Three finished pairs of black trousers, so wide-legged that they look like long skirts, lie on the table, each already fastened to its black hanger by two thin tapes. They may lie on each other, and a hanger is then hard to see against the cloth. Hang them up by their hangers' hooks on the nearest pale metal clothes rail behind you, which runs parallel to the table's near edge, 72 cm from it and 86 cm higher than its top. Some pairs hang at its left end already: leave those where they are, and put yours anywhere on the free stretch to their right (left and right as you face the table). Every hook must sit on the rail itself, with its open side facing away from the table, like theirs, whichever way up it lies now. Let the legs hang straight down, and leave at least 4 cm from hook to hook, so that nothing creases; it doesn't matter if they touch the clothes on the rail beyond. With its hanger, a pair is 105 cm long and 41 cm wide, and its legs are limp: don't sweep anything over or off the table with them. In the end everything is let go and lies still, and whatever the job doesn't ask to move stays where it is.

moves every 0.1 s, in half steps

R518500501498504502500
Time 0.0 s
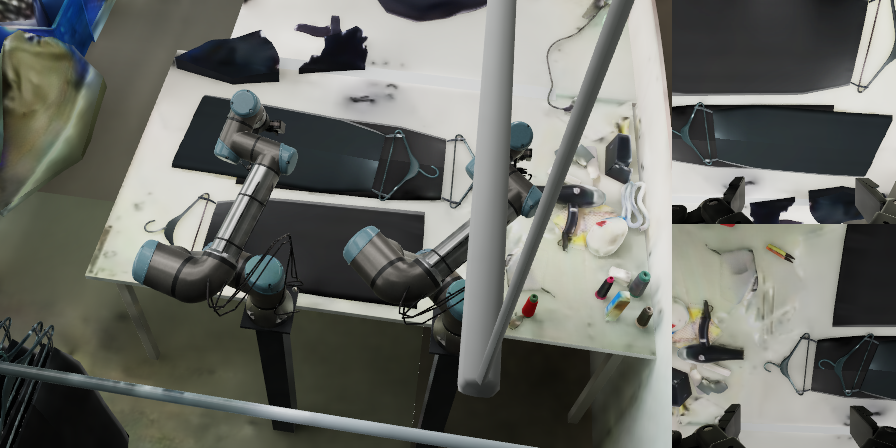C555 R622945615507587549401501512088 L442943642506587548401500513087

R569498502495514507500
R644498497489528516500
R727500485484544525500
R700502483486538523500
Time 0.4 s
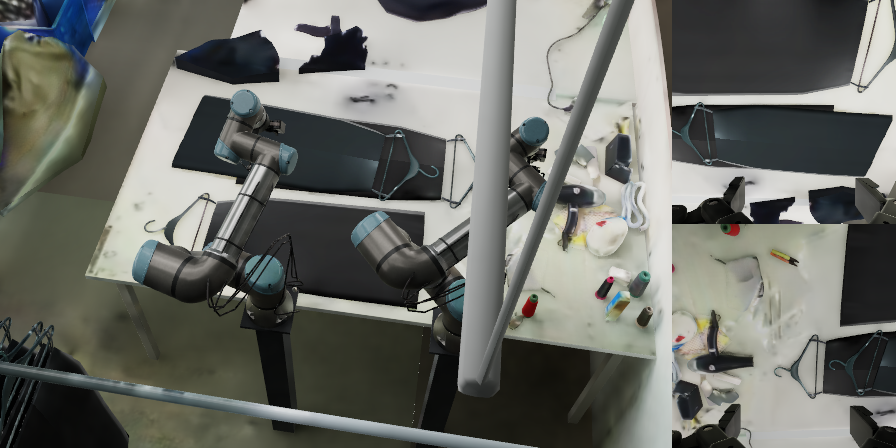C555 R636945615507589545402496522088 L442943642506587548401500513087

R751510460485548529500
R781522433486554535500
R731520437489544528500
R745530415489546530500
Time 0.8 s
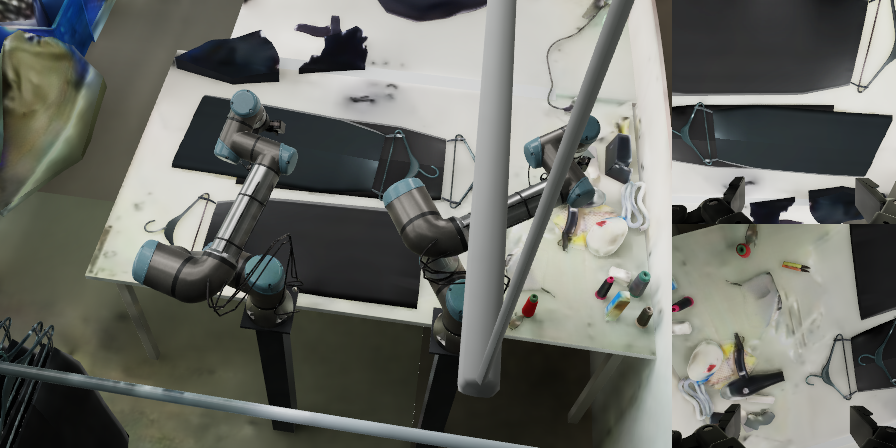C555 R662946611504592539409487539088 L442943642506587548401500513087

R727534404493544528500
R691532410494536523500
R638524431497526517500
R585516455498516511500
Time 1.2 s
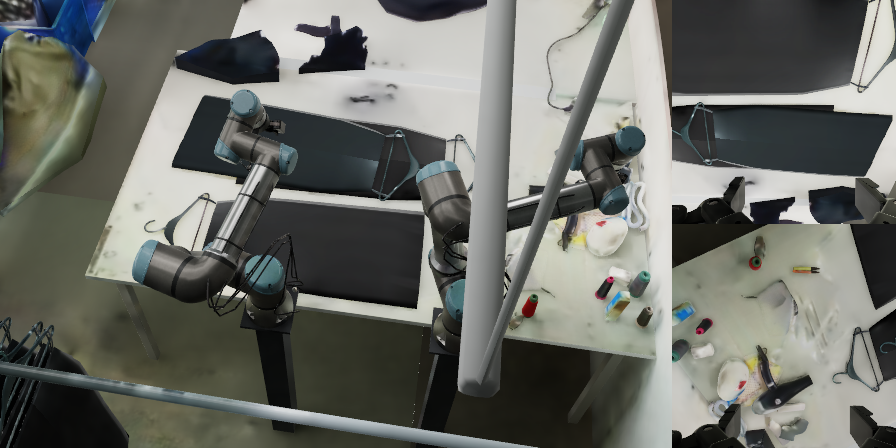C555 R689950600500593536419479555088 L442944642506587548401500513087

R544508474499508506500
R522504488
R511500494
R506500497
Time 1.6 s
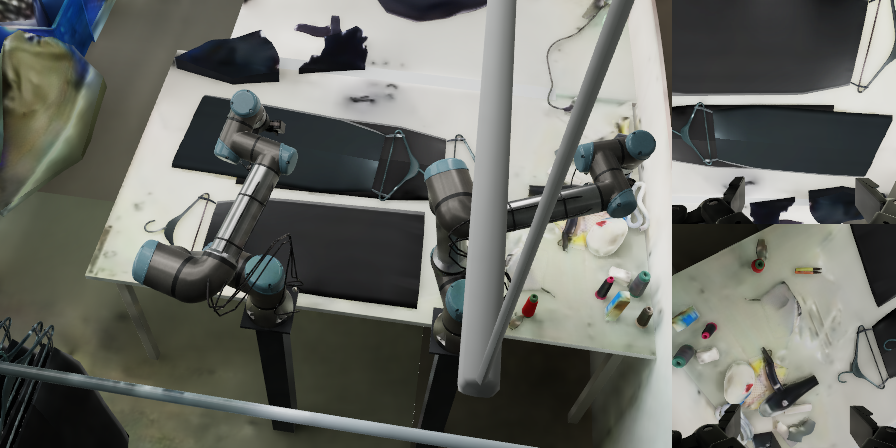C555 R693951598499594535421478557088 L442944642506587548401500513087

hold
hold
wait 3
L499504506
L494512521496498503500
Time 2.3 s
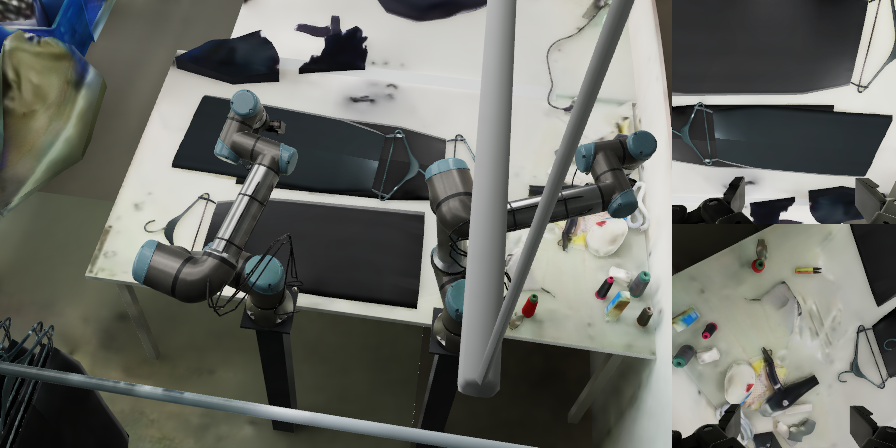C555 R693951597499594535421477557088 L442944642506587548401500512087

L484528546494494503500
L468550575489490506500
L447574605485486509500
L423604629481482509500
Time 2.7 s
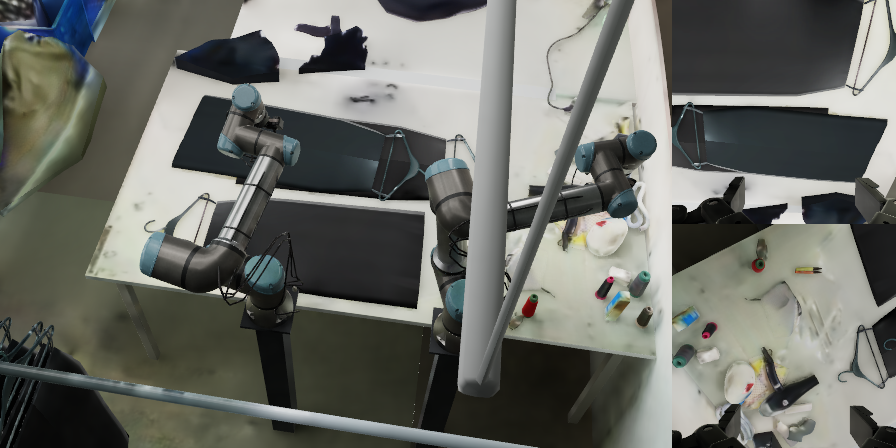C555 R693951597499594535421478557088 L439949650502589545400498509087

L392638649477478510500
L357672659473476509500
L379644623479480506500
L350670618476480504500
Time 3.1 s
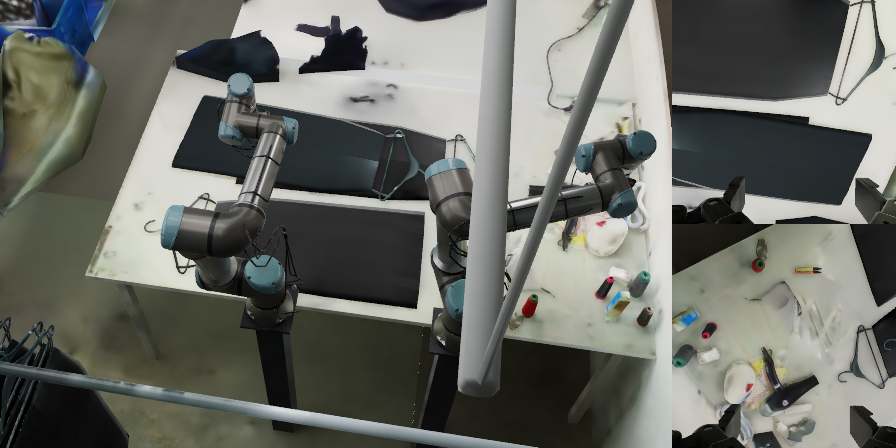C555 R693951598499594535421478557088 L425966667495593535400494500087

L320700607474478502500
L349666579480482501500
L317702568478480500500
L362654544484484499500
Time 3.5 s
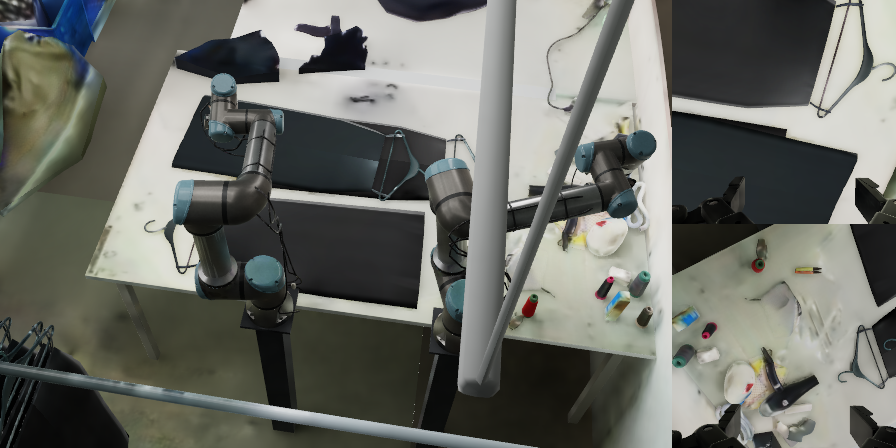C555 R693951598499594535421478557088 L408985677492596527400493493087

L325694533479482498500
L365650519485486496500
L328696504481482495500
L367652497485486496500
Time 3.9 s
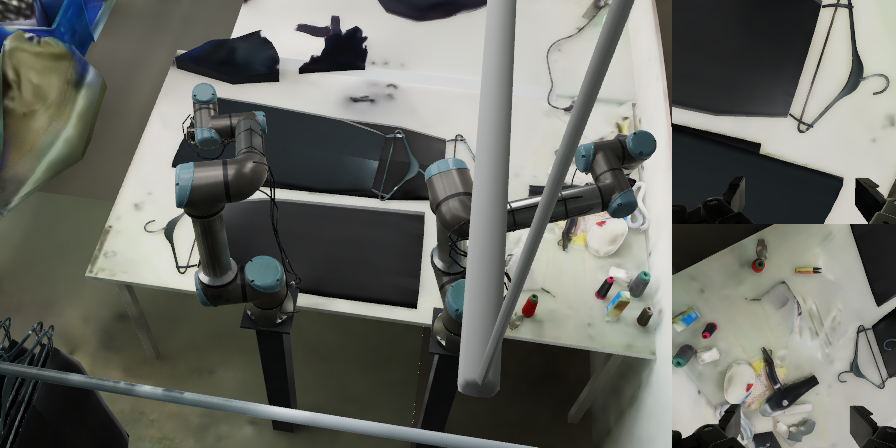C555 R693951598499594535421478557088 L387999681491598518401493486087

L334696478483482493500
L313732451480480491500
L346692456484484493500
L334718432484482491500
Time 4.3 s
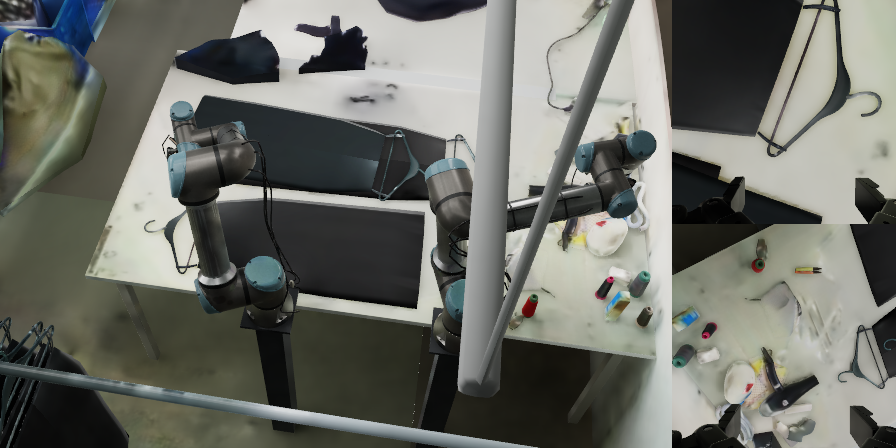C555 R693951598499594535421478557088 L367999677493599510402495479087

L381658444488488492500
L375678424488486490500
L377686410488486490500
L381690399488486490500
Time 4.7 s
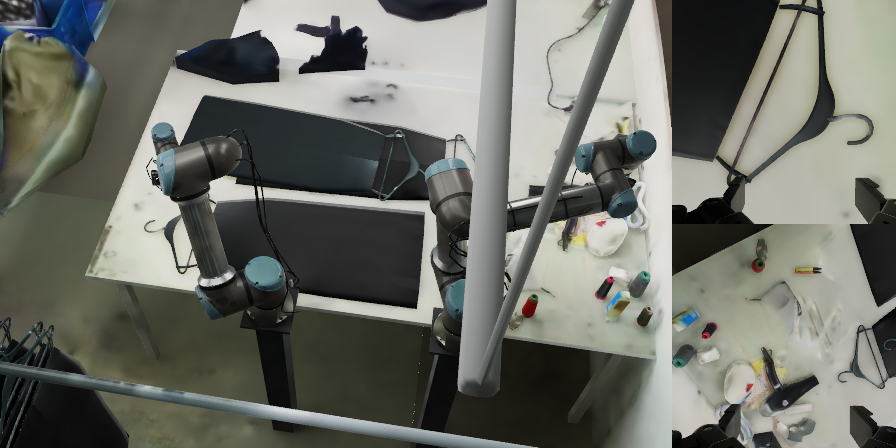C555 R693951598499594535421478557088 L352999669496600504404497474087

L395674401490486490500
L421636418492490491500
L450590444495492495500
L470552467497496496500
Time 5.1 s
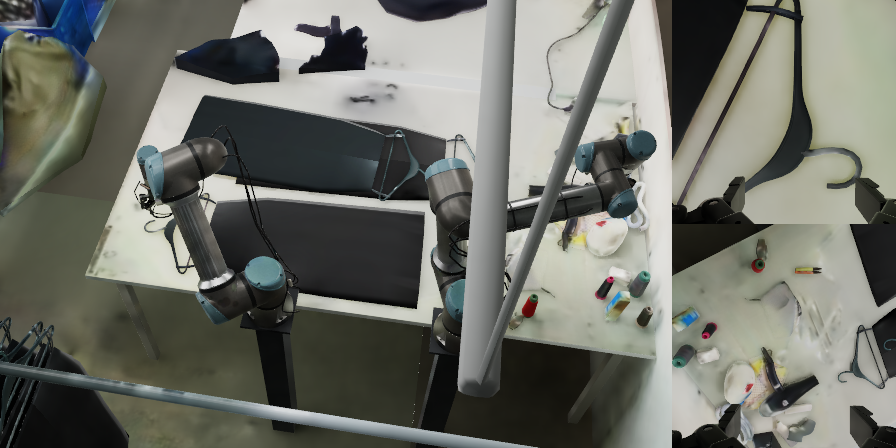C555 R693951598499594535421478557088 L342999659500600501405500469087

L485526484
L493512493
L495506497
hold
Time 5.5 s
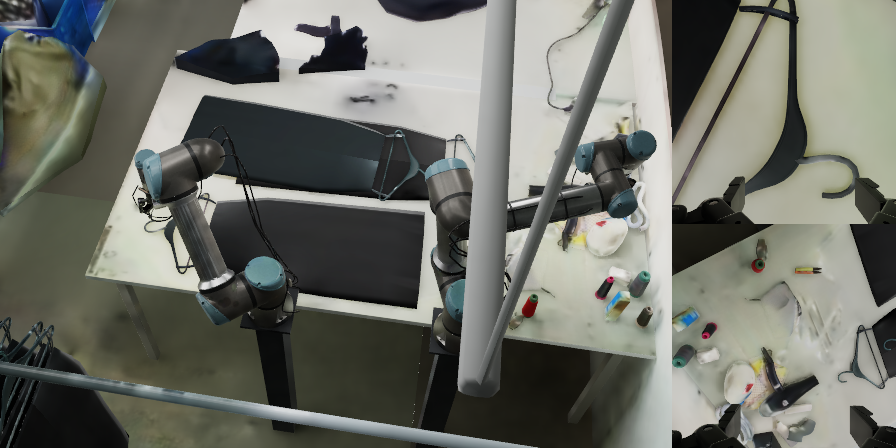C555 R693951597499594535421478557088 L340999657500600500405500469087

hold
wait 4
L510524478
L531574423
L554618367500498500500
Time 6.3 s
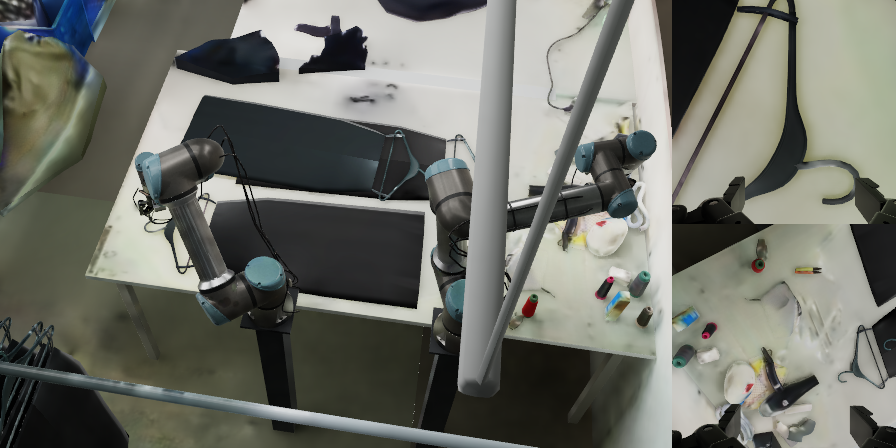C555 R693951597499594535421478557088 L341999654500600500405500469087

L561624349
L551598375
L536562415
L522534451
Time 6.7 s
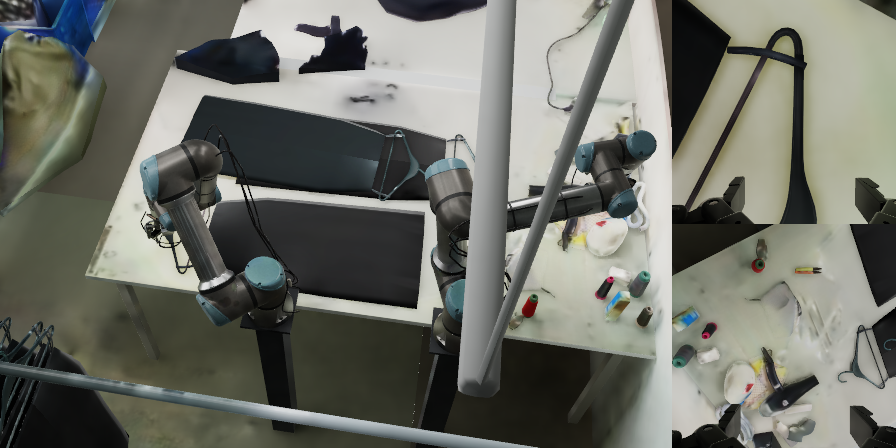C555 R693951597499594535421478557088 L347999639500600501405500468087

L512516474
L506508487
L505504493
L503502495
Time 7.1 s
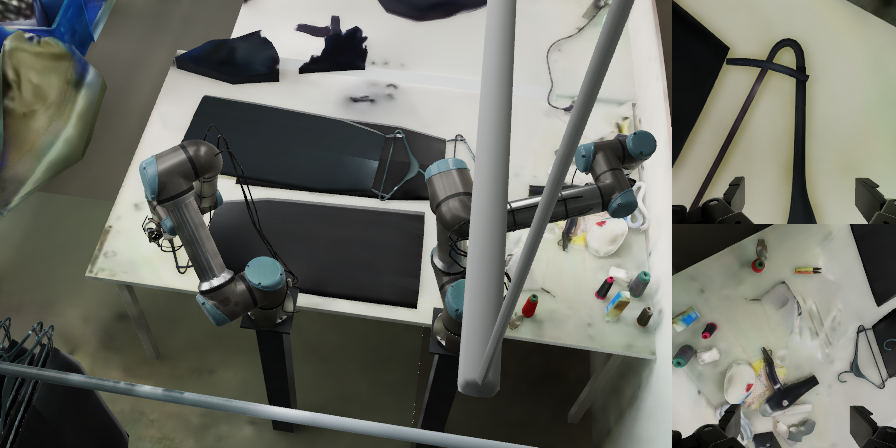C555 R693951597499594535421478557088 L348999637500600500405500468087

hold
hold
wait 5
L498498502
L498498502
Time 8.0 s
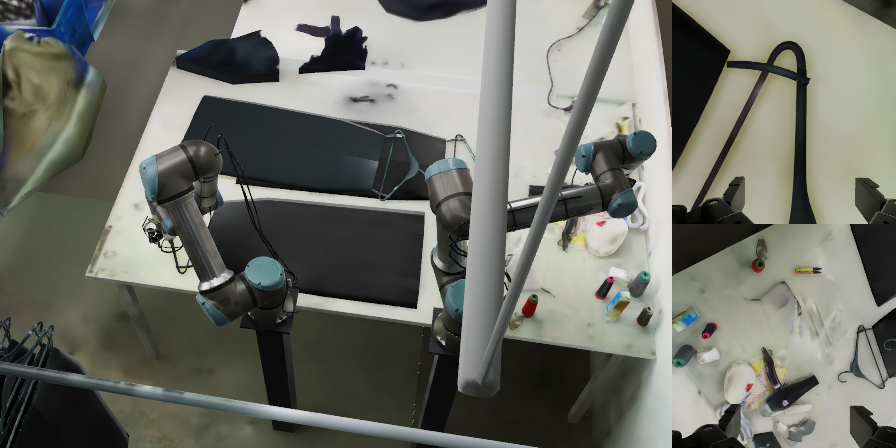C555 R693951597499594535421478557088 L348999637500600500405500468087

L498502502500500500473
L498506502500500500473
L498510502500500500473
L500514500
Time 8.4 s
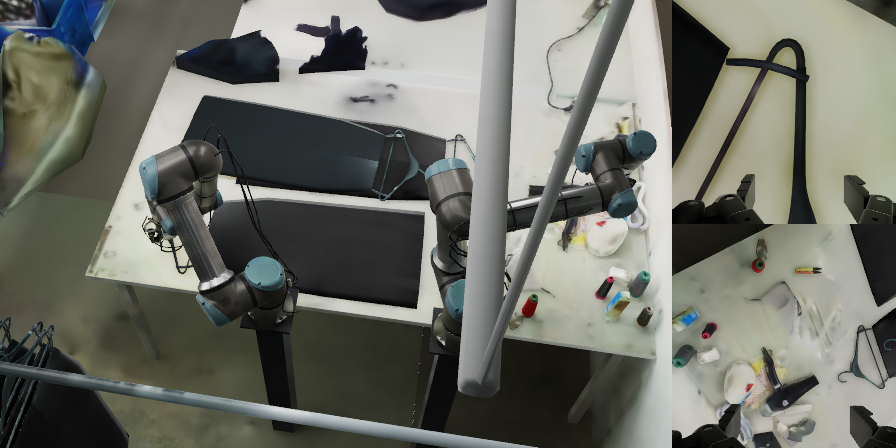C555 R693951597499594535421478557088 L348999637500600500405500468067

L502516498500500500487
L502516498
L502514498
L502514498
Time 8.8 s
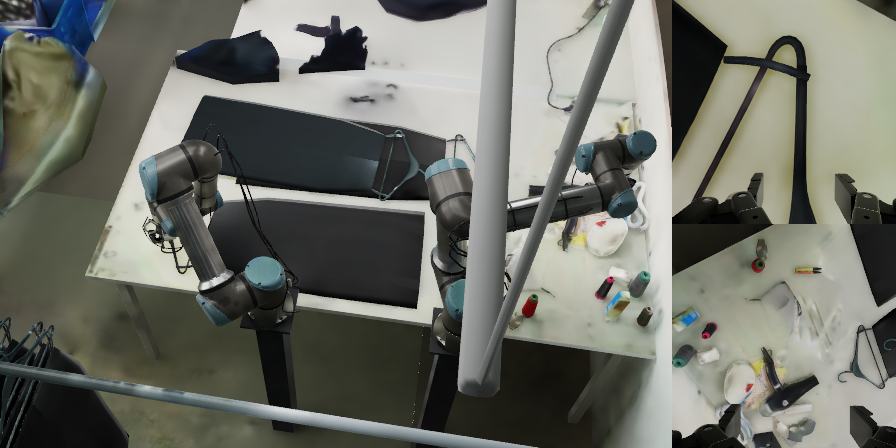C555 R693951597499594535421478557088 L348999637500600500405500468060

L502512498
L500512500
L500512500
L500512500
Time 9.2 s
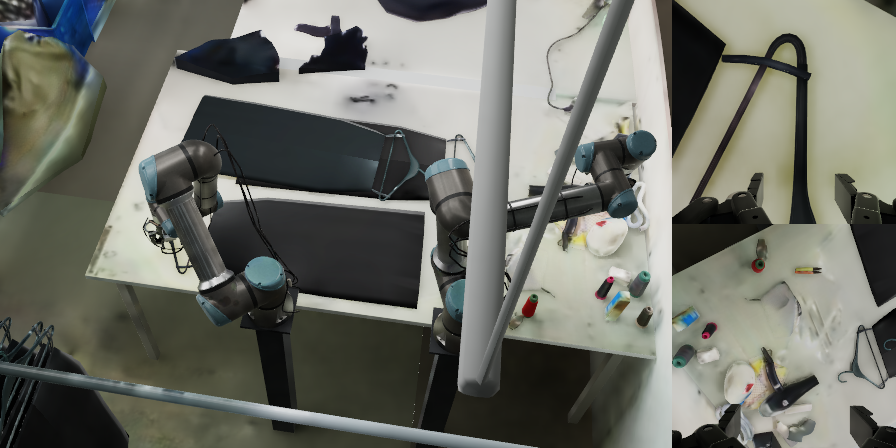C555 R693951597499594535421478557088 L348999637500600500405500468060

L502512498
L502512498
L502510498
L502510498
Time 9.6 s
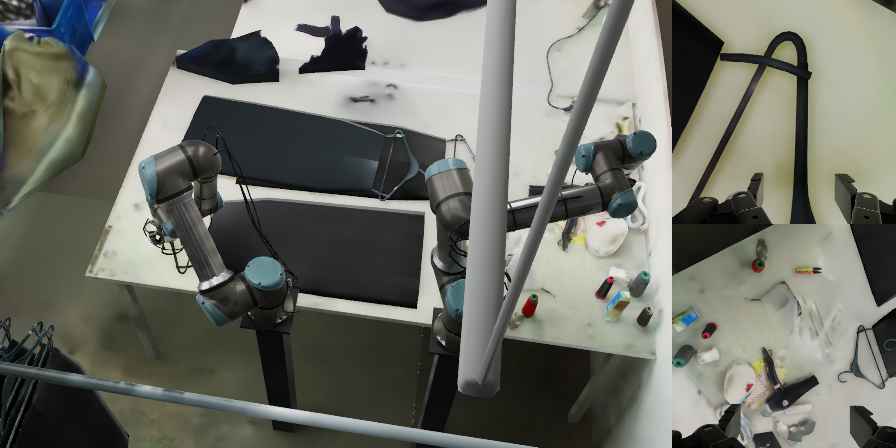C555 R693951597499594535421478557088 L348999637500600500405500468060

L502510498498500500460
L502510498498500500460
L500508498498500500460
L500506498
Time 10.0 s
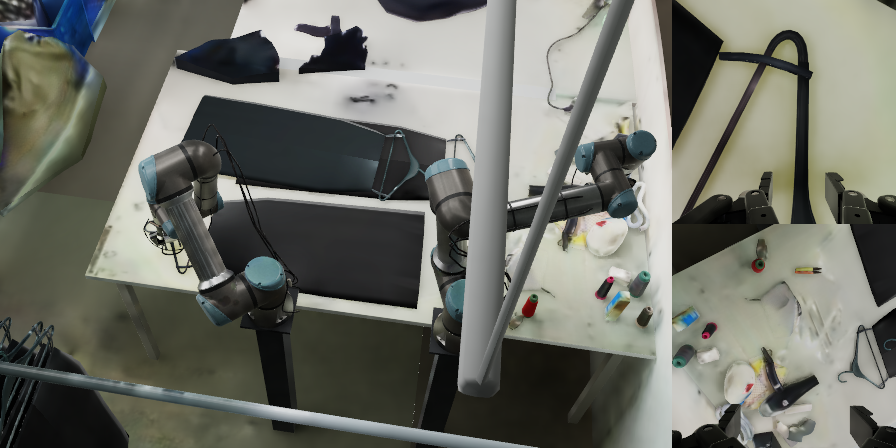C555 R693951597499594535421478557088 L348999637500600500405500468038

L500504498500500500460
L502504498500500500470
L502504498500500500480
L502504498500500500480
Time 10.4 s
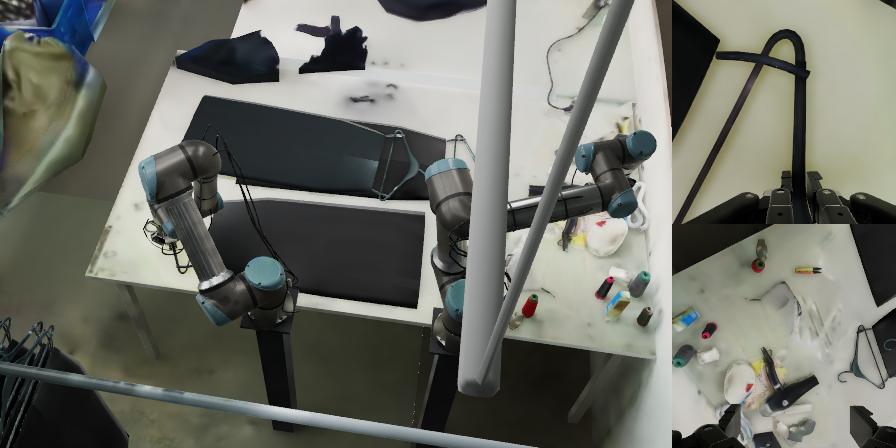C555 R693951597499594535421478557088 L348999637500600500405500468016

L502504498500500500485
L502502498500500500485
L502502498500500500485
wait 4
L502490498499500508490
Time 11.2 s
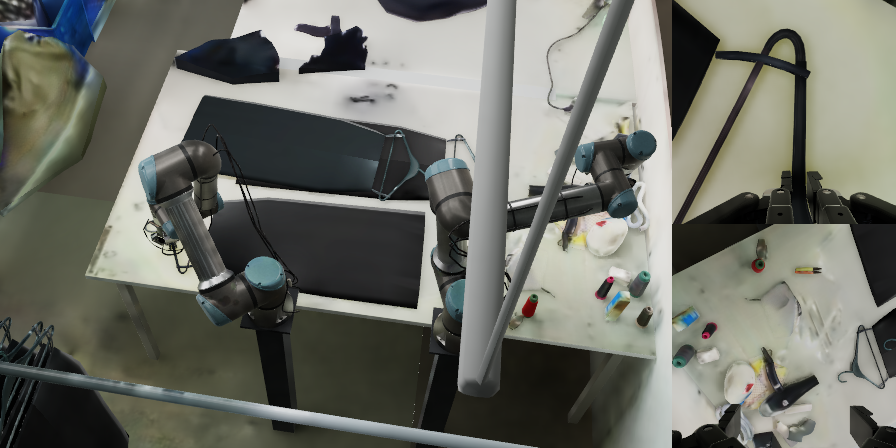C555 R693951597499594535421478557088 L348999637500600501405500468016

L500478498501500516490
L500466498502500524490
L496460501503500528490
L496456501504500532490
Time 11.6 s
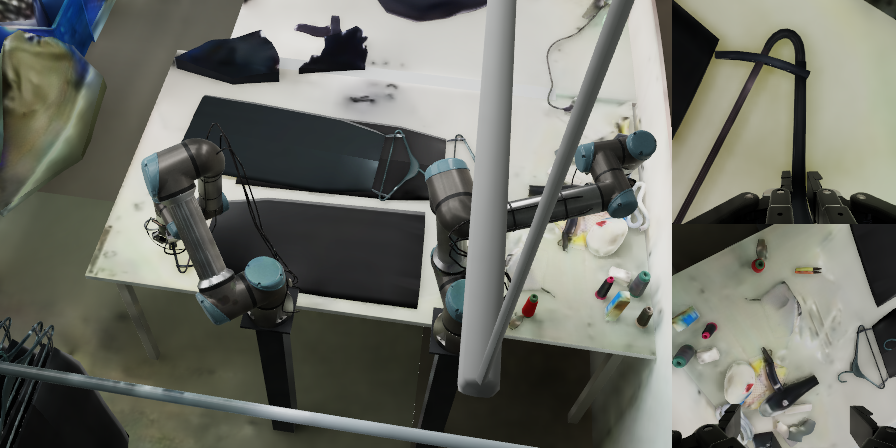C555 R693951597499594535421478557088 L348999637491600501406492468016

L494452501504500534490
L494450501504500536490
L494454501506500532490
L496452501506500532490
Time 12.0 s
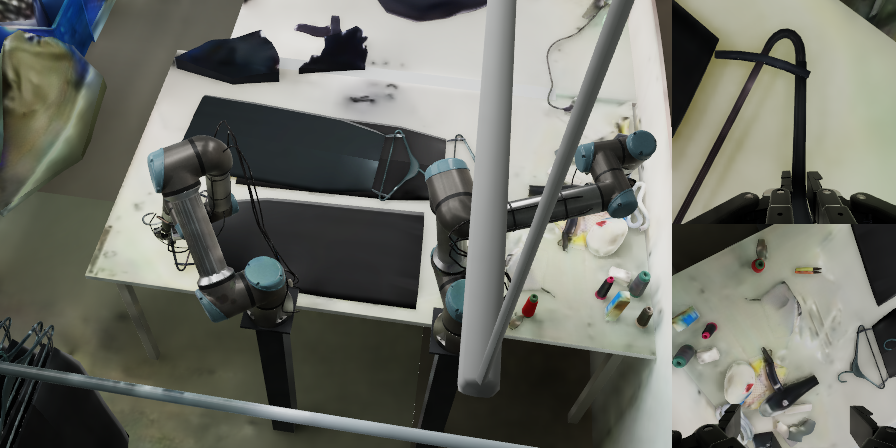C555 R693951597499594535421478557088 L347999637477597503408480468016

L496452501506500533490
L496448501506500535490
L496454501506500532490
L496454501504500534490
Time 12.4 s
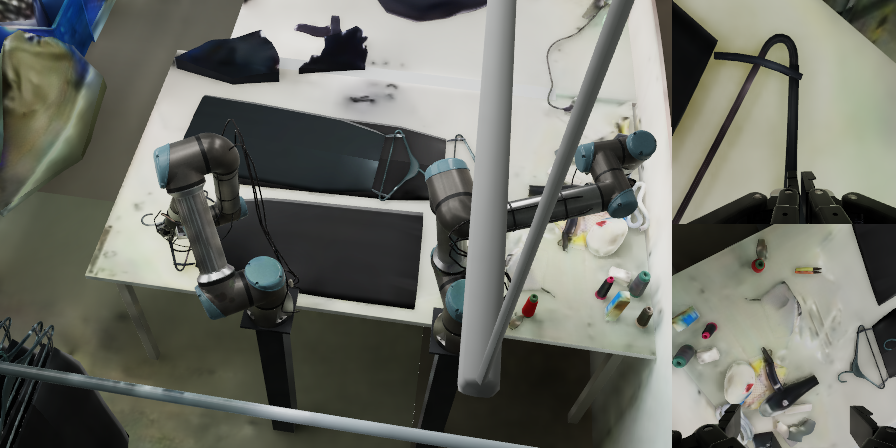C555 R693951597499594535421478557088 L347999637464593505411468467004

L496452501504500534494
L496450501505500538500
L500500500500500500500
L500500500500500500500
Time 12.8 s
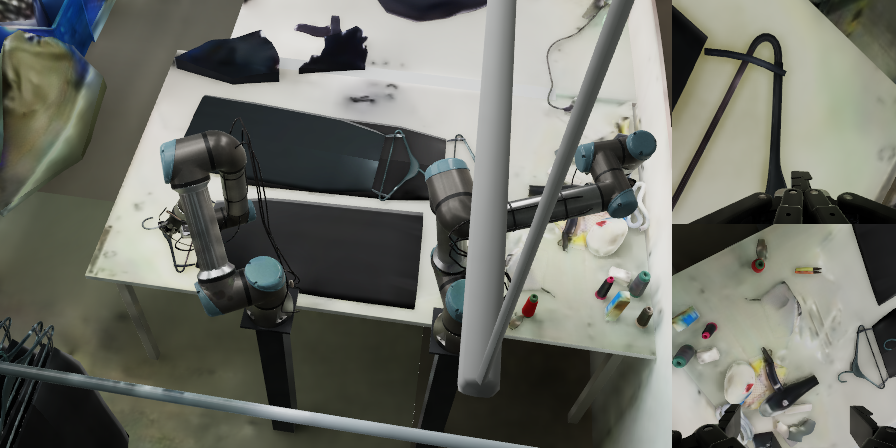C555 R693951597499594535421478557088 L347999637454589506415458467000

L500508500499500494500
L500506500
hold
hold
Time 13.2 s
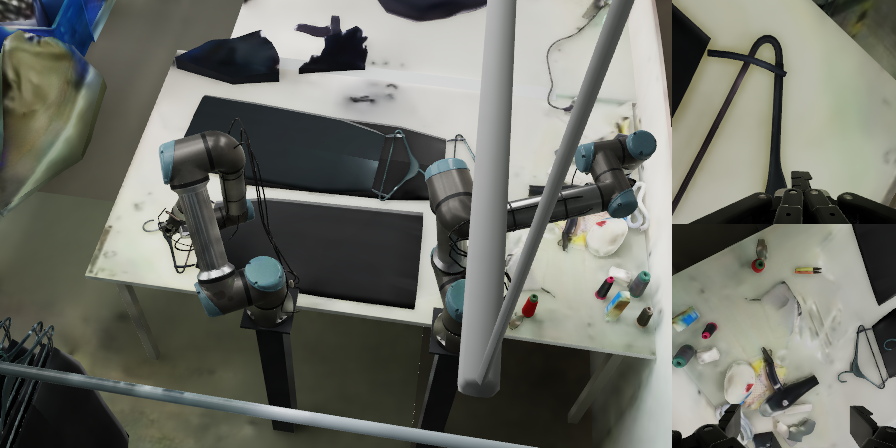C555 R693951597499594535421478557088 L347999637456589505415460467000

hold
hold
L498512500498500488540
L498524500498500476540
L498526500498500474540
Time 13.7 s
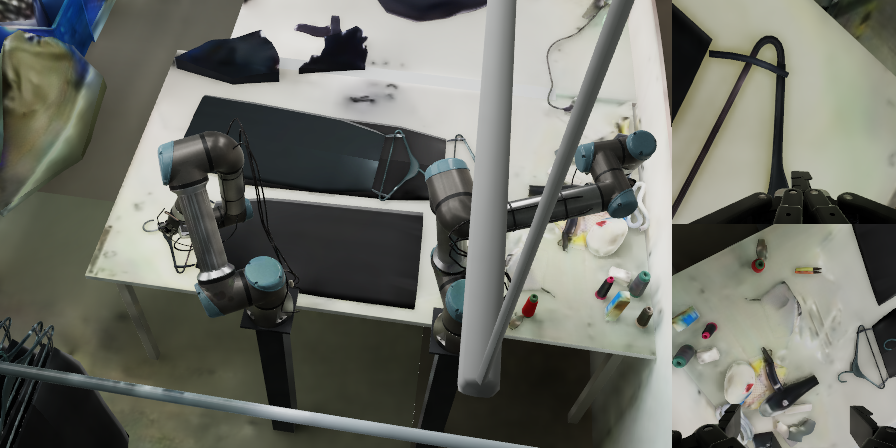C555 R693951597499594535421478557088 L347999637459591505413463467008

L496532501496500468540
L498536502496500464540
L498534502496500466530
L498534502496500466520
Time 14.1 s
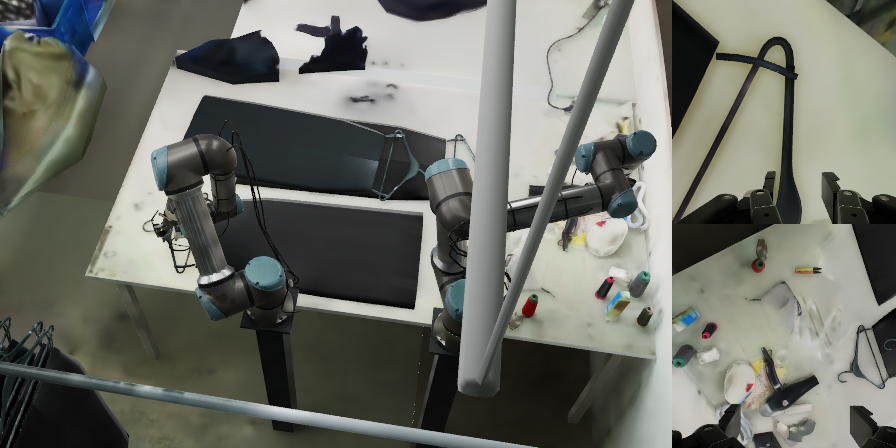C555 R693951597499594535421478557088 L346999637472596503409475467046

L498532502496500468520
L498532500497500470508
L498528500497500472500
L498526500498500474500
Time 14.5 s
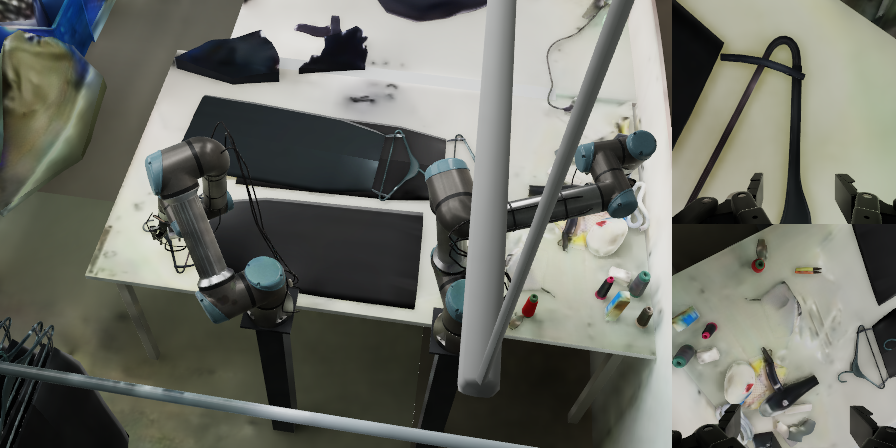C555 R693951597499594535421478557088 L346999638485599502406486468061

L498524500498500476500
L498522500496498478500
L498520500497498480500
L498518500497500482500
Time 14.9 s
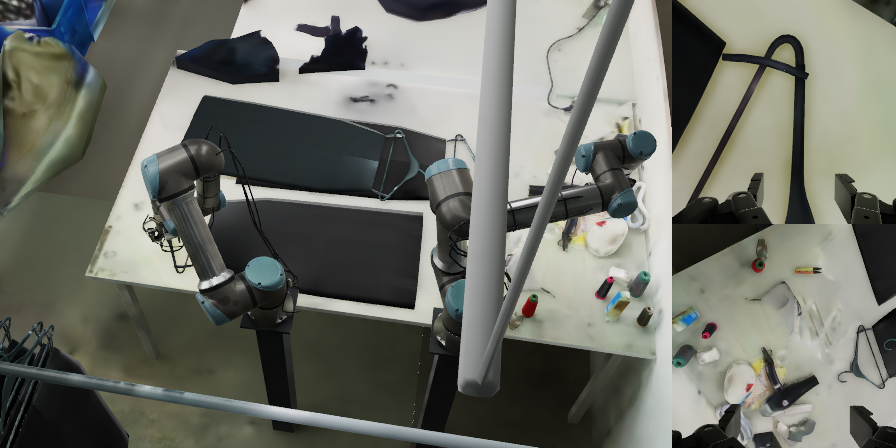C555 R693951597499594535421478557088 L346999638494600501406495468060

L498516500497500484500
L498514500500500486500
L498512500498500490500
L500512500
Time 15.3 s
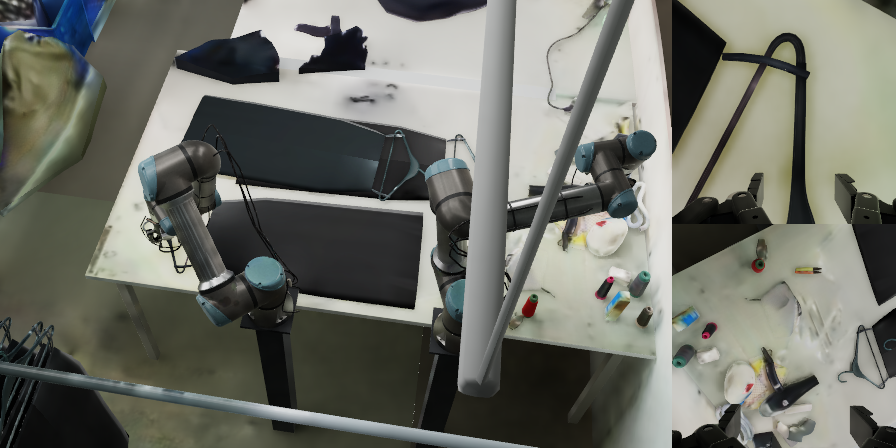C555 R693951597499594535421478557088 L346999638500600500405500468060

L500510500
L500510500
L500508500
L500508500
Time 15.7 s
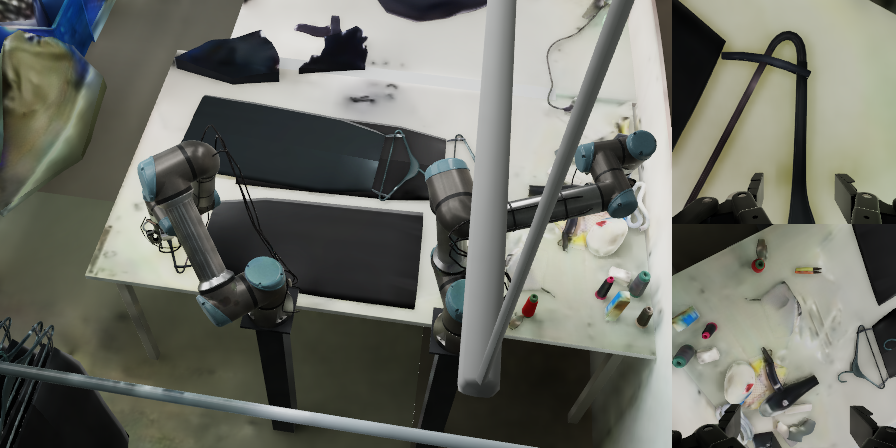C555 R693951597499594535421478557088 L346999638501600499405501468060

L500508500
L498508500
L498508500
L498508500
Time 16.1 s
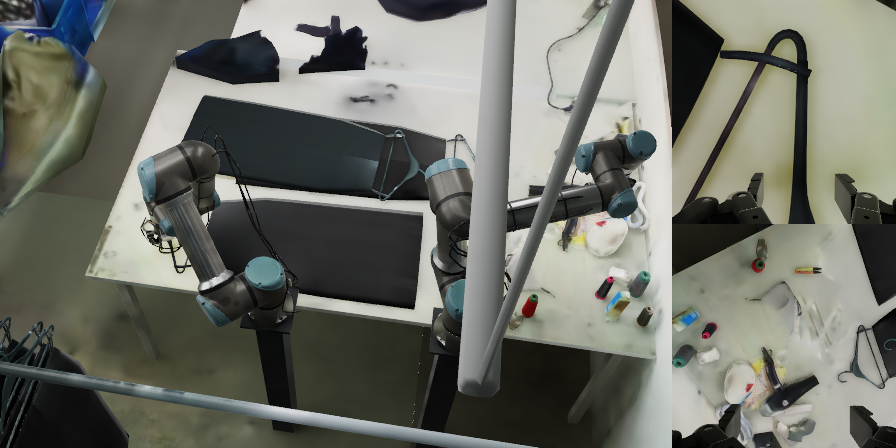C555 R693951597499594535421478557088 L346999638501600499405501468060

L500508500
L500508500
L500508500
L500506500
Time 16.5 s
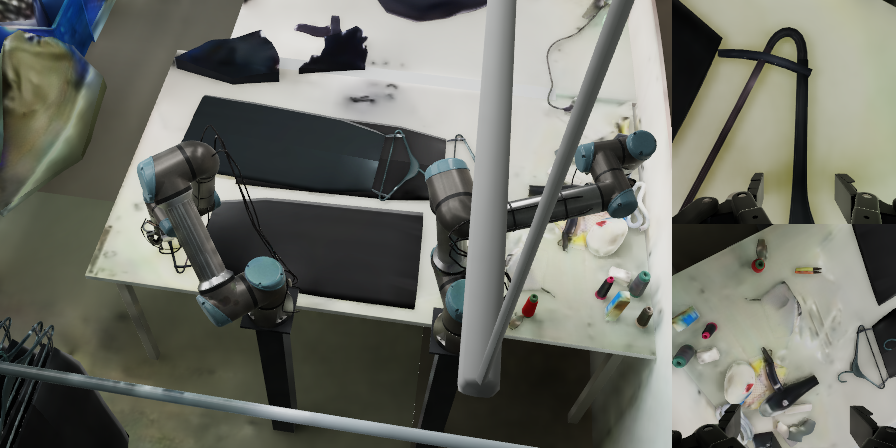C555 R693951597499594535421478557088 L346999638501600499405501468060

L500504500
hold
hold
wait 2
L498500500502500502460
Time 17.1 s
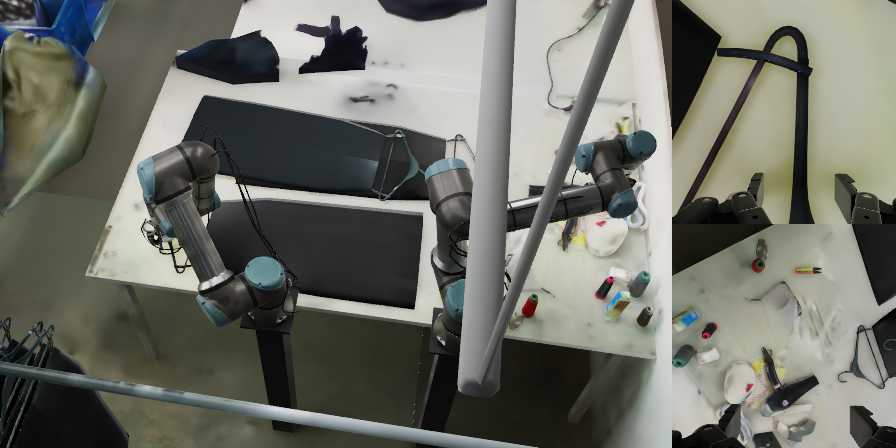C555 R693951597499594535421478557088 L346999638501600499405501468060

L498498500502500502460
L500500500502500502460
hold
L502500498500500502460
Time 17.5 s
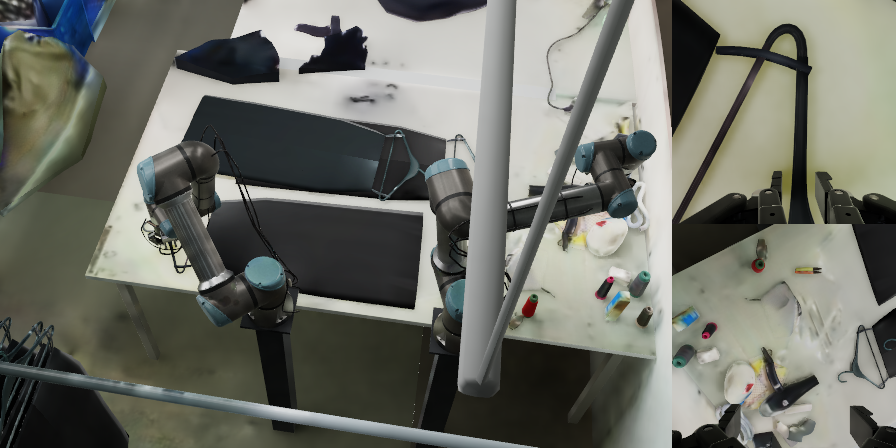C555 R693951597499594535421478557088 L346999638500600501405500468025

L502500498500500500470
L502500498500500500480
L500500498500500500480
L502500500500500500485
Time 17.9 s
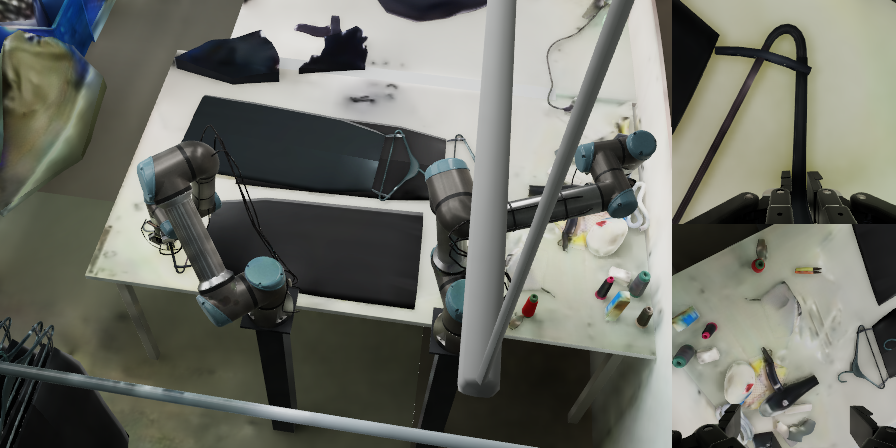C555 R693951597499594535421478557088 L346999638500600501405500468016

L502500500500500500485
L500488500499500508485
L500476500501500518490
L500464502502500524490
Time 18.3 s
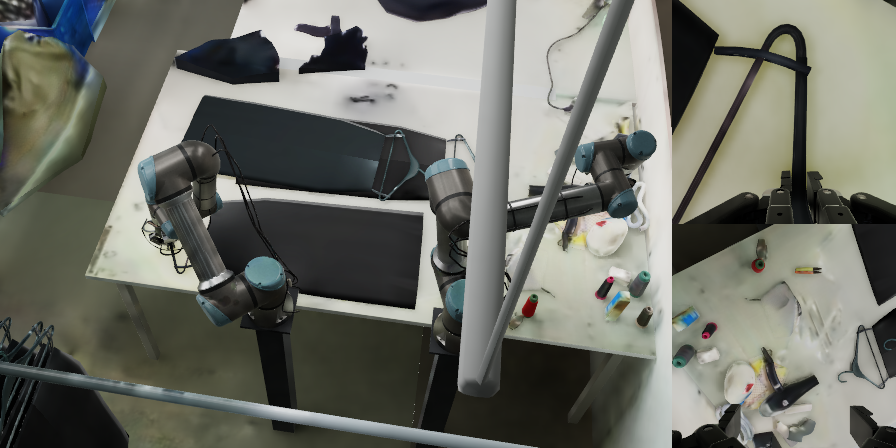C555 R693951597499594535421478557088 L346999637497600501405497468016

L499456504504500532490
L501452504506500533490
L501450504506500533490
L501460504504500526490
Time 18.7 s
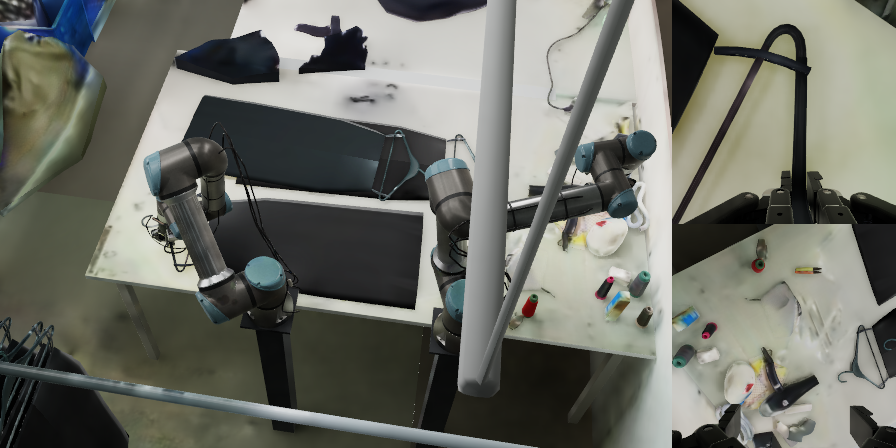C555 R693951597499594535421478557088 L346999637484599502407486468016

L500472502503500518490
L501482504502500510490
L499490504501500506490
L499494504
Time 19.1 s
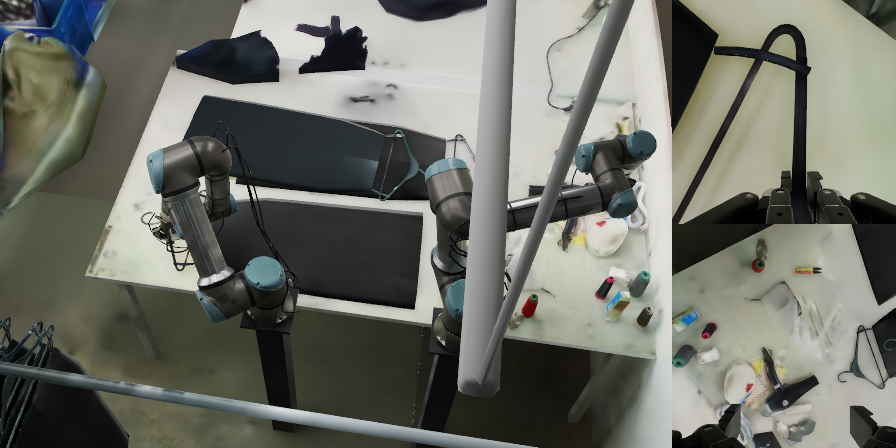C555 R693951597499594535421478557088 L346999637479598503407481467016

L499496504
L499496504
hold
hold
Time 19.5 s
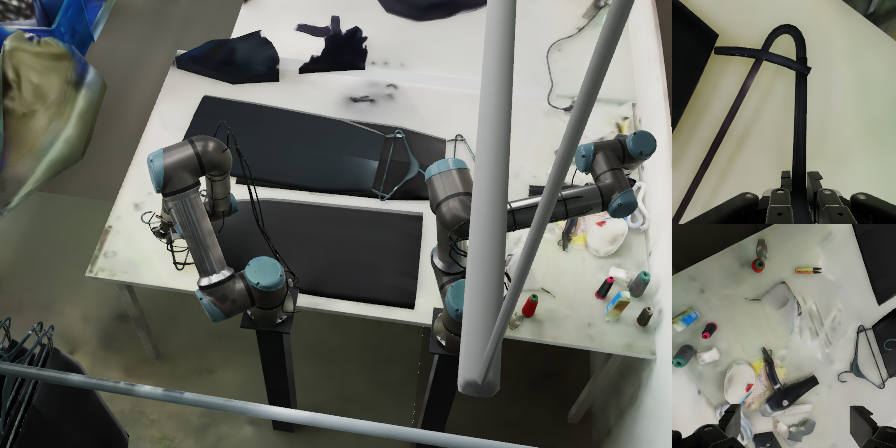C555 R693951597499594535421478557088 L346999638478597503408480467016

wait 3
L502490500501500508490
L504478499503500518490
L504466497504500526490
L506464497503500528490
L506460497503500530490
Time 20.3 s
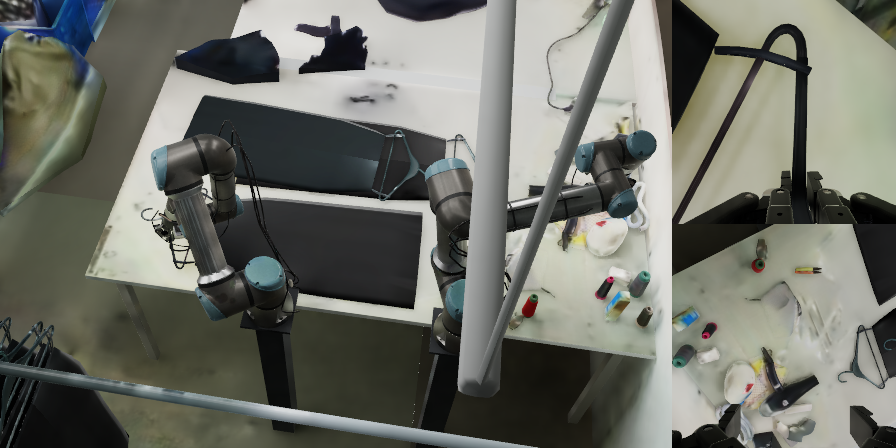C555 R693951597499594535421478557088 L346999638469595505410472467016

L508458497504500532490
L508456497504500536490
L508460497504500532490
L508460497504500534490
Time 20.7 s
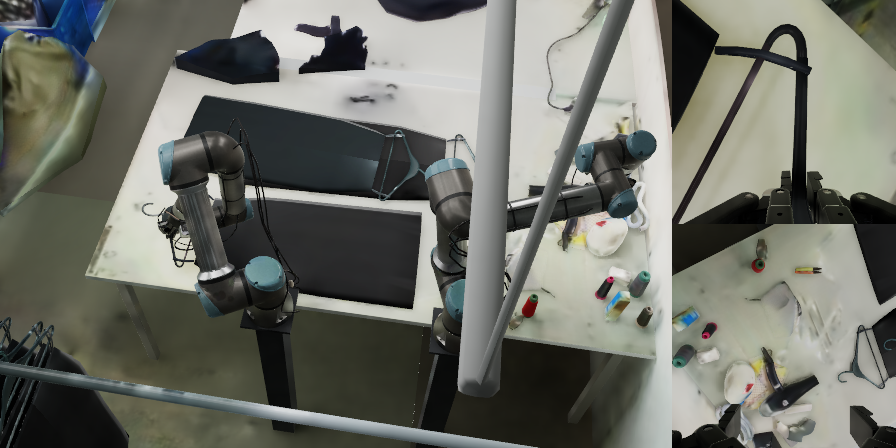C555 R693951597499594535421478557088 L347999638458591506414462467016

L509458494504500534490
L511456494504500536490
L509462494503500530490
L511462494504500532490
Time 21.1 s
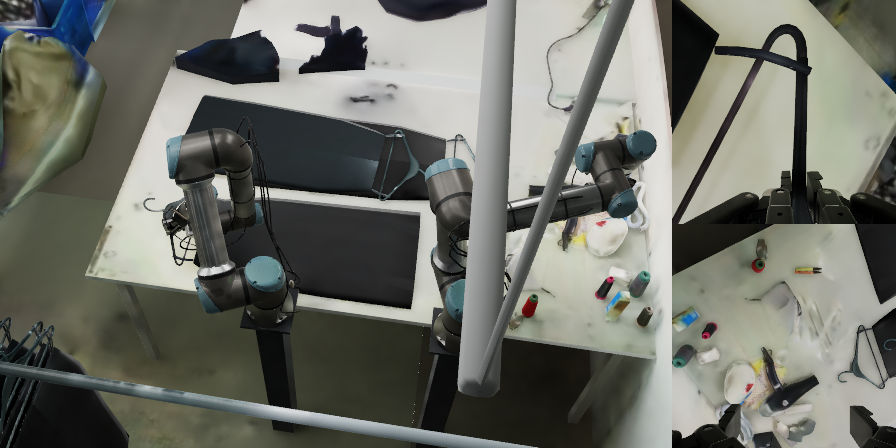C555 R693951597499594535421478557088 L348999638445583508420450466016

L513462496504500534490
L513460496505500538490
L517458495505500542490
L519456493506500544490
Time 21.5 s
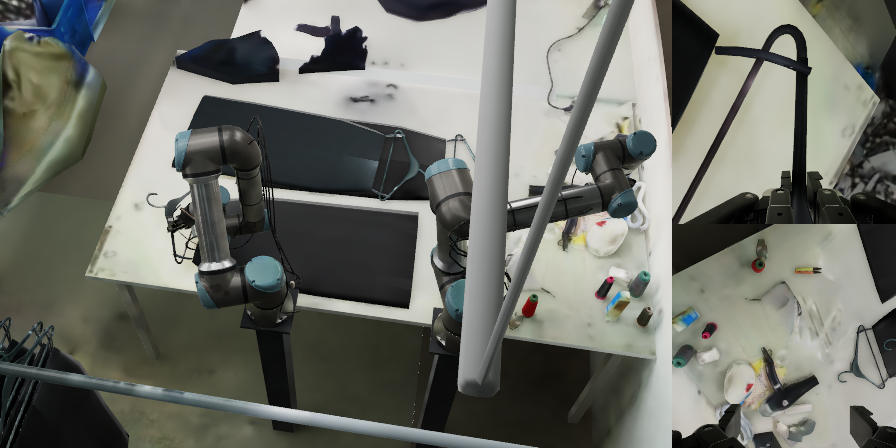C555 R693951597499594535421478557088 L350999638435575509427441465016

L519458493505500542490
L521458492506500544490
L521458492506500548490
L521462494506500544490
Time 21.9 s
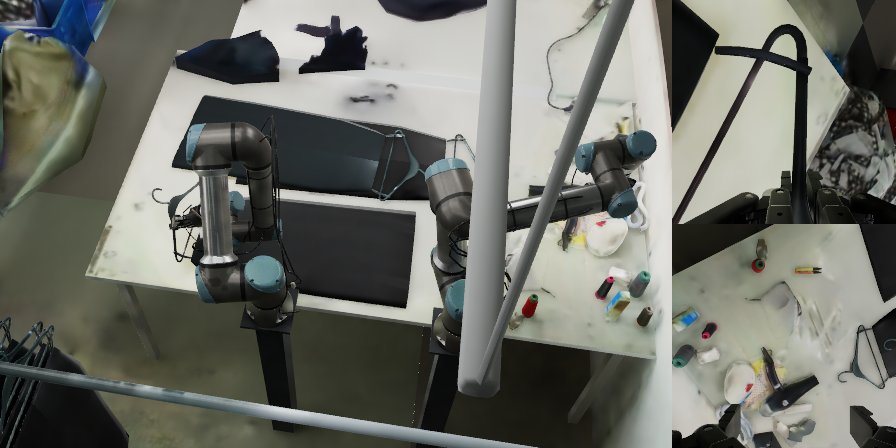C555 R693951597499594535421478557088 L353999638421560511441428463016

L515472495504500532490
L510482496501500520490
L505490495500500512490
L501496496
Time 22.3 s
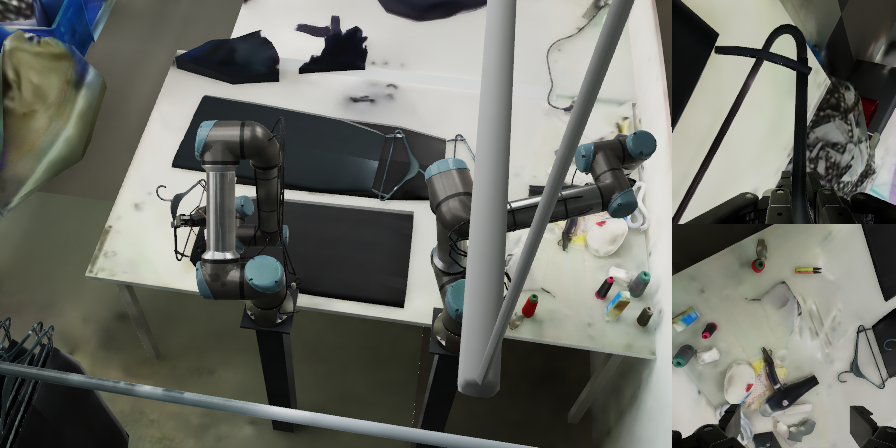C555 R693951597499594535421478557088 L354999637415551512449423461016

L501498496
L499500496
hold
hold
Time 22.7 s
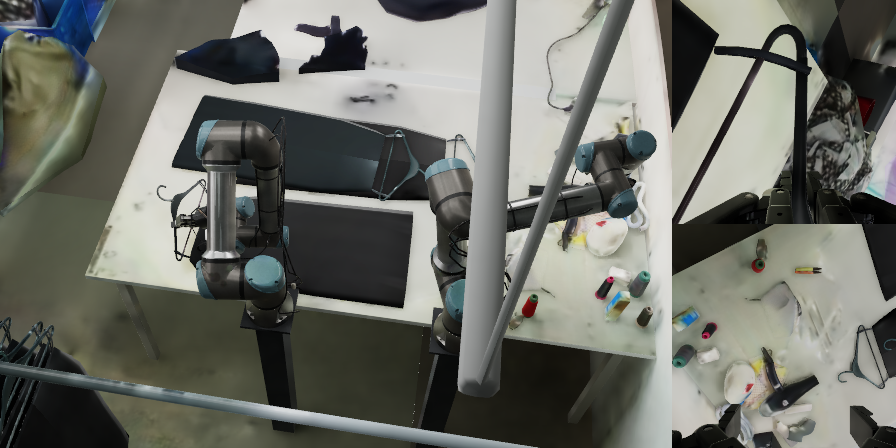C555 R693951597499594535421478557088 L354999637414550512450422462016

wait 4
L495486507
L482444527501504506490
L460382550502506512490
L435306568504506522490
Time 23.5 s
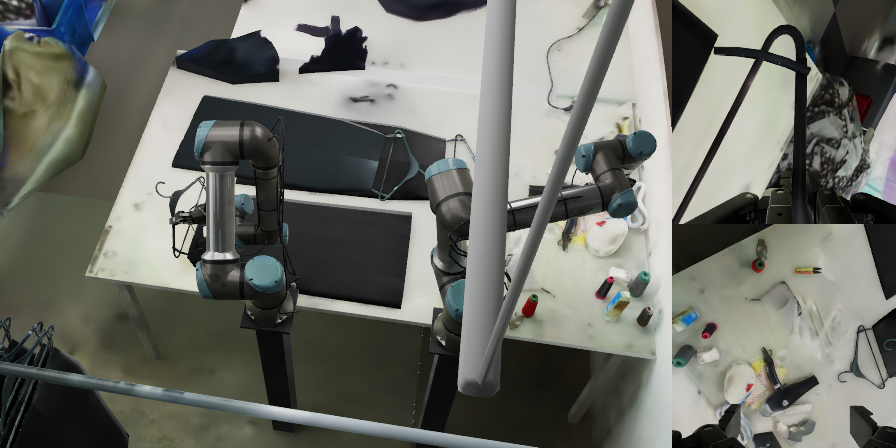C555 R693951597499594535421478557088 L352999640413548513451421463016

L412232568503506530490
L426270552502504526490
L416228531501500530490
L437298513502498522490
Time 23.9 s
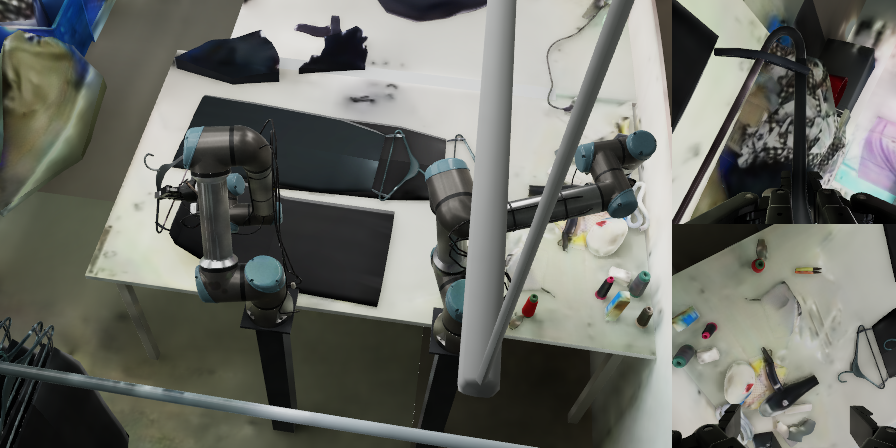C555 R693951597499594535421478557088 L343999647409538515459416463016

L430260494501496526490
L426240472499492527490
L442288472498494523490
L446290459498492521490
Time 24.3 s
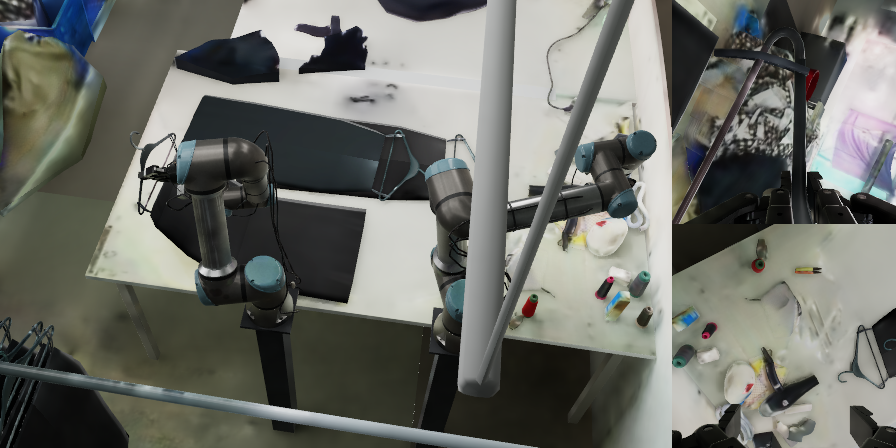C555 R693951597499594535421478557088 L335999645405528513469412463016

L459334461499492516490
L472382468500494512490
L482424479499496508490
L490458488
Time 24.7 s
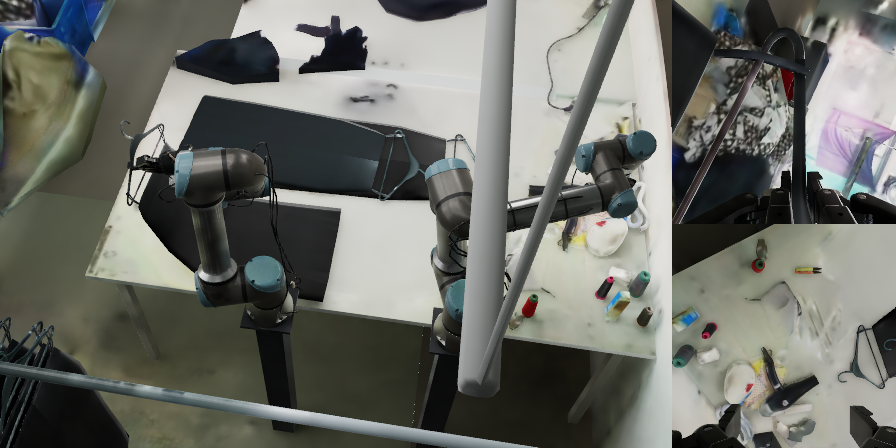C555 R693951597499594535421478557088 L331985641403523510475411463016

L495478493
L497486496
L498492498
L498494500
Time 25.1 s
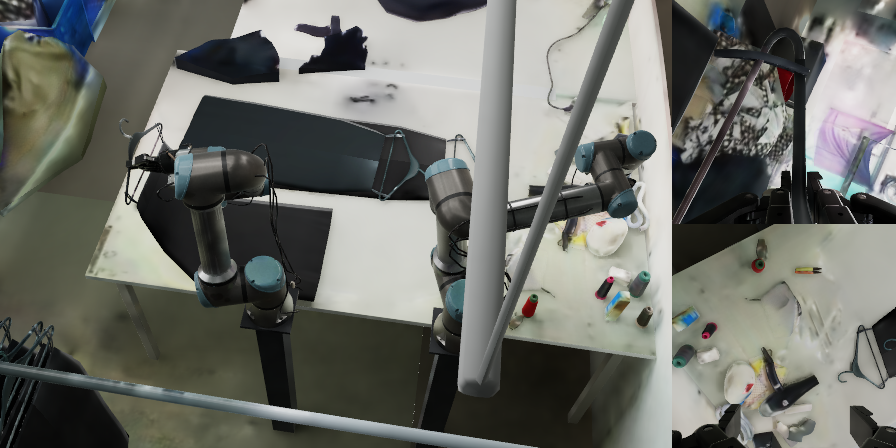C555 R693951597499594535421478557088 L331983641403522510476410463016

hold
hold
hold
hold
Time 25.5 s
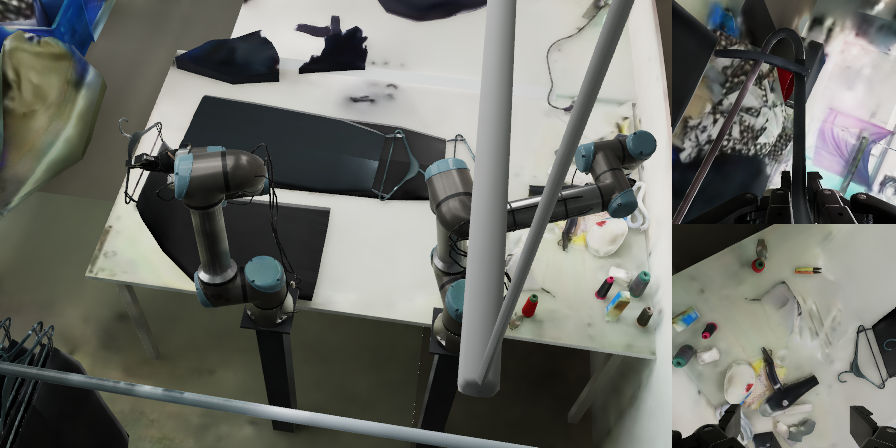C555 R693951597499594535421478557088 L330982641403522510476410463016

hold
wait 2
L495488505
L480444516504502497490
L456374526505504495490
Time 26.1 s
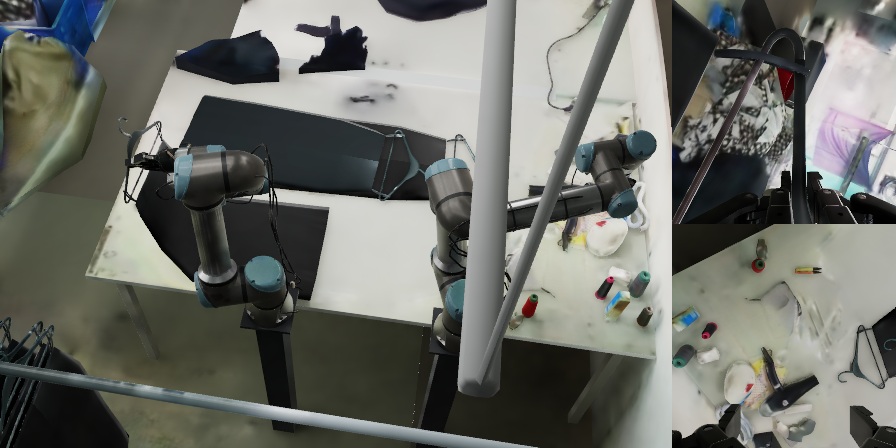C555 R693951597499594535421478557088 L329980641403522510475411462016

L431280526510506496490
L438302519508506497490
L426222497510508500490
L445280487508506501490
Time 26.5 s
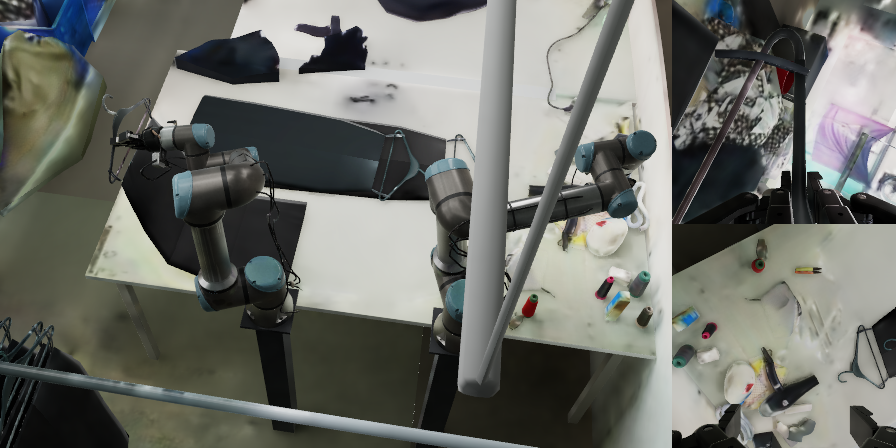C555 R693951597499594535421478557088 L323960644404524513473412460016

L440196449511508504490
L457258453509508503490
L458172402510510508490
L473242413507508507490
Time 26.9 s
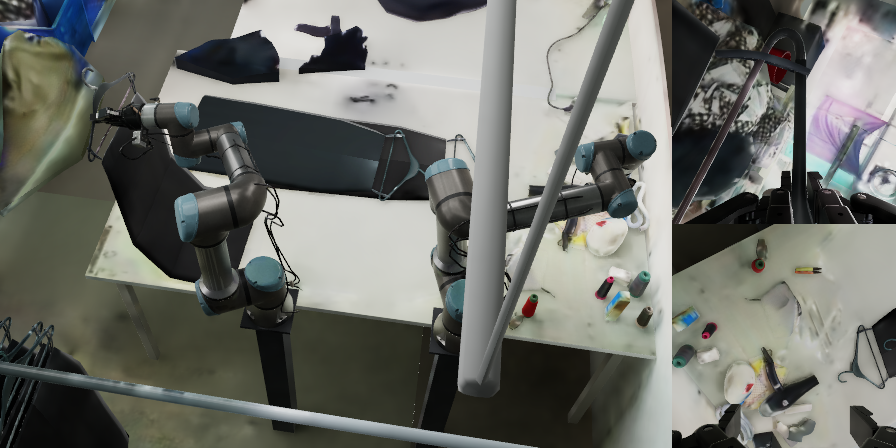C555 R693951597499594535421478557088 L315923639404521517473414457016

L483306428505506507490
L495242379506508511490
L499300401506506509490
L517220339507508515490
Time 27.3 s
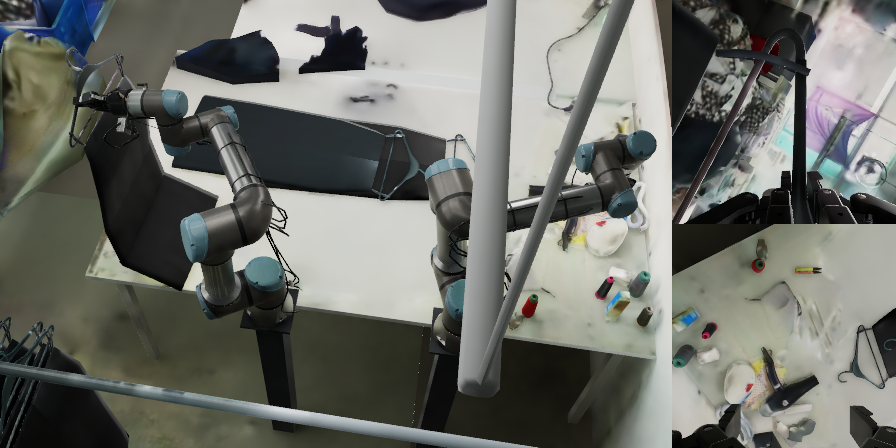C555 R693951597499594535421478557088 L314895627404517521475414456016

L517280367504506511490
L538242325505506515490
L535306362502504512490
L546302346502506514490
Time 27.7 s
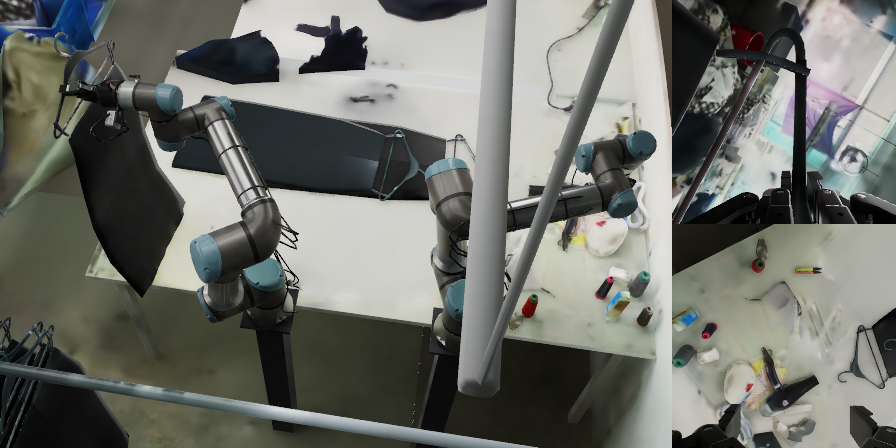C555 R693951597499594535421478557088 L316870611404512523478413455016

L546336366502504514490
L535380398502504510490
L525422433501502508490
L516458463
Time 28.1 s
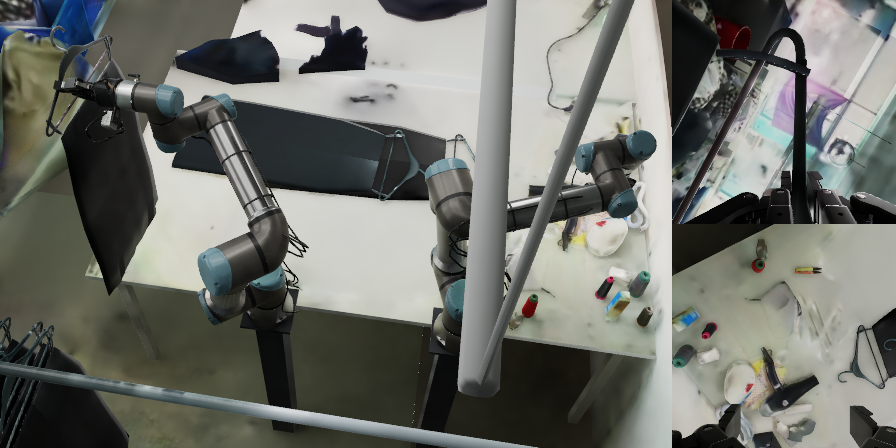C555 R693951597499594535421478557088 L321852597403508525481413454016

L509478480
L505490491
L503494495
L502496498
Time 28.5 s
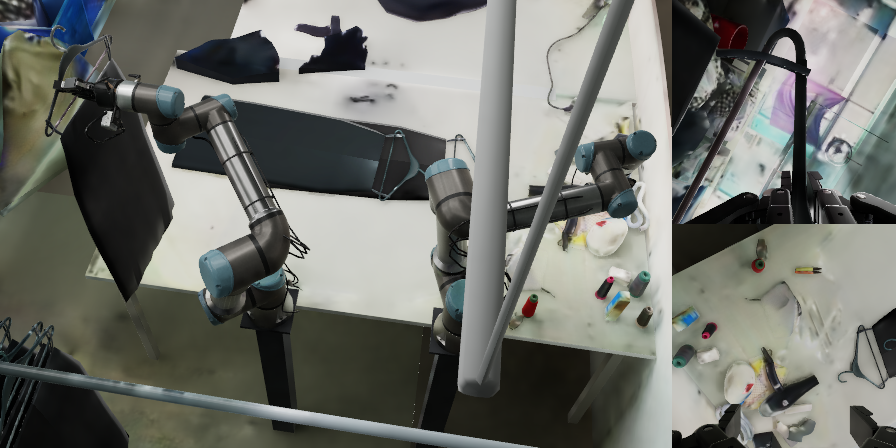C555 R693951597499594535421478557088 L322849594403506525482413454016

hold
hold
hold
hold
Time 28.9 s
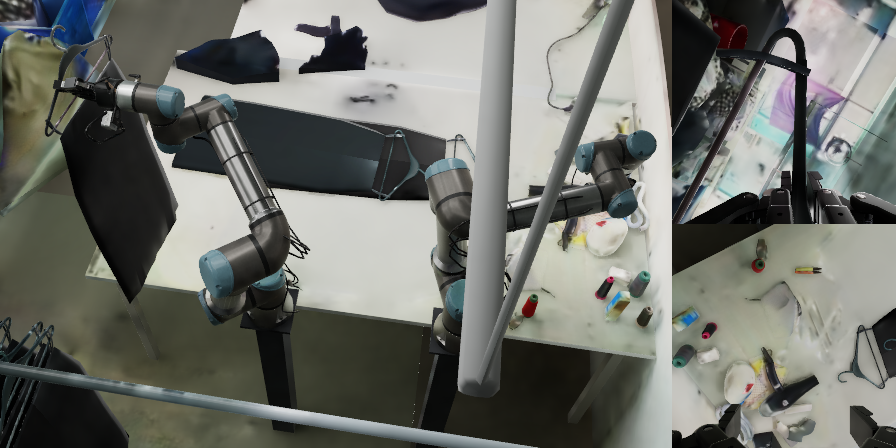C555 R693951597499594535421478557088 L322849594403506525483413454016

hold
hold
hold
hold
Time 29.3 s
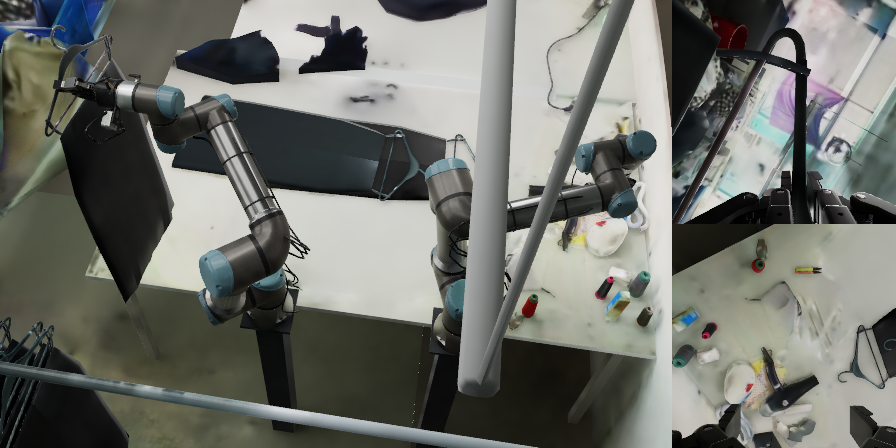C555 R693951597499594535421478557088 L322849594403506525483413454016

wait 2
L497502484
L493500438498496498490
L494498373495492497490
L504498302493486495490
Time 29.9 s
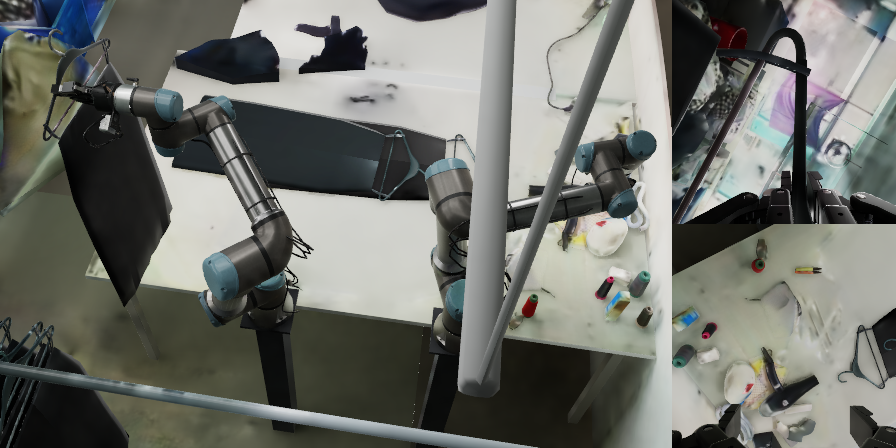C555 R693951597499594535421478557088 L321849588403507524483413455016

L524498244491482495490
L526500286493484495490
L551502270493482495490
L576506270493482495490
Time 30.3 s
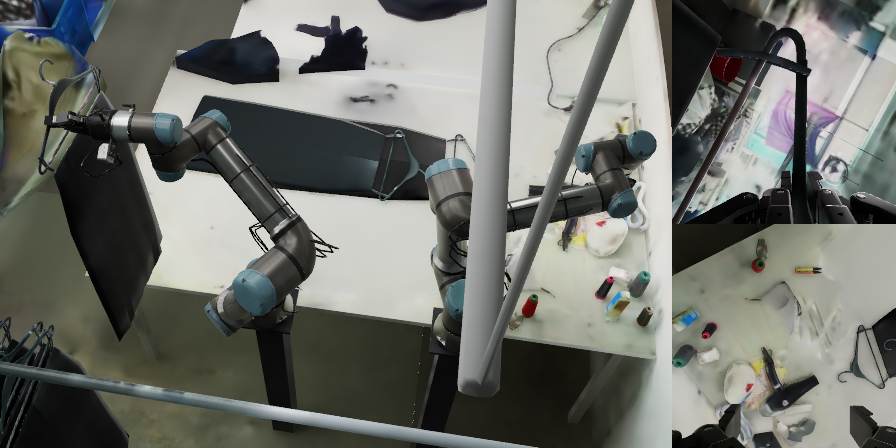C555 R693951597499594535421478557088 L324849560402510516484412456016

L598508270493480495490
L606510293493482495490
L594508339495484497490
L569506397497490496490
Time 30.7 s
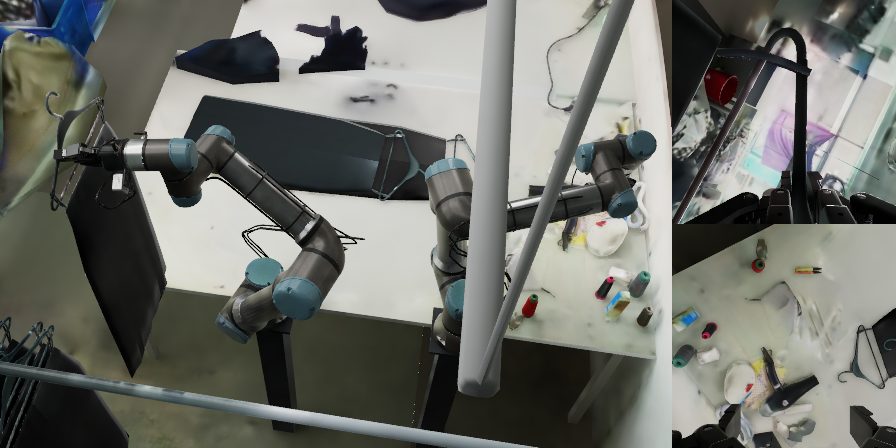C555 R693951597499594535421478557088 L335849535401512509486411457016

L544504439498494498490
L525502469
L512502486
L505502493
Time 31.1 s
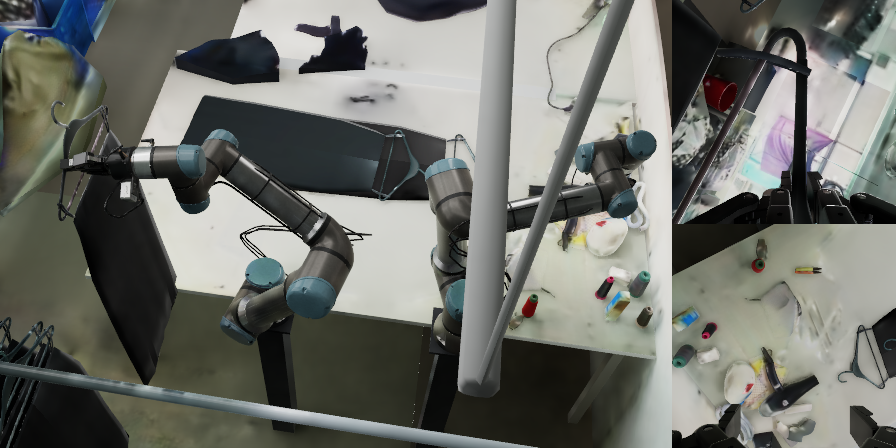C555 R693951597499594535421478557088 L339850529401512507486411457016

L504502497
hold
hold
hold
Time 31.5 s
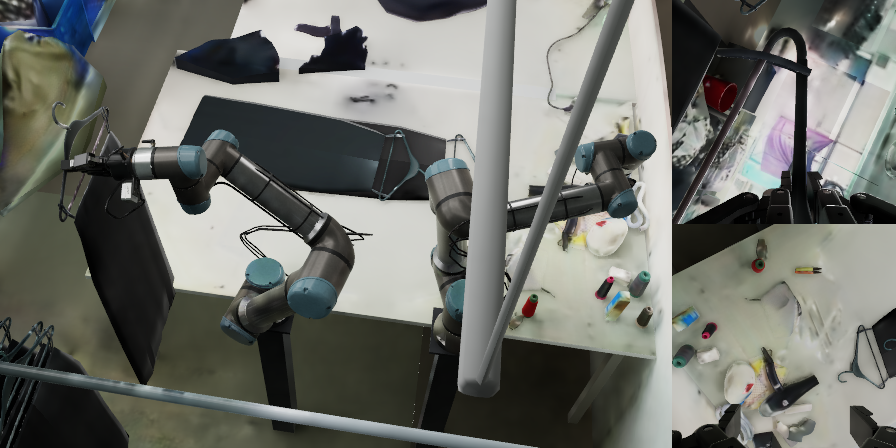C555 R693951597499594535421478557088 L339850529401512507486411458016

hold
hold
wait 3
L500504488500496500490
L502518453500486500490
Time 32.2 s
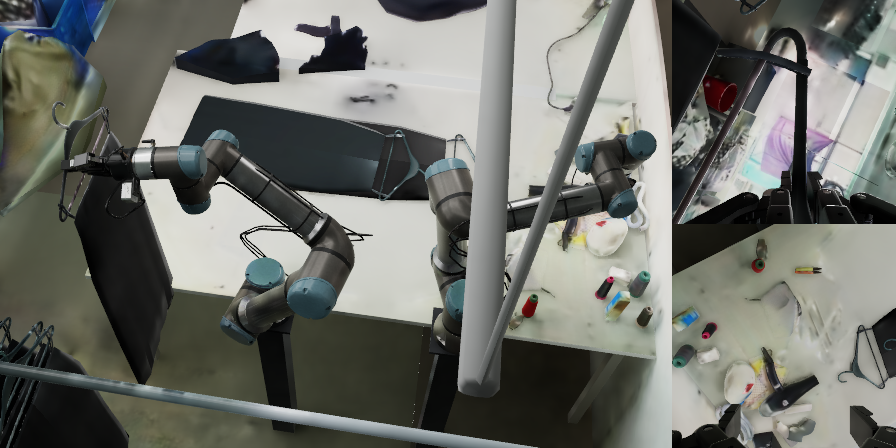C555 R693951597499594535421478557088 L339850529401512507486410458016

L511538401500470500490
L528562335500450500490
L554588273500432500490
L550576309500442500490
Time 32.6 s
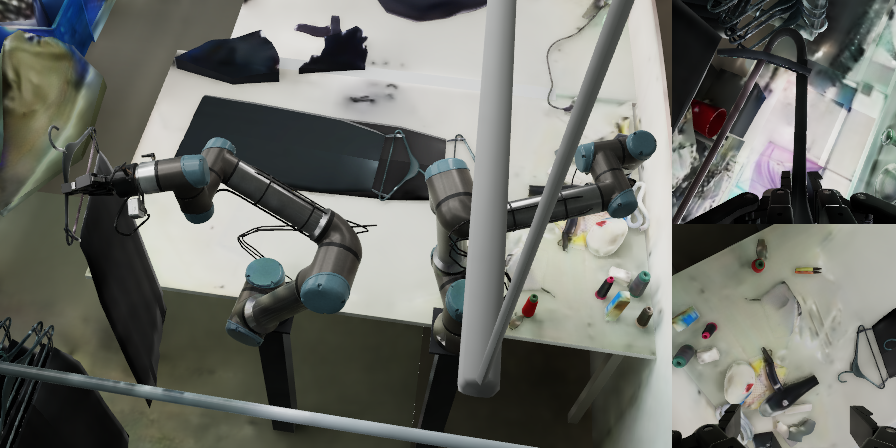C555 R693951597499594535421478557088 L342857512401513489494410456016

L582594272498428500490
L624612245498416500490
L610592290498432500490
L658612265498418500490
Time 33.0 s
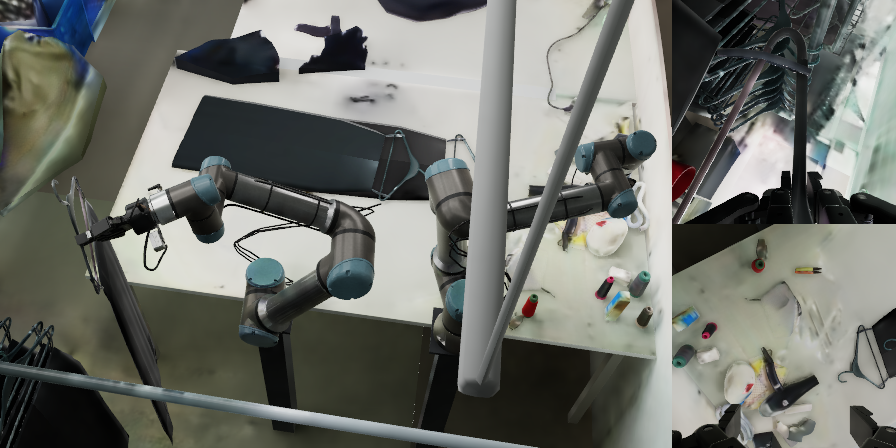C555 R693951597499594535421478557088 L353868485409512459507410457016

L627582330500440500490
L675604307500426500490
L640578358500444500490
L693600336498428500490
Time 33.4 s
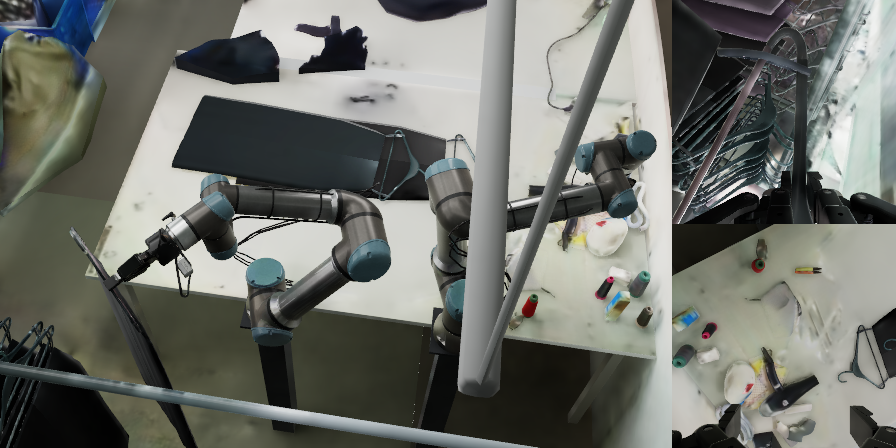C555 R693951597499594535421478557088 L370880463424512436518410461016

L654578380498446500490
L706598367498432500490
L746610372498424500490
L706590399500436500490
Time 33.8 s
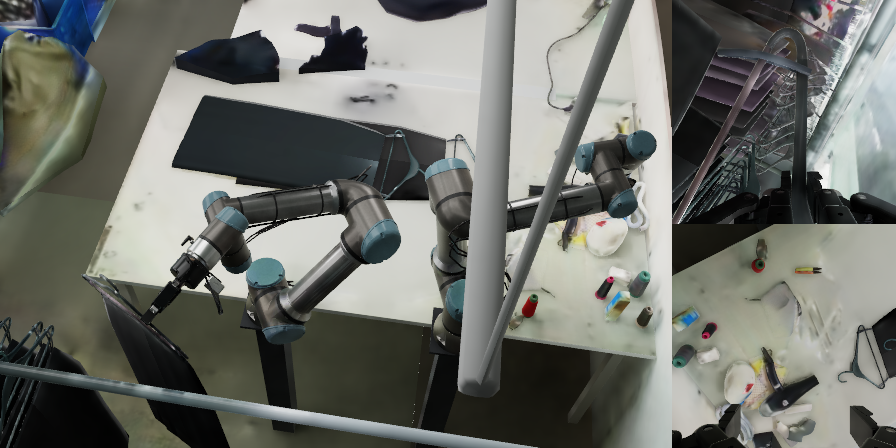C555 R693951597499594535421478557088 L393891446444512418528410468016

L728596411500432498490
L724594433500436498490
L712588449498440498490
L675572465498452500490
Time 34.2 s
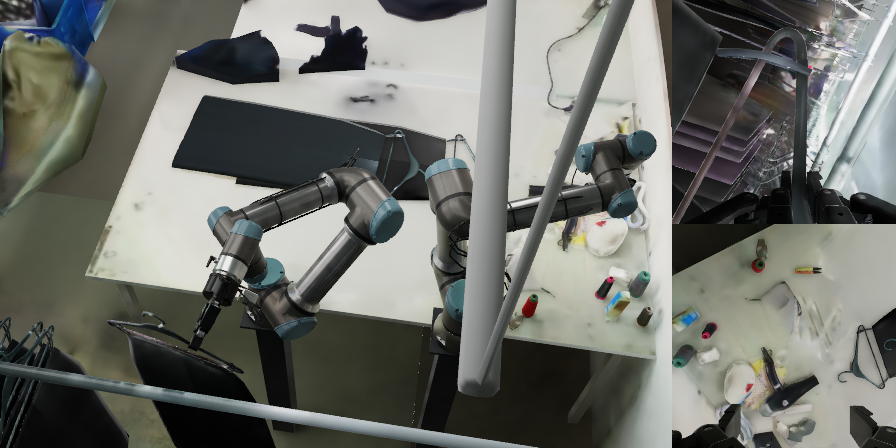C555 R693951597499594535421478557088 L417901438466512407534409476016

L621548481498466500490
L574528491500480500490
L540514495500490500490
L520506499
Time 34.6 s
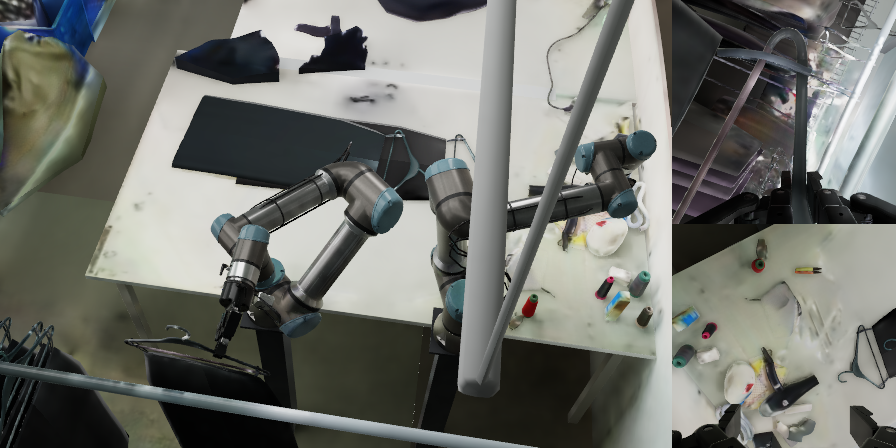C555 R693951597499594535421478557088 L430907435478511403537409481016

L510502498
L504502499
hold
hold
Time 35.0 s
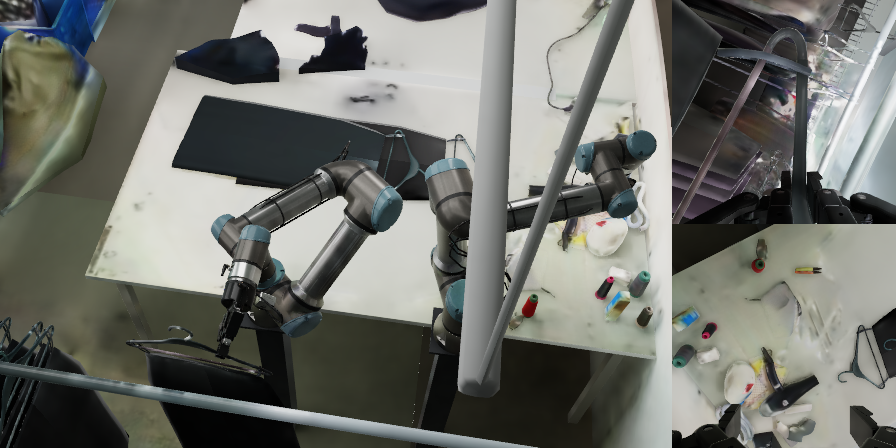C555 R693951597499594535421478557088 L432907435479511403538409481016

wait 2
L503496495500496500490
L518488485498488500490
L539474469496476499490
L565458452494460499490
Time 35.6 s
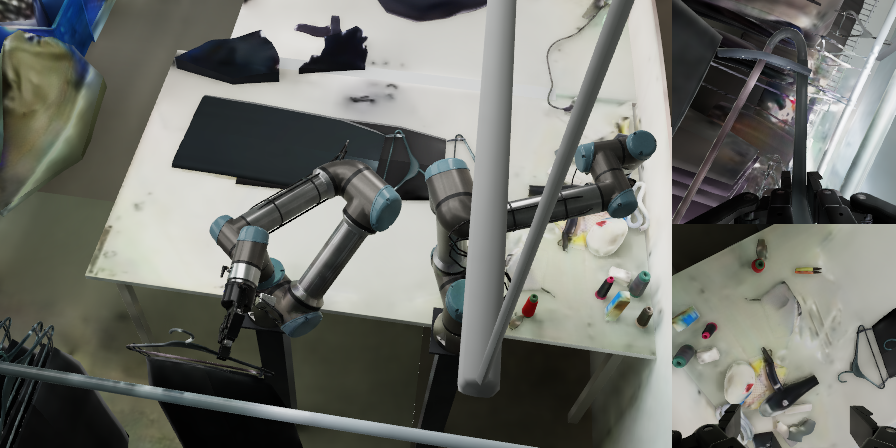C555 R693951597499594535421478557088 L434906433484511402538409483016

L595446437492444499490
L619436428489428498490
L641434427487416498490
L657436434487406498490
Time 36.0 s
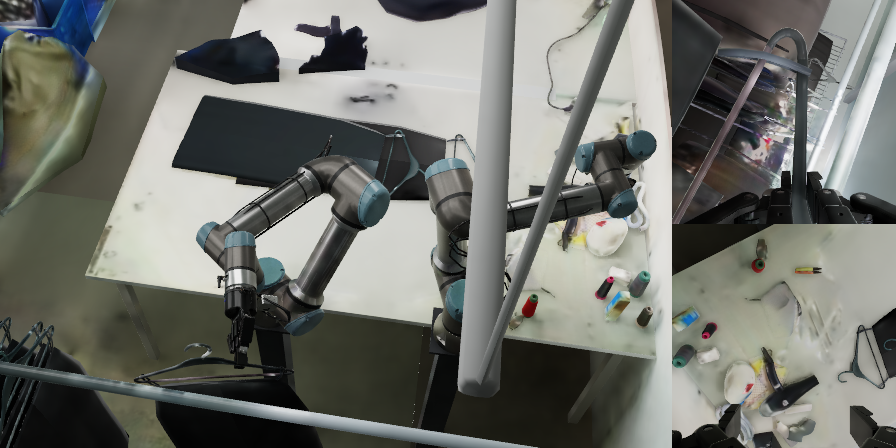C555 R693951597499594535421478557088 L447899425511507401540408498016

L667444446487398498490
L668456465487392498490
L666472483488390500490
L653488502490390500490
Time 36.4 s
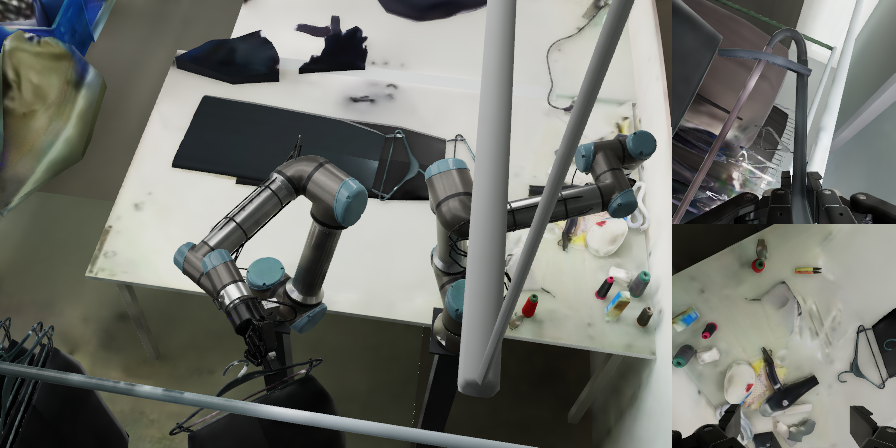C555 R693951597499594535421478557088 L467894419552502415535409520016

L637506519490394502490
L617520530492400501490
L596530538494408503490
L574534542494420503490
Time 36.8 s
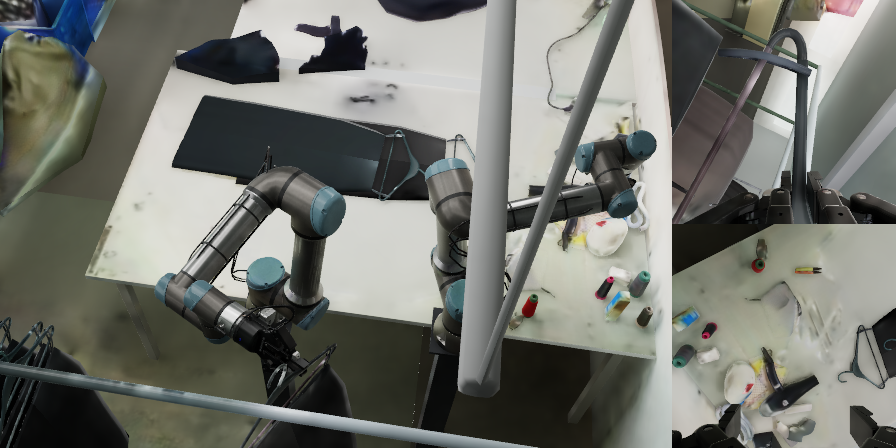C555 R693951597499594535421478557088 L481895421580500440525410534016

L556534539496434503490
L536530530498452502490
L522520521498468502490
L512512512500482500490
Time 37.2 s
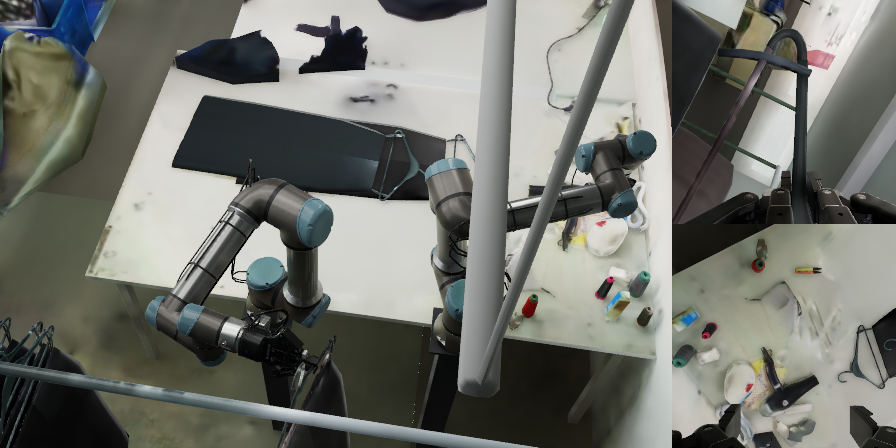C555 R693951597499594535421478557088 L487899425593500463516410541016

L505504507500490500490
L503500504
hold
hold
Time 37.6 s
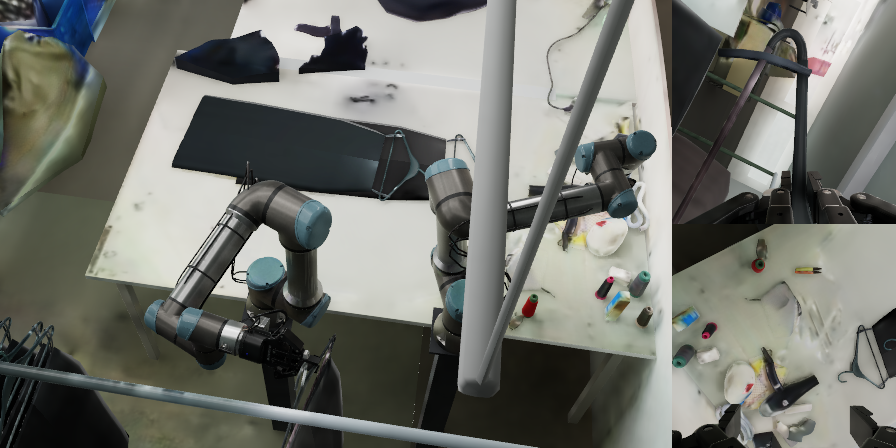C555 R693951597499594535421478557088 L488899426594500467515410542016

hold
hold
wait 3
L493502469
L485510411496500501490
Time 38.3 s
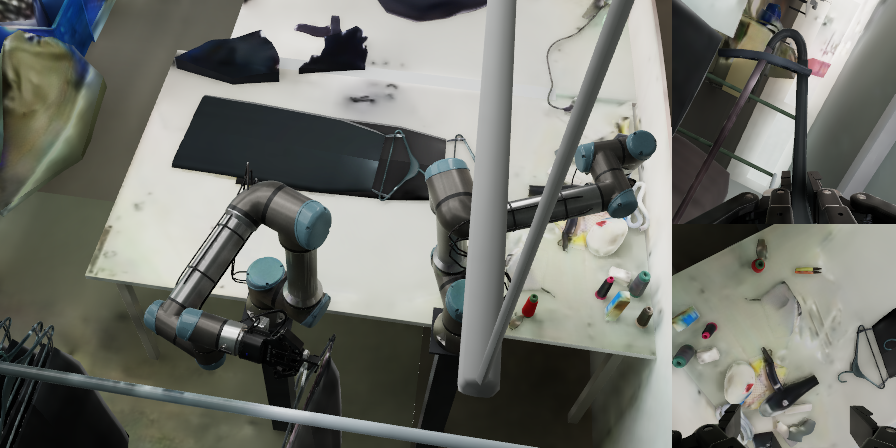C555 R693951597499594535421478557088 L488899425594500467515410542016

L481516381
L486516395
L491514424
L496508456
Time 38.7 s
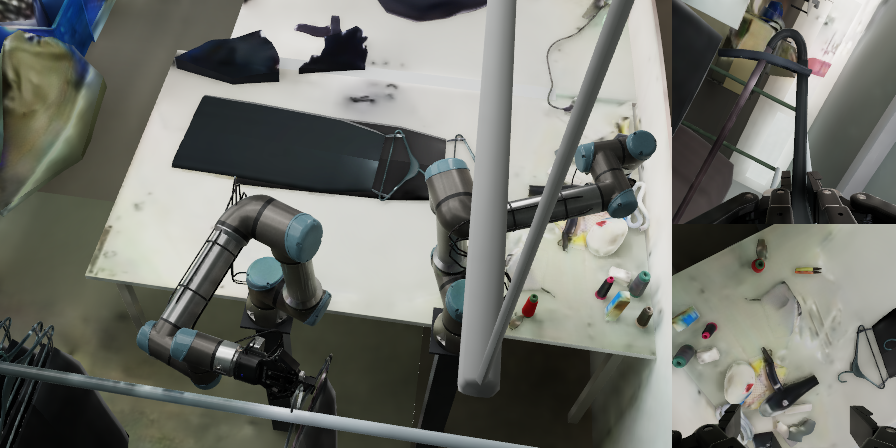C555 R693951597499594535421478557088 L486901413594500467515411543016

L498506476
L500502490
hold
L501498506
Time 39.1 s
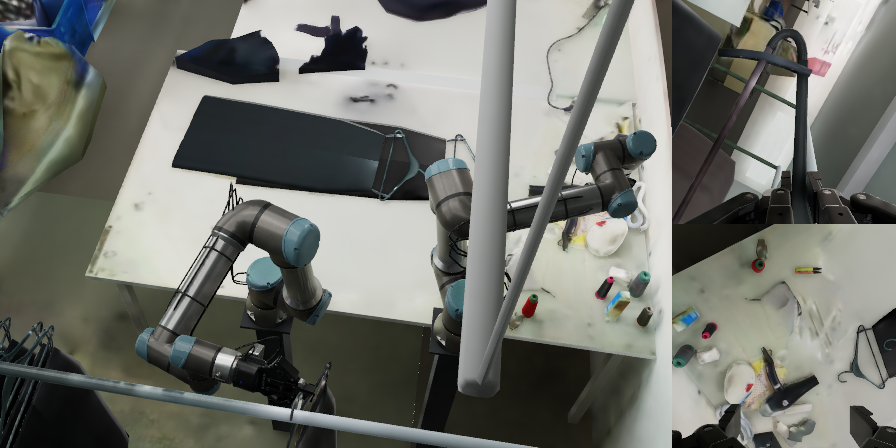C555 R693951597499594535421478557088 L486901410594500467515411543016

L499498508
L499498508
L499498508
L499500506
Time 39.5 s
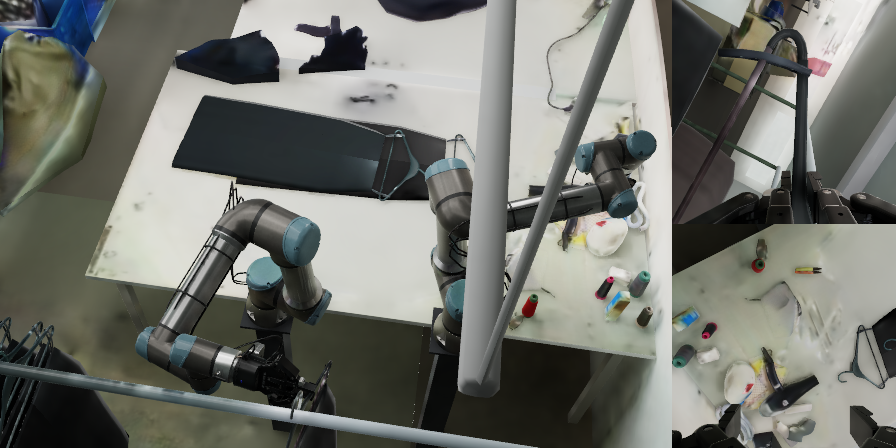C555 R693951597499594535421478557088 L486901411594500467515411543016

hold
hold
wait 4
L499518494
L498550486
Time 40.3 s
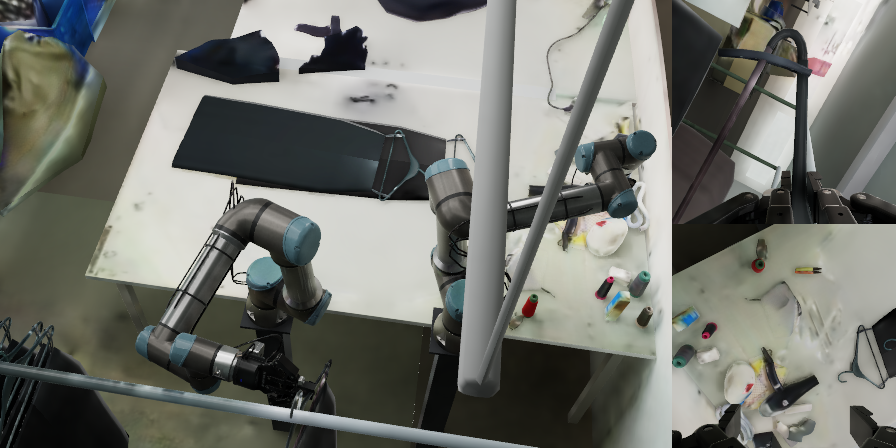C555 R693951597499594535421478557088 L485902411594500467515411543016

L499568482
L500560486
L500544490
L501526494
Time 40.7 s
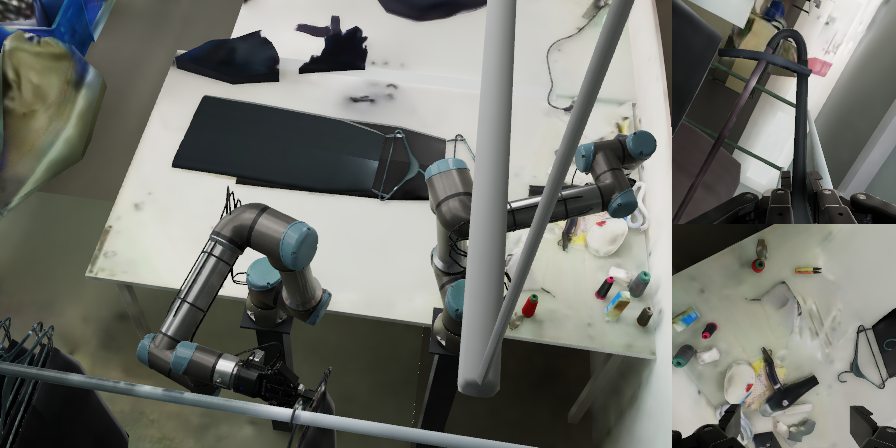C555 R693951597499594535421478557088 L485908409594500467515411543016

L502514498
L502510500
L502506502
L502506502
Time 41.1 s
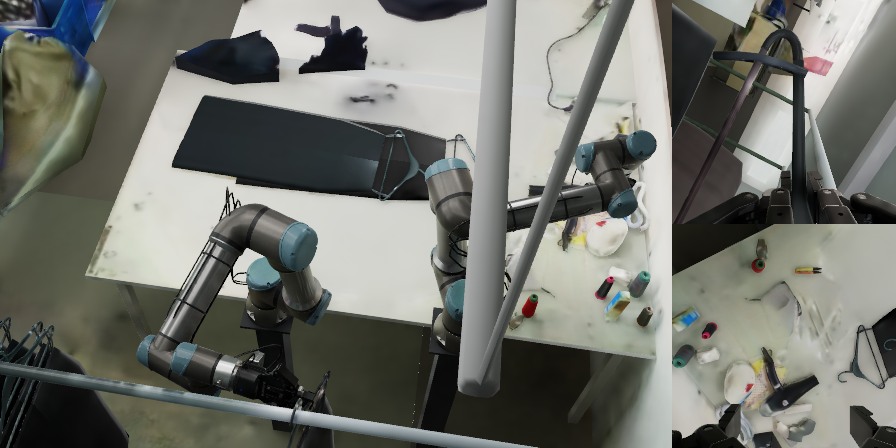C555 R693951597499594535421478557088 L485909409594500466515411543016

L503504504
L503504504
L503504504
L503504504
L503504504
L503504504
L503504504
L503504504
L503506504500498500530
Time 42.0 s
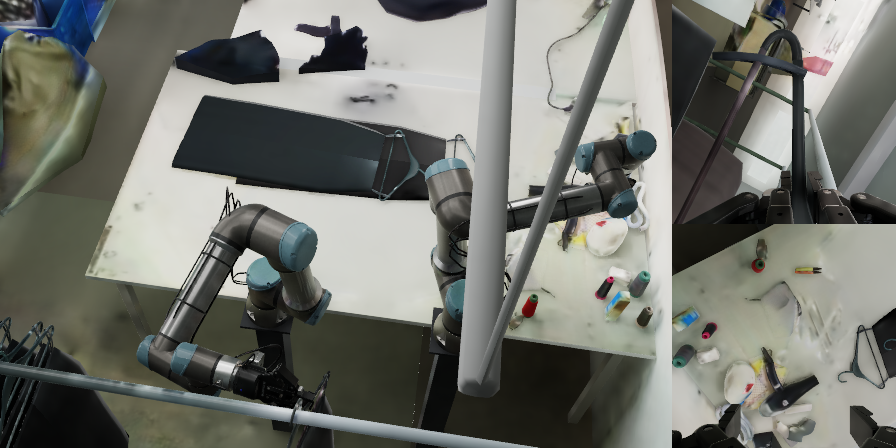C555 R693951597499594535421478557088 L485909409594500466515411543016

L503508504500498500530
L503510504500498500530
L503510504500498500530
L502506500500500500521
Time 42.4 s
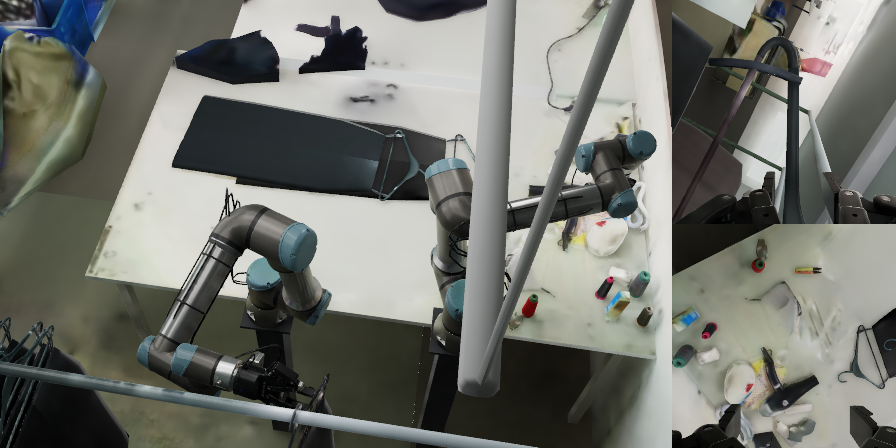C555 R693951597499594535421478557088 L485910409594500467515411544042

L502504500500500500505
hold
hold
hold
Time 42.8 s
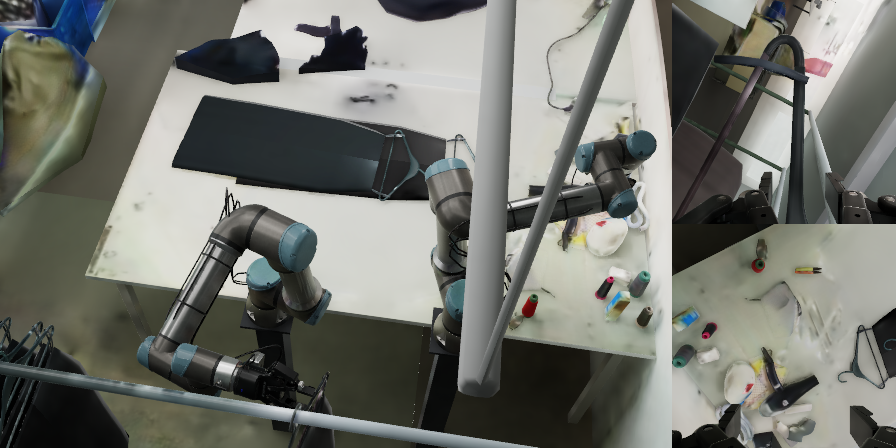C555 R693951597499594535421478557088 L485910409594500467515411544046

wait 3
L492502503504500499500
L471502507511502496500
L436500515522504488500
L391498527535508480500
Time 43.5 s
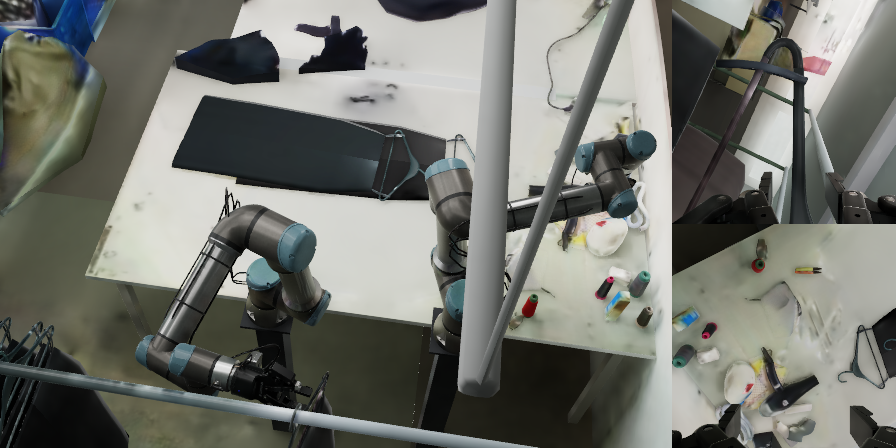C555 R693951597499594535421478557088 L482911409594499466514409539046

L349494543547510469500
L312486561558512457500
L279478581563514444500
L254466604567516429500
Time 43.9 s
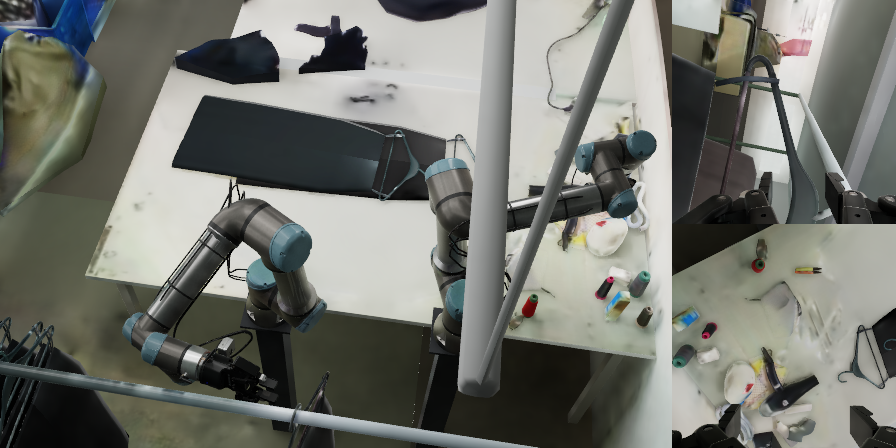C555 R693951597499594535421478557088 L461910416592493461500401517046

L306470589551514440500
L295460607547514431500
L283450627543516421500
L326458606531512436500
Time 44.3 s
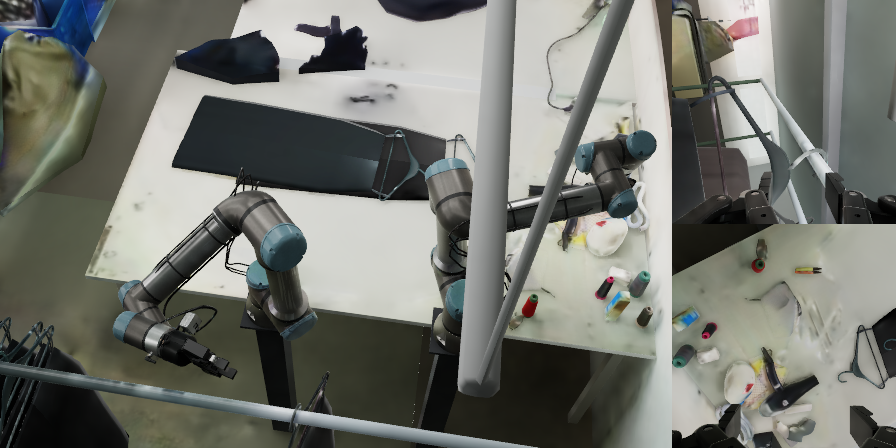C555 R693951597499594535421478557088 L435906428585477452472404496046

L306450631527514422500
L292446656519516413500
L332456631514512429500
L317452660506514420500
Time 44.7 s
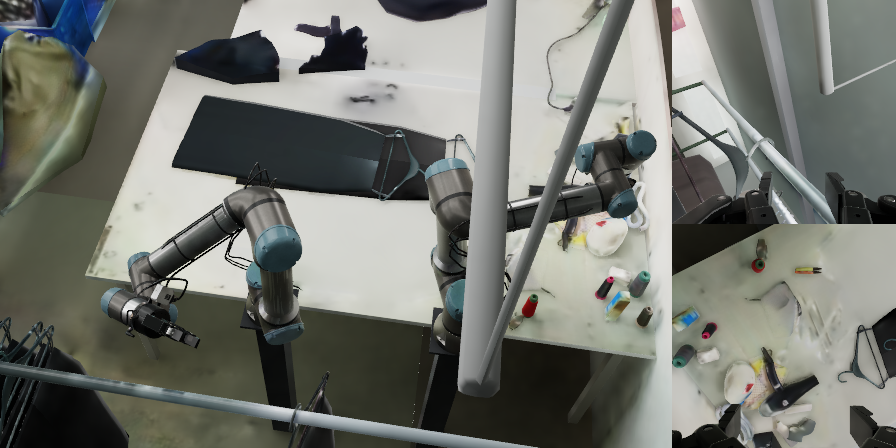C555 R693951597499594535421478557088 L412900444571456444442419490046

L311454685497516415500
L350464652494514432500
L343466680488514429500
L348474697479516428500
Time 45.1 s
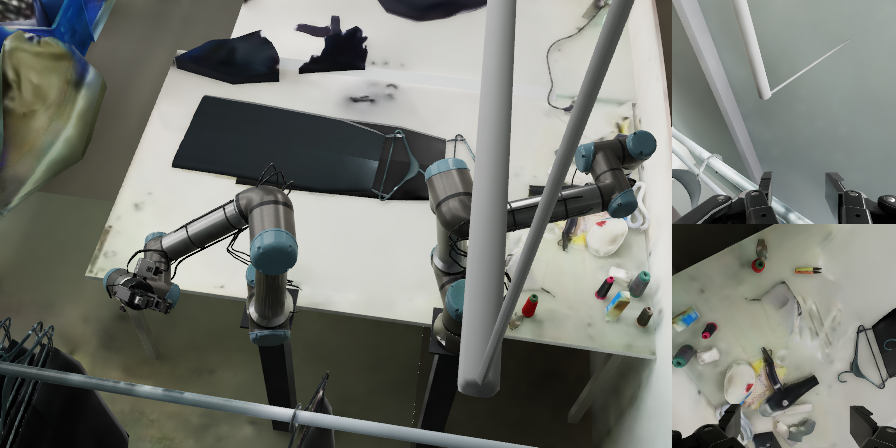C555 R693951597499594535421478557088 L392895464550437441419441495046

L349480717471518428500
L387486676476514443500
L400492674473514448500
L419498662472514456500
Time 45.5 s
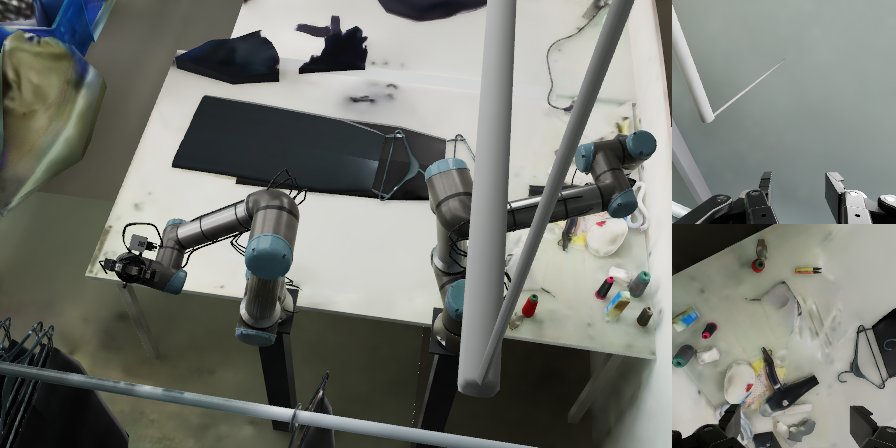C555 R693951597499594535421478557088 L376893486527420446407465505046

L432502648473512462500
L450504620477510472500
L468504583483508483500
L482502550490504490500
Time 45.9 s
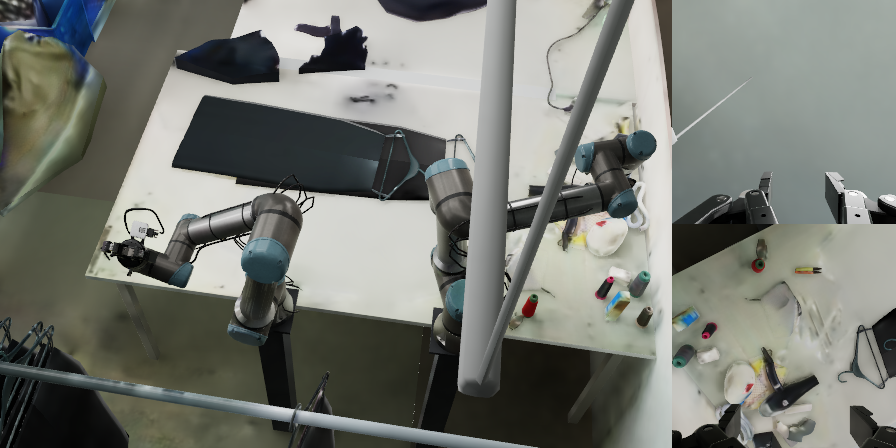C555 R693951597499594535421478557088 L369894501514413453403478512046

L491500528495502495500
L496500515
L499498508
L501498504
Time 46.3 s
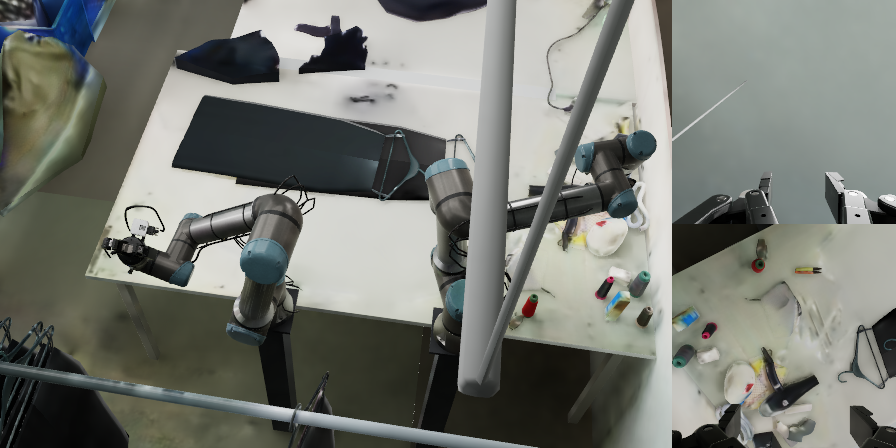C555 R693951597499594535421478557088 L369894503512412454403480513046

hold
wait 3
L496502501502502500500
L483504505506508497500
L462510513513514492500
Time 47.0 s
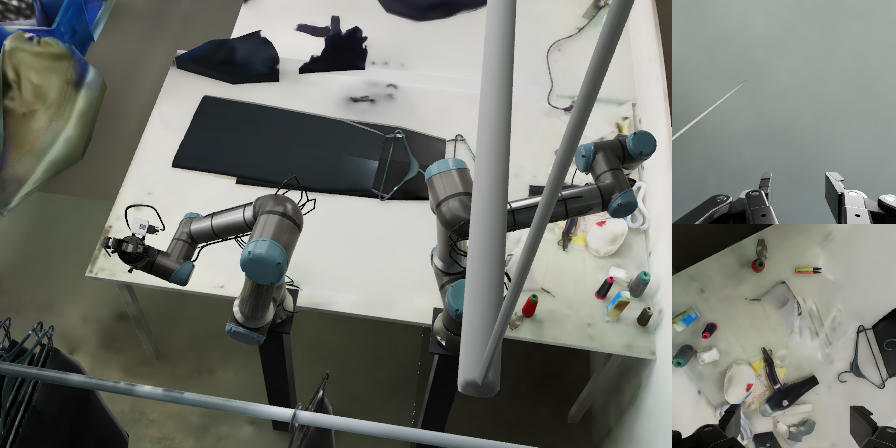C555 R693951597499594535421478557088 L368894504511412454403480514046

L437518525522524484500
L412528542528534475500
L387540564537542465500
L366554592541552454500
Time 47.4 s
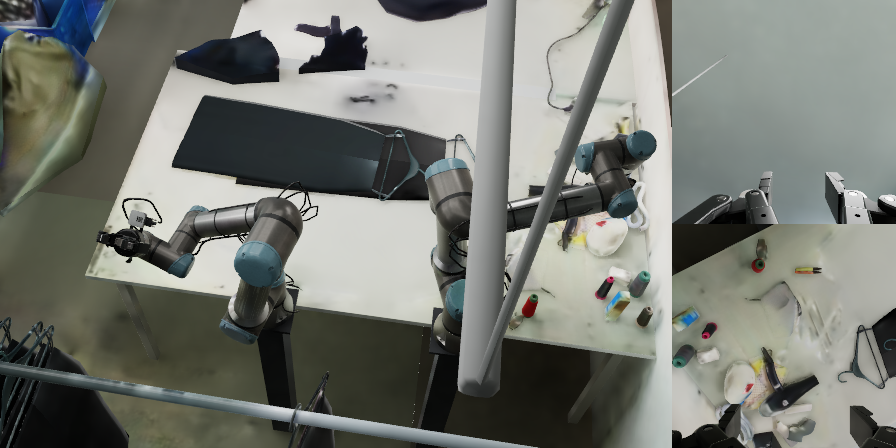C555 R693951597499594535421478557088 L359897508497417444404487524046

L350570628541558444500
L342588666541566434500
L345606708536572425500
L384586673526558439500
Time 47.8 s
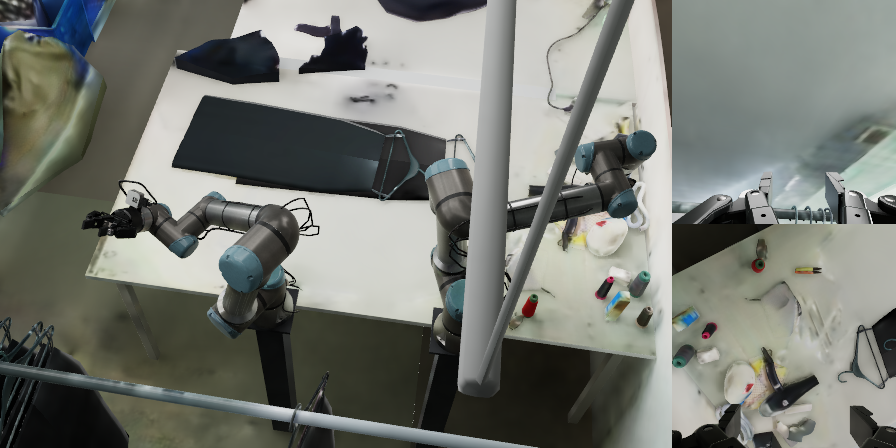C555 R693951597499594535421478557088 L342904523467431436411502545046

L398600705521562433500
L417614736514566427500
L442594693508552440500
L461612732502560433500
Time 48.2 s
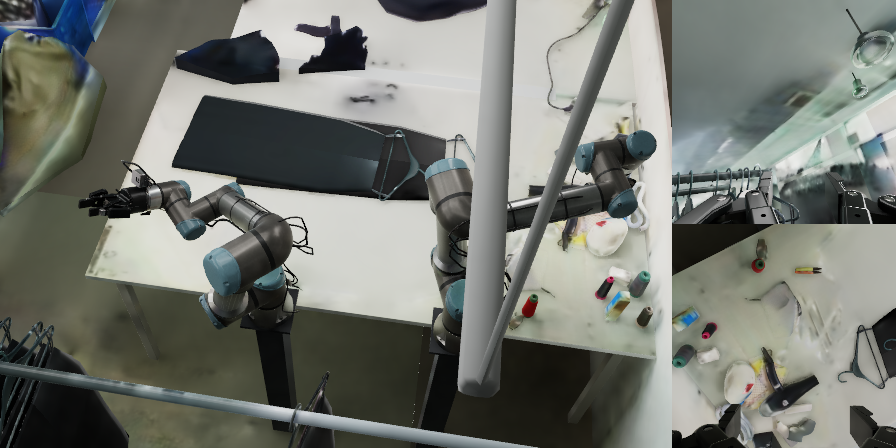C555 R693951597499594535421478557088 L329918551430453446431522569046

L489628762495566426500
L499604713496554440500
L528622741489562435500
L561632755482566432500
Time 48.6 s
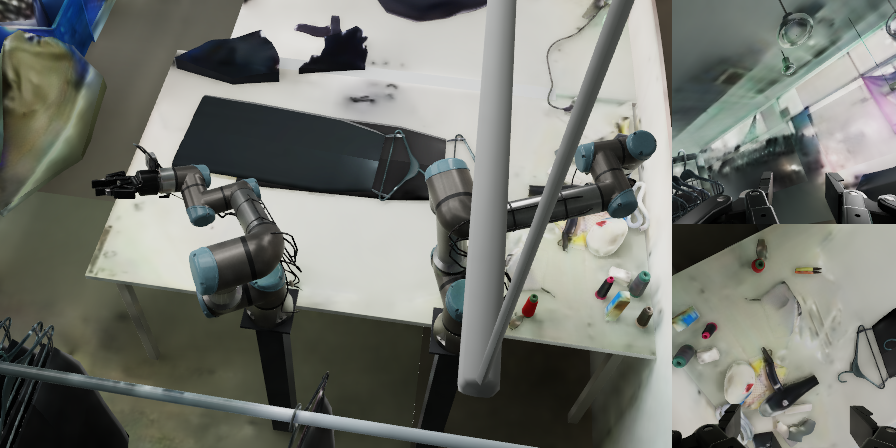C555 R693951597499594535421478557088 L328932579409475467459539582046

L558606705484554446500
L587618718478560443500
L615624717474564442500
L599600670478550453500
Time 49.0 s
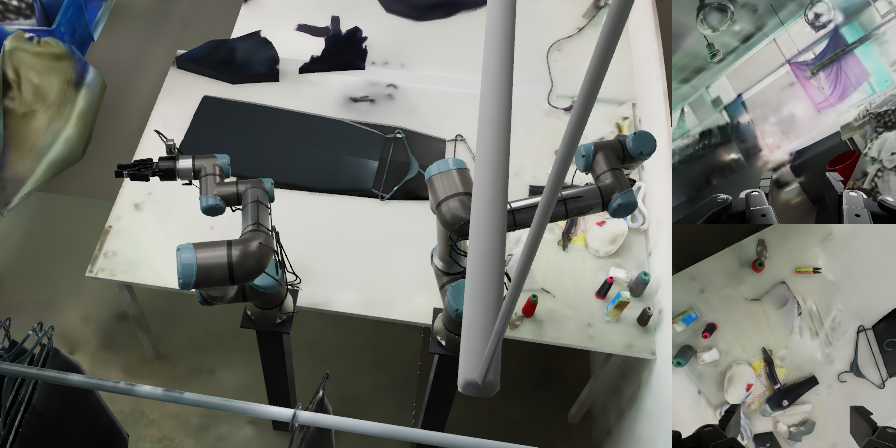C555 R693951597499594535421478557088 L337946606400497492492552585046

L623606669472554454500
L637606657470554456500
L650604648468556457500
L649596630469552461500
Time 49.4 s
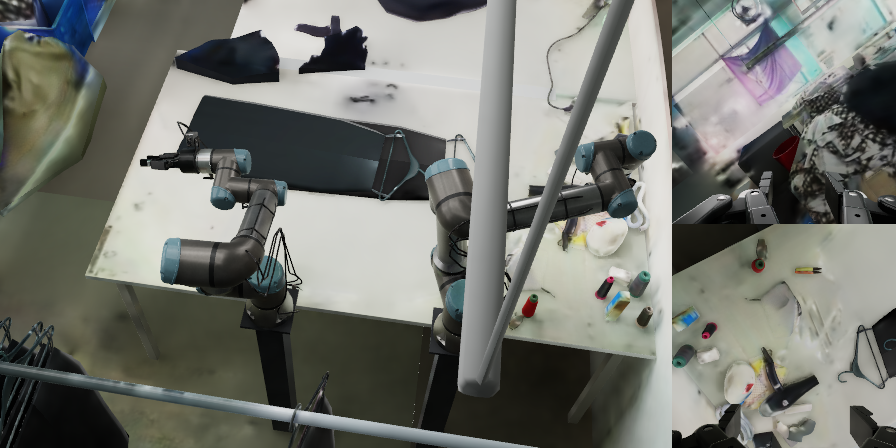C555 R693951597499594535421478557088 L353959625402516514521561577046

L634582605472544468500
L604560573478534477500
L569540545485522484500
L541522525492512491500
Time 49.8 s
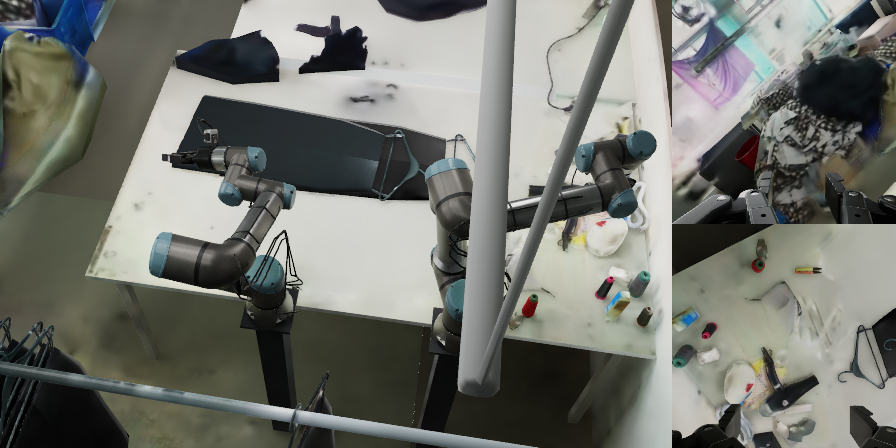C555 R693951597499594535421478557088 L365966635407527526538565566046

L520512513497506494500
L509504507
L505502503
hold
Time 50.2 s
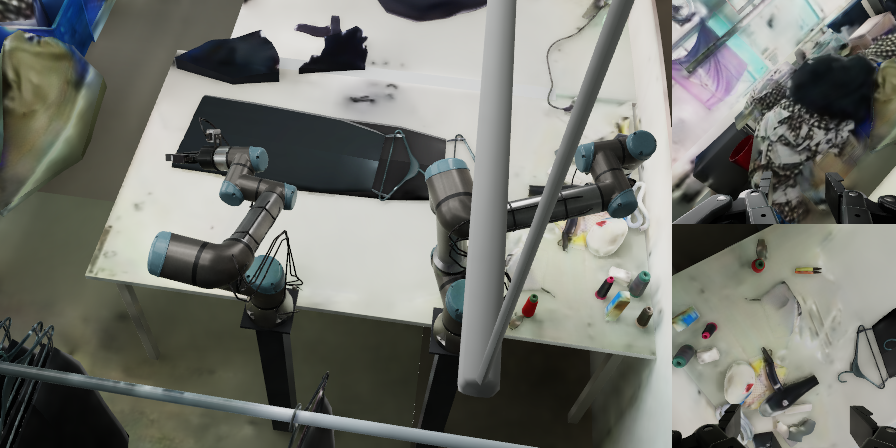C555 R693951597499594535421478557088 L368968637409530528541565564046

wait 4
L503500508498500500500
L517502526495504497500
L536508555490508492500
L564516590483512485500
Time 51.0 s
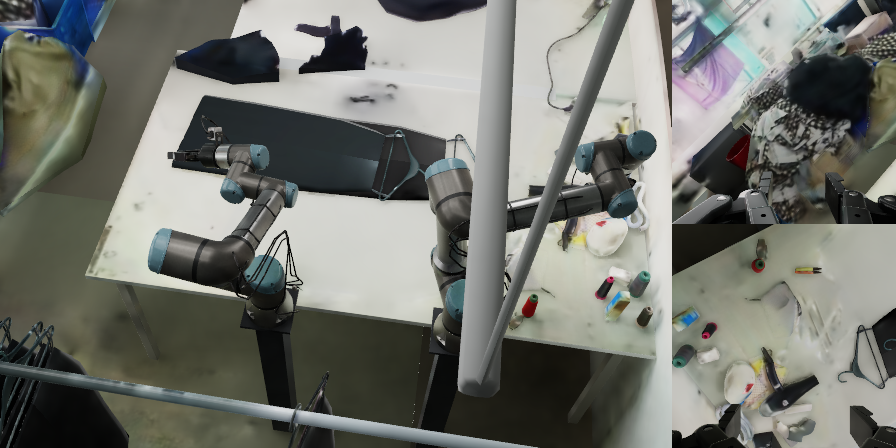C555 R693951597499594535421478557088 L370968640410532529543565563046

L595526628476518480500
L632540664469522473500
L670556696464528468500
L641548658471524475500
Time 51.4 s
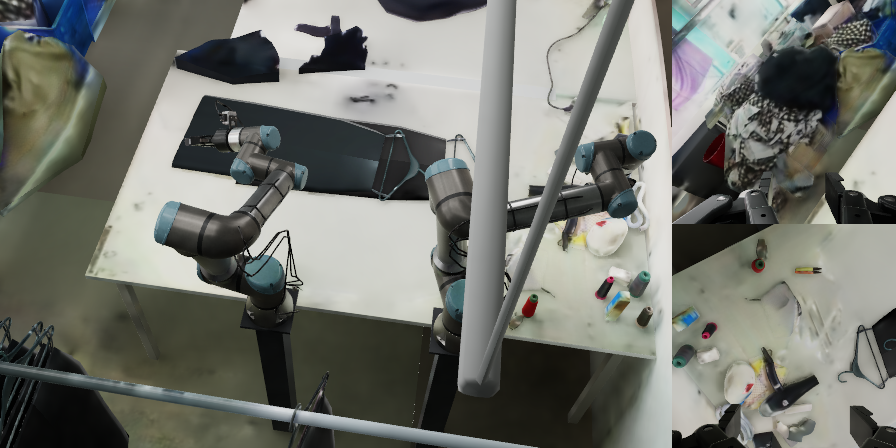C555 R693951597499594535421478557088 L384972658416544532555566551046

L673564675467528471500
L708586689462532468500
L673572653469526475500
L717598673462532470500
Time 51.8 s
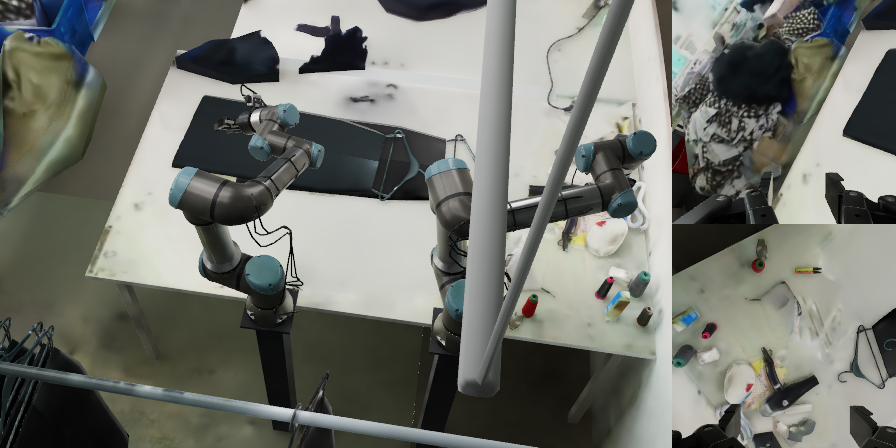C555 R693951597499594535421478557088 L403979677425557534567565537046

L666576625472524479500
L716606647467532471500
L669584609474524478500
L728618629467532473500
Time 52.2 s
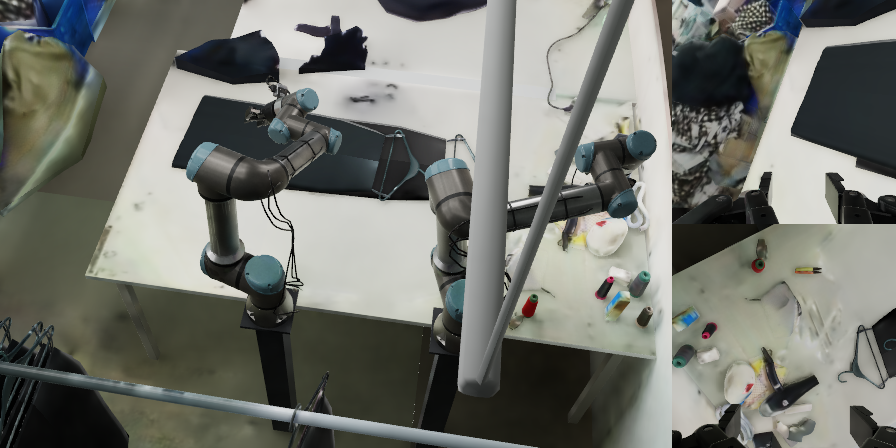C555 R693951597499594535421478557088 L429991695438570534578560519046

L677594597474526480500
L739632613467534473500
L685604583474526480500
L746644595467536473500
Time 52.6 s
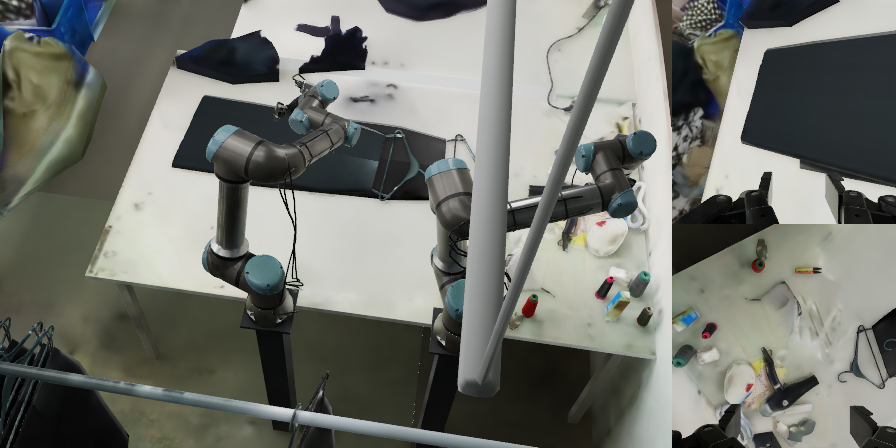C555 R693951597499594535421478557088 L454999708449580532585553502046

L691614570474528480500
L748654574467536473500
L692620554474528480500
L745658553469536473500
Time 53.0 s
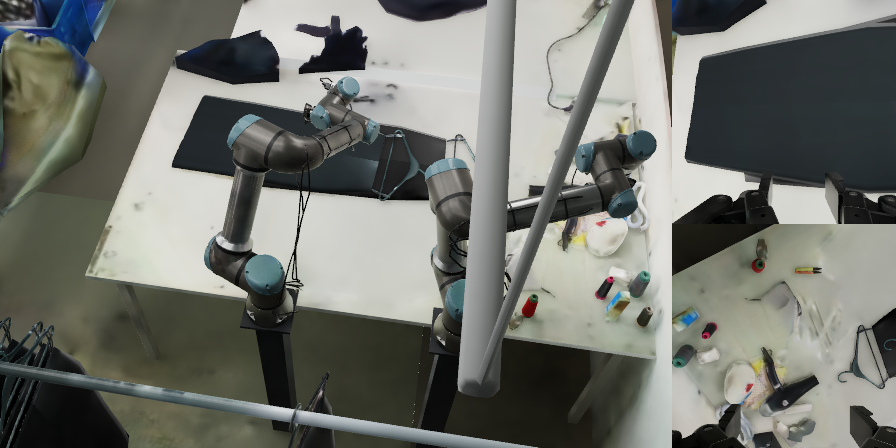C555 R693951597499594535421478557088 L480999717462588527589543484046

L687624536476528480500
L735660530469534475500
L680626519477526482500
L721660510472532477500
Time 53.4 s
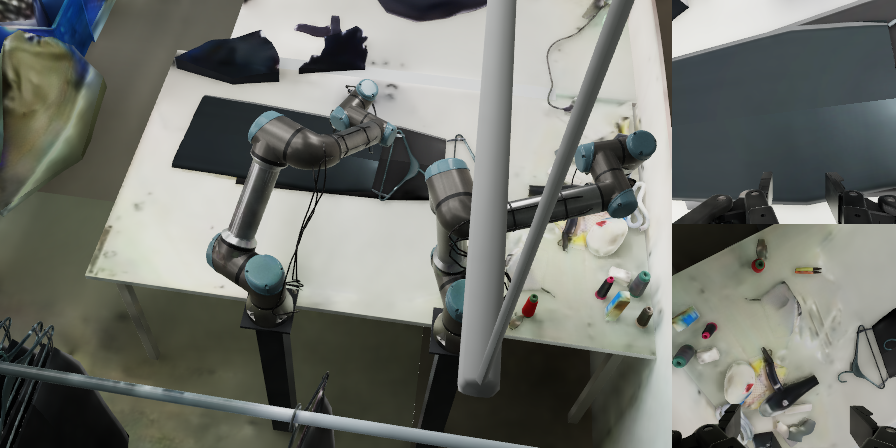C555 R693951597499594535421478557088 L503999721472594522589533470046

L667624503479526483500
L704654493474532478500
L722672480471536475500
L681642481476528480500
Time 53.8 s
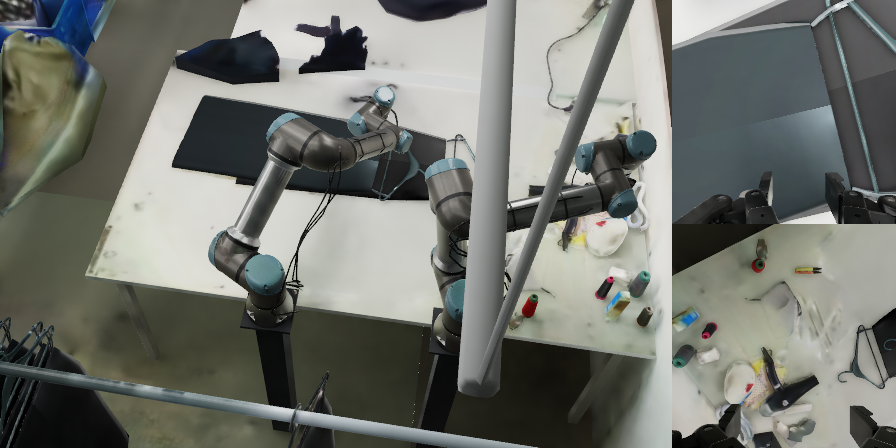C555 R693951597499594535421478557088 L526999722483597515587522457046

L688652469476530478500
L678650461476530480500
L671648454478528479500
L648632454480526481500
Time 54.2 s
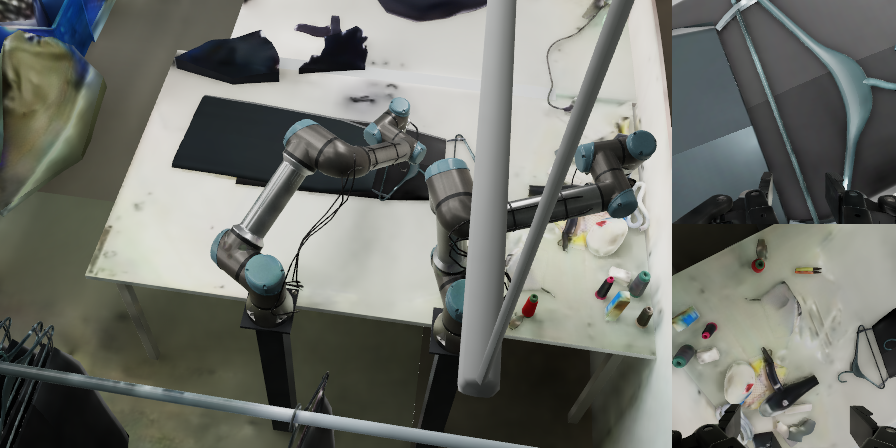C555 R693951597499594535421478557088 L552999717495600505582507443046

L611602462485520486500
L572568473490514492500
L540542483493508495500
L521524490496504499500
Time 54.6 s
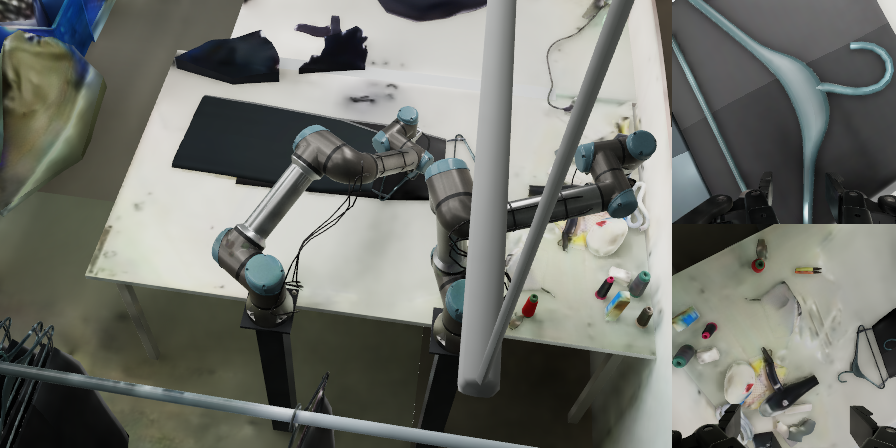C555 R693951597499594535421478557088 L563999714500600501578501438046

L509514494
L503508495
L500506498
L500504498
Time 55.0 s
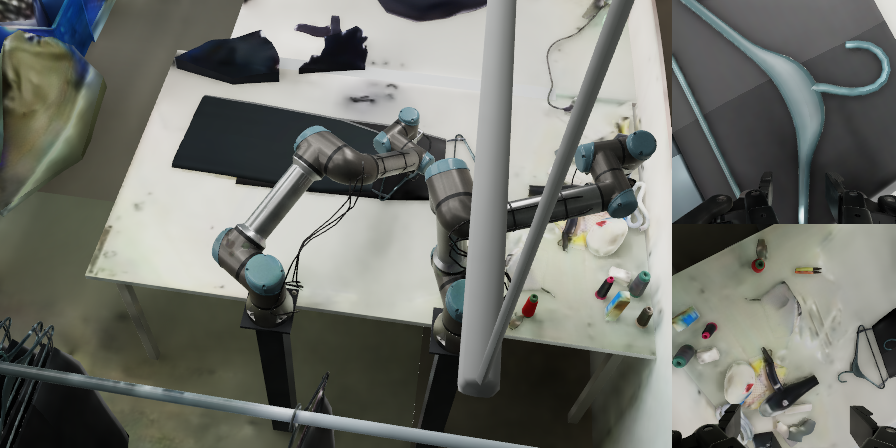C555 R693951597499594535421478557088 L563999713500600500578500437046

hold
hold
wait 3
L500508500502500500506
L502518498502500500506
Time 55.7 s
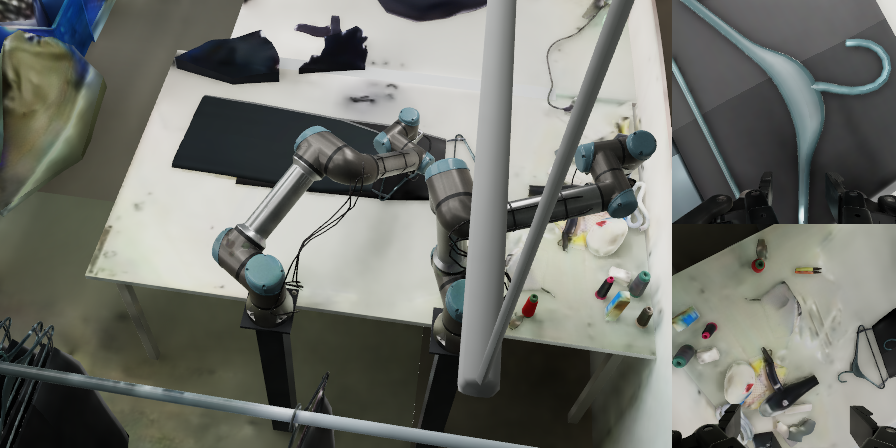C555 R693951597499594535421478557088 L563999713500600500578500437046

L504524497500500500506
L503530495500500500506
L503532495
L504528497
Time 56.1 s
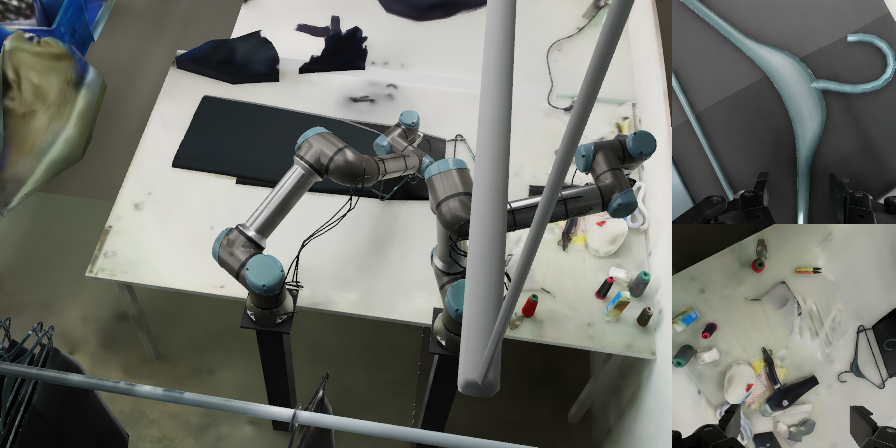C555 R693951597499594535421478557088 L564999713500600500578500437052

L504526497
L504524497
L504522497
L504520497
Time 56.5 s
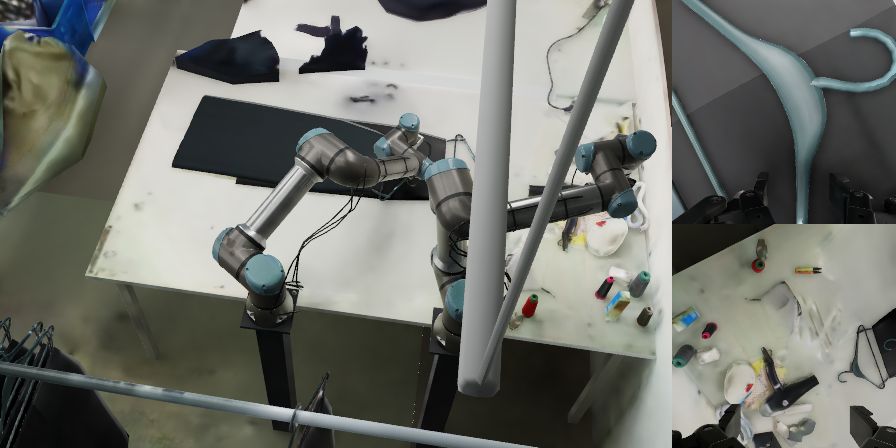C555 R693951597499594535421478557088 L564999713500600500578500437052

L504516497
L504514497
L504514499
L504512499
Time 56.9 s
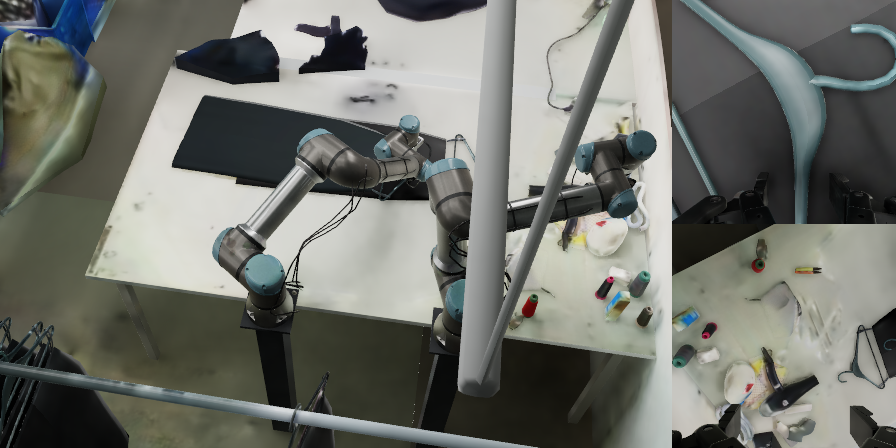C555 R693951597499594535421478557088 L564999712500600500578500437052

L504512499
L502510500
L502510500
L502508500
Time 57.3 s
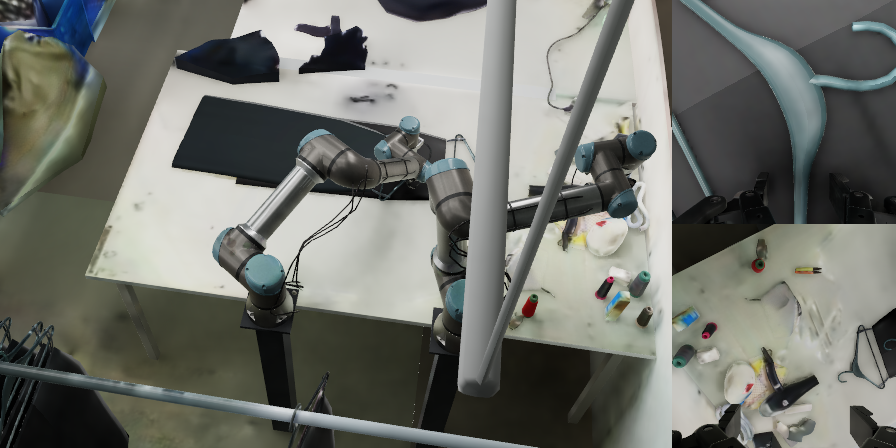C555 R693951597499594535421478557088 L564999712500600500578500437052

L502508500
L502508500
L502508500
L502508500
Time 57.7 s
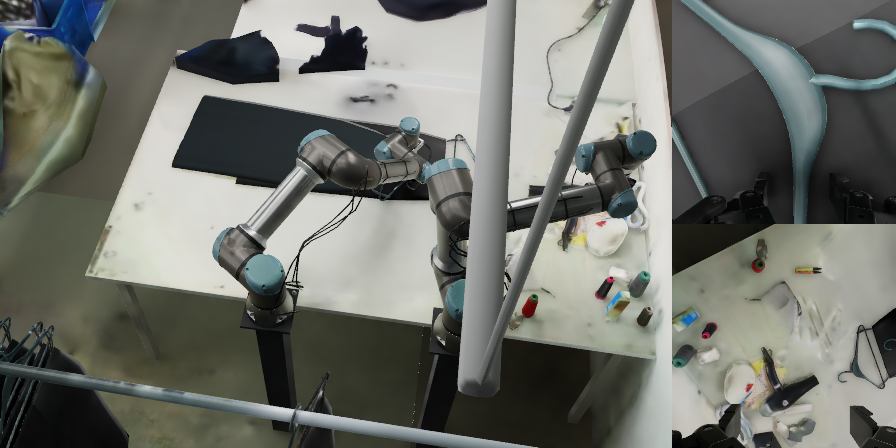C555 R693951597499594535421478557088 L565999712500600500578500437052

L504508497
L504508497
L504508497
L502506500
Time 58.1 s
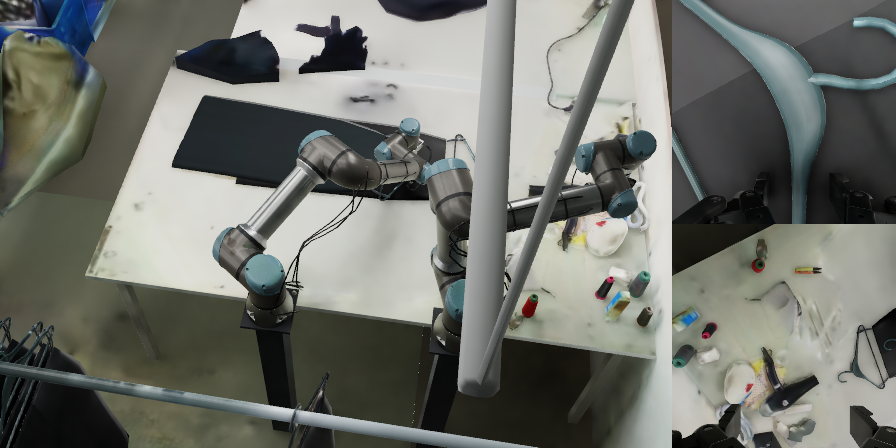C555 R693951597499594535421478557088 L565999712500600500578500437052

L502504500
hold
hold
hold
L500500500500498500460
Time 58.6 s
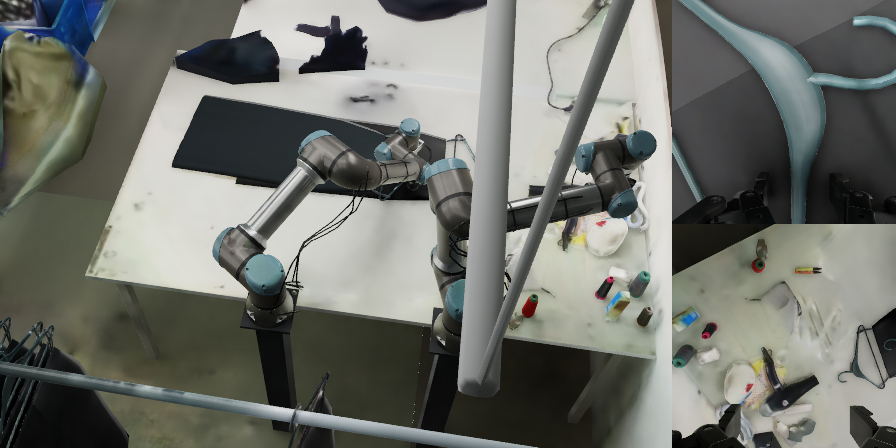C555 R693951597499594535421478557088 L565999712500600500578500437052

L500498500500498500460
L500498500500498500460
hold
L498498500500500500462
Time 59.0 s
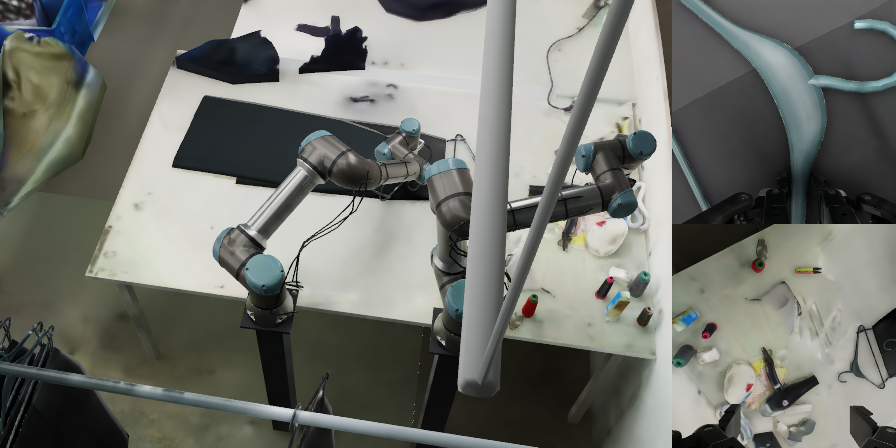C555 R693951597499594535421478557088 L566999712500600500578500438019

L496500499500500500478
L496502499500500500485
L496502499500500500485
L496502501500500500485
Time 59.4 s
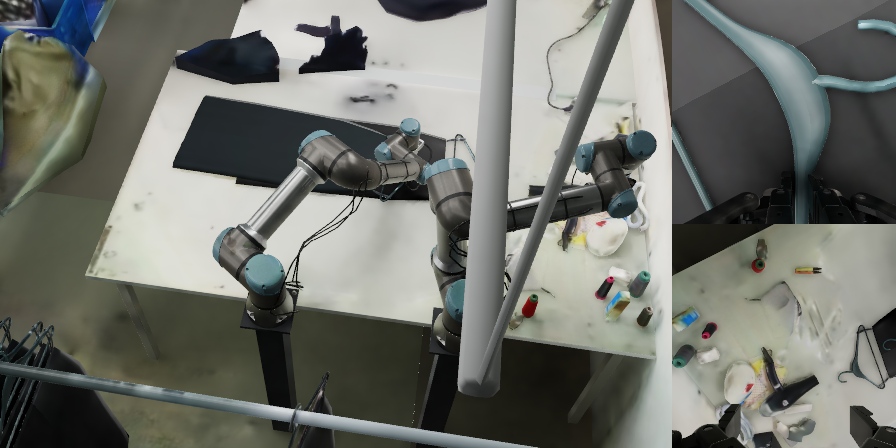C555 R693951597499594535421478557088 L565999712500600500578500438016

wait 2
L498488500497500492490
L498476500495500485490
L498466500494500475490
L500462500496500474490
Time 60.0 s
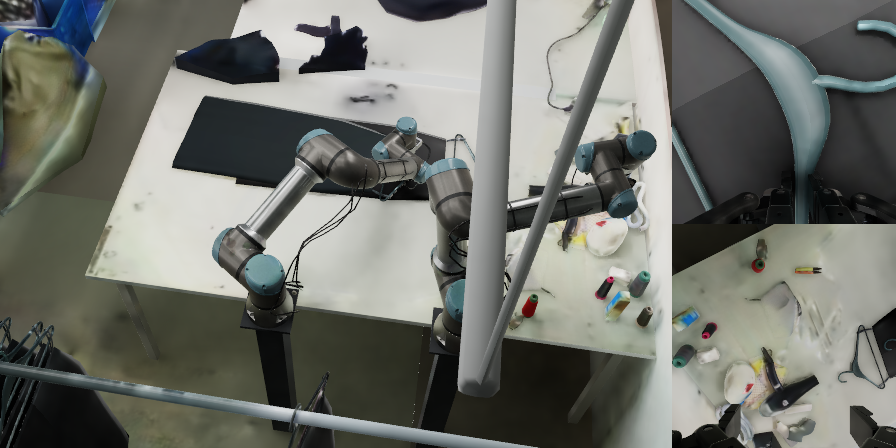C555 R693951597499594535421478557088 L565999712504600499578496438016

L500456502495500470490
L498454502494500468490
L498450502494500467490
L498456502495500470490
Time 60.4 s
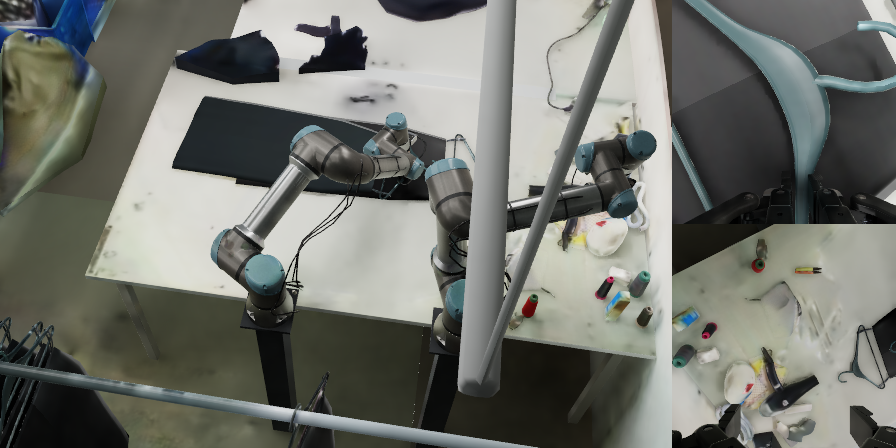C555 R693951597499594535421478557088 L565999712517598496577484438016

L496454503494500468490
L494454503494502468490
L492450503494502467490
L494456503495502470490
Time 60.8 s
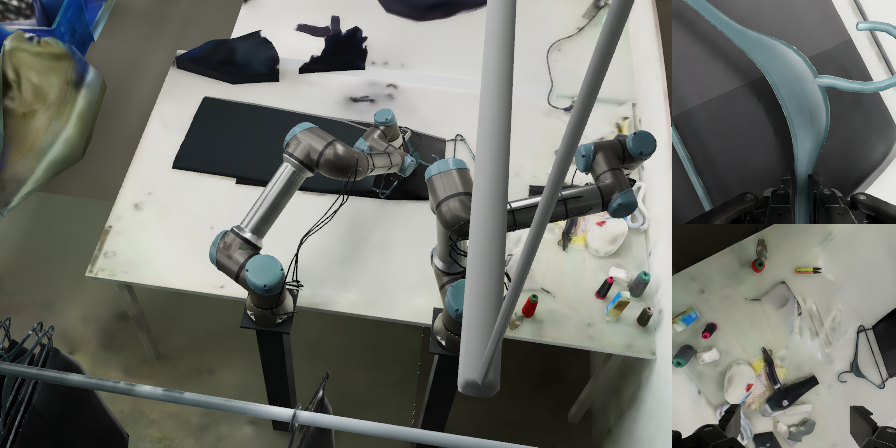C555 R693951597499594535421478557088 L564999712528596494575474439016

L492454503494500468490
L490454504494500467490
L489450504494500465490
L489458504495500470490
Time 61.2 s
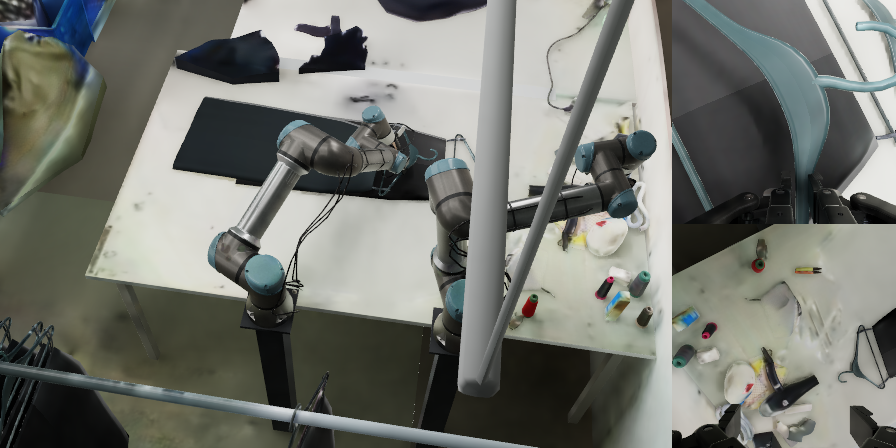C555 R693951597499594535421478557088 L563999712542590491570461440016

L487456504494500468490
L487456504494502468490
L485454505492502465490
L487460504495502470490
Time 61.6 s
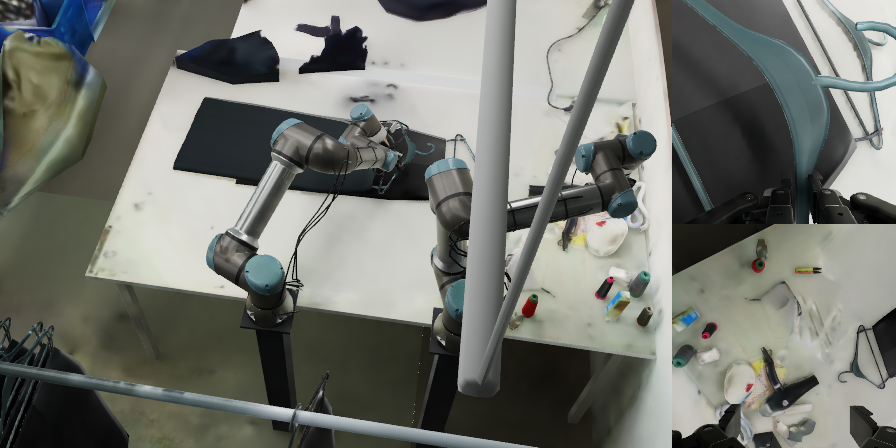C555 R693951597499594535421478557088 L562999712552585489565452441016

L485460505494500468490
L481458505494500468490
L479456506494500465490
L481464505495500470490
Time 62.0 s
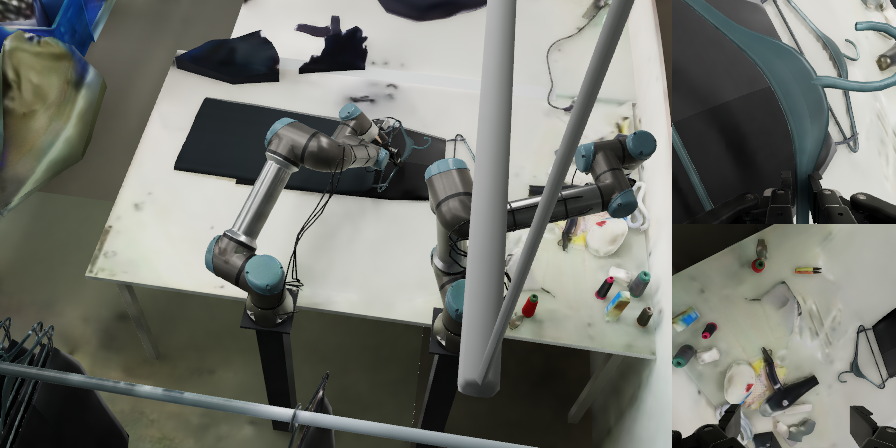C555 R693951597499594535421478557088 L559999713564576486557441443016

L479466506495500470490
L476466504494500468490
L474464504494500465490
L478472504495502472490
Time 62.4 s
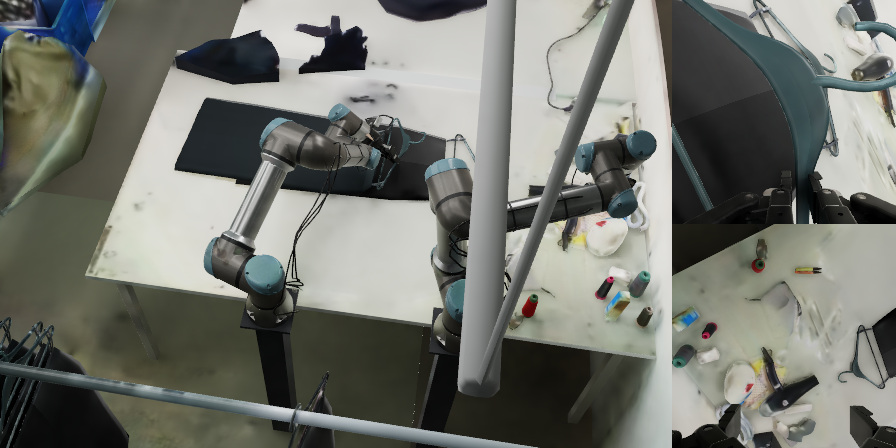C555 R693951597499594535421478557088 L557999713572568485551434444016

L476470504495502470490
L473470507494502468490
L471468507494500465490
L477474506495500470490
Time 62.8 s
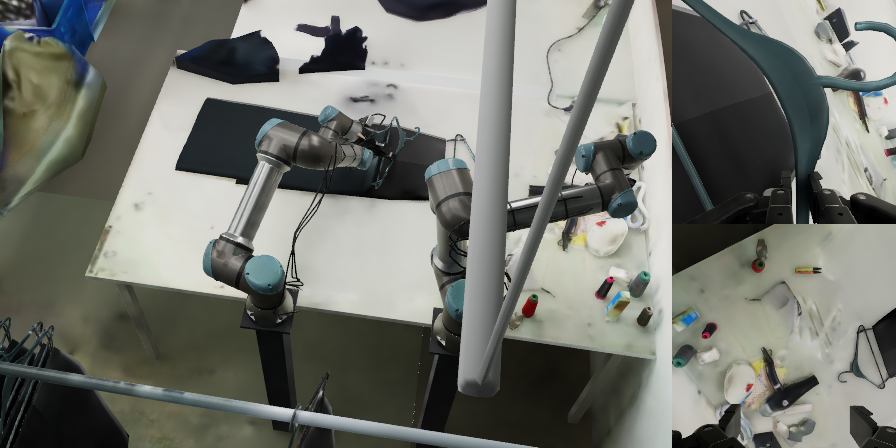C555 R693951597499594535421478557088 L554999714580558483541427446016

L483480505496500478490
L490488504498500488490
L494492503499500494490
L498496502
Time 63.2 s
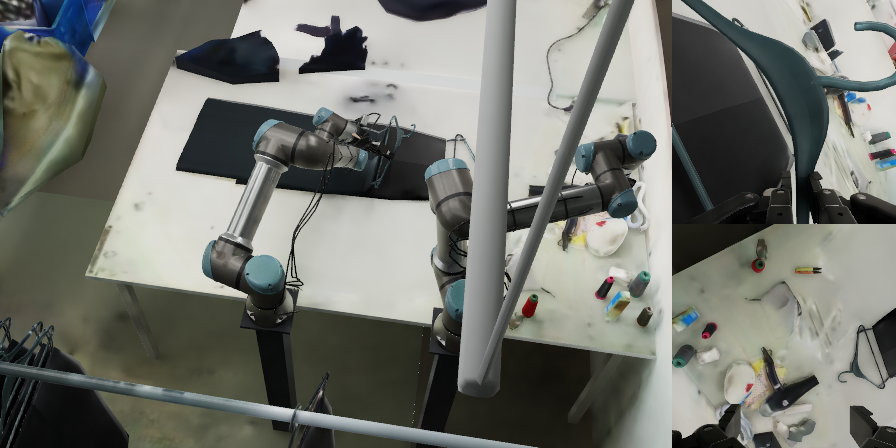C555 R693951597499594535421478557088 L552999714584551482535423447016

L498496502
hold
hold
hold
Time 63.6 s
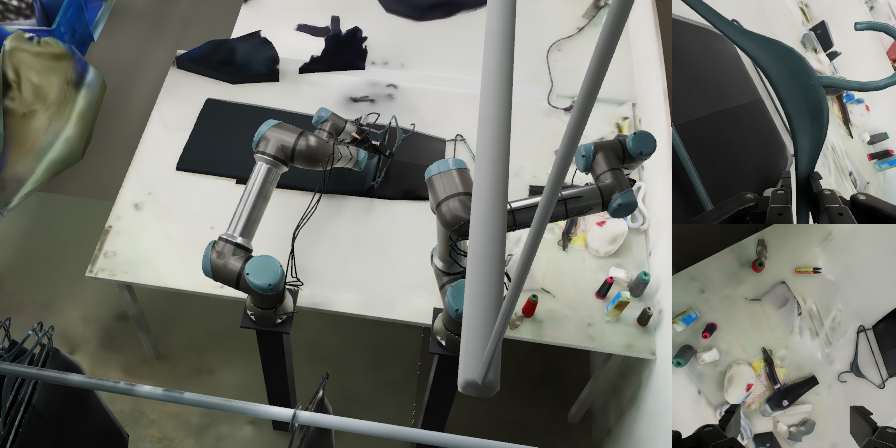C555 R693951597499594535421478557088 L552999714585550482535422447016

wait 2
L497480509
L489420528501496496490
L473330553501490492490
L451216578502484486490
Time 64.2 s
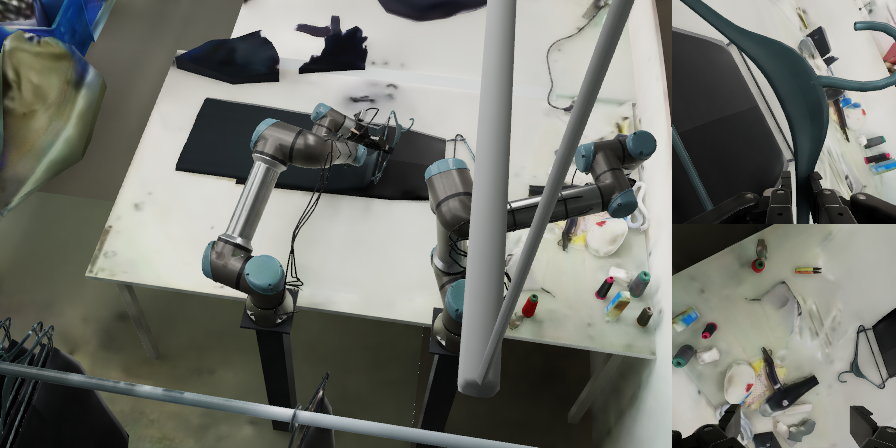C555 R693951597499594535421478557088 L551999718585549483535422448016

L455246567500484488490
L464304549500488490490
L443238548500486486490
L453296535500490490490
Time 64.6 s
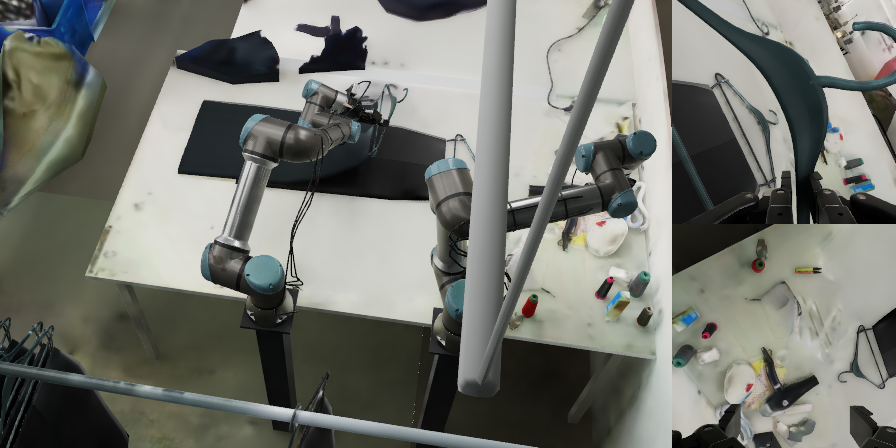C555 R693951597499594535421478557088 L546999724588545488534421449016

L419178534501484484490
L433238522502486487490
L446298514500490490490
L416210498502486486490
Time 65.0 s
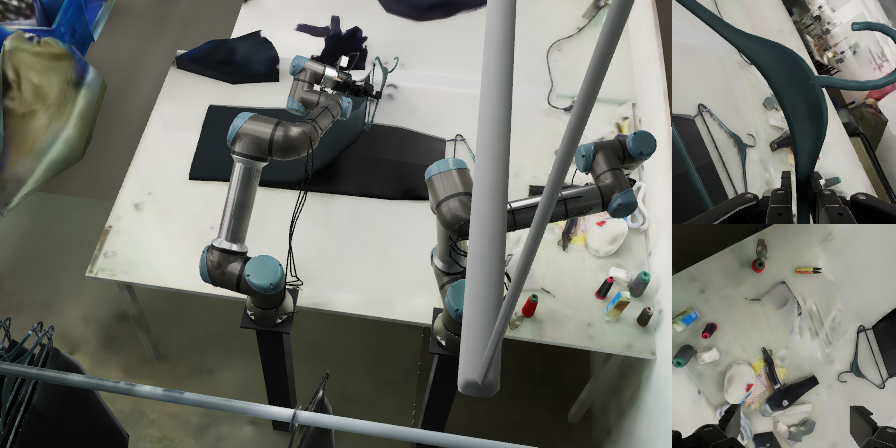C555 R693951597499594535421478557088 L537991729592540494532419451016

L432270494500490490490
L391148466501484484490
L409216467502486486490
L430284470500490490490
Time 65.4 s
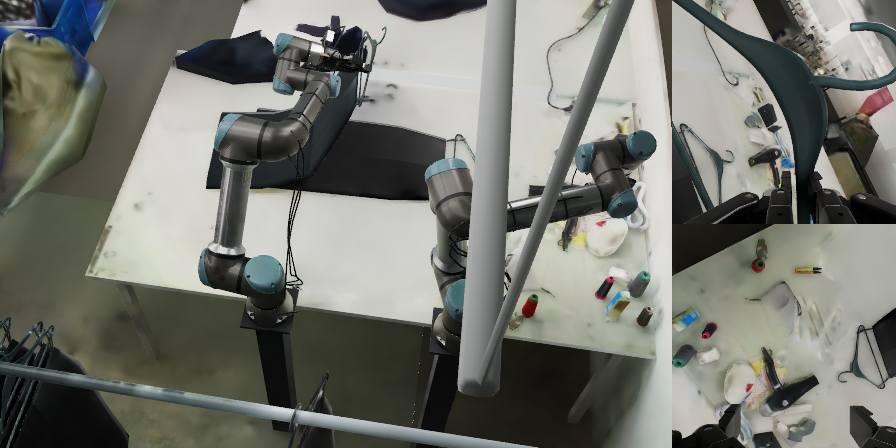C555 R693951597499594535421478557088 L528961728594535499530417452016

L401210434502488486490
L423274442502490489490
L386176394503486483490
L409244408502490487490
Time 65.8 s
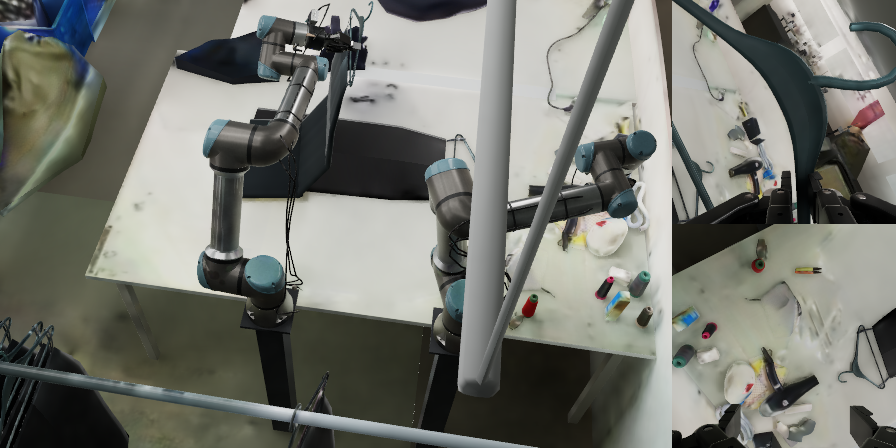C555 R693951597499594535421478557088 L516926720595530504528416453016

L432308427502492489490
L413262387502490489490
L433318408503492491490
L411258361502490487490
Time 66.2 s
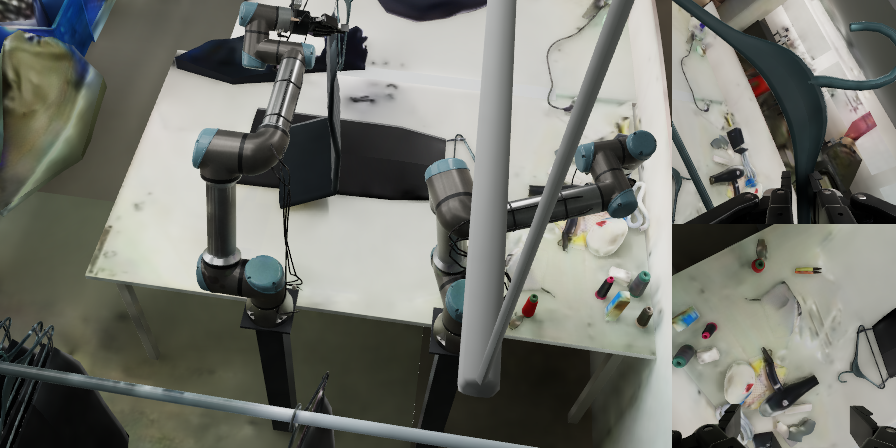C555 R693951597499594535421478557088 L506900709596525508526415454016

L431312386503494491490
L422288357502492489490
L442344388503494491490
L442344378503494491490
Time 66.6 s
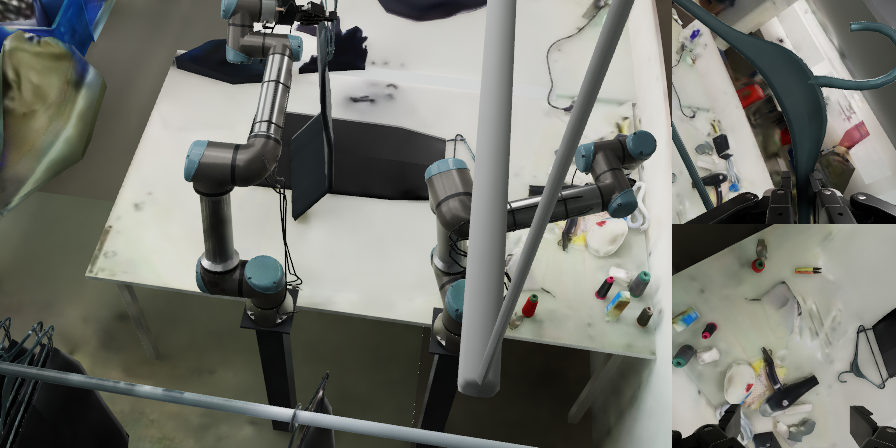C555 R693951597499594535421478557088 L497876694597521512524415454016

L454372396501496494490
L466408423
L479440449
L489466470
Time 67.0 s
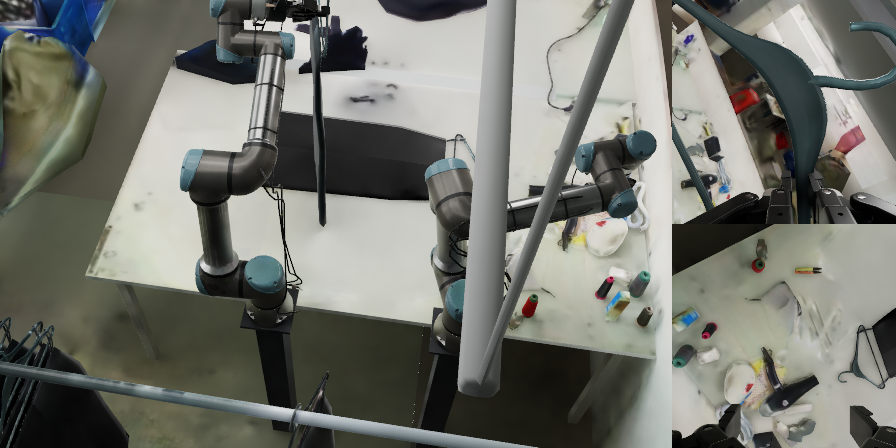C555 R693951597499594535421478557088 L493864684597519513523414454016

L495482483
L498490490
L499494494
hold
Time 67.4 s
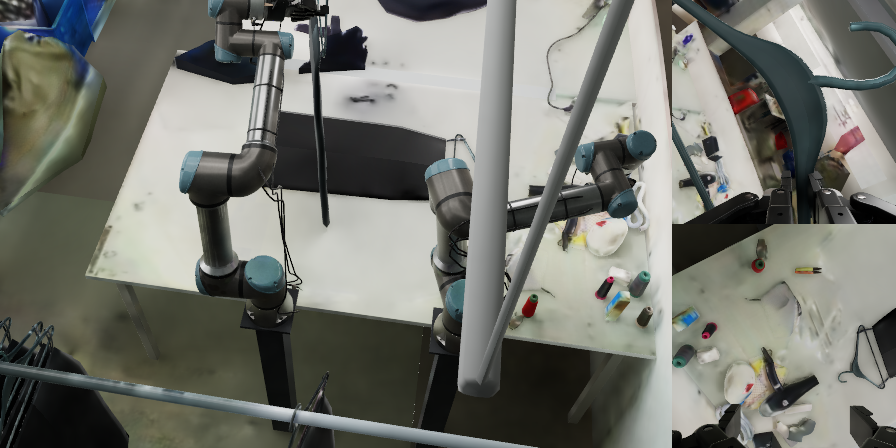C555 R693951597499594535421478557088 L492863683597519513523414454016

hold
hold
L500504502
L500504502
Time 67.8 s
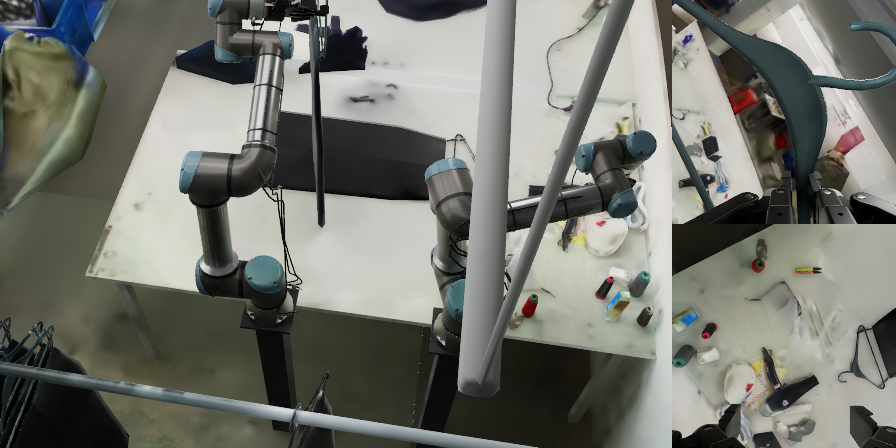C555 R693951597499594535421478557088 L492862682597519513523414454016

L500504502
L500504502
L500504502
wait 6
L492498501500498500490
L466492502500492500490
L425484503500482500490
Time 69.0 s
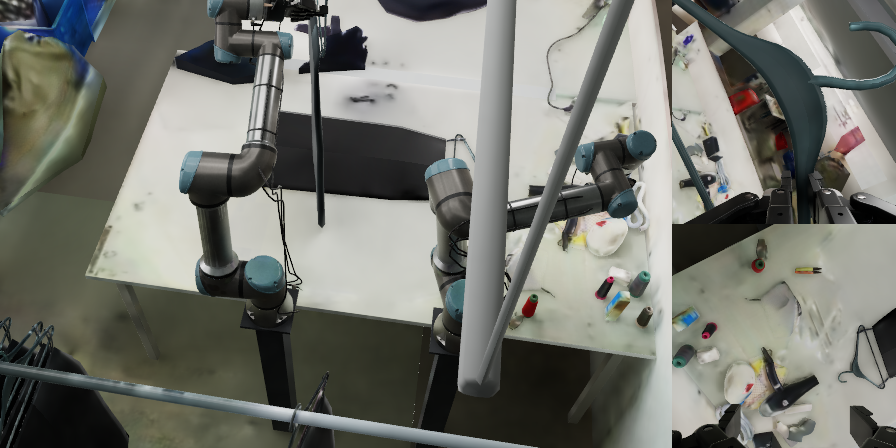C555 R693951597499594535421478557088 L491863683597519514523414454016

L376476499500470500490
L326466490498458500490
L279458476498446500490
L237450457496434501490
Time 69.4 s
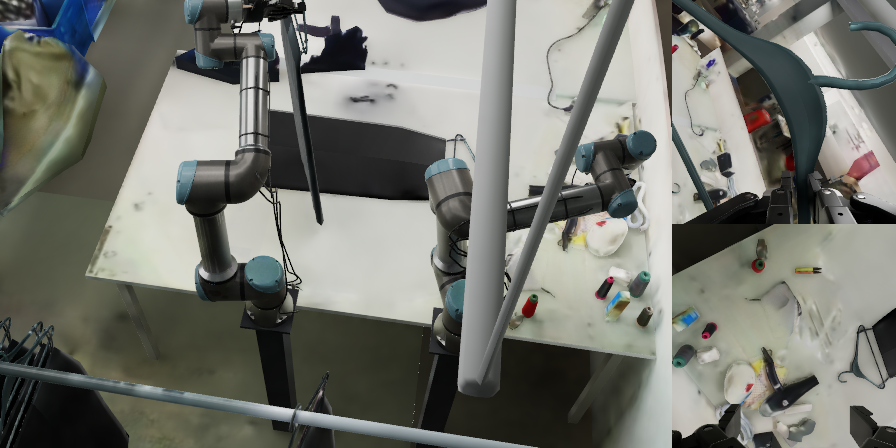C555 R693951597499594535421478557088 L472859682594519529530414459016

L288460460498446500490
L268456437496440501490
L249452412496432499490
L300462423498444498490
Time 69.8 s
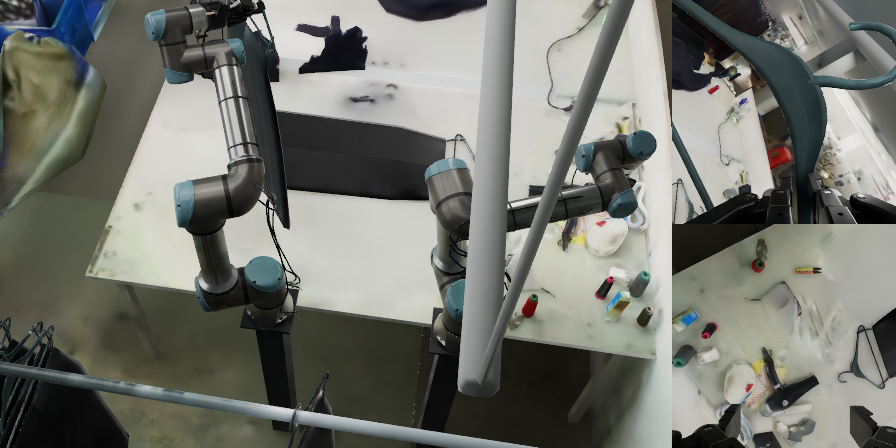C555 R693951597499594535421478557088 L447855677585520549539414467016

L274458393498434498490
L263454361498426498490
L311462381498438498490
L297460349498428498490
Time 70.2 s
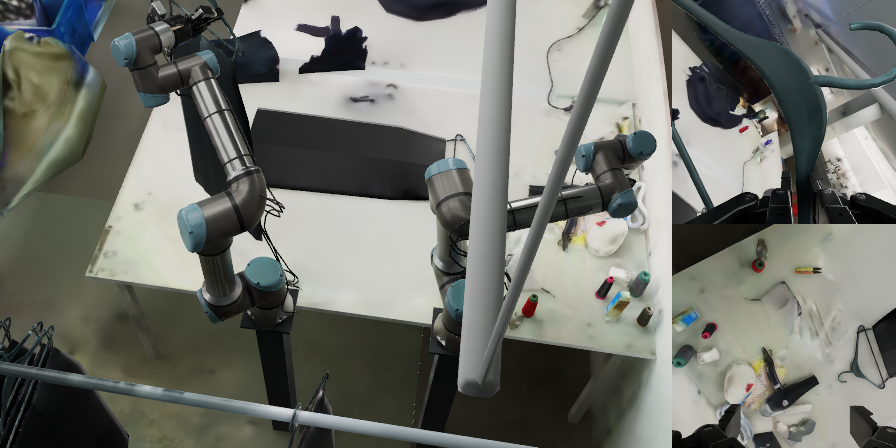C555 R693951597499594535421478557088 L416849663566520572546413482016

L297458316497420496490
L341468347497436496490
L340464317497426496490
L350464293499420496490
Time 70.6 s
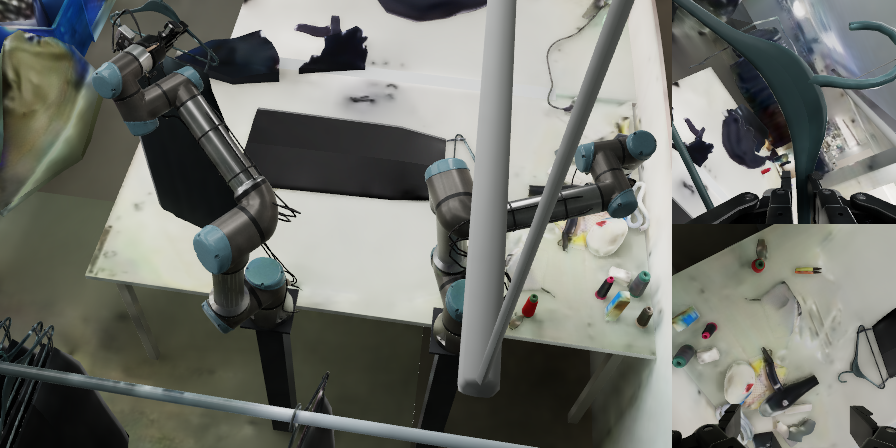C555 R693951597499594535421478557088 L395845643542520589548412497016

L385472331499436496490
L393472306499428496490
L407472293501424496490
L420474272501416496490
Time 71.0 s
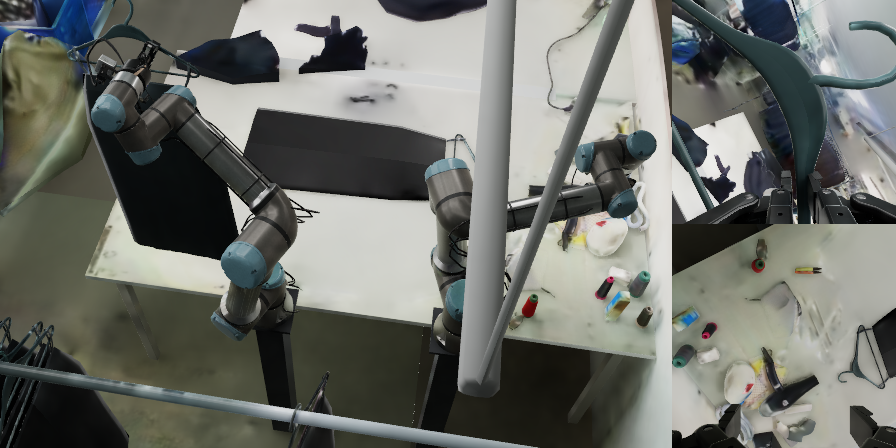C555 R693951597499594535421478557088 L380841619514520597546412512016

L437474265501412496490
L458478272503414495490
L478480291503420495490
L493484319503428495490
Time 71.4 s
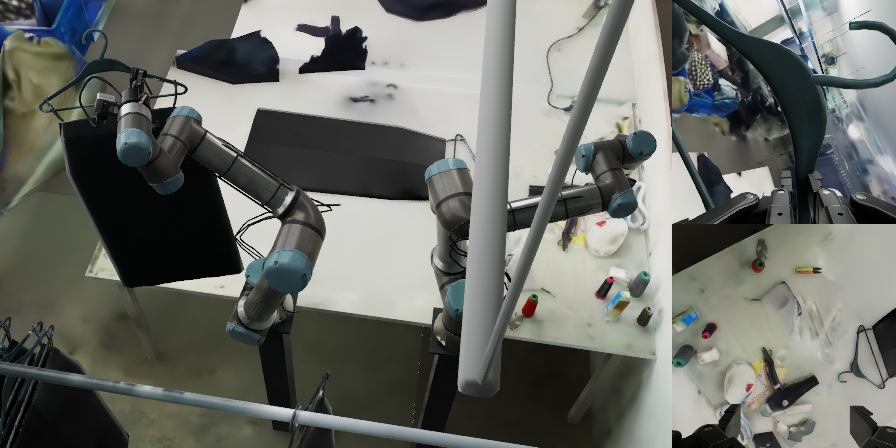C555 R693951597499594535421478557088 L373838592479519596537411526016

L504488349503438495490
L510492381504450497490
L512494415502464498490
L509496446502478500490
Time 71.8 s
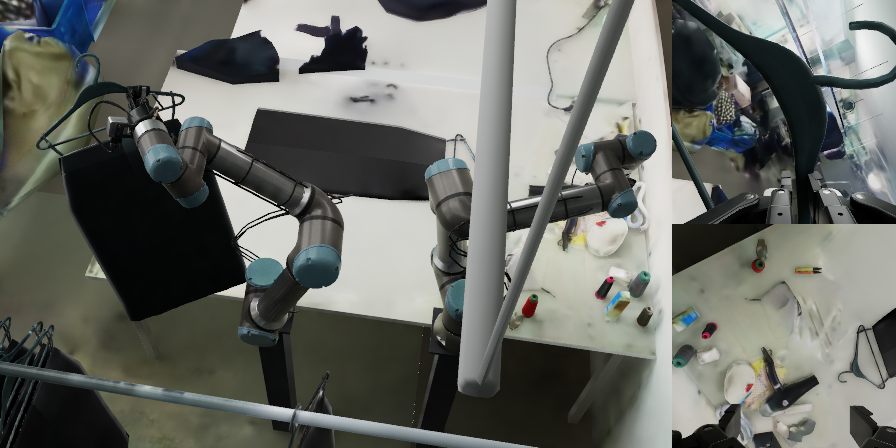C555 R693951597499594535421478557088 L374837577459518589530410532016

L507498470500488500490
L504498485500494500490
L503500493
L501500496
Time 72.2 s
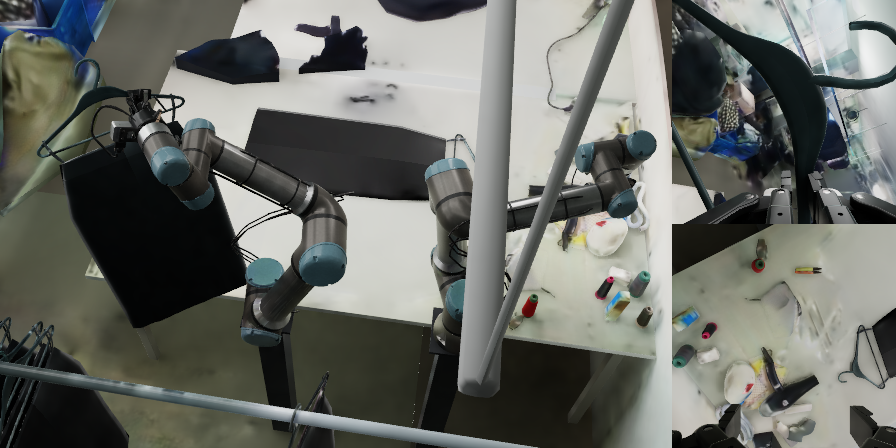C555 R693951597499594535421478557088 L374837574456518588528410533016

L502500498
hold
hold
hold
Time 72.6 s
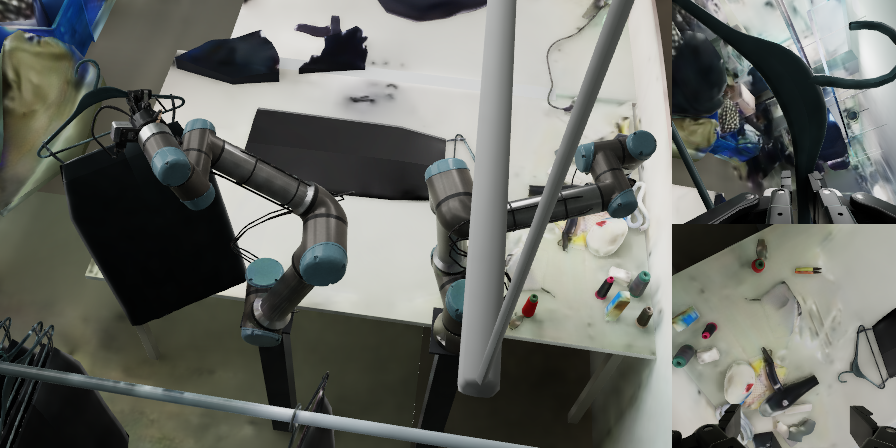C555 R693951597499594535421478557088 L374837574455518587528410533016

hold
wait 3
L497504492500496500490
L489518470502488500490
L478538435504474501490
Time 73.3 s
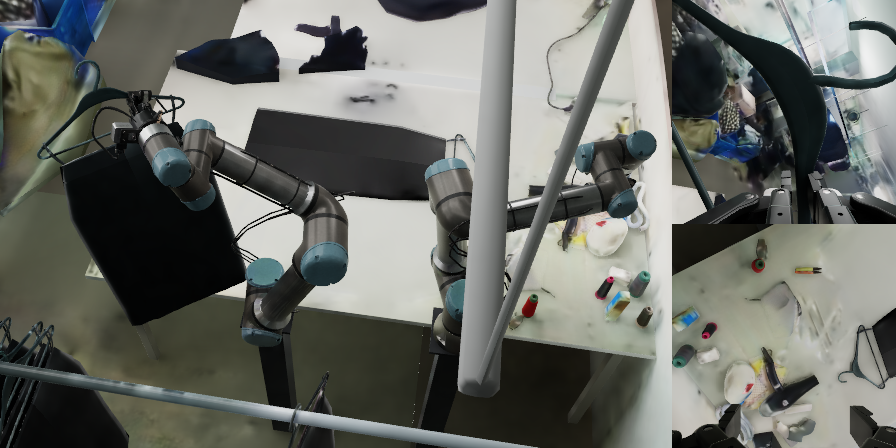C555 R693951597499594535421478557088 L374838572454518587528410534016

L469562392505456503490
L470588351507442503490
L478614317507428505490
L494634294507420507490
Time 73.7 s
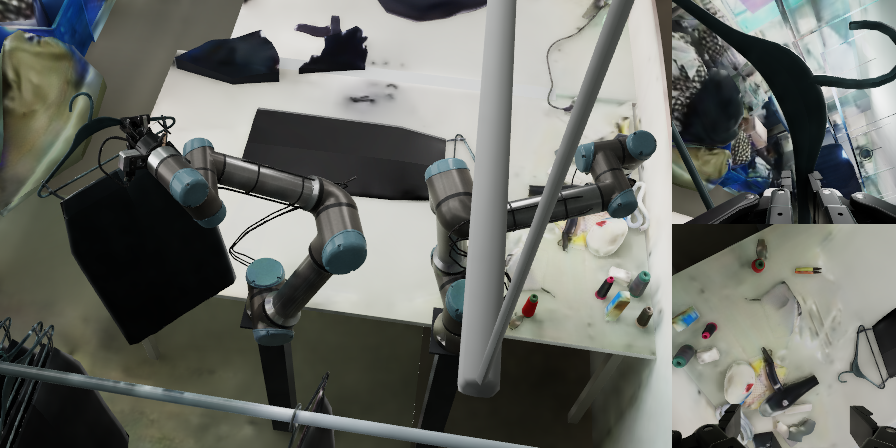C555 R693951597499594535421478557088 L370847556436516575521409537016

L517650284507414507490
L521618332505432507490
L541622339505434507490
L553620353503436508490
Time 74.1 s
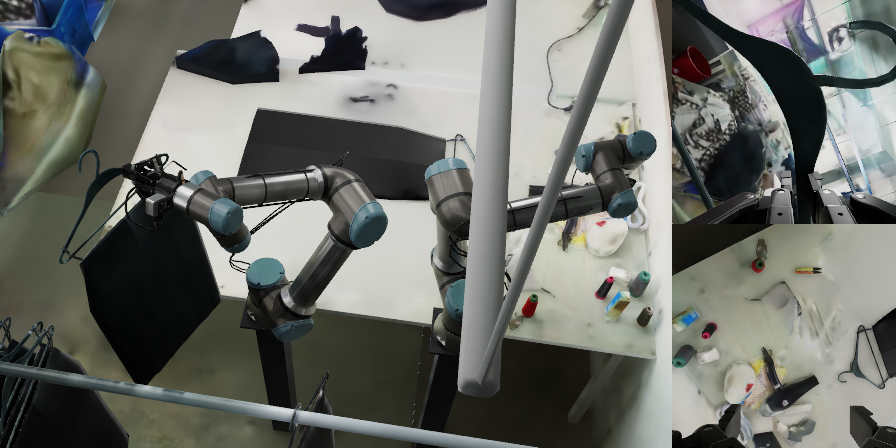C555 R693951597499594535421478557088 L372863534415512552512409540016

L563622361503436508490
L566614379503442506490
L555590409503454504490
L541560442503470504490
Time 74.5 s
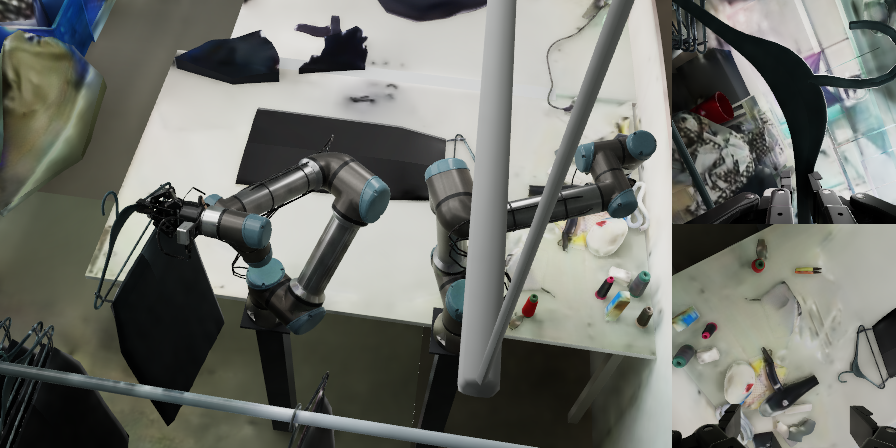C555 R693951597499594535421478557088 L379877519405509530504409540016

L525536467500482502490
L513518483500492502490
L507508493
L503504495
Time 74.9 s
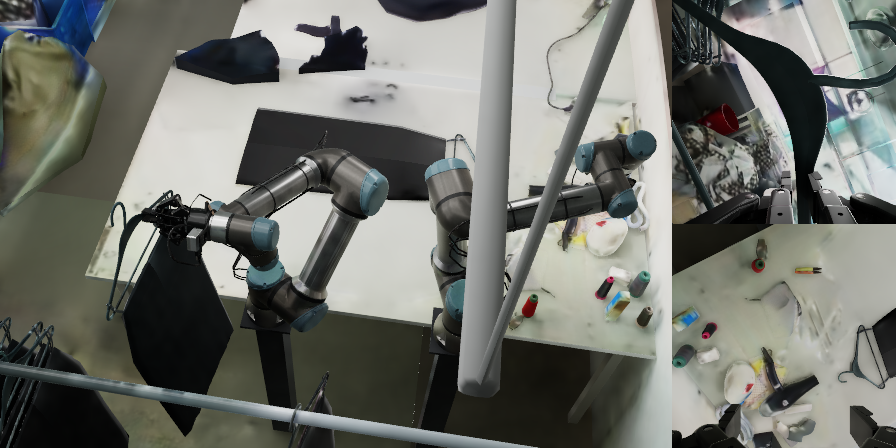C555 R693951597499594535421478557088 L382880516404508525503409540016

hold
hold
hold
hold
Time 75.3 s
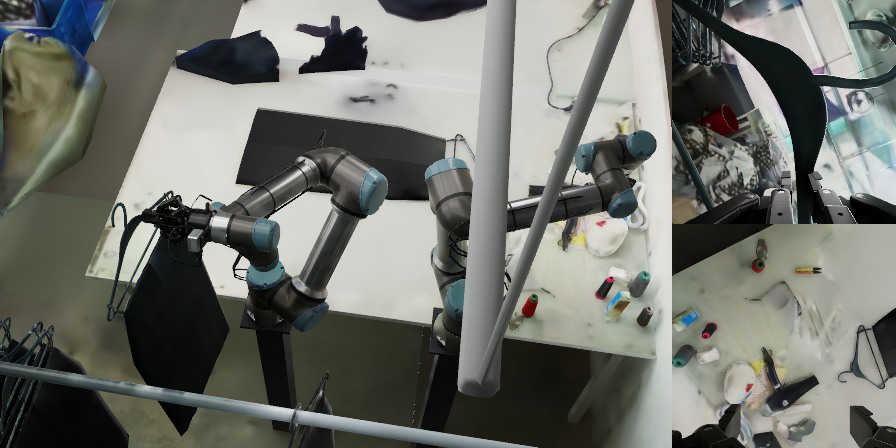C555 R693951597499594535421478557088 L382880516403508525503409540016

hold
hold
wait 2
L492498491500498500490
L473500462498494500490
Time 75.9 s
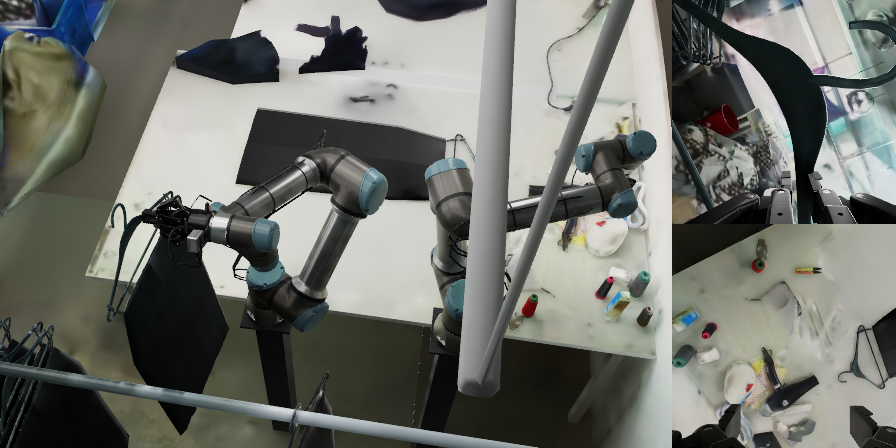C555 R693951597499594535421478557088 L381880515403508525503408540016

L445504418498490502490
L414510369497484505490
L386522321495480505490
L364540280495476507490
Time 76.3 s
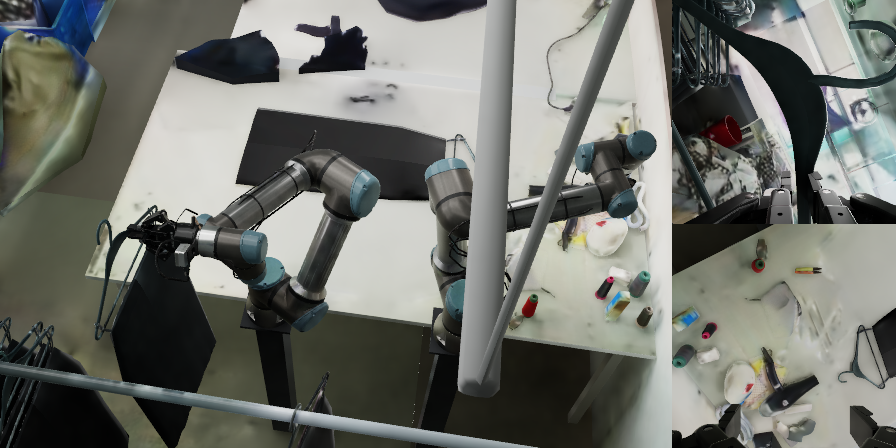C555 R693951597499594535421478557088 L374881505402507520502409541016

L391536320495480507490
L387554305495478507490
L388570298495478509490
L386586286495476509490
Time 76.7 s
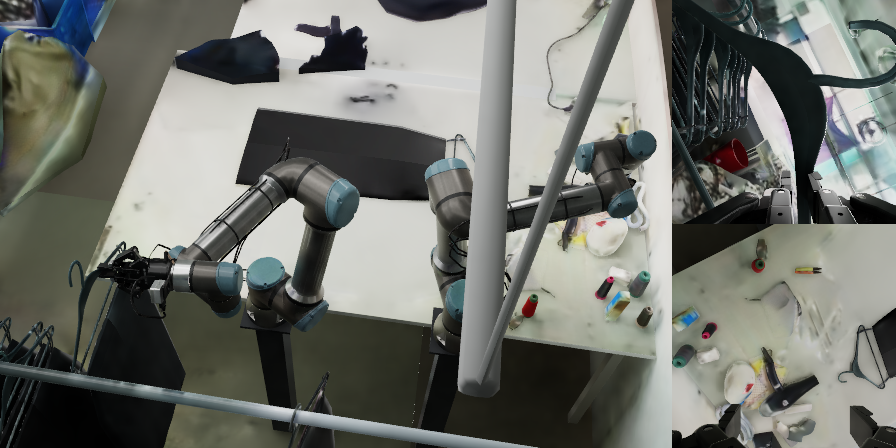C555 R693951597499594535421478557088 L360886481401505511500410543016

L412572331497480507490
L422578341497482507490
L436574365497484507490
L451562391497488507490
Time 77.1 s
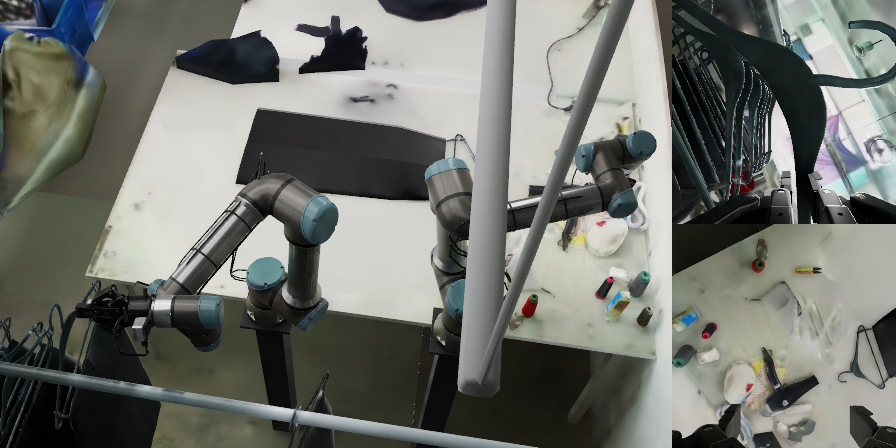C555 R693951597499594535421478557088 L347897457400502502499410544016

L467544425499490504490
L480526455499494504490
L490512475
L496504489
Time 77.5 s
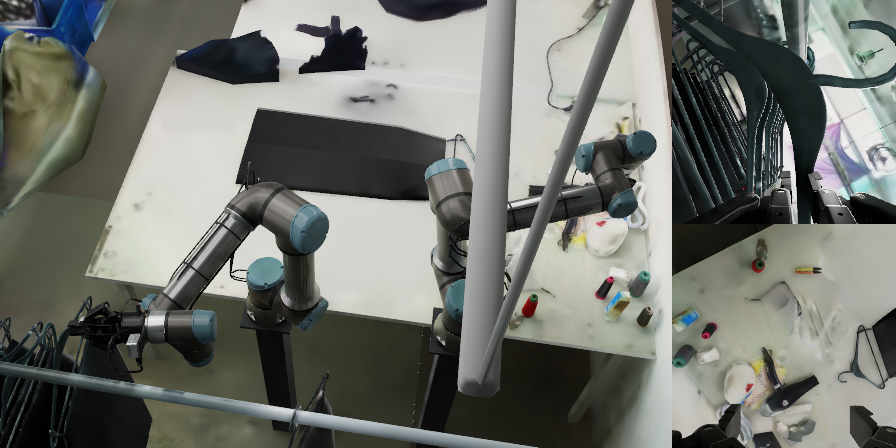C555 R693951597499594535421478557088 L344901450400500499500410544016

L499500494
hold
hold
hold
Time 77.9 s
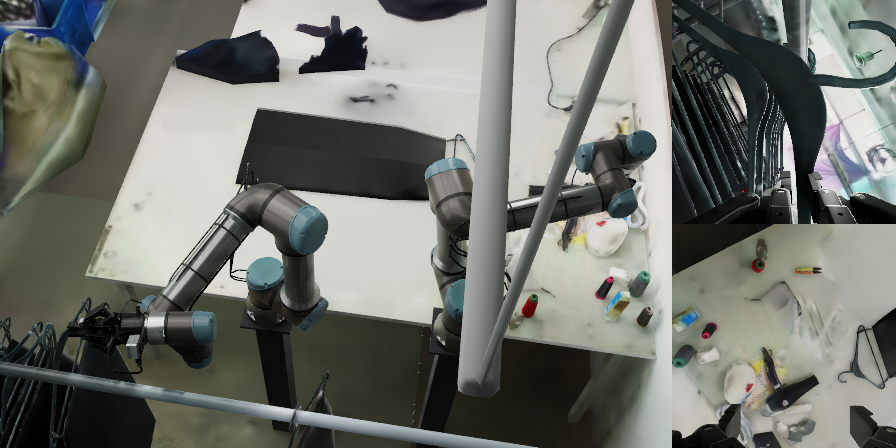C555 R693951597499594535421478557088 L344902450400500499500410544016

hold
hold
hold
hold
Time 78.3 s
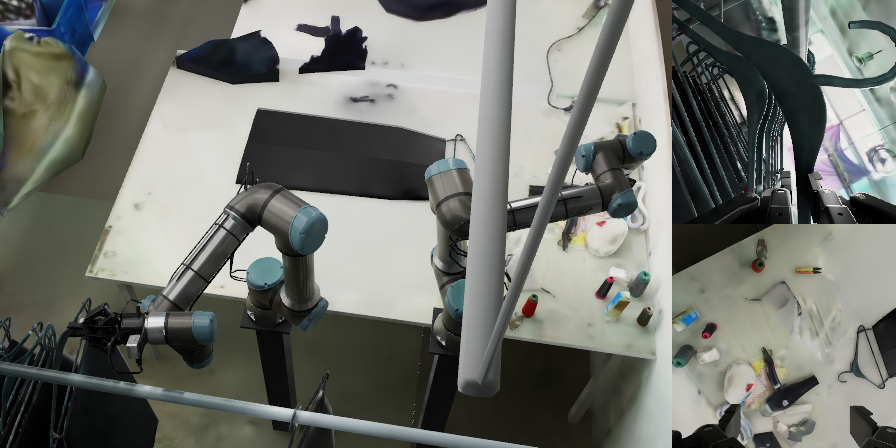C555 R693951597499594535421478557088 L344901450400500499500410545016

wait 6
L494500468498498498490
L484502409494492499490
L481504378494490499490
L483506389494490499490
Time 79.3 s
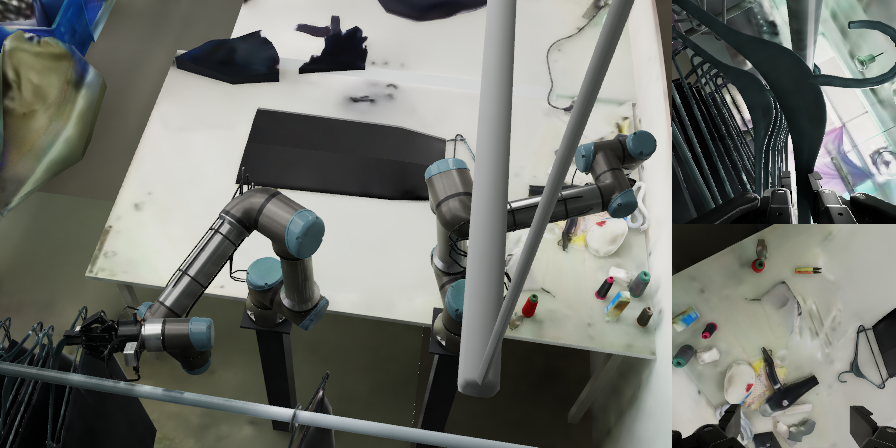C555 R693951597499594535421478557088 L343901444400500497499411546016

L488506421496492499490
L492504453
L496504476
L498502486
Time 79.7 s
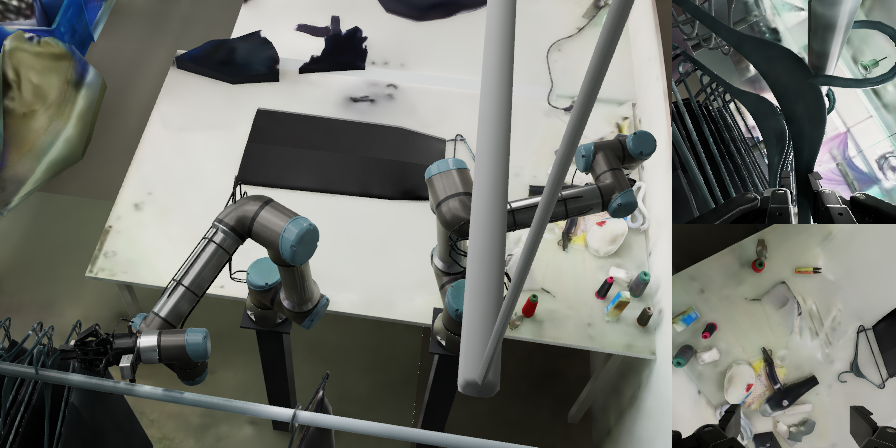C555 R693951597499594535421478557088 L341902435400500494497412547016

L499502492
L499502496
hold
hold
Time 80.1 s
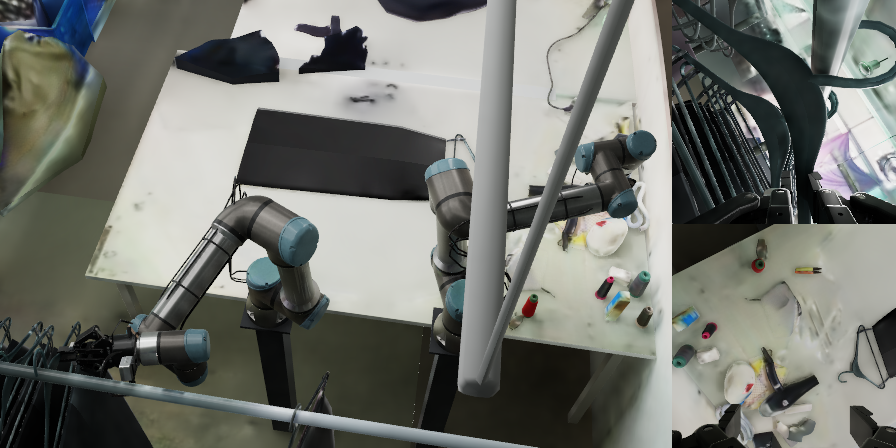C555 R693951597499594535421478557088 L341902434400500494497412547016

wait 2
L500518498
L498552490
L498568486
L498562486
L498544490
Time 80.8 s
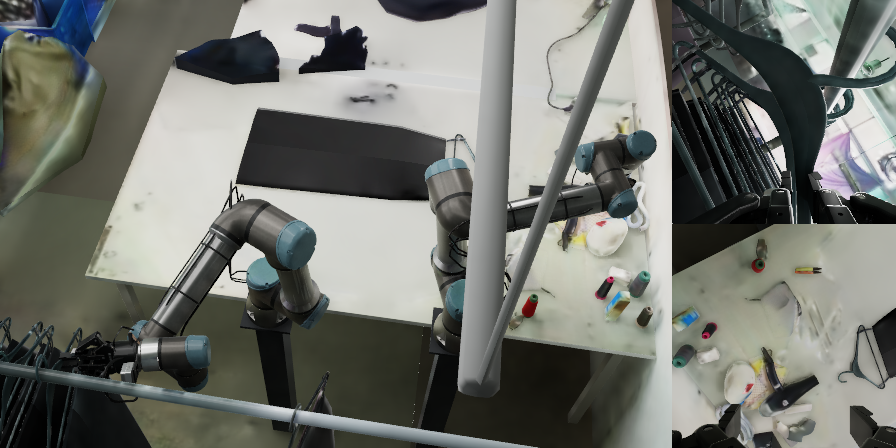C555 R693951597499594535421478557088 L341908433400500494497412547016

L499526496
L500514498
L500508500
hold
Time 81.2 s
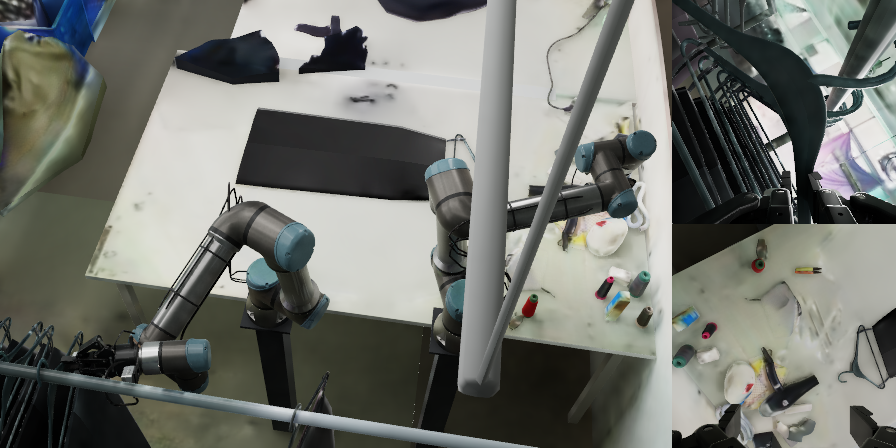C555 R693951597499594535421478557088 L341910432400500494497412547016

hold
hold
hold
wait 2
L500500500500500500531
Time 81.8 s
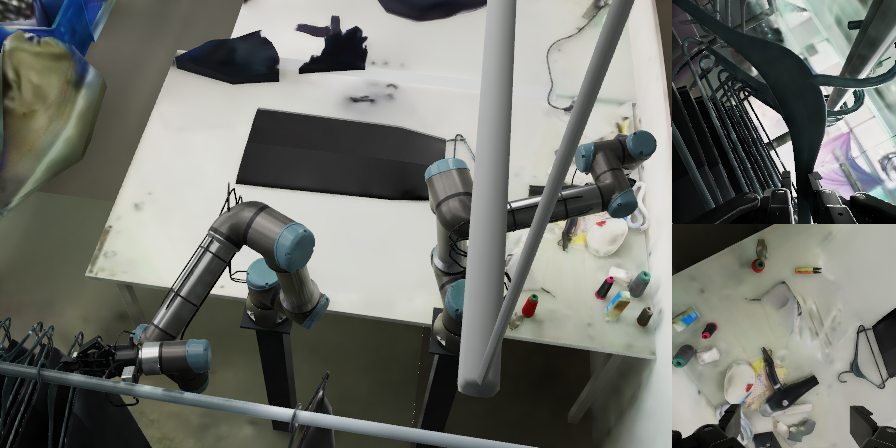C555 R693951597499594535421478557088 L341911432400500494497412547016

L500502500500500500531
L500502500500500500531
L500502500500500500531
L500504500500500500521
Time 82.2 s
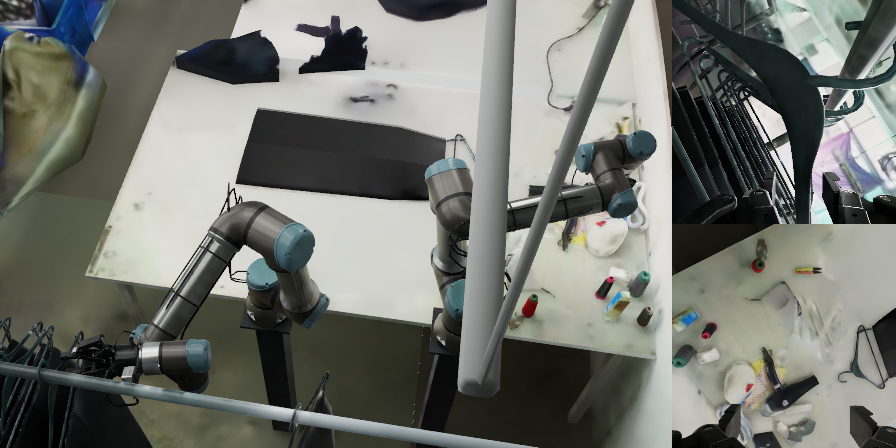C555 R693951597499594535421478557088 L341911432400500494497412547044

L500504500500500500505
hold
hold
hold
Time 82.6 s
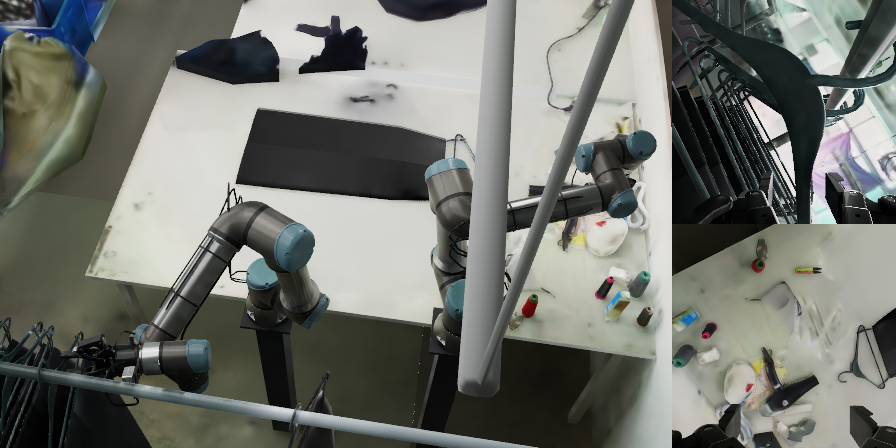C555 R693951597499594535421478557088 L341911432400500494497412547046

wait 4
L502500502
L508502511506500497500
L516508522510498490500
L529518538517494483500
L542532556524492475500
L555552574529490469500
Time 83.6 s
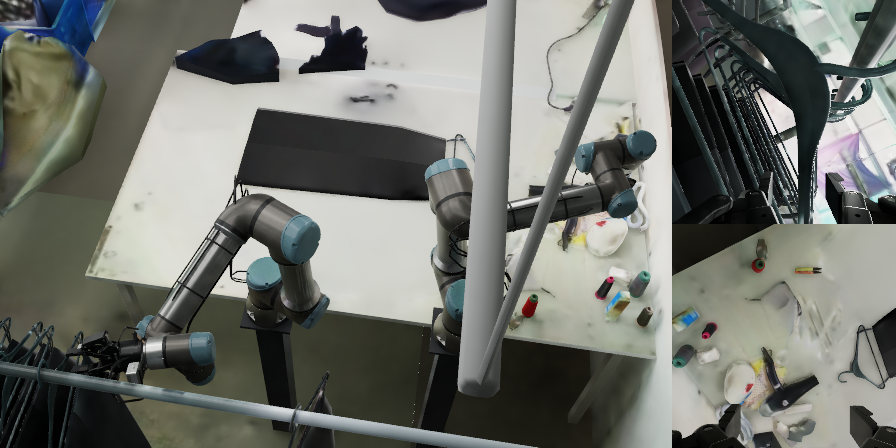C555 R693951597499594535421478557088 L344914436401507492490409541046

L569576594534488462500
L586604611537488455500
L601634626540488450500
L618662640541490446500
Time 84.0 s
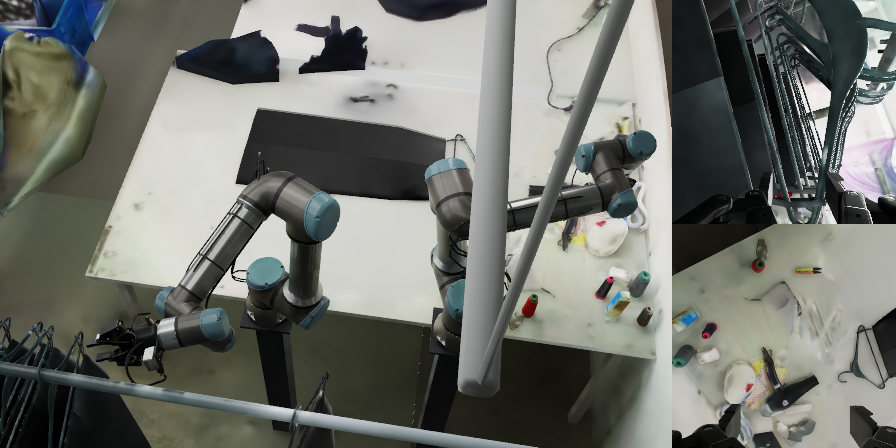C555 R693951597499594535421478557088 L354925448404526490472407526046

L630686650541490442500
L604650618531494456500
L608662621529496454500
L615670622527498455500
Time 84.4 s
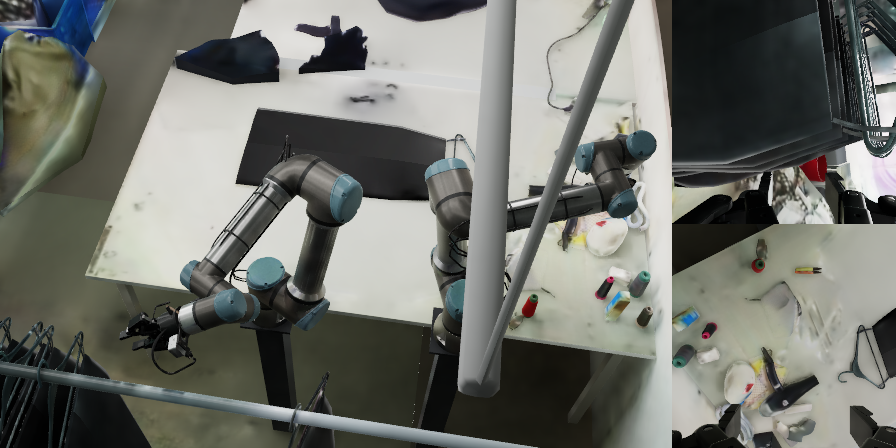C555 R693951597499594535421478557088 L367944464412547492453413511046

L622684629528498452500
L626688628526500453500
L618676619525500457500
L603650602520500464500
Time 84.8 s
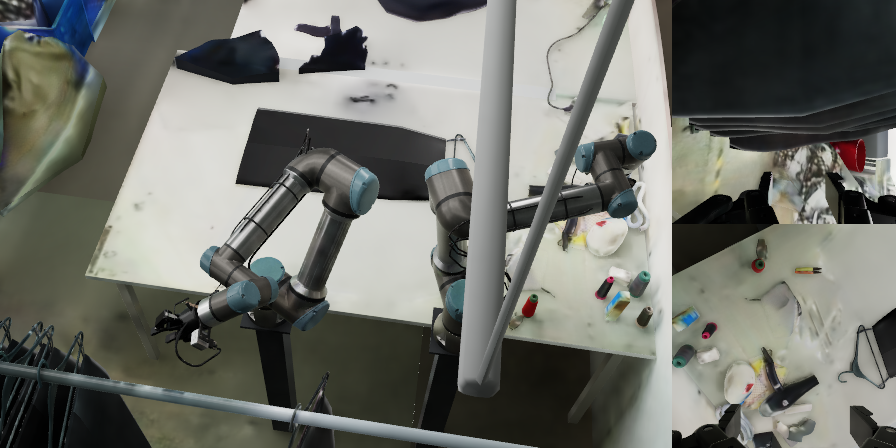C555 R693951597499594535421478557088 L382966479422563498437422501046

L576614576516500473500
L551574550509500482500
L529542529504502489500
L515522516501502494500
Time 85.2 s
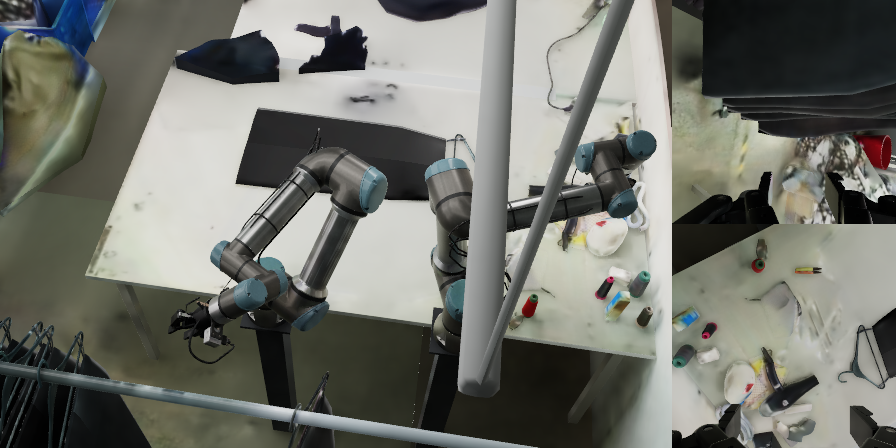C555 R693951597499594535421478557088 L389977486428570501430428497046

L507510507
L503504504
hold
hold
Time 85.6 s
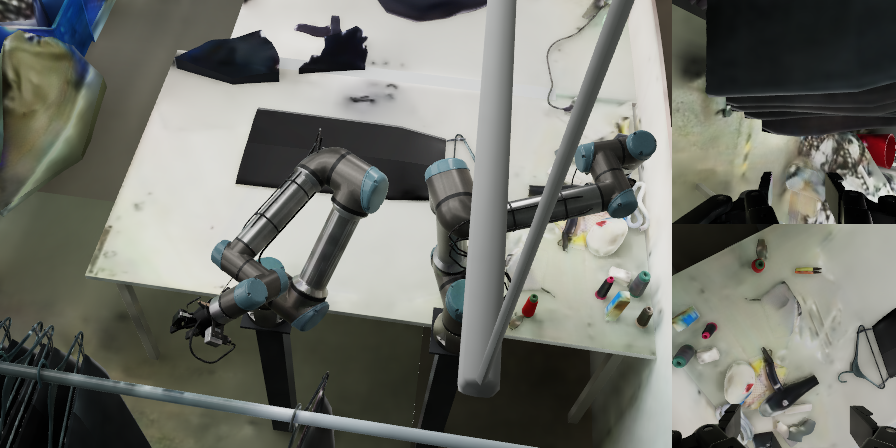C555 R693951597499594535421478557088 L390978487429571502429429498046

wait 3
L496502503502500500500
L486504515506506499500
L473510533511514496500
L457518556517524493500
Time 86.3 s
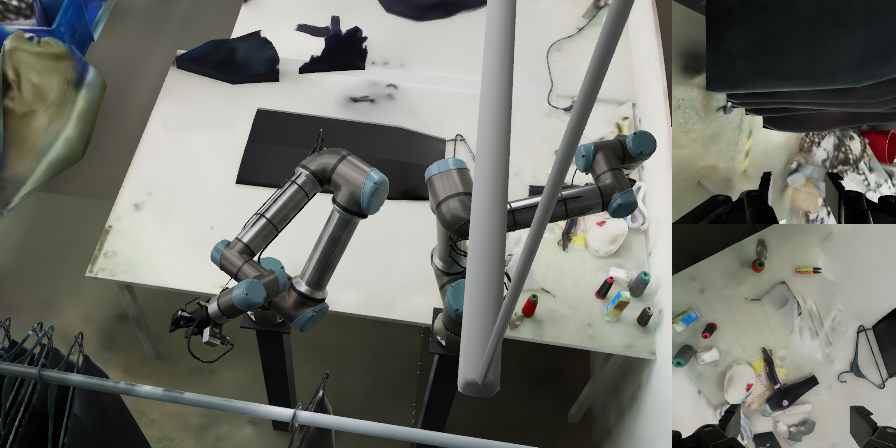C555 R693951597499594535421478557088 L388979489430571505429430498046

L439524584525536490500
L428528610530546485500
L421532640535556480500
L420534668540564475500
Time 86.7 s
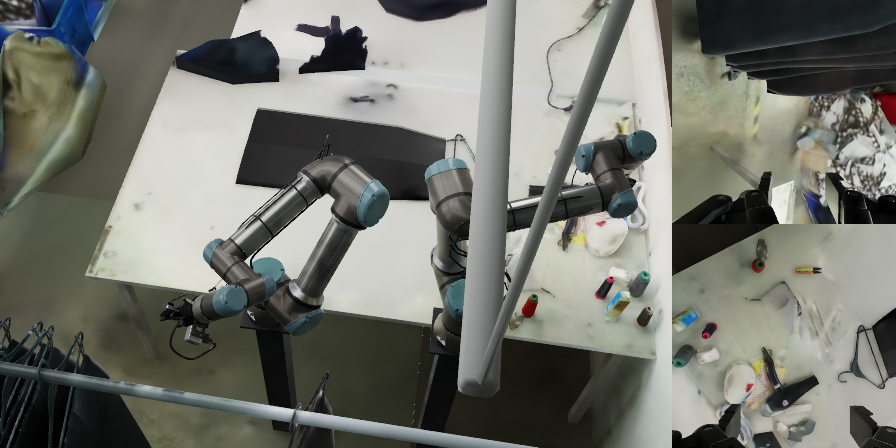C555 R693951597499594535421478557088 L380982501437573525425434504046

L427534696545572468500
L439532720548578461500
L455528741549582455500
L476524756548586449500
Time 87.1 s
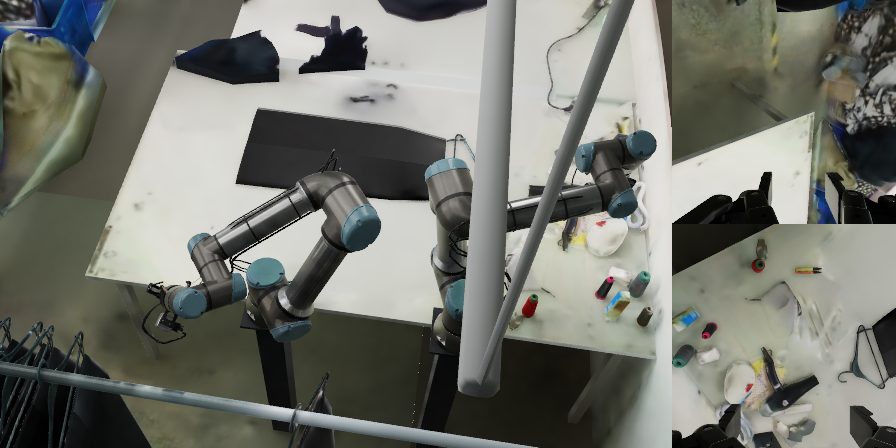C555 R693951597499594535421478557088 L372986526461573556419444517046

L500516768547588443500
L509510705534568453500
L530504708532568450500
L551498710529570444500
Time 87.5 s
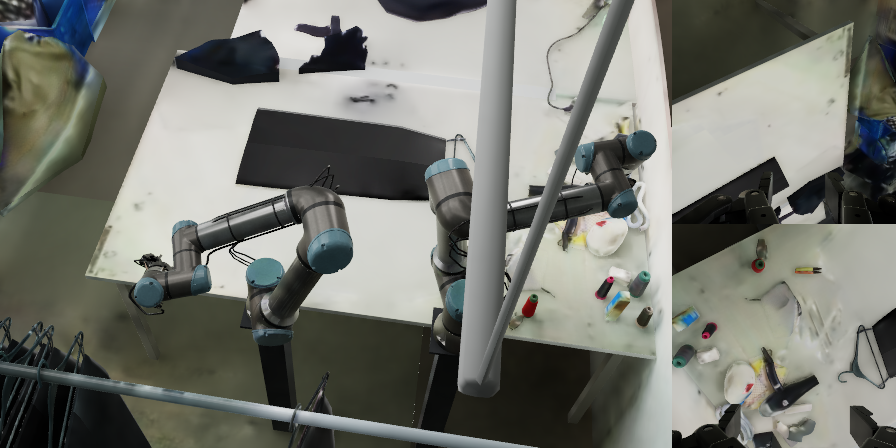C555 R693951597499594535421478557088 L372988551494567574417456533046

L574492727525576437500
L597486739522580427500
L619482737517580424500
L596484678510560439500
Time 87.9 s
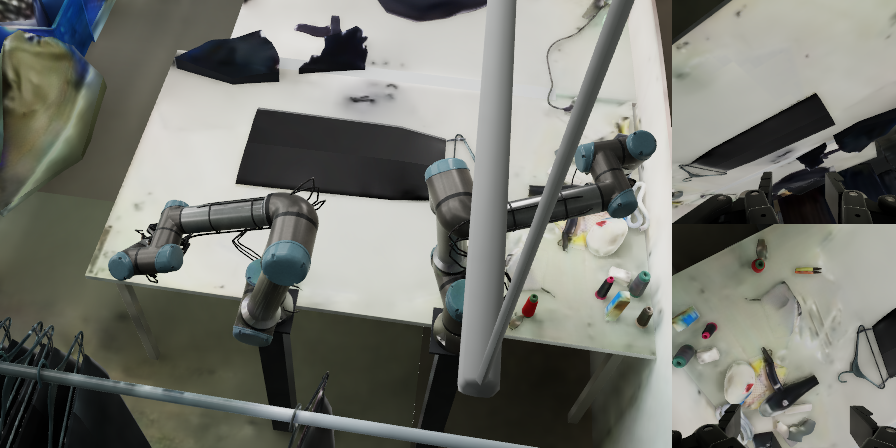C555 R693951597499594535421478557088 L381988579535555576422473556046

L609482670504558440500
L622480662498558440500
L640478664491560437500
L656478664487562435500
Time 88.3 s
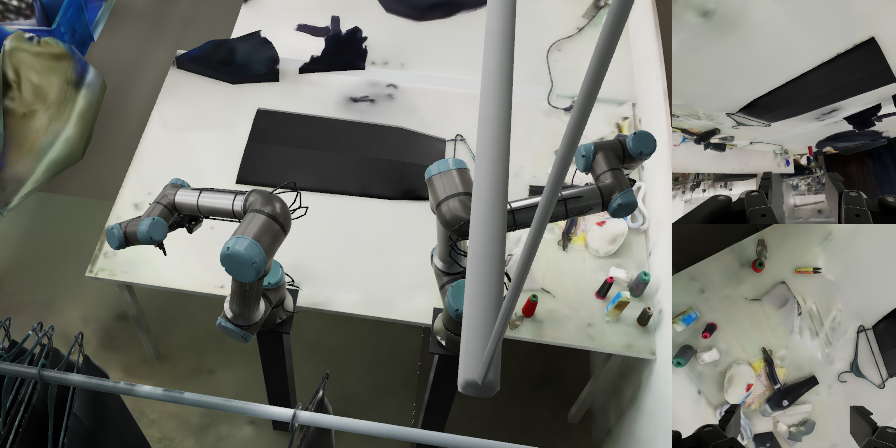C555 R693951597499594535421478557088 L398985602570538561436494577046

L665480654479560437500
L668482639476556441500
L666486623470552446500
L659488606470548455500
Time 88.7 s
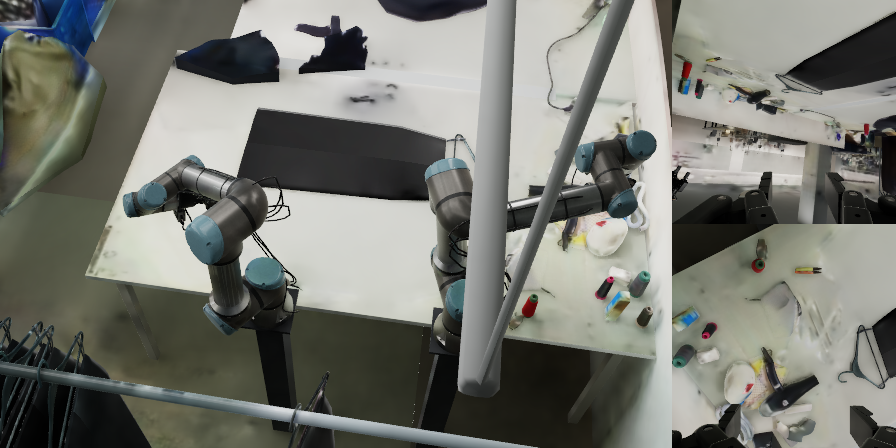C555 R693951597499594535421478557088 L415983618588524541455513588046

L648492592469542461500
L635496576472536468500
L616498561475530476500
L593500545478524481500
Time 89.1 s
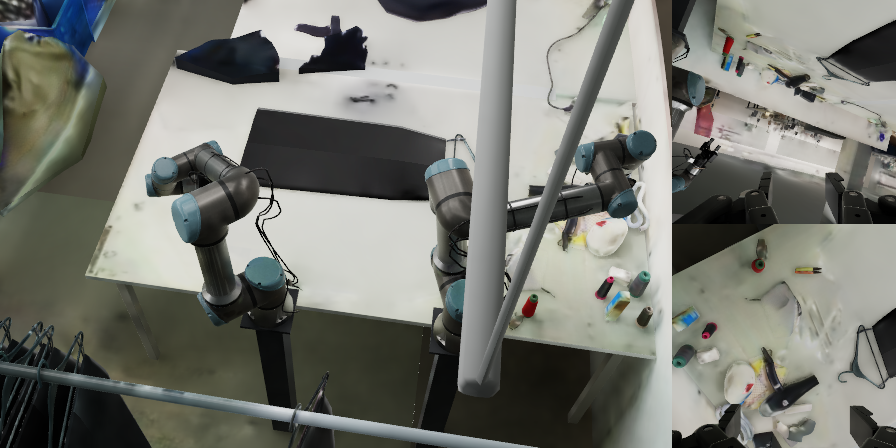C555 R693951597499594535421478557088 L434982629597513521476531592046

L568500531483516487500
L542500521490510492500
L524500512493506495500
L512500508
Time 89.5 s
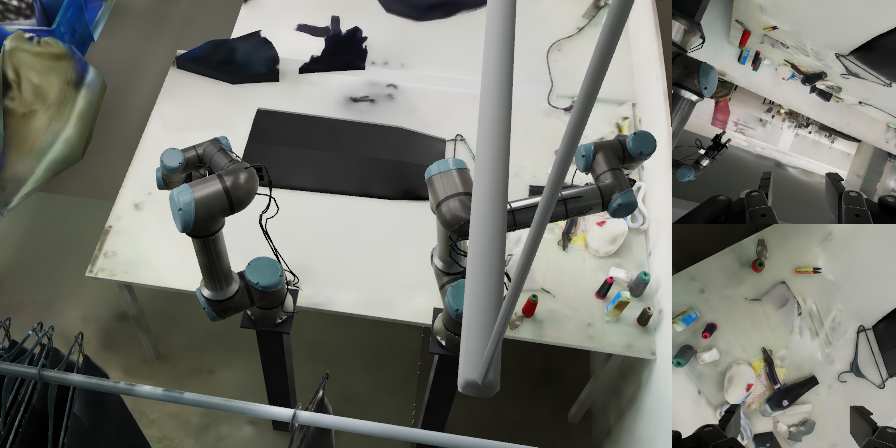C555 R693951597499594535421478557088 L441982632598509515483537591046

L505500505
L501500504
hold
hold
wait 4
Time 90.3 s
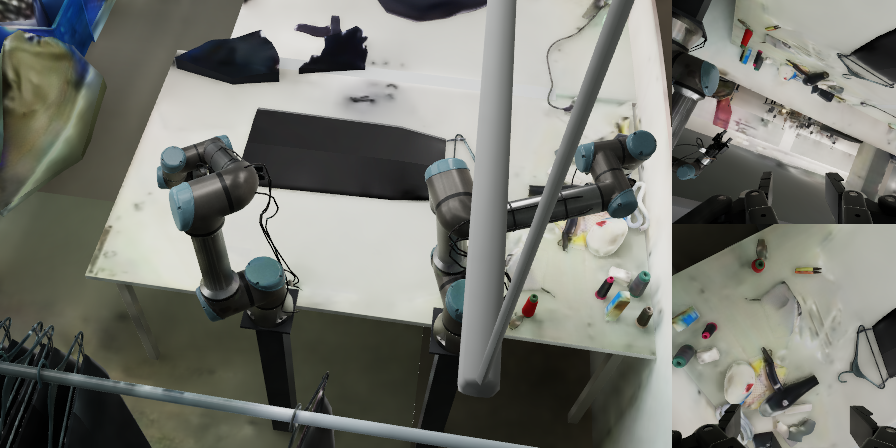C555 R693951597499594535421478557088 L441982633599509514484538591046

L503500504502502502500
L509506515507512505500
L520514533514526510500
L536528555523544516500
L553546580532564523500
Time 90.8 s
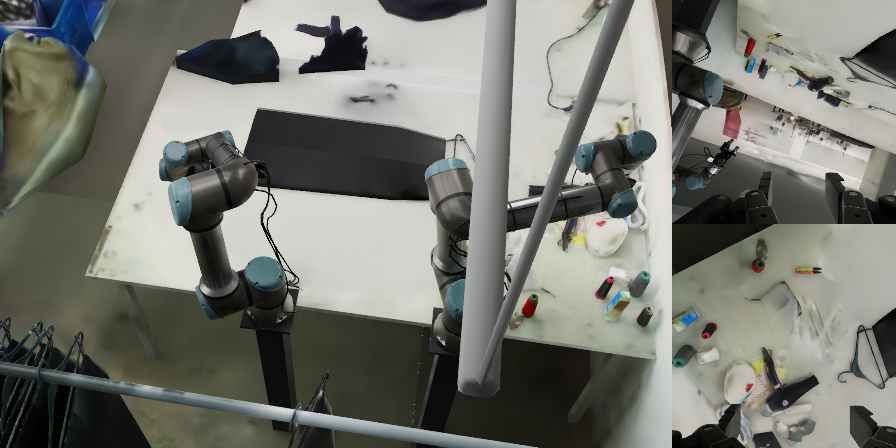C555 R693951597499594535421478557088 L443984636599512505491533594046

L573568607543582527500
L596596633553598533500
L624626661561612536500
L602608630550588528500
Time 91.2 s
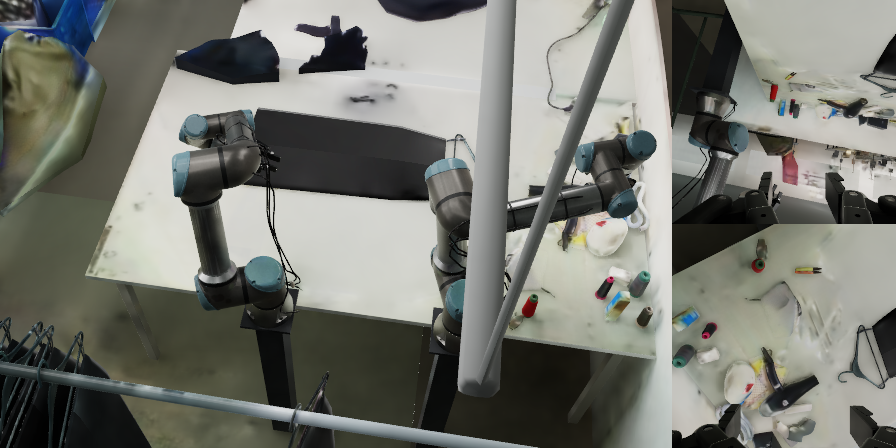C555 R693951597499594535421478557088 L453994651592527472524515596046

L627632648556596529500
L661660667564604531500
L636632637553584525500
L680662659564596527500
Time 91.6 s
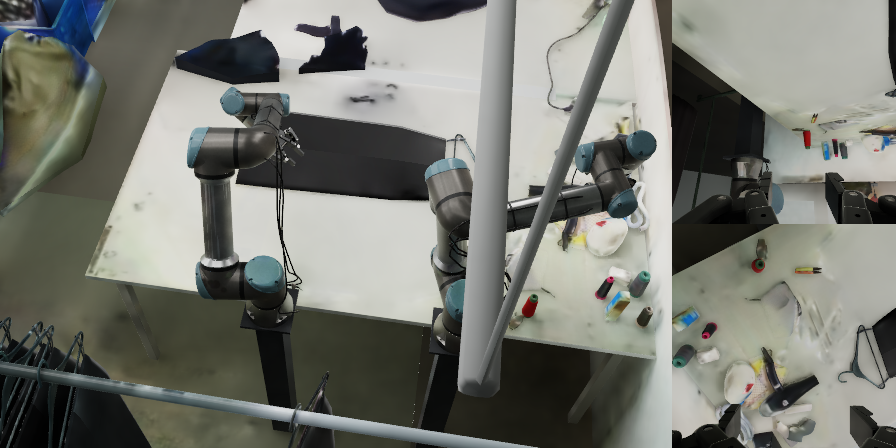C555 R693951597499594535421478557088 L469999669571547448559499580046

L640622618546570518500
L693656641558586520500
L652620605543564515500
L715656629558580518500
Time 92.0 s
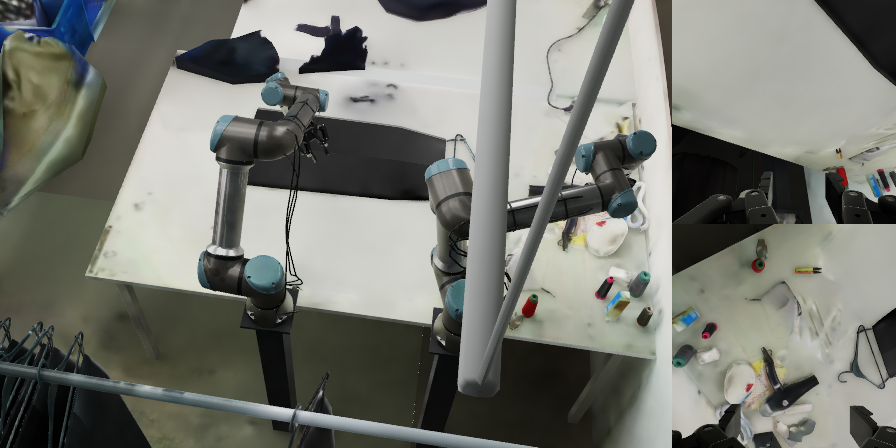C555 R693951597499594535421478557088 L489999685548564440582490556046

L671620596545562512500
L741654614559576514500
L691618584546560510500
L762648592561572512500
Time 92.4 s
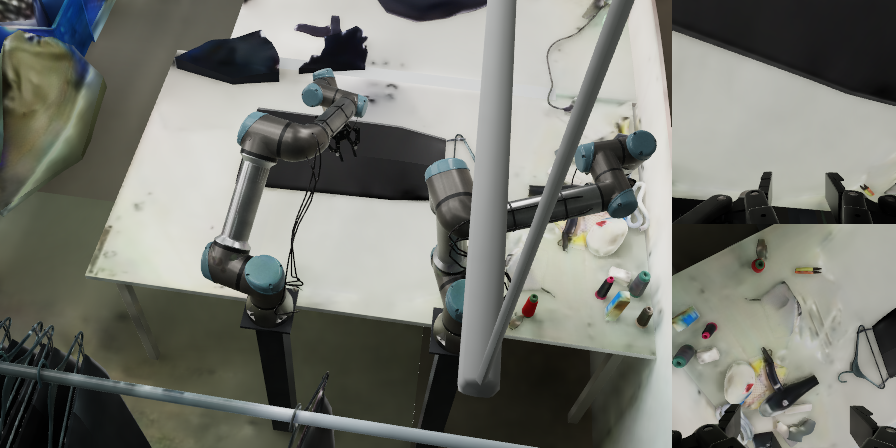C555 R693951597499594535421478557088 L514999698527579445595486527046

L706612566546556508500
L773636566560568508500
L715604546545552504500
L776624537558562504500
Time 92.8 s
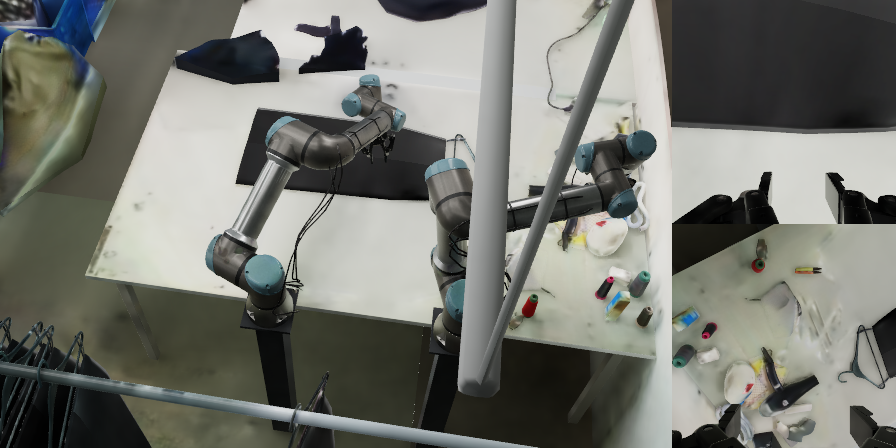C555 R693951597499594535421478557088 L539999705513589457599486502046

L715592523543548503500
L772608509553556501500
L709580500541542501500
L755590484550548497500
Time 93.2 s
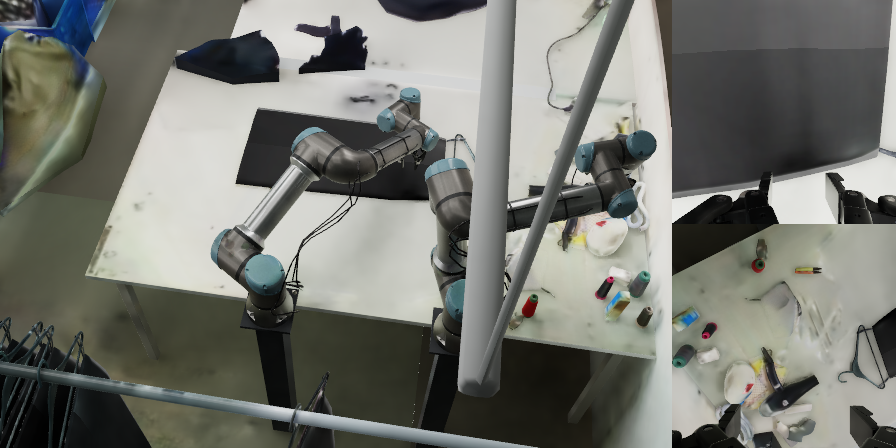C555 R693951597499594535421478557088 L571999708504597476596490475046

L694568480538536497500
L727574464544542496500
L742574446546544494500
L695558454538534495500
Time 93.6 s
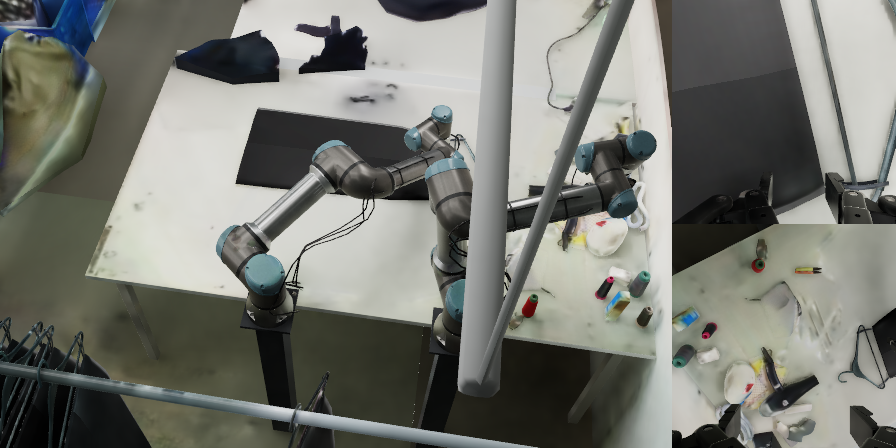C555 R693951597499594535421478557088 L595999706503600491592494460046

L691554442535534494500
L665546443532528494500
L631536451526522496500
L593524463518516497500
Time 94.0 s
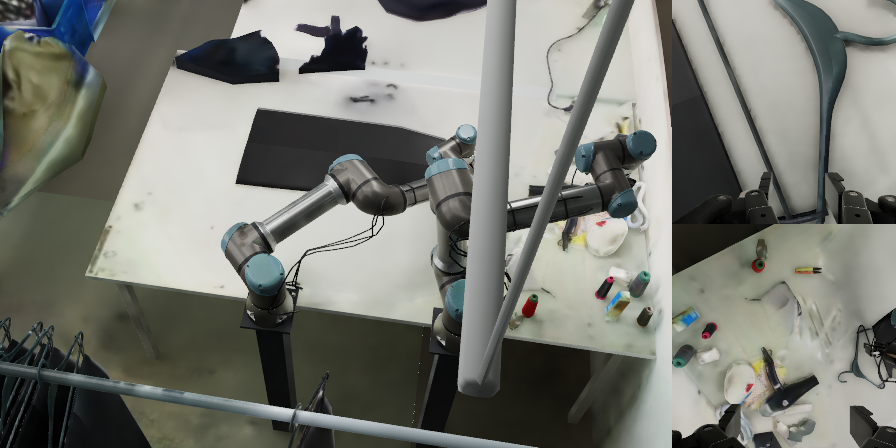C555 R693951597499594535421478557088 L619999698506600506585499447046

L555514478512510498500
L530508487506506499500
L513504494
L508502497
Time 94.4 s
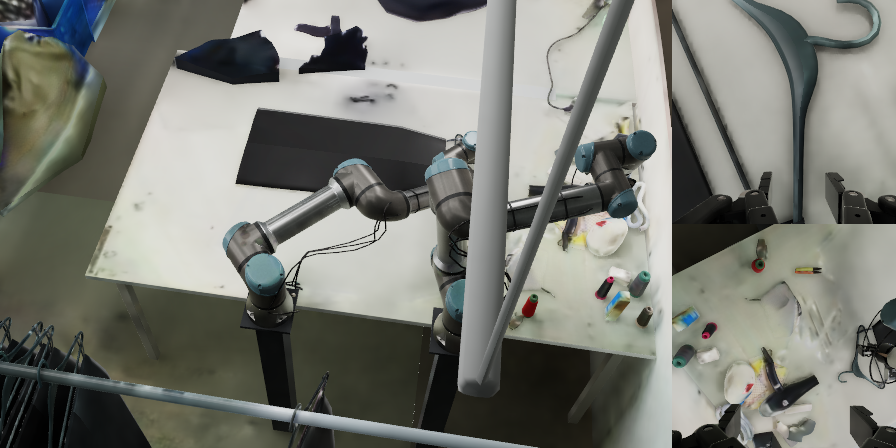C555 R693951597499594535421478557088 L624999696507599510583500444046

L504502499
hold
hold
hold
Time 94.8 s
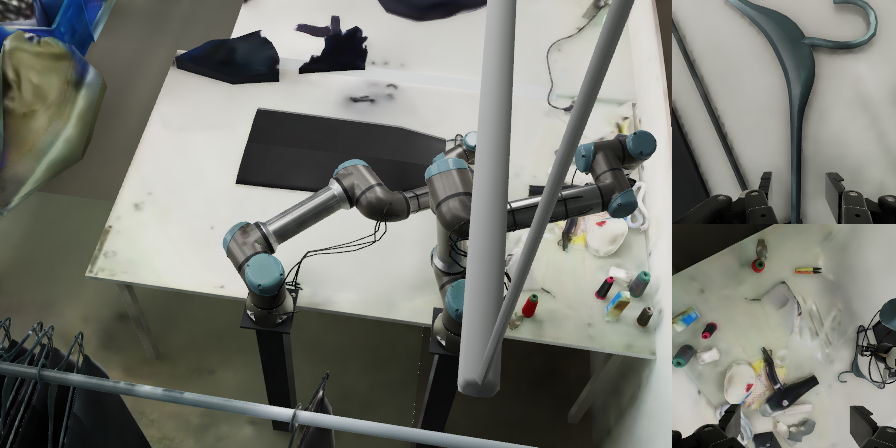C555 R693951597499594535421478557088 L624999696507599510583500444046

hold
hold
L498508498500500500494
L498514498500500500494
L495520497500500500494
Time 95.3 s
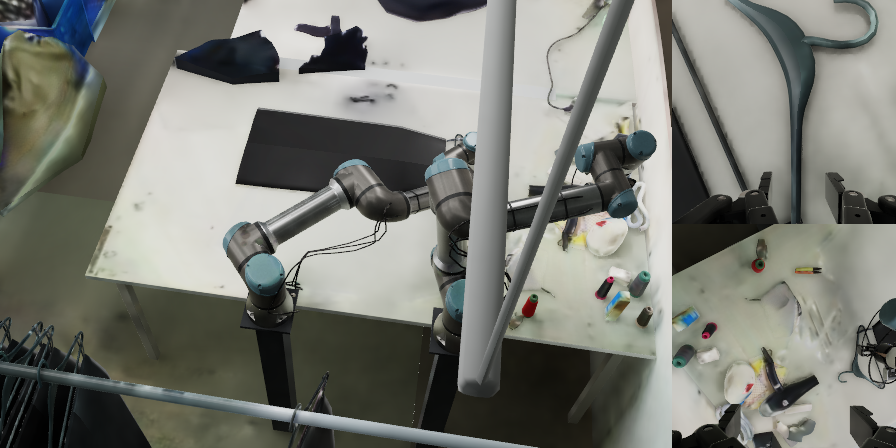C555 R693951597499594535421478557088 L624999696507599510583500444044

L495524497
L495526497
L497524496
L497522496498500500500
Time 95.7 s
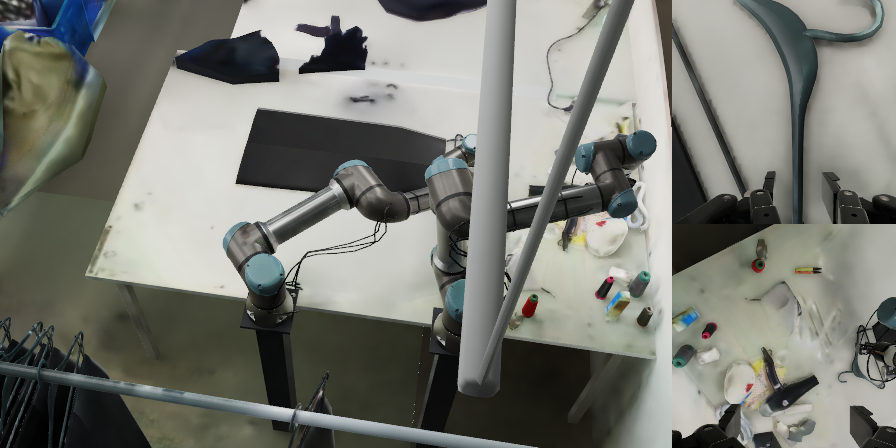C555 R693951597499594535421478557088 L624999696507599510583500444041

L497520496
L497520496
L500516498
L498514498
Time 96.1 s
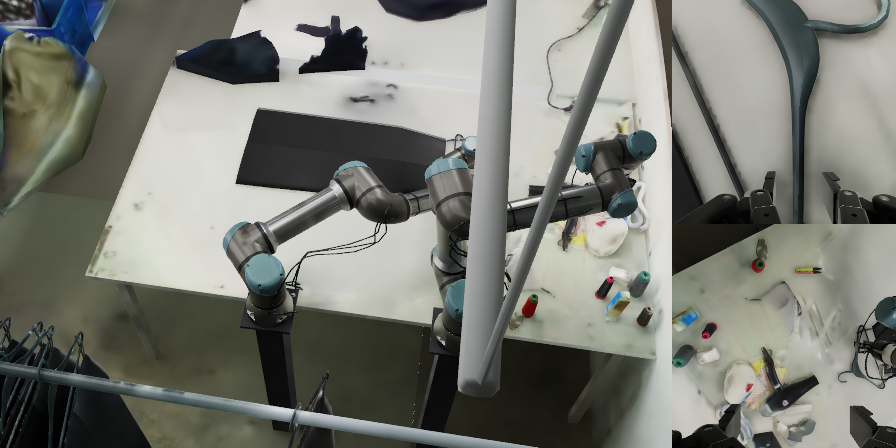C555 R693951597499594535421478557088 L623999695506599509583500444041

L500512500
L500510500
L498510498
L500508500
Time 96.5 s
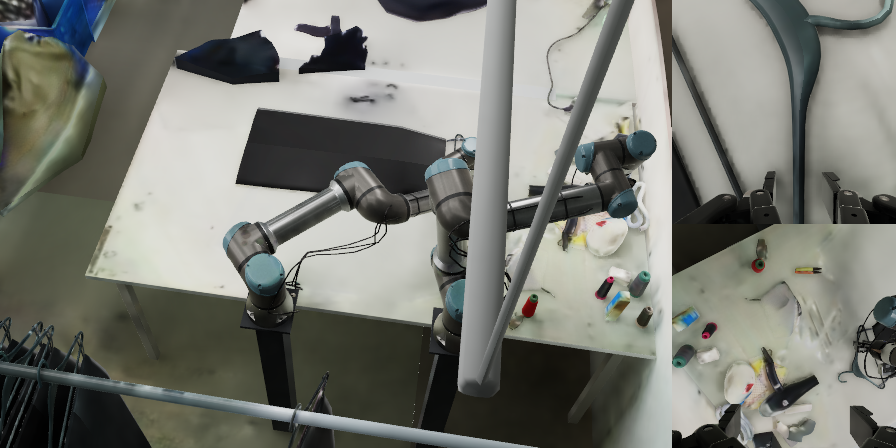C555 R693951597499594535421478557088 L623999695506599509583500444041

L500508500
L498510498
L498510498
L498510498498498500500
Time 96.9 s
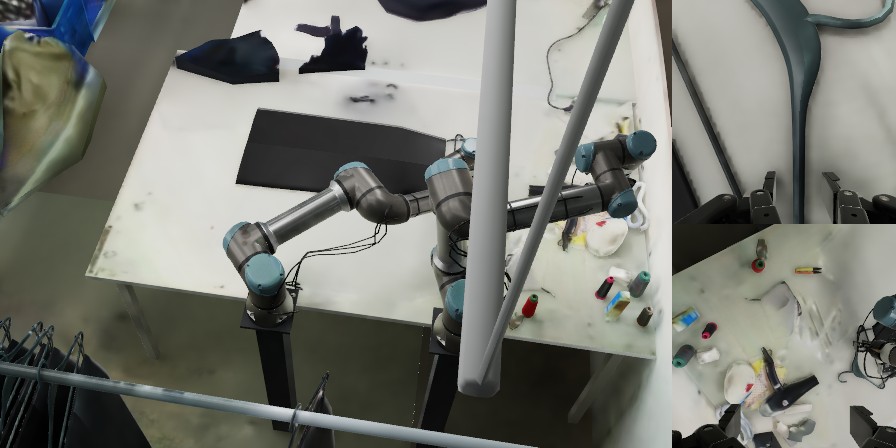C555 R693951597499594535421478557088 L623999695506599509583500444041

L498510498
L498510498
L500508500
L498508500
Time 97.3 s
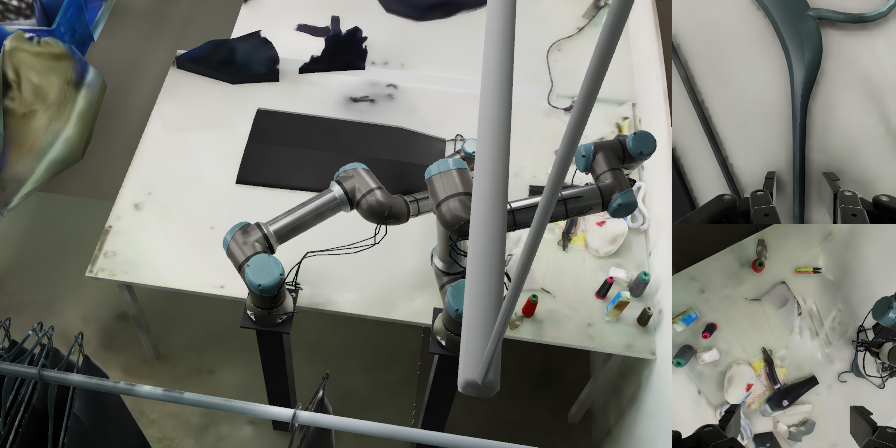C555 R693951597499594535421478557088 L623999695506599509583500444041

L498506500
L498504500
hold
hold
L498504500500500500489
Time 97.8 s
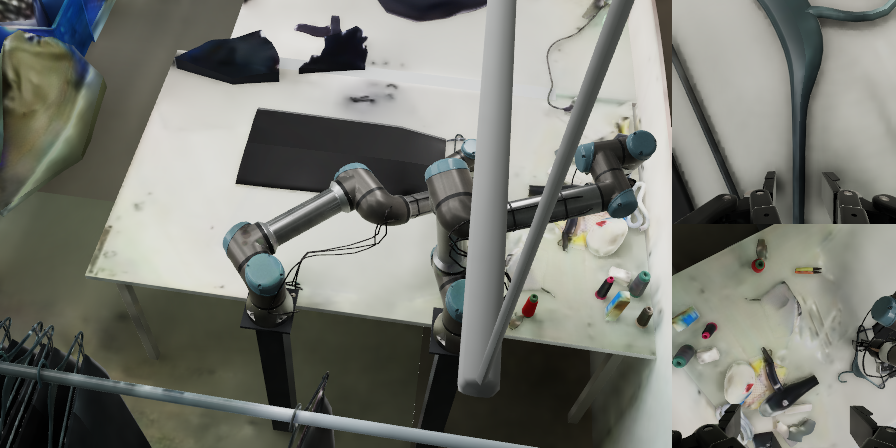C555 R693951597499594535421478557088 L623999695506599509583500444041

L498504500500500500489
L498502500500500500460
L500502500500500500460
L500500500500500500469
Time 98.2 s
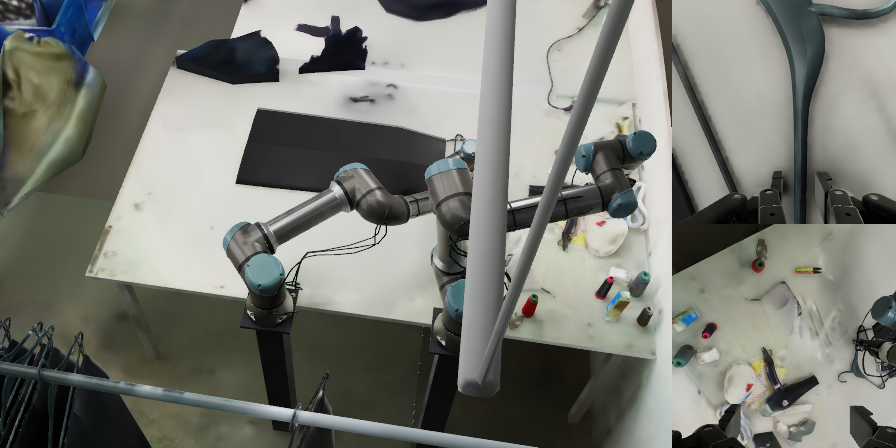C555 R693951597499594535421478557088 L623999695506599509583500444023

L500500500500500500470
L502498500500500500485
L502500500500500500488
L502498500500500500488
L502498500500500500488
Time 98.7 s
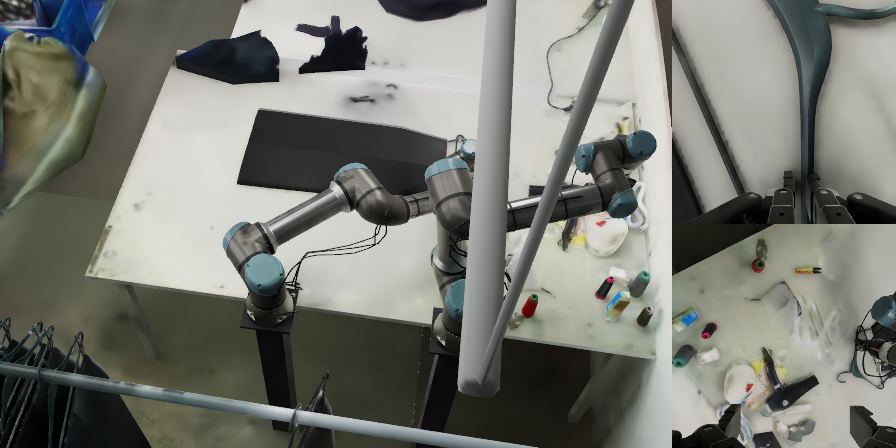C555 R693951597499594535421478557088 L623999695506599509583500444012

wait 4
L496500489500502500490
L492498477500504500490
L488498468500506500490
L485496460500508500490
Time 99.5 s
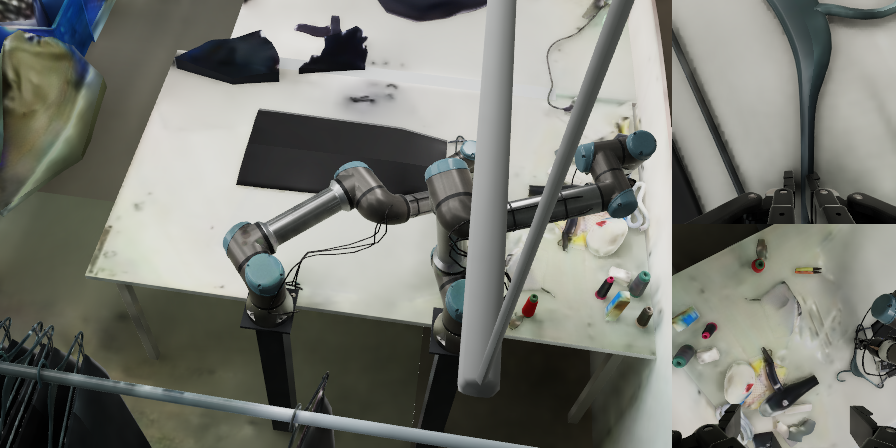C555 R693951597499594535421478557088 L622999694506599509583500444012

L482496456500510500490
L485496458500510500490
L483496458500510500490
L483496458500510500490
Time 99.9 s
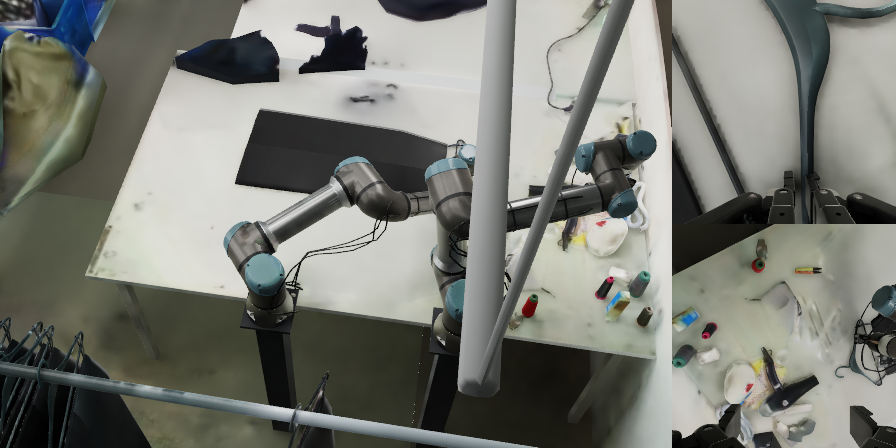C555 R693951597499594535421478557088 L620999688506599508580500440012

L482496456500508500490
L482496456500508500490
L482496454500508500490
L483496460500508500490
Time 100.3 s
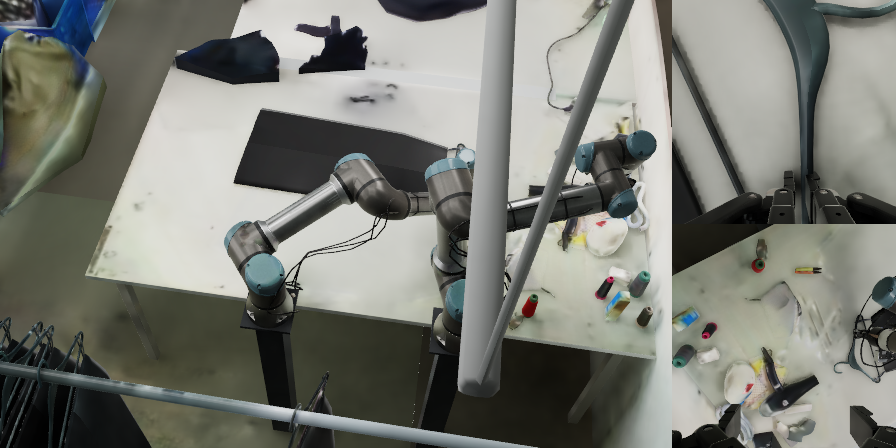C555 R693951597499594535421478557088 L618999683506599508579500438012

L483496458500510500490
L481496459500510500490
L481498459500510500490
L478498457500510500490
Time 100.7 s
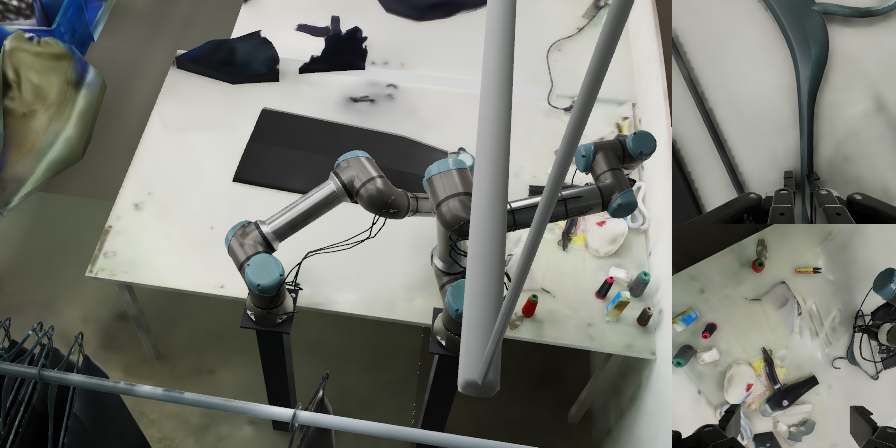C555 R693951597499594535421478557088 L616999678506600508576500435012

L478498457500510500490
L481498461500508500490
L485498470500506500535
L491498481500504500535
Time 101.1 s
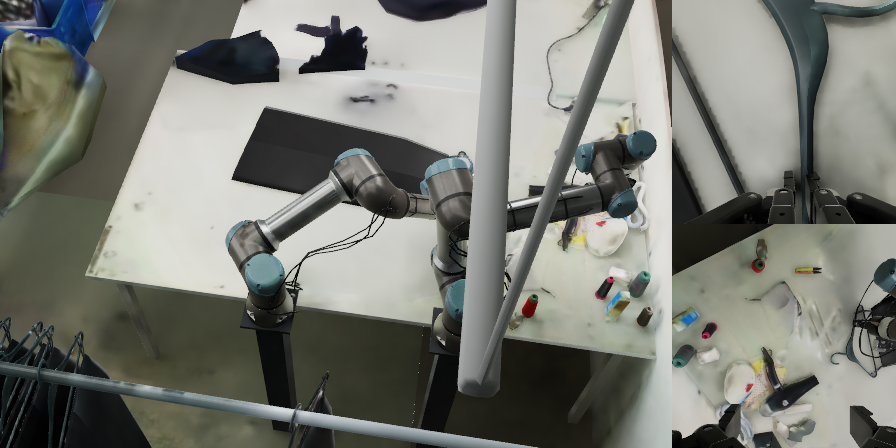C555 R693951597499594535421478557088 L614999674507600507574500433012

L494498489500502500535
L497498494500502500535
L500498498502502500524
L500496498502500500507
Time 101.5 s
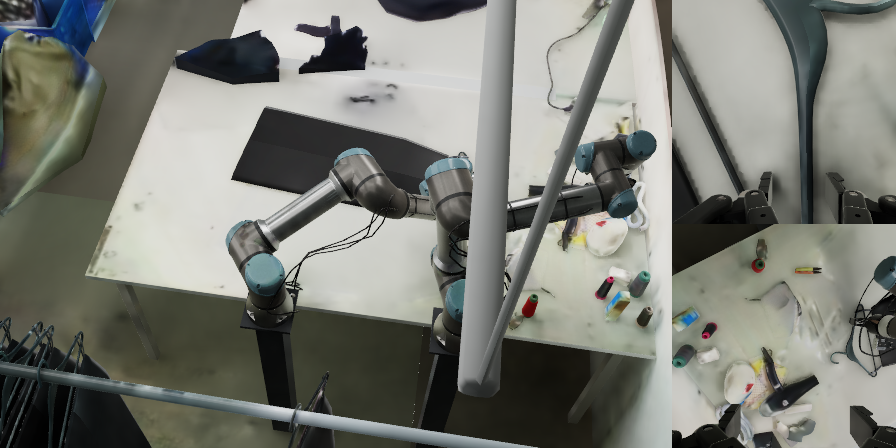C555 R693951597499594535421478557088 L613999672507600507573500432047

hold
hold
hold
hold
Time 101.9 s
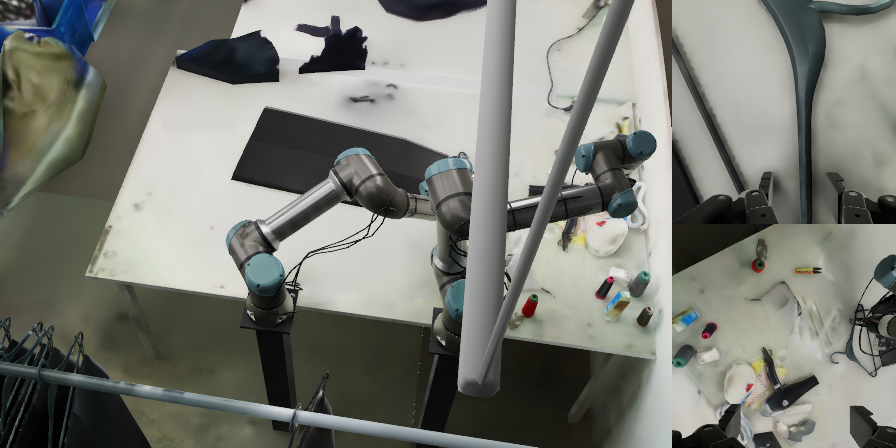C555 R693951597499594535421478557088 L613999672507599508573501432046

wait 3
L508502509496500501500
L515502518496500503500
L523502524494502503500
L523506528493502505500
L524506530493502505500
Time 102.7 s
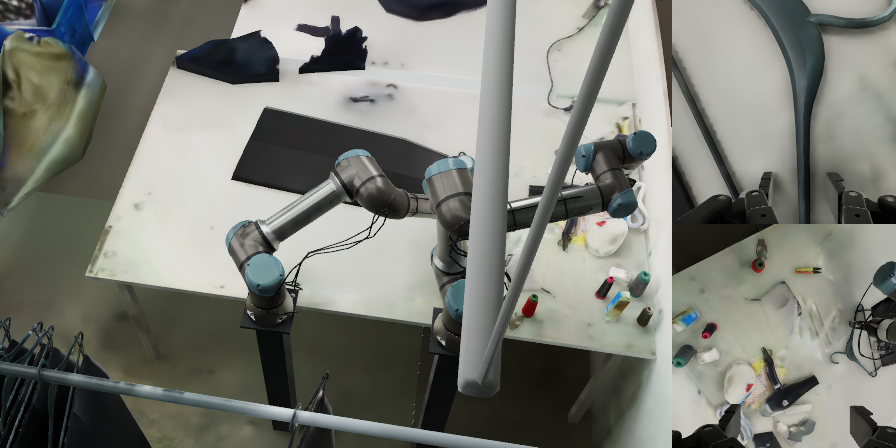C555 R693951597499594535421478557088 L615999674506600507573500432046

L521506529495500505500
L519506525495500505500
L516506522497500505500
L514504520
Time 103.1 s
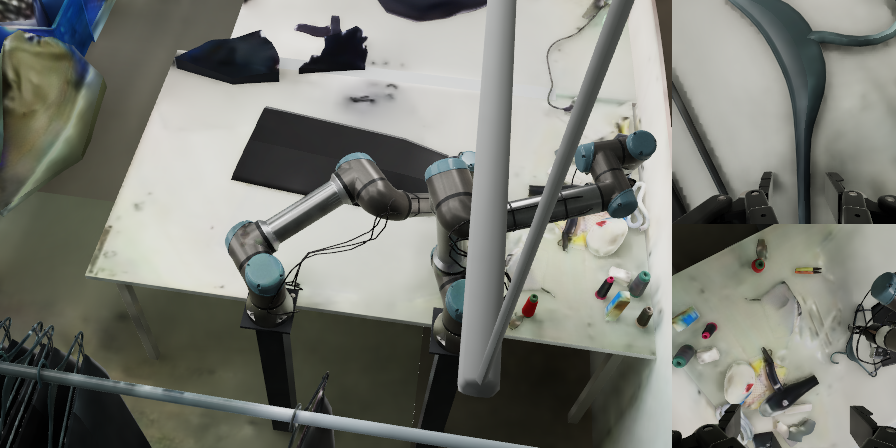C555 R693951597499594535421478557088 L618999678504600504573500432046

L513504518496500503500
L511504518
L511504516496500503500
L509506515
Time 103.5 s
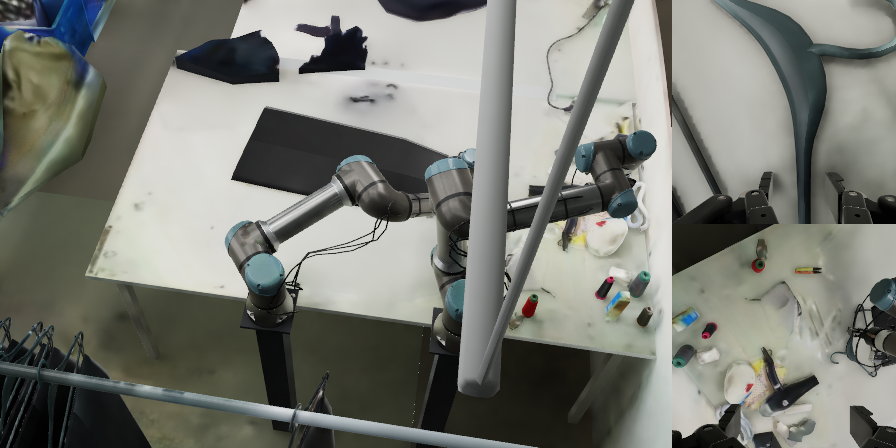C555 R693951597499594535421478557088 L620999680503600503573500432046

L508506513496500503500
L508506513
L506504511
L506504511496500503500
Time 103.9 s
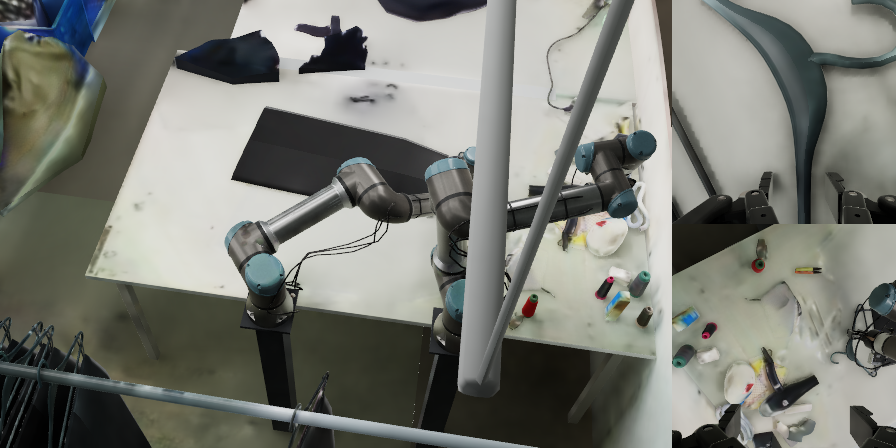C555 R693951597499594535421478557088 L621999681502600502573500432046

L506504509
L504504510
L503506508
L503506508
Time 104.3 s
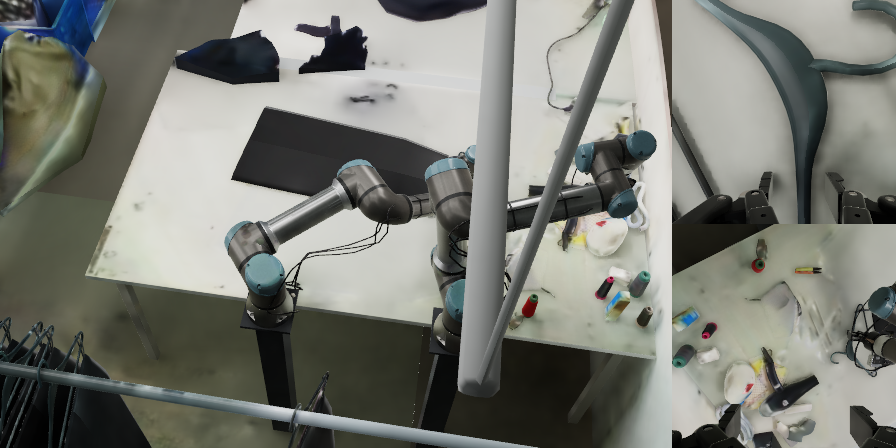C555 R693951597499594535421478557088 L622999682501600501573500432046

L503506508
L503504508498500502500
L503504508
L503504508
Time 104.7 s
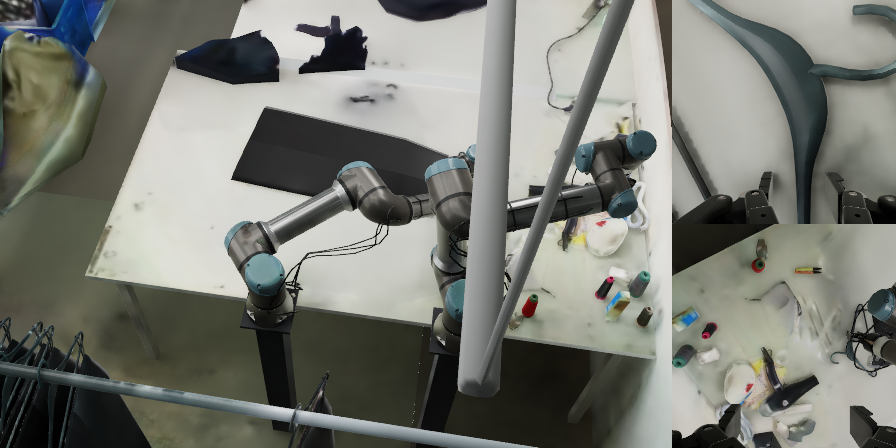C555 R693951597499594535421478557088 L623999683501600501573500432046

L501504508
L501504508
L501506508498500502500
L501506506
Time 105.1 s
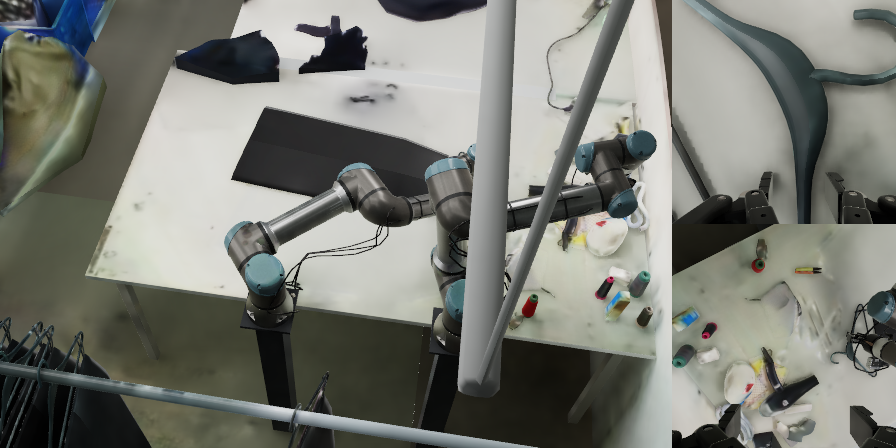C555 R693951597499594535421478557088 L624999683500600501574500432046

L501506504
L498504502
L498504502
L496504503
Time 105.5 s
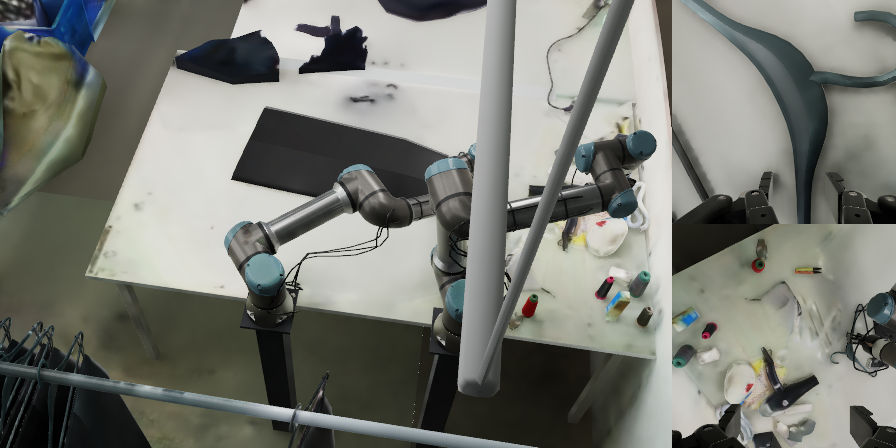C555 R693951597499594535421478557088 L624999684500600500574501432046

L496504501
L496504501
hold
hold
hold
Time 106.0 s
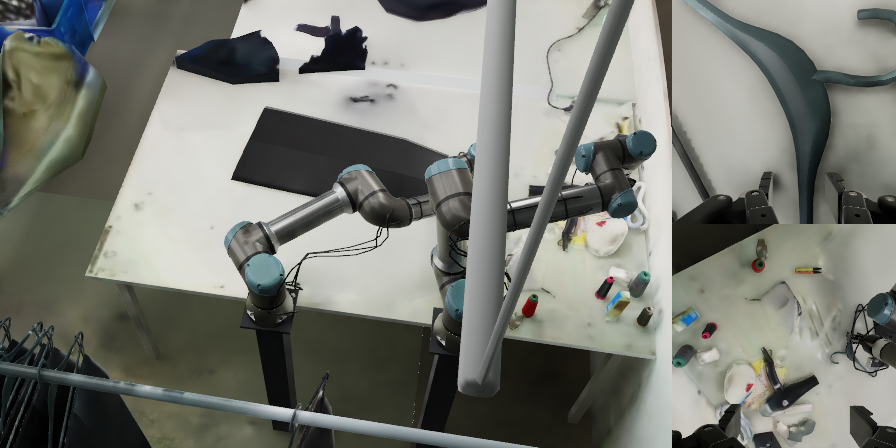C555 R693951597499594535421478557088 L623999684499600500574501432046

hold
hold
hold
hold
L502498502
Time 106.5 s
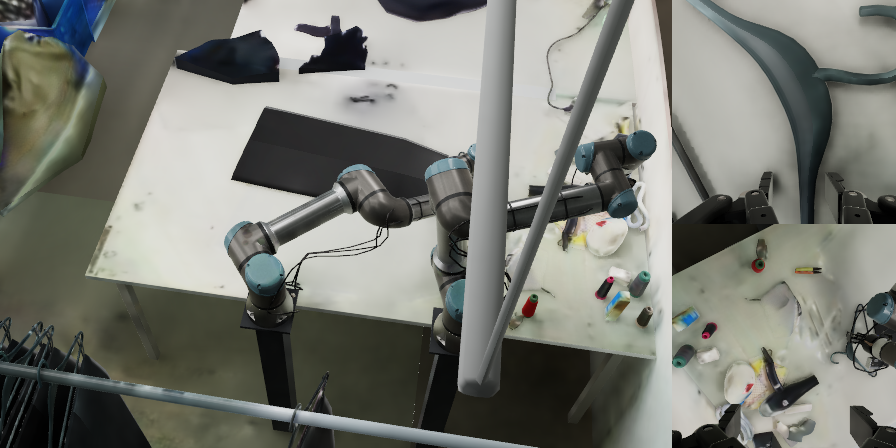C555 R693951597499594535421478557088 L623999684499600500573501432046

L504498499500500500460
L506500499500498500460
L506500499500496500460
L504504497
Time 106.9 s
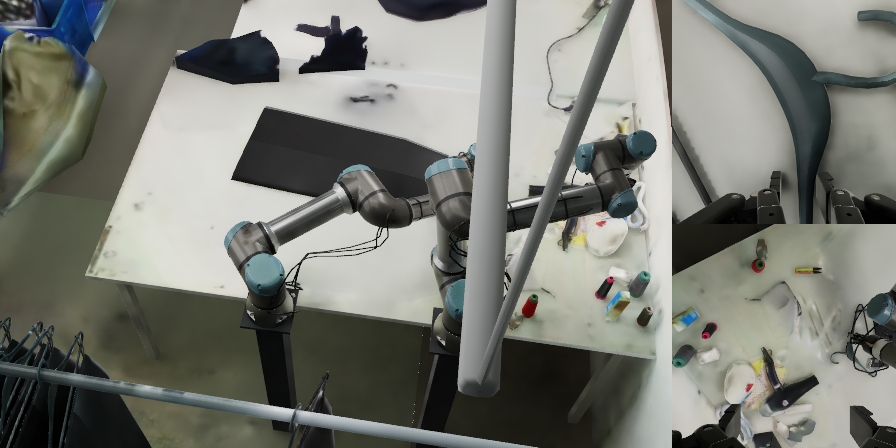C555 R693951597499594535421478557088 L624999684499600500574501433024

L502504498500498500469
L502504498500498500485
L502504498500500500485
L502504498500500500485
L500504498
L500504498
L500504498
L498504498
L498504498
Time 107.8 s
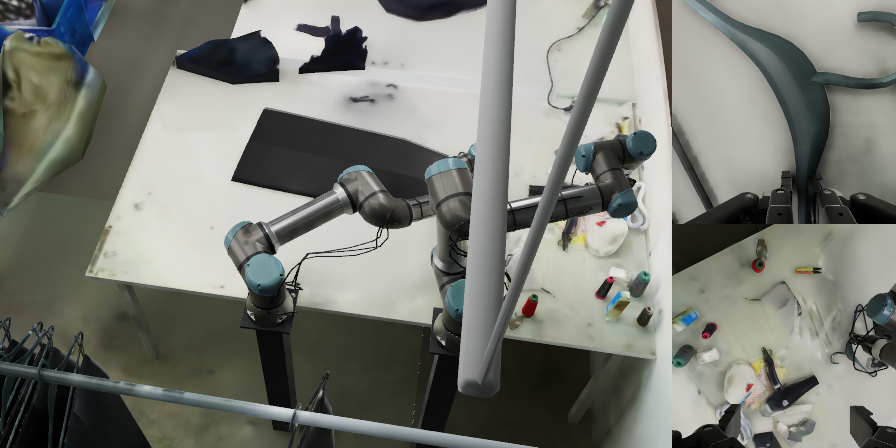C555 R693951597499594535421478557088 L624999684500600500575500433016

L498502498
L498502498
L498502498
L498490498497500492490
L498478498495500483490
L498466498492500475490
L496456501491500469490
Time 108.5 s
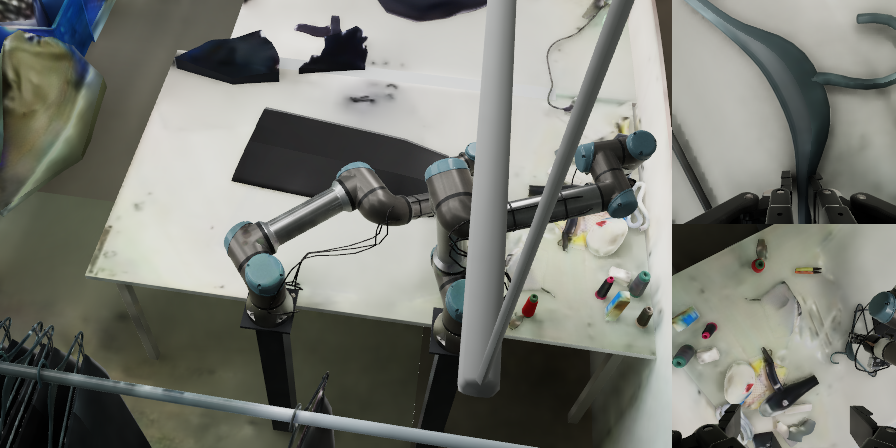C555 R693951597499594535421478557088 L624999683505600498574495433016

L496448503490500467490
L494446503492500467490
L496456503494500475490
L496468503495500483490
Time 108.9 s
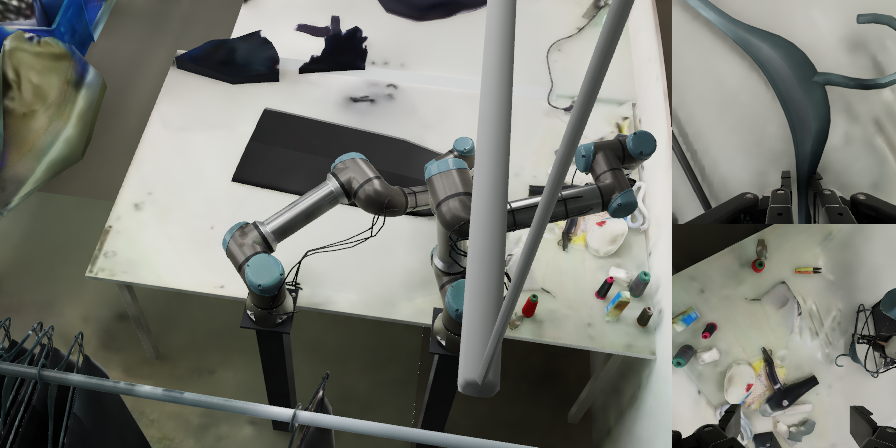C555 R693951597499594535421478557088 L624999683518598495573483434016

L497478505498500488490
L499486504499500494490
L499490504
L499492504
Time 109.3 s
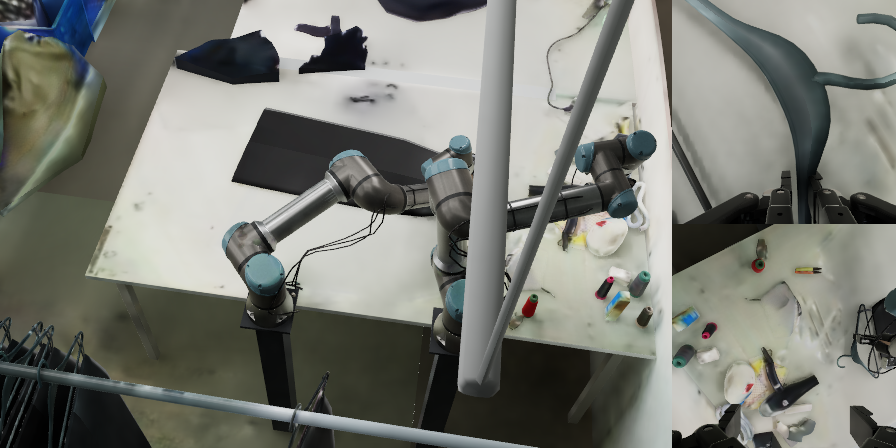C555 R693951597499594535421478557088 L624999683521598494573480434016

L499492504
L499494504
L498496502
hold
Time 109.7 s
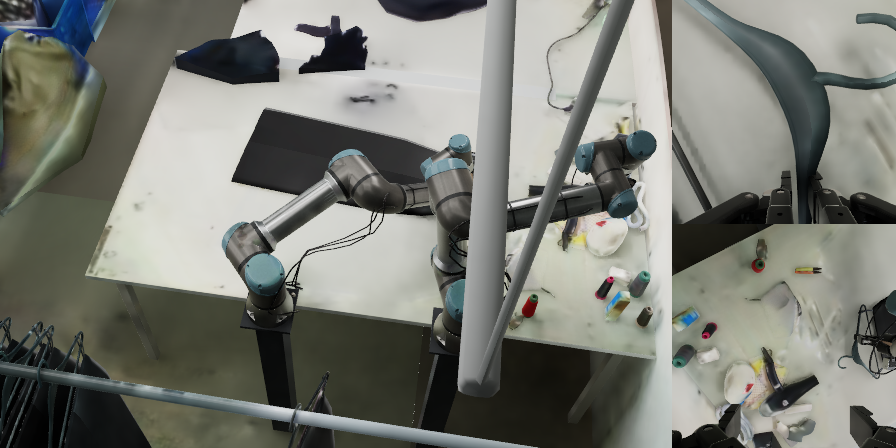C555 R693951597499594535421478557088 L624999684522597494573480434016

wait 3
L498492500499500492490
L496478501495500483490
L494466501494500475490
L494464501493500473490
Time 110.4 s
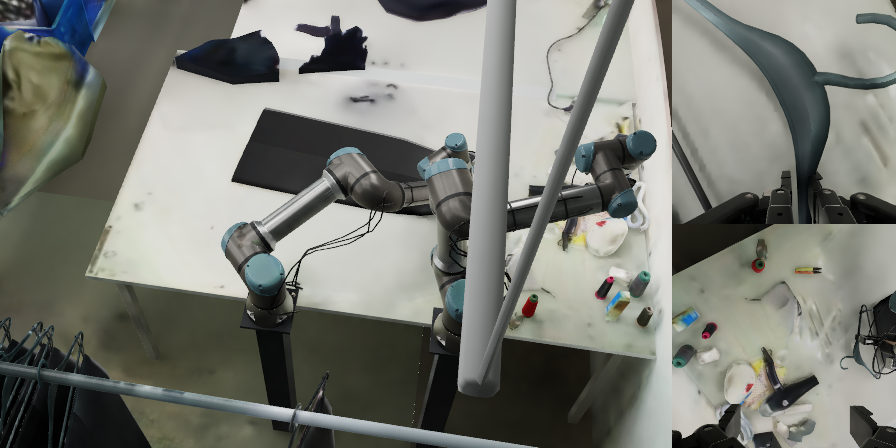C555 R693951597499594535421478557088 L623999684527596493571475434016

L492460501493500469490
L492458501492500467490
L490454502490502465490
L490458502493502469490
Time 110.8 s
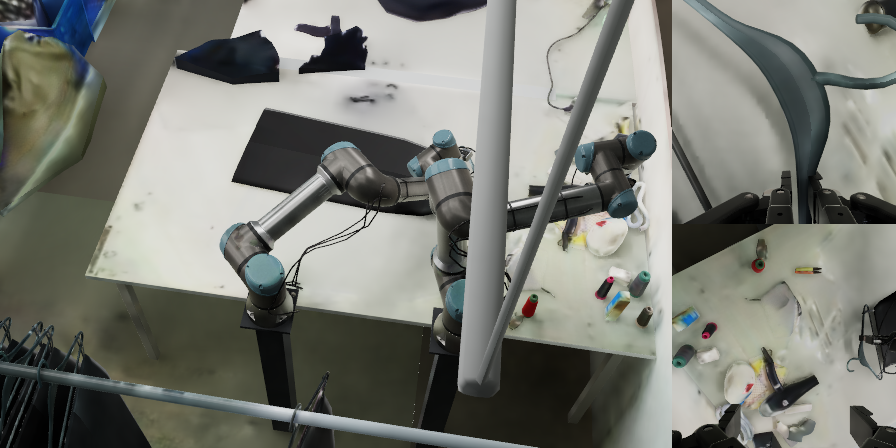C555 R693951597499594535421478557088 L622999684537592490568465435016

L488458502491502469490
L486458502492500467490
L485456505490500465490
L487460504493500469490
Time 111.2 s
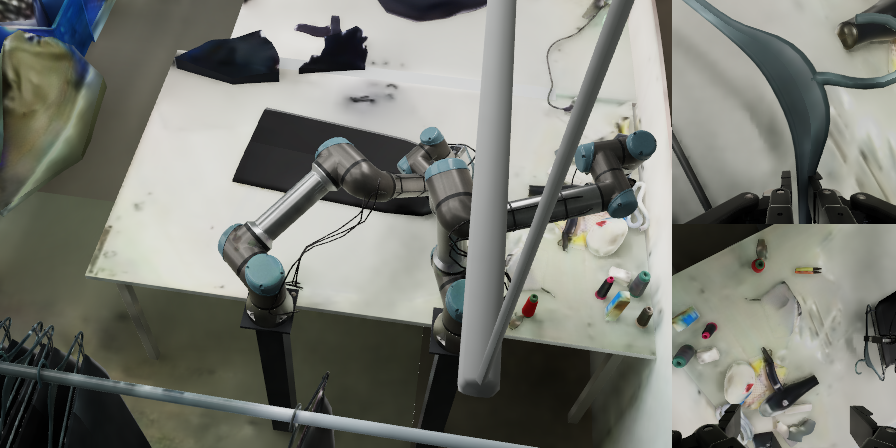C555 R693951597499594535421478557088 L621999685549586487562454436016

L485460505493500469490
L483460505492500467490
L480458503490500465490
L482464503491500471490
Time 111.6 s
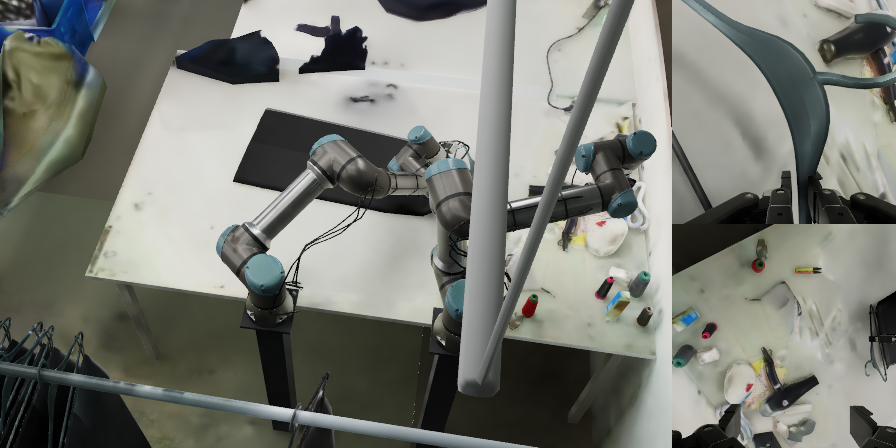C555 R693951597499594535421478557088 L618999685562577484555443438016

L480464503491500469490
L478464504490500467490
L475462506490500465490
L478470504493500471490
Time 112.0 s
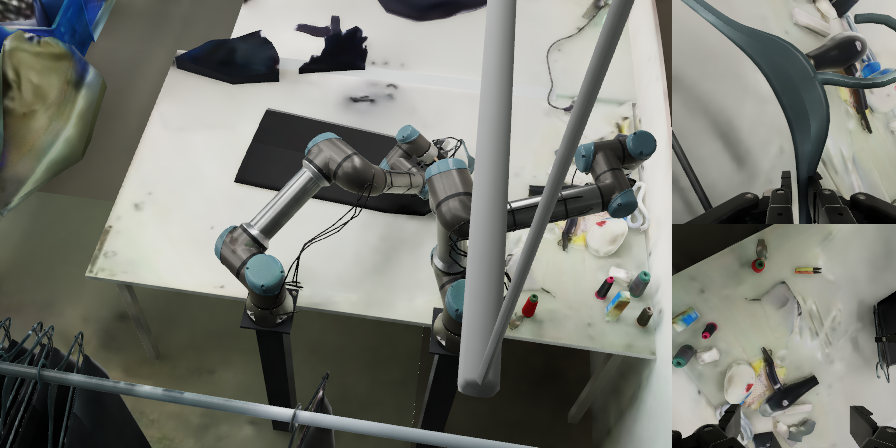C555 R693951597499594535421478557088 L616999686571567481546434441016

L474474504493500469490
L472474505492500467490
L468474506490500463490
L474480504491500471490
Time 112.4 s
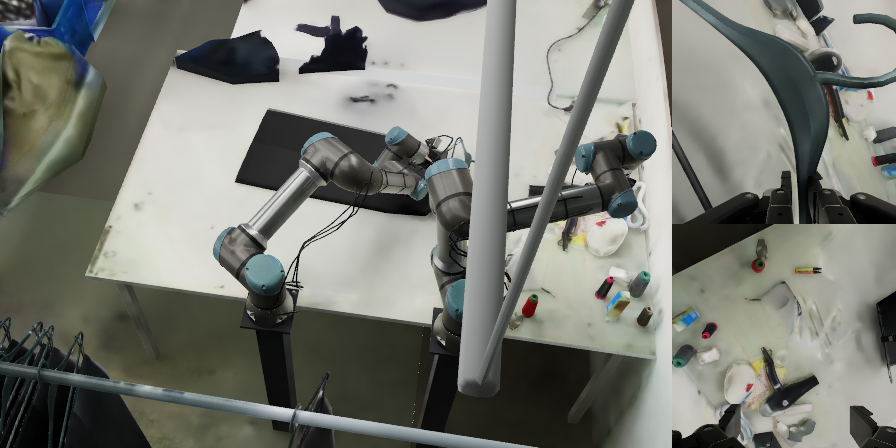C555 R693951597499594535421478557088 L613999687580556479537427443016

L480486501492500479490
L488494500496500489490
L494498499497500494490
L496502499
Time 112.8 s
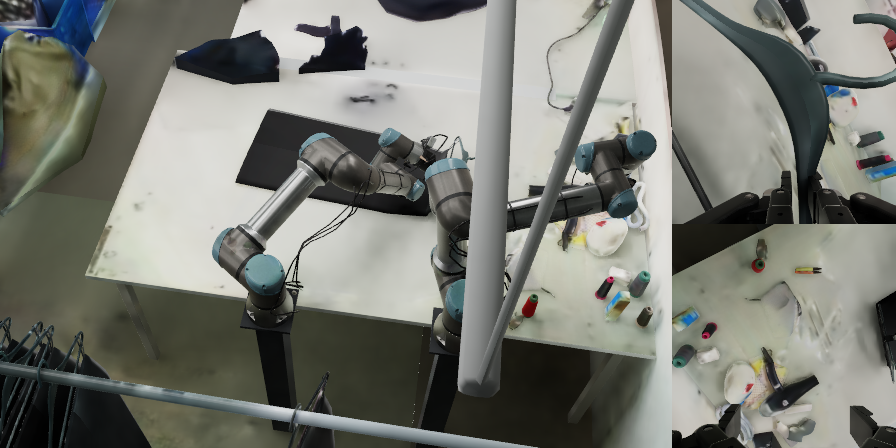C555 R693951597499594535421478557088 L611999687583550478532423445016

L498504498
L498504498
L500504498
hold
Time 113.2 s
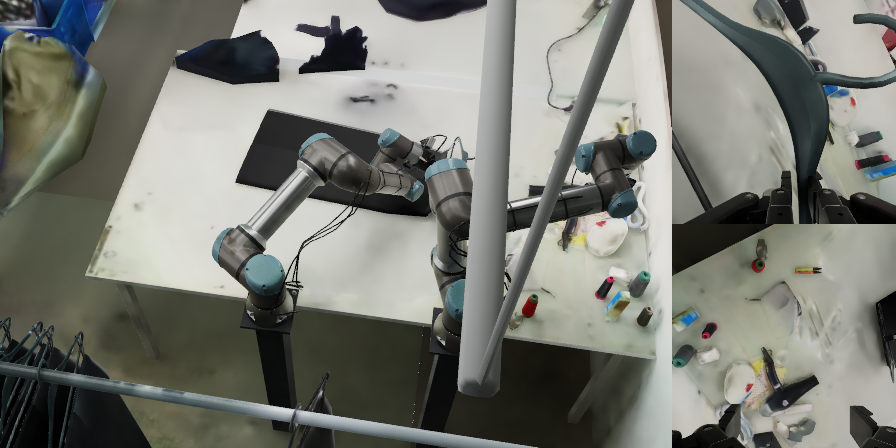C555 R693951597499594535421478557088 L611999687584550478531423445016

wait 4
L497482509
L485434531499496494490
L462358561498490488490
L430264598497482480490
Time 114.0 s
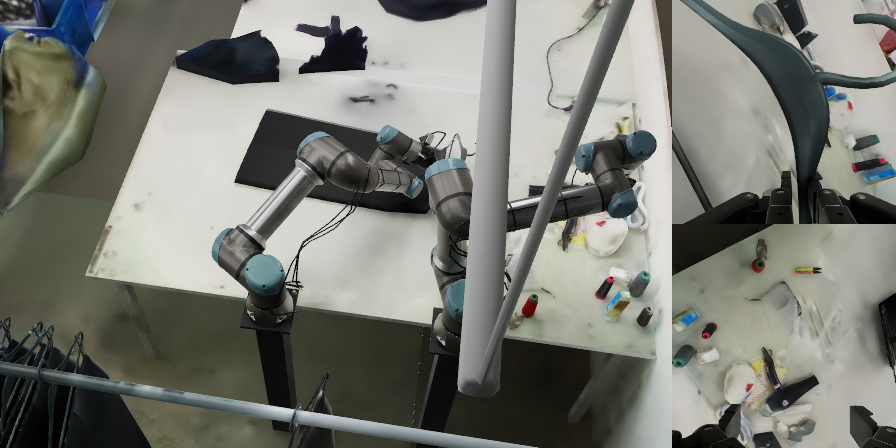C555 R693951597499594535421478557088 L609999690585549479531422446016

L436290586497484482490
L404220602496480478490
L422282577497484482490
L381206588498480476490
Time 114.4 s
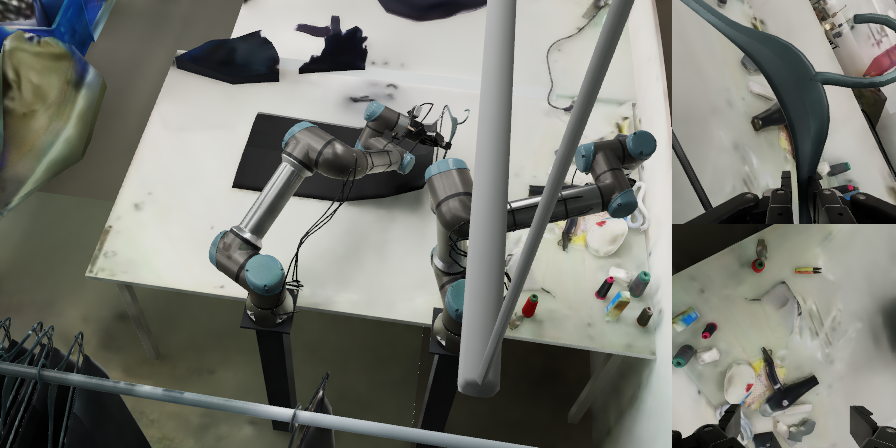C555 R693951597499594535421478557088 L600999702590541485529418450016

L404268566499484482490
L354184572498480476490
L381250551499484482490
L409310536500488486490
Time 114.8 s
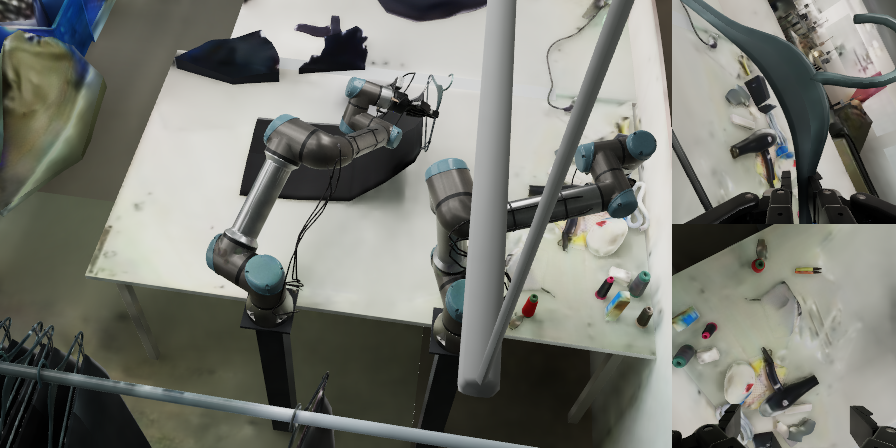C555 R693951597499594535421478557088 L586995710594533491526416453016

L361240530499484480490
L388294520499488484490
L321192509500482476490
L354252501501486482490
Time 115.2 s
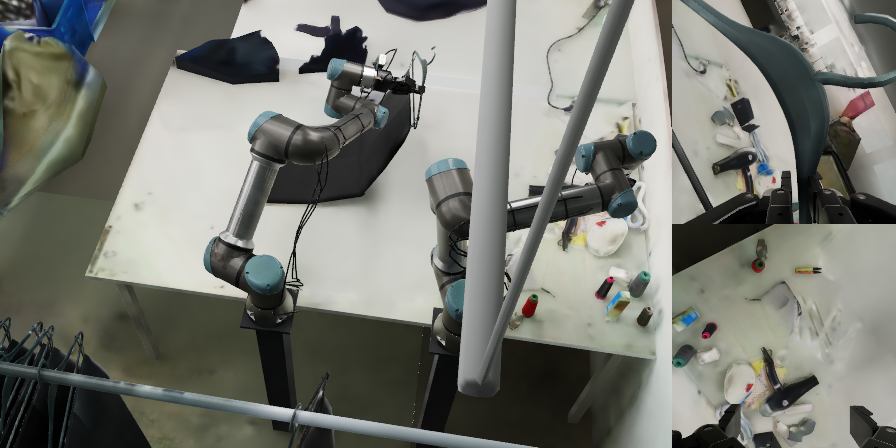C555 R693951597499594535421478557088 L573972713596528496523414455016

L386310498502490486490
L339248475503488481490
L374304475502490486490
L311218442502486479490
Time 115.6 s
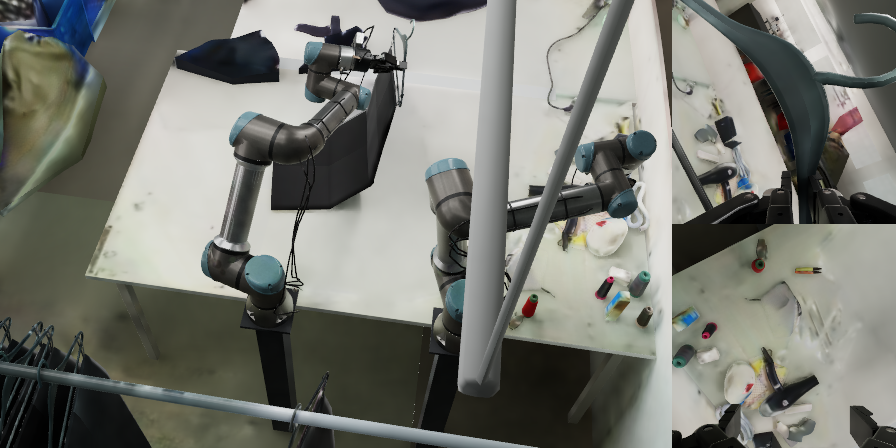C555 R693951597499594535421478557088 L554940712598520502519412456016

L349276447503490483490
L385330455502492487490
L348286421504490485490
L381334435504492489490
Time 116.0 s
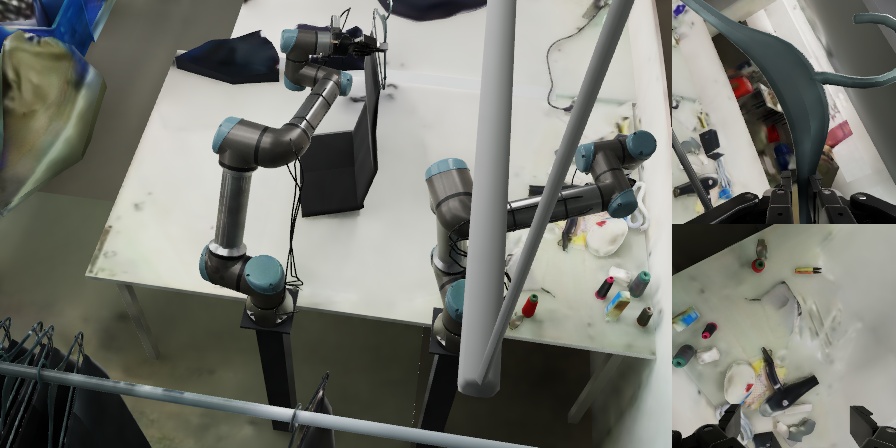C555 R693951597499594535421478557088 L537915706599513506515411456016

L335274391505490485490
L370322409504492489490
L343290371506490487490
L382342397504492489490
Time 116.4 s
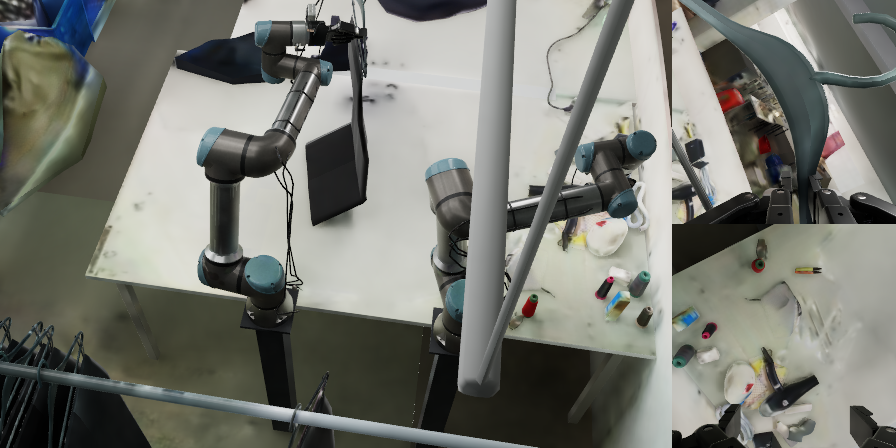C555 R693951597499594535421478557088 L519892694599508510512411455016

L367326367506492489490
L369328352506492489490
L395364378505494491490
L406378382505494493490
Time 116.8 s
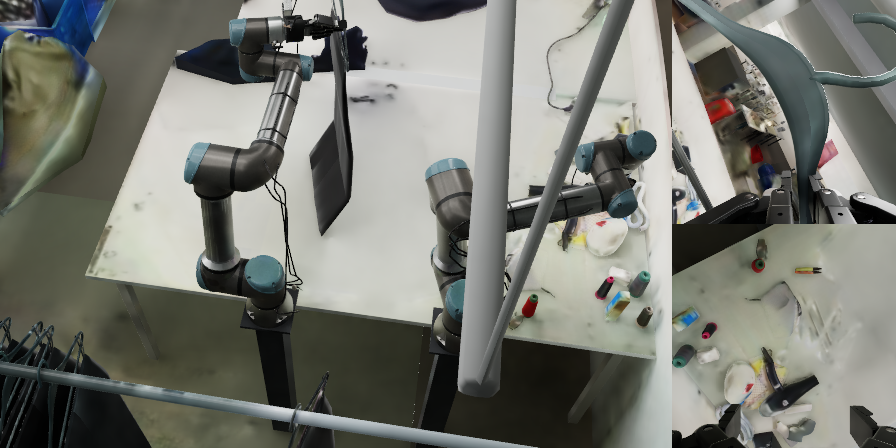C555 R693951597499594535421478557088 L504872679599504514510412454016

L431410406505496495490
L454438433
L472460456
L485478474
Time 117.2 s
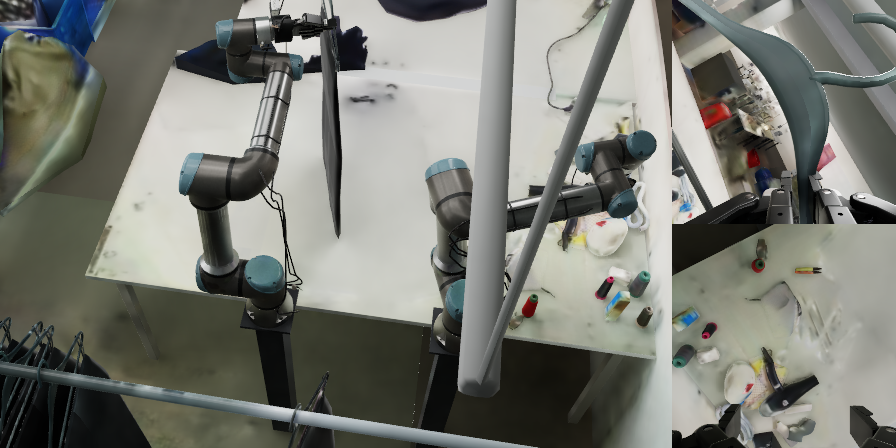C555 R693951597499594535421478557088 L498864671599502515509412453016

L491488485
L494492491
L497494492
L497496494
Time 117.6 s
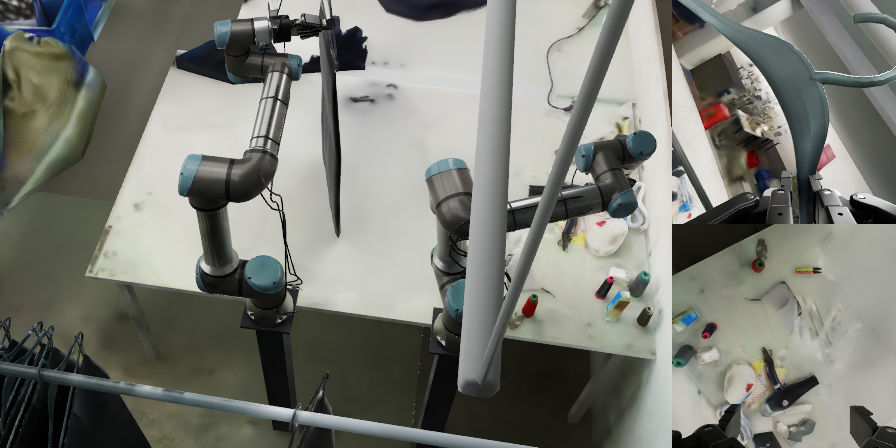C555 R693951597499594535421478557088 L497863670599502515509412453016

L499496496
hold
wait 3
L492500503
L468494504500494498490
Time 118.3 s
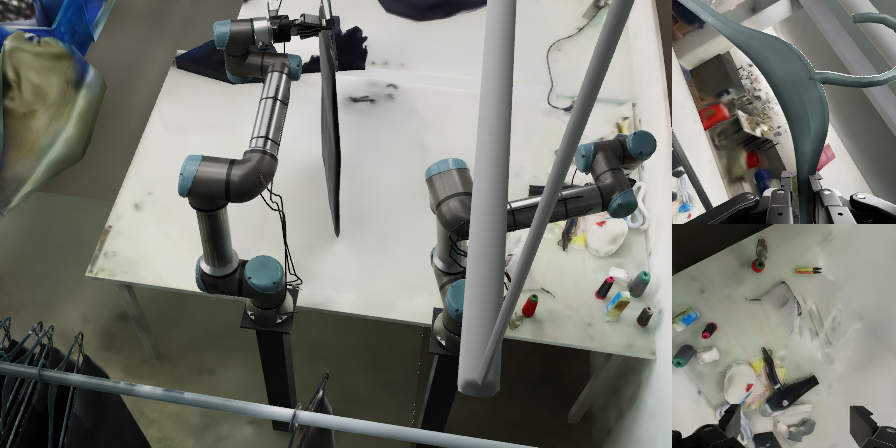C555 R693951597499594535421478557088 L497863669599501515509412453016

L432486506500484498490
L387478505497474496490
L340466500499464496490
L297458491499452494490
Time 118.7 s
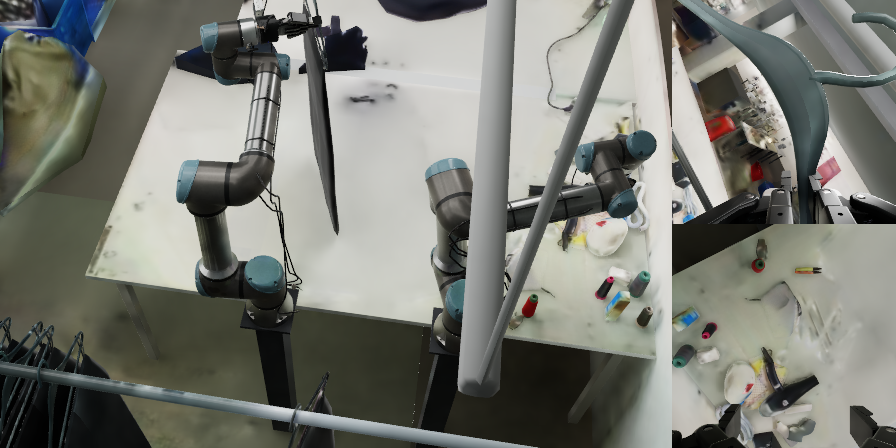C555 R693951597499594535421478557088 L488861670597500522511412453016

L260452473499444494490
L234446451499436492490
L289458456499448494490
L279454433499444494490
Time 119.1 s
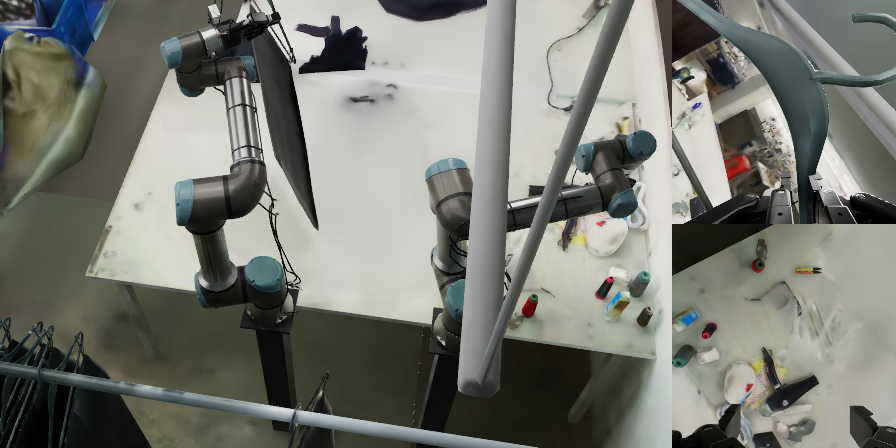C555 R693951597499594535421478557088 L456854666588498547520412458016

L273452408501438492490
L253446377503428491490
L305458394501442494490
L305456372503436493490
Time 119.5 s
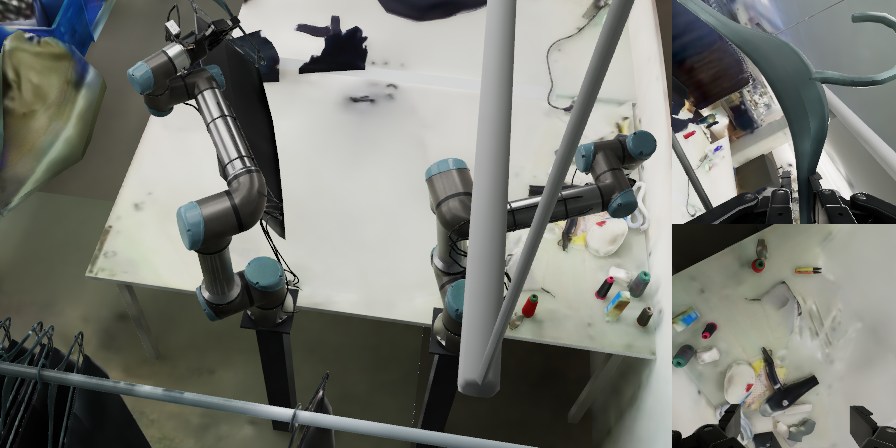C555 R693951597499594535421478557088 L429848654573495568528411464016

L313456350503432493490
L313454322505426493490
L357464354503440493490
L371464340503438493490
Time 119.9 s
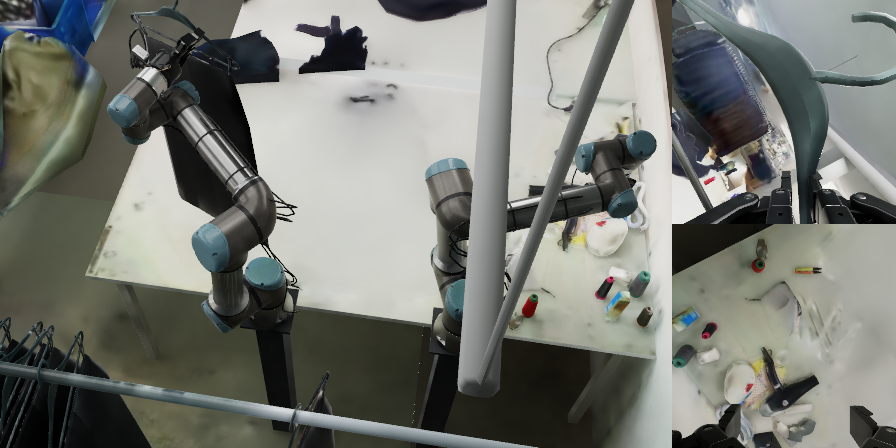C555 R693951597499594535421478557088 L407843635551492585535411471016

L387466331505436493490
L397466317505430493490
L412466308505428495490
L431470313505430495490
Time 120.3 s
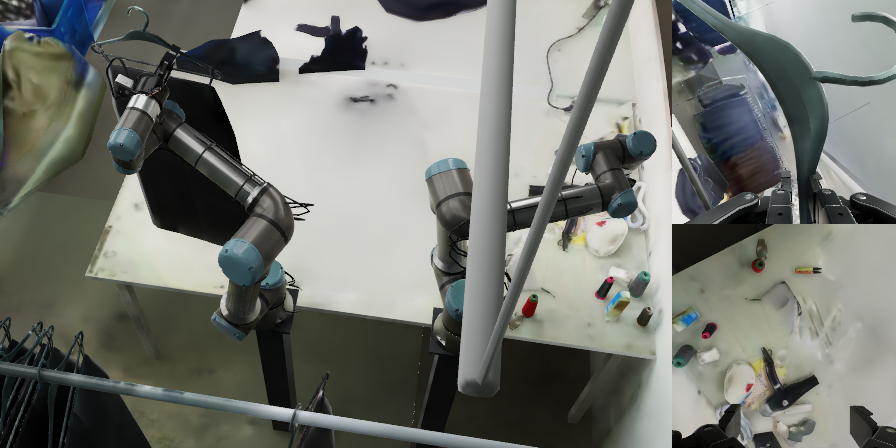C555 R693951597499594535421478557088 L395838614526489596540411479016

L452474328505434495490
L468478349506442497490
L482484375506450497490
L491488402504460497490
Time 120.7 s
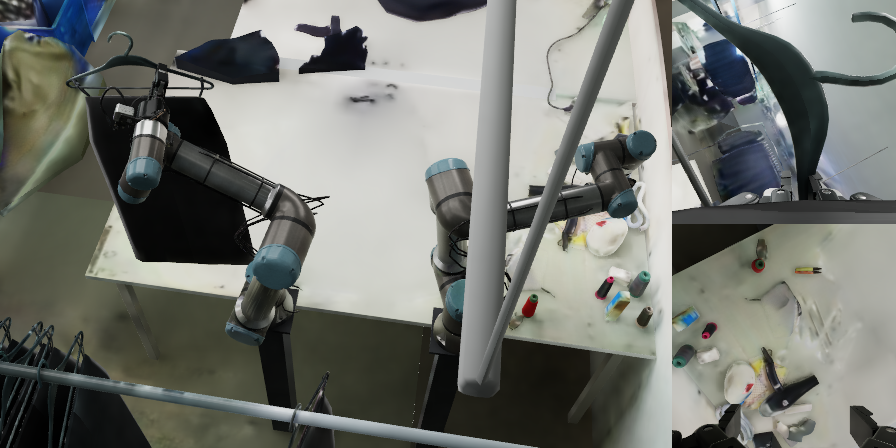C555 R693951597499594535421478557088 L390835595501487599543410488016

L496492430504472497490
L496494456502482498490
L498498474502490500490
L498500488
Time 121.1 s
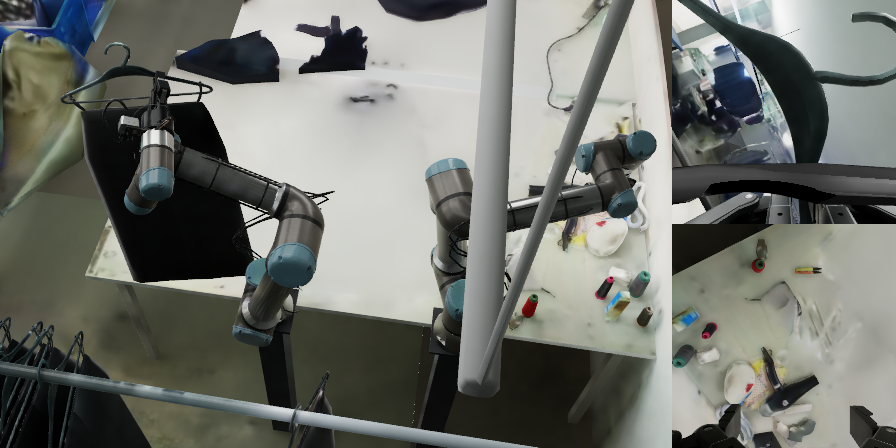C555 R693951597499594535421478557088 L390835588492486599543410491016

L499500494
hold
hold
hold
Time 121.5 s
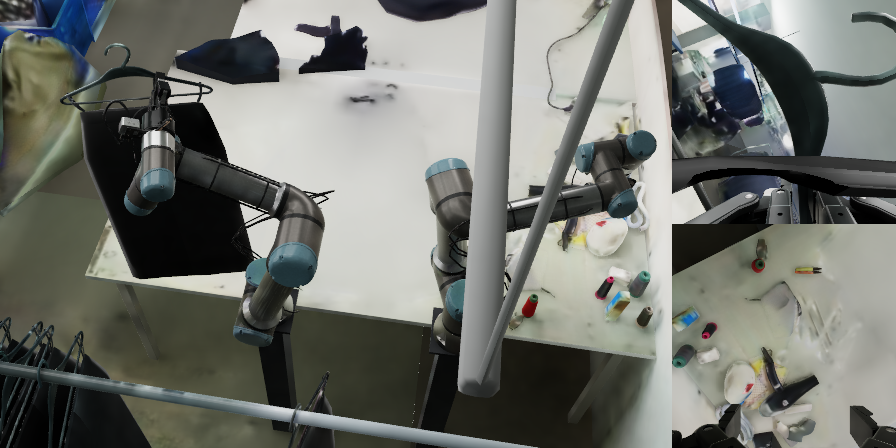C555 R693951597499594535421478557088 L390834588491486599544410491016

hold
hold
hold
hold
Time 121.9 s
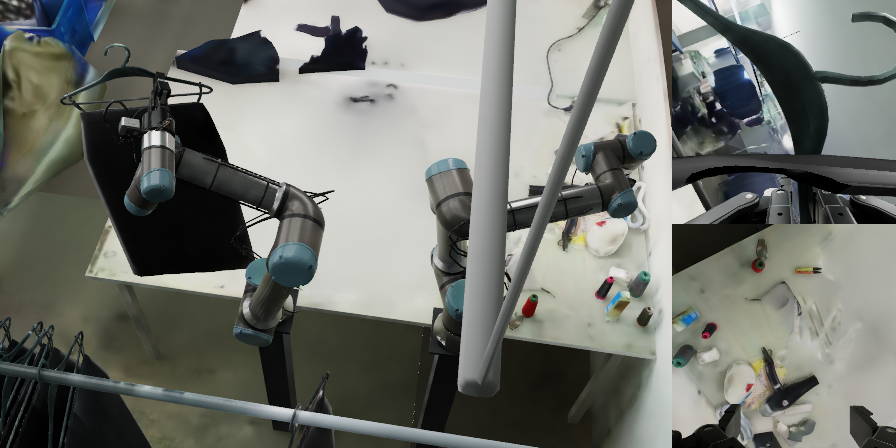C555 R693951597499594535421478557088 L390835588491486599543410491016

hold
L495502497500496498490
L487506482500488498490
L477514461498476498490
L464524433498462498490
L453536405498448498490
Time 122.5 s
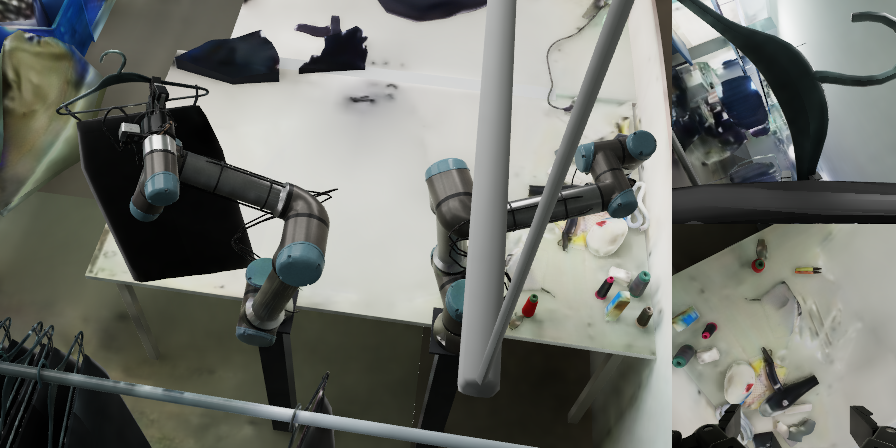C555 R693951597499594535421478557088 L387836585484486598543410494016

L446550375495434497490
L445564349495422497490
L451578326495412495490
L462590306493404493490
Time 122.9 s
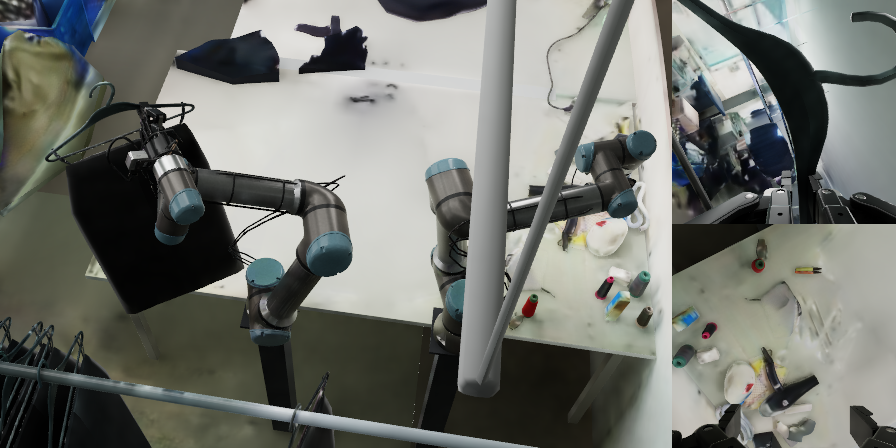C555 R693951597499594535421478557088 L380842570457488590541409507016

L478604293492398491490
L497614285492396489490
L517624284492394487490
L535630291492396487490
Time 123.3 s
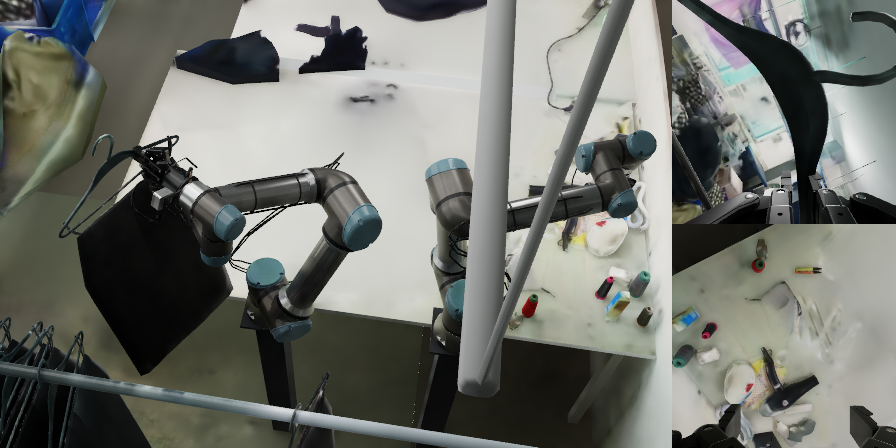C555 R693951597499594535421478557088 L378856541420494560528408528016

L553632304494402487490
L564628322493408485490
L571622346496418487490
L571608370496428487490
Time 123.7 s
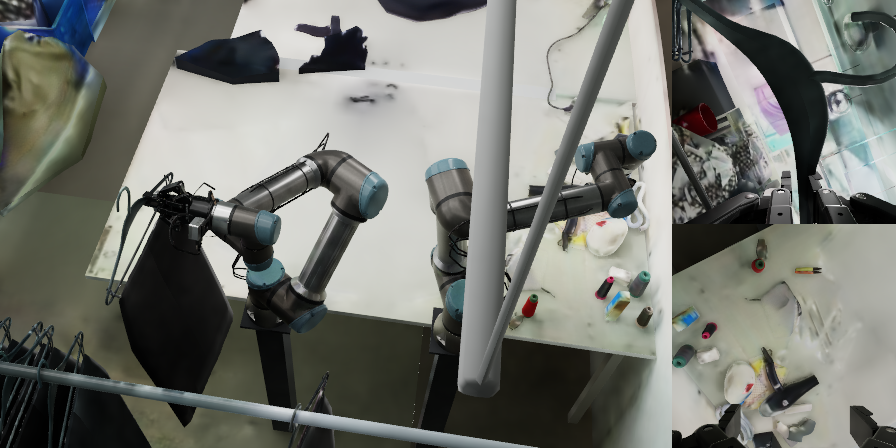C555 R693951597499594535421478557088 L384872519403500525510408538016

L564590400496442489490
L550566428497458492490
L535544455499474494490
L520524476500486498490
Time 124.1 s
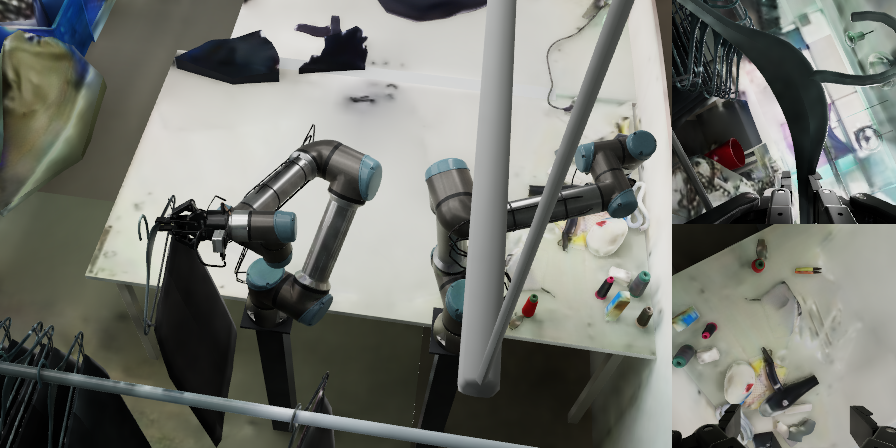C555 R693951597499594535421478557088 L391881509400504505498408539016

L510512490500492498490
L506504497
hold
hold
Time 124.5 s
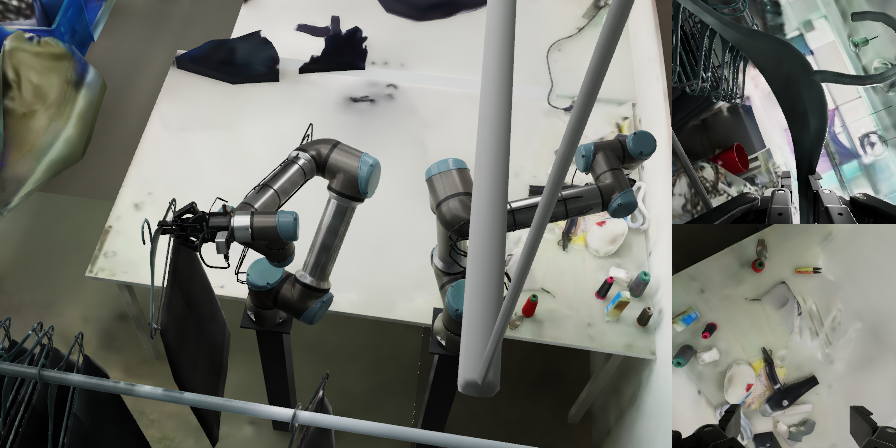C555 R693951597499594535421478557088 L391882508400505502497408539016

hold
hold
hold
hold
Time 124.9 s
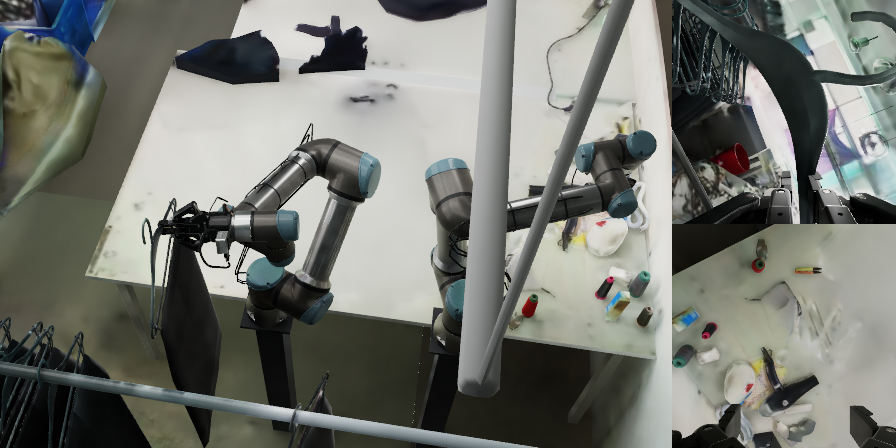C555 R693951597499594535421478557088 L392882508400505502497408539016

hold
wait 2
L494498491
L482496465
L465496425498500502490
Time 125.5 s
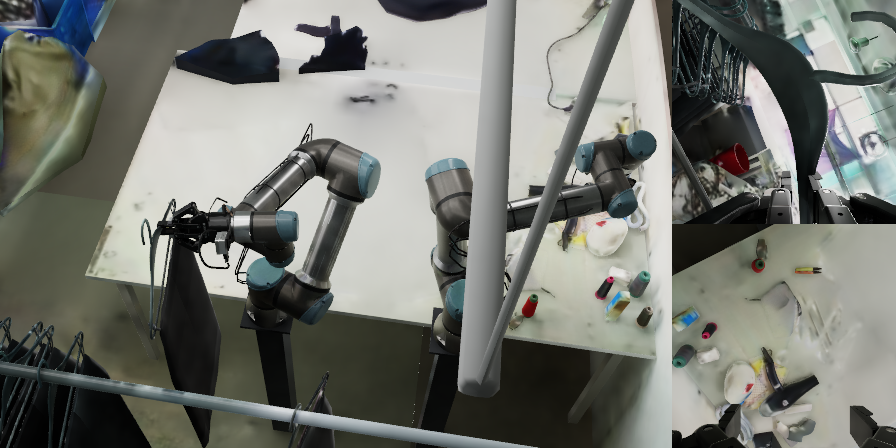C555 R693951597499594535421478557088 L391882507400505502497408540016

L444500378496498503490
L426510332495498505490
L415528293495496505490
L410550266495496505490
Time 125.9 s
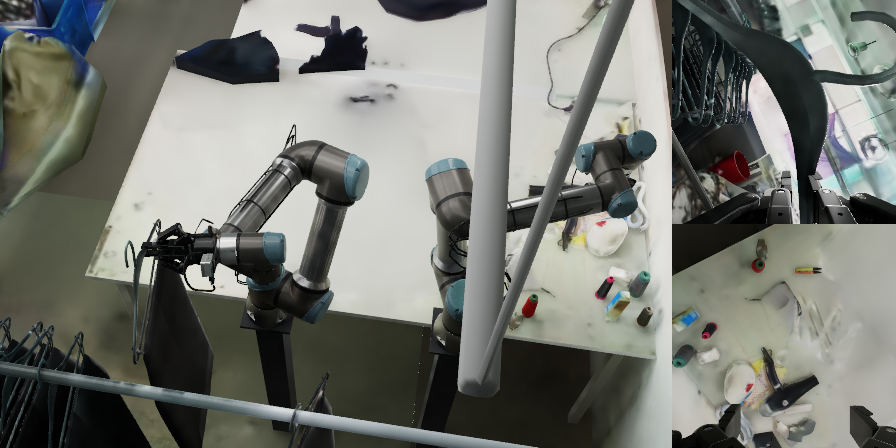C555 R693951597499594535421478557088 L383882489400503501498409541016

L431548313497498505490
L436566310497498505490
L443582313496498503490
L447594314494498503490
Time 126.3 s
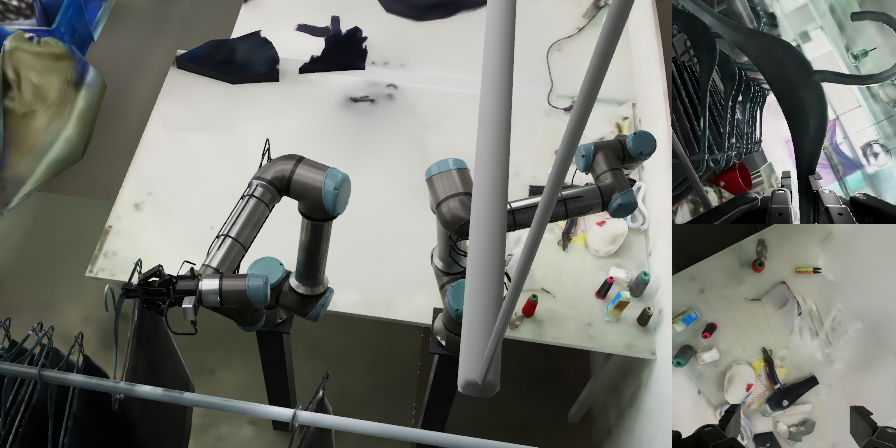C555 R693951597499594535421478557088 L374890465400501500499410543016

L456598331494498503490
L469584367
L481560412
L489536447
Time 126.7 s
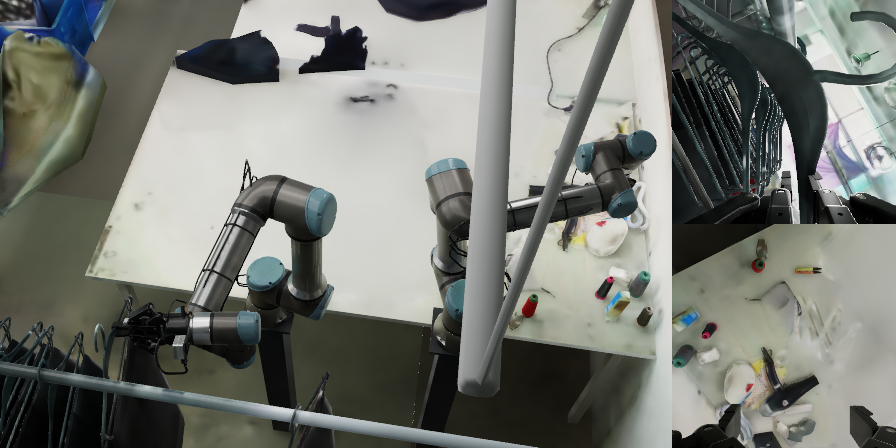C555 R693951597499594535421478557088 L370899448400500500500411545016

L495520472
L498510486
L499504494
hold
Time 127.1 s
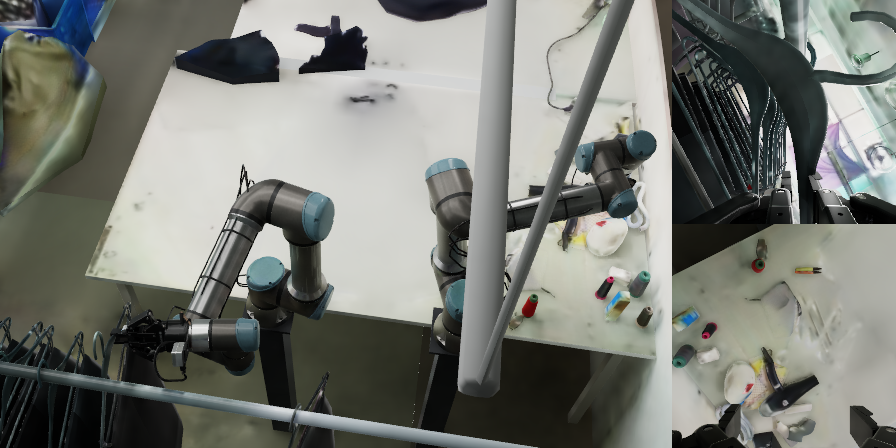C555 R693951597499594535421478557088 L369901445400500500500411545016

hold
hold
hold
hold
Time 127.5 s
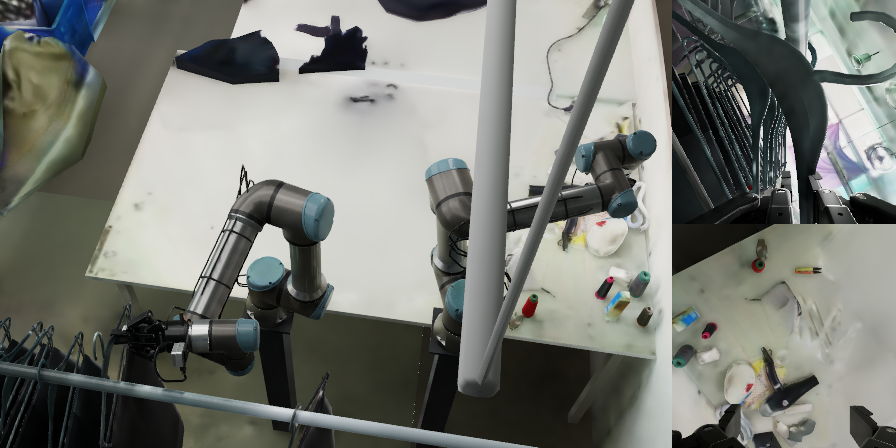C555 R693951597499594535421478557088 L369901445400500500500411545016

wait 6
L494500468498498500490
L486502409494498499490
L481506378492498499490
L483506391492500499490
L489508423494500499490
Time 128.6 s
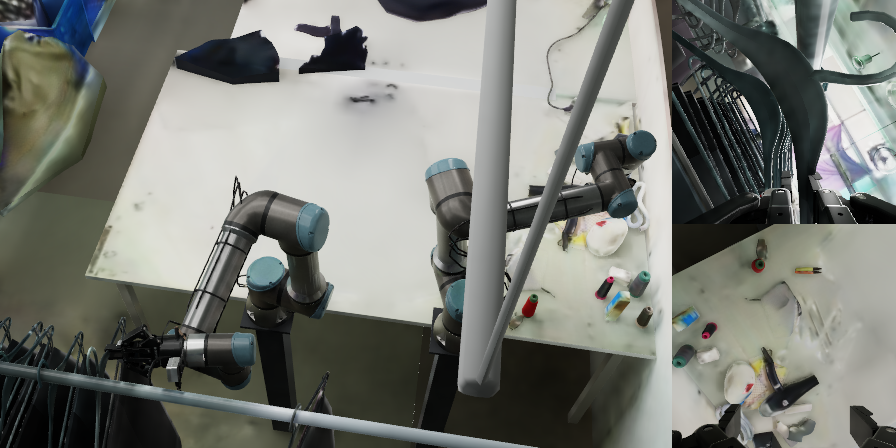C555 R693951597499594535421478557088 L368901434400500499499412547016

L494506454
L498504476
L500502488
L499502494
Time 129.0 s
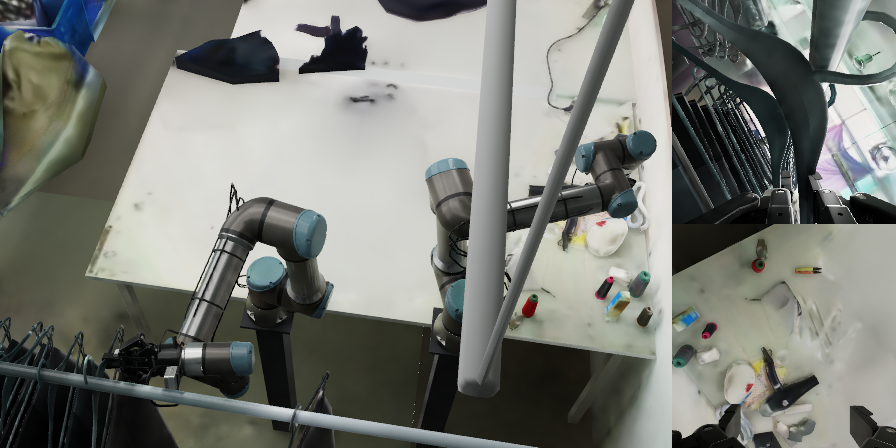C555 R693951597499594535421478557088 L367902430400500499499412548016

hold
hold
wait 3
L499518496
L498552488
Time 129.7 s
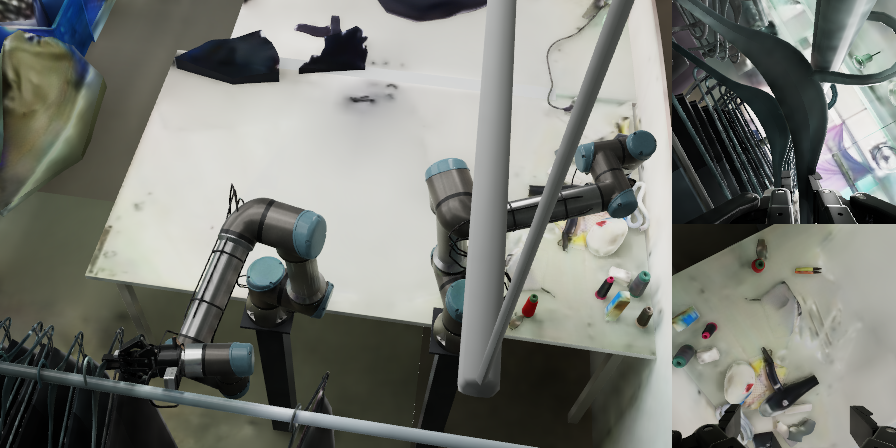C555 R693951597499594535421478557088 L367902429400500499499413548016

L498568486
L498562486
L501544492
L501526496
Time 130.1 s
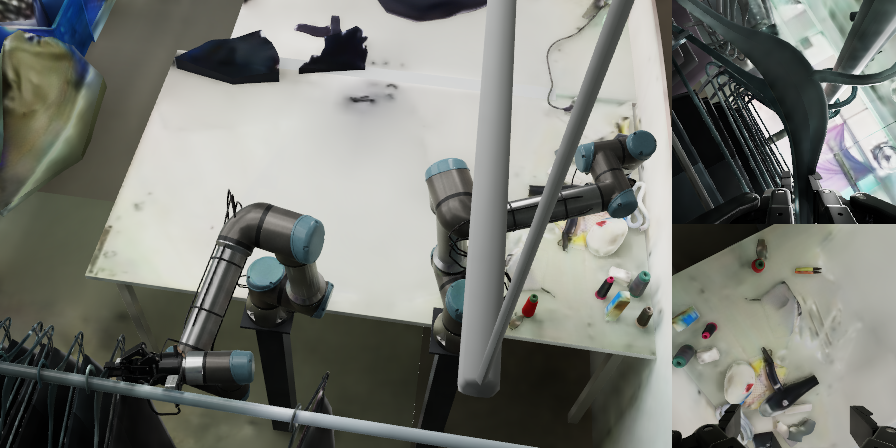C555 R693951597499594535421478557088 L367909428400500499499413549016

L502514498
L500508498
L500504498
hold
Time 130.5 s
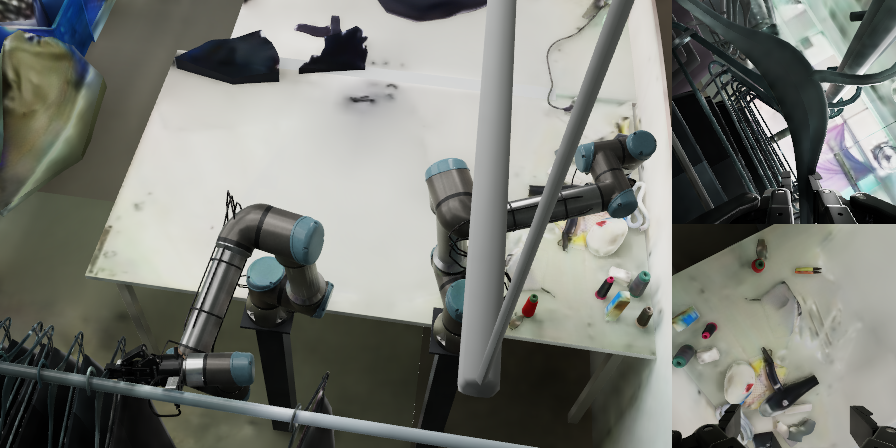C555 R693951597499594535421478557088 L367910428400500499499413548016

hold
hold
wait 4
L500502502500500500531
L500504502500500500531
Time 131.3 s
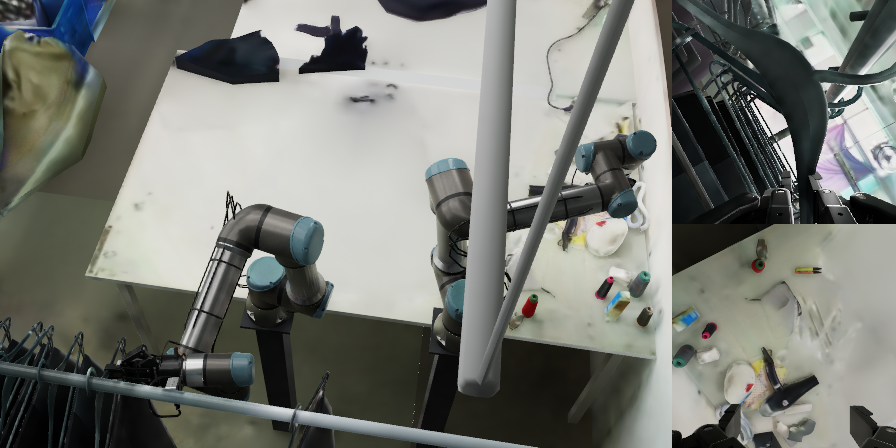C555 R693951597499594535421478557088 L367911428400500499499412548016

L500506502500500500531
L500506502500500500531
L500504500500500500521
L500502500500500500505
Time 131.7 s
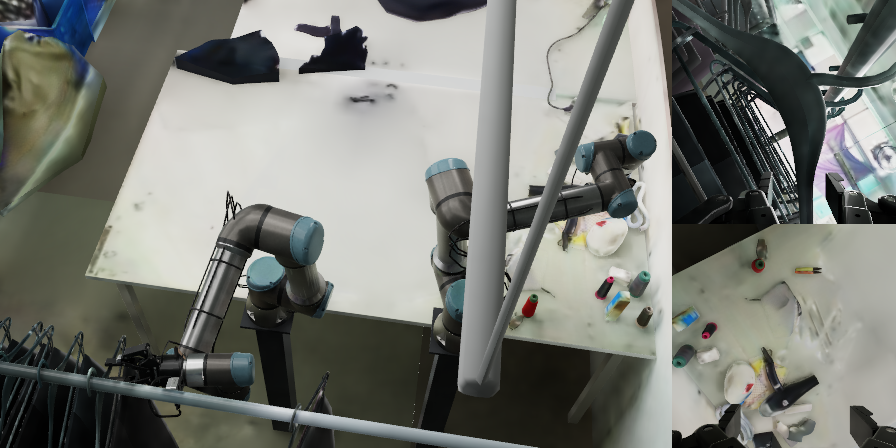C555 R693951597499594535421478557088 L367911428400500499499412548046

hold
hold
hold
hold
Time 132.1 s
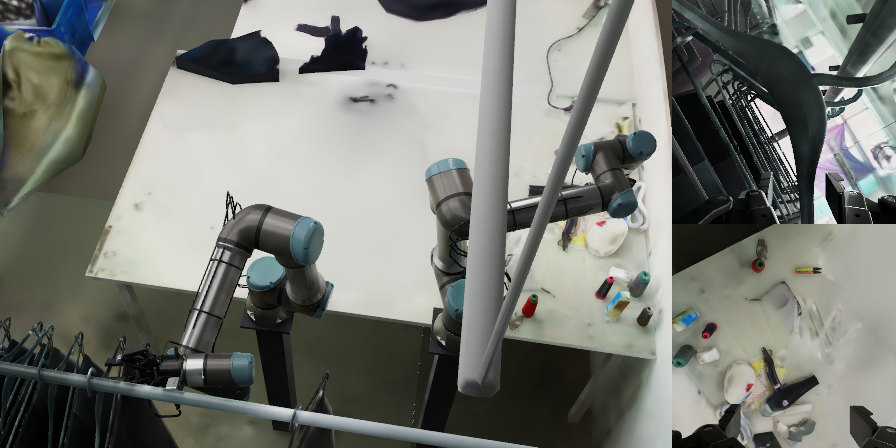C555 R693951597499594535421478557088 L367911428400500499499412548046

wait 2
L526510522
L574530564
L598540586
L587534578
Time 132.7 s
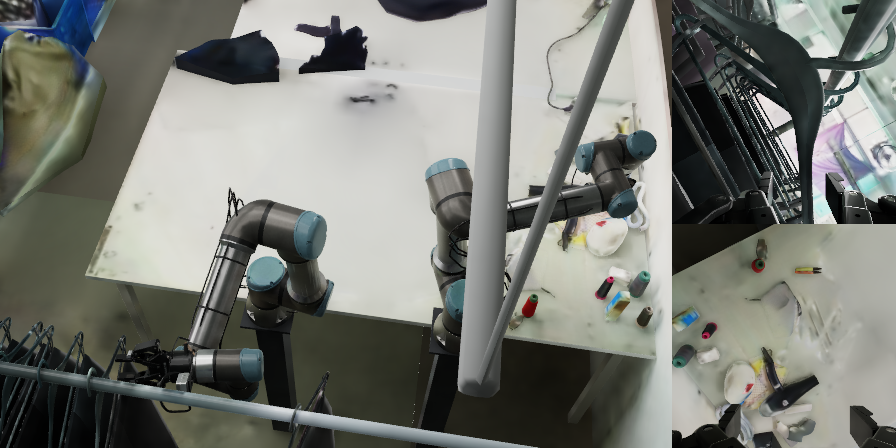C555 R693951597499594535421478557088 L373914433400501499499412548046

L561524558
L534514535
L517506517
L508502509
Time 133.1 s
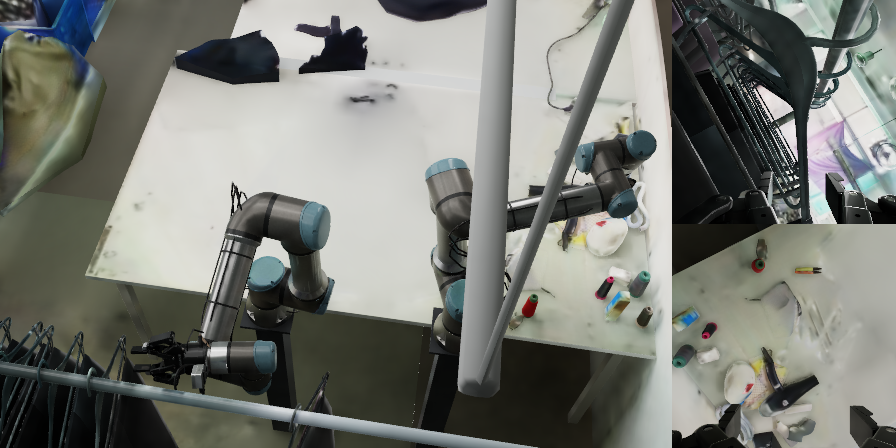C555 R693951597499594535421478557088 L379917438400501499499412548046

L503498506
hold
hold
hold
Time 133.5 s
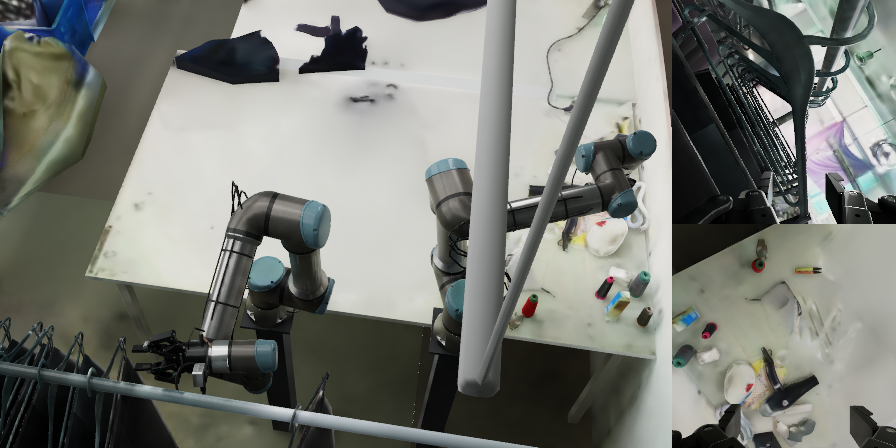C555 R693951597499594535421478557088 L379917439400500499499412548046

hold
hold
hold
hold
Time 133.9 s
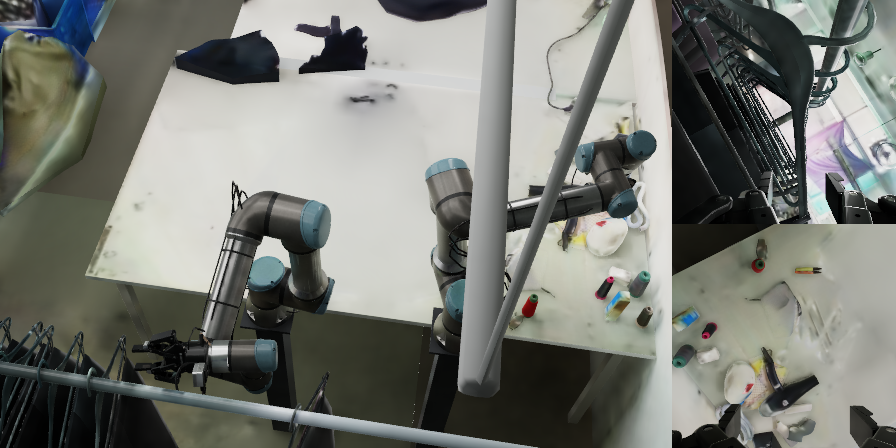C555 R693951597499594535421478557088 L379916439400500499499412548046

hold
hold
hold
hold
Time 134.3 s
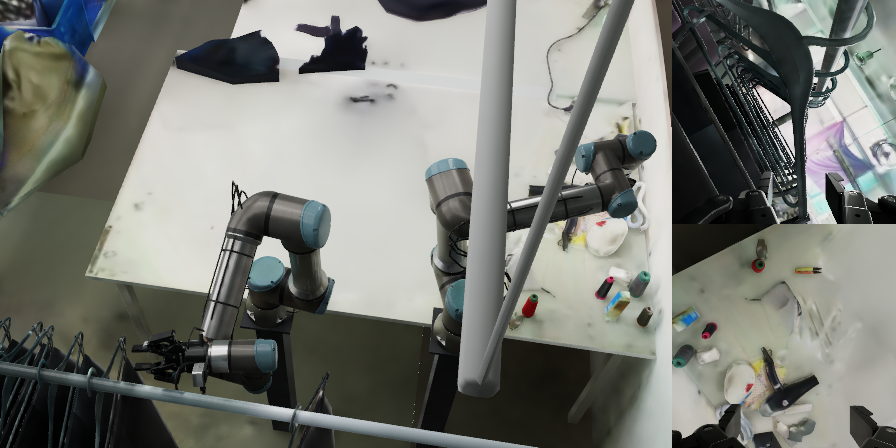C555 R693951597499594535421478557088 L379916439400500499499412548046

hold
hold
hold
hold
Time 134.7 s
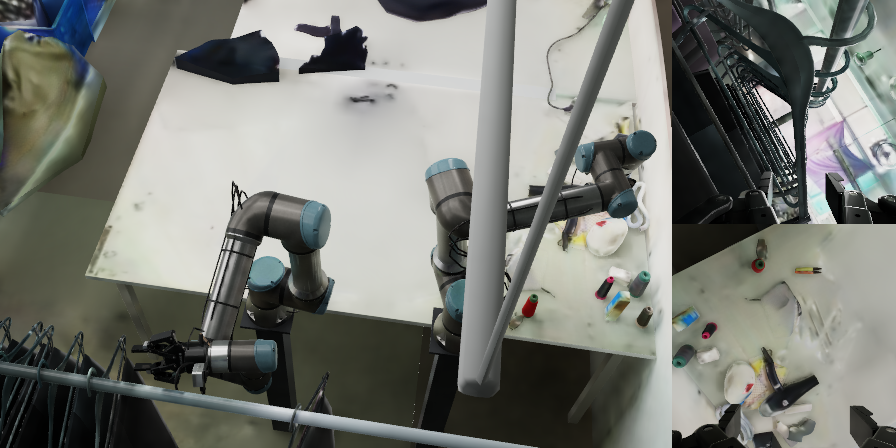C555 R693951597499594535421478557088 L379916439400500499499412548046

done
